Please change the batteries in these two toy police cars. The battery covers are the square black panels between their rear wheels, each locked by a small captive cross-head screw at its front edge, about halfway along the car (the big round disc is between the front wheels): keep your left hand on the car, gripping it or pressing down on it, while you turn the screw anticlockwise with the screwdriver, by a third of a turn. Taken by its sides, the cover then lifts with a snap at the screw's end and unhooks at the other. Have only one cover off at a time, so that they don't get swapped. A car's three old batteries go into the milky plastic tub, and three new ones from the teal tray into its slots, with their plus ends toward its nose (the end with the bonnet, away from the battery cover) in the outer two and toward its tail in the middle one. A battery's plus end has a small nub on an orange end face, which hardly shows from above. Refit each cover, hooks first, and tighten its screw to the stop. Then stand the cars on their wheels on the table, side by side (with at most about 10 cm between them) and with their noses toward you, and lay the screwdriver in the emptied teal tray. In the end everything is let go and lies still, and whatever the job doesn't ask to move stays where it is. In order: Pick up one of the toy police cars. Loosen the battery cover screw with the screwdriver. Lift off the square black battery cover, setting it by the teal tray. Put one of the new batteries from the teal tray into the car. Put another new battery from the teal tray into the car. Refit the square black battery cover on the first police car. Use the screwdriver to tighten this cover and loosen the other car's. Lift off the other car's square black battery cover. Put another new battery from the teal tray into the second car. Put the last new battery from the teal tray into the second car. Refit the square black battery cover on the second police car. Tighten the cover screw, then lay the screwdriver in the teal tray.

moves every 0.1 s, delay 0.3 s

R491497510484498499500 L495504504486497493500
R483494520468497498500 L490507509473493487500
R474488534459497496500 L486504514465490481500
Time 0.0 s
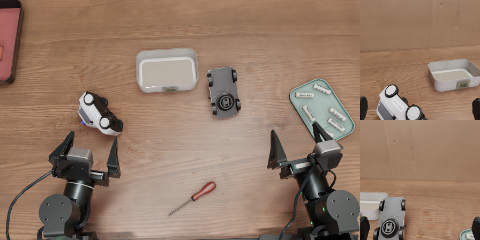C571 R563682309477500597597506523093 L456687304515509599599500485093

R472479545463499496500 L484493519468487479500
R468491552466500494500 L482497523468485479500
R465504555468501493500 L483502526468484479500
R462517553471501491500 L481509529468482479500
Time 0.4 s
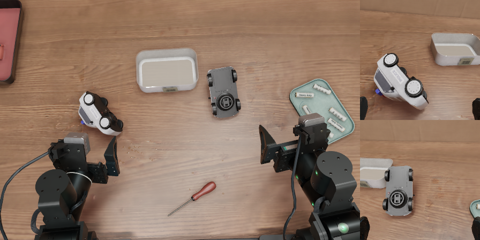C571 R556687314473543586596509525093 L454694306512541590599484494093

R461525551475501490500 L481512531469480480500
R463530545479501490500 L481516531470480482500
R465536539481501489500 L482519530472480484500
R473528530487501491500 L485512526481483488500
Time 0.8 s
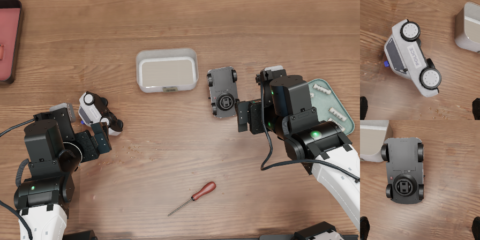C571 R544696329480581556597508523093 L448701313511575565592467522093

R479519525493501494500 L488508521487486491500
R488503518499501497500 L492499515495491495500
R493494515503502499500 L495494513500494497500
R495491512504501500500 L497492510502497498500
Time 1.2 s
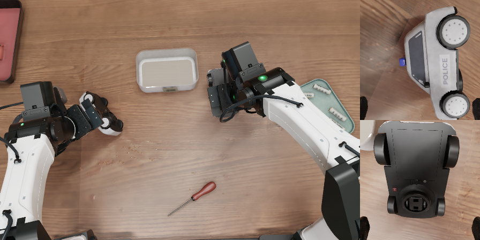C571 R534711337491594532597501524093 L443711318515591538580467549093

R496492511504501500500 L497491510502498498500
R495492511504501501500 L497491510502498499500
R495492510503501501500 L497492510502498499500
R496493509 L498494507
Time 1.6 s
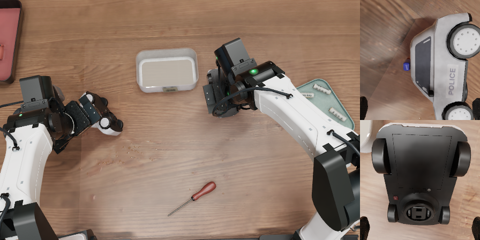C571 R533713339493595530597500524093 L442712320515593535577467554093

R497497505 L499497503
L500499501
hold
hold
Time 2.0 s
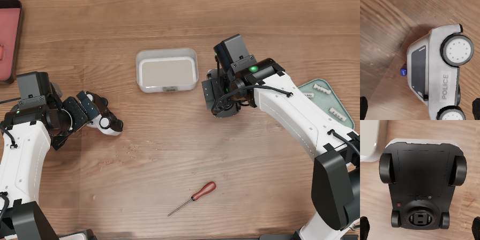C571 R532710341492594532597500523093 L441711322515592536576466555093

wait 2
R500507507498502500500 L504501504501502500500
R500514514496504500500 L507502507501503500500
R500522516495504500500 L507501506
R501524513495504500500 L506499505
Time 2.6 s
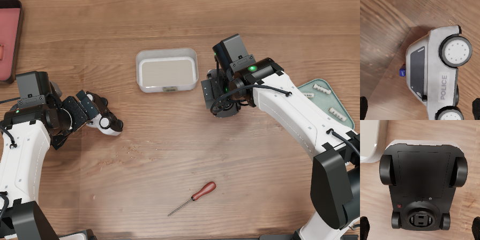C571 R531711342492594532597500523093 L441710322516592537576465555093

R502522510497503501500 L505507509
R503520510 L506515512
R502511508 L506515508
R503509504 L507518503
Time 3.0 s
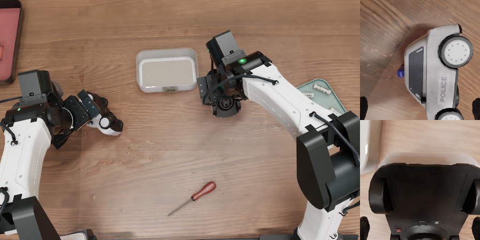C571 R530718345495596528598499521093 L442711323516592536576465555093

R503507503 L507518503
R503507503 L507521501
R504506502 L507522497
R504504501 L507521495
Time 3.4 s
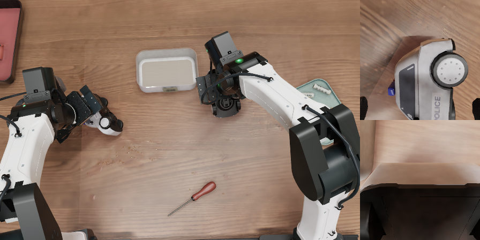C571 R529722347495596528598500520093 L442714328516591539576463553093

R504503501 L507520494
R504503501 L506519493497500501500
R504503501 L505517492
R503503500 L505517492497500501500
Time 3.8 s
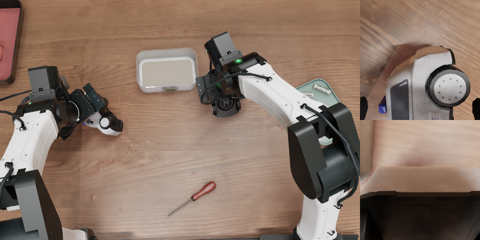C571 R529723348495596528598500520093 L443718330517590540576463553093

R502503498 L505518493497501501500
R500503498 L505516492497501501500
R501503497 L504514490497501502500
R501503497 L504511490497501502500
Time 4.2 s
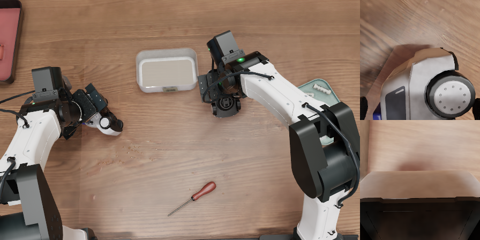C571 R530723349495596528598500519093 L444720331517590540576462553093

R501502497 L503511491497501502500
R502502497 L503510491497500502500
R502502498 L503510491497500501500
R501502498 L502509492
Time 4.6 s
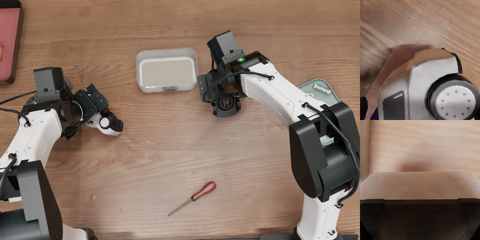C571 R530723349494596528598501519093 L444721331517590539576462553093

L500505495
L500503498
hold
hold
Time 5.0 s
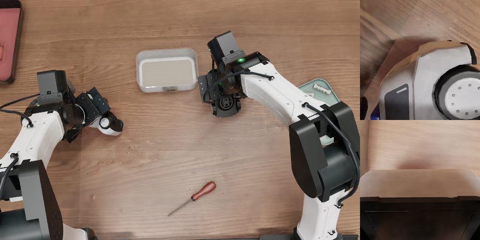C571 R531723348494596528598501518093 L445723329517591537576464554093

hold
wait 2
R500500500500500500460
R500500500500500500460
R500500500500500500460
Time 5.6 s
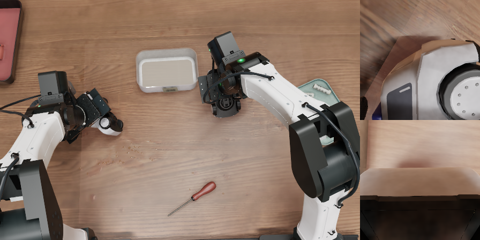C571 R531724348494596528598501518093 L445724329516591537576464554093

R500500500500500500460
R500500500500500500460
L500500500500500500460
L500500500500500500460
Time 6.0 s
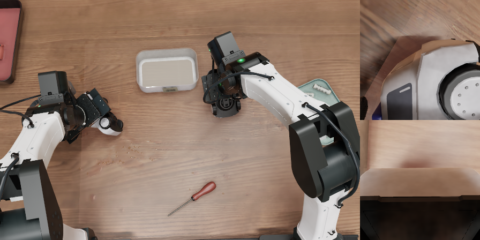C571 R530724348494596528598501519074 L445724329516591537576464554093

L500500500500501500460
L500500500500501500460
L500500500500500500460
L500500500500500500460
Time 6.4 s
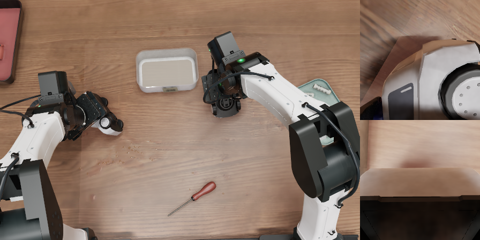C571 R530724348494596528598501519074 L445724329516591537576465554067

R498481502502500503490 L497481503503502503490
R496462503503501506490 L495463506506503506490
R491449506501503515490 L485455511506508515490
R483437513501505525490 L475449521509514524490
R473432523501509538490 L463454529508521534490
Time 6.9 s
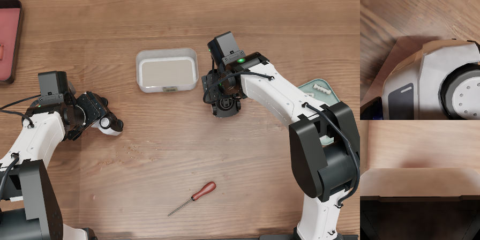C571 R531724348494596527598501519074 L445723328516592535576466555067

R467431522498511547490 L455462526504526542490
R463434517494511552490 L450470524501529547490
R460435514492510554490 L447476522498529550490
R458433514491510556490 L445479519495529551490
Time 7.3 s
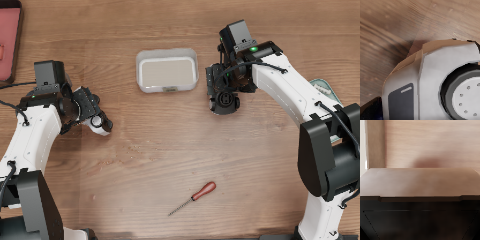C571 R529716349476595520597522510074 L439716330501594534588483544067

R458434511489509556490 L443476519494528552490
R462440505486507554490 L446475517494526550490
R467450495481505551490 L450479510491524547490
R472458489479503544490 L457487501488520542490
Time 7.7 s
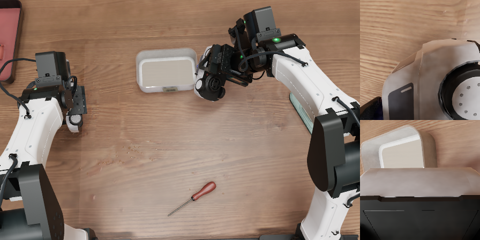C571 R520705355436574521575566494074 L425713335469588536595526516067

R476462486478501538490 L461490498487517538490
R483469486480499528490 L466496497489513532490
R488476487482498521490 L471501497490510527490
R492482489487497513490 L479511495491507519490
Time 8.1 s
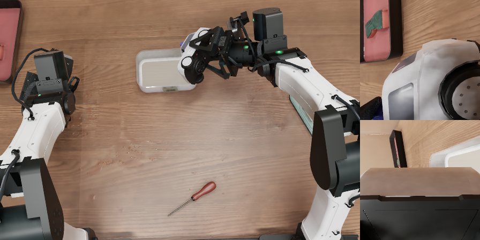C571 R510694360411538525535593485074 L413708341445570546576564494067

R495487491491497507490 L485517495492504512490
R496489493495497504490 L490516495494501507490
R496489495498497503490 L492512497497499505490
R496489495500497503490 L492504499500498504490
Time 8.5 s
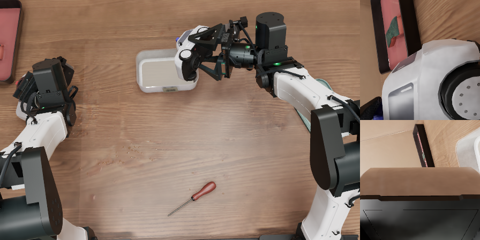C571 R508689358405523523515594471074 L406712342436558550558579481067

R496489496501497502490 L492500499501498503490
R497490496501498502490 L493497499501498503490
R497491498502498501490 L493497498501498502490
R498492498 L494497498
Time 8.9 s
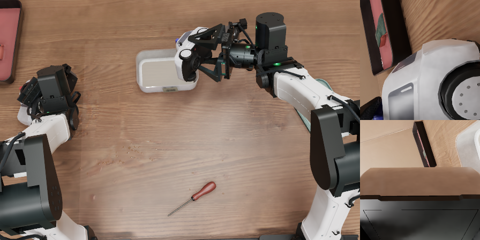C571 R507689358405522521514593467074 L406718341435558548555580477067

R498492499 L494497498
R498492500 L494497498
R499493500 L494497498
R499493501 L494497498
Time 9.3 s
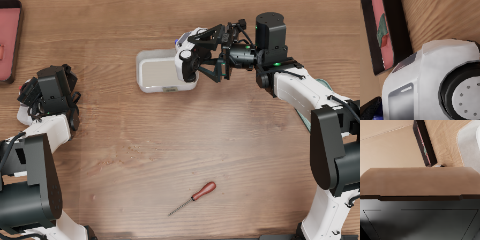C571 R507689357404521520513593466074 L406718341434558549554581477067

R500493501 L495497499
R500493501 L497497500
R500493501 L499497501
R500493502 L499497501
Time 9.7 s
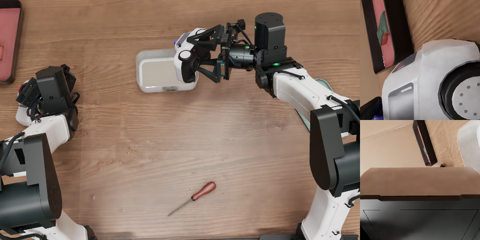C571 R507689357404521519514593466074 L405718340434557548554581478067

R500495502 L500497501
R500497502 L500498501
R500498502 L500498501
R500498501 L500498501
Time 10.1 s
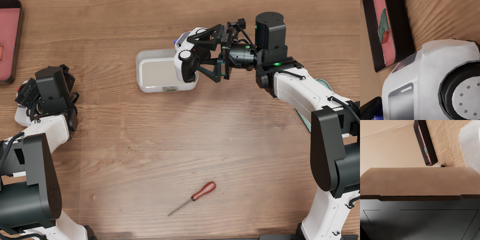C571 R507688356404521519514594468074 L404718340433557547554581478067

L500498501
hold
hold
L500498501
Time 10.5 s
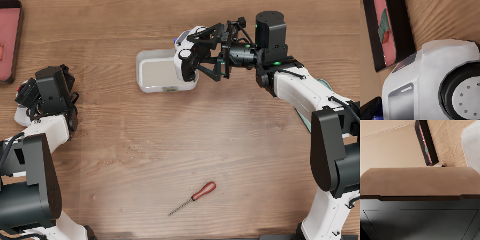C571 R507687357404520520514594468074 L404718340433557547554582478067

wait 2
L500498501500500500527
L500498501500500500527
L500498501500500500522
L501499502
L501498502
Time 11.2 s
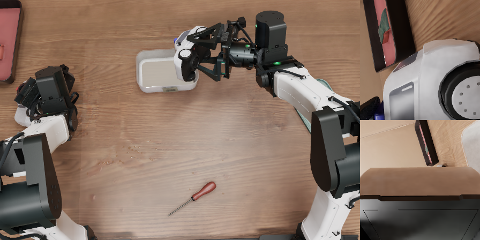C571 R507687357404520520514594468074 L404718340433557547553582478081

L501499502
L505501501
L509503501500501500500
L511505499
L514507497
L517508494
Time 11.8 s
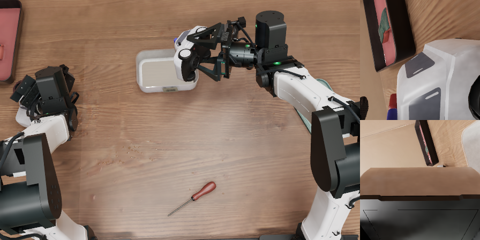C571 R507687357404520520514594469074 L404718340432557547553582478092

L518510490
L519510487
L517507487
L514504489
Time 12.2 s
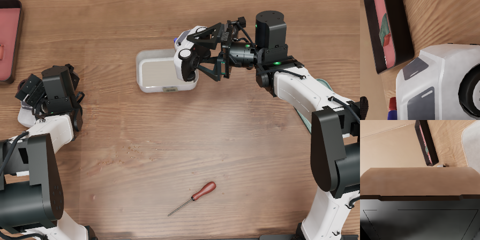C571 R507687357404520520514594469074 L407718341433556548552582477092

L512502489
L511503489
L511504488
L509504489
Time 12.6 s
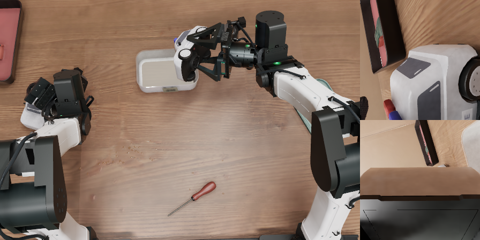C571 R507687357404520520514594469074 L412719339433556548552582477092

L508504489
L508506488
L507507489
L506508490
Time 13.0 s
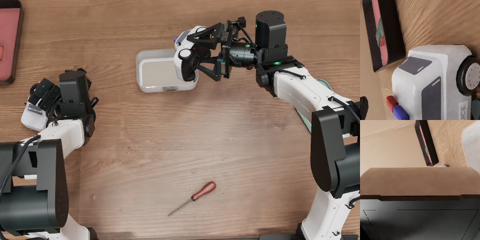C571 R507687357404520520514594469074 L414718339432555549552582478092

L505507491
L504507491
L504507491
L504507491
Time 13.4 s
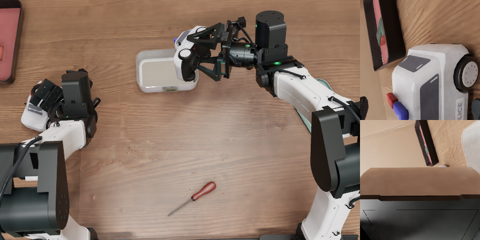C571 R507687357404520520514594469074 L415718338432555548552583479092

L504506493
L502503496
L501501498
hold
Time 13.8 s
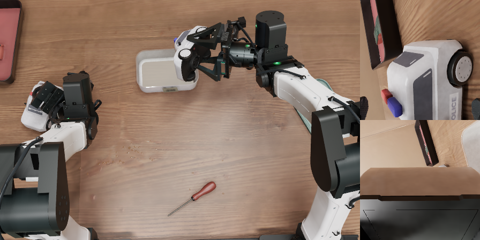C571 R507687357404520520514594469074 L416719337432556548553582478092

hold
hold
L509484496
L519468493
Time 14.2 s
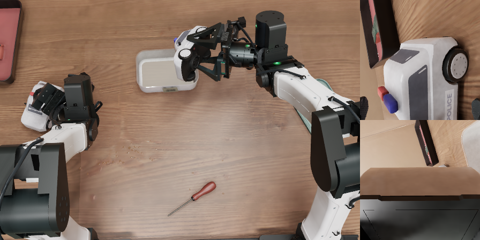C571 R507687357404520520514594469074 L416719336433557548553582478092

L525459501509499495500
L526458511517497489500
L527472522525494479500
L531483529530493470500
L536493534532493461500
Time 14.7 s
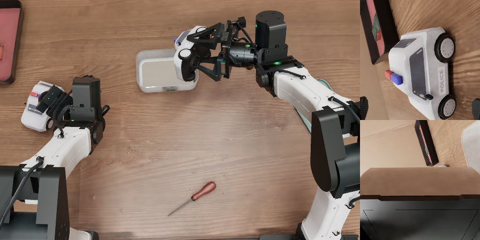C571 R507687357404520520514594469074 L423713331435559547554580474092

L541495536533494455500
L545494534531495451500
L548495530528496448500
L551494526524497446500
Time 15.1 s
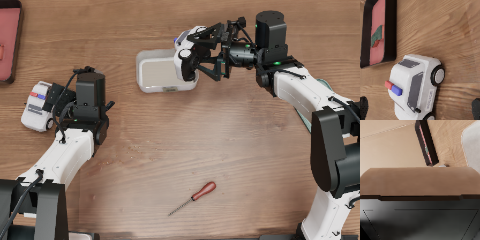C571 R507687357404520520514594469074 L431709337446560559574567500092

L552494522521499445500
L554492517517500444500
L555491513514502443500
L556487509511504442500
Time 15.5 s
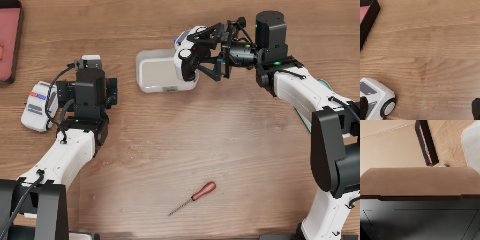C571 R507687357404520520514594469074 L443706347471558576596521520092

L557484506508505442500
L557482500504508442500
L558479497501510442500
L556478491496513442500
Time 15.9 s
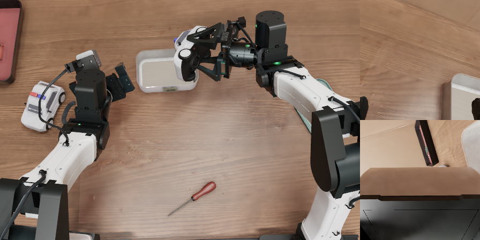C571 R507687357404520520514594469074 L457702352499551586592466521092

L556476486493516443500
L555475479488519445500
L554475474485522446500
L551474470483524450500
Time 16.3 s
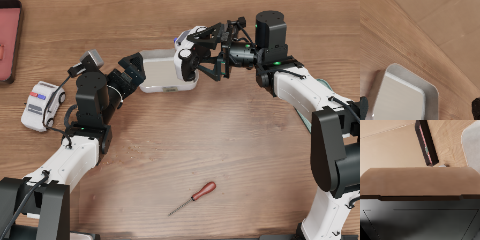C571 R507687357404520520514594469074 L472694352530537588559421513092

L547476467480525454500
L538484469481523464500
L529488473484520473500
L518495481489514484500
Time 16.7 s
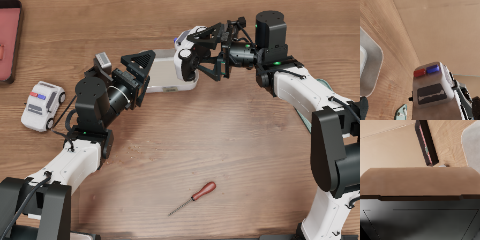C571 R507687357404520520514594469074 L486685347560519578513402514092

L512499488493510491500
L507501493497507496500
L506500495499505498500
L505501496500504499500
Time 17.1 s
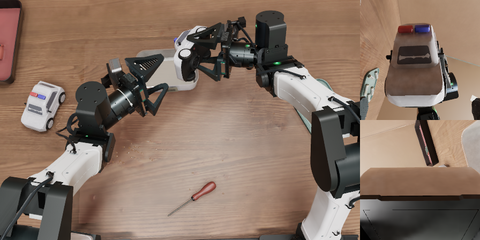C571 R507687357404520520514594469074 L493681341574511566489404528092

L504501497501504500500
L503502498501503500500
L502503499
L501504500
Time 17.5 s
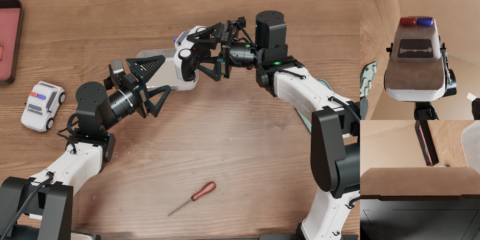C571 R507687357404520520514594469074 L494681340576510564487405530092

L500505500
L500503501
hold
hold
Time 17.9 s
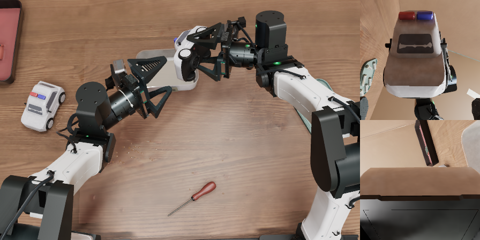C571 R507687357404520520514594469074 L495681339578509562488405529092

hold
hold
L502502502499500498500
L504504503499501496500
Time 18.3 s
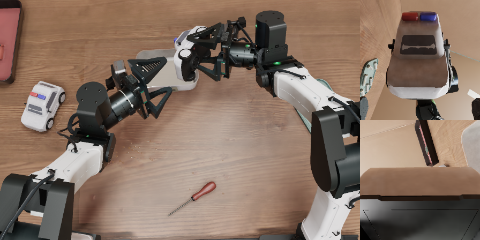C571 R507687357404520520514594469074 L495681339578510562488405530092

L503505502497501497500
L502504500496500497500
L509501506497500498500
L516502513497500498500
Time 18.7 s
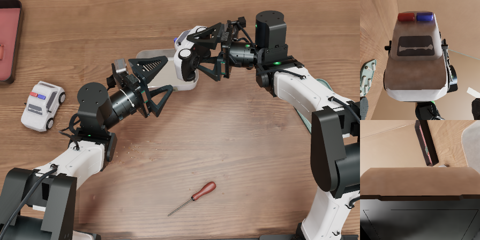C571 R507687357404520520514594469074 L496682340578507562487405528092

L519501519
L516492523501497498500
L514489522502497498500
R498499498 L513491518501497499500
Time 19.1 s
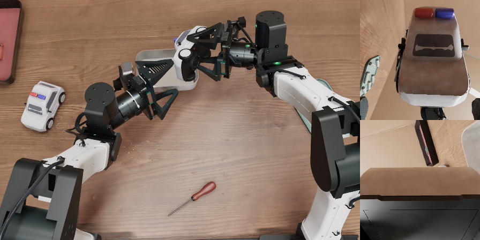C571 R507687357404521520514594469074 L500686340580510559487406532092

R497499496 L512491516
R494498494500496502490 L512490515
R492498492501496502490 L512490515
R491498491501495502490 L512490514
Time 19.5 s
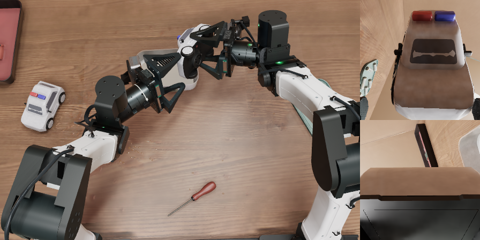C571 R509688359405522524513594468074 L503686344579509561487406532092

R490499489500494502490 L513491513
R489499487500493502490 L514492513
R488499486500492502490 L514491511
R486499485501491502490 L512491509
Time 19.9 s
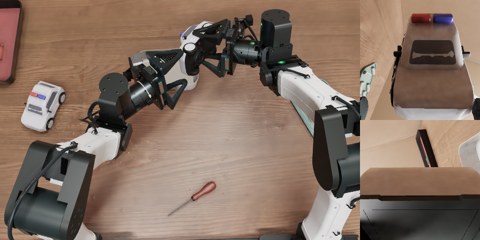C571 R510687361406522527512594467074 L504686347578509562487406531092

R485498483501491502490 L511491508
R485498483501491502490 L511491507
R485498483501491502490 L511490507
R484498483501490502490 L511490507
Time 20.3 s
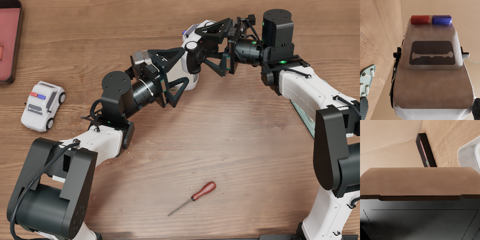C571 R511688362407522528512593467074 L505686348578509562487406531092

R484498483501490502490 L511490507
R484498483501490502490 L511490507
R484498483501490502490 L511490507
R484498483501490502490 L511490507
R484498483501490502490 L511490507
R484497483501490502490 L511490507
R484497483502490503490 L511490507
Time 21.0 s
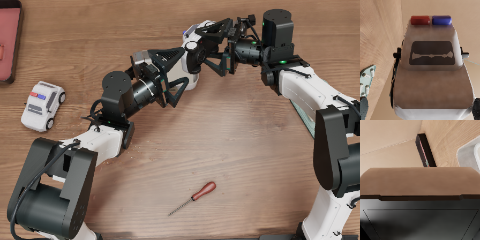C571 R511688362407523529512593466074 L505686348577509563487406531092

R484497483502490503490 L511490507
R484497483502490503490 L502489501
R484498482501490502490 L495489497
R484498482501490502490 L490488493
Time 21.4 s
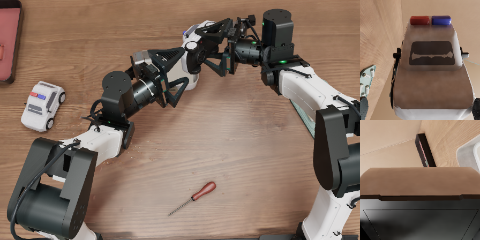C571 R511688362407523529512593466074 L505686348577509563487406531092

R485498483501490502490 L489488493
R489498486501492502490 L489488493
R494499490502494502490 L490488495
R496500492501495501490 L490489496
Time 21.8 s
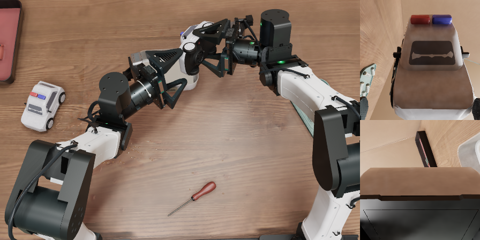C571 R509688360406522526513593466074 L503686346578509562486406531092

R498501495 L490490497
R500502498 L489490498
R501502500 L490490500
R503503502 L489490501500497499500
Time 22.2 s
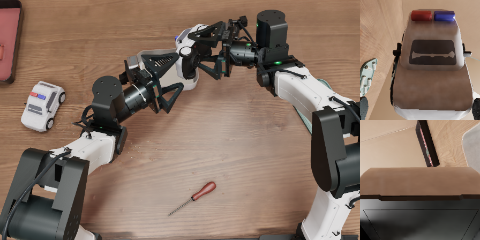C571 R507687358404520521513594468074 L502685343580509560487406532092

R504503504499503499490 L487490501500496499500
R505503506499504499490 L488490502501496499500
R511505512499507498490 L492492501500497499500
R514506516499509498490 L494493501
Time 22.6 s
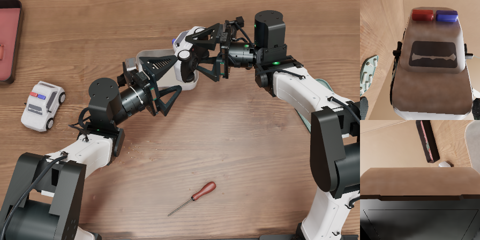C571 R505686355403519516513594470074 L500684342580509559487406532092

R512506515499509498490 L493492502
R511505513498508498490 L493492502
R508506509497506498490 L493492502
R504505504498503499490 L495493502
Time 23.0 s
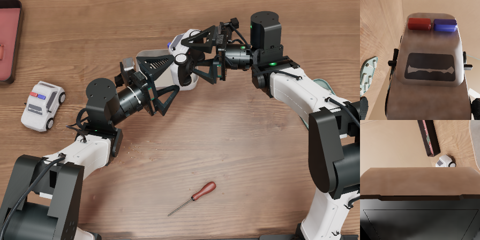C571 R504685354403518514513595471074 L500684342580509560487406532092

R501504501 L497496501
R500503499 L498499501
R500503499
R500502499
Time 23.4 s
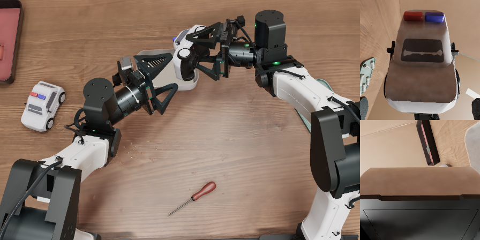C571 R506686357404520519513594470074 L498682342579508561486406531092

R500502499
R500502499
R500502499
hold
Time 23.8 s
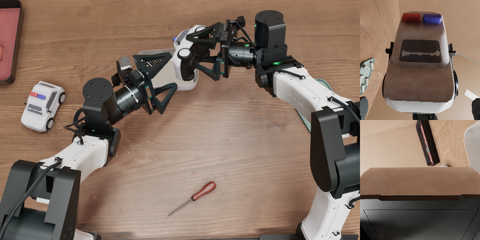C571 R506686357404520520513594469074 L498682342578508561485406531092

hold
L505500503
L510499505501500501500
L513499509
L516498511
L518498515
L518500516
L516501514
L514500513
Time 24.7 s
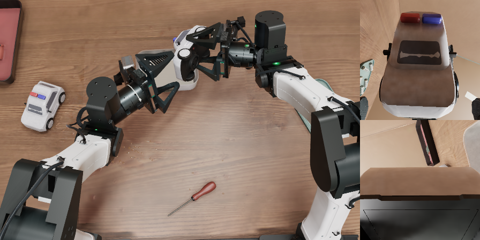C571 R506687357404520520513594469074 L500682343578508562485406531092

L514500512
L514501512
L514501511
L513501511
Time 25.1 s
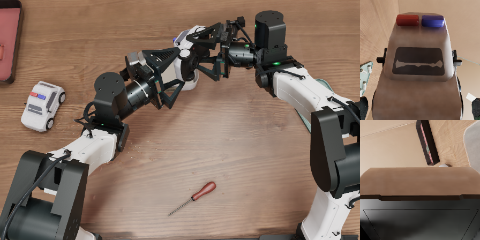C571 R506686357404520519513594469074 L503682346578509562486406531092

L513500510
L511500509
L510499507
L508499507
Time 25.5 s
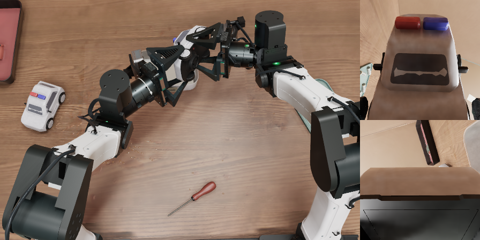C571 R506686357404520519513594469074 L505683347577509563486406531092

L508499506
L508499506
L508499506
L506499504
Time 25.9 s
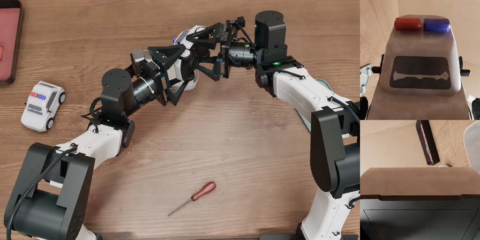C571 R506686357404520519513594469074 L505683348577509563486406531092

L504499502
L502499501
hold
hold
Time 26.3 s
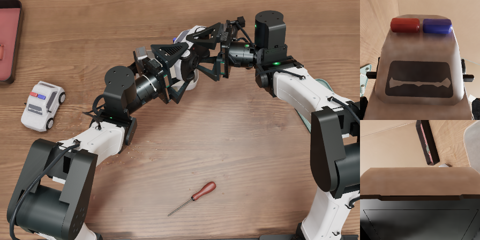C571 R506686357404520519513594469074 L507683349578509562486406531092

hold
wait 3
L500500500500500500460
L500500500500500500460
L500498500501500500460
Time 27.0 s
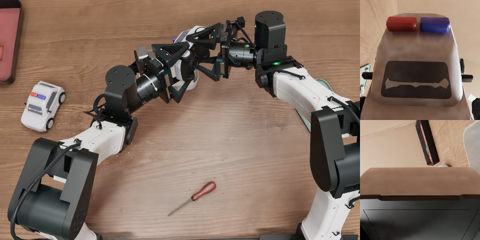C571 R506687357404520519513594469074 L507683349578508562486406531092

L499498500501500500460
L499498501501500500460
R499500500500500500519
R499500500500500500519
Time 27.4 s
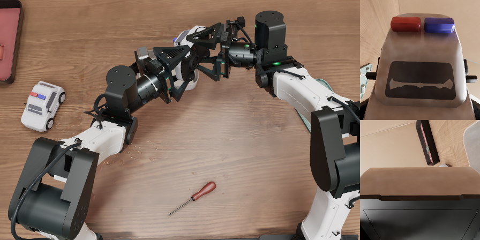C571 R506687357404520519513594469074 L508683349578509562486406531077

R499500500500500500517
L500498500
L500498500
L500498500
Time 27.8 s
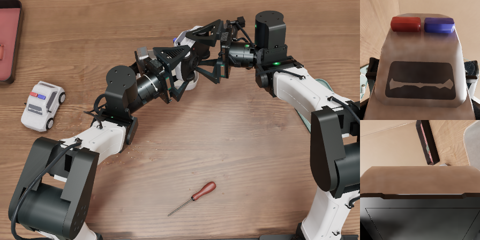C571 R506687357404519519513594469091 L508684349578509562486406531077

R523497496500501499500
R547494491
R553496484509498497500
R546496479519496494500 L498495502
R522512469530488490500 L496495503
R504524462539482487500 L496495502
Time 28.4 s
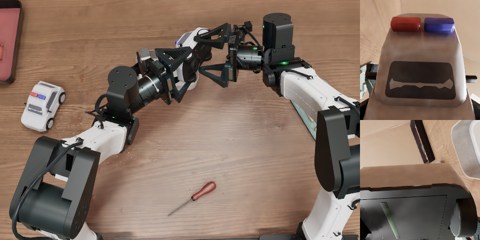C571 R514689355404522518514592464092 L509684349579510560487406532077

R496524458547477487500 L498496500
R496524456550475487500 L500496499
R495522453552472488500 L508502499489510501490
R496520452553470490500 L515508498477519501490
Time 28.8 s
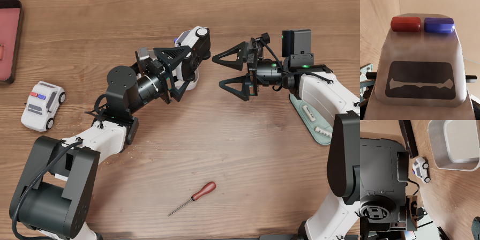C571 R523697345405529513527594481092 L508684349578509562486406531077

R498518450553468492460 L522507495471527500490
R499517448552467494460 L527505491471531498490
R500514447552465498472 L530511487471532497490
R501512445551464500491 L530516484473532497490
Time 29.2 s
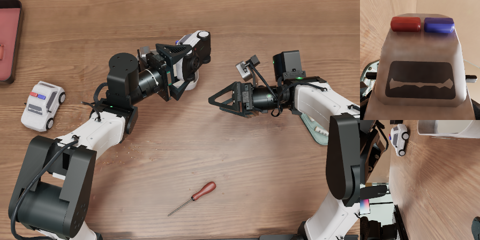C571 R523708328407537500536590525082 L509687351582523553492413549077

R502509444550462504495 L528514485476530496490
R503507443549461507500 L526510486480528494490
R504503446547462511500 L523507488483525493490
R505501447545463513500 L522506487485523492490
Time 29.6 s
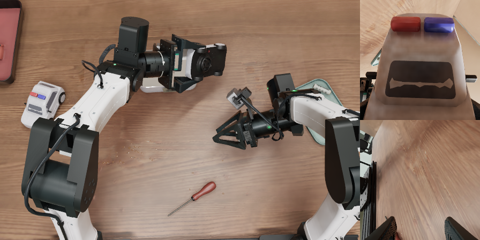C571 R524715310411542484521571567044 L516691351591538519510438578077

R504498459538470513500 L521505488488520492490
R503497470532476511500 L520505490490518491490
R502497484522484508500 L517504492493514491490
R501496491514490504500 L515505494495510490490
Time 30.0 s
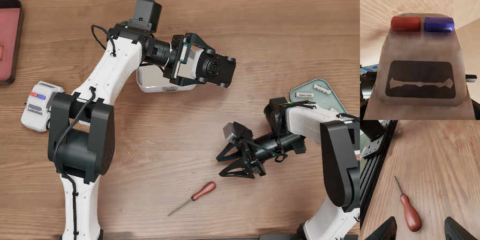C571 R526717291415542467487544589044 L520694350591540491527459587077

R500497495508495502500 L512504494497507491490
R499497496504497501500 L510502492496504492490
R499496496502498500500 L509502491494503493490
R499496496 L508503490492503494490
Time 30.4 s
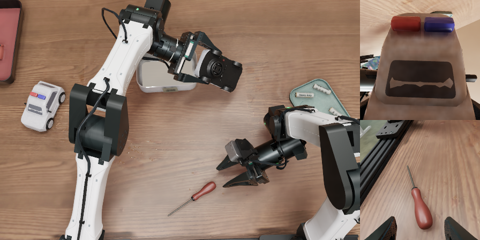C571 R527717286417542463470523593044 L523694350590538478537463585077

R500497497 L508503490492502494490
R500499498 L508504493494502495490
L505503494494501496490
L502504496495500498490
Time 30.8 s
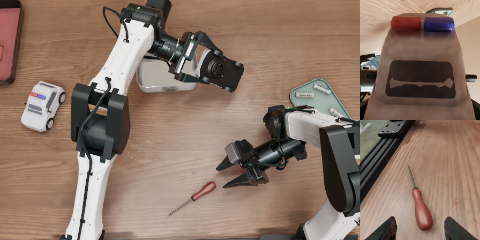C571 R527716286418543463468520593044 L524694349590536476538462584077

L500504498497500499490
L499503498497500501490
L499502499
L499502500
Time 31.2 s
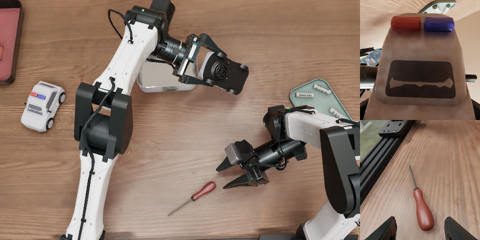C571 R527716285418543462468520593044 L526694348591532474537463585077

hold
hold
L499499501
hold
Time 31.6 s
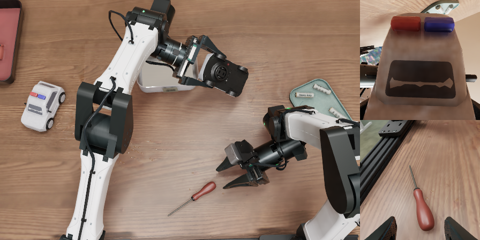C571 R527716285418543462468520592044 L526695347591531473537465586077

L499499501
L499499501
L499499502
L500499502
L500498502
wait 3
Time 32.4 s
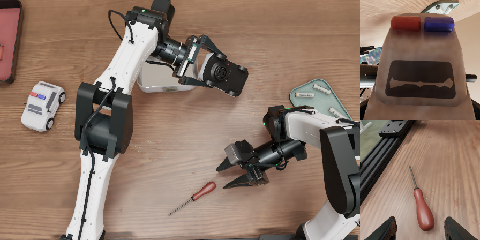C571 R527716285418543462468520592044 L526695347591531473538465586077

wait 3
R488514494508493504500
R476528487516487508500
R474533485514485508500
R480531484506488506500
R488523491502493504500
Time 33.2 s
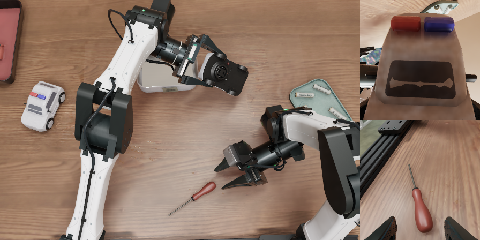C571 R524719285419544462463513592044 L526695348591532473538464586076

R493516494501496503500
R497509497500498503500
R498505499
R498504500
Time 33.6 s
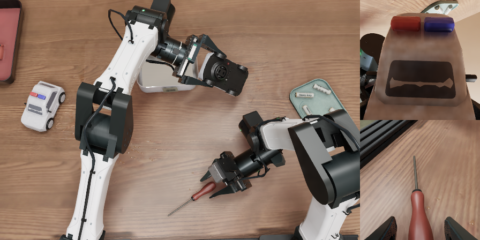C571 R518728281423545455451502587044 L526695348591532473538465586076

R498503501
R498503501
R498503501
R498502501
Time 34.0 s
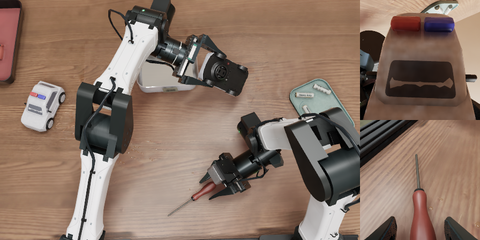C571 R518729280423545454450502587044 L526695348591532473538465586076

R498501502
hold
hold
hold
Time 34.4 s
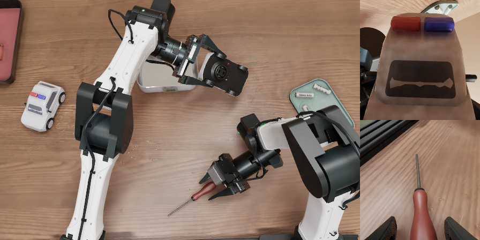C571 R518729280422543454450502586044 L526695348591532473538465586076

hold
R500500501500500499460
R500500501500500499460
R500500501500500499479
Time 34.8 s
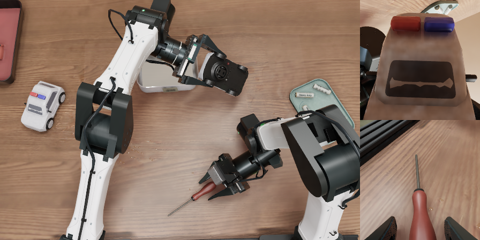C571 R518729280422543454450501586044 L526695348591532473538465586076

R500500501500500499479
R500500501500500499479
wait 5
R500480511506503502490
R499460521512506505490
R503449528506513504490
R509449529495520502490
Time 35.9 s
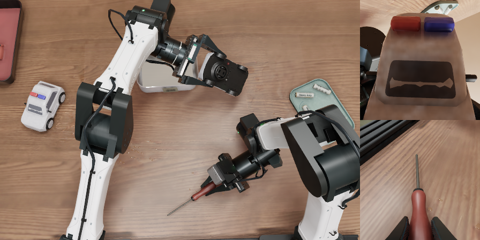C571 R517729280422543454450501586021 L526695348591532473538465586076

R516458528478527498490
R519461527469531497490
R520461528464534496490
R520461528462535496490
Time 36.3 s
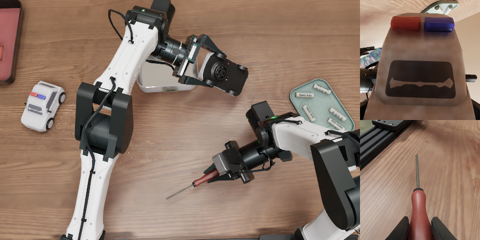C571 R519716288417544466461496592021 L526695348591532473538465586076

R521460528460536496490
R522461528459536496490
R522461528458537496490
R523463528458537496490
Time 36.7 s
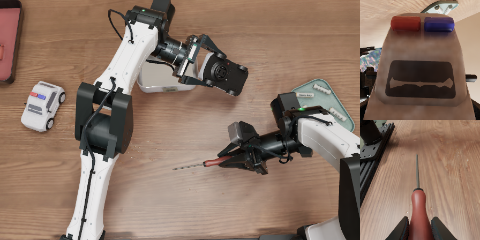C571 R526706296411543482495530595021 L526695348591532473538465586076

R524464526457537495490
R525466525457537495490
R526467525457537494490
R527467525457537494490
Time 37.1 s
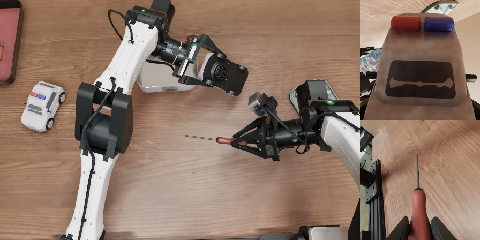C571 R533695305410544498530564571021 L526695348591532473538465586076

R527468526459537493490
R527470525461536493490
R526474523463534494490
R525480522465532494490
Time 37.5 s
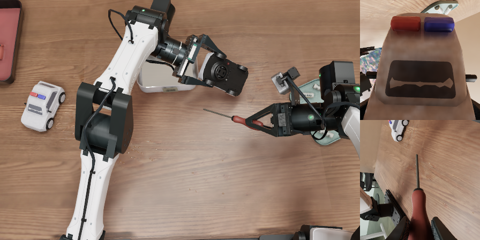C571 R540684313416553509553581523021 L526695348591532473538465586076

R519489520470527495490
R514493519475523495490
R507503518482517496490
R501510519488512497490
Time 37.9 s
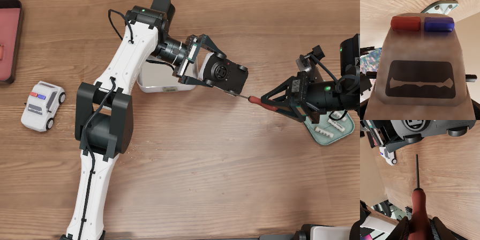C571 R546674320424563514559577476021 L526695348591532473538465586076

R497513514492508498490
R495511512496504499490
R497507507498503499490
R499505504
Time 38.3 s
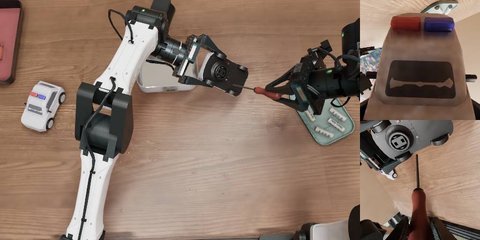C571 R548674325429569514556568453021 L526695348591532473538465586076

R501504502
R501504501
R501504501
R501504501
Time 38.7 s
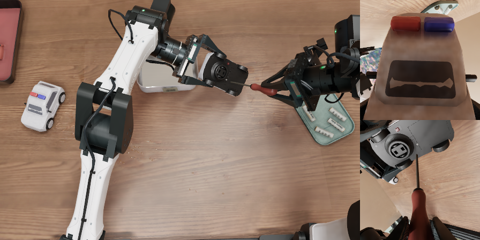C571 R547675327430569515555567450021 L526695348591532473538465586076

R501504501
R500504500
R500503499
R500503499
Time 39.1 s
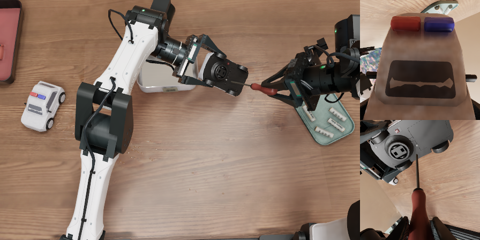C571 R547676328430570515555567449021 L526695348591532473538465586076

R500502498
R500502498
R500502499
hold
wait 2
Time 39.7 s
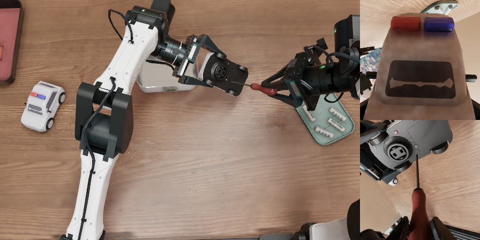C571 R547676328430570515555566449021 L526695348591532473538465586076

R500503501500500502490
R500506502501501503490
R500507504501502504490
R499504503501502504490
R498501502501502505490
R498501502501502505490
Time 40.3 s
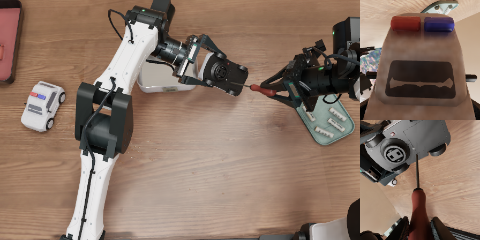C571 R547679328430570515555567450021 L526695348591532473538465586076

R499498501501502505490
R499495500500502504490
R500493500501502503490
R500493500501502503490
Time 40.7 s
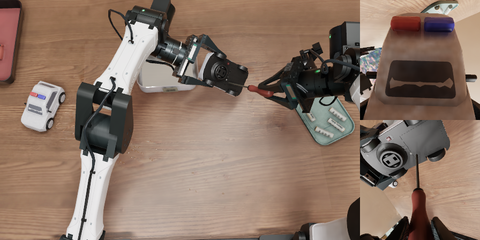C571 R546682329429568516553568450021 L526695348591532473538465586076

R500493500501501503490
R500492500
R500492500
R501493500
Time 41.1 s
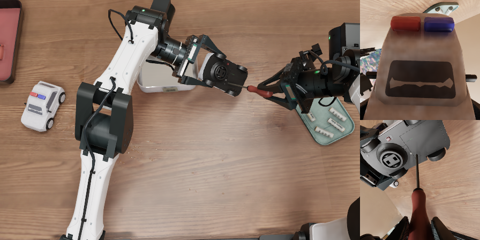C571 R546682329428567517552568449021 L526695348591533473538465586076

R501494500
R500495500
R500496500
R500497500
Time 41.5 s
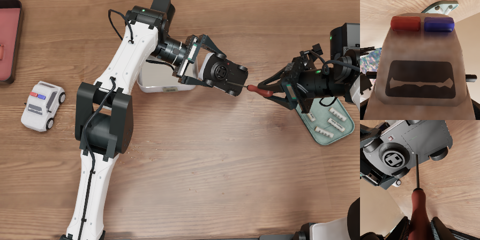C571 R546681329427566517550570449021 L526695348591532473538465586076

R500498500
hold
hold
R498500501
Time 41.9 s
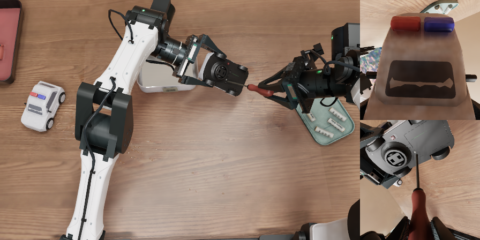C571 R546680329426565518550570449021 L526695348591531473538465586076

R495501501
R495502501
R496502501
R496503500
R496503499
R496503499
R496504499
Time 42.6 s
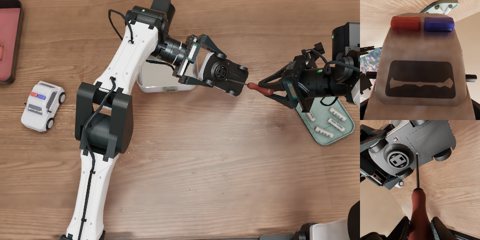C571 R546680330426565519549570449021 L526695348591531473538465586076

R498504499
R499504499
R500503499
R500503499
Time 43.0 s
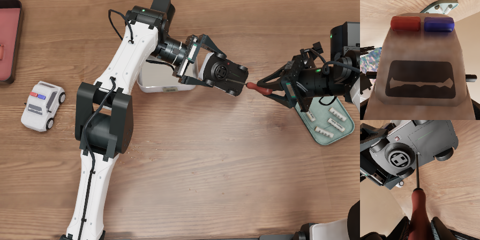C571 R545680330426565519549571449021 L526695348591531473538465586076

R500503499
R500502500
hold
hold
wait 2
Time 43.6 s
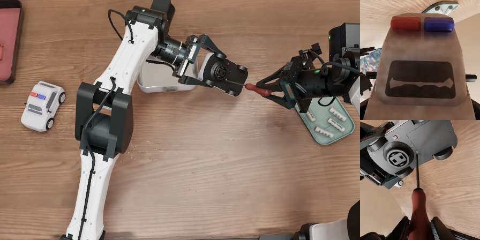C571 R545681330426565518550570449021 L526695348591532473538465586076

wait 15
R503499499
R506499498
R507498498499500500490
R505498498
R505498500
R504496502
R504496502
R504496502
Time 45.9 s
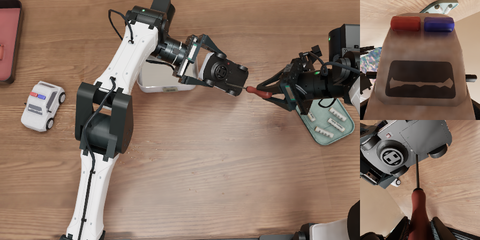C571 R545681328427566517551569448021 L526695348591531473537465586076

R503496503
R501496503
R500497502
hold
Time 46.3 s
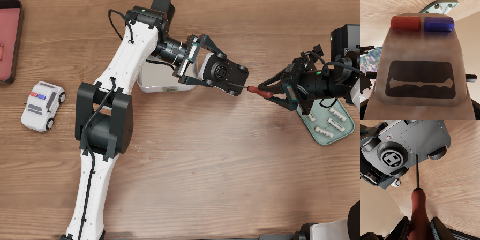C571 R546681329427566517551569449021 L526695348591531473537465586076

hold
hold
hold
hold
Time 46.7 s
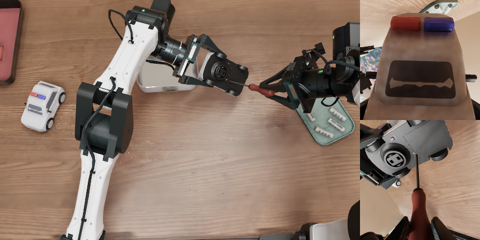C571 R547680329427566518551570450021 L526695348591531473537465586076

hold
hold
hold
R497501501
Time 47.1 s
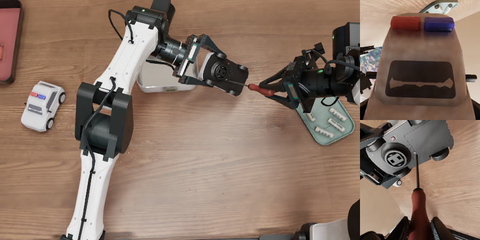C571 R546680329427566518551570450021 L526695348591531473537465586076

R495502503
R494503502500500500490
R495502502
R496502500
R495502499
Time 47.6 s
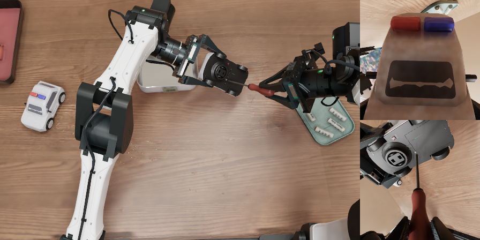C571 R546680329427565518550570450021 L526695348591532473538465586076

R495502499
R495503499
R497503498
R499503498
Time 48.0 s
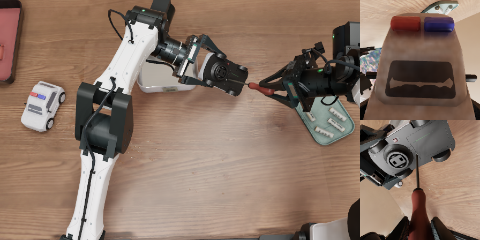C571 R546680330427565519550571450021 L526695348591532473538465586076

R500503498
R500503498
R500503498
R500503498
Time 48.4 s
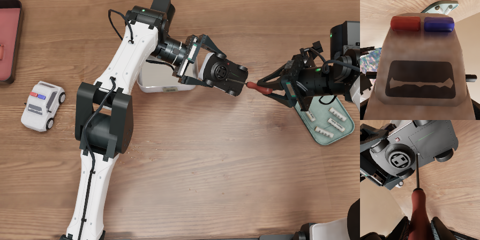C571 R545680330426565519550571450021 L526695348591532473538465586076

R500502498
hold
hold
hold
R499502501
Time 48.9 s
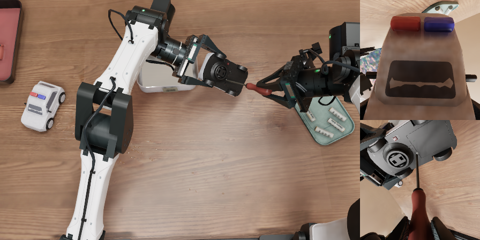C571 R545681330426565518550570449021 L526695348591532473538465586076

R498504503
R497505503
R498504503
R499504502 L502498499
R499503502 L502498498
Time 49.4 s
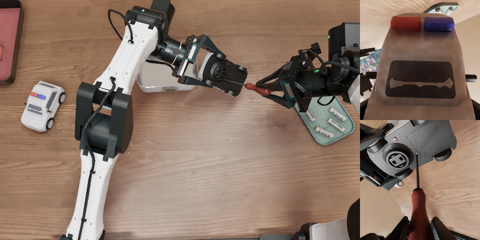C571 R545681330426565518550570450021 L525695348591533473538465586076

R499503502 L502498498
R500503502 L502498498
R500503501504493494490 L502498498
R500503500509487488490 L502498498
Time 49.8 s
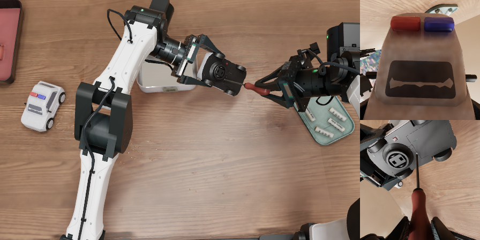C571 R544681330426565518550570449021 L525696348591533474538465586076

R500502501514480483490 L502498498
R500501503518477481490 L502497498
R501501503520474479490 L502498498
R501501503521472477490 L502498498
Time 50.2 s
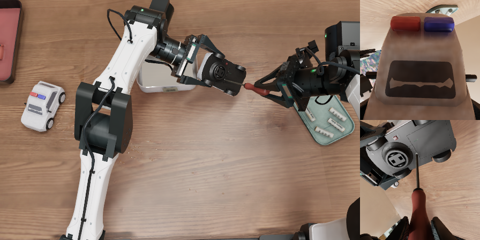C571 R544682330429568517556570456021 L525696348590534474538465586076

R501501504522470476490 L502498498
R502501504523469475490 L502498498
R502501504523468474490 L501497499
R502501504524467473490 L502497499
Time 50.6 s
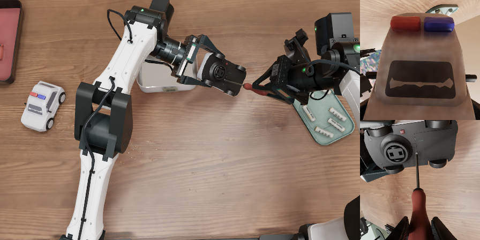C571 R544681330440579515577562485021 L525696348591533474538465586076

R503499503526465471490 L502495500
R504498503528464469490 L502494499500500497490
R504499503529462468490 L502494500500500497490
R504500502529461468490 L502495499
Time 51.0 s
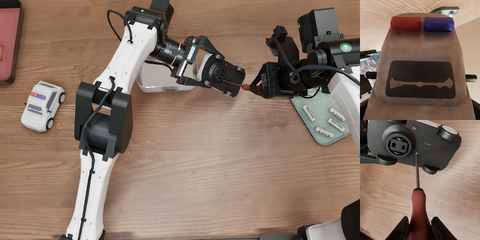C571 R543682330455588517589541522021 L525697348590534474538466586076

R504501502529461467490 L501496498
R504501502528461467490 L502497498
R504501502527463467490 L501497498
R504500503526464468490 L501497498
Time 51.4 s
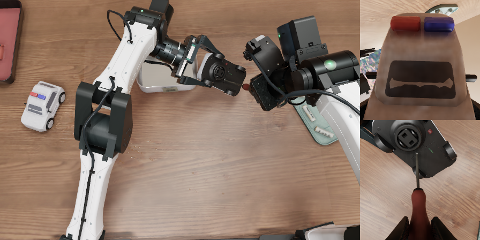C571 R543681330474591531579502561021 L525696348591533474537465586076

R504500503520471473490 L501497499
R505499503515478479490 L501497499
R504500504509487486490 L501497499
R504501503505492491490 L501498499
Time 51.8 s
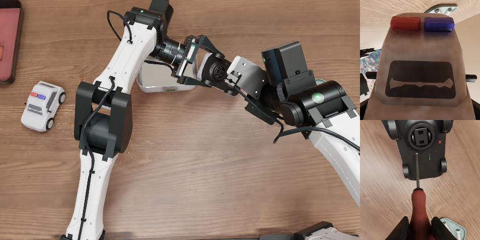C571 R543682330485586550546462580021 L525696348591532474537465586076

R503501503502496495490 L501498499
R503501503501498497490 L501498499
R502501503
R502502503
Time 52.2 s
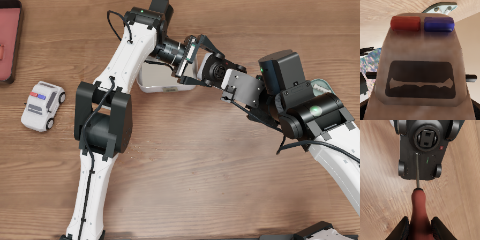C571 R543681330487582556529450581021 L525696348591531474537465586076

R502502503
R502502502
R502502502
R501501502
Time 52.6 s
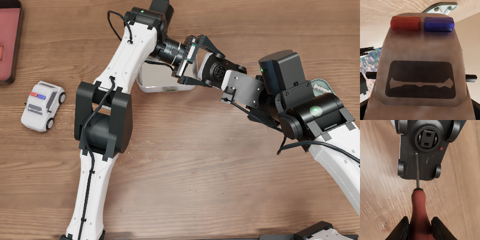C571 R543681330487582556526449582021 L525696348591531474537465586076

R501501502
hold
hold
hold
hold
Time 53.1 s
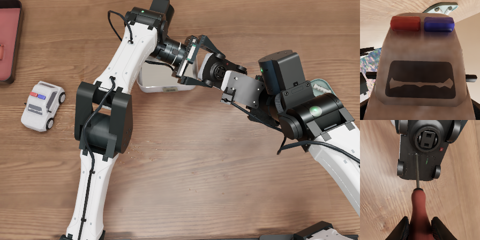C571 R543681330487582556526448582021 L525696348591532474537465586076

hold
hold
hold
R497496500497503494490
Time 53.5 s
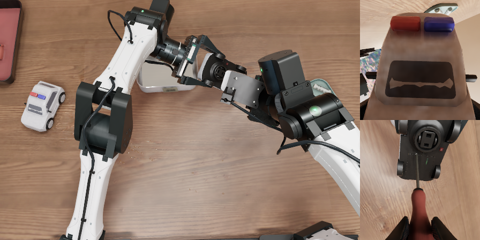C571 R543681330487582556526448582021 L525696348591532474537465586076

R493492499495505489490
R491487501494508485490
R489486501494509485490 L499498501
R490486502495510486490 L497498502
R491487502495510487490 L496498503
R492487501496510489490 L496499503
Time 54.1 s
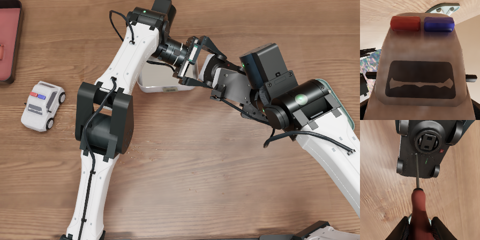C571 R541679330500586552521450584021 L526696347590533473538465586076

R494489500496509491490 L496501503
R498490498498507494490 L496502503
R501491497499505497490 L496504503
R504492496500504498490 L496504503
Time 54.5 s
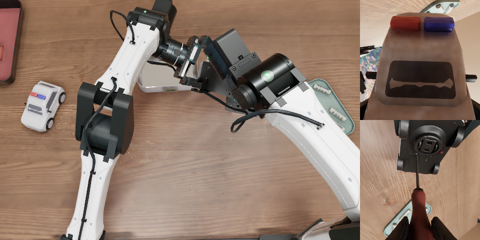C571 R537676331517588545519452586021 L527695347591531473538465586076

R505492497500503499490 L496505503
R505493497 L496507503
R505494498 L497507502
R504494497 L498507502
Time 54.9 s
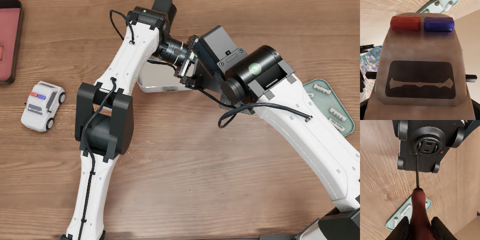C571 R536674331521587544521452585021 L527694347591530473538464585076

R504494497 L498507502
R504494497 L497506501
R504494498 L497507501
R504495498 L498508502
R503496498 L497508502
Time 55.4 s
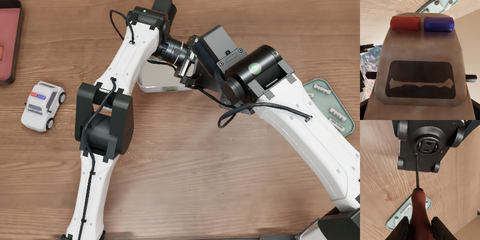C571 R536674331522587544521452585021 L527694347591530473537464586076

R502497499 L497508501500500503490
R502498499 L497508502500500503490
R502498500 L498508502501500503490
R502498500 L498508503
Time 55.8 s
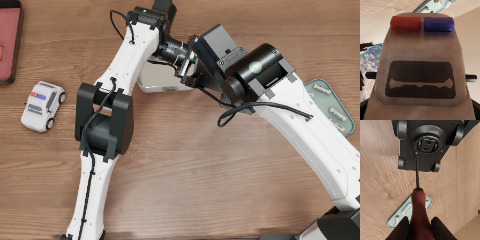C571 R536673330522587543522452585021 L527693347592529472537464586077

R500498502 L499506503
R497499502 L501505500
R497499501 L503503500
R497499501 L503503500
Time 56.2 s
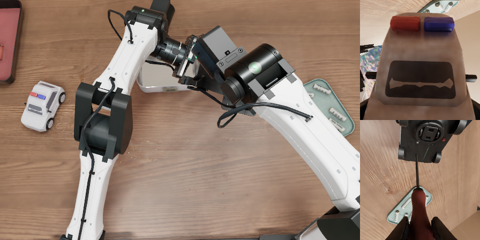C571 R538673329525587542521453586021 L525694347591531473537465586077

R497499501 L503503499
R498500500 L503505499
L502506499
L501506499
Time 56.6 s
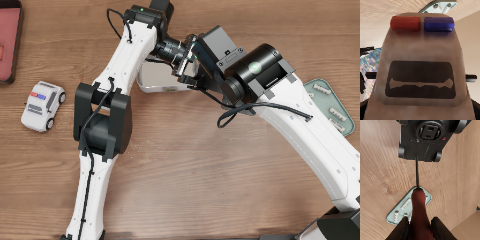C571 R537673330525587543521452585021 L525694348591532474537463585077

L501504499
L501502499
hold
hold
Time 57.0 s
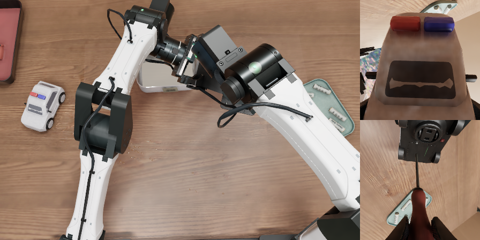C571 R537673330524587543521452585021 L525695348591532474537464585077

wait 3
R514496490503497509490
R527493480507494518490
R529504464505491526490
R518517457502488531490
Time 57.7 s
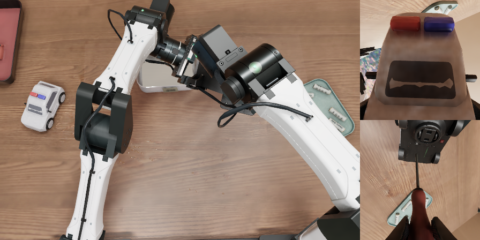C571 R537673330522587544522452585021 L525695348591532473538464585077

R499546454494485535490 L499499509490493500490
R486564454490483539490 L497499517480487500490
R477570466488482543490 L495499518470483501490
R473566479489482545490 L494492515464482502490
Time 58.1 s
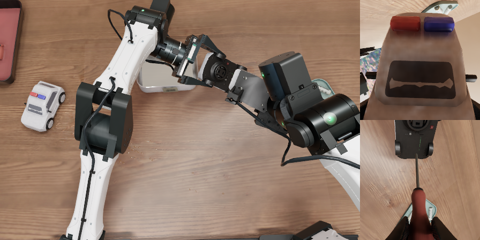C571 R548673322495583556535449578021 L526695348591532474537464585077

R470560499489481545490 L492483512468484501490
R469557510489481545490 L492474509474487501490
R471551513489482541490 L493469504484491500490
R474545508489484538490 L493471502491495499490
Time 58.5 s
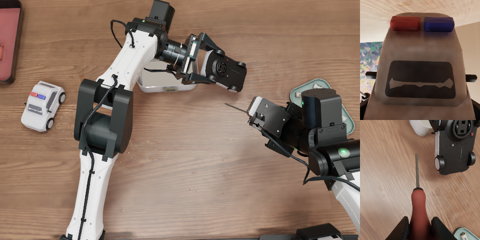C571 R548694318457574552545468583021 L527702354594527480525484596077

R478537501491487530490 L493475500496497499490
R482534496491490524490 L493477501
R487534489491493516490 L494478502502498499490
R491535487491495511490 L494478502503498499490
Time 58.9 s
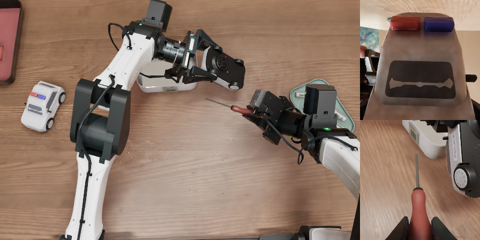C571 R542711328427554542543487590021 L527701355595525483517502598077

R493534486491497507490 L494479502503498499490
R495531487492498505490 L496485501
R495525488492498505490 L499495500
R496520488493498504490 L500504499
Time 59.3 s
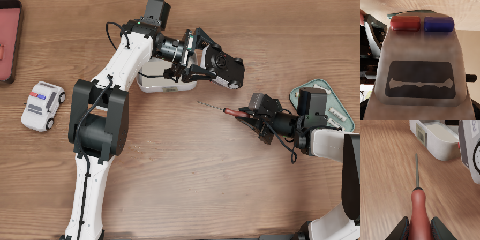C571 R540721329419545537538494592021 L526698356596524484516503599077

R496514489493498504490 L501506499
R496510489494499504490 L501504500
R496508490494499504490 L501504500
R496508489494499504490 L501504500
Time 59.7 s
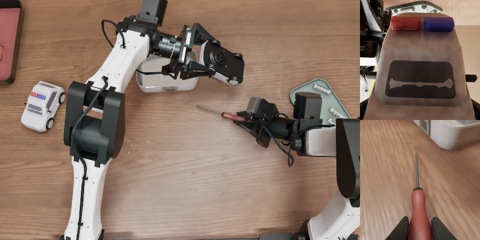C571 R539727329418545536538496592021 L525694356596524485515501599077

R496508489493499503490 L501504500
R496509489493498503490 L501503500
R497507491494499503490 L501503500
R497504493496499502490 L501503500
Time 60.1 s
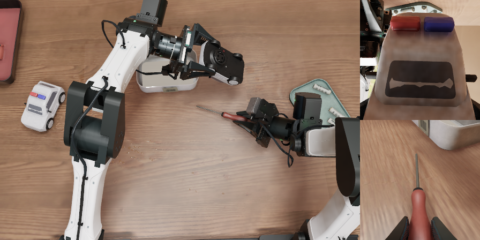C571 R539727329418544536538496592021 L525694356596524485515501599077

R498501496 L500503500
L500503500
L500503500
L500503500
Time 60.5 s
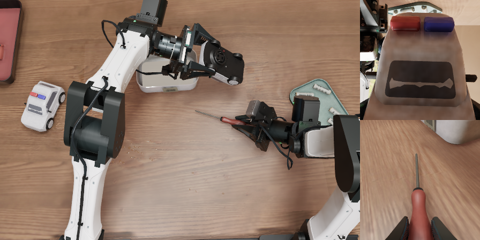C571 R539729326416544533537501593021 L525694356596524485515501599077

L500503500
L500503500
L500502500
R501500500501500500523 L500502500
R501500501501500500523 L500502500
R500500500501500500519 L500502500
hold
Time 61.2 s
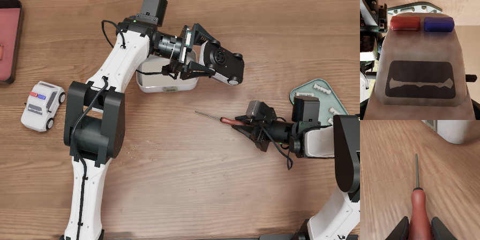C571 R538729326416544533537502593023 L525694356596524485515501599077

hold
hold
R504479499
R508458498500500499500
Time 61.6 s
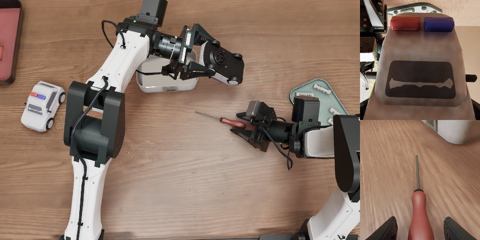C571 R538729326416544533537502593043 L525695356596524485515501599077

R508435508503498497500
R506422523510495495500
R502419538513493491500
R500420543512491487500
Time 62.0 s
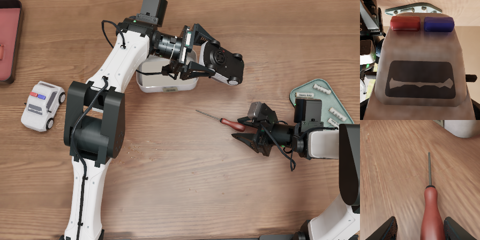C571 R539725321416547527538513592043 L525695356596524485515501599077

R499429548511490483500
R497438551511488481500
R496469555508487478500
R496495557505486475500
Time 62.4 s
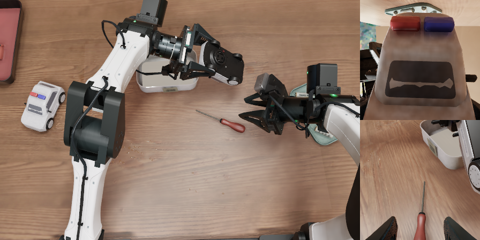C571 R540701329418553521533514593043 L525695356596524485515501599077

R498510548504488477518
R501512538505490481518
R504505522506493487509
R503499513506495492500
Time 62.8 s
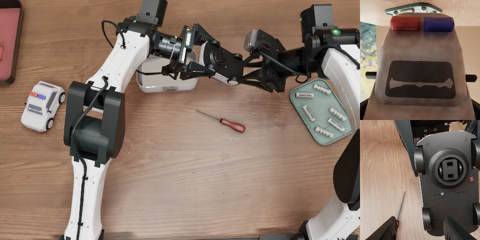C571 R537691346427567510522509597048 L525695356596524485515501599077

R502496506505497495500
R501495505505497497500
R500495505504498497500
R500495504504498497500
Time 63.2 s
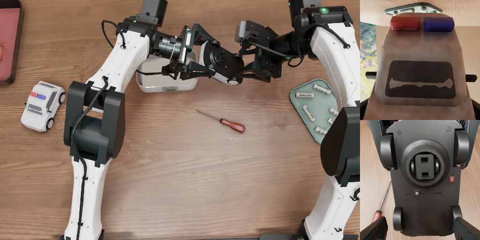C571 R537694352434575507517506598061 L525695356596524485515501599077

R499496503503498498500
R500498501
hold
hold
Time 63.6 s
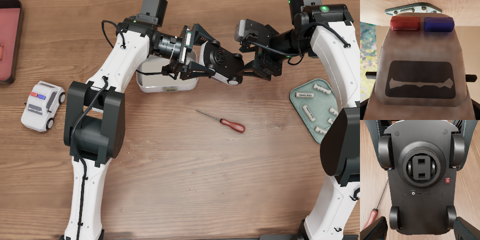C571 R537694353435576508516503599061 L525695356596524485515501599077

hold
hold
R495506502
R491510503
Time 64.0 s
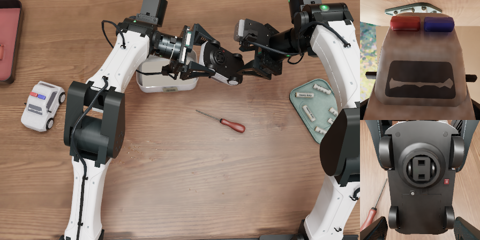C571 R537693353436576508514502599061 L525695356596524485515501599077

R489512502500501500500
R492511501
R495513497497502500500
R496515495496502500500
R495516495496502500500
R495516495495502500500
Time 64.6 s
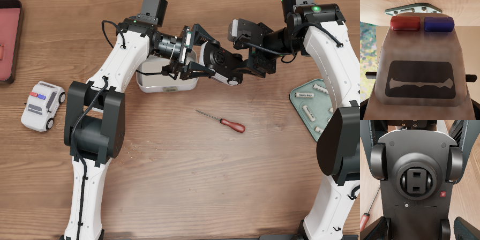C571 R534694355436576510513498599061 L525695356596524485515501599077

R497514495495503500500
R497514496496503500500
R497515495496503500500
R498513494495502500500
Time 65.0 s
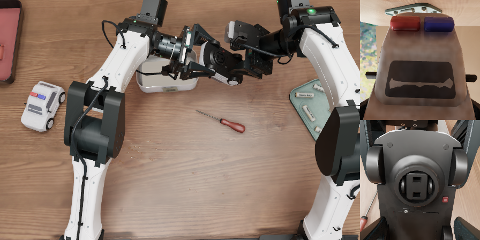C571 R533696355436576510512497599061 L525695356596524485515501599077

R499511494495502500500
R500509495496502500500
R500509495496502500500
R500509495496502500500
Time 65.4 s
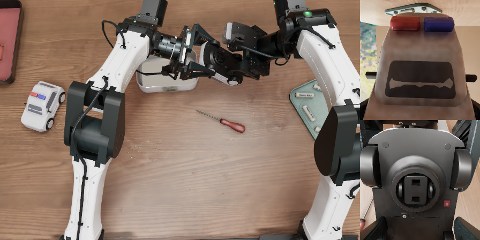C571 R532698356436576510513497599061 L525695356596524485515501599077

R500509495496502500500
R500508495497502500500
R500505497
R500501498
hold
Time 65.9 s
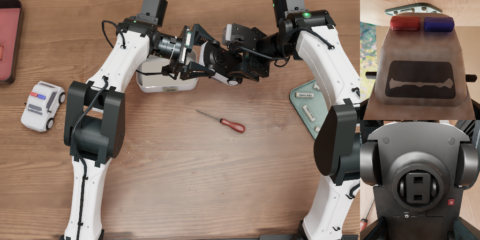C571 R532699355436576509514500599061 L525695356596524485515501599077

hold
R500498500
R500498500
R500498500 L500498500
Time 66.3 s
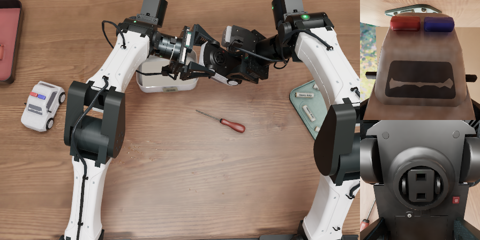C571 R532701354436577509515502599061 L525695356596524486515501599077

R500498500
R500498500 L500498500
R500498500 L500498500
R500498500
R500498500500499500473 L500498500
R500498500500499500473 L500498500
R500498500500499500486 L500498500
R500498501501500500487 L500498500
R499497501501500500487 L500498500
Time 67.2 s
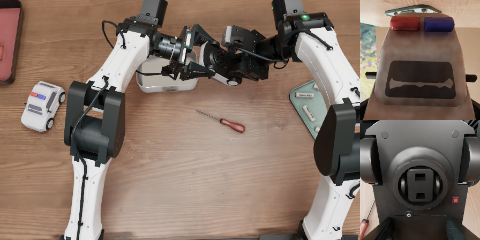C571 R532701354436577509515501599048 L525695356596524486515501599077

R500498500500500500487 L501498500
R503497500501500504490 L501498500
R505496502502501508490 L500498500
R505495500502500512490 L500498500
R505495499502500515490 L500498500
R505493498502500516490 L500496500
R506493498502500516490 L501496500
R506493498502501515490 L501496500
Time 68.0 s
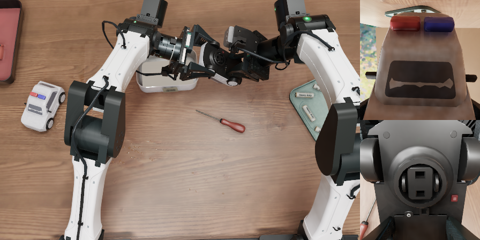C571 R532701354432573509515502599047 L525696356596525486515501599077

R505494498503501514490 L500496500
R504494498502500511490 L500496500
R503495498501500509490 L500496500
R503497499501500506490 L500497500
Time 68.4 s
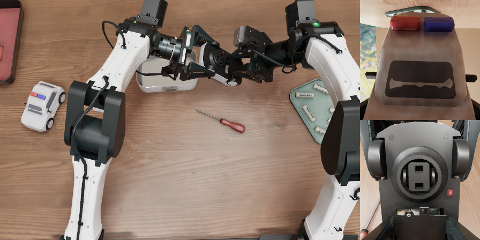C571 R533700354422562511516502599047 L525696356596525486515501599077

R502498498501500505490 L500497501
R502499499501500504490 L500498501
R502499499501500503490 L500498501
R502496498 L500498501
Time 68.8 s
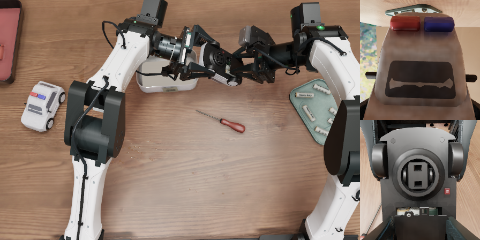C571 R534699354419557512516503599047 L525696356596524485515501599077

R502493497499500501490
R505486497
R508480498
R512474500
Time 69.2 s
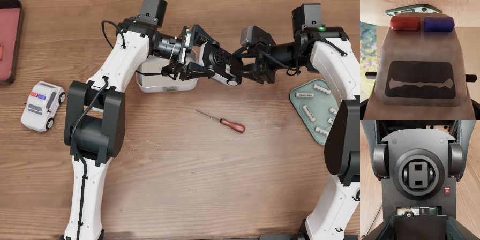C571 R534698354417555512516502599047 L524695356596524485515502599077

R515469503504501500490 L500502502
R515471505506501500490 L499505503
R514473506506501500490 L496508504501498504490
R512476507507501499490 L495509505500497505490
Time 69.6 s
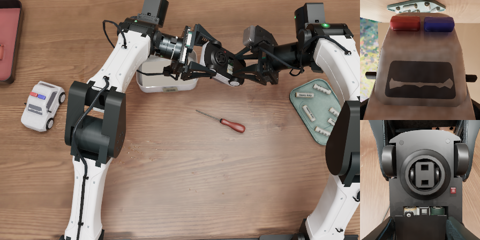C571 R535696352417555508515507599047 L526693355596521483517502599077

R511480509507502499490 L495507504500498504490
R506484507506501499490 L498504500
R504486506505501499490 L502501498
R504486506505501499490 L503501497
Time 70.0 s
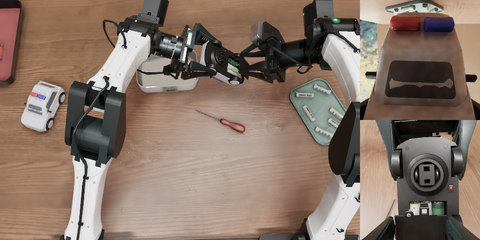C571 R538692352417554509515507599047 L525694356596523485515501599077

R504486506505501499490 L503501497
R504487505504501499490 L503502497
R503492503 L502502498
R502498501 L501502498
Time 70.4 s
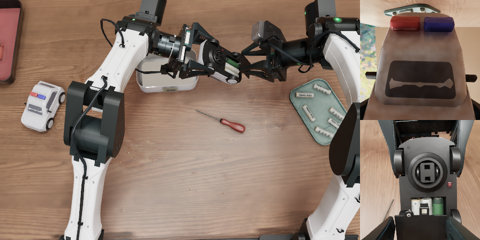C571 R538691352417554510515505599047 L524694357596525486514501599077

L501502499
L501501499
hold
hold
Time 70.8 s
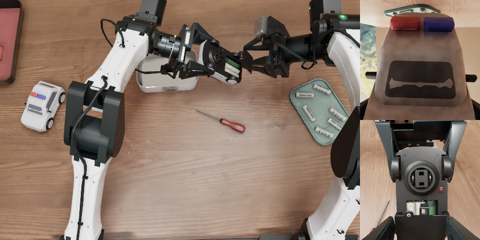C571 R539688353417554512516502599047 L524695357596525486515501599077

hold
hold
hold
hold
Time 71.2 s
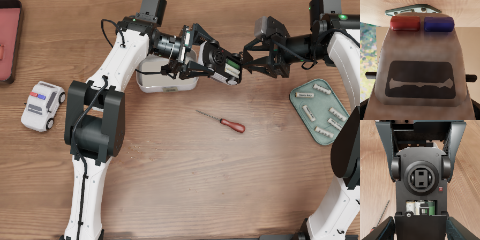C571 R539688353417555512516502599047 L524695356596524485515501599077

hold
R513516488494508489490
R527532475488517477490
R537545461481524468490
R542550457478528463490
R544556457476530461490 L479492502503498504490
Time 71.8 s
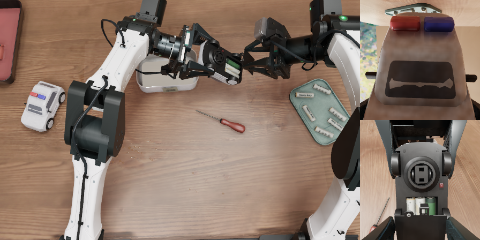C571 R541690352420559514519502598047 L524695356596524485515501599077

R547559457476531460490 L457484505507496509490
R544556459478529462490 L440480512515494512490
R543550462481527464490 L429480521523493513490
R536544470486522470490 L426489519524494515490
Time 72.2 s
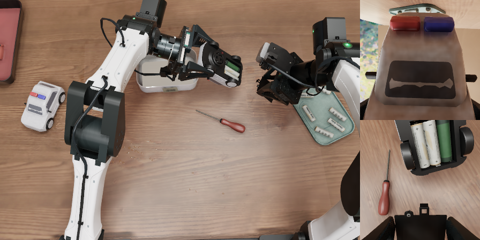C571 R553702339450585517544508589047 L523694354595525483516507599077

R529540476490518476490 L429494515524496516490
R519537482493513483490 L435503512524497517490
R512538485494509489490 L437508512523497517490
R506537487495505493490 L450506506518498514490
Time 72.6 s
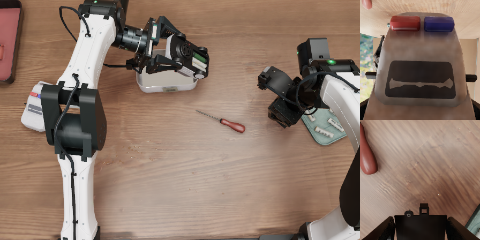C571 R564715329483598508565505576047 L501691359593537493507499600077

R503537486494503495490 L461503502513498512490
R501532486493502497490 L477498499509500509490
R500527486494501497490 L487494497507500506490
R500521487495501498490 L492491496505500505490
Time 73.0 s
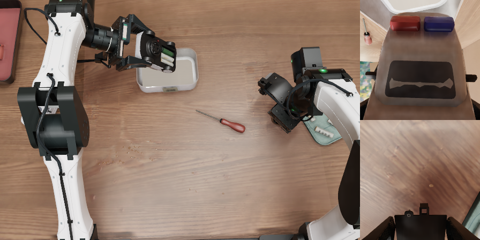C571 R568722328494599509572498570047 L483696363587549504504484599077

R499518487495501498490 L493490496504499504490
R499517487495501498490 L493489496504499504490
R499517488495501498490 L493489496504499503490
R499517487495500498490 L494490498503499503490
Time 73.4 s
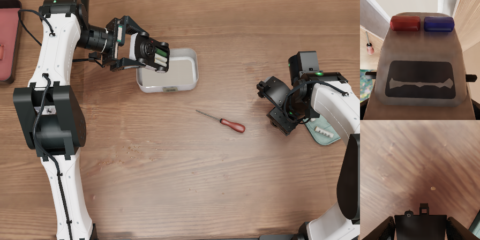C571 R569725328495600508572498569047 L481697363585552505506481598077

R499513489495500498490 L495494500
R500507494 L496500500
R500503498 L498503500
L499502500
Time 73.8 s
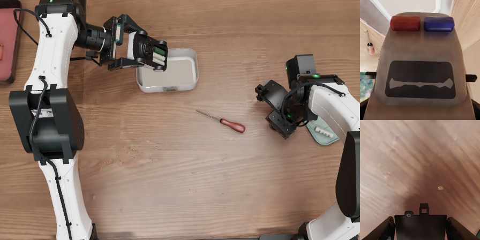C571 R568728325496600505572500569047 L480694362584553507506478597077

hold
hold
hold
hold
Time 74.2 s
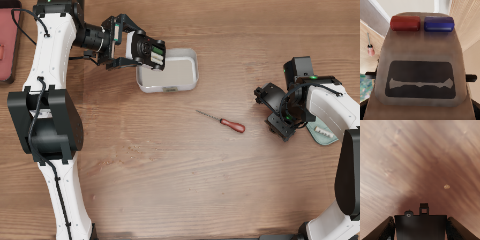C571 R569729325497600503572500569047 L479694362583555508505477597077

hold
hold
R500500500500500500514
R500500501500500500513
R500500500500500500510
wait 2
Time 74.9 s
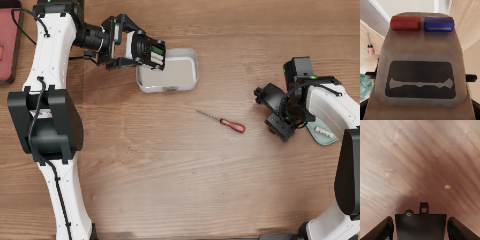C571 R569730324497600503572500569054 L479694362583555508505477597077

hold
R503481507507498501500 L507510497501499506490
R506462514513496501500 L514519494501498512490
R518450521512485498500 L517523489499496517490
R530446525509474495500 L520516488498495519490
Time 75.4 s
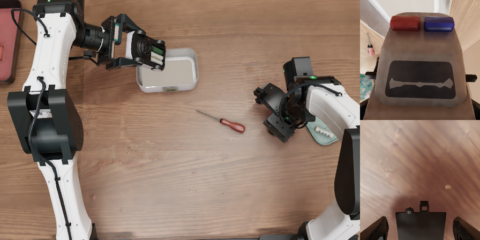C571 R569730324497600503572500569059 L479695362583555509505476597077

R544451528503461494500 L518509491499494520490
R551455527500451492500 L513507495499492521490
R554464522496446493500 L511506497500492522490
R553470515494444494500 L510506498500491523490
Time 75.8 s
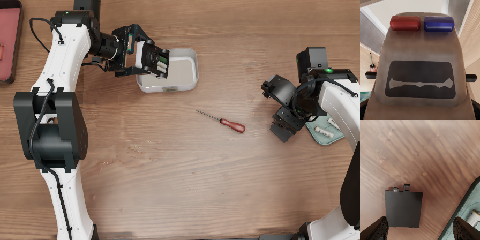C571 R574718328497600508563495578059 L484703360575566510508476597077

R543475511496453497466 L510504498501491524490
R533479509498461498466 L509502498501490525490
R519486506500474499484 L508500500502490526490
R511491505501484499500 L507498502504490526490
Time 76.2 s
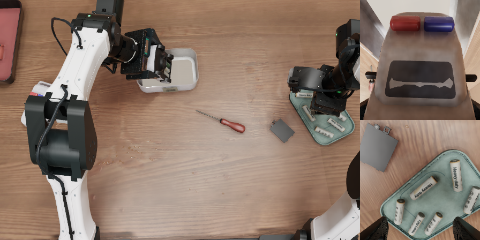C571 R590708333499600499522501598051 L489706359560579512508478597077

R507493503501491499500 L507494506505490526490
R506493503501495500500 L506494507506490526490
R506493503 L506496510506490526490
R506493503 L505503511505490525490
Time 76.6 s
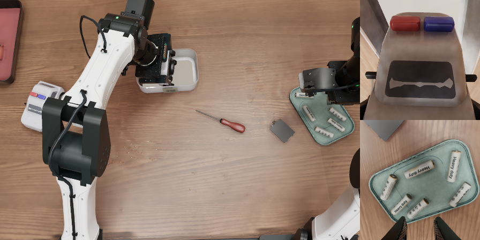C571 R595705335500600497497503600026 L495708357540591513509482598077

R505495503 L500510510504491522490
R503497502 L497513509503491519490
L494510508503493514490
L494506508504494510490
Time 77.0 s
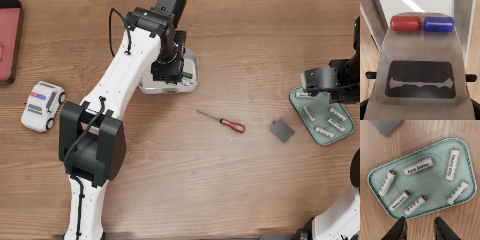C571 R596704335501600498494502600026 L500704357520596518509480598077

L494505507503496507490
L495505506502497506490
L497505505502497506490
L497505506502497506490
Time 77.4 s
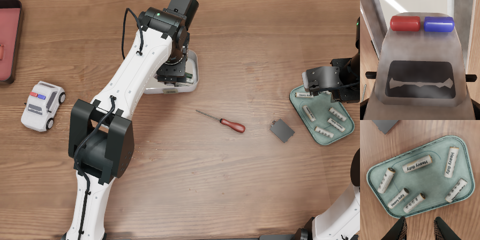C571 R596704336501600498493502600026 L500706357511598519507480598077

L497505504502498505490
L498504502501499503490
L498502501
hold
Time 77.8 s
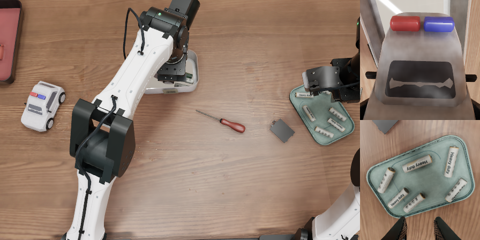C571 R596704336501600498493502600026 L499707359508598521505479598077

hold
L501502500
L501502500
L501502500
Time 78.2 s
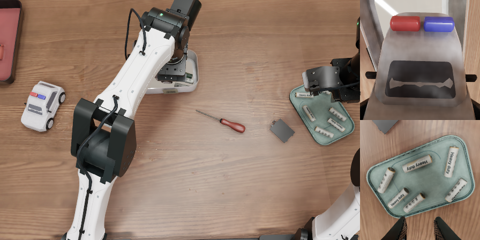C571 R596704336501600498493502600026 L499707359505598522505478597077

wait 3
R500516491504515500500 L496488499499501495490
R500532483508529500500 L491476499499502489490
R499540470508538501500 L488462499499504482490
R499534465508541501500 L483449500499506477490
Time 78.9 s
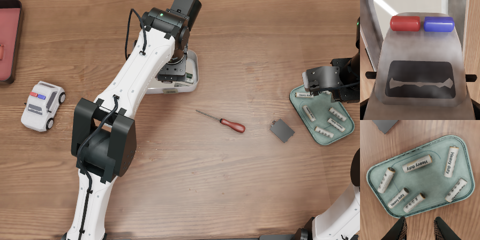C571 R596704336501600499494501600026 L499707359505598522505478597077

R499522473507535501494 L492441499500508469490
R498515478505528501494 L506438499501510463490
R498507487503518500500 L530450495498512455490
R499501491502511500500 L548462492495513450490
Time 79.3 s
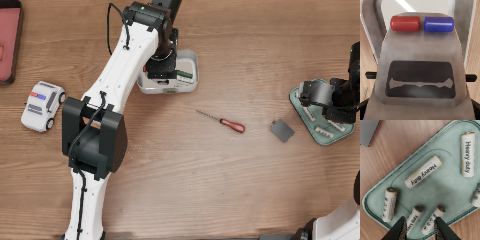C571 R597718329502600507527492596025 L493705359518597515502484599077

R500498495502506499500 L564474488490514446490
R500497495502504499500 L572486485486515443490
R500497495502502499500 L568498482481515445490
R500497495502502499500 L561501478478514448490
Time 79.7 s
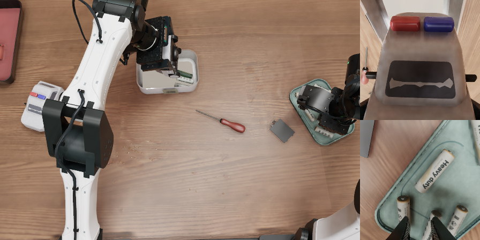C571 R597721326502600508543491590021 L499695360555583510503485599077

R500498496 L548493477480512457490
R500499498 L535486478481510466490
L518481482485507477490
L507483486488504485490
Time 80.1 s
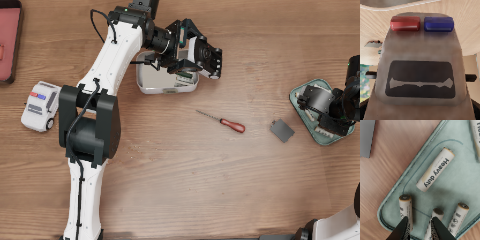C571 R597721325503599510545490589021 L518699360587548496510490599077

L502488489491503490490
L501489491493503493490
L500488492495503493490
L500488493496503493490
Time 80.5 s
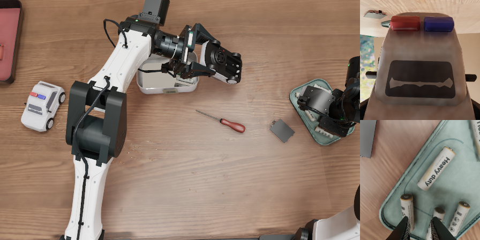C571 R597721325503599510546490588021 L525698358595530488513497599077

L500489495498502494490
L500492497498501496490
L500495498
L499497499
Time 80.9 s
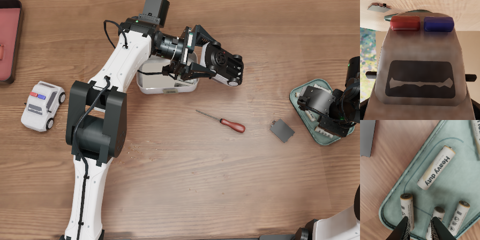C571 R597721325503599510546489588021 L525697356595527486515500599077

L499498499
hold
L500498500
L500497501
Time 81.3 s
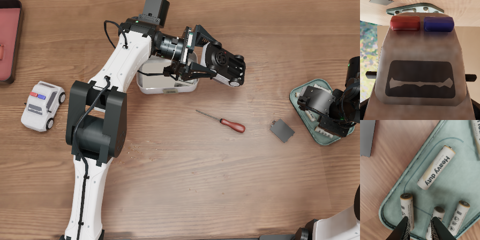C571 R597721325504599510546489588021 L526695355596523484516502599077

L500497500
L500497500
L500497500
L500496501
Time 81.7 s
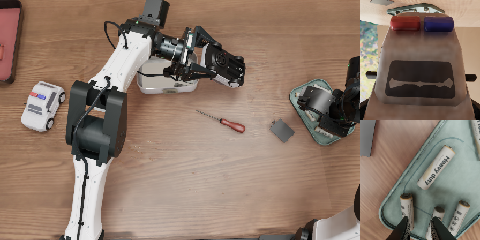C571 R597721325504599510546489588021 L526696355596523484516503599077

L500496501
R498508497497499501500 L500496501
R497513495494498501500 L500496501
R496518494493498502500 L500496501
R497521492491498502500 L500496501
R497521492491499502500 L500497501
R497519493492499502500
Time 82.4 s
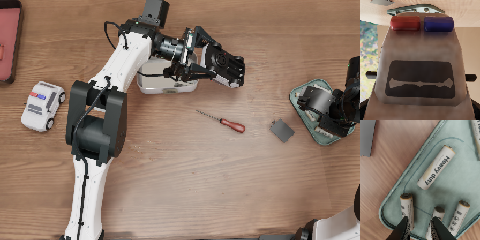C571 R597721325503599510546490588021 L526696355596523484516503599077

R497518493493499502500
R497516494493499502500
R497516493493499502500
R497517493493499502500
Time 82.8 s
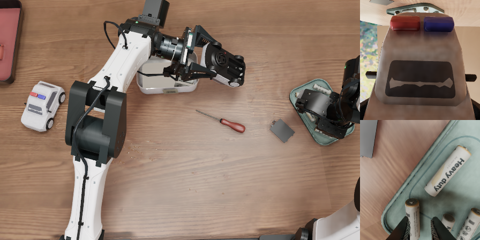C571 R597725323502600505546495589021 L526695355596523484516502599077

R497514495494499502500
R498512495495499501500
R498509496496499501500
R498509496496499501500
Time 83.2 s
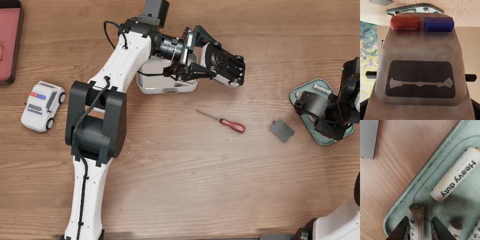C571 R596727322501600502546498589021 L526695355596524484516502599077

R498509496496499501500
R498509496496499501500
R498507497497499501500
R499504499
hold
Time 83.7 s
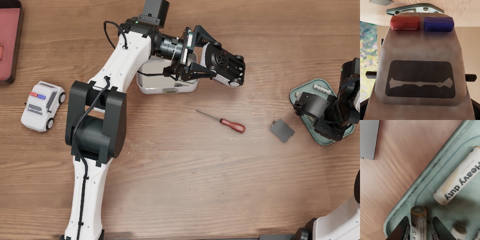C571 R596728322501600500546500589021 L526695355596524484516502599077

hold
hold
hold
hold
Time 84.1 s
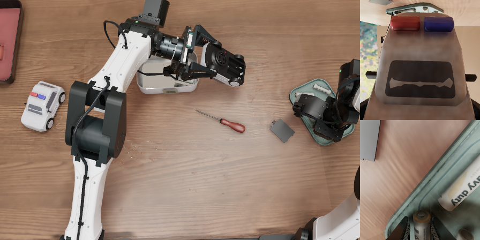C571 R596730321501600498546501589021 L526695356596524484516502599077

R499499501500499500486
R499499501500499500486
R500499501500500500493
R501499502500500500494
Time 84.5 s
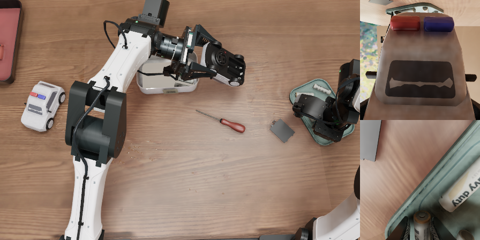C571 R596730321501600498546502589017 L526695356596524484516501599077

R501499501500500500494
R498478510508500500490
R496457518515499500490
R481444527518497506490
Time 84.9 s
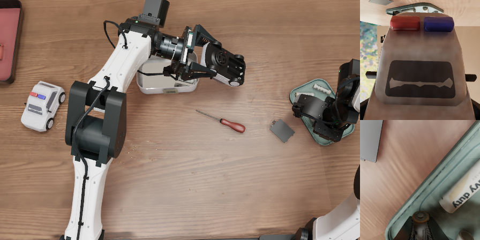C571 R596730321501600498545502589013 L526695356596524484516502599077

R467437535519495513490
R450445540515492522490
R439452539511490528490
R432455540509489532490
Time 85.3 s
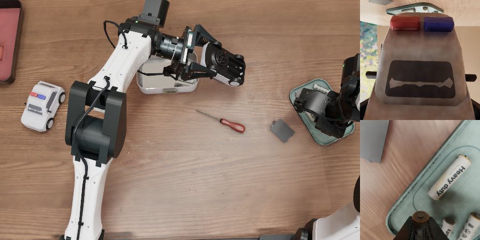C571 R593721325499600507543495590013 L526695356596524484516502599077

R428460539507489534490
R428461536507489535490
R428459535507489535490
R432458532506489534490
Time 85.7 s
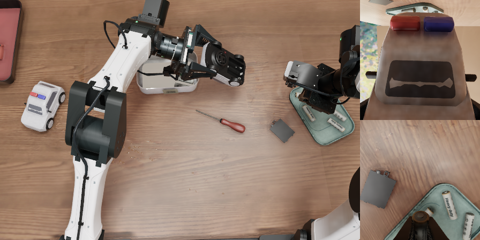C571 R576707337474596514535495594013 L526695356596524484516502599077

R436459530505490532490
R445466525505491528490
R451471522505493525490
R459483515503495520490
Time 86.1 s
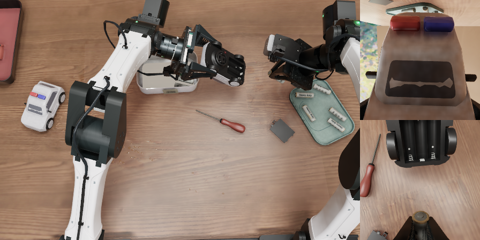C571 R556697349445583513524500597013 L526695356596524484516502599077

R464493511501497515490
R473499507500499511490
R480501504499501508490
R489500500498501506490
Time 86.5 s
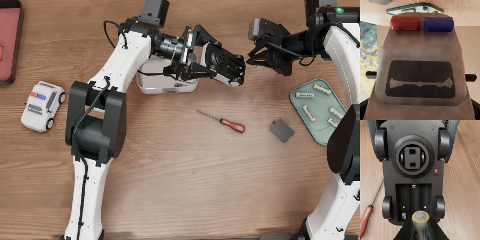C571 R541693355429569511515500599013 L526695356596524484516502599077

R494501496495502505490
R496501496495502504490
R496501496496501504490
R496501496496501504490
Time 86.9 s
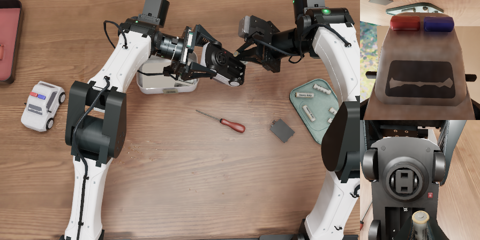C571 R536694358426566512514497599013 L526695356596524484516502599077

R496501496496501504490
R497501496496501503490
R498501497498501502490
hold
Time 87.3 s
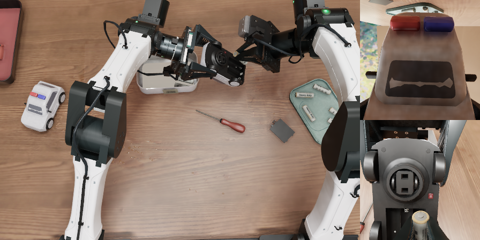C571 R536694357425565512514499599013 L526695356596524484516502599077

hold
R500497501
R500497501
R500497501
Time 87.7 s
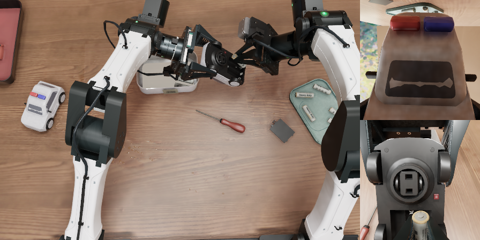C571 R535695356424564510515503599013 L526695356596524484516502599077

R500497501
R500497501
R500497501
R501497501
R502501501500501500490
R504504501
R504506500
R503507498
R503505498
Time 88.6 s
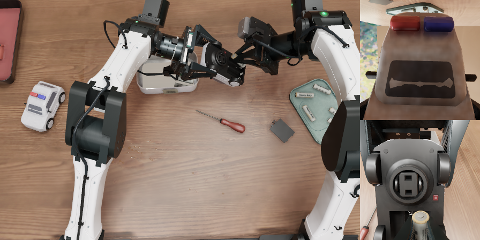C571 R535694357424564511515502599013 L526695356596524484516502599077

R503504498
R499506498
R496509498
R495507498
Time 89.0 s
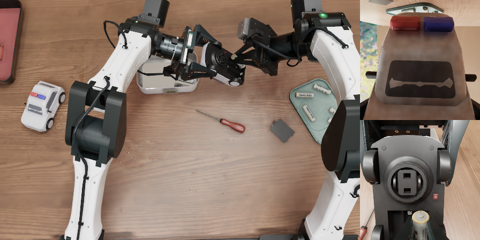C571 R535696357424564511515502599013 L526695356596524484516502599077

R495505497
R497505498
R500505498
R501503498
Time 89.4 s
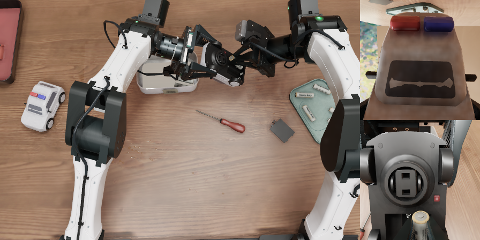C571 R534698357423563511516501599013 L526695356596524484516502599077

R501503498
R501503498
R503504499
R506505500
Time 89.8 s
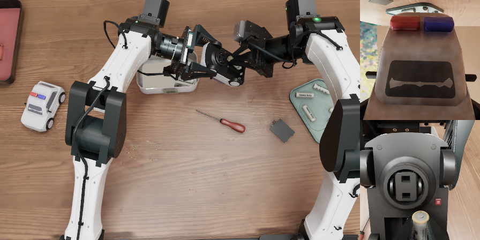C571 R533698357423563511516502599013 L526695356596524484516502599077

R508505501499501500490
R508506502
R508507502
R509508502
R508508502
R507508502
R506508501
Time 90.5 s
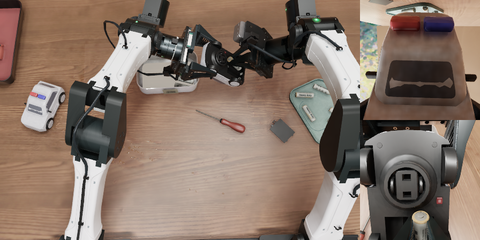C571 R533699357423563511516503599013 L526695356596524484516502599077

R506508501
R506508501
R505507501
R503504500
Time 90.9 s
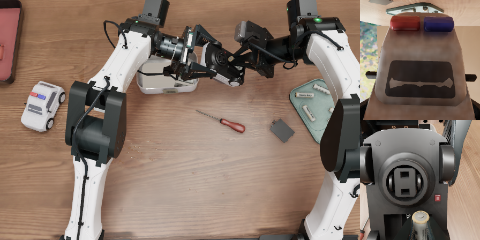C571 R534699357423563511517502599013 L526695356596524484516502599077

hold
hold
hold
R500500501500500500514
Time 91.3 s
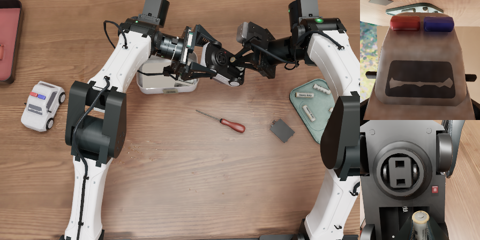C571 R535700357423563511516503599013 L526695356596524485516502599077

R500500501500500500506
hold
hold
hold
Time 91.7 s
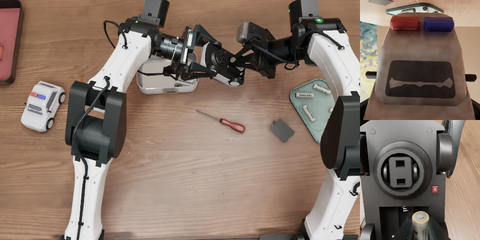C571 R535700357423563511516503599018 L526695356596524485515502599077

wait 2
R512487498500501498500
R525474496
R541476496501505493500
R550482498503507488500
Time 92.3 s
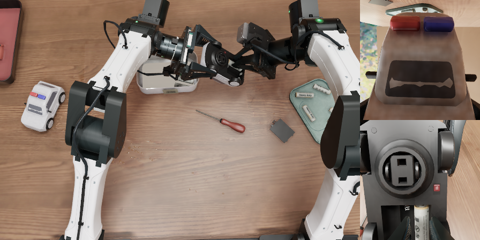C571 R535701356423563510516505599019 L526695356596524485515502599077

R557498491501510481500
R562504488501512476500
R567511482499514473500
R570520479495516471500
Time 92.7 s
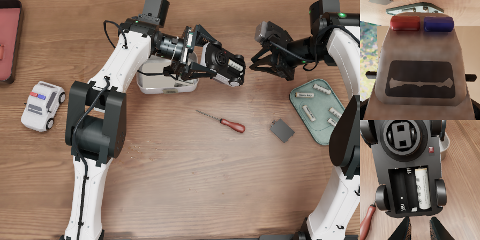C571 R548699354428568510523511597019 L526695356596524484516502599077

R572525478493517470500
R572526477492518470500
R573525477492519470508
R574523476492519469508
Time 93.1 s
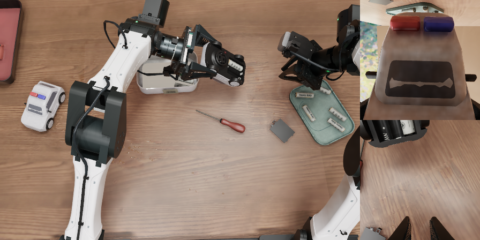C571 R568705350448584515538507592019 L526695356596524484516502599077

R572521476492519470505
R569518477492519471500
R556511481494515476500
R543508484495512480500
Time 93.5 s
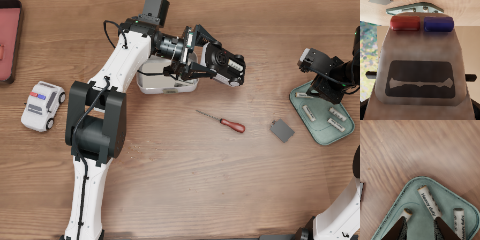C571 R590716344475596513554503584026 L526695356596524484516502599077

R526504488497508487500
R515501491498506492500
R509499493499504495500
R506498495500503496500
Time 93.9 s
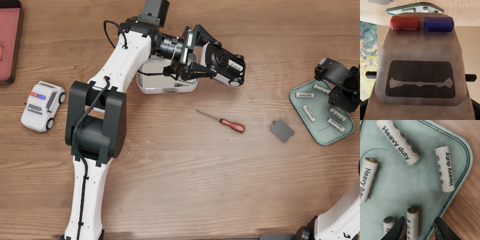C571 R606721340498600509564495577026 L526695356596524484516502599077

R505498495500503497500
R504498495500503497500
R504497497500503497500
R503495499
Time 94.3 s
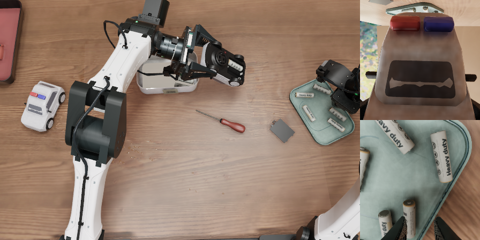C571 R608722339501600508565493576026 L526695356596524484516502599077

R502494501
R500494501
R500496501
R499498501
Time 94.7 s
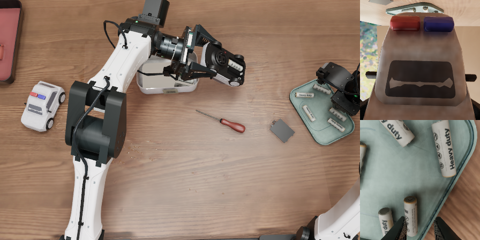C571 R609722337503600506567493574026 L526695356596524484516502599077

hold
hold
hold
R496507498498498502500
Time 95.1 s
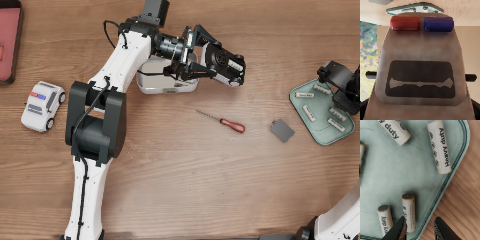C571 R609721338504600507567492574026 L526695356596524484516502599077

R494513496495498503500
R492517495494498504500
R493520495493498504500
R494523495493498504500
R494523495493498504500
R494521495494498504500
R494519496494498503500
R494520495494498504500
R494521495494498504500
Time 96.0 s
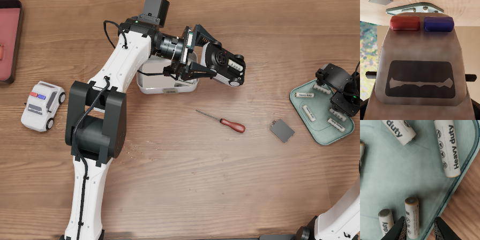C571 R609724337503600504567495574026 L526695356596524484516502599077

R494518495494498503500
R494515496495498503500
R495513497496498503500
R495513497496499503500
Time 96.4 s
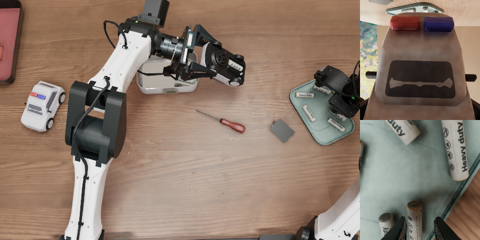C571 R608726336502600502567497574026 L526695356596524484516502599077

R495513497496498503500
R495513497496498503500
R495511498497498503500
R496505500
R497501501
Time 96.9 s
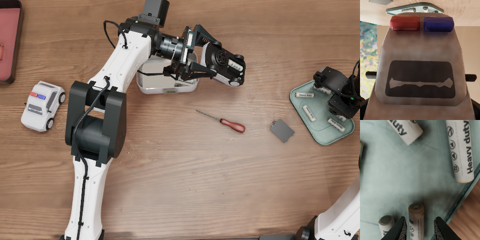C571 R608728336502600500567499574026 L526695356596524484516502599077

R498499502
R499499501
hold
R500499502
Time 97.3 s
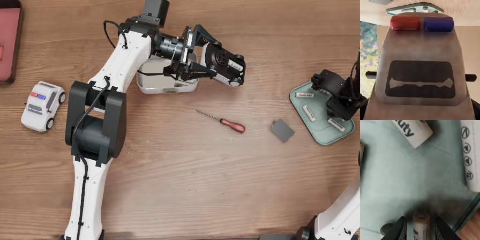C571 R607730335500600498567501575026 L526695356596524484516502599077

R500499502
R501499502
R501499502
R501499502
R501498502
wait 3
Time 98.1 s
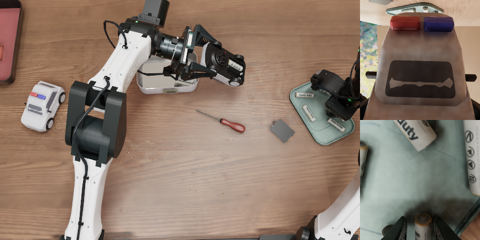C571 R607730335499600498566502575026 L526695356596524484516502599077

R500500500500501499480
R500500500500501499480
R500500499500501499491
R501500499500501499494
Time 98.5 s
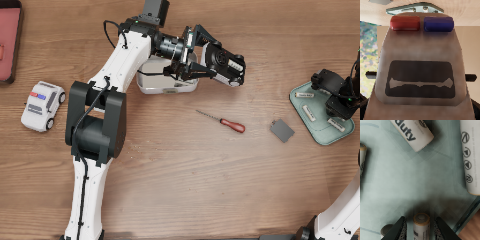C571 R607730335499600498566502575021 L526695356596524484516502599077

R501500499500501499494
R501500499500501500494
R499480504505500499490
R498461510511499498490
R484448514515496503490
R470441516517492508490
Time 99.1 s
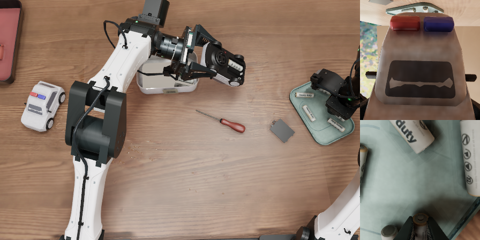C571 R607730336499600498566502575013 L526695356596524484516502599077

R450448516515488516490
R438456517513484522490
R431458517513482526490
R428456518514481527490
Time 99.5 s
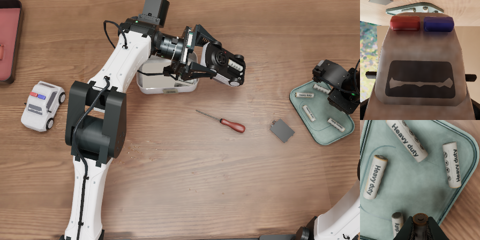C571 R602718338496600509563496577013 L526695356596524484516502599077

R427453518515481528490
R426451517515480529490
R427451516515481529490
R429453515514481529490
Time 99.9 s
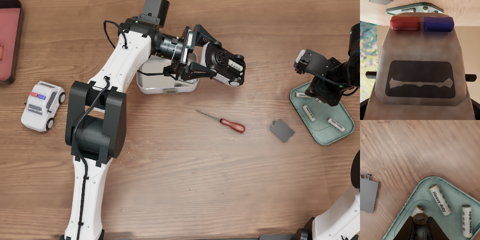C571 R582710342471595512550504586013 L526695356596524484516502599077

R434458512512483528490
R439463510510484526490
R448475508508486523490
R454482508507488519490
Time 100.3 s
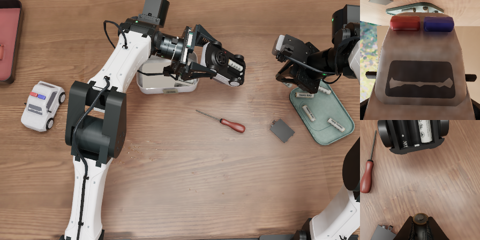C571 R560698347446583515532504595013 L526695356596524484516502599077

R462493507505492515490
R468500508505494511490
R477504504502497508490
R483509499498499506490
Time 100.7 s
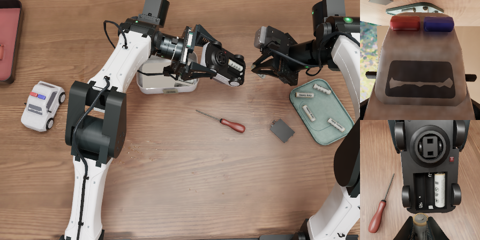C571 R544692349429570511519503598013 L526695356596524484516502599077

R490510496496500505490
R494509495495500504490
R497506495496500504490
R497505495497500504490
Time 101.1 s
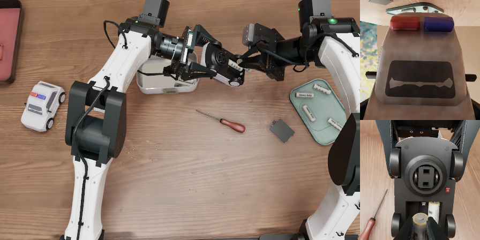C571 R537692352425565513514497599013 L526695356596524484516502599077

R497505495497500504490
R497505495497500503490
R498502497498500503490
R499501499
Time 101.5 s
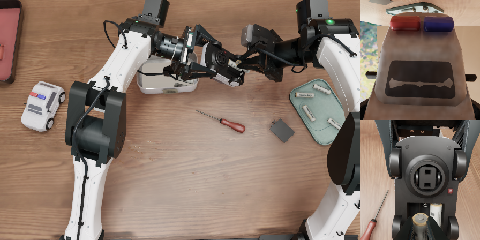C571 R537693351425565512515499599013 L526695356596524484516502599077

hold
hold
R501502500
hold
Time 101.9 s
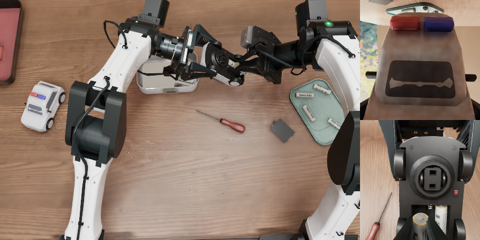C571 R536693350423563511515501599013 L526695356596524484516502599077

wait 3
R498503501
R495506502
R495507502499501500490
R495507500
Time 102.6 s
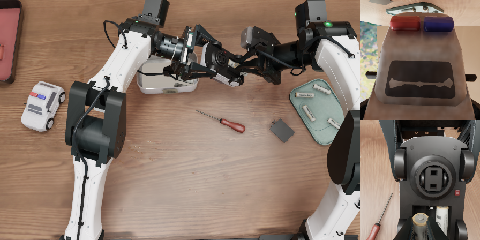C571 R536694350423563511515501599013 L526695356596524484516502599077

R496504499
R497502499
R495504499
R492507500
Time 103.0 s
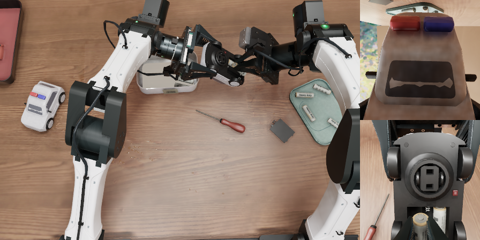C571 R535696351423562511516501599013 L526695356596524484516502599077

R493507499
R494506498
R496505499
R496503499
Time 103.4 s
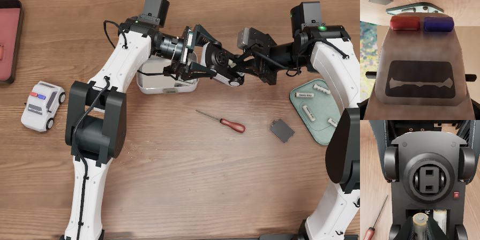C571 R534697352423562512516501599013 L526695356596524484516502599077

R497502499
R498502499
R498501499
R501503498
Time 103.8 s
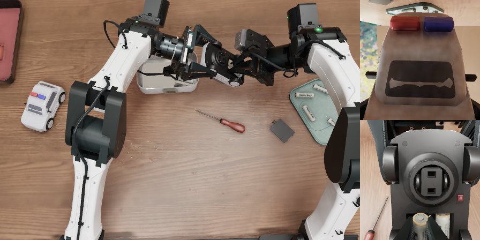C571 R533698352422562511516502599013 L526695356596524484516502599077

R503505497
R505505497
R505503499
R504502499
R504502499
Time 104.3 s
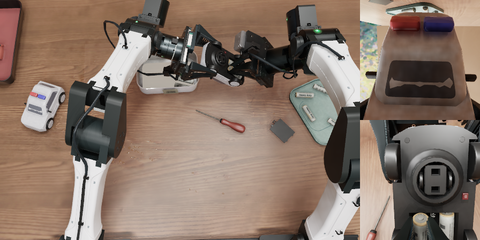C571 R533699351422562510516503599013 L526695356596524484516502599077

R504501499
R504500500
R504499500
R504499500
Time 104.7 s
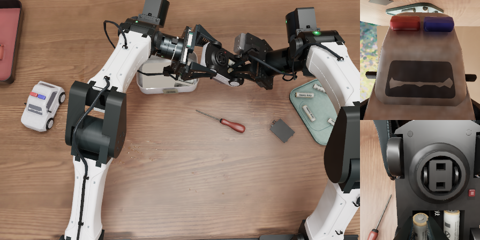C571 R533700350422562510516504599013 L526695356596524485516502599077

R504499500
R504499500
R504499500
R503498500
R503498500
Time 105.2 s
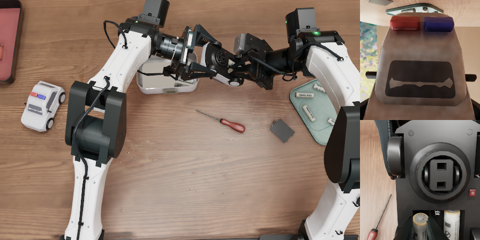C571 R533701350422562510515503599013 L526695356596524485515502599077

R503499500
R502499500
R502499500
R502499500
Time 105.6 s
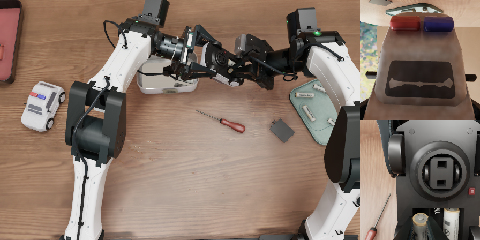C571 R533701350422562510515502599013 L526695356596524485515502599077

R502499500
R502499500
R501499500
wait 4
R500499500500501499514
R500499500500501499506
hold
R497500499
R497499500
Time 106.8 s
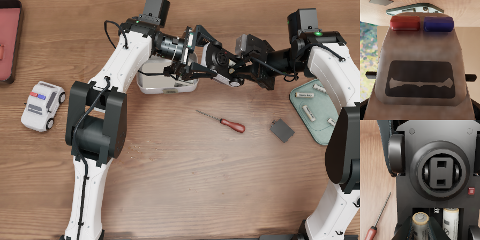C571 R534701350423563511515501599018 L526695355596524484516502599077

R497499499
R497499500
R511487498499500500500
R525475495498501499500
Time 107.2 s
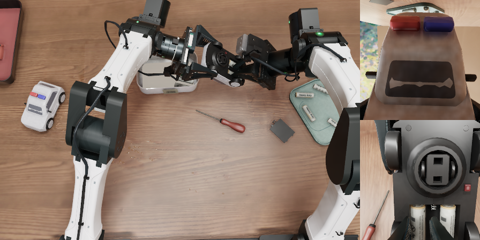C571 R535701350424564512516501599019 L526695355596524484516502599077

R541477501500502493500
R550485508503503487500 L497502503
R558502516505504479500 L498502502
R565518518503506473500 L500503501
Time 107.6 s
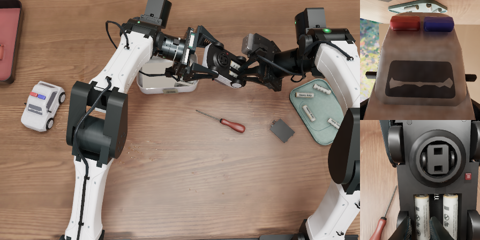C571 R540699347425566508519510598018 L527694354596522483517502599077

R571531518500507468500 L500502500
R574538518497508466500
R577544516494509465500
R579545515493510465500
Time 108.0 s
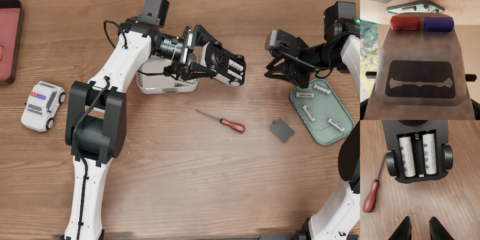C571 R558699349440579513528505596018 L526695355596523484516502599077

R578542514492511466507
R576539515494511467507
R562531514495509473500
R549523511496507478500
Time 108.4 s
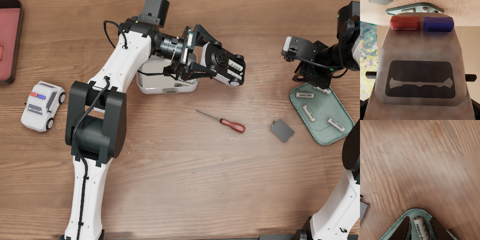C571 R579711352471595511538501593020 L526695356596524484516501599077

R531513510499505486500
R519507510501503492500
R512504509501502496500
R509504509
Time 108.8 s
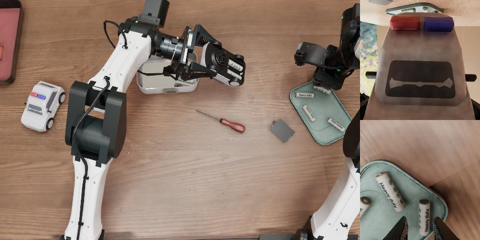C571 R596720353497600506545496589024 L526695356596524484516501599077

R507504509
R506504509
R505505506
R503504504
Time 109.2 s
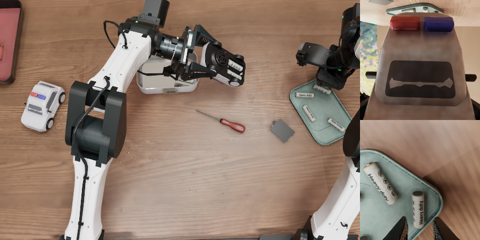C571 R598720354502600506546494589024 L526695355596524484516502599077

R502501503
R500500502
hold
hold
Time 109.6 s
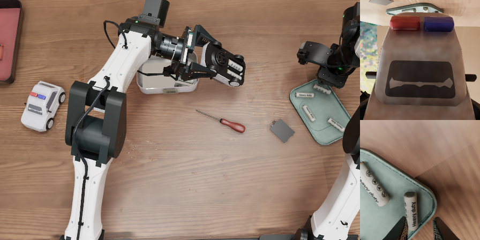C571 R600721355502600506546493588024 L526695355596524484516502599077

hold
R497507498498498500500
R495512495496497501500
R493515494494497501500
R493511495495497501500
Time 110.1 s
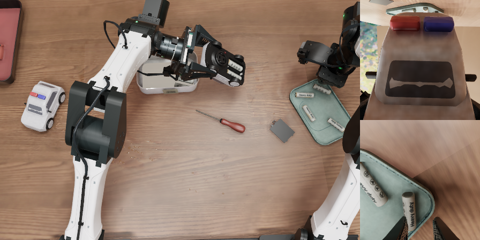C571 R600721356502600507546493588024 L526695355596524484516502599077

R494509496496497501500
R496506496497498500500
R495507496497498501500
R495509495497498501500
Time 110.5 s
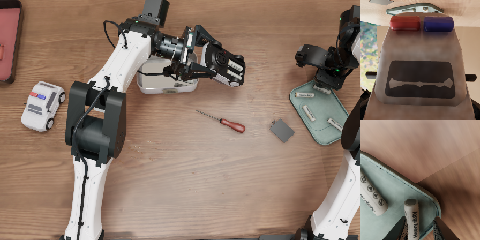C571 R600726355502600503546497589024 L526695355596524484516502599077

R495508495497497501500
R495508494496497501500
R495509494496498501500
R495507495497498501500
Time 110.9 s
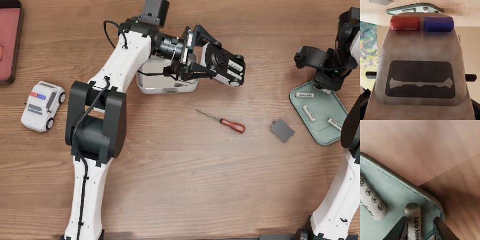C571 R600727355501600501546498589024 L526695355596524484516502599077

R495504496498498501500
R495501497498497500500
R495501497498497500500
R496501497
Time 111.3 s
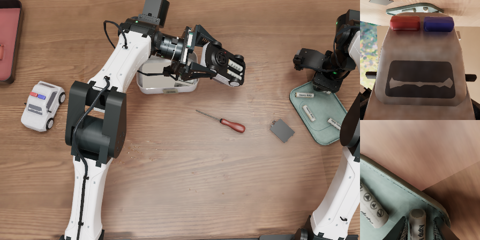C571 R599730354501600499546500589024 L526695355596524484516502599077

R495501498
R495500498
R496500498
R497500498
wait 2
R500500499500500500482
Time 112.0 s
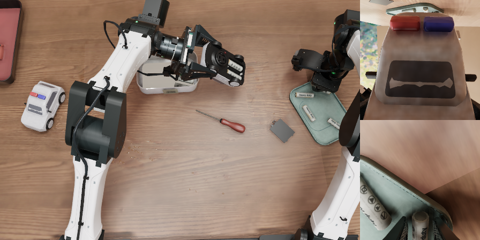C571 R598730354501600498545501589024 L526695355596524484516502599076

R500500499500501500482
R500500499500501500492
R500500499500501500494
R500500499500501500494
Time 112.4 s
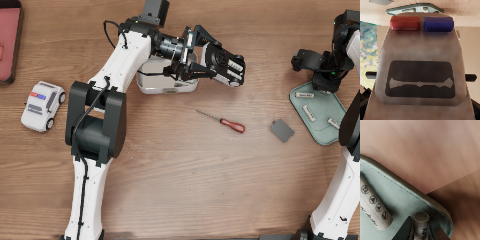C571 R598730354501600498544501590014 L526695355596524484516502599076

R500500499500501500494
R497481503505500501490
R493461507510499502490
R479447508513497508490
R466437507515496514490
R447441503513493522490
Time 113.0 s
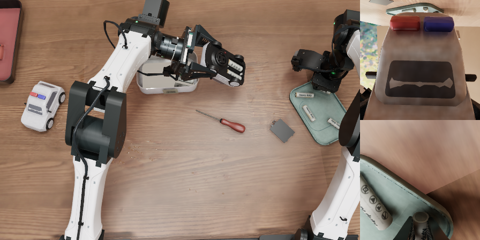C571 R598729354501600499544501590013 L526695355596524484516502599076

R435449500511490528490
R427455498510488532490
R425454498510488535490
R424451497510488536490
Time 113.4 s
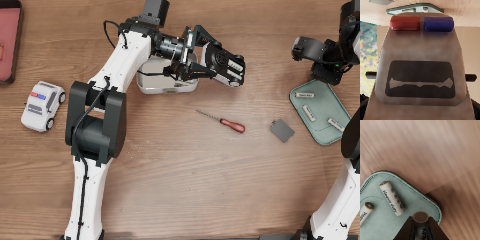C571 R589714355489599509541496591013 L526695355596524484516502599076

R424449496510488536490
R428449496510488534490
R432449496510489533490
R441456496509491529490
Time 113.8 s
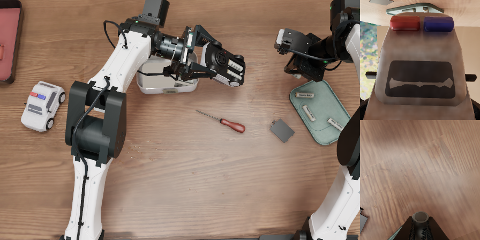C571 R568705355459590512531502595013 L526695355596524484516502599076

R448463495508493525490
R458476496506495519490
R465486496504497515490
R475492497502499510490
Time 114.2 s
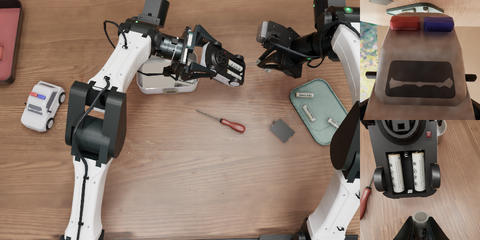C571 R549697354435575511520504598013 L526695355596524484516502599076

R482493496500501508490
R489490496501501506490
R494488496500501505490
R496485497501501505490
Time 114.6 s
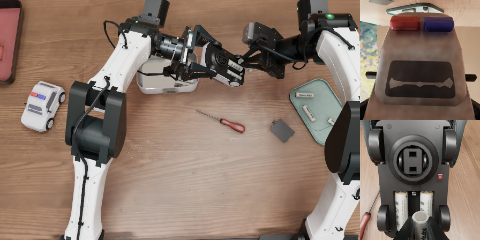C571 R539697355427568510515502599013 L526695355596524484516502599076

R496484497502501505490
R496484497502501505490
R496484497502500505490
R497485498502500504490
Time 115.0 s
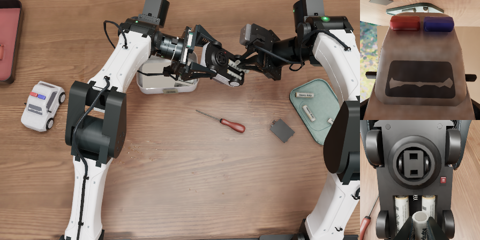C571 R538698354427567510516503599013 L526695355596524484516502599076

R498489499502500503490
R499495500
hold
hold
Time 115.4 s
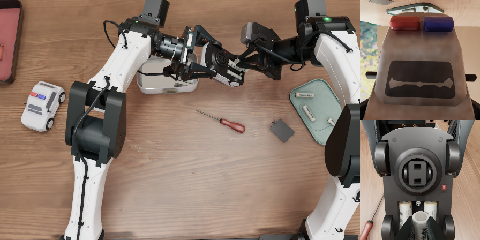C571 R537695354424564511516502599013 L526695355596524484516502599076

R501502500
R501502500
R501502500
hold
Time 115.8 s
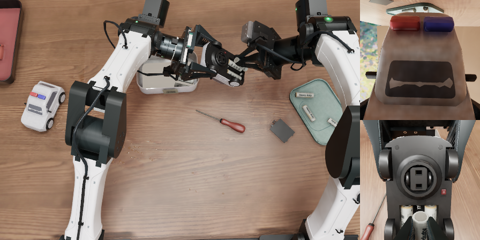C571 R536694354423563511516502599013 L526695355596524484516502599076

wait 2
R498503500
R495505500500500499490
R494506499
R494505498
R495503498
R498502499
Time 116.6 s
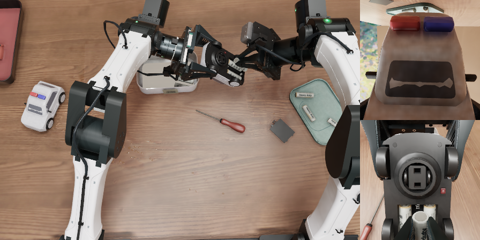C571 R536695354423563512516501599013 L526695355596524484516502599076

R496504500
R493507501
R493507500
R495507499
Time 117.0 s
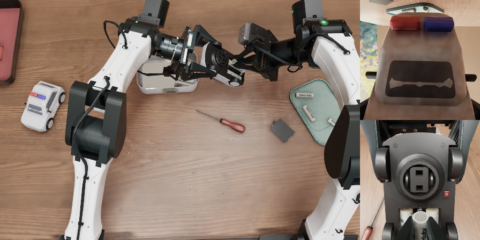C571 R535696354423563512516502599013 L526695355596524484516502599076

R497508499
R498507499
R498506499
R498504499
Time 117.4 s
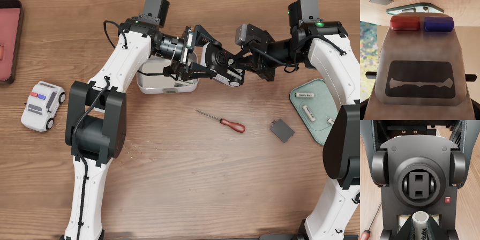C571 R533697354423563512516501599013 L526695355596524484516502599076

R498504500
R501506500
R504507500
R506509500
R506508500
R505509500
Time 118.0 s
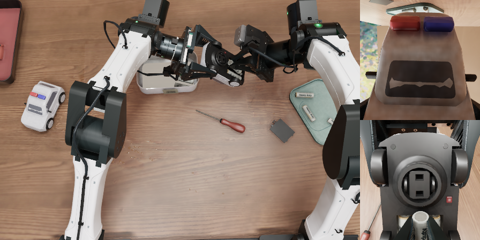C571 R533698354423563512517502599013 L526695355596524484516502599076

R506509500
R506509500
R505509501
R505508501
R505508501
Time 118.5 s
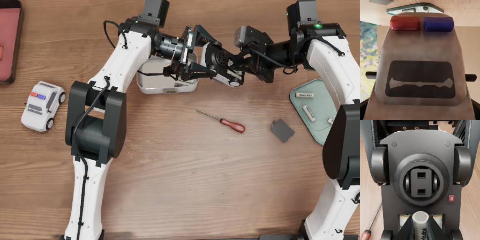C571 R533698353423563511516502599013 L526695355596524484516502599076

R505507501
R503506501
R502506500
R500506500
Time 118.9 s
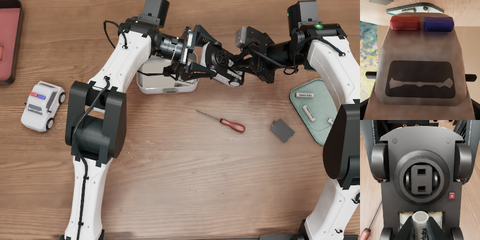C571 R534699353423563512516501599013 L526695355596524484516502599076

R500505500
R500503500
hold
hold
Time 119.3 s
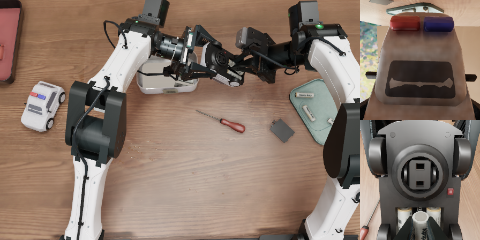C571 R535700354424564512516501599013 L526695355596524484516502599076

hold
R500500500500500500514
R500500500500500500506
hold
hold
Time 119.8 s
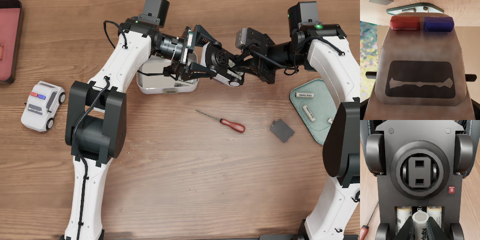C571 R535700354424564511516501599014 L526695355596524484516502599076

hold
hold
hold
R512488496499501499500
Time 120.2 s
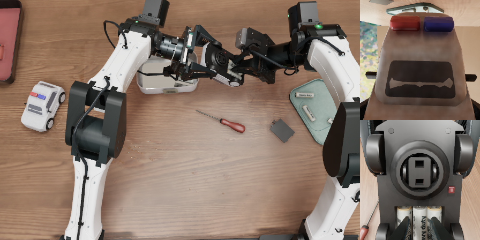C571 R535700354424564511516501599019 L526695355596524484516502599076

R524476492498502498500
R535479487497507491500
R538481487501511485500
R537497475498516476500
R538514463492522471500
R543530459487527466500
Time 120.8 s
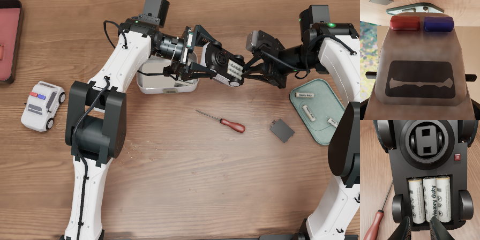C571 R543700349427568509521510597019 L526695355596524484516502599076

R547538457484530464500
R549537460484531464500
R547533462486530464500
R538522473491525470539
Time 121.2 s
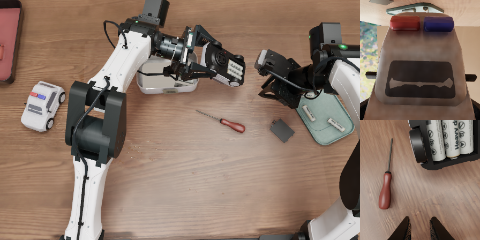C571 R555707337451586512542511590019 L526695355596524484516502599076

R531513481495520476539
R520501494501513484519
R511495500504507490500
R504491504505504494500
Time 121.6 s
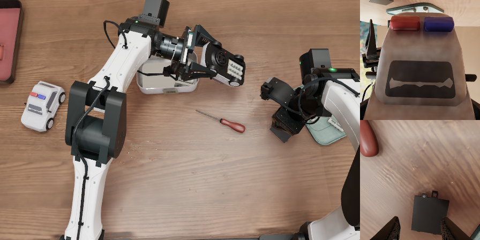C571 R567720323484599501566510575048 L526695355596524484516502599076

R501490504505502497500
R500490504505501498500
R500490504505501498500
R499492504504500498500
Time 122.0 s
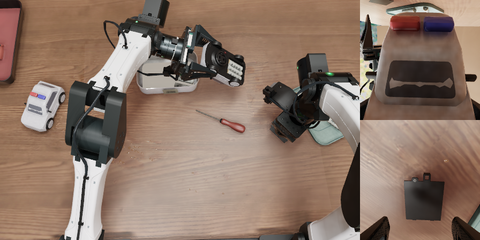C571 R571722321493600500572505570057 L526695355596524484516502599076

R499496502
hold
hold
hold
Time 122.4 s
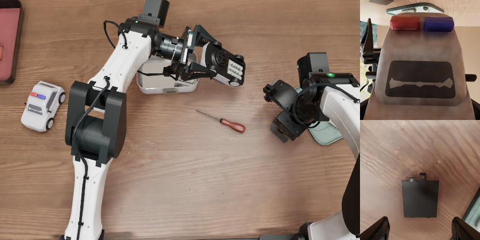C571 R571719322495600504572501569057 L526695355596524484516502599076

R497508504502500502500
R494515508504500503500
R492518506504500503500
R492517502501500503500
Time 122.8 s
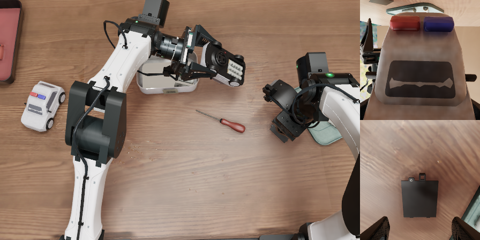C571 R571720323495600505572499569057 L526695355596524484516502599076

R493517498498500503500
R494517496496501503500
R495519495494500503500
R495520494494500503500
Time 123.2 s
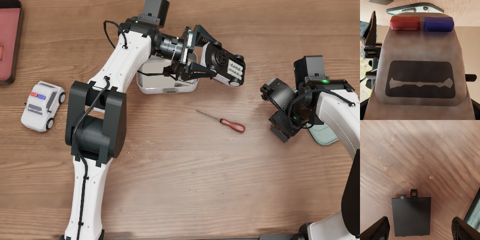C571 R570723326495599513572494569057 L526695355596524484516502599076

R495518495495500503500
R495517494494500503500
R495517493493500503500
R496515494494500503500
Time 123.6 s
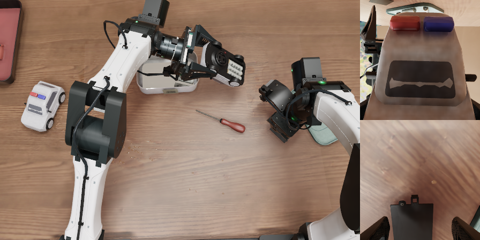C571 R570726326495599512573495569057 L526695355596524484516502599076

R496511495495500503500
R496509496496500503500
R496509496496500502500
R496509496496500502500
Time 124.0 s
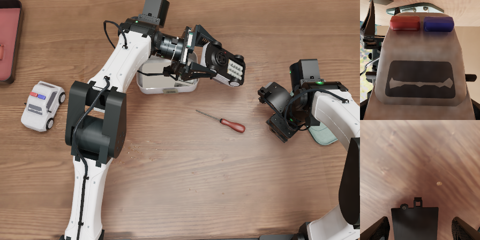C571 R569728325494599510573498568057 L526695355596524484516502599076

R496509496496500502500
R497507497497499502500
R498503499
hold
hold
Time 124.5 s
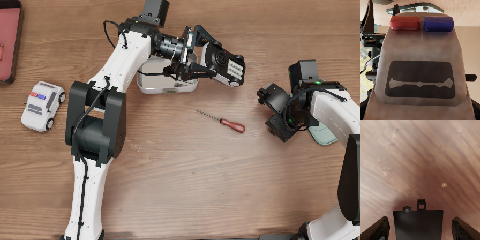C571 R569730324493599507573500568057 L526695355596524484516502599076

hold
hold
R501500501500500500477
R501499501500500500477
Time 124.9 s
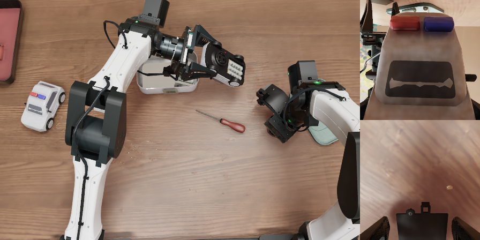C571 R568730324492599506573502568057 L526695355596524484516502599076

R500499501501500500487
R500499501501500500487
R501499501500500500487
R499478503501498502490
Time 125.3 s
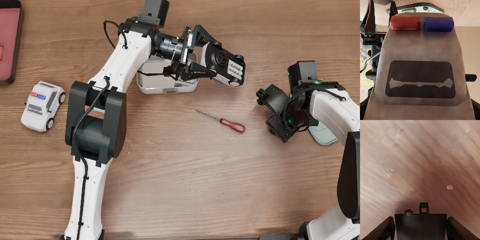C571 R568731324492599506573502568047 L526695355596524484516502599076

R498456505502497505490
R487439523511490515490
R479429540520485524490
R469428548525478533490
R461430547525472538490
R456432545526470541490
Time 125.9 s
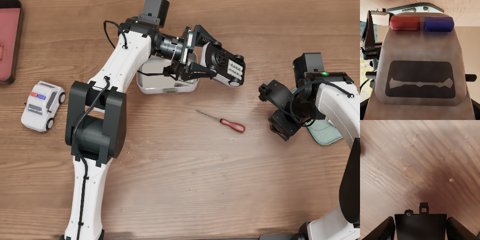C571 R566721325484599505569508572047 L526695355596524484516502599076

R455437543525469542490
R458446536522472540490
R463450533522475537490
R466465526520481533490
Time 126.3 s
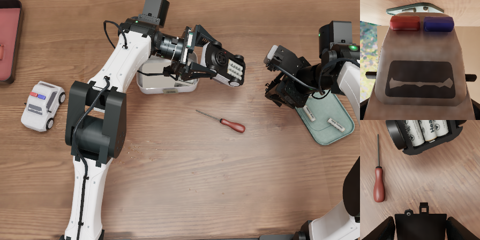C571 R557701341448584517547511588047 L526695355596524484516502599076

R468479520519486530490
R473495511513492524490
R476504506508496520490
R480509497501497514490
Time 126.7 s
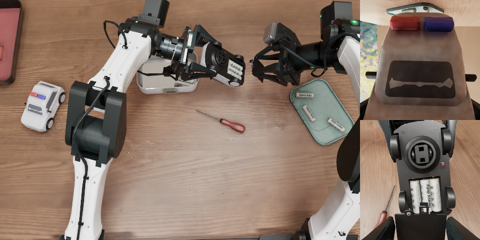C571 R545691351419557513521508597047 L526695355596524484516502599076

R484510493495498509490
R490506494495500506490
R494503496496500504490
R496502495495500503490
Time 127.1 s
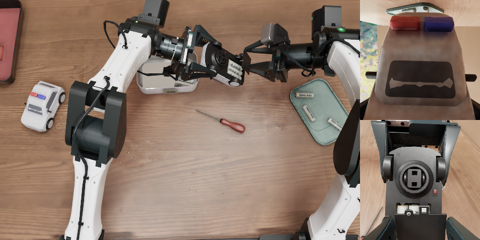C571 R540692354410541515516498599047 L526695355596524484516502599076

R496500495496500503490
R496500496496500502490
R496501496496500502490
R497501496497500502490
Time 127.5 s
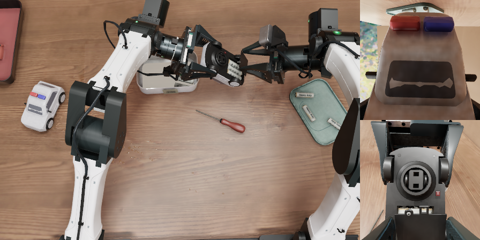C571 R539693354409539515516499599047 L526695355596524484516502599076

R498501497
R499501498
hold
hold
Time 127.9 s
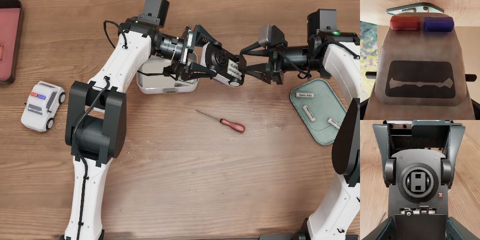C571 R538693353409538514516501599047 L526695355596524484516502599076

hold
R497502500
R495505500500499499490
R495505501
R496505502
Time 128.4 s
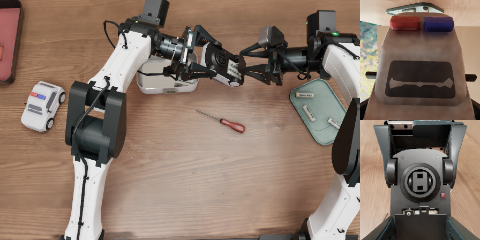C571 R538693353408538514516503599047 L526695355596524484516502599076

R498506503
R499507503
R500506502
R501506502
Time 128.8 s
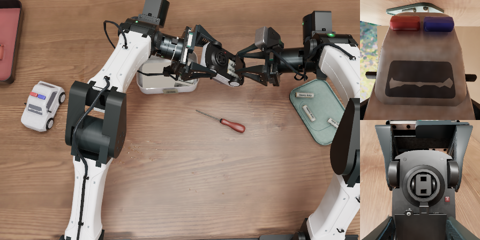C571 R536694353408538512515503599047 L526695355596524484516502599076

R503508502
R506510502499500499490
R508511501
R508512502
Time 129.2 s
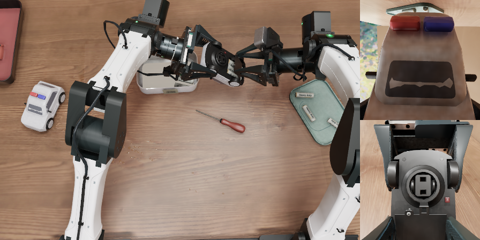C571 R535694353408538513515503599047 L526695355596524484516502599076

R509512502 L501498500
R509512503 L501497500
R508512502 L501497500
R507511503 L500497501
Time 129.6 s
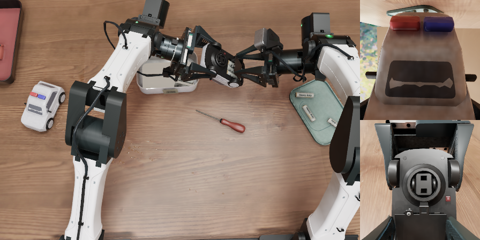C571 R536695352408537512514504599047 L525696355596525485515503599076

R506509503 L501497500
R506509503 L501497500
R506509503 L501497500
R506509502 L500497500
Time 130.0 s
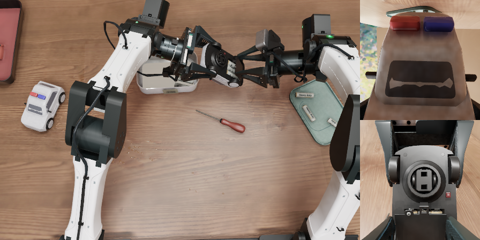C571 R536696352408536512514504599047 L525696355596525485515502599076

R505509503 L500497499
R503505503 L501497500
R503505502 L501497499
R503505502 L500497499
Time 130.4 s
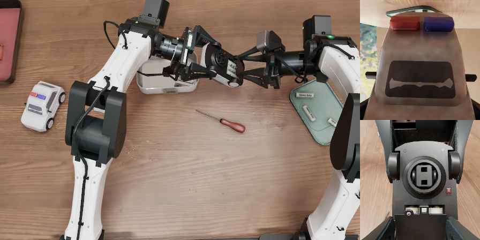C571 R537697352407536512514504599047 L525696356596525485515502599076

R503505502 L500497499
R503504502 L500497499
R503503502 L501497499
R503503502 L501497499
R503503502 L500497499
R502503501 L500497499
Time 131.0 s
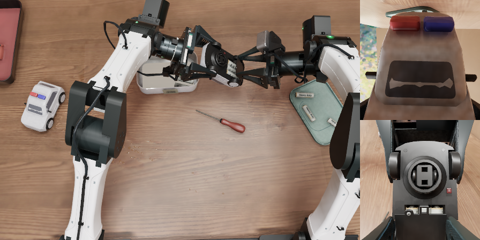C571 R537697352407536511514504599047 L525696356596525485515502599076

R502502501
R502501501
R502501501
R502501501
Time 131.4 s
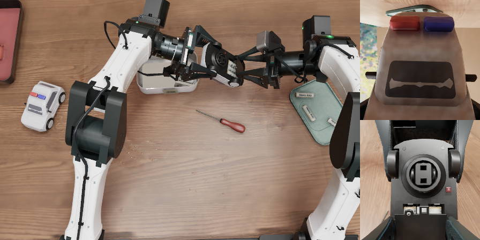C571 R537698353407536511514504599047 L526696355596525485515501599076

R502501501
R502501501
R502501501
R501501500
R501501500
hold
R498503500499501493490
R494504501498500487490
R493505501497500482490
R493505502498500479490 L500497500
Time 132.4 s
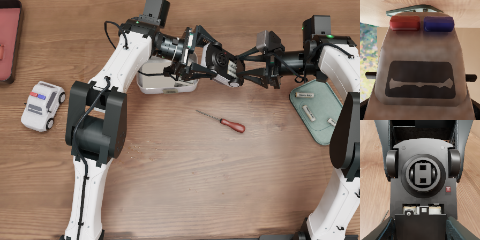C571 R537698353408537511514504599047 L526696355596525485516502599076

R493504501498500480490 L500497500
R493503500498500481490 L500497500
R495503500498501484490 L500497500
R496502500499501488490 L501497499
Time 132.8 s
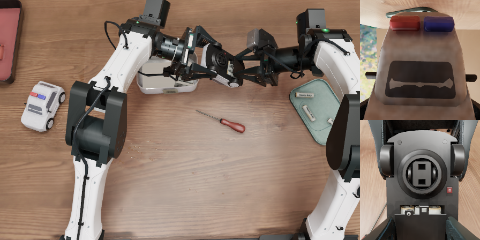C571 R535700353414551509513504599047 L526696356595526485515502599076

R498501499499501492490 L501497499
R498500498500500495490 L501497499
R497502498499500492490 L500498500
R495503498498500489490 L501498500
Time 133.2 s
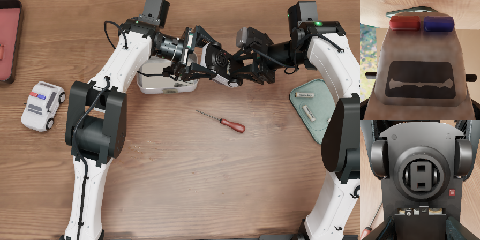C571 R534700354422563508514504599047 L526696356596525485515502599077

R495503499498500487490 L501498500
R494506499498500487490
R495507499499500489490
R495506499499500492490
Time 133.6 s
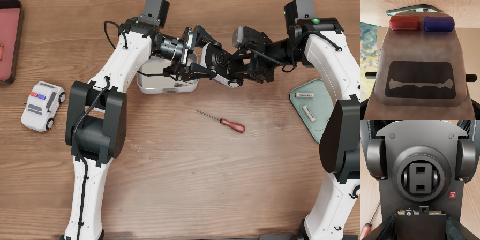C571 R534700354427568507514504599047 L526696355596524484515502599077

R496505499499499495490
R496504499499499497490
R496505499
R496506499 L500502501
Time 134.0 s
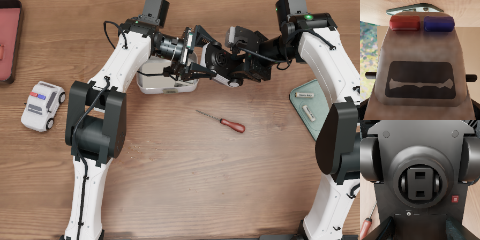C571 R533701354434575507515504599047 L526695355596524484516502599077

R496506498 L500502501
R496506498 L500502501
R496507498 L499502501
R496506498 L499502501
R496506498 L500502500
R496506498 L500502500
R496506498 L500502500
R496506498 L499502501
R497506499
R498506499
R498505499
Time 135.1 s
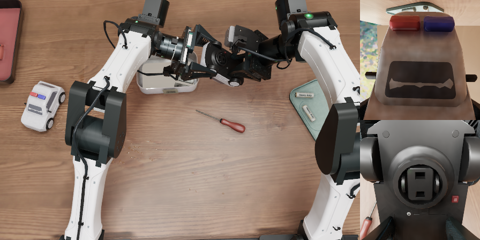C571 R533700354435576507515503599047 L526695355596523484516502599077

R498505499
R499505499
R499505498
R499504498
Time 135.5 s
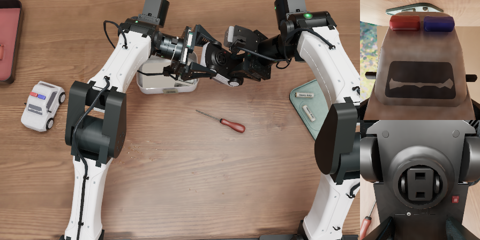C571 R533700354436577507515503599047 L526695356596524485516501599077

R499503498
R499503498
R499503498
R499503498
R499503498
R499503498
R499503498
R499503498
R499503498
R499503498
R499502498499500500521
R499503498499500500521
R499501499499500501515
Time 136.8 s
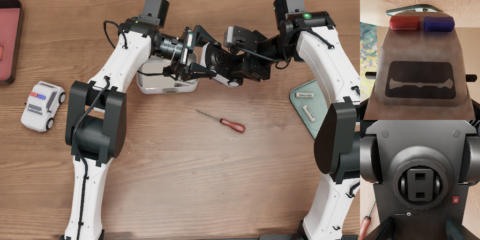C571 R533701354436577507515503599047 L525696356596524485515502599077

R499499499499501503500 L501497498
R499499499499501504500 L501497498
R499499499498501504500 L501497498
R499492499500501504500 L500497498
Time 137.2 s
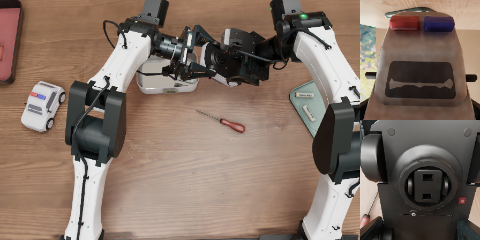C571 R532702353439579507513502599067 L525696356596526486514502599077

R498486500502501504500 L500497498
R499481499503501504500 L500497498
R500475499504501504500 L501498498
R501469499506501505500 L500498498
R500465499507501505500 L500499499
R500465498507501505500
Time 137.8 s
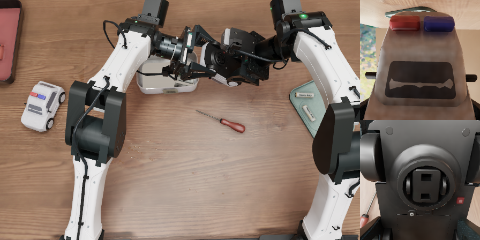C571 R533702354439579507513501599067 L525696356596525485515502599077

R499465498507501505500 L500504500
R498468497506500505500 L499505501500499504490
R498470497506500506500 L499507502500498504490
R497471497506500506500 L499507503501498505490
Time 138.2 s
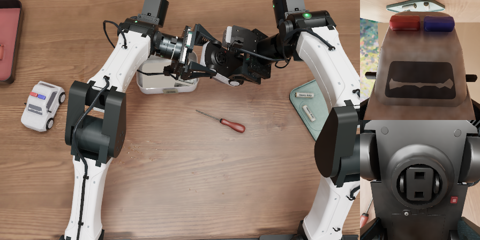C571 R533699354440579510514499599067 L525694355596521483517501599077

R497471497505499506500 L499507503500498505490
R496471497505499506500 L499507503500498504490
R495470497505499507500 L499506503500498504490
R495470498505499506500 L499506503500498504490
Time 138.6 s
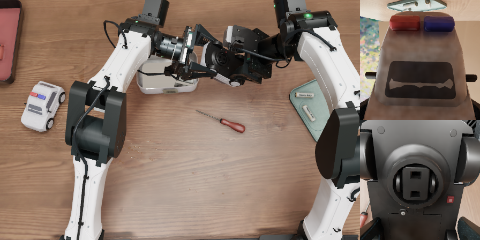C571 R534699354440580511515498599067 L526694355596520483517501598077

R493473496504499507500 L499506503501498504490
R490479497503498506500 L499505503501498503490
R491488497501498506500 L499504502
R493495498500498504500 L499503500
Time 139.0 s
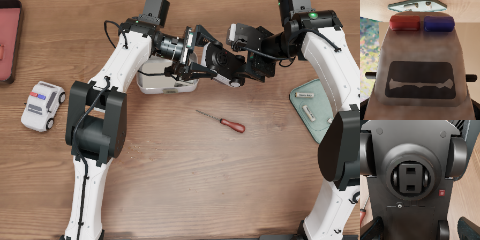C571 R536696355441579514516495599067 L526694355596521483517502599077

R494497499500499503500 L499502499
R496499500 L500502498
L500502498
L500503498
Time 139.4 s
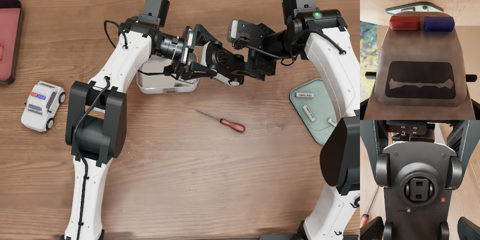C571 R534692354437576515515493599067 L526695356596523485516501599077

L499503499
L500502499
hold
hold
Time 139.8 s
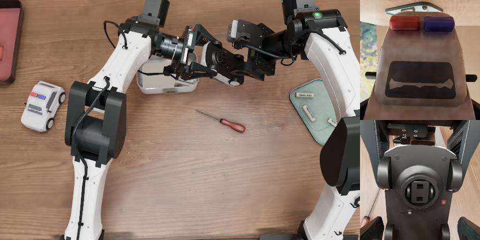C571 R533692354436576515515494599067 L526695356596524485515501599077

hold
hold
R514510487500504508500
R528519475501509516500
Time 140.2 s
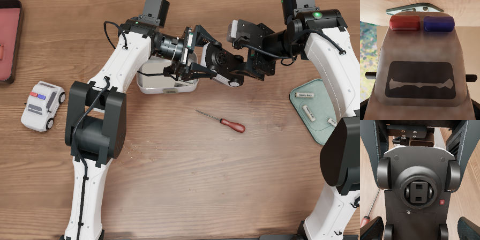C571 R533692354436576515515494599067 L526695355596524485515502599077

R533527463499511521500
R530527459499511523500
R517531455498508522500
R511534452498506520500
R506530453498505518500
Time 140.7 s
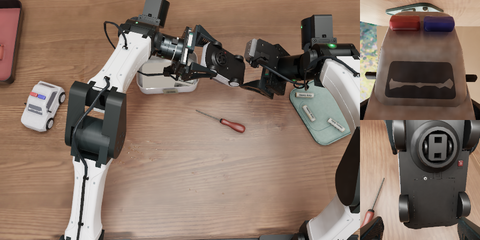C571 R542700346429566523525493597067 L526695355596524485515501599077

R505526455499505516500
R502516465500504513476
R501509473499503510476
R500502486499501507488
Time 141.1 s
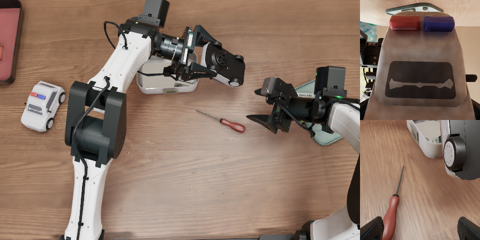C571 R547713331420552530534498594067 L526695355596524485515501599077

R500498495500501504500
R500498500 L500500492509506499490
L500501484518512498490
L501499484530517495490
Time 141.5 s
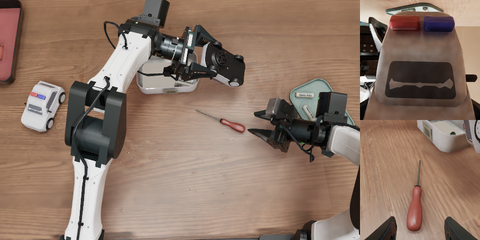C571 R548717323417545532536501593044 L526695355596524485515501599077

L504502489539519492490
L505512492535517492490
L505518494529514494490
L504517498520509496490
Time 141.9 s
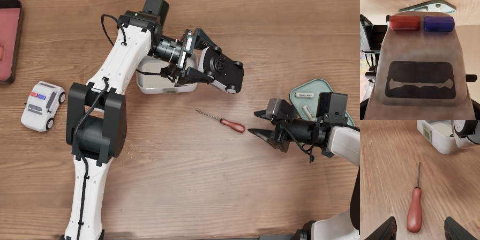C571 R548716323416544532536501593044 L524691349594526478525494597077

L503516501512506497490
L503515502506503499490
L503515502503502500490
L503516501
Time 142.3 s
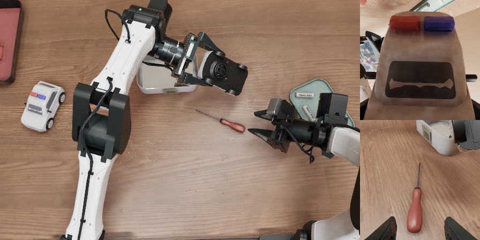C571 R548716323416544533537502593044 L525691347592527473535469588077

L503516500
L503515500
L502511501
L501504501
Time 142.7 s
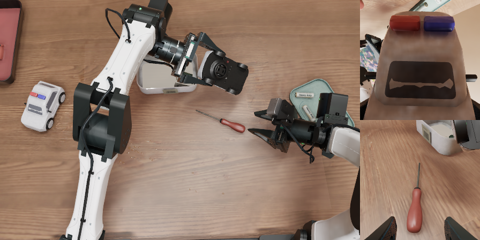C571 R548716323416544533537502593044 L525692347592527473536465586077

L500498502
L500496501
L500497501
L500498500
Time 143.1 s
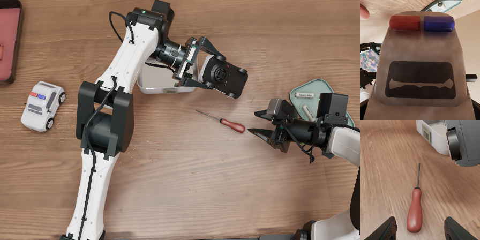C571 R548716323416544533537502593044 L526696347592528471537466586077

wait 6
R490509500500501500500
R481517501500502500500
R481519497494502501500
R482525494488503501500
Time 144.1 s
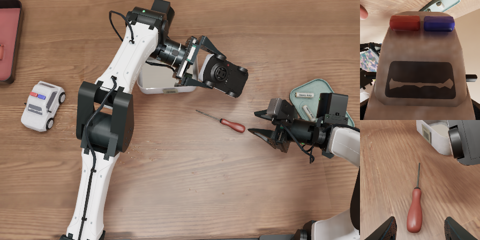C571 R548716323416543534537499593044 L526695347592528472537465586077

R486525498490504500500
R487525499491504500500
R490522497491503500500
R492520497492503499500
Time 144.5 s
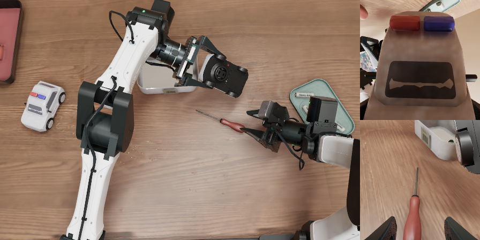C571 R543719324416541537538495592044 L526695347592528472537465586077

R493518499494502499500
R494518499494502499500
R494518498495501499500
R495516498495501498500
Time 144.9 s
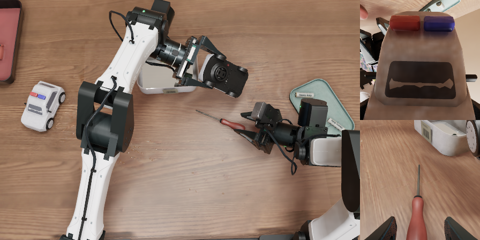C571 R540723324417541537540498592044 L526695347592528472537465586077

R495516498495501498500
R495515499496501498500
R496513498497501499500
R497511497496500499500
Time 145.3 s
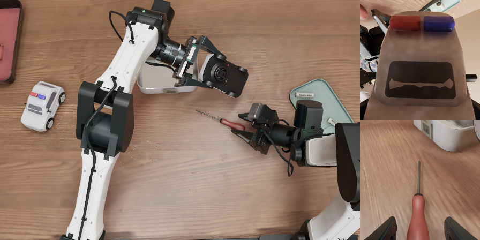C571 R539726325417542537541500591044 L526695347592528472537466586077

R497510497496500499500
R497509498497500498500
R497509498497500498500
R497508498497500498500
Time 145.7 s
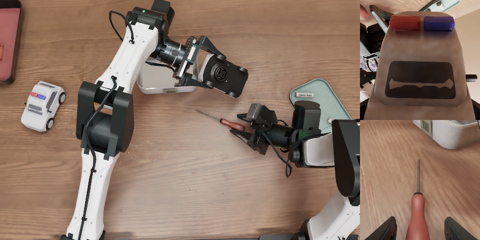C571 R538727325417541538541500591044 L526695347592528472537466586077

R498507499497500499500
R499504500
R500502500
hold
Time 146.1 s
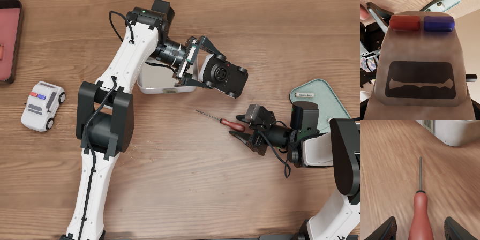C571 R538729324417543537541501591044 L526696347592528472537466586077

R500499502
R500498502
R500498502
R500498502
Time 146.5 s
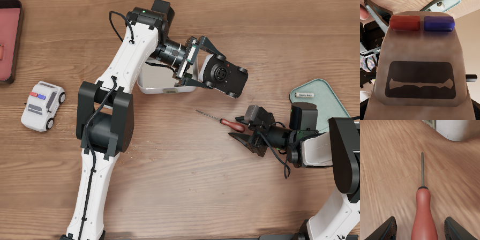C571 R538730324418544536541502591044 L526696347592528472537466586077

R500498503
R500498503
R500498502
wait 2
R500499501501500500460
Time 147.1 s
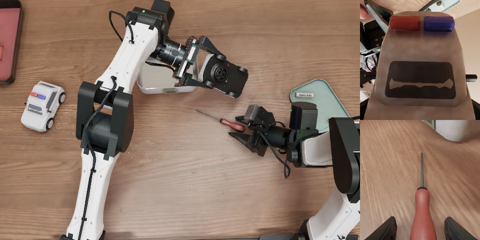C571 R538730324418544536541502591044 L526695347592528472537466586077

R500499501501500500460
R500499501501500500479
R500499500500500500481
R500499500500500500481
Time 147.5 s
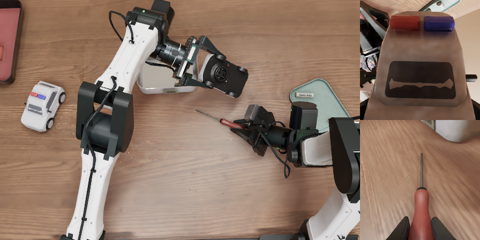C571 R538730324418544536541502591020 L526695347592528472537466586077

R500499501501500500481
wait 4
R501479504509500498490
R501457508517499496490
R504445500523497488490
R507447488524495481490
R511455475527492471490
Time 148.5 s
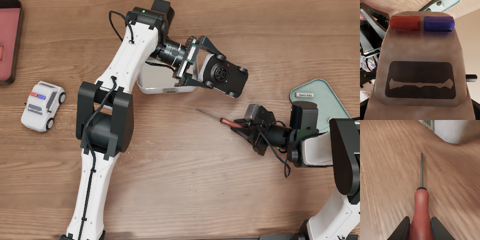C571 R538727325418543538542499591019 L526695347592528472537466586077

R514461467529491464490
R516462468533490459490
R519462472534489455490
R521461488534490453490
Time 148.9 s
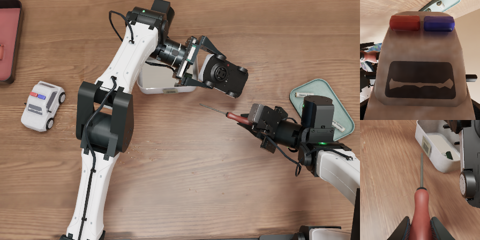C571 R540708320424549543534474590019 L526695347592528472537466586077

R522455505535490453490
R523455522534492453490
R524459529531494453490
R524464530527495456490
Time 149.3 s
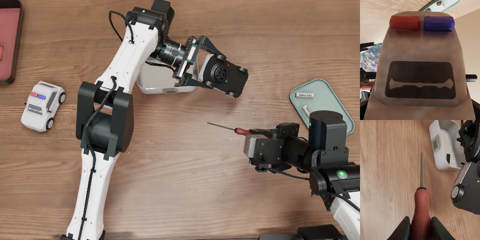C571 R543695309441563551504440580019 L526695347592528472537466586077

R523468528523497459490
R519476524519497465490
R515482522516498470490
R508493521512499477490
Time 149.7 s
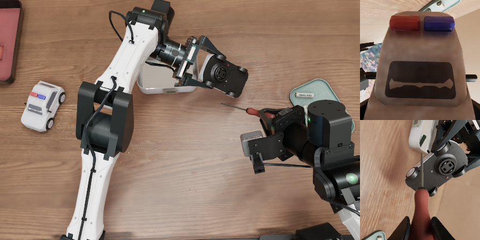C571 R546680317461564567469423555019 L526695347592528472537466586077

R502500522509500483490
R500505517505501489490
R500508512503502493490
R502505507502502495490
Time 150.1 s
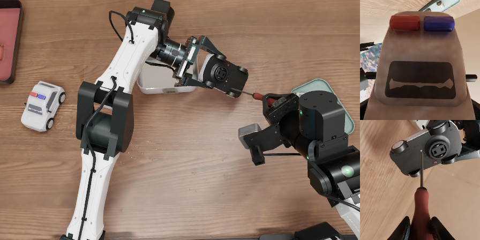C571 R547676323474561575447426542019 L526695347592528472537466586077

R504506503500502496490
R505507501499502496490
R504506501499501496490
R504505501500501497490
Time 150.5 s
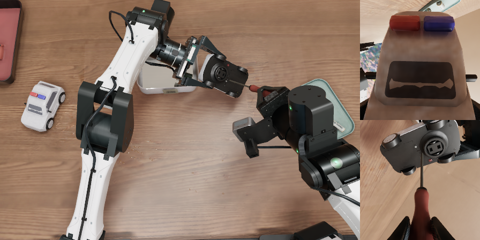C571 R546676327476559577443427538019 L526695347592528472537466586077

R504505500500501497490
R503504500
R503504500
R501504499
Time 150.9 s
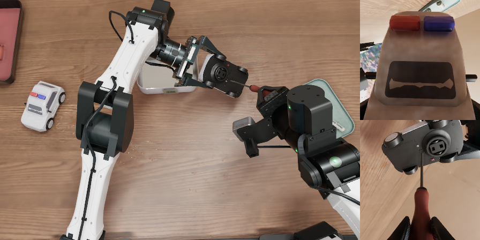C571 R546677327477560577443428539019 L526695347592528472537466586077

R501504499
R500504499
R500503499
hold
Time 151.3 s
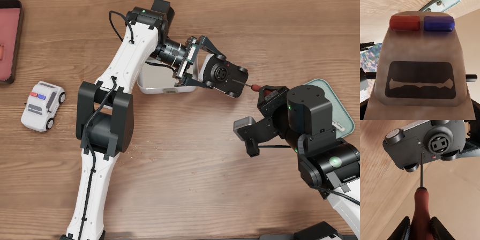C571 R547677327479559578442429539019 L526695347592528472537466586077

hold
hold
hold
R497502501499500500490
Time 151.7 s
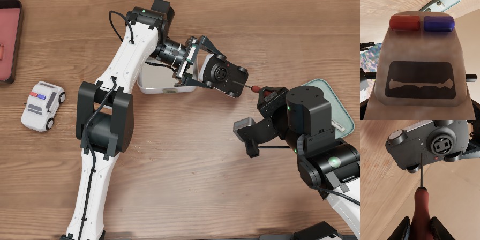C571 R547678327479560577441429539019 L526695347592528472537466586077

R495503503498501500490
R494504504
R496500504
R497497504500503502490
R497496505500503502490
R498495505500503502490
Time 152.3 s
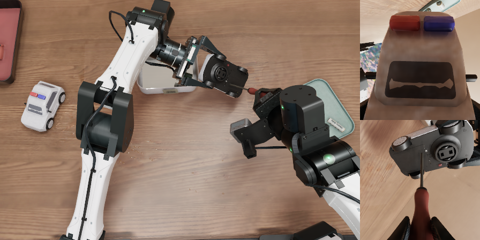C571 R546680327480562575440431540019 L526695347592528472537466586077

R499493504501502502490
R499491504501502503490
R499491504501502503490
R499491504501502503490
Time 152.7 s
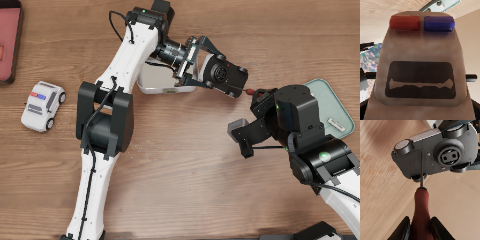C571 R545682327481564575439432542019 L526695347592528472537466586077

R499491504502502502490
R499491503
R499493502
R499495502
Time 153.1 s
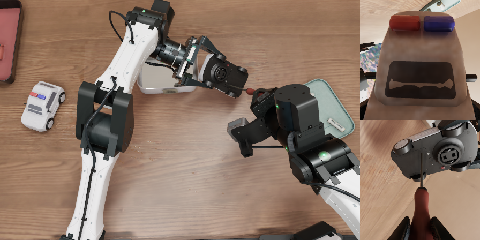C571 R545681328481563575441432543019 L526695347592528472537466586077

R500497501
hold
hold
hold
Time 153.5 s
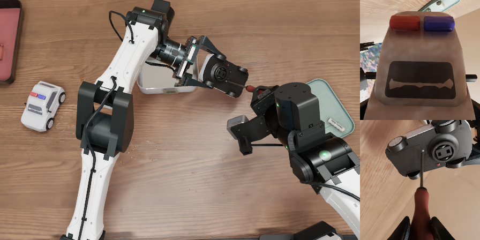C571 R545680328481562576442431542019 L526695347592528472537466586077

hold
R498501501
R497502502
R497503502
R499503501
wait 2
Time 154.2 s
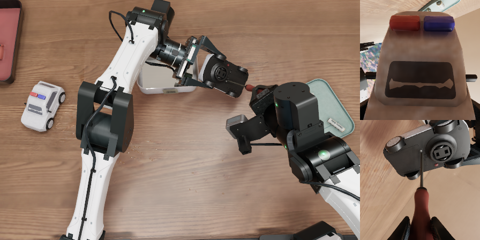C571 R544680329481562576442430542019 L526695347592528472537466586077

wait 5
R498504501499499501490
R496506502
R496506503
R497506502
R499505501 L502499499
R499505500 L503498498
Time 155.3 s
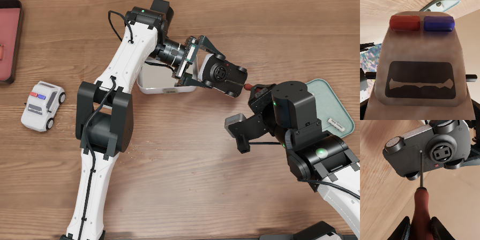C571 R543680330481562576442430542019 L525695347592529472537466586077

R499504500 L503498499
R499504500 L503498499
R499504500494507505490 L503498499
R500505500489513509490 L503498499
R500502500486518513490 L503497499
R500501500485521515490 L503496499
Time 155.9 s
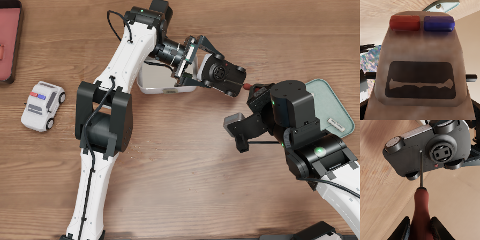C571 R543681330481562576442430542019 L525696348591530472537466586077

R501502500484524517490 L503496499
R501502501483525519490 L502496500
R501502501481527521490 L502496500
R501502500480528522490 L502496500
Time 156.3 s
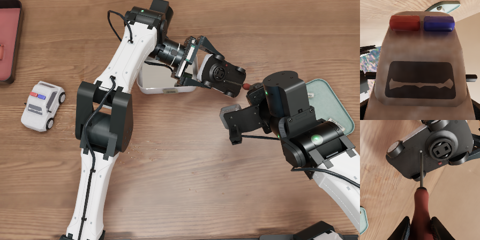C571 R543681330486570570459432560019 L525696347591530472538466586077

R501503500480529523490 L502497500
R500504500479530523490 L501498500
R500504500478531524490
R500504500478531524490
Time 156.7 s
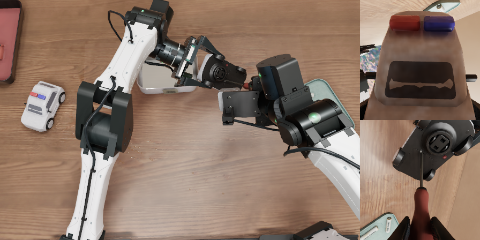C571 R543680330490580559488440579019 L525696347591529472537466586077

R499505500477532525490
R499505500476534526490
R499505500474536527490
R499505500473537528490
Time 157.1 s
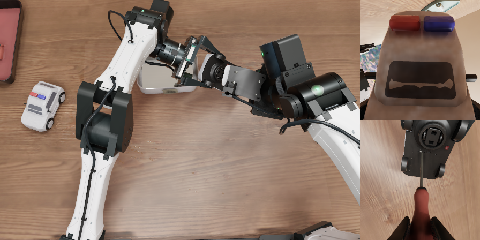C571 R544680330487589544525460588019 L525695347592529472537465586077

R498505500472538529490
R498505499471538529490
R498505499471539529490
R497504499470539529490
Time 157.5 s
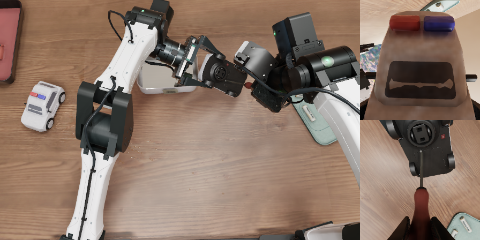C571 R544680330476593527562493578019 L525695347592529472537465586077

R497503500470538529490
R497503501471538529490
R497503501472536528490
R497504500472535527490
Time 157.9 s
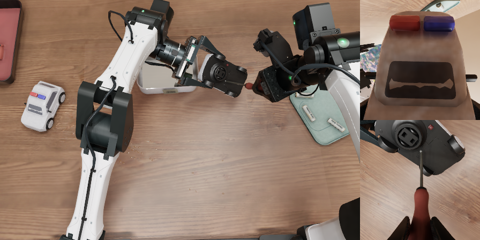C571 R544681330458590514583531546019 L525696347592529472537465586077

R497505499476528523490
R497505500481522518490
R498505499487513512490
R498505499492507507490
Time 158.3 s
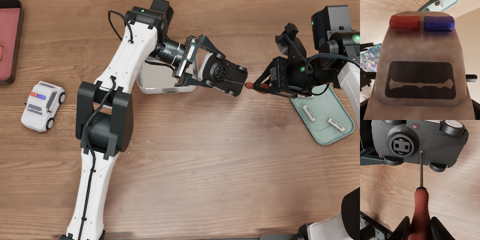C571 R544680330441580511580559503019 L525695348592528472537465586077

R499505499495503505490 L501500499
R499506499497501504490 L501501499
R499506498497500503490 L501501499
R499506498498500503490
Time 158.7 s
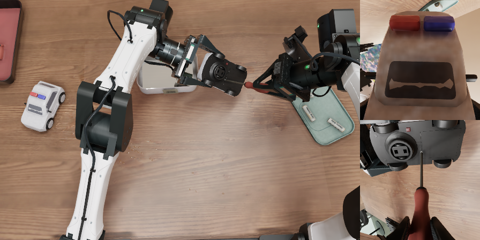C571 R544680331435575512573566484019 L525695348592528472537465586077

R499505498
R499505498
R499503499
R499503499
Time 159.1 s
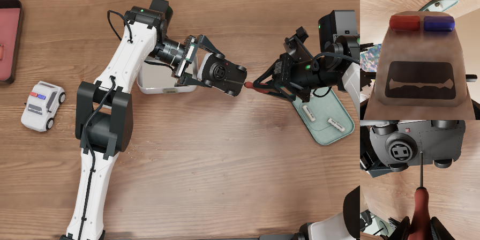C571 R544681331433574512572568483019 L525695348592528472537465586077

R499503499
R500502499
hold
hold
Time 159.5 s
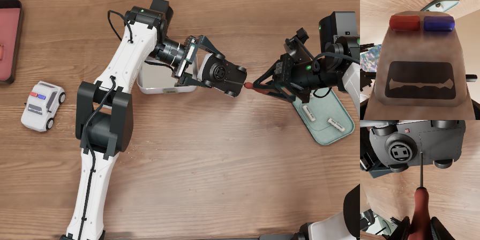C571 R544681331432573511571568482019 L525695348592529472537465586077

R502498497492510507490
R504495496483521515490
R504493494476530522490 L501498500
R503489493473534525490 L501496500
R502488494472536526490 L500496501
R500488494470537527490 L499496501
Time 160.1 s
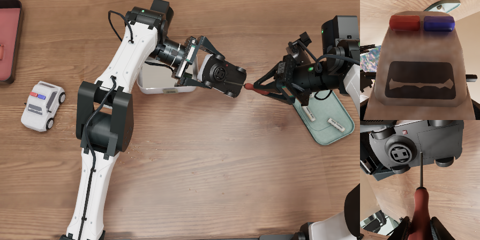C571 R544682330427568513562572469019 L525696347591530472538466586077

R501487494468537528490 L499496501
R501486495467537528490 L500497501
R503485494467535528490 L500497500
R504485494467534527490
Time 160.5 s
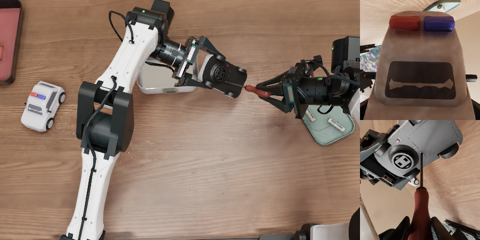C571 R545683329419552526527573437019 L525696347591529472537466586077

R506484492471528523490
R507484491475523519490 L499502500
R506486491482515513490 L497505501502500503490
R505486493489509508490 L494506504502499504490
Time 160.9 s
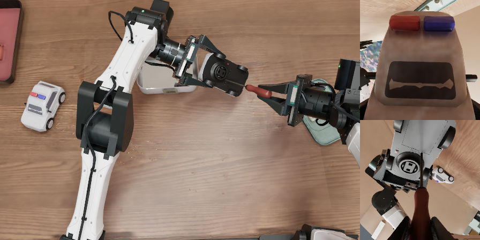C571 R545681329418540542486557419019 L526694347592525472536465587077

R503488494494505505490 L492506505503499504490
R502488494497503503490 L491506506503498504490
R506483489504495497490 L492506506503499504490
R510478484511487491490 L493506504502499504490
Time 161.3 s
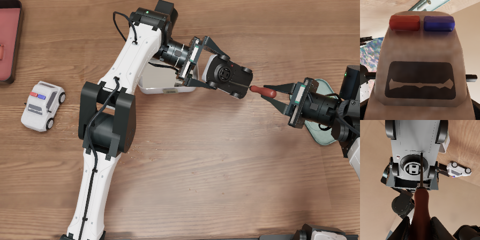C571 R547679328421539547469541414019 L528694346592524470537466586077

R509478483523481486490 L492505506503498503490
R505483483534476484490 L487505512504497503490
R497492481544473482490 L462493513515496513490
R496496484553473480490 L451480505526499523490
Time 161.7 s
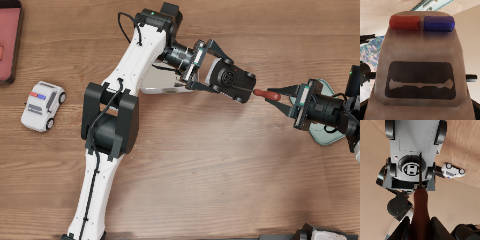C571 R549679325421543543475540412019 L530694343591525467540467586077

R494505480554473480490 L447470499539503530490
R493509476553474479490 L446467498545506533490
R493509476554474479490 L444488495543506536490
R492509477555474479490 L442513494538504539490
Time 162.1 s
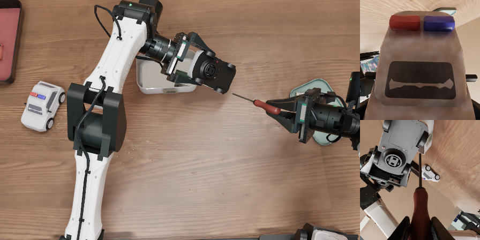C571 R548682319417544536505569428019 L517691349588541478540459582077

R492510483554474479490 L438534495535503541490
R491511487554473480490 L435540495533502542490
R490512499553473480490 L433537496534502543490
R490514508552473480490 L432532496535501543490
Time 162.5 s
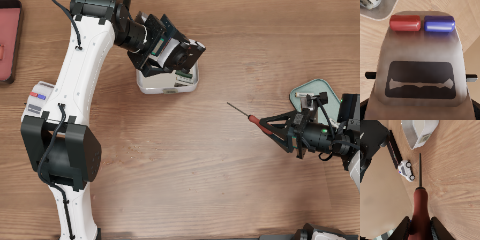C571 R547691311417543535534590472019 L499679349570571507557438554077

R489516516550474480490 L432532495535501543490
R490519518548475479490 L431535494533500543490
R490520521548476479490 L435544494529499541490
R491521522547476479490 L438552492525499539490
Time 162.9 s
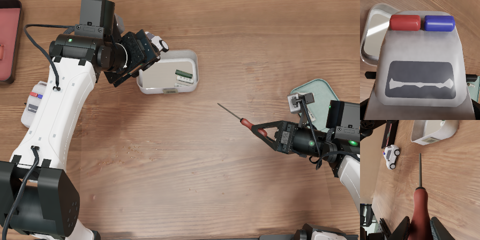C571 R544698313416541534551581529019 L480685349541581542578445529077

R492520522545477479490 L446558490520498535490
R493517523545478480490 L452559488516498532490
R495507523539482484490 L462553488512499527490
R497500522532486487490 L468549489508499524490
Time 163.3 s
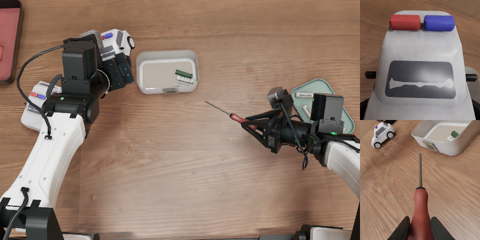C571 R540708319415542532550547573019 L461692350515564575593466511077

R498491519523491492490 L476551489503499520490
R499486516516495495490 L481553488501499516490
R500484514511498498490 L487554488498499512490
R500484513508499499490 L491555488496499509490
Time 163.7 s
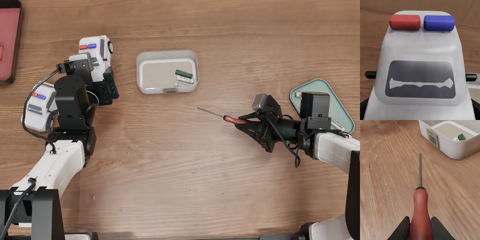C571 R538716322416545530540514591019 L449701350500545589599486506077

R500484512507499500490 L496557488494499506490
R500485512506500500490 L498556487493498504490
R500487510505500500490 L500551487492498503490
R500490506 L500546487492498502490
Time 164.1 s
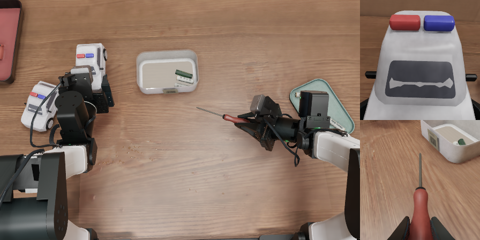C571 R538716323416545530537506593019 L444711350496538593600497506077

R500491504 L500536488494498502490
R500493502 L500531487494498502490
R500495501 L500525488494498502490
L500522487494498502490
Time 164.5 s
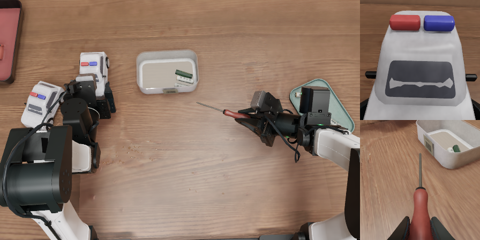C571 R538714326416544532537503593019 L444721350496539592600498505077

L500520488494498502490
L500520488495498502490
L500520488495498502490
L500521488494498501490
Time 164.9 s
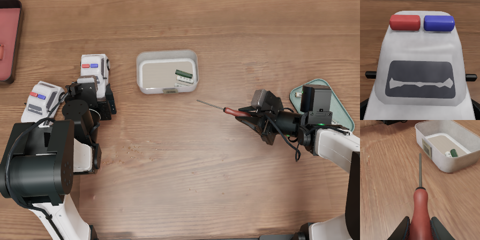C571 R538712326416543533537501593019 L444723350496539592600498505077

L501518489494498501490
L501509494497498501490
L500505497
L501503498
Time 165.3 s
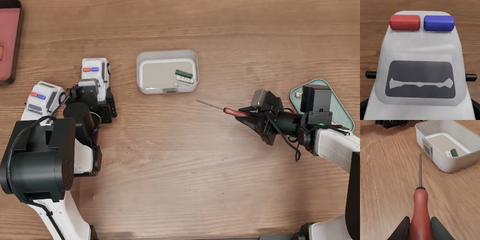C571 R538712326416544533537501593019 L444726348495542591600499506077

L502501499
hold
hold
hold
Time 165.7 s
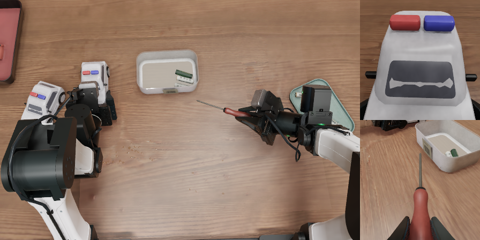C571 R538712326416544533537502593019 L443728347493543590600500508077

L501501499500501499517
L501501500500501500517
L501501500500501500515
L501502499
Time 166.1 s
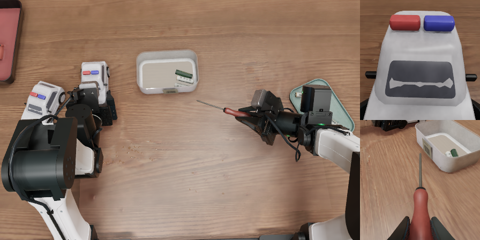C571 R538712326416544533537502593019 L444728347492543590600501508077

L500502499
L500502499
L503493489
L505484480
L504468474
L502453477504500500500
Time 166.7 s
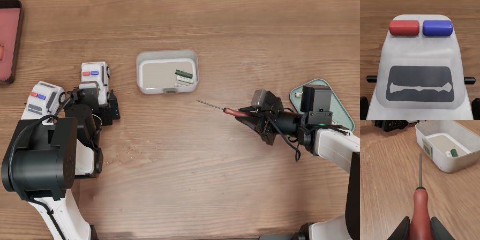C571 R538712326416544533537502593019 L444728346492543590600501508092

L498447478505500500500
L495446479504500500500
L483449481505503500500
L472453484506506500500
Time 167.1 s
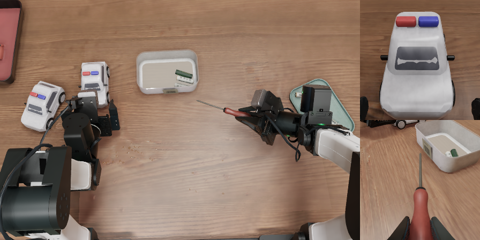C571 R538712326416544533537502593019 L445721337494547588600501507092

L466469486505510500500
L469479490505515500500
L470482494506519501500
L483480500507518502500
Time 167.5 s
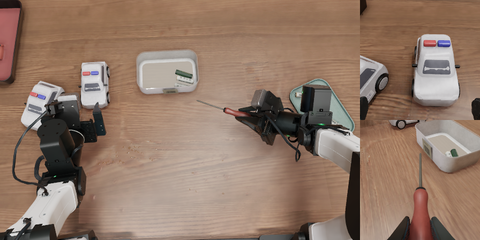C571 R538712326416544533537502593019 L437708329493546588600500508092

L483485502507519502500
L479493499506518502500
L469498497506517502500
L479494499507516503500
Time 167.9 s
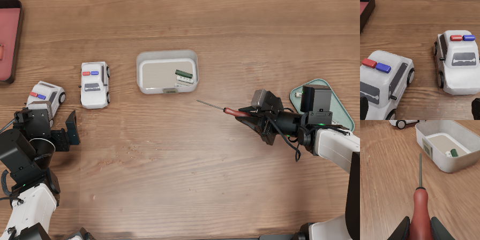C571 R538712326416544533537502593019 L425707324501546589600497500092

L481495500508516504500
L481496500508515504500
L478499499507512504500
L481497500508511504500
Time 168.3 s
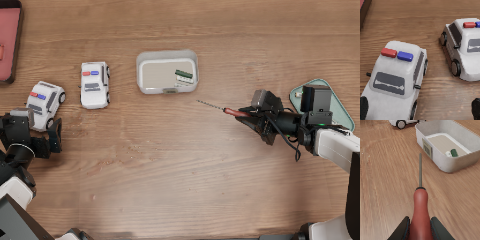C571 R538712326416544533537502593019 L416711322512546588599495489092

L484495501508510505500
L487493502507508504500
L488492502506507504500
L488492503506506504500
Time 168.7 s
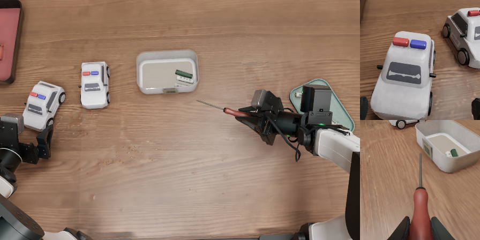C571 R538712326416544533537502593019 L410715320520544587598494480092

L488493502505505503500
L488493502505504503500
L488493502505504503500
L487493502505503502500
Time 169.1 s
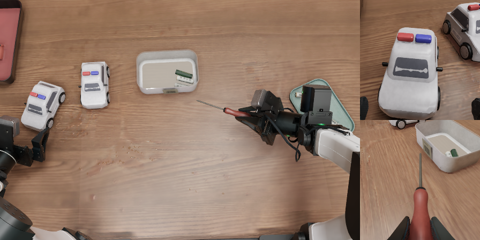C571 R538712326416544533537502593019 L408716319525543587597496475092

L490493502505503502500
L492491503504502502500
L494490503504502502500
L493489503504501501500
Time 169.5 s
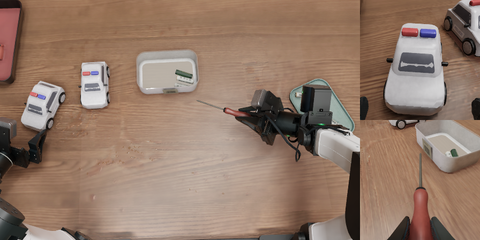C571 R538712326416544533537502593019 L406718319526543587596497472092

L494490503504501501500
L494490503504501501500
L495492502503501501500
L497495501
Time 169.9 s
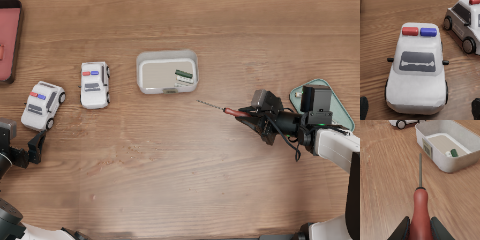C571 R538712326416544533537502593019 L405718319527542587596498471092

L499497501
hold
hold
hold
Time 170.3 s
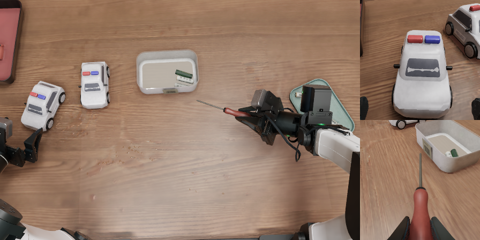C571 R538712326416544533537502593019 L404716319527540588596499471092

L503511504
L505522509499502500500
L508523506498502498500
L512524508496501497500
L509518512
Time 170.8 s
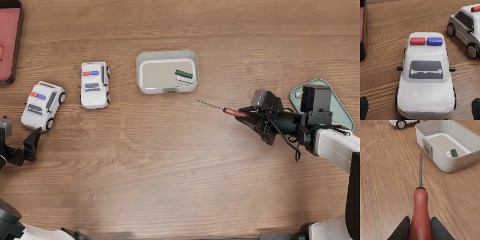C571 R538712326416544533537502593019 L403716320526539588595502470092

L510520510497500497500
L511520508495499495500
L509517507495498496500
L509513508496498497500
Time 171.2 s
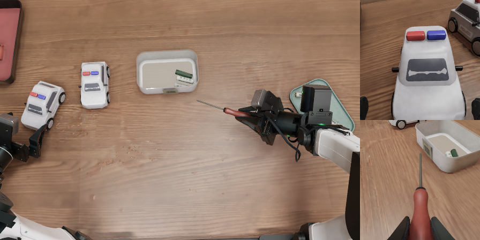C571 R538712326416544533537502593019 L404721324529538588594504467092

L508513507496498497500
L507513506495498497500
L506512503495497497500
L505510504496497498500
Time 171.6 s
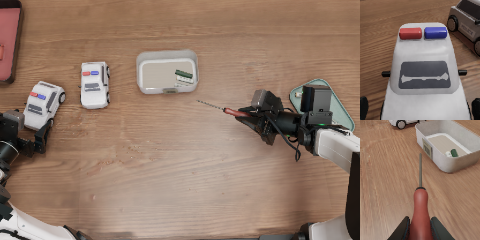C571 R538712326416544533537502593019 L406724328530537588594503467092

L504510505496498499500
L506511504496498498500
L504510503497498499500
L502507502497498499500
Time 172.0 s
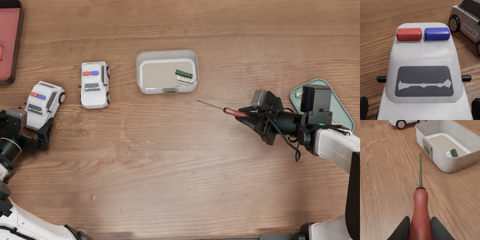C571 R538712326416544533537502593019 L407725330530538588594502467092

L503507500496498499500
L503506500497498499500
L503506500497498499500
L503506500497498499500
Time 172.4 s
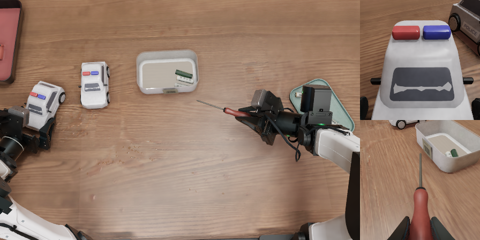C571 R538712326416544533537502593019 L407726330530538587594501467092

L502506499497499499500
L502505498
L502504498
L503503498
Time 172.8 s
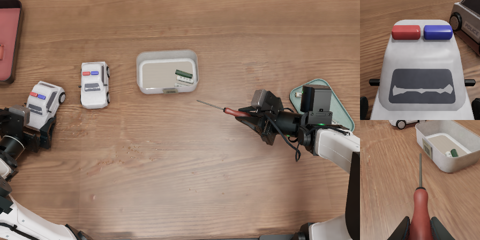C571 R538712326416544533537502593019 L408727331529539587595501468092

L503503498
L503502498
L502502498
L502501498
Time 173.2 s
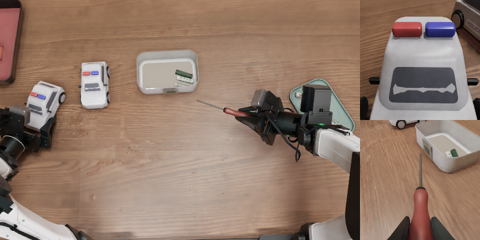C571 R538712326416544533537502593019 L407727331528540587595501469092

hold
hold
hold
hold
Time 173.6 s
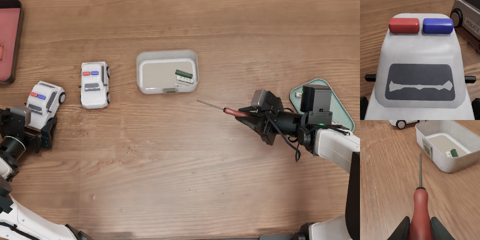C571 R538712326416544533537502593019 L408728331529541587595499469092

L500499500501500500460
L500499500501500500460
L500499500501500500460
L500499500501500500460
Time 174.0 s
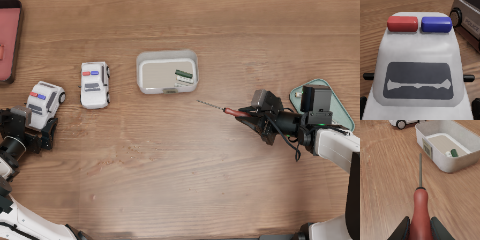C571 R538712326416544533537502593019 L408728330529541587595499469084

L500499501501500500460
L500479505
L500460510502501500490
L507445523499503493490
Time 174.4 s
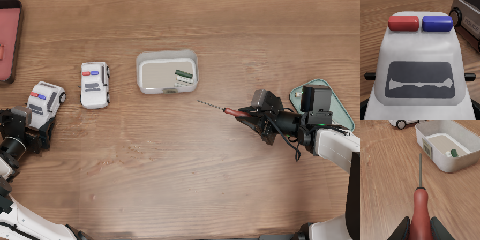C571 R538712326416544533537502593019 L408728330529541587595499469076

L510434539499505488490
L519429551496506481490
L528428552493506475490
L540430548488506472490
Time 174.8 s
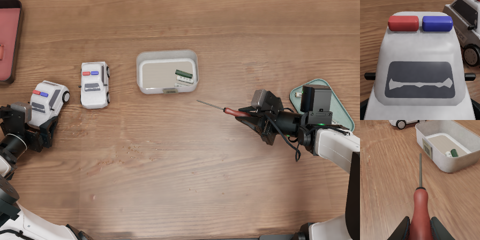C571 R538712326416544533537502593019 L413723331535544583594487468076

L545430545486505470490
L552438542483505470490
L556447540479505469490
L562460535473505469490
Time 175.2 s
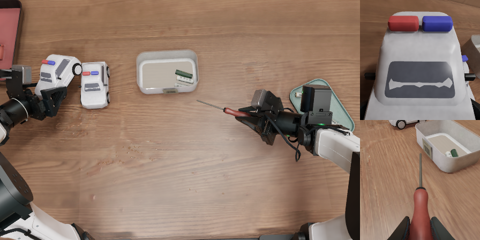C571 R538712326416544533537502593019 L424709345553546571583455467076

L566467531470505470490
L568468526468505472490
L570466522468505474490
L571465516467504477490
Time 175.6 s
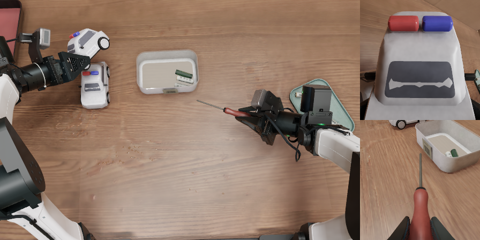C571 R538712326416544533537502593019 L444698356571546554563424481076

L572465511466504479490
L572466504464504482490
L572469500463504484490
L571476494463504487490
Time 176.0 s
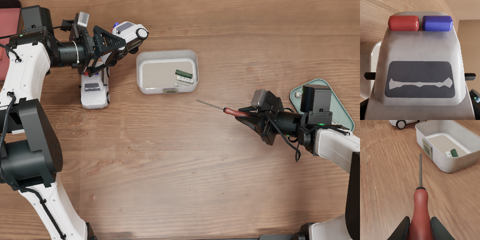C571 R538712326416544533537502593019 L468694361584544530542410513076

L571482490463504488490
L569490484462504491490
L568495481461504493490
L563497478463504496490
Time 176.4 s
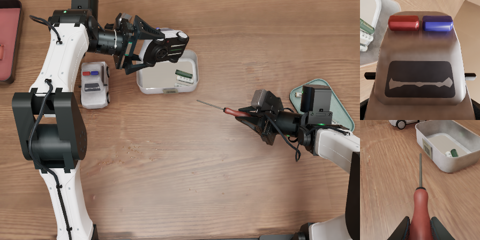C571 R538712326416544533537502593019 L492691360591541506533419549076

L560497477464504497490
L546493482472502497490
L534489488479501497490
L518484495487500497490
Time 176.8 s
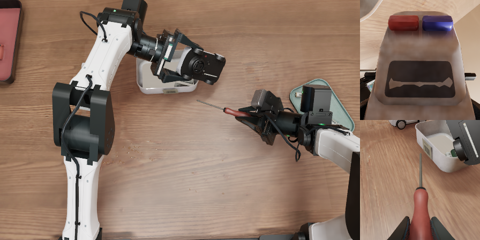C571 R538712326416544533537502593019 L514697352591538484536445575076

L508482503494499496490
L503482505499499495490
L502482505501499495490
L502482504501499495490
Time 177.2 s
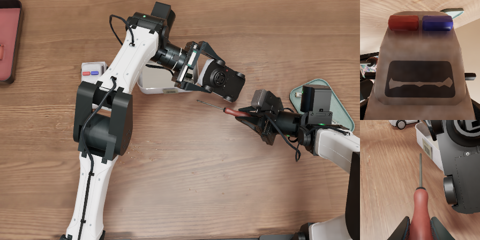C571 R538712326416544533537502593019 L525699346590535473539465585076

L502482504501499495490
L502483504502499495490
L501486503502500496490
L500489502502500498490
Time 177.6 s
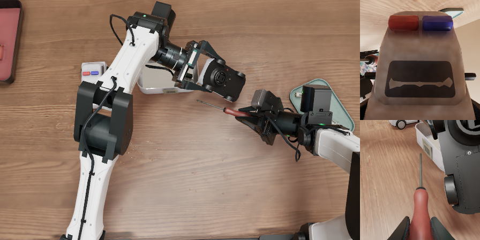C571 R538712326416544533537502593019 L526699346590533473538467586076

L499492502
L499498500
hold
hold
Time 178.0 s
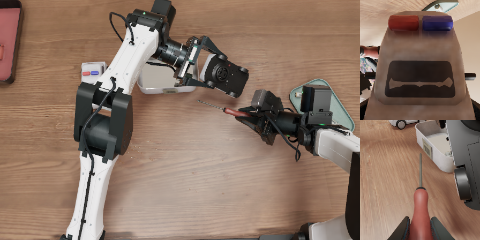C571 R538712326416544533537502593019 L526695347592530473537464586076

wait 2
R506488488485509503490
R512475477471517506490
R515464472463524508490
R518464472459528508490
R518467476456530508490
R519465482457530508490
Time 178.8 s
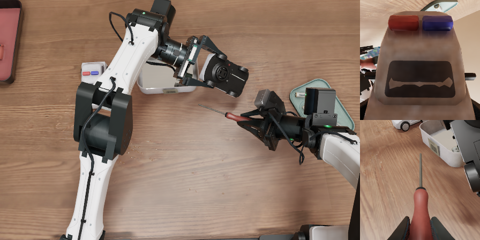C571 R539707320417547530543521588019 L526695347592530474537464586077

R519464498457531508490
R518465509457531508490
R517466522456530507490
R516469529455530508490
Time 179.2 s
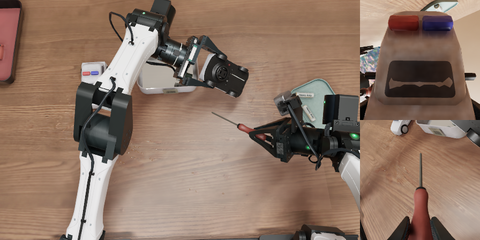C571 R544694308421554528560561552019 L526695347592530474537464586077

R515474533457528507490
R515477530460527506490
R511484527465523505490
R508490524470519504490
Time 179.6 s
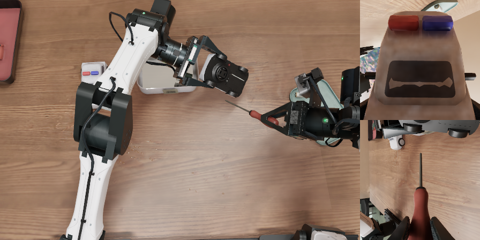C571 R547680313423560523562579502019 L526695347592530474537464586077

R502503524478514502490
R497512524485510501490
R495518518489507499490
R494518515493504499490
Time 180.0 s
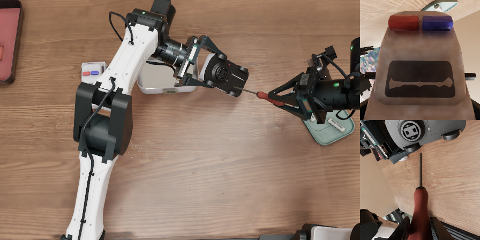C571 R549672321424562519553576463019 L526695347591531474537464586077

R498514509495502498490
R500513505496502498490
R501512504497501498490
R501511503497500498490
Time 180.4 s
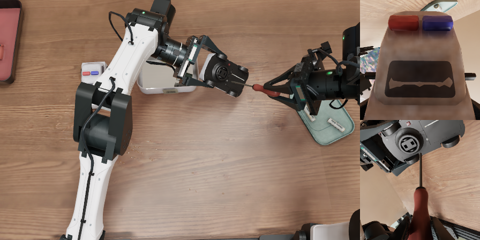C571 R547674326424562518549573453019 L526695347591531474537464586077

R502512502497500498490
R502511503498500498490
R501510502
R501507501
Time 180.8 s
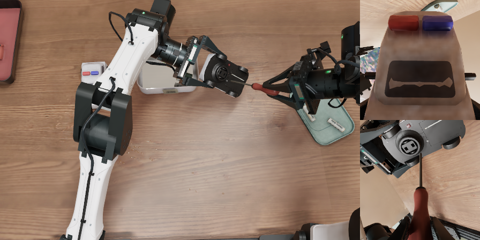C571 R547674327424563518548573451019 L526695347591531474537464586077

R500506500
R500504499
R500503499
R500503499
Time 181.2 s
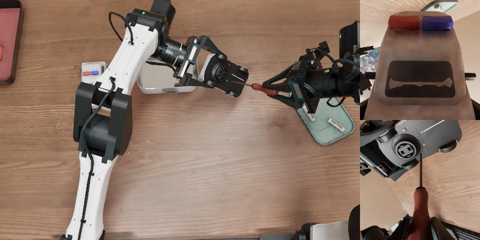C571 R547676328425564518549572451019 L526695347591531474537464586077

R500502499
hold
hold
hold
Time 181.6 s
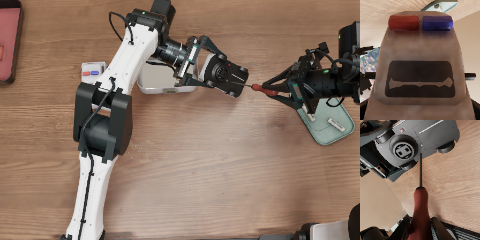C571 R547677327425564517550571450019 L526695347591531474537464586077

hold
R500503501500501501490
R501506502501502502490
R501507501501502504490
R501505501501503505490
R500499500501502504490
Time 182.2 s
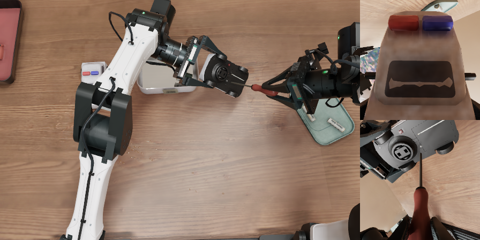C571 R547678328425564518550571451019 L526695347591531474537464586077

R500497500501503504490
R501497501502503505490
R501495499502502504490
R502492499502502503490 L501498500
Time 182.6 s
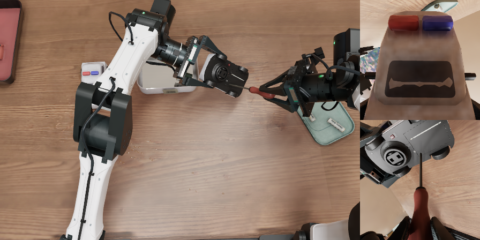C571 R547682328424563519548572450019 L526695347591531474537464586077

R502491499502501502490 L501497499
R502491499503501502490 L501497500
R502491499503501502490 L502497500
R502491499503501501490 L502497500
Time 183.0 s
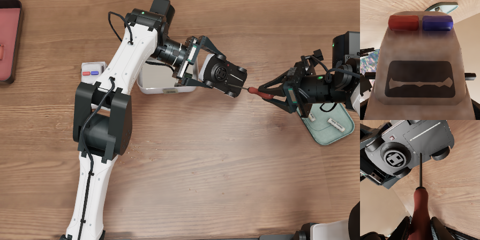C571 R546683328423561519545573449019 L526696347591532474537464586077

R501491500503501501490 L501498501
R501493500
R500496500
hold
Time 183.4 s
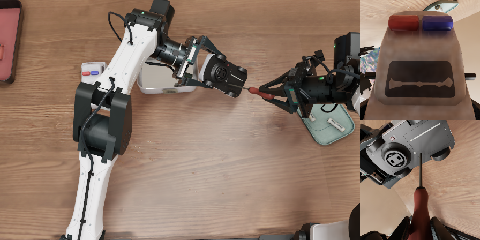C571 R547682328423560520544574449019 L526695347591531474537465586077

hold
hold
hold
hold
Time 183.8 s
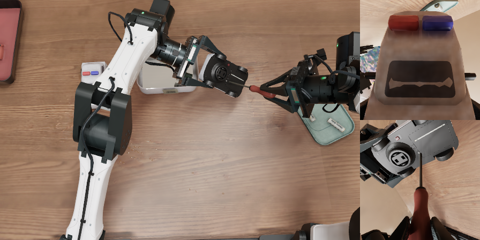C571 R547681328422559521544575450019 L526695347592530474536464586077

hold
L500502500
L500503500
L500503500
L500503500
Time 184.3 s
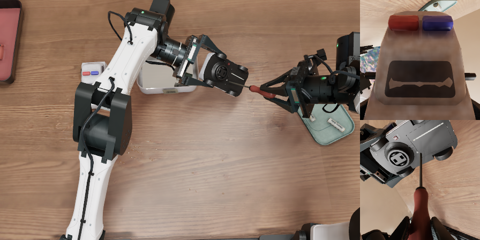C571 R547681328422559522543575450019 L526694347592530474536464586077

L500503500
L500503500
L500502500
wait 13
R497500501
R495501502
R494501502
R494501500
R496501499
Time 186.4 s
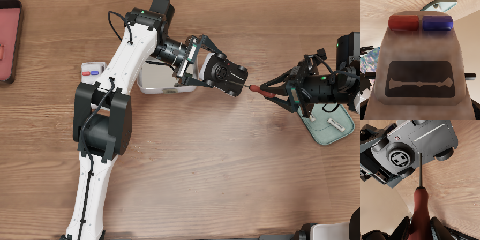C571 R547681329422559522543575451019 L526695347592531474537464586077

R498501499
R498501499
R498501499
R499501500
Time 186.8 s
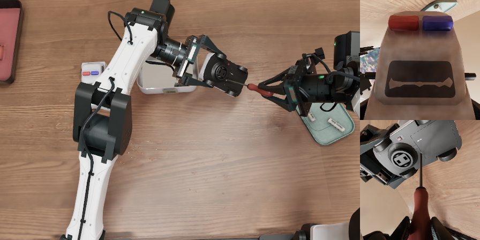C571 R546681329422559522543576450019 L526695347591531474537464586077

hold
hold
R499503502
R497505503
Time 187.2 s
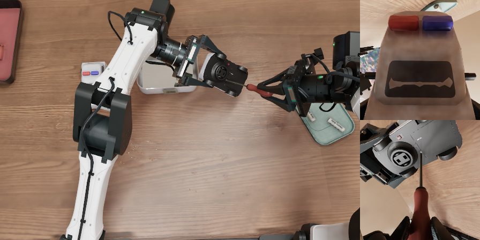C571 R545681329422559522543575450019 L526695347591531474537464586077

R497506504
R498506503
R499505502 L502499498
R500504502 L502499498
R500504502 L502499498
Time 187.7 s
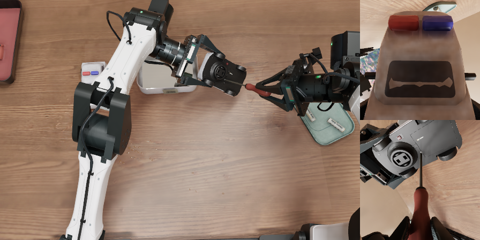C571 R544681330422559522543576451019 L525695348591532475536464586077

R500504502 L502498498
R500504502504493494490 L502499498
R500504501509486489490 L502499498
R500503502514480484490 L502498498
R500503504518477481490 L501498498
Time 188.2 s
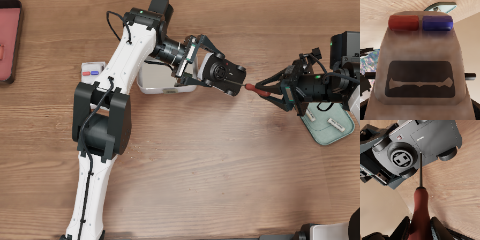C571 R544682330422559522543576451019 L525695348591532475536464586077

R500503504521474479490 L501498499
R500503504522472478490 L501498499
R501503504523470477490 L500498499
R501503505523469476490 L501498499
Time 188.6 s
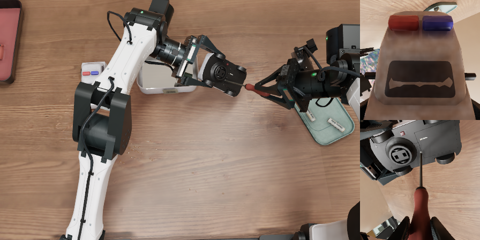C571 R544682329428567518561573469019 L525695348591532474537464586077

R501503505524468475490
R502504505525467474490
R502504504526465472490
R502502504528463470490 L501497499
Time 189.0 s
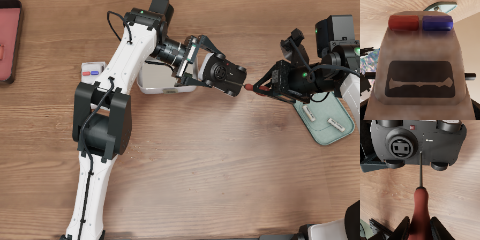C571 R544681329440579516580560503019 L525695348591532474537464586077

R503500504530462468490 L501495499
R503499504530461468490 L501494499
R504500504530461468490 L501495499
R504501503529461467490 L501496499
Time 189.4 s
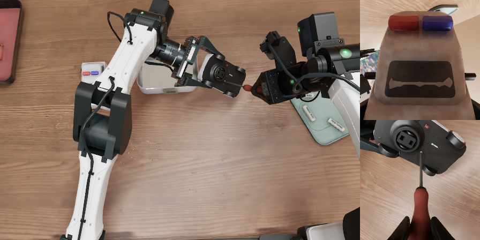C571 R544682329457588520584531544019 L525696348591533474537465586077

R505502502528463468490 L501498499
R505501503526465468490 L501498499
R505501503521471474490 L501498499
R505501504516478479490 L501498499
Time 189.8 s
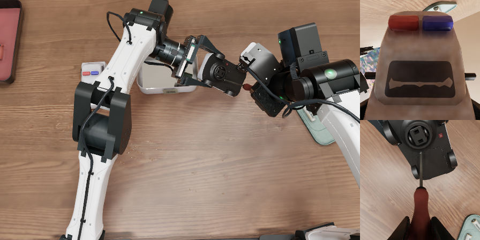C571 R544682330474590535563488576019 L525696348592531474536465586077

R504501504509486486490 L501499499
R504501504505492491490
R504502503502496494490
R503502503501498496490
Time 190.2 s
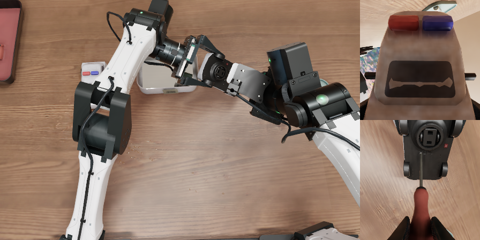C571 R544682330482586549534459585019 L525695348592530474536465586077

R502502503
R502502503
R502502503
R502502503
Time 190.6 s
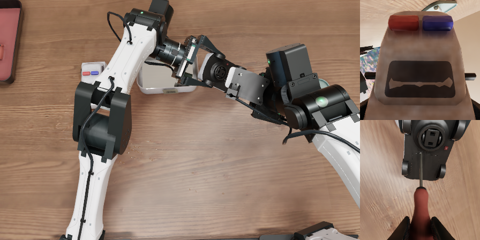C571 R544682330483585550528456585019 L525695348592530474536465586077

R502502502
R502502502
R502502502
R502502502
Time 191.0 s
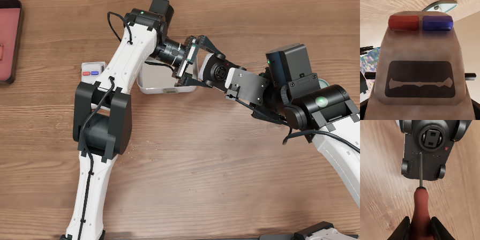C571 R544682330484585550526455585019 L525695348592531474536465586077

R502502502
R502501501
R502501501 L500498500
L500497500
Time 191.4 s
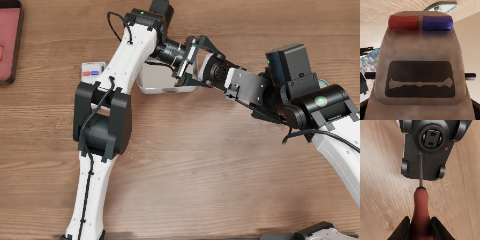C571 R544682330484585550526455586019 L525696348591531474536464586077

L500498500
R497496500498503495490 L500497500
R493491499495505490490 L500497500
R491486500494508486490 L500497500
R490485500494509486490 L499496500
R490485500494510487490 L498496502
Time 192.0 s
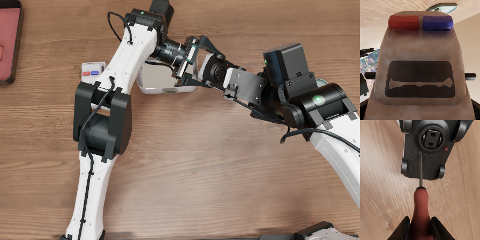C571 R543682330487586549524455586019 L525696348591532474537464586077

R490485501495510488490 L497497502
R493487500496509490490 L497498503
R495488499496508491490 L496499503
R499488497497506494490 L496500503
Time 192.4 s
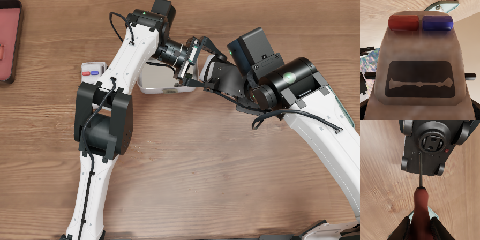C571 R539678330506591542522458588019 L526696347591531473537464586077

R501488497499505497490 L496500503
R504489496500504499490 L497501503
R505490496500503500490 L497502502
R505492496 L498504502
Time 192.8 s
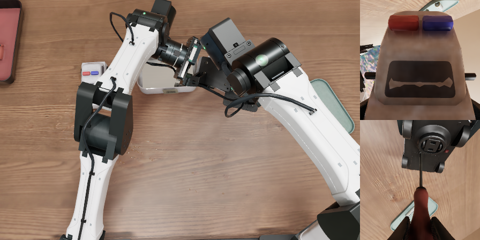C571 R537676331518591537522459589019 L526695347592529473537464586077

R505493496 L498505502
R505493496 L498505502
R505493496 L498505502
R505493496 L498505502
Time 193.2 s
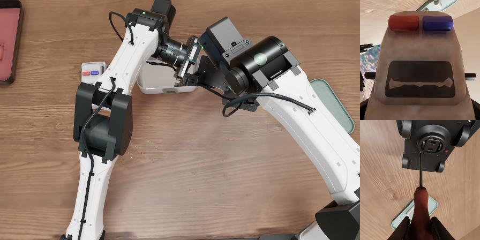C571 R537675331518591537523459588019 L526694347592529473536464586077

R505493497 L498505502
R504495498 L498505502
R500496500 L498505502
R497497500501500503490 L499504501
R496498500501500503490 L500503501
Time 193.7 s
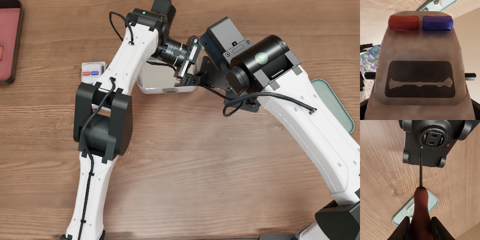C571 R538674329521591536523459589019 L526694347592529473536464586077

R497498499500500503490 L500502500
R497498499
R497498499
R497499499
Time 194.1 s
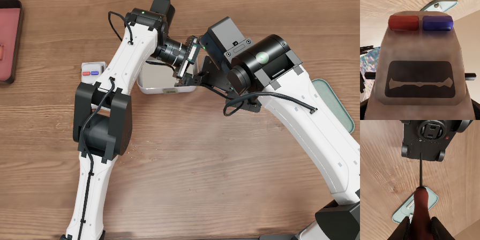C571 R539674329522591536523459588019 L526695347592531474537464586077

R498498500
R499498500
R499498500
hold
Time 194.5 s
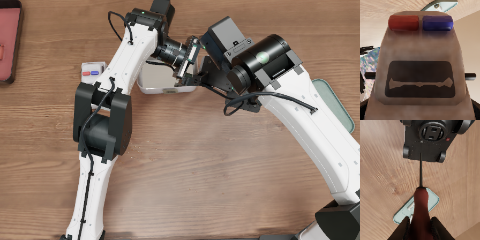C571 R538674329521591536524460589019 L526695347591531474537464586077

hold
R513496490504497509490
R526494480508493518490
R530508462505490525490
R519525453501487529490
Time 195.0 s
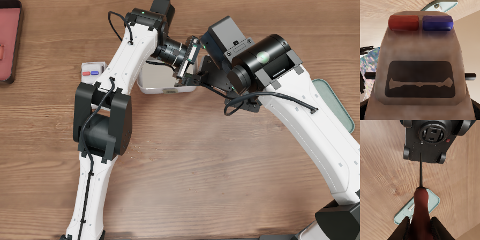C571 R538673330518591537525459588019 L526695347591531474537464586077

R499554451494484533490 L499500509491493500490
R486572450490483537490 L498499518482487501490
R478577464489482540490 L496499518470483503490
R474573477490482543490 L495495514462481504490
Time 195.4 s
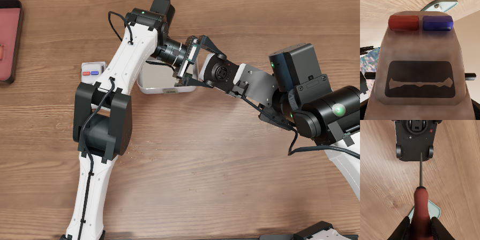C571 R549672323491585552537454581019 L526695348592531474536463585077

R471568497490482543490 L497492508466484503490
R470565506489482543490 L498491503470488503490
R472559507489484538490 L499493499478492502490
R476552502489485535490 L499496498486495501490
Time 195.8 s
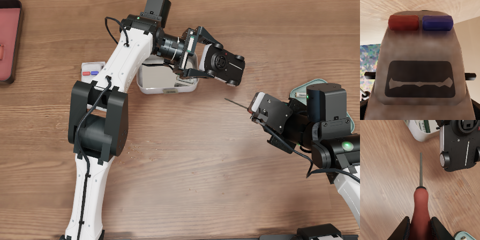C571 R548692319454573550545471584019 L525696356595529484522477595077

R480544495489488527490 L499497497491497501490
R484542489489491521490 L498497497494498500490
R488541484490494515490 L498497497496499500490
R491543481490496510490 L499497497
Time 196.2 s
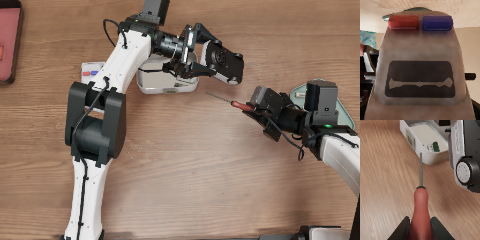C571 R542710330426553542542487590019 L525695357595527487515495599077

R494542478489497506490 L499497497
R495539479490497504490 L499497498
R496531480491498504490 L499498499
R496526480492498503490
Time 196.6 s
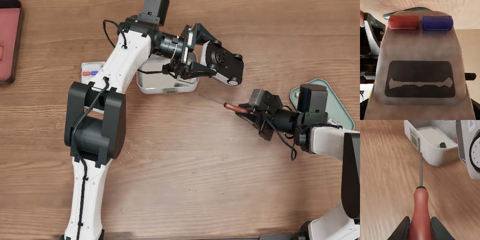C571 R539720331418544538539493592019 L525695356595527487514499599077

R497519480492498503490
R497515481492498503490
R497513481493498503490
R497513481493498503490
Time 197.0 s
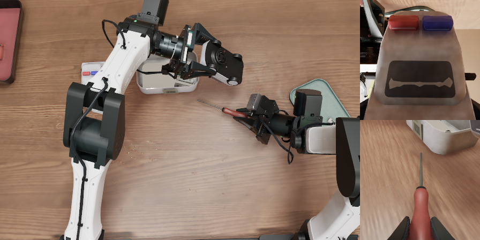C571 R539726331418544537538495592019 L525694356595527487514500599077

R497514481493498502490
R497514482493498502490
R497511485495498502490
R498506491497499501490
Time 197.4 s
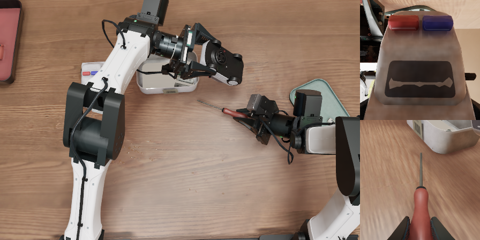C571 R539726330417543536538496592019 L525694356595527487514500599077

R499502495
hold
hold
hold
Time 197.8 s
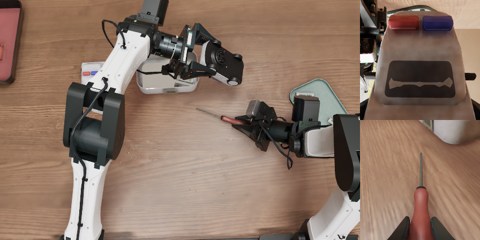C571 R539729326416544533537502593019 L525694356595527487514500599077

R499500500500500500525
R499500500500500500525
R500500500500500500520
hold
hold
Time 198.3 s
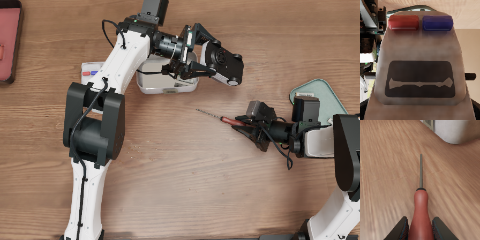C571 R539729326416544533537502593033 L525694356595527487514500599077

hold
R504479499
R508458497
R509436509504498497500
R508424523510496495500
R503420537512493492500
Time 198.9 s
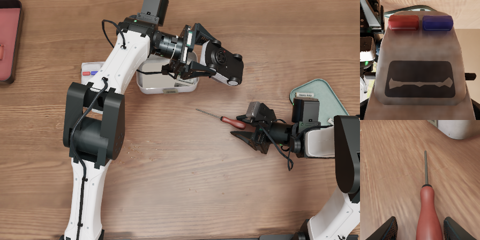C571 R539729323416546530537509592043 L525694356595527487514500599077

R499421542511491489500
R498430548511490486500
R497439550511489483500
R496469554507487480500
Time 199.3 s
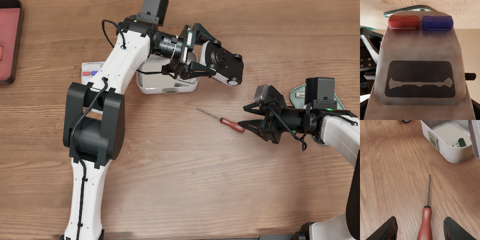C571 R540708326417550523534515593043 L525694356595527487514500599077

R497494556504486478500
R498510548504488480519
R500513538505490483519
R502506522506493488509
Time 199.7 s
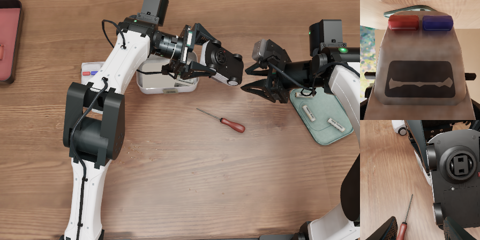C571 R538690341422561514525509596043 L525694356595527487514500599077

R502500514506495493500
R502497507505497495500
R500497506504498497500
R500497505503498497500
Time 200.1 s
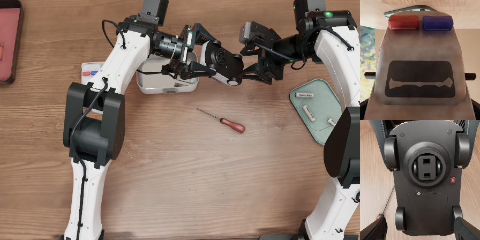C571 R538694352430571507517506598061 L525694356595527487514500599077

R500497504503499497500
R499498503502499498500
R499499502
R499498502
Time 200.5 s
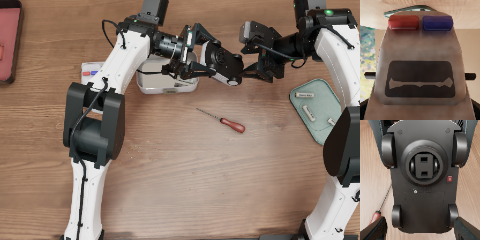C571 R538694352431572508516504599061 L525694356595527487514500599077

hold
hold
hold
hold
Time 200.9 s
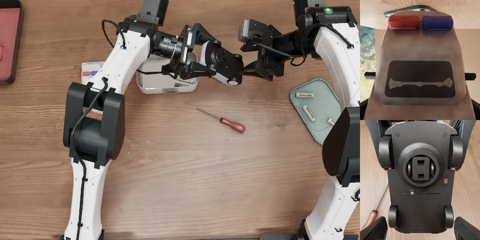C571 R538693353432573509515502599061 L525694356595527487514500599077

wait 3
R495505501
R491509503501501500500
R489512502
R492513499
R495515495496502500500
R497516496496502500500
R496517495495502500500
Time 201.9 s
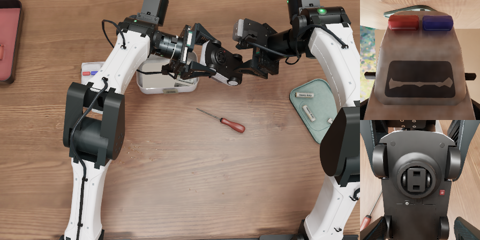C571 R535694355432572510513498599061 L525694356595527487514500599077

R495517496496502500500
R497516496496502500500
R498516495495503499500
R498515495495503499500
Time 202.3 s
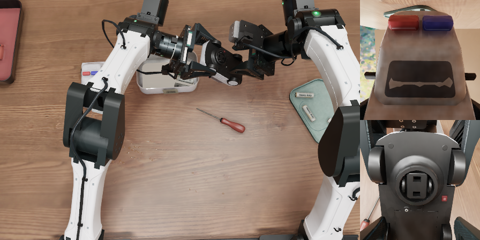C571 R533696355432572511513498599061 L525694356595527487514500599077

R499514495495502500500
R500512495496502500500
R501511496496502500500
R501510495496502500500
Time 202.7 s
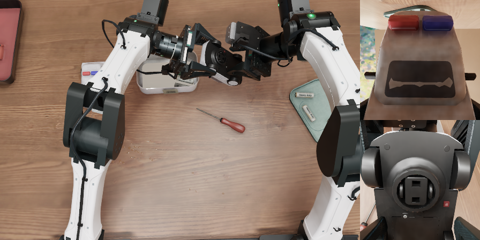C571 R532697355432573511514498599061 L525694356595527487514500599077

R501510495496502500500
R501510495496502500500
R501507496497502500500
R501504498
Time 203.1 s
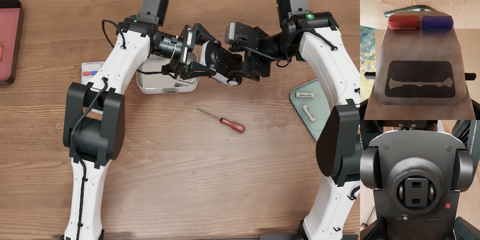C571 R532698355432573510514499599061 L525694356595527487514500599077

hold
hold
hold
hold
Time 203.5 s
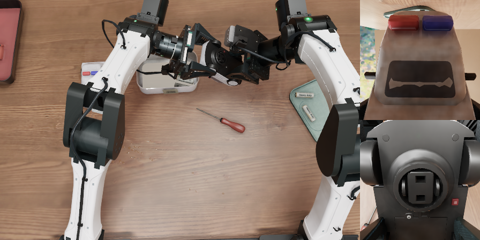C571 R532700354432573509516502599061 L525694356595527487514500599077

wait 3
R500499500500500500472
R500499500500500500472
R500499500500500500486
R500499500500499500487
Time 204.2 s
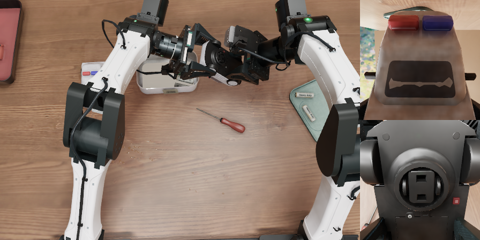C571 R532700354432573509516502599055 L525695356595528487513500599077

R500499500500499500487
hold
R502497502502500504490
R505496502502501508490
R505496499502500512490
R505494498502500514490
R506492498502500514490 L501498499
R506492497502500514490 L501497499
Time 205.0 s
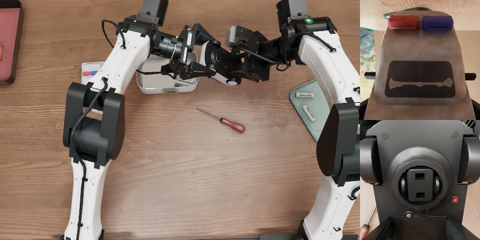C571 R532701354430571510516502599047 L525695356595528487513500599077

R506493498502500513490 L501498499
R506493498503500512490 L501498499
R504494498503500510490
R503495497503500508490
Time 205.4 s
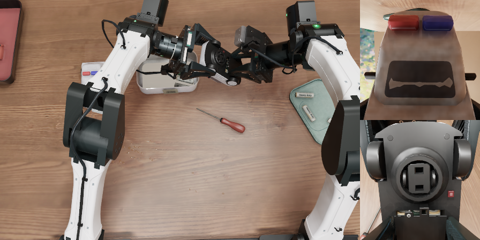C571 R533700354420560511516503599047 L525695356595528487513500599077

R503496497502500504490
R502497498
R502497498
R502498498
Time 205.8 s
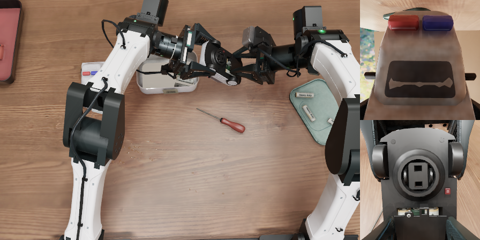C571 R534699355415551512516503599047 L525695356595528487513500599076

R502494497
R502491497500499500490
R505486497
R508480499
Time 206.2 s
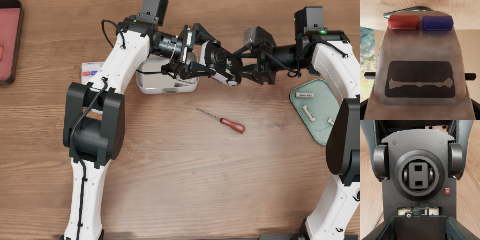C571 R534698354414550513516503599047 L525694356595527487514500599076

R512476502 L499503501
R515472503504501500490 L499505502501499503490
R516473506506501500490 L497507504502498504490
R515473508507501500490 L496509506502497506490
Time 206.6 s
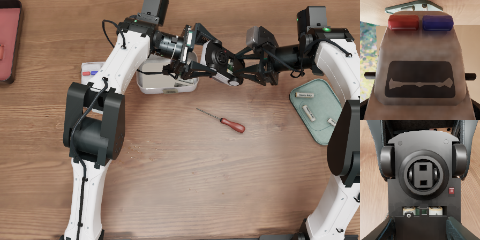C571 R535696352414550510515507599047 L526693355596524485515500599076

R513475510508501500490 L494511507502496506490
R512479511509501499490 L493511508502496506490
R508483509508501499490 L496508504501497504490
R503484507507500499490 L501504499
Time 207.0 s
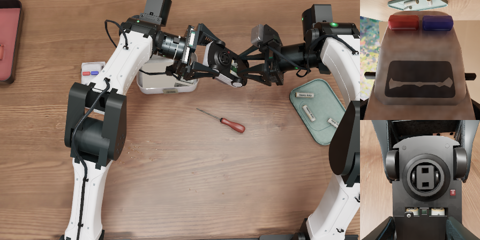C571 R537692351414550508515510598047 L527692354596522484517500599076

R502484507506500500490 L504502495
R502484507506500500490 L504501494
R502486505506500500490 L503500494
R501490503504500500490 L503499495
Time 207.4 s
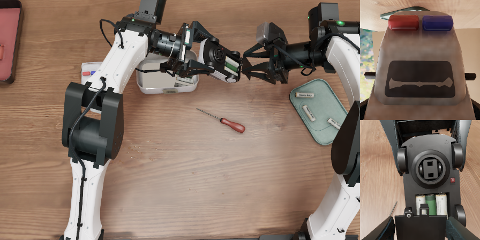C571 R540692352414550510516508598047 L524694358595528489512498599076

R501492502 L503497496
R500495501 L502495497
R500498500 L501494498
L501494499
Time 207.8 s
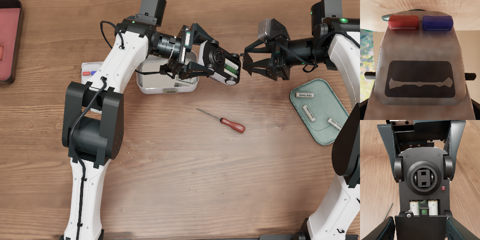C571 R540689353414550512516503599047 L524696357595528488512499599076

L500495499
L500495499
L500495499
L500496500
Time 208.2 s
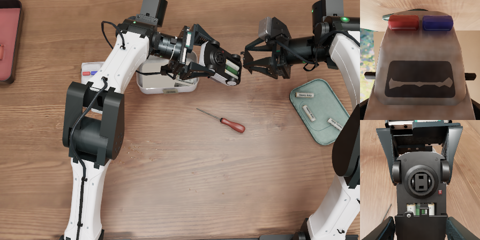C571 R540688353414550513516502599047 L524696356595528488513500599076

L500496500
L500498500
hold
hold
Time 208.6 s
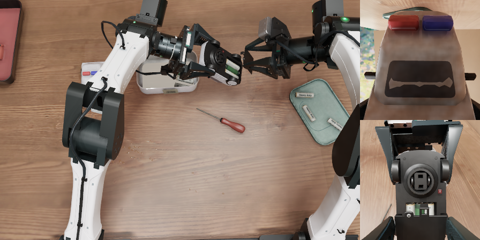C571 R540688353414550513516502599047 L524695356596527488513499599076

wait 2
R513516488493508488490
R526532475487516476490
R536546463480523466490
R541556460476527461490
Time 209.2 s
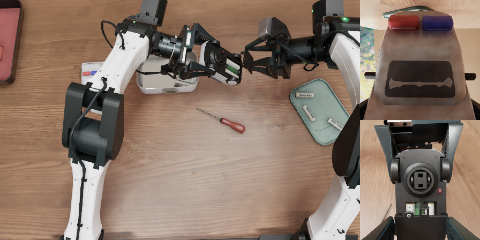C571 R540688353415550513516502599047 L524695356596527488513499599076

R545563460474530458490 L479492502503499504490
R547565460474531457490 L457484504506497508490
R545560461476529459490 L442477513516496510490
R544554463478527461490 L431474524526495510490
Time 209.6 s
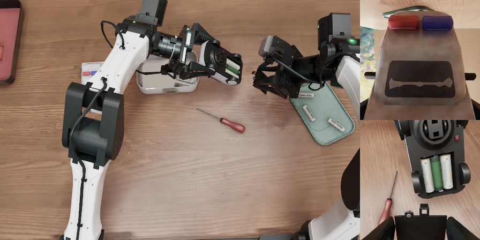C571 R550696342436575519536507593047 L524695355595527487513502599076

R539548471483523467490 L430485522528495511490
R532544477487519472490 L433499518526497513490
R523542484491513480490 L438514514521498514490
R516543488493509486490 L441524513518498514490
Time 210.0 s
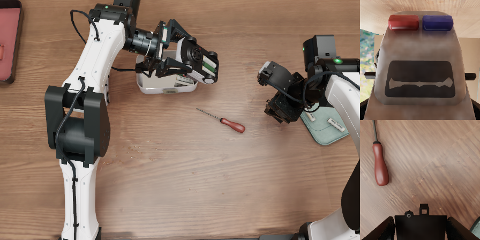C571 R561711330473596511561508579047 L507689356593536492508500600076

R510542489493505491490 L453522511516499512490
R506542487492503493490 L463521505511499511490
R504535487493501495490 L478515502507500508490
R503529487493501496490 L488509501505501506490
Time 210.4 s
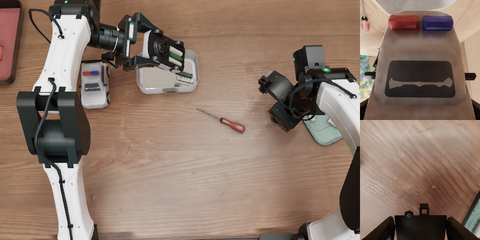C571 R567719328490599510571500570047 L488690360589546505504482598076

R502523488494501496490 L492506501503501504490
R502521489494501496490 L493505501502501503490
R502520489494500496490 L493505501502500503490
R502520489494500496490 L493505502502500503490
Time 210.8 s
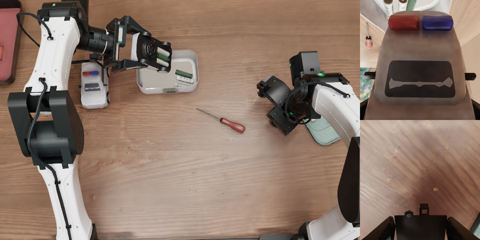C571 R568725328492599509572499569047 L482693361586550508504477597076

R502520489494500496490 L493505501
R502520488494500496490 L495504501
R502516489494500497490 L497503501
R501508495497501498490
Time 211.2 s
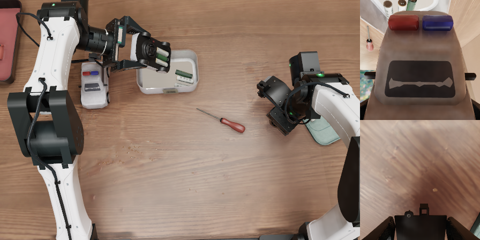C571 R568725328493599509572499569047 L482693361586551508505475597076

R501503499
hold
hold
hold
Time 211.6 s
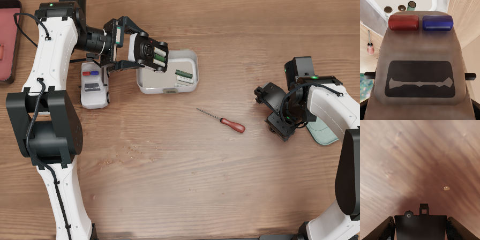C571 R568729325495600504572501569047 L481694361585552509506474597076

hold
R499500500500499500514
R499500500500499500513
R500500500500500500510
hold
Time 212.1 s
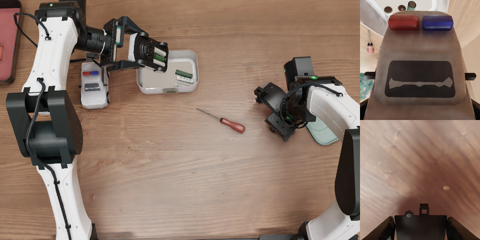C571 R568730325496600504573500569048 L481694361585552509506474597076

hold
hold
R503487506505501500500 L506507500500499506490
R507473513510503500500 L512513499500498512490
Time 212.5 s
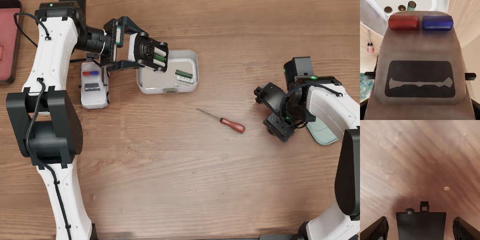C571 R568730325496600504572500569059 L481694361585552509506474597076

R508468515512503501500 L513516496499497513490
R519466521511508500500 L516514490497496515490
R530471525508512499500 L514509491499495517490
R528476524506512499500 L509504492499495515490
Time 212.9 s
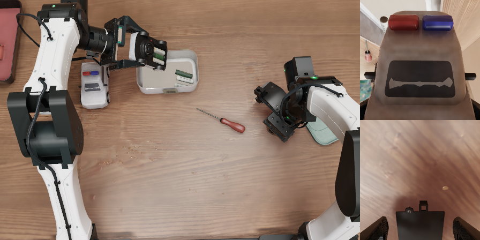C571 R568728326496600506573499569059 L481697363582557511506473596076

R532482526503513498500 L507503493499495514490
R536491523498515498500 L506505494500494514490
R538495524497516498500 L506506495500495514490
R534495522498515498461 L510504493500494517490
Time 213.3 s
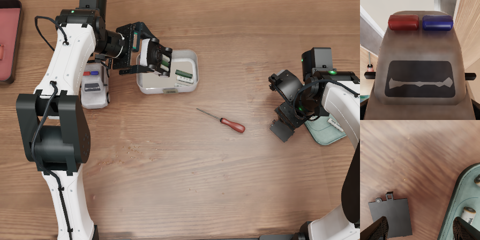C571 R575722331497599514579494561059 L486701361573567512508474596076

R529493520499513498461 L511503494501494520490
R520491515501509499481 L511501494501493522490
R513491511502505499500 L510501495502492524490
R508491508502503499500 L507500498503491525490
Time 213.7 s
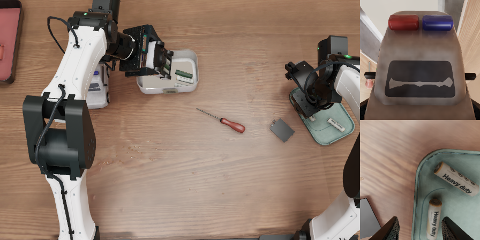C571 R585723336500600507587496549030 L489704361563576514508476597076

R506491508502502499500 L506496500504490525490
R506491508502502499500 L505492504505491524490
R506491508502502499500 L503491507506491522490
R505492507 L500496508506492519490
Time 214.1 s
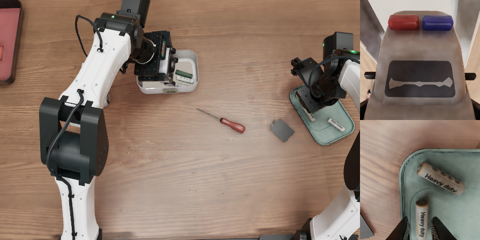C571 R588723338501600507589496545021 L495707358545588514510479597076

R504496503 L498504506504492518490
R502498501 L498510504502493518490
L499513504501493518490
L499513504501494517490
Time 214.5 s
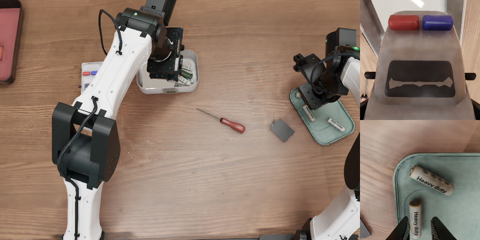C571 R589721339502600508590495544021 L499702358530593520509476597076

L498512504502494515490
L496509504502495512490
L494508503502496509490
L494508503501497508490
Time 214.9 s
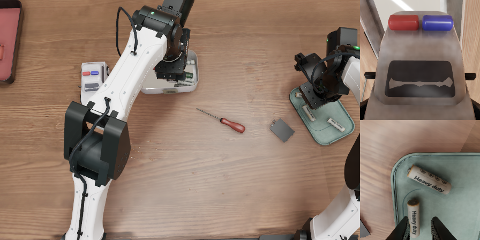C571 R589721340502600508590494544021 L501703358517596521509477597076

L494508503501497507490
L495508503501498506490
L495508502501498506490
L497508501500499505490
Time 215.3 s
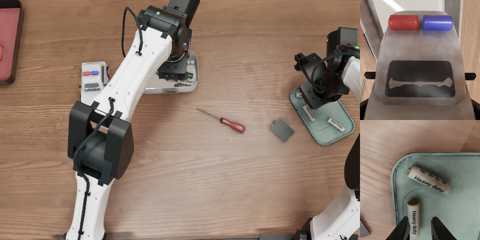C571 R589721340502600508590494544021 L501703359513597522508477597076

L498505501500499504490
L499503501
hold
L499498500
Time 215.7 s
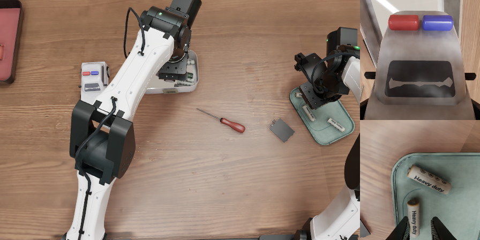C571 R589721340502600508590494544021 L500705359509597523507477597076

hold
hold
hold
R499509498498500501500 L496487500500501494490
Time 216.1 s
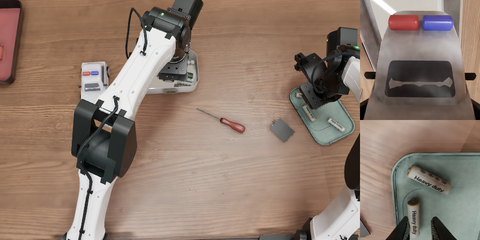C571 R589721340502600508590494544021 L500706359507597523507477597076

R499518496496500502500 L491475500499502489490
R499523493494500502500 L488463500499504481490
R499524491492500502500 L485451502501506476490
R498519492494500502500 L495447501501508468490
R498514494496500501500 L508448498500510462490
R499507497 L532461494496512455490
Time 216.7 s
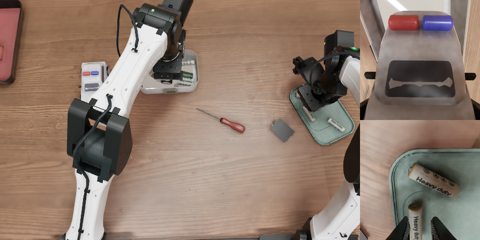C571 R589726338501600503590498544021 L497704359514597518505481598076

R499504498 L548473491493514451490
R499503497 L563482488490515447490
R499503497 L570494485485515446490
R499503498 L566506480480515449490
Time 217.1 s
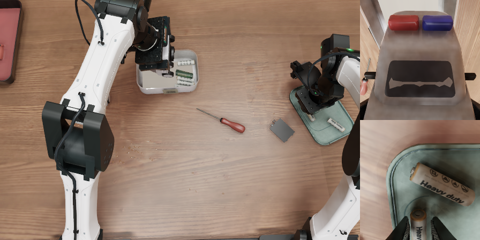C571 R589729337501600499590500544021 L496695360545588514503483598076

R499503498 L561509477477514451490
R499503497 L548502477479512460490
R499503497 L534494477480510468490
R499503497 L518491481485507478490
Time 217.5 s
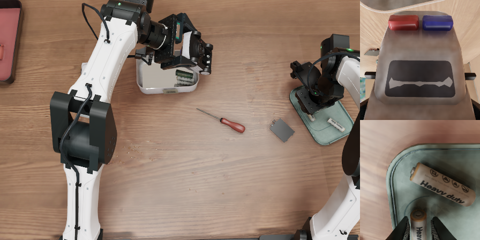C571 R589729337501600499590500544021 L514694361581558503507485599076

R499503497 L508492485488505485490
R499502497 L503496487490504490490
R499502497 L501497489493504492490
R499502498 L501498490494503493490
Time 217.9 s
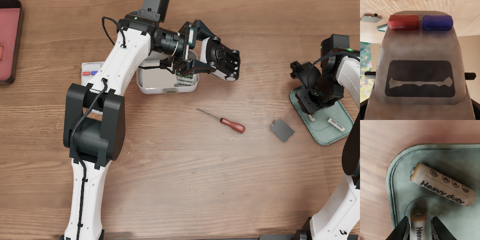C571 R589729337501600499590500544021 L525695359593535492511493599076

L501499491495503494490
L500499493496503495490
L500497495498502496490
L500499497499501497490
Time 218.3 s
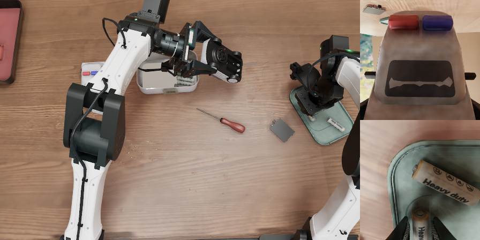C571 R589730336500600498590501544021 L525695357594531489512497599076

hold
hold
L500498501
hold
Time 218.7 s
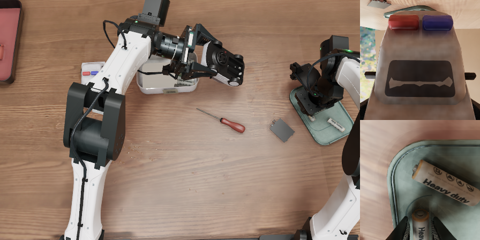C571 R589730336501600498590500544021 L526695356595527487514499599076

hold
hold
hold
R499500500500500500485
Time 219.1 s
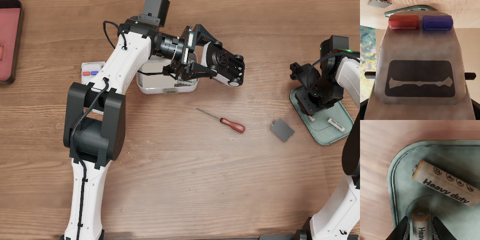C571 R589730336501600498590500544021 L526695355595526486514499599076

R499500500500500500485
R499500500500500500493
R500500500500500500494
R500500500500500500494
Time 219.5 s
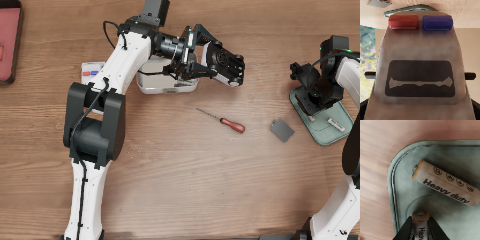C571 R589730336500600498590500544013 L526695356596526486514500599076

R495479507507498501490
R491457514514495502490
R477443520520487509490
R465433525524479515490
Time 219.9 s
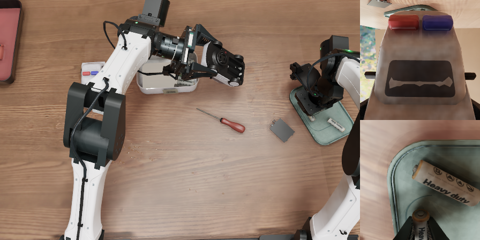C571 R589730336500600498590501544013 L526695356596526486514500599076

R447438526524469522490
R434444527523462527490
R427442530525457531490
R424437531527456533490
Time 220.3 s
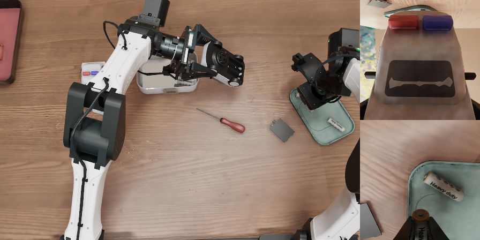C571 R584718340490599512586502551013 L526695356595527487514500599076

R426440528526457533490
R428447524524458532490
R436456520522463528490
R443461518521468525490
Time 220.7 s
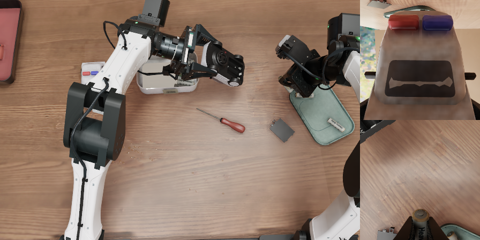C571 R564705348455587521559511580013 L526695356595527487514500599076

R452473515518477519490
R459484513515483514490
R470491508511490509490
R478494507508494506490
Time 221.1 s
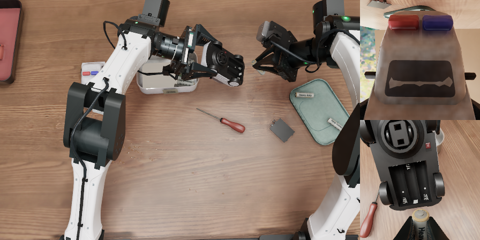C571 R546697354428569512526510596013 L526695356595527487514500599076

R487492504506496504490
R491493500502497503490
R493494499502498502490
R494495499502498502490
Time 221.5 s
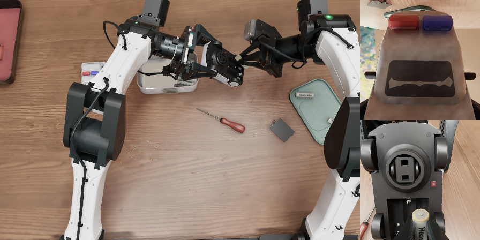C571 R538697357422562511516503599013 L526695356595527487514500599076

R494495499502498502490
R494495498
R495495499
R496496499
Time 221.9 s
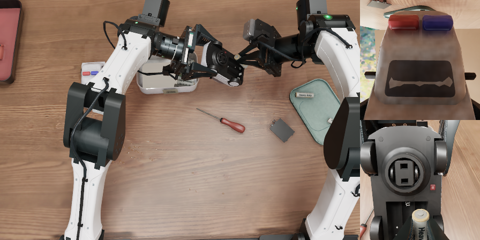C571 R537697357422561511516502599013 L526695356595527487514500599076

R499497500
R500497500
R500498500
R500498500
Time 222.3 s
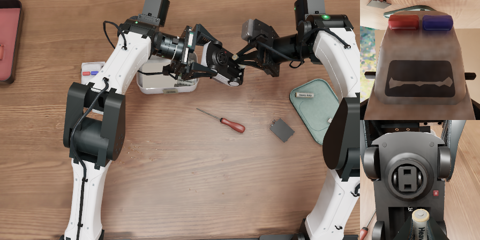C571 R536696356421560510514502599013 L526695356595527487514499599076

R500498500
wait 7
R500500499500501499490
R500502498500502499490
R500501498
R501497498
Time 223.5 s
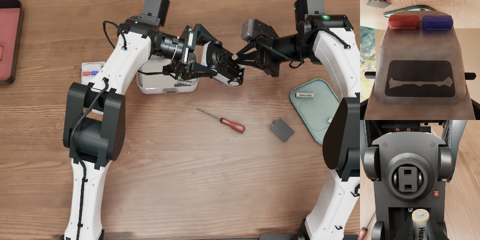C571 R536696357420560510514501599013 L526694356595527487514499599076

R498498500
R496502502
R496502501
R498502500
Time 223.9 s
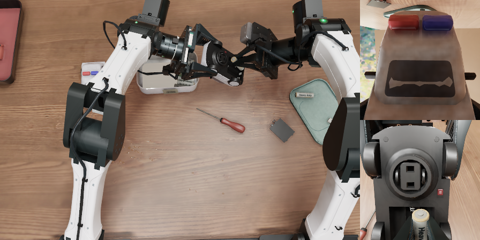C571 R535698356420559511514501599013 L526694356595527487514499599076

R499503500498502498490
R500502501499502498490
hold
R502501501
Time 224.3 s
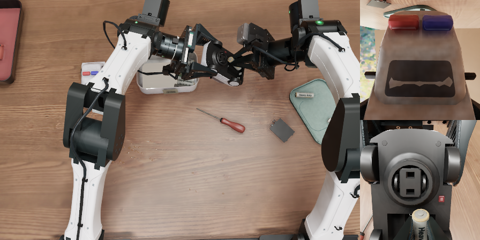C571 R534698356420559511514500599013 L526694356595527487514499599076

R502500500498502499490
R504502501498502499490
R507503502498502499490
R508505503
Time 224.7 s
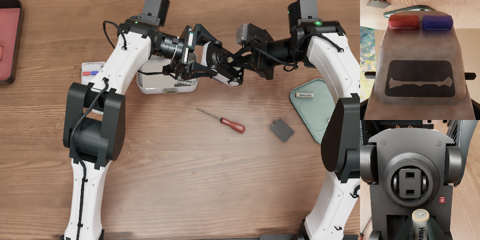C571 R533699356420559511514500599013 L526694356595527487514499599076

R508505503
R508506503
R509507504
R509507504
R508507504
R507507504
R507507503
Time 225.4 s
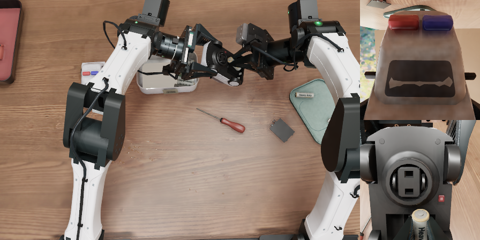C571 R534699356421560511514500599013 L526694356595527487514499599076

R507507503
R506506504
R504506503
R501503503
R500499503
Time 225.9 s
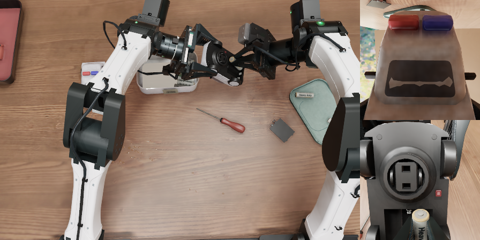C571 R535699357421560512515501599013 L526694356595527487514499599076

R500498502
R500498502
hold
hold
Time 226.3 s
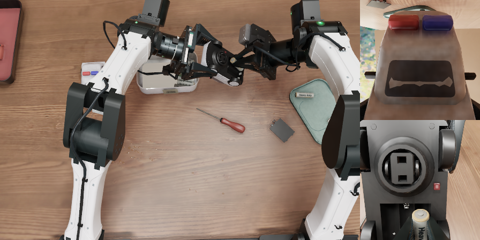C571 R535701357421560511515501599013 L526694356595527487514499599076

hold
hold
R500500500500501500514
R500500500500501500506
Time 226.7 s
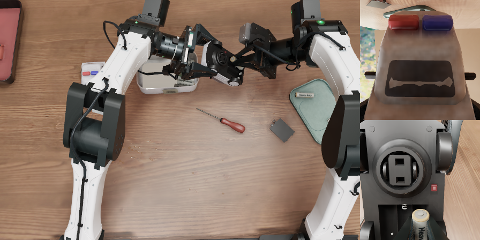C571 R535700358421560512515501599013 L526694356595527487514499599076

hold
hold
hold
hold
hold
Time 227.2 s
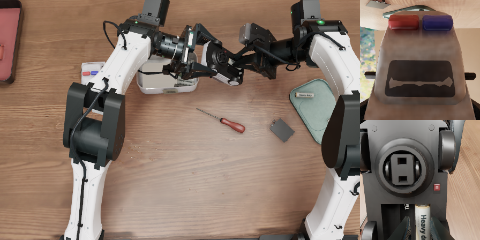C571 R535701357421560511515501599019 L526694356595527487514499599076

R513489496499500499500
R527478493499500497500
R543481495502499489500
R549488501508497481500
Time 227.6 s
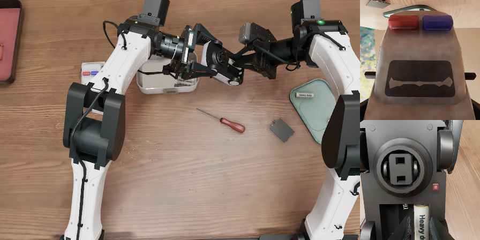C571 R536701357421560511516502599019 L526694356595527487514499599076

R554510498508494470500
R559527495506492462500
R565536494505492456500
R570540493504493453500
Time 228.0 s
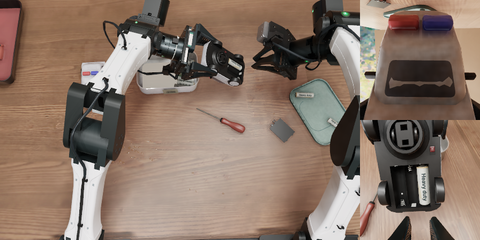C571 R549699354428569509519506598019 L526694356595527487514499599076

R570542489501494453500
R569539486499494454500
R557525488499495462500
R546515490499496469500
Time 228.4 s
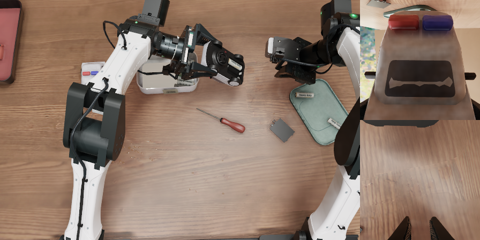C571 R567711354460591509514496599019 L526694356595527487514499599076

R530503493500497480500
R518496495500497488500
R510493497501497493500
R506492498501497496500
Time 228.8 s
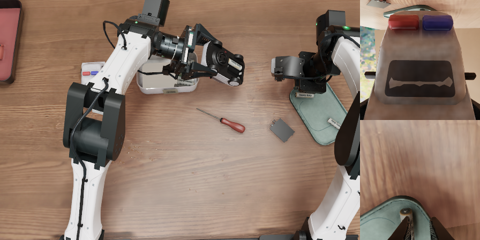C571 R582723351494600507509494599019 L526694356595527487514499599076

R504492498501497497500
R503492498501497498500
R502492498501498498500
R501494498
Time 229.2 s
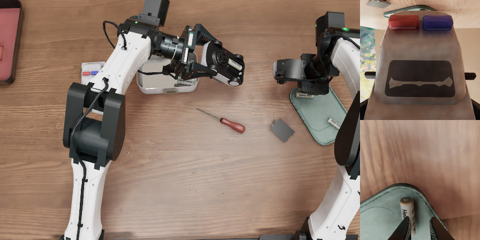C571 R585723350500600506508494600019 L526694356595527487514499599076

R500498498
hold
R499502499
hold
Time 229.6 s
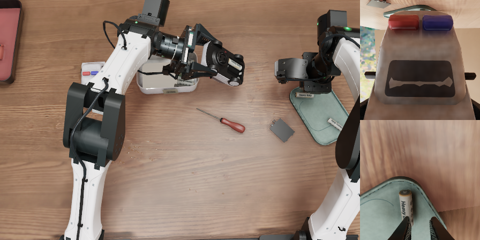C571 R586721351502600508506492599019 L526694356595527487514499599076

hold
R497507496497499501500
R494512493495499501500
R493516491494499502500
R494515492494499502500
R495517493494499502500
R495519494494499502500
R495521494493499502500
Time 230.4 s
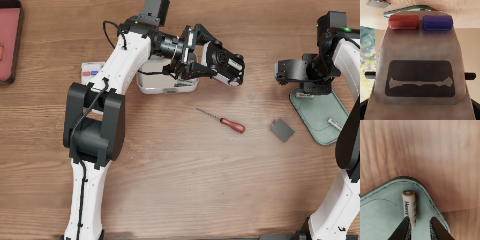C571 R586721350502600507505493600019 L526694356595527487514499599076

R495524493493499502500
R495522494493500502500
R495521494494500502500
R495521495494500502500
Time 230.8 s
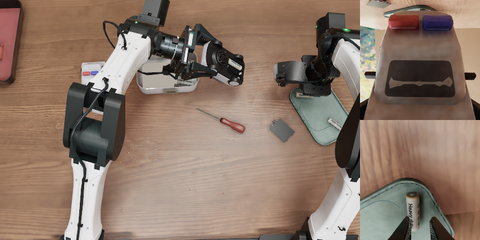C571 R586723349502600505505495600019 L526694356595527487514499599076

R495519495494500502500
R495517496495500502500
R495515497496500502500
R495514497496500502500
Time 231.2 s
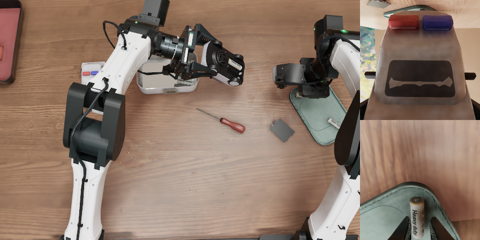C571 R586725348502600502505498600019 L526694356595527487514499599076

R495514497496500502500
R495514497496500502500
R496511498497500501500
R496505499
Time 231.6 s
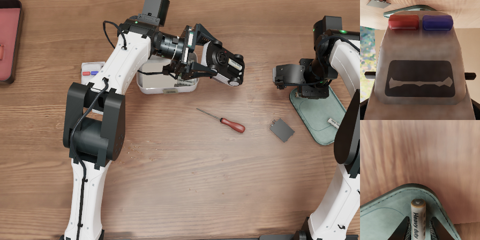C571 R586726348501600501505499600019 L526694356595527487514499599076

R496501501
R497500501
hold
hold
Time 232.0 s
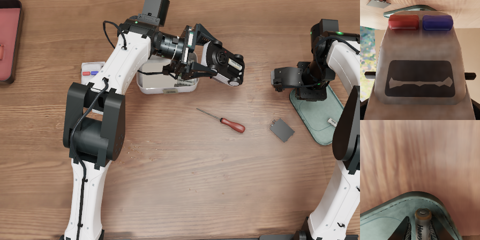C571 R585729347501600498505502600019 L526694356595527487514499599076

hold
R500500501500500500488
R500500501500500500488
R500500501500500500493
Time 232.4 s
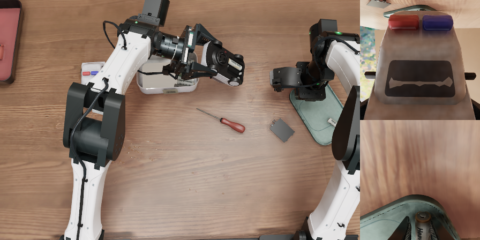C571 R585729347501600498504502600019 L526694356595527487514499599076

R500499501500500500494
R500499501500500500494
R498479505505500502490
R496459510511501503490
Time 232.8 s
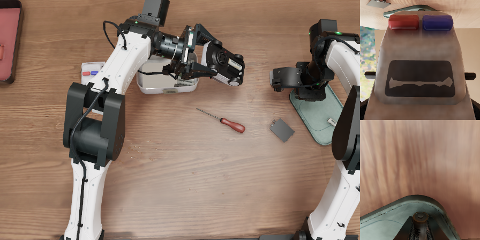C571 R585729347500600498504502600013 L526694356595527487514499599076

R483444513513502511490
R471431515515502518490
R454429516514503528490
R443433513511503536490
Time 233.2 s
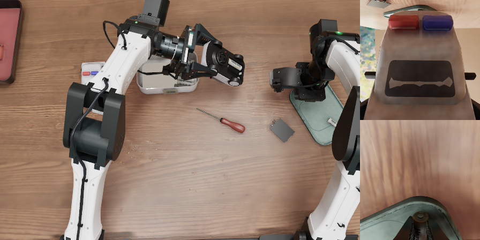C571 R583727346498600498505502600013 L526694356595527487514499599076

R434437509508503541490
R431438508507503544490
R433437508508504543490
R436435507508504542490
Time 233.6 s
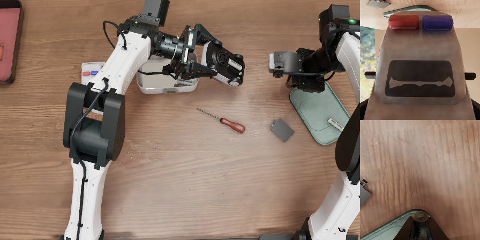C571 R571712348472596504509498600013 L526694356595527487514499599076

R444442505508503536490
R451451503507502531490
R460469499504502522490
R467484496501501516490
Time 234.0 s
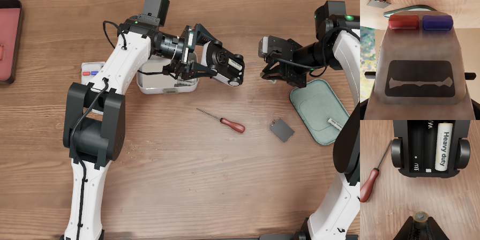C571 R552701350437578507513501599013 L526694356595527487514499599076

R476491495500501510490
R484492496500501506490
R492490497501501504490
R496488497502501503490
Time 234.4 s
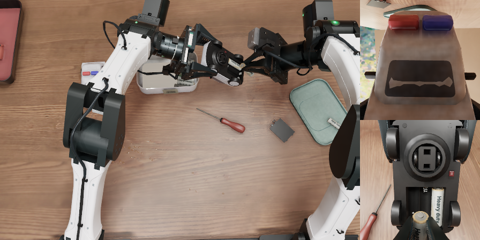C571 R540696351423563510514501599013 L526694356595527487514499599076

R498489497503501503490
R498488497503501502490
R498487496503500502490
R498486497503500502490
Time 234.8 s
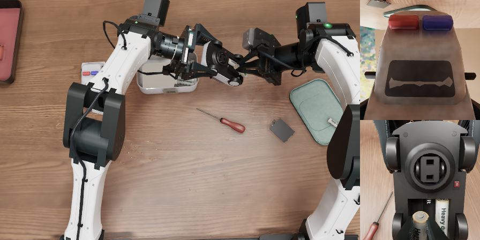C571 R537697351422561510515503599013 L526694356595527487514499599076

R499487497503500502490
R499490498503500502490
R499495499
hold
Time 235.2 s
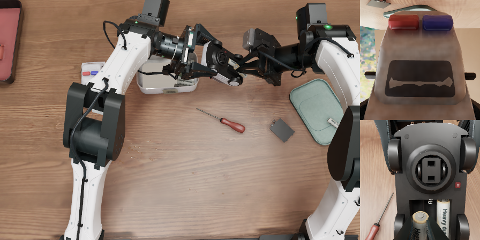C571 R537696351421561511515503599013 L526694356595527487514499599076

hold
hold
hold
R498504502
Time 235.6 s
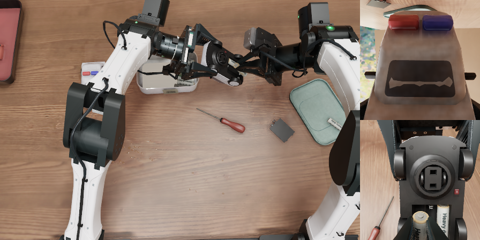C571 R536694350420559512515501599013 L526694356595527487514499599076

R495507503
R494508502
R495508500
R498507500
R499507500
R497510501
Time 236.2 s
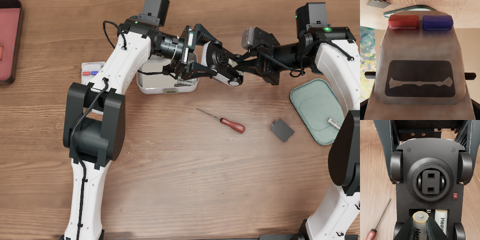C571 R535694351420559513515499599013 L526694356595527487514499599076

R494513501
R495512500
R496512499496500500490
R497512501497501499490
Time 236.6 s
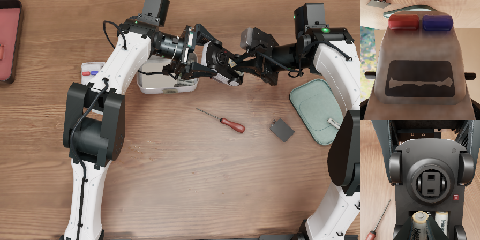C571 R534695351420558513515499599013 L526694356595527487514499599076

R498511501
R499511500497500499490
R500510500497500499490
R501510501
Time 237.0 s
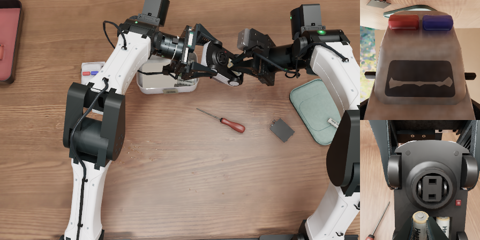C571 R533696351420558513515499599013 L526694356595527487514499599076

R503511499
R505513499
R507515498498501499490
R506514498
R506512498
R506510499
R506509499
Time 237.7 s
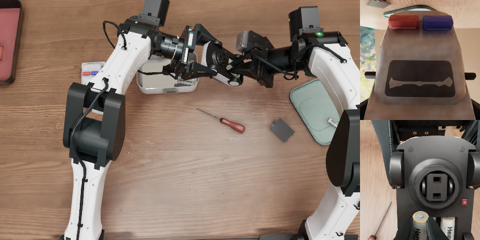C571 R532697350420558512515500599013 L526694356595527487514499599076

R505507500
R505506500
R505506500
R505506500
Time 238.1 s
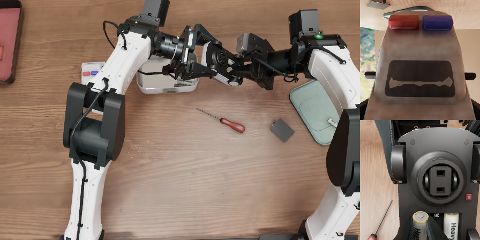C571 R533699350420558512516501599013 L526695356595527487514499599076

R504506500
R503505500
R502504500
R502504500
R501504500
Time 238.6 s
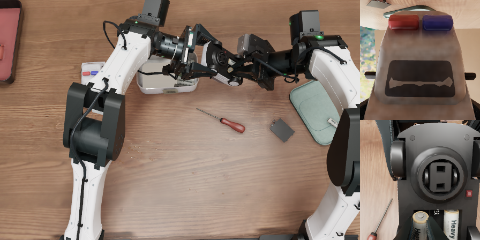C571 R533699350420558513516501599013 L526694356595527487514499599076

R501503500
R500503500
R500503500
R500502500
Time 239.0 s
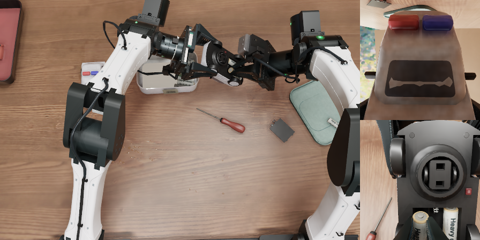C571 R534699350420558513516500599013 L526694356595527487514499599076

hold
hold
R500501500499500500514
R500501500499500500506
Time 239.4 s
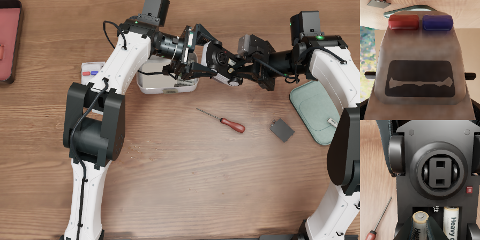C571 R534700350420559513516500599013 L526694356595527487514499599076

hold
hold
R500498501
R500498501
R500498501
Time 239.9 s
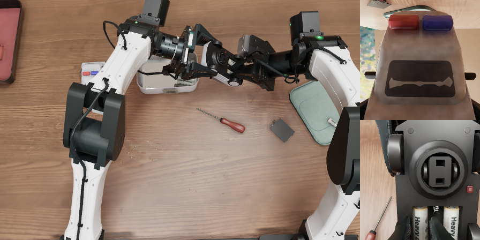C571 R534700350420558512516501599019 L526694356595527487514499599076

R513487498500501499500
R526476495499501498500
R541478494500504493500
R549480498505506489500
R555493494504509481500
R559501490503511476500
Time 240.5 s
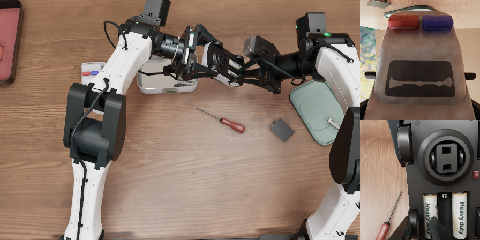C571 R539699347421561508518510598018 L526694355595527486514499599076

R563510485500513472500
R567520481495515471500
R569525480493517470500
R570525480492518469500
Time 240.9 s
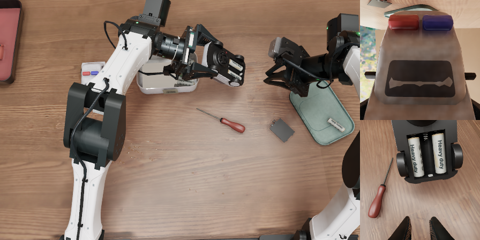C571 R557700345434573515530508595018 L526694355595527486514499599076

R571523480493518468508
R572522480493519468508
R570520480493518469505
R568518480493518470500
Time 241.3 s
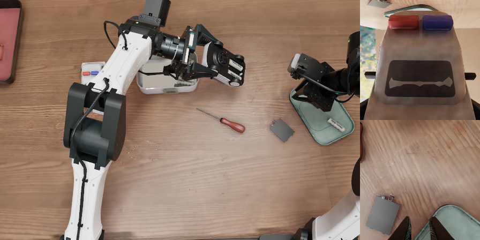C571 R578711338460590515546506589020 L526694355595527486514499599076

R554512484495515475500
R542508487496512480500
R525502492498508487500
R514499496499505492500
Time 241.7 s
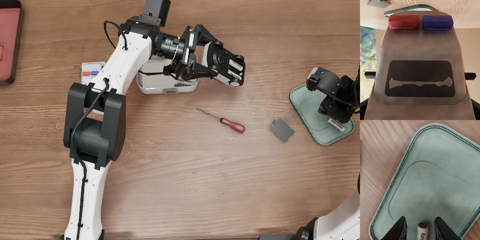C571 R598719333489599511560498580026 L526694355595527486514499599076

R508498498500504496500
R505498499501503497500
R504498500501503498500
R504498500502502498500
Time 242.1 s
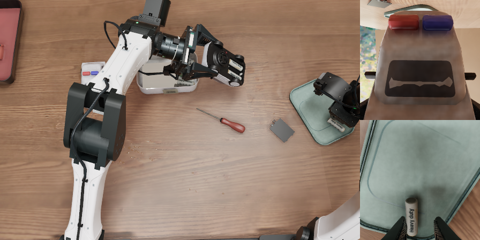C571 R605721330502600508564493576026 L526694355595527486514499599076

R503498500
R501498499
R501496500
R500495501
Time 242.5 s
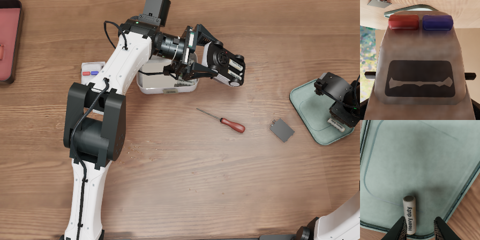C571 R606721330503600508565492575026 L526694355595527486514499599076

R500495502
R500496502
R500498501
hold
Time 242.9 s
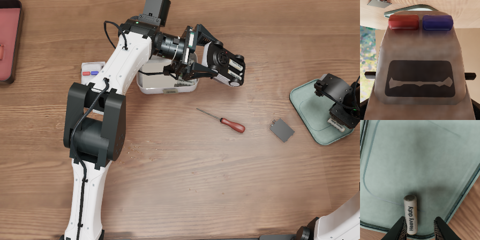C571 R606722330504600508566492575026 L526694355595527486514499599076

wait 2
R497507498497499501500
R496512496494498502500
R494516495493498503500
R495520495492498503500
R495521495492498503500
R496519496493498503500
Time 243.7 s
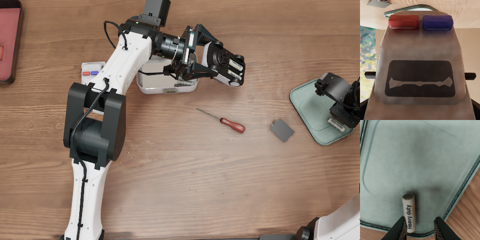C571 R607721330504600509566491575026 L526694355595527486514499599076

R496517496493498502500
R496515497494498502500
R496516496494498502500
R496516496494499502500
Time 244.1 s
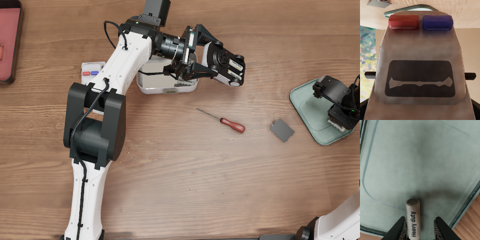C571 R606725329503600505566495575026 L526694355595527486514499599076

R496515496494499502500
R497513497495499502500
R497511498495498502500
R497510498496498502500
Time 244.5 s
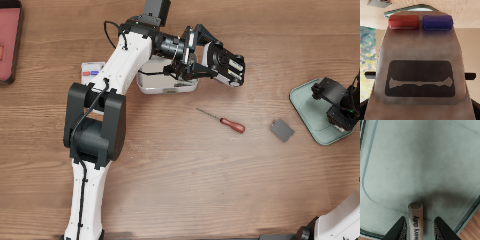C571 R606727328502600502566497575026 L526694355595527486514499599076

R497509498496498501500
R497509499496498501500
R498507499497499501500
R499503502
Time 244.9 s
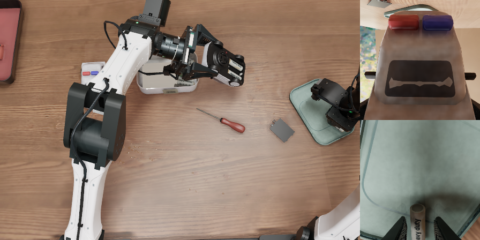C571 R606728328501600501566498575026 L526694355595527486514499599076

R500498504
R500497504
R500498503
hold
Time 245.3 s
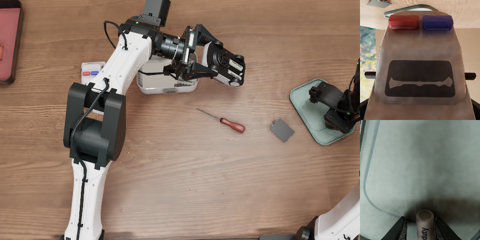C571 R605730327500600497566502575026 L526694355595527486514499599076

hold
R500500500500499500480
R500500500500499500480
R500500500500500500492
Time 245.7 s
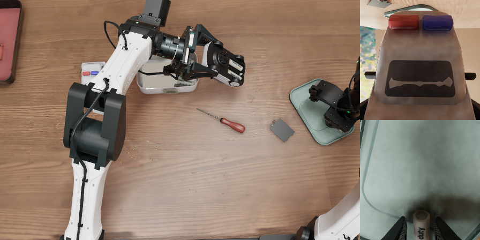C571 R605730327500600498566501575026 L526694355595527486514499599076

R500500500500500500494
R500500500500500500494
R500500500500500500494
R497479507506499500490
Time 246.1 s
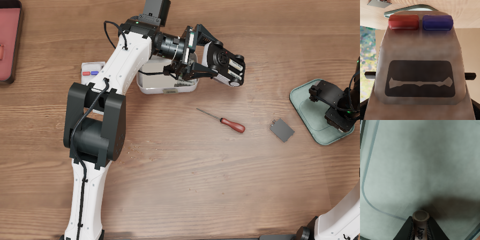C571 R605730327500600498565501576013 L526694355595527486514499599076

R495458514513498500490
R479446522518495506490
R464439529520491512490
R445446530518487521490
R432456528515484527490
R425459527514483531490
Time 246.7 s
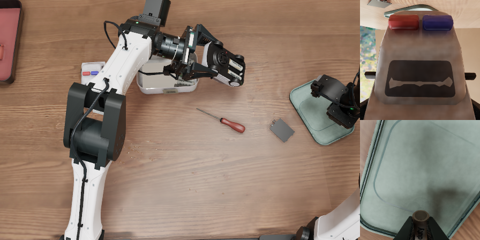C571 R603721330499600506563496578013 L526694355595527486514499599076

R422457528514482533490
R422457528514482535490
R421460526512481536490
R423464523510482535490
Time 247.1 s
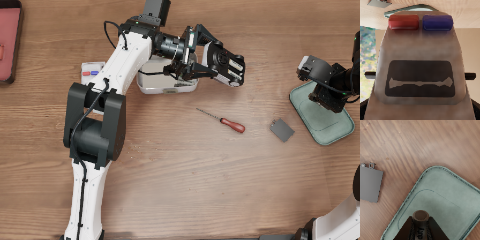C571 R584708339474595515550500587013 L526694355595527486514499599076

R426464521510482534490
R435468519509485531490
R443472516508487527490
R453485512505491521490
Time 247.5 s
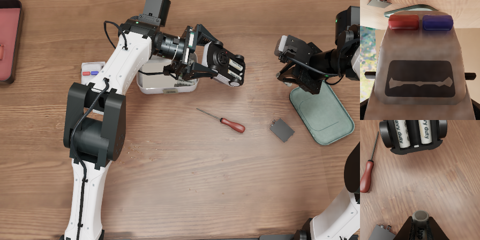C571 R560698347444581517531502595013 L526694355595527486514499599076

R461495509504494516490
R472501506502497512490
R480505501498499509490
R489506497495501507490
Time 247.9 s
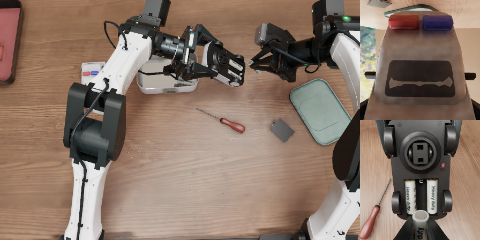C571 R543693352426566513517500599013 L526694355595527486514499599076

R493507495494502506490
R496506494495502505490
R496505494495501505490
R496504494495501505490
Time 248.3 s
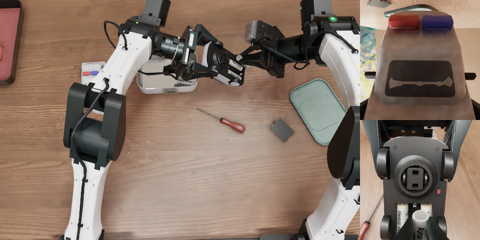C571 R538693355423562513514496599013 L526694355595527486514499599076

R496503495496501504490
R497503496496501504490
R498501497498500502490
hold
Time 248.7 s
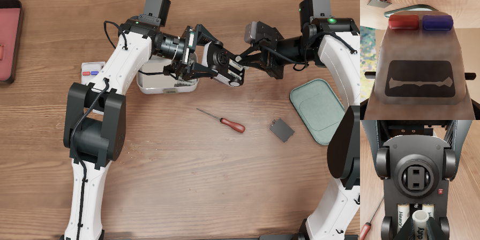C571 R537694354422561513515499599013 L526694355595527486514499599076

hold
hold
hold
hold
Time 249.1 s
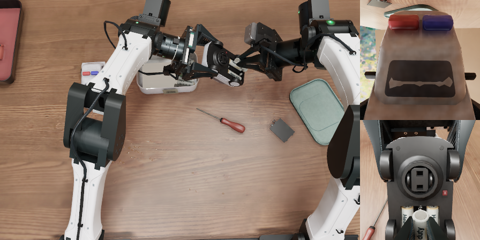C571 R537694353420559512516501599013 L526694355595527486514499599076

R498504500
R496506500
R496507500
R497506501
R499504501
R500502501
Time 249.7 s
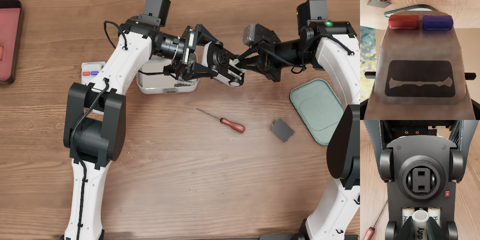C571 R536695353420559511515501599013 L526694355595527486514499599076

R498506501
R495508502
R495508501
R497507501
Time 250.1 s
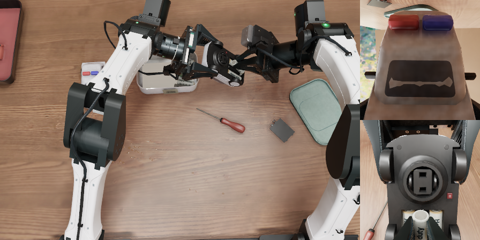C571 R535696353420559511515501599013 L526694355595527486514499599076

R498506502
R500505502
R500505501
R501504501
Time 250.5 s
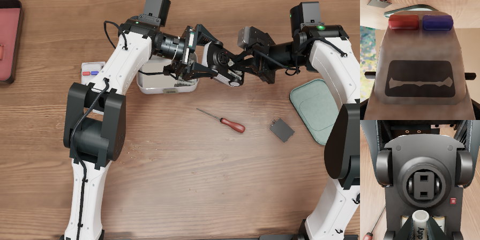C571 R533697353420559511515501599013 L526694355595527486514499599076

R501503501
R504505502
R506507502499501499490
R508508502
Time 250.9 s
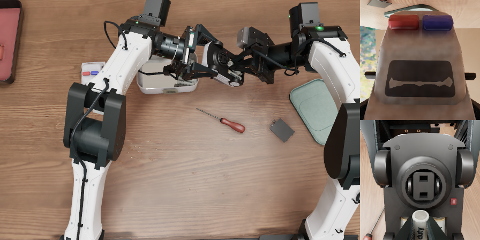C571 R533698353420558511515501599013 L526694355595527486514499599076

R508506502
R507506501
R507507501
R507506500
R506505500
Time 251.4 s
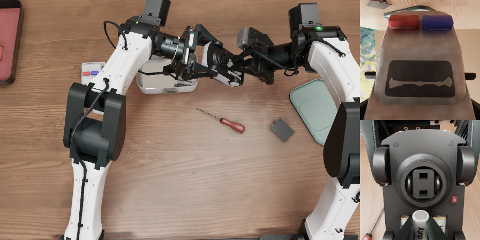C571 R533699353420559511515502599013 L526695356595527487514499599076

R506505500
R506505500
R506505500
R505504501
R503502501
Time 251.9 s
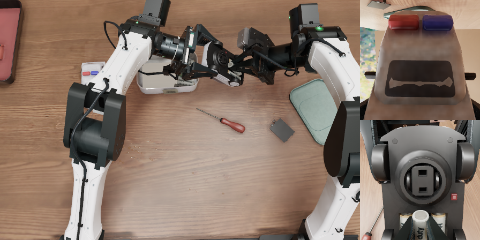C571 R534699353420559511515502599013 L526695356595527487514499599076

R502499501
R501498501
R501498501
R501498501
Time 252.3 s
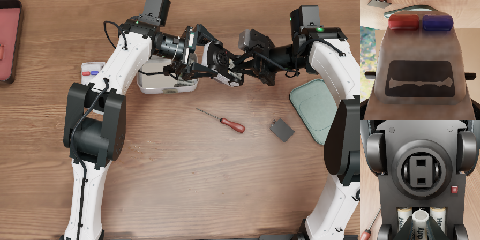C571 R535701353420559511515503599013 L526694355595527487514499599076

R501498501
R501498501
R501498501
R500498501
R500498501
R501498501
R501498501501501500514
R501498501501501500506
hold
R499498500
R498498499
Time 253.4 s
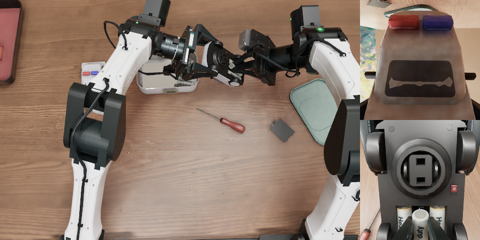C571 R535701353420559511515503599018 L526694355595527486514499599076

R498498499
R498498499
R511486495499501499500
R524474491498502498500
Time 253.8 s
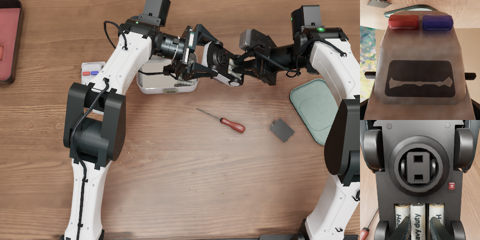C571 R535701354420559511516502599019 L526694355595527487514499599076

R535478486497507491500
R540483487501510484500
R538505475495515475500
R539529462487521469500
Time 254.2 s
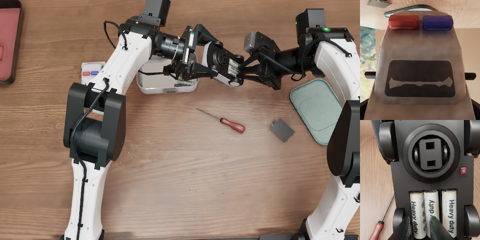C571 R540700350421561509519510598019 L526694355595527487514499599076

R543546457481526464500
R547550457479530462500
R548547459480530461500
R547543461481529462500
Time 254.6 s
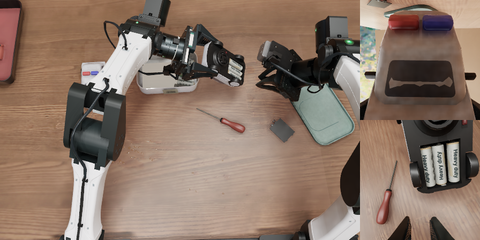C571 R551701340440578516535508593019 L526694355595527487514499599076

R540533471486524468539
R532524480490519475539
R521511491496512483519
R512504497499506490500
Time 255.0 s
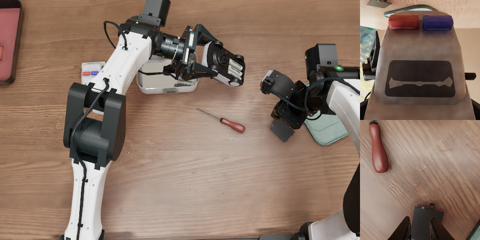C571 R564715326476597508562509578028 L526694355595527487514499599076

R506501500500503494500
R502500500500501496500
hold
hold
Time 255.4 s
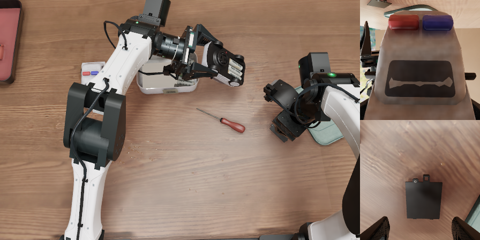C571 R571719322492600504572503569057 L526694355595527487514499599076

hold
hold
hold
hold
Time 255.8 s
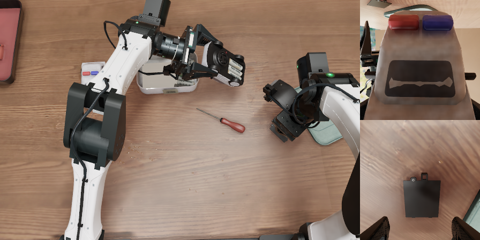C571 R571720322495600504573501569057 L526694355595527487514499599076

hold
R497508505503500502500
R494514509505500502500
R493518507504500503500
R493516502501500503500
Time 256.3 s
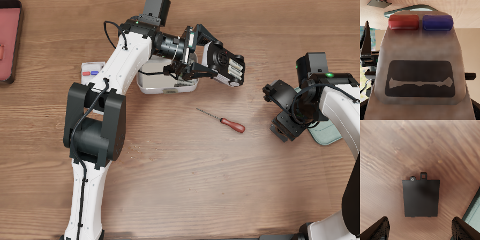C571 R571720323495600505573500569057 L526694355595527487514499599076

R494517498498500503500
R494518496496500503500
R494519495494500503500
R495520494494500503500
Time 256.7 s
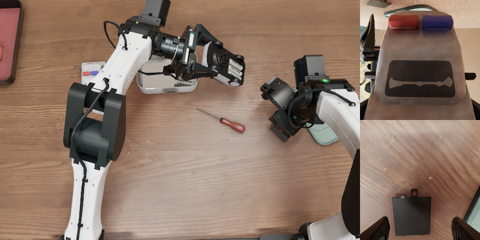C571 R570723326495599513573495569057 L526694355595527487514499599076

R495519495495500503500
R495518494494500503500
R496519492493500503500
R496516493494500502500
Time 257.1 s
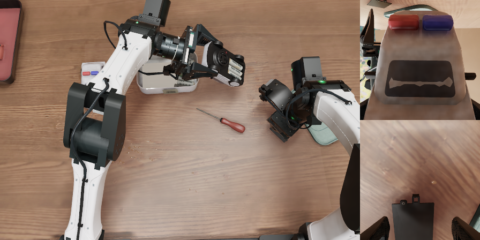C571 R569725326494599512573496569057 L526694355595527487514499599076

R496513494495500502500
R496511495496500502500
R497511495496500502500
R497511495496500502500
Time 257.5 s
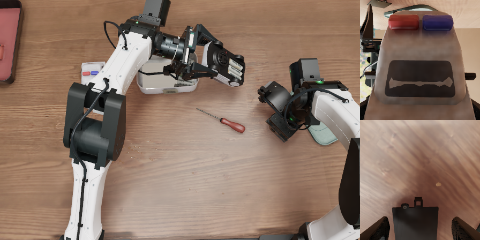C571 R569728326494599510573497569057 L526694355595527487514499599076

R497511495496500502500
R497509496496500502500
R498504498
hold
hold
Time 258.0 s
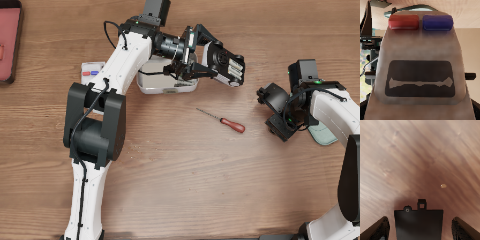C571 R569730325494600508573499569057 L526694355595527487514499599076

hold
hold
R501499501500500500477
R501499501500500500477
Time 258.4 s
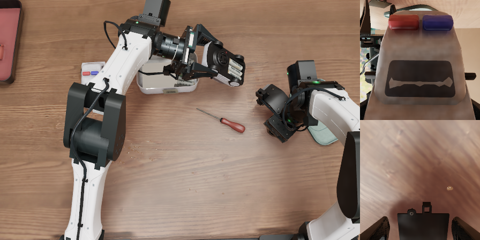C571 R568730324492600506573501569057 L526694355595527487514499599076

R501499501501500500487
R501499502501500500487
R500499501500500500487
R499480502501499502490
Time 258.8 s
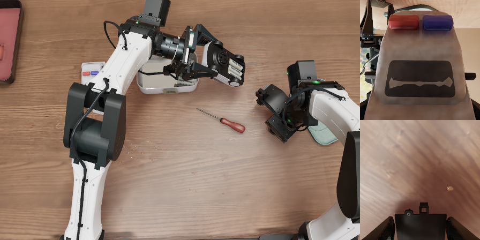C571 R568730324492599506573501569047 L526694355595527487514499599076

R499461504502498504490
R491445519509492512490
R485435534518487519490
R476435541523481528490
R468438540524476534490
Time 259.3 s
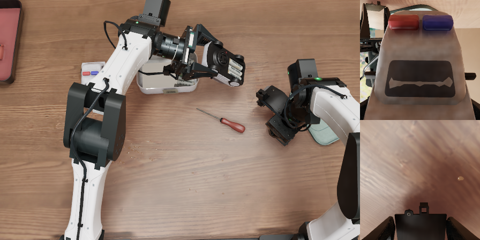C571 R567726322490599501572507569047 L526694355595527487514499599076

R463439540525472538490
R460440540526470540490
R461446536524471539490
R463448533523472538490
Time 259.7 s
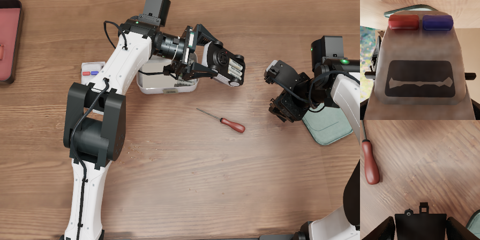C571 R562709334463592516559510580047 L526694355595527487514499599076

R466454528522477534490
R469461525522481532490
R472476517519486528490
R474489514516490525490
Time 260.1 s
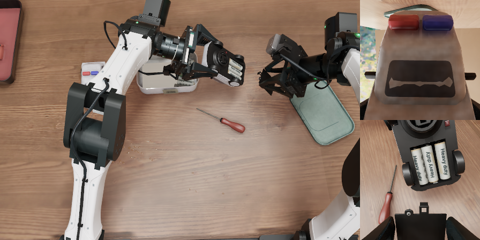C571 R551695346428568515532513594047 L526694355595527487514499599076

R477499509512494520490
R478507502506496516490
R481509495500498511490
R486509494496499507490
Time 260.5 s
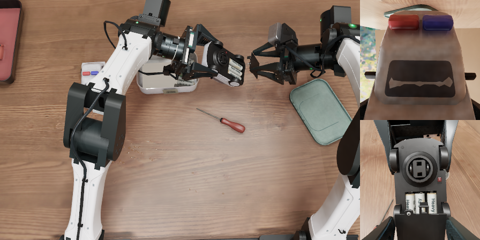C571 R544691353412544515518502598047 L526694355595527487514499599076

R491505494495500505490
R494502495496500503490
R496502495496499503490
R496501496497499502490
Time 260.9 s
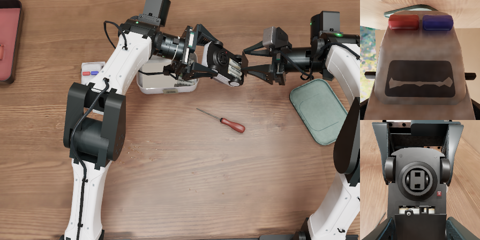C571 R539693354408535515515498599047 L526694355595527487514499599076

R496501497
R496500497
R497501497
R498501498
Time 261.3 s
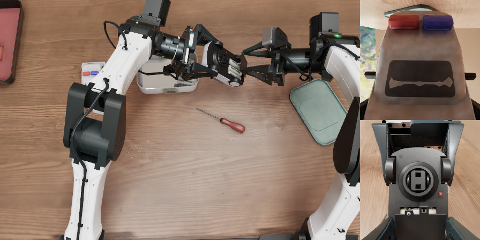C571 R539693353407535515516500599047 L526694355595527487514499599076

R499502498
R500502499
R500502499
R500502499
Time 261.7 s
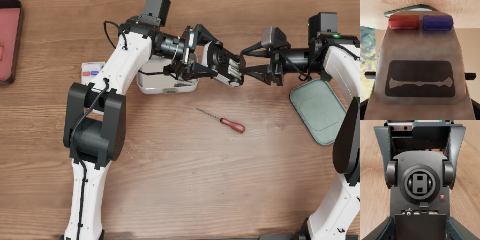C571 R538693353407534514515500599047 L526694355595527487514499599076

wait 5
R498502500
R496505500
R495506500
R495504502
R497503503
R498502502
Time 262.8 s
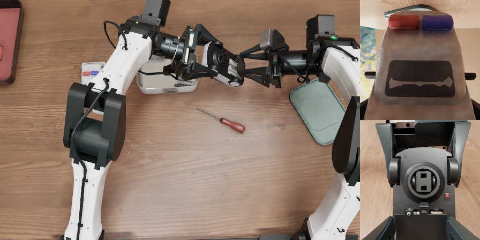C571 R537694352407533513514502599047 L526694355595527487514499599076

R498502502
R499502501
R501503501499500499490
R503505501
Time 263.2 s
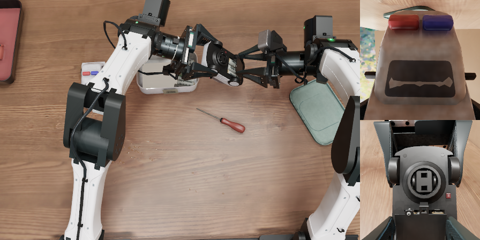C571 R537695352407533513515502599047 L526695356595527487514499599076

R505507502500501500490
R506507503 L500499499
R507509502 L500498499
R507510501 L500498498
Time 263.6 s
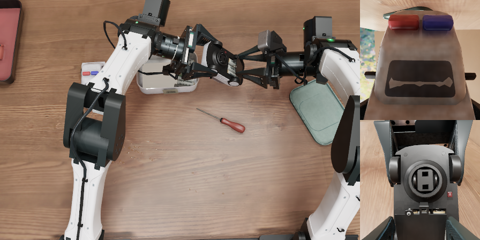C571 R537696352407533513515503599047 L526695356595528487514499599076

R506511501 L501498498
R506510501 L501498498
R506510501500500497490 L500498498
R505510501500501497490 L500498499
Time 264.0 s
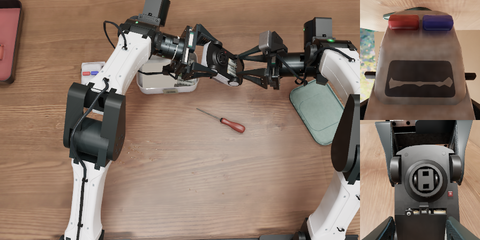C571 R537696352406531513514504599047 L526695356595528487513499599076

R505510503501501496490 L500498499
R505508503501501496490
R504508502500501496490
R504507502500501496490
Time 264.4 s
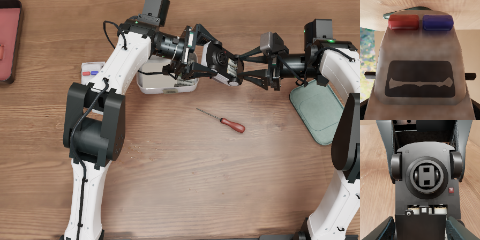C571 R537697352406531512514504599047 L526695356595528487514499599076

R504507502500501497490
R503506502
R503506502
R503506502
R503506501
R503505501
R503505501
R503504501
R502504501
R502504501 L500498499
R502504501
R502503500
R502502500
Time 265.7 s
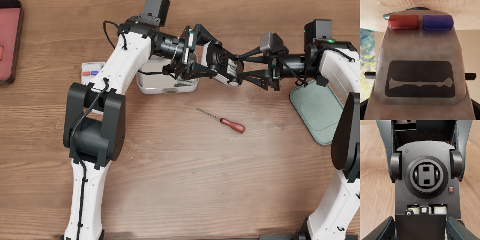C571 R537697352406531512514504599047 L526695356595528487514499599076

R502502500
R502502500
R502502500
R502502500
R502502500
R502502500
R502502500
R502502500
R502503502
R503503504
R504503505
R504502505 L500498500
R504500506 L500496500
R504499506 L500496500
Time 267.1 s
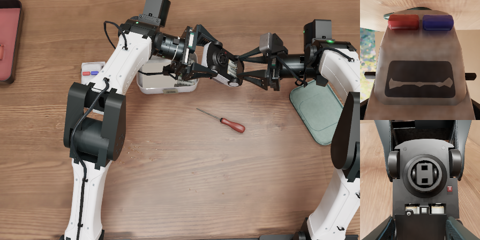C571 R537698352406531512514504599047 L526695356595528487514499599076

R504499506 L500496500
R504499505 L501496500
R504499505 L501496499
R504499505 L500496499
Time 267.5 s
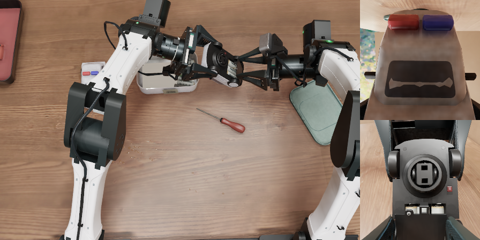C571 R537698352406531512514504599047 L526696356595528487514500599076

R504499505 L500496499
R504499505 L500496500
R504500505 L500497500
R504500505 L500497500
R504500505 L500497500
R504499504 L500497500
R504499504 L500497500
R503498504 L500497500
R501497504 L500497500
R499497504500500498490 L500497500
R497496504 L500497500
R497496504 L500497500
R498497503 L500497500
R498496503 L500497500
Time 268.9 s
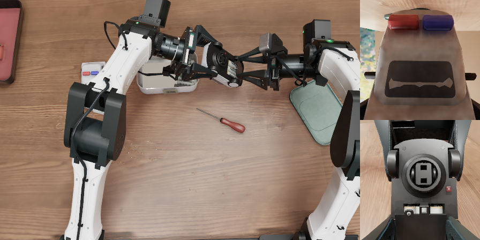C571 R537698352406531512514503599047 L526696355595528487514500599076

R498496503 L500497500
R498496503 L500497500
R498496503 L500498500
R498496503 L500498500
R498496503 L500497500
R498496503 L500498500
R498496503 L500498500
R498496503 L500498500
R498496503 L500498500
R498496503 L500498500
R496499502499500493490 L500498500
R494502502498500487490 L500498500
R493503502497500481490 L500498500
R493504501497500478490 L501497499
R494503500497500478490 L501496499
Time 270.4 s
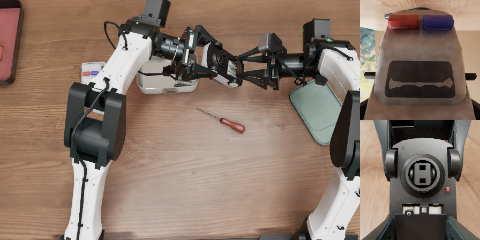C571 R537699353406533512514503599047 L526696356595528487514500599076

R494502500497500479490 L501496499
R495502500497500483490 L501496499
R496501500498501486490 L501497499
R498499499499501491490 L501496498
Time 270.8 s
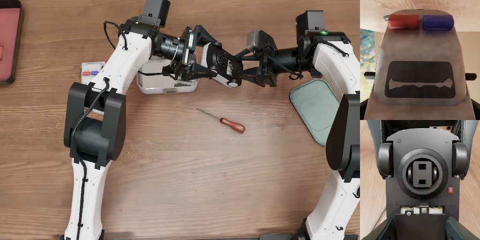C571 R535700353413549510513503599047 L526696356595529487513500599076

R499498499499500493490 L501496498
R497500498499500490490 L501496498
R495501498498500487490 L501497499
R495502498498500486490 L501497499
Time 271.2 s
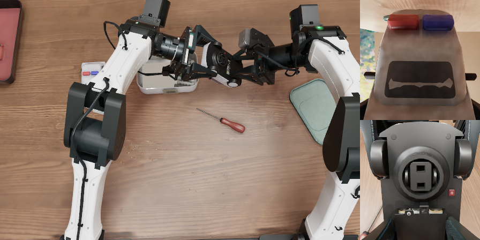C571 R534701354419558509514503599047 L526696356595529487513500599076

R495502498497500485490 L501497499
R495501498498500488490 L501497499
R496501499498500491490 L501497499
R496500498498500495490 L501498499
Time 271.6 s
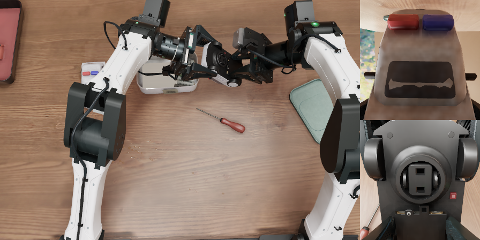C571 R533701354425566509514503599047 L526696356595528487513500599076

R496500498499500496490 L501498498
R497501498499500496490 L501499498
R497501497499500496490 L501499499
R497501497498500496490 L501499499
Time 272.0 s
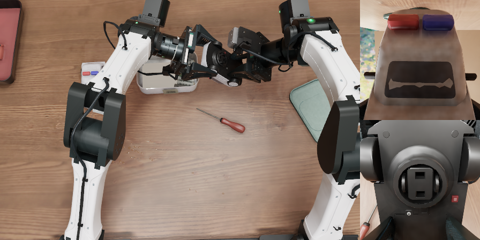C571 R533701354430571508514502599047 L526695356595528487514500599076

R497501497498500496490
R497501498499499496490
R497501498499499497490
R496501498499500497490
R496501498499500497490
R497502497498500497490
R497502496498500497490
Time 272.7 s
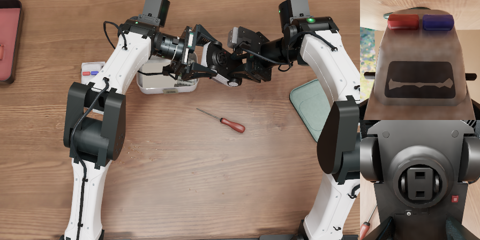C571 R533701354430571508514502599047 L526695356595527487514500599076

R496502497498499497490
R496502497498499497521
R496501498499499497521
R496501498499500498515
R497500499
R497500498
R497500498
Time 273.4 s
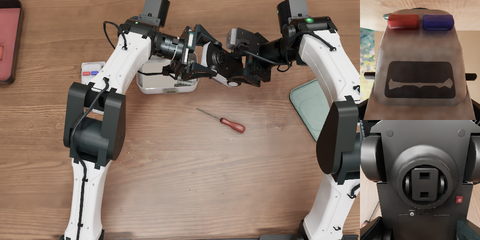C571 R533702354431572508513502599066 L526695356595528487513500599076

R498494499500501500500
R498488499501501500500
R500482501504501501500
R502476502506502502500
R502471502507502502500
R500468499506501504500 L499502501
R499469498506500503500 L499506502498499503490
R497470497506500504500 L499509502498499503490
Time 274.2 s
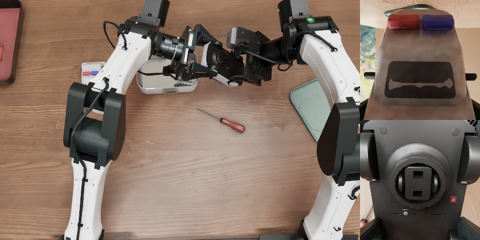C571 R533701355432573510514499599067 L526694355596526486515499599076

R497472497506499504500 L499511504498498504490
R496474497505499504500 L499512504499498503490
R496475497504499504500 L498513504499498504490
R496475497504499504500 L498513504498498504490
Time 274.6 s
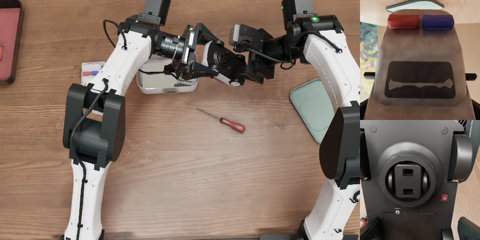C571 R534698355433573513515497599067 L526692354596524485516498599076

R495475497504499505500 L498513504498498504490
R495475497505499505500 L498512504498498503490
R495476497504499505500 L498512504498498503490
R494479496503499505500 L498514503498498503490
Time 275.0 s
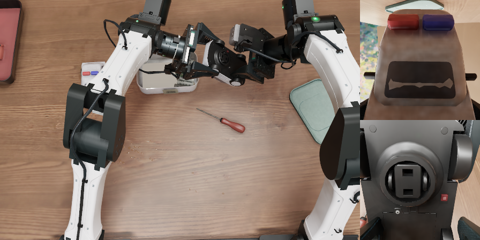C571 R535698355433574513516497599067 L527691354596524485516498599076

R492482497502498506500 L498514502499499503490
R489486496501497506500 L500514501499499503490
R489490497501497506500 L500513501499499503490
R490492498501498505500 L500513500
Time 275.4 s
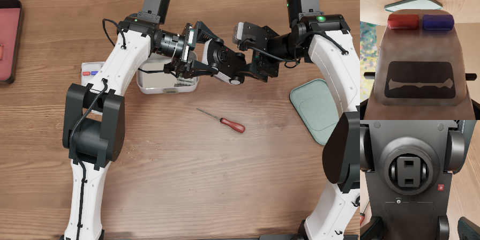C571 R537695355435574516517493598067 L526691355596524486515498599076

R493494498501498503500 L500512500
R495496498 L501510499
R497499499 L501510498
R498500500 L500509498
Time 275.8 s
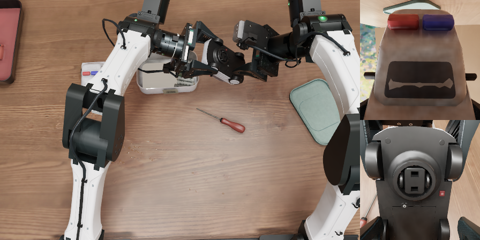C571 R535693355432571516516493598067 L526692356596526487514498599076

L500507497
L501505498
L501502498
hold
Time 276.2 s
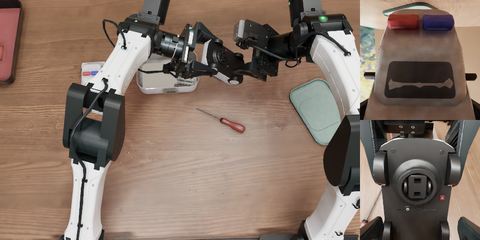C571 R535692355431570516516493598068 L526693356595527487514498599076

hold
hold
hold
R513509486500505507500
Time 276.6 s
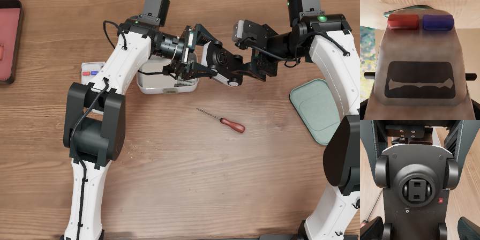C571 R534692355431570516515493599068 L526694356595527487514500599076

R526518472499509513500
R531528457496511518500
R532533456495512519500
R521538453495510519500
R514541451495508518500
R509537451494507516500
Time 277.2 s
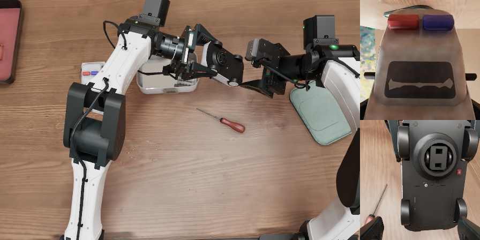C571 R542698346425562524523491597068 L526694356595527487514500599076

R507533452494507515500
R504522462495505512476
R503515470495504510476
R502507484497503507488
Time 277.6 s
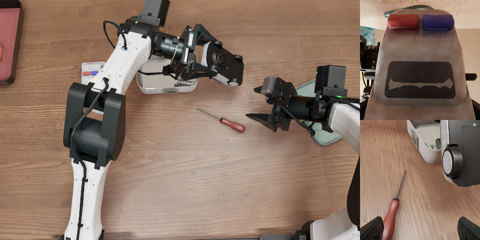C571 R547711332419551530532495595068 L526695356595527487514500599076

R502503491497503505500
R501502495497502504500 L499500492509507497490
R502502495497502503500 L499500484519513495490
R502503496497502503500 L501498483530518491490
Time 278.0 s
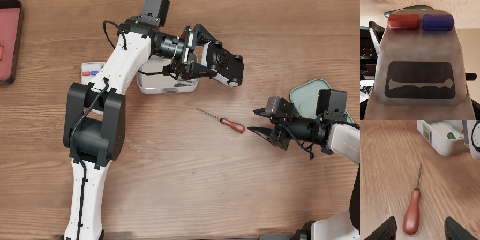C571 R547716324417545532535498594044 L526695356595527487514500599076

R502504496497502502500 L503494488538519488490
R502503497497502502500 L504492493537517487490
R501503497498502501500 L505492495533514488490
R501502499 L505493499525509490490
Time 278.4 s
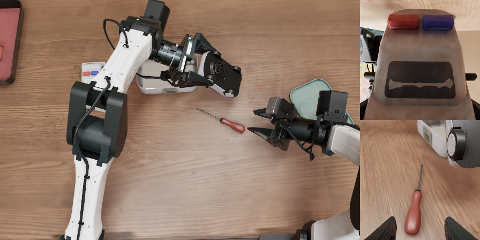C571 R547715323416544532535499594044 L524697349593528478524496597076

L505493501517506492490
L505493502510503494490
L505494502507502496490
L504495501505502497490
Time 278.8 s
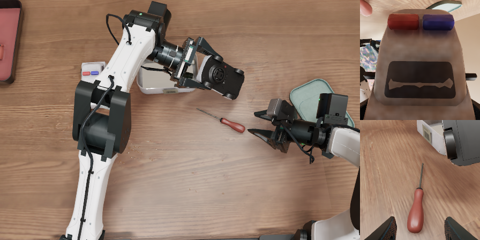C571 R548716322416543532537502593044 L524696347592527473535471589076

L504495501504502497490
L504495502504501497490
L502497501
hold
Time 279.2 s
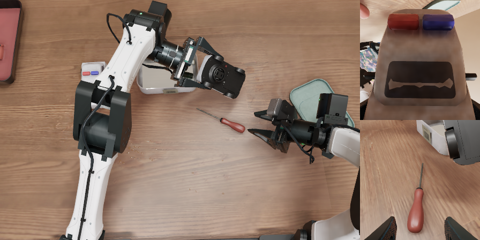C571 R548716322416543533537502593044 L525696347592527473536466587076

hold
hold
hold
R490509501500502500500
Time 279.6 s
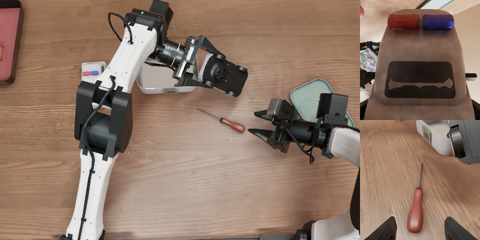C571 R548716322416543533537502593044 L525695347593526472536463586076

R482516501499504500500
R482518496493504501500
R483524494488505501500
R486526498490506501500
R485528498490506500500
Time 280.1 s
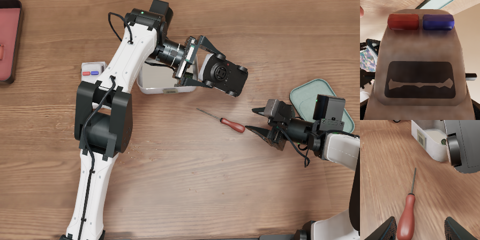C571 R545716324417541538538493592044 L525695347593525473536463586076

R490524496489505500500
R493522497490504500500 L500498500
R494520499493503499500 L500498500
R493520498493502499500 L500498500
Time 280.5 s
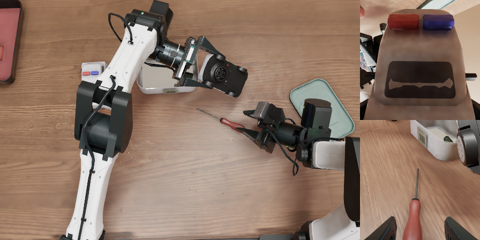C571 R541721325418540540542495591044 L525695347593525472536463586076

R493519497494501499500 L500498500
R494518497495501499500 L500497500
R494518497495501499500 L500497500
R495519497495500499500 L500498500
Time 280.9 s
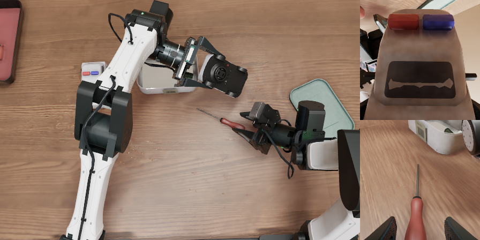C571 R539724325419541541545498590044 L525695347593525472536463586076

R496516497495500499500 L500498500
R496513497496500499500 L500498500
R496509498497500499500 L500498500
R497509498497500499500 L500498500
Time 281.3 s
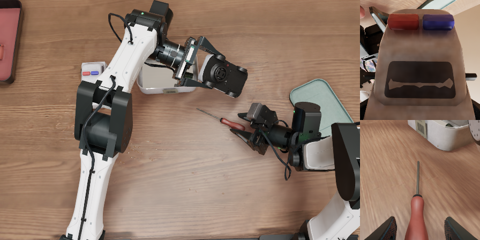C571 R538727325419542541545500589044 L525695347593525472536464586076

R497510497496500499500 L500498500
R497510497497500498500 L500498500
R498507498 L500498500
R499504499 L500498500
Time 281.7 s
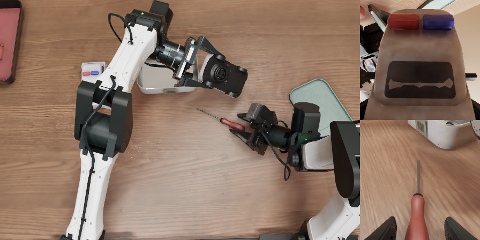C571 R538727325419542541545500589044 L525695347593525472536464586076

R500502500 L500498500
L500498500
hold
hold
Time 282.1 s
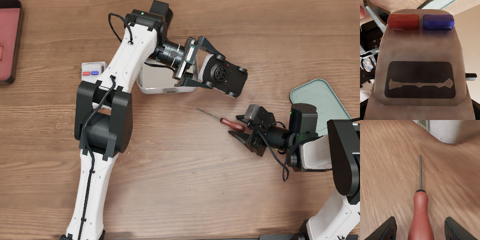C571 R538729325420544540545501589044 L525695347593525472536464586076

hold
hold
R500500500499500501460
R500500500499500501460
R500500500500500501479
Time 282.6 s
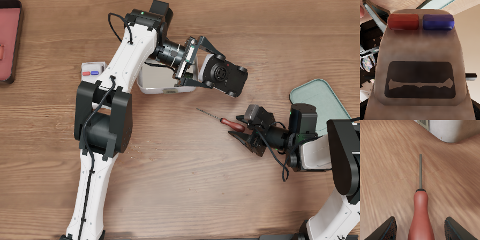C571 R538729325420544540545501589044 L525695347593525473536463586076

R500500500500500500480
R500500500500500500480
hold
hold
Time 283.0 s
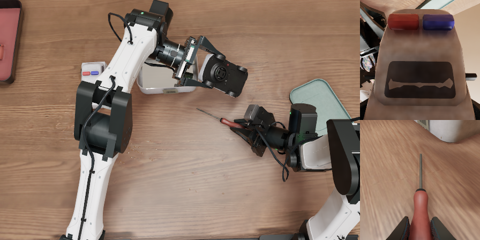C571 R538730325420544540546501589021 L525695347593525473535463586076

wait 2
R500479504508499498490
R501457508516498496490
R504443502524496489490
R506439495530494481490
R510446481531491471490
R512452473533490463490
R515451473537488458490
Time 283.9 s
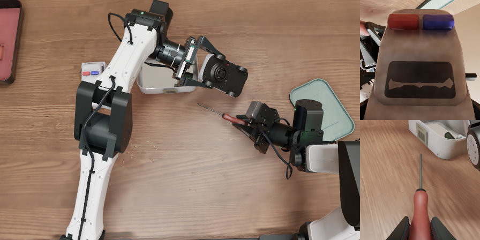C571 R538719324421544543544492589021 L525695347593525473535463586076

R517450477539487455490
R519448494539488453490
R520442511541488452490
R521442526539490452490
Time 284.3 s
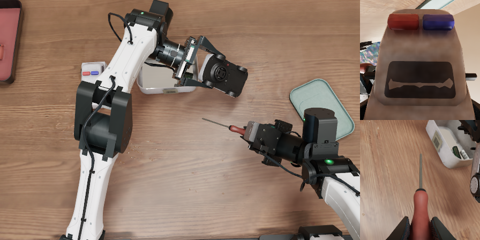C571 R541705311432559545525461589021 L525695347593525473535463586076

R522445533536491452490
R521448535533493456490
R521452532530494459490
R517462527524495464490
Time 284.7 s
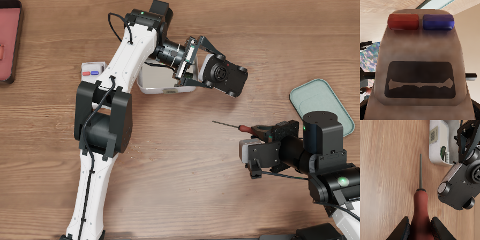C571 R544691310452567557488431571021 L525695347593525473535463586076

R514467525521496469490
R507478523517498477490
R501486523514499483490
R499491519510500489490
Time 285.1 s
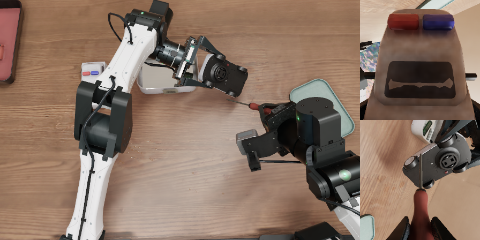C571 R547680319470565570455426550021 L525695347593525473535463586076

R499494515507501493490
R501491509506501496490
R502490506505501497490
R503489504505501497490
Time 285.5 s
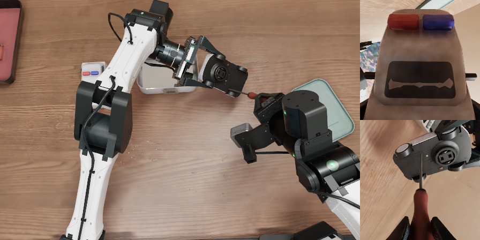C571 R545680325477563575443429542021 L525695347593525473535463586076

R503489504505501498490
R503488504505501498490
R503488504505500498490
R502489503505500499490
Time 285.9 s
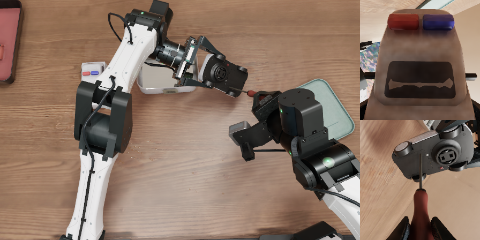C571 R545681326479563575442430542021 L525695347593525473535463586076

R501490502504500499490
R501492501
R501493500
R500494500
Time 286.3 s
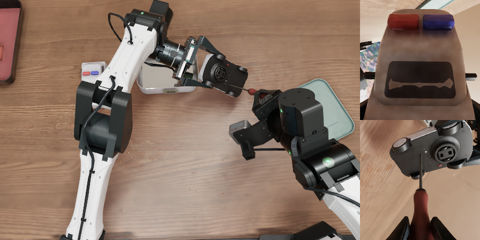C571 R545680327480561577441430540021 L525695347593525473535463586076

R499495500
R499497501
hold
hold
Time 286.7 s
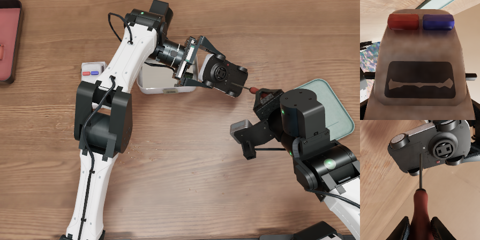C571 R546679327480560578440430539021 L525695347593525473535463586076

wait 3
R498502501499500501490
R496504503
R495505504499501501490
R495507504
R497507504498502502490
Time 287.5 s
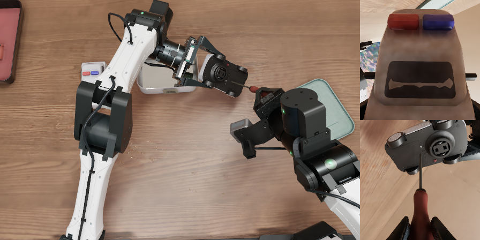C571 R546678327480559578440429538021 L525695347593525473535463586076

R499505503498503502490
R500505503498502502490
R500504502
R500504502
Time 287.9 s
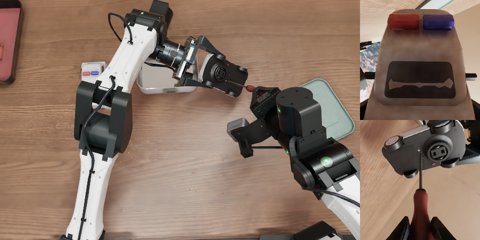C571 R544678328479559578440429538021 L525695347593525473535463586076

R500504502
R500504502
R500503501
R500502501
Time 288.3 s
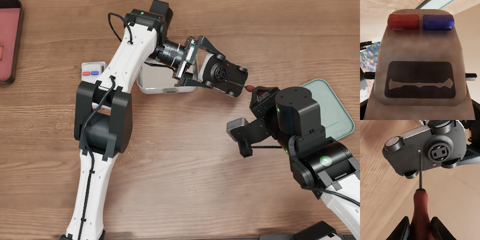C571 R544679328479559578441429538020 L525695347593525473535463586076

hold
hold
hold
hold
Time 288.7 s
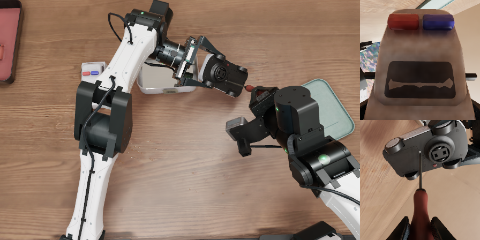C571 R544679328480560577442429540020 L525695347593525473536463586076

R499502501
R498503503
R499504502
R500504501
R500502500
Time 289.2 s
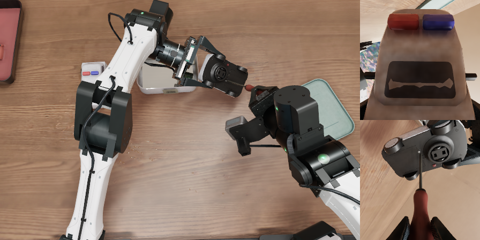C571 R544679329479560578442429539020 L525695347593525473536463586076

R500503499
R500502499
R500502499
R500502499
R500502499
R500502499
R500502499
R500502499
R500502499
R500502499
R500502499
R500502499
R501502499
R501502499
R500502499
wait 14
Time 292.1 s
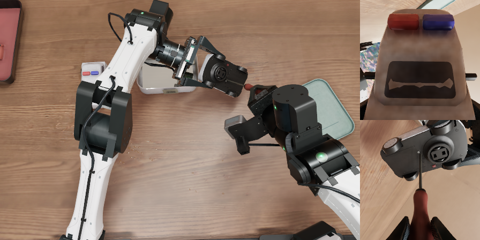C571 R543680329480560578442429540020 L525695347593526473536463586076

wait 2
R499501502
R497502504
R496503504
R496504504
R497504503
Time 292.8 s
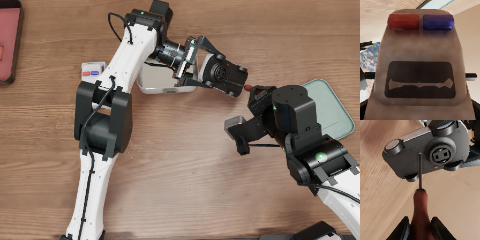C571 R543680329480560577442429540020 L525695347593525473535463586076

R498503503
R498503503
R498503503
R498503503495507505490
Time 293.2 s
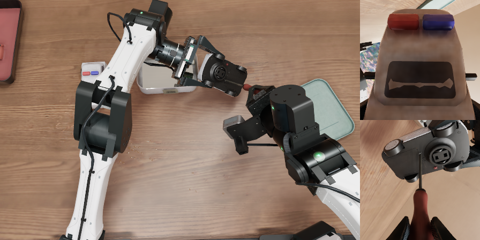C571 R543681329480560578442429539020 L525695347593526473535463586076

R499502502490514510490 L502499499
R499499503486519514490 L502497498
R500497503485521516490 L503496498499501497490
R501497503484523518490 L502496499499500497490
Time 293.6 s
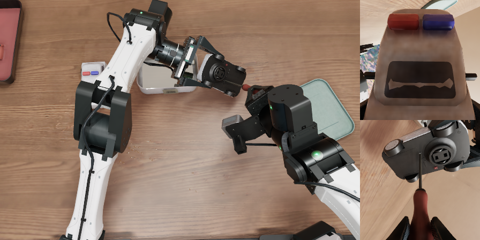C571 R542682330481561577444429543020 L525696348592528473536463586076

R502497503483525519490 L502496500
R501498503481527521490 L501496499
R501499503480528522490 L501497499
R500500503480529523490 L500498499
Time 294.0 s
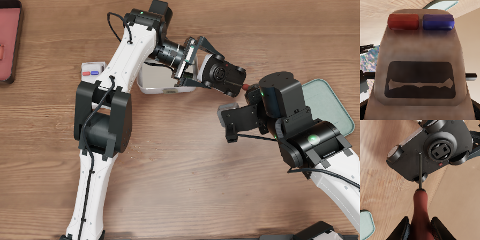C571 R542681330487571569466431564020 L525696347592528473536463586076

R500501503479530524490
R500501503478530525490
R500502503478530525490
R500502503477532526490
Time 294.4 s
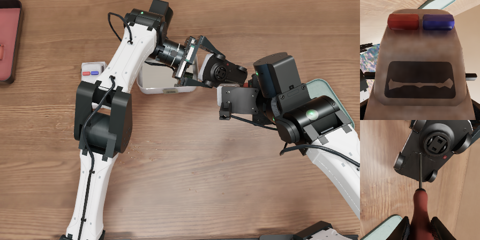C571 R543680330490581557498442582020 L525695347593526473536462586076

R500502502476533526490
R500501502474536528490
R500501502473537529490 L500498500
R499501503472538529490 L500498500
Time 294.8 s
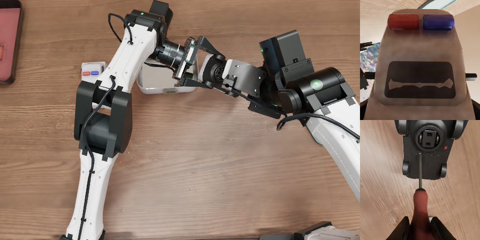C571 R543681331486590541535466587020 L525696347593526473535464586076

R499501503472538529490 L500498500
R498501502471538530490 L500498500
R498501501471539530490 L500497500
R498500502471538530490 L500497500
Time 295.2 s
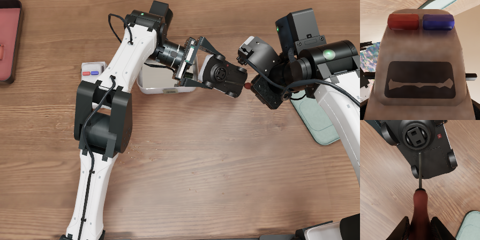C571 R544681331473593523570503572020 L525696347593525473535464586076

R497499503471538530490 L500497500
R497499502471536529490 L500497500
R497500501472535528490 L500497500
R497500501477528524490 L500498500
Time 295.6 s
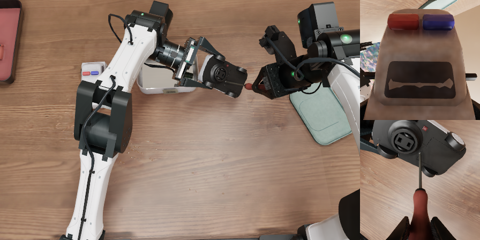C571 R545682331453588512585541534020 L525696347593525473535464586076

R497501501481522519490
R497500501488513512490
R497500501492508508490
R497500501496504506490 L501498500
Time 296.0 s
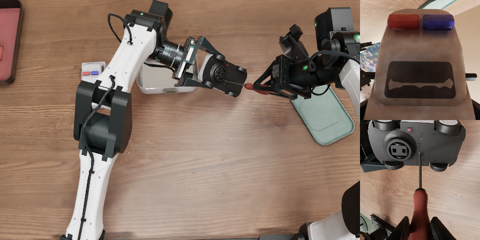C571 R545682331437577510577563494020 L525696347593526473535464586076

R498500501497502505490
R498500501498501504490
R498500501499500503490
R498500501499500503490
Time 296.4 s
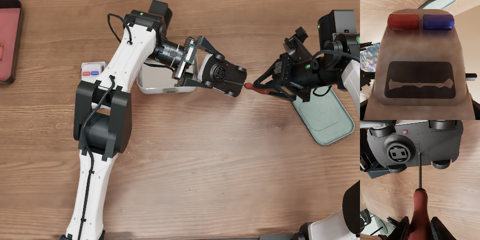C571 R544682331434574510572567482020 L525696347593526473535464586076

hold
hold
hold
L502499499
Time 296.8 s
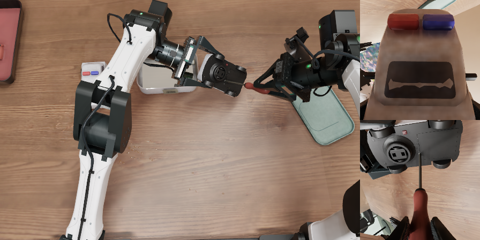C571 R544682331433573510571568481020 L525695348593526473535464586076

L502499499
L502499499
R502498497492510508490 L502499499
R504495495484521517490
R504494493477529523490 L501499499
R503491492473533525490 L502498499
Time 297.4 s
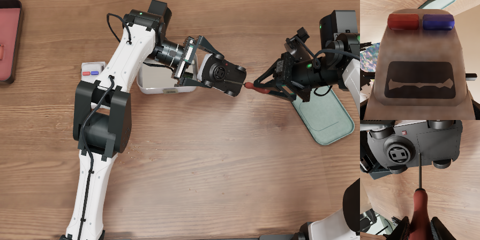C571 R545682331431572510569569479020 L525696348593526473535464586076

R502490492472535525490 L501498500
R501489493470536526490 L500498500
R500489493469535526490
R500489494468534526490
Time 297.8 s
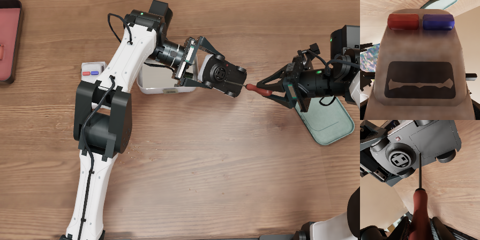C571 R546683331420557517543575449020 L525696347593527473536464586076

R502488493468533525490
R503488493468532524490 L501503499
R506487492472527520490 L500505499
R508488491475523517490 L500508500
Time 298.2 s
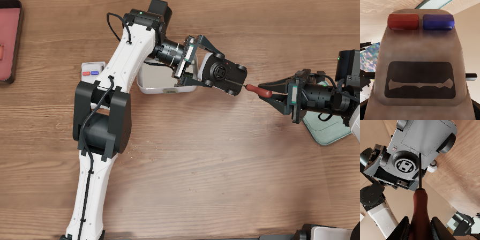C571 R545682330416542534502565424020 L525694348593525474535462586076

R507489492482515511490 L498510501500500504490
R505490493488509507490 L495511503500499504490
R503491495494505503490 L493511506501499504490
R502492495497503502490 L492511506500499504490
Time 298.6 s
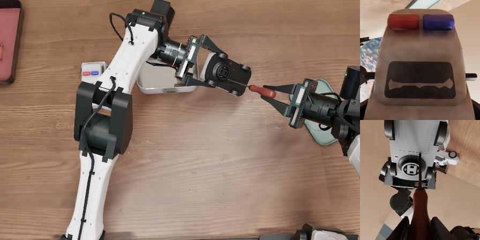C571 R547680328418535546471545415020 L527692346593522472535462586076

R505487491504495495490 L493511507501499504490
R510483488508488488490 L495514506
R502485488513479480490 L494514507
R491489489516471475490 L489514510500497502490
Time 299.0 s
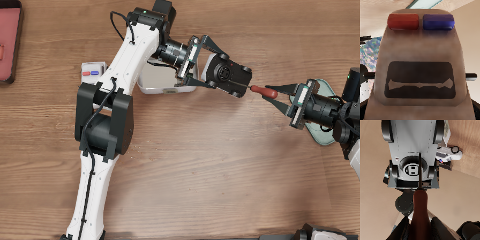C571 R547679327419535546467537413020 L527691345593524471536463586076

R477502490513466468490 L487514512500496502490
R473510499515463461490 L496513501497499503490
R472521504512466460490 L506511491495502503490
R475529508508471461490 L510509488495503502490
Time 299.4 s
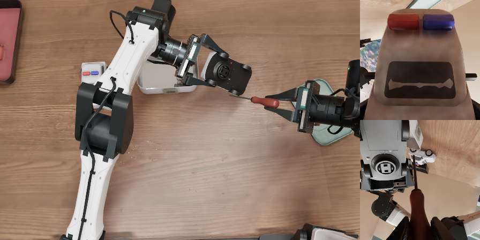C571 R546679320416548526490533406020 L525692348593524473535460585076

R478533515506479466490 L508505491497502501490
R480532520506484471490 L503501495
R489524520506490478490 L499500498
R495514518506494483490 L499497500
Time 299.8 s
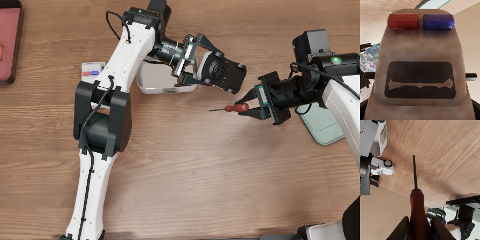C571 R532687320431572498537533413020 L525695348593526473535461585076

R502502515507497488490 L499497500
R505494512507499492490 L499497500
R506491509507500494490 L499495501
R506490508507500495490 L500494501
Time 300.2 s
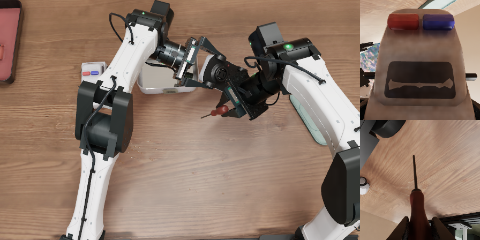C571 R525697322446583488554523419020 L526696347592526472536464586076

R505490508506500495490 L500494501
R505490508506500495490 L500494501
R504490506505500497490 L500494500
R503493503504500498490 L500494500
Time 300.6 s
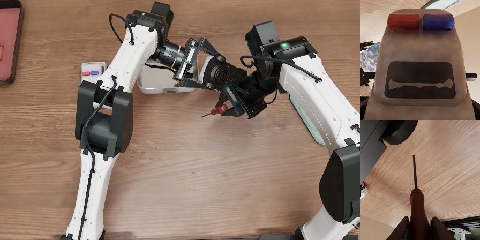C571 R525698323448585489555523420020 L526696347592526472536465586076

R502494501 L500494500
R501494500 L500494500
R500494500 L500494500
R499494500 L500495500
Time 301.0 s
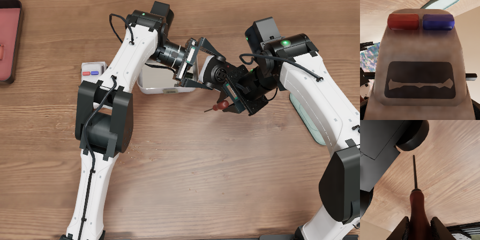C571 R526697325451587492556524421020 L526696347592526472536465586076

R499495500 L500496500
R499498500 L500498500
hold
hold
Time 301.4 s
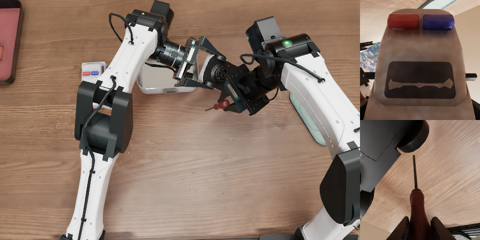C571 R526696326451587494556526421020 L526695347592526472536464586076

hold
R516485492501505506490
R532471485502509511490
R545471482508507510490
R549482486514501507490
R549508490521490496490
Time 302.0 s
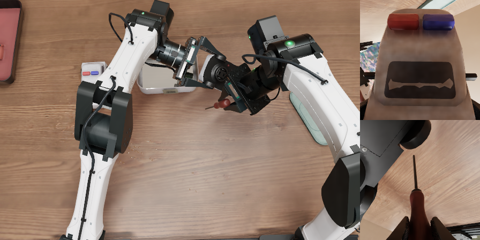C571 R528693325449586497554529420020 L526695347593526472536464586076

R552525494526483488490
R555534499532478481490
R560538499535475476490
R561539499536474473490 L480487513514498502490
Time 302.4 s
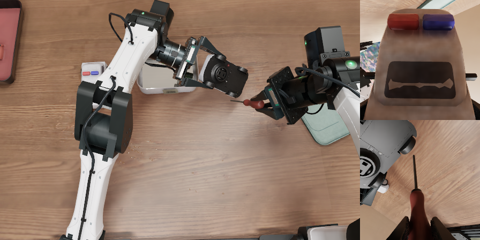C571 R544684322445582515549546426020 L526695347593526472536464586076

R561539497535473472490 L460473525529495504490
R559540496535473471490 L443461535542493507490
R557540495534473471490 L434454538549492509490
R552539494534472472490 L434466533550494514490
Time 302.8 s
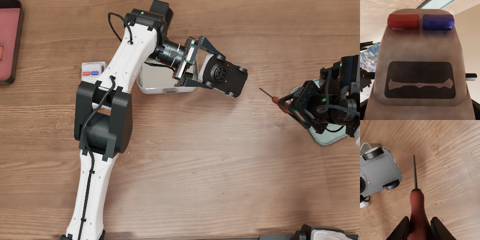C571 R563692325457580541571558460020 L524694348593527474536461585076

R547537494534470474490 L436482529547495517490
R539535493531470476490 L432506525544495522490
R532537493528471479490 L427524522542493525490
R522534492525474483490 L422533517539492529490
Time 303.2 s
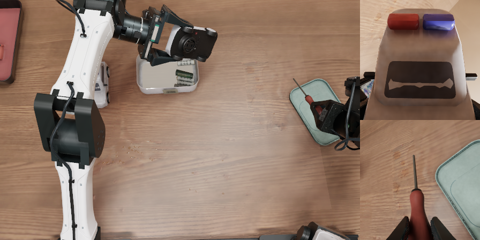C571 R586701328471569566591541498020 L503677359592539500531427560076

R516531492523477487490 L419533512537491531490
R506532491518481492490 L418529506536491534490
R500535491513485495490 L417527501535491536490
R493538490507490499490 L418527494532490538490
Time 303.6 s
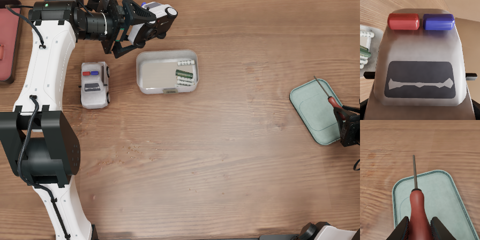C571 R602709329470554579595513527020 L481678365581550529544414525076

R490540490503493502490 L418528490529489539490
R488539488500496505490 L423538487524488539490
R489537488499498506490 L426546487520487538490
R489530488498499506490 L432558483515487536490
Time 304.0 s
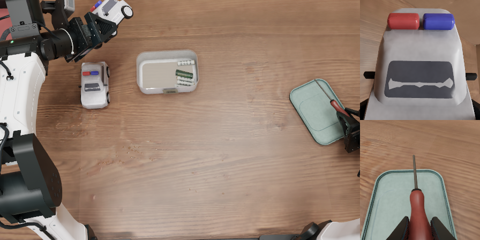C571 R606717330465545582592498540020 L456682364560554559568427497076

R489525487497499507490 L435566480511486534490
R490518487497499506490 L440563474508485532490
R490515488498499506490 L444558469506485531490
R491513489498499505490 L453550467504485528490
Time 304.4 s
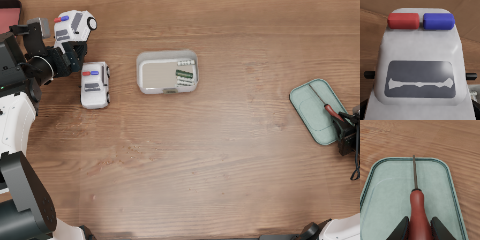C571 R606724330464544582591497542020 L435692360534549580590457489076

R491513489498499506490 L459545467502486525490
R491513489498499506490 L469546473499488519490
R491513488498500506490 L474549478496489514490
R492510490498500505490 L481555484494491508490
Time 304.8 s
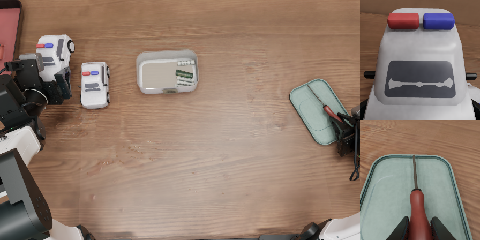C571 R605725330463544582591497542020 L422705351511543590599485495076

R495505494 L486558487492492504490
R498502498 L488552490492493502490
R499502499 L490546490493493502490
L490537491494493502490
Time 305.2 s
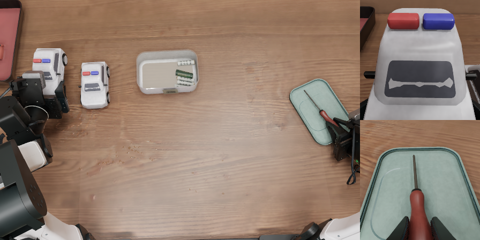C571 R604728328461544581591502542020 L417714347501539592600498500076

L490533490494493502490
L491527490494493501490
L491523491494494501490
L491521491495494501490
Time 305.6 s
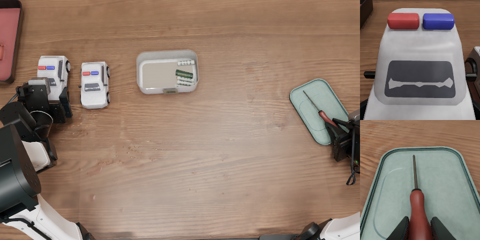C571 R603728327460543581590503543020 L417722347500541591600499500076

L491521491495494501490
L491521491495494501490
L491521491495494501490
L492518492495494501490
L494511495497496502490
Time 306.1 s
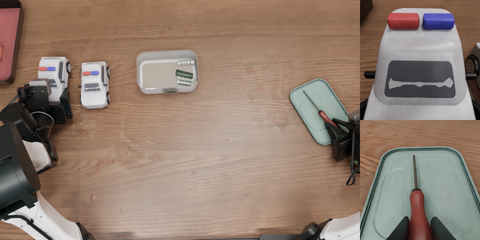C571 R603728327460543581590503543020 L416723347500541591600499500076

L496503498499497502490
L498501499
hold
hold
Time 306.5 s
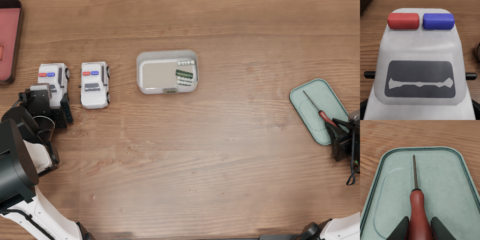C571 R603728327460543581590503543020 L415728345496545589600500505076

hold
hold
L501500500500501499517
L501500500500501499517
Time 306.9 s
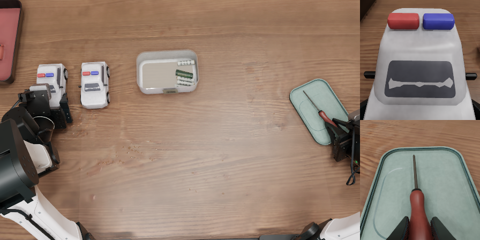C571 R603728327460543581590503543020 L414728344494545589600501506076

L501500501500501499515
hold
hold
hold
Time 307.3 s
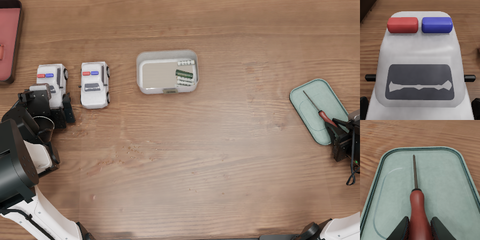C571 R603728327460543581590503543020 L414728344494545589600501506092

R500500500500500499524
R500500500500500499524
R500500500500500500519
hold
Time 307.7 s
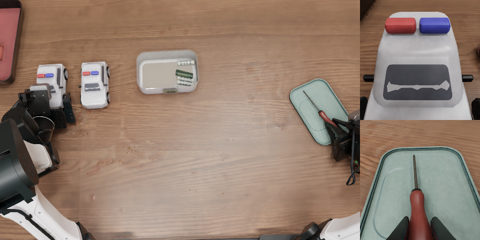C571 R603728327461544581590503543022 L414728344495544589600501506092

hold
hold
R501484497 L500492493
R502470494 L501485485
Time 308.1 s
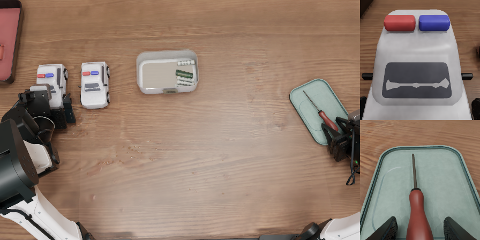C571 R603728327461544581591502542043 L414728344495545589600500505092

R504468496 L502482486
R509462502506499494500 L503474482
R508461502506498495500 L505473478
R510462504507498495500 L504467474
R512464507509498493500 L504464478502502502500
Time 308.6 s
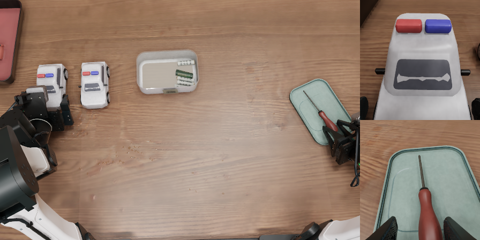C571 R602724324460546579591509541043 L414725341495546589600499506092

R509471507508498495500 L504470482502502502500
R506477507507498496500 L505476485502502502500
R506479507507498496500 L506482487
R506480507506498496500 L506485488
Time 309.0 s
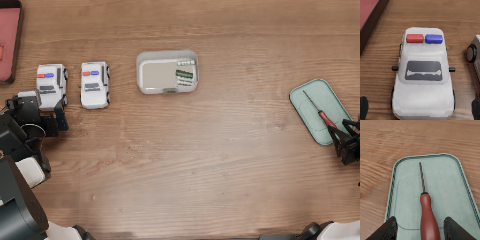C571 R603719323460547579591508541043 L414715335494546589600499507092

R506480507506498496500 L505487490
R507480508507498496500 L505490491
R507481508507498496500 L504493492
R505485506506499497500 L504493493
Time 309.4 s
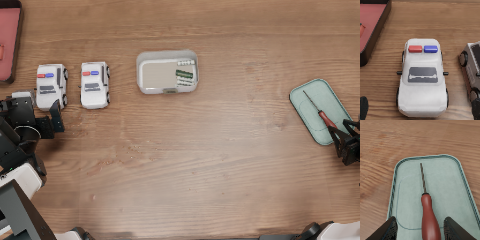C571 R603718322460547579591508541043 L414709332495545589600499506092

R502491503503499499500 L504493493
R500496502 L504491493
R501498501 L503491494
L502493496
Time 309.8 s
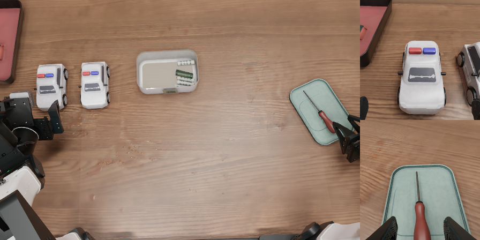C571 R604714324461544581591503542043 L414707331495546589600499506092

L502495497
L502496498
L502496498
L502496498
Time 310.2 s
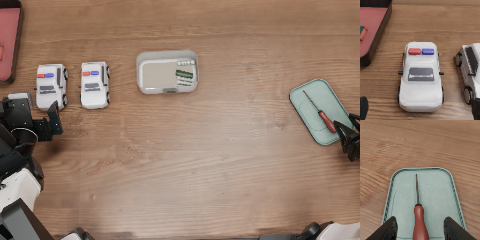C571 R605713324460544581590503543043 L415705329495546589600499506092

L502496498
L502497498
L502500498
L502503498
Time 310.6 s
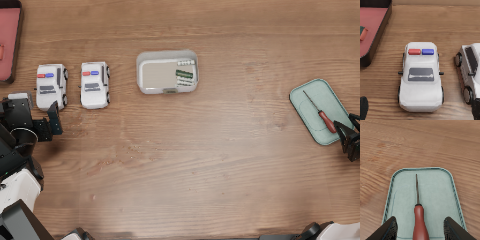C571 R605713324460544581590503543043 L415704329495545589600499506092

L502504498
L502503498
hold
hold
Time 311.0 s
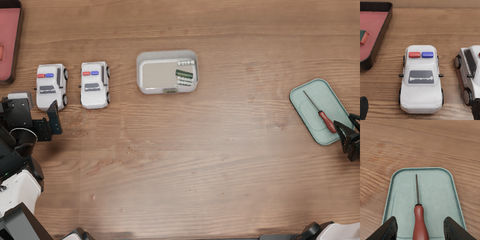C571 R605713324460544581590503543043 L415704329495544589600500505092

hold
hold
hold
hold
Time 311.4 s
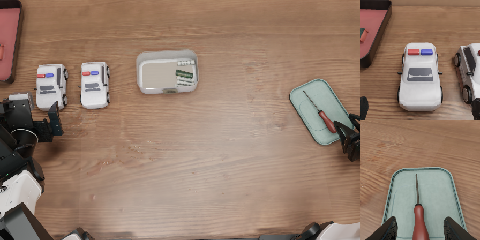C571 R605713324460544581590503543043 L415704329495545589600500505092

hold
hold
hold
hold
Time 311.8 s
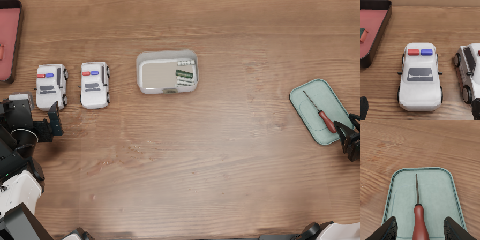C571 R605713324460544581590503543043 L415704329495545589600500505092

hold
hold
hold
hold
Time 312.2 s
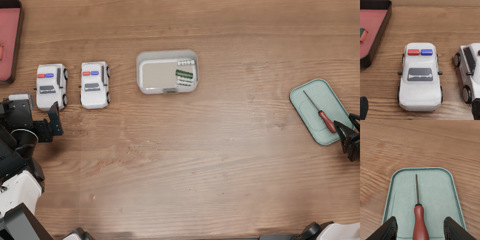C571 R605713324460544581590503543043 L415704329495545589600500505092

done
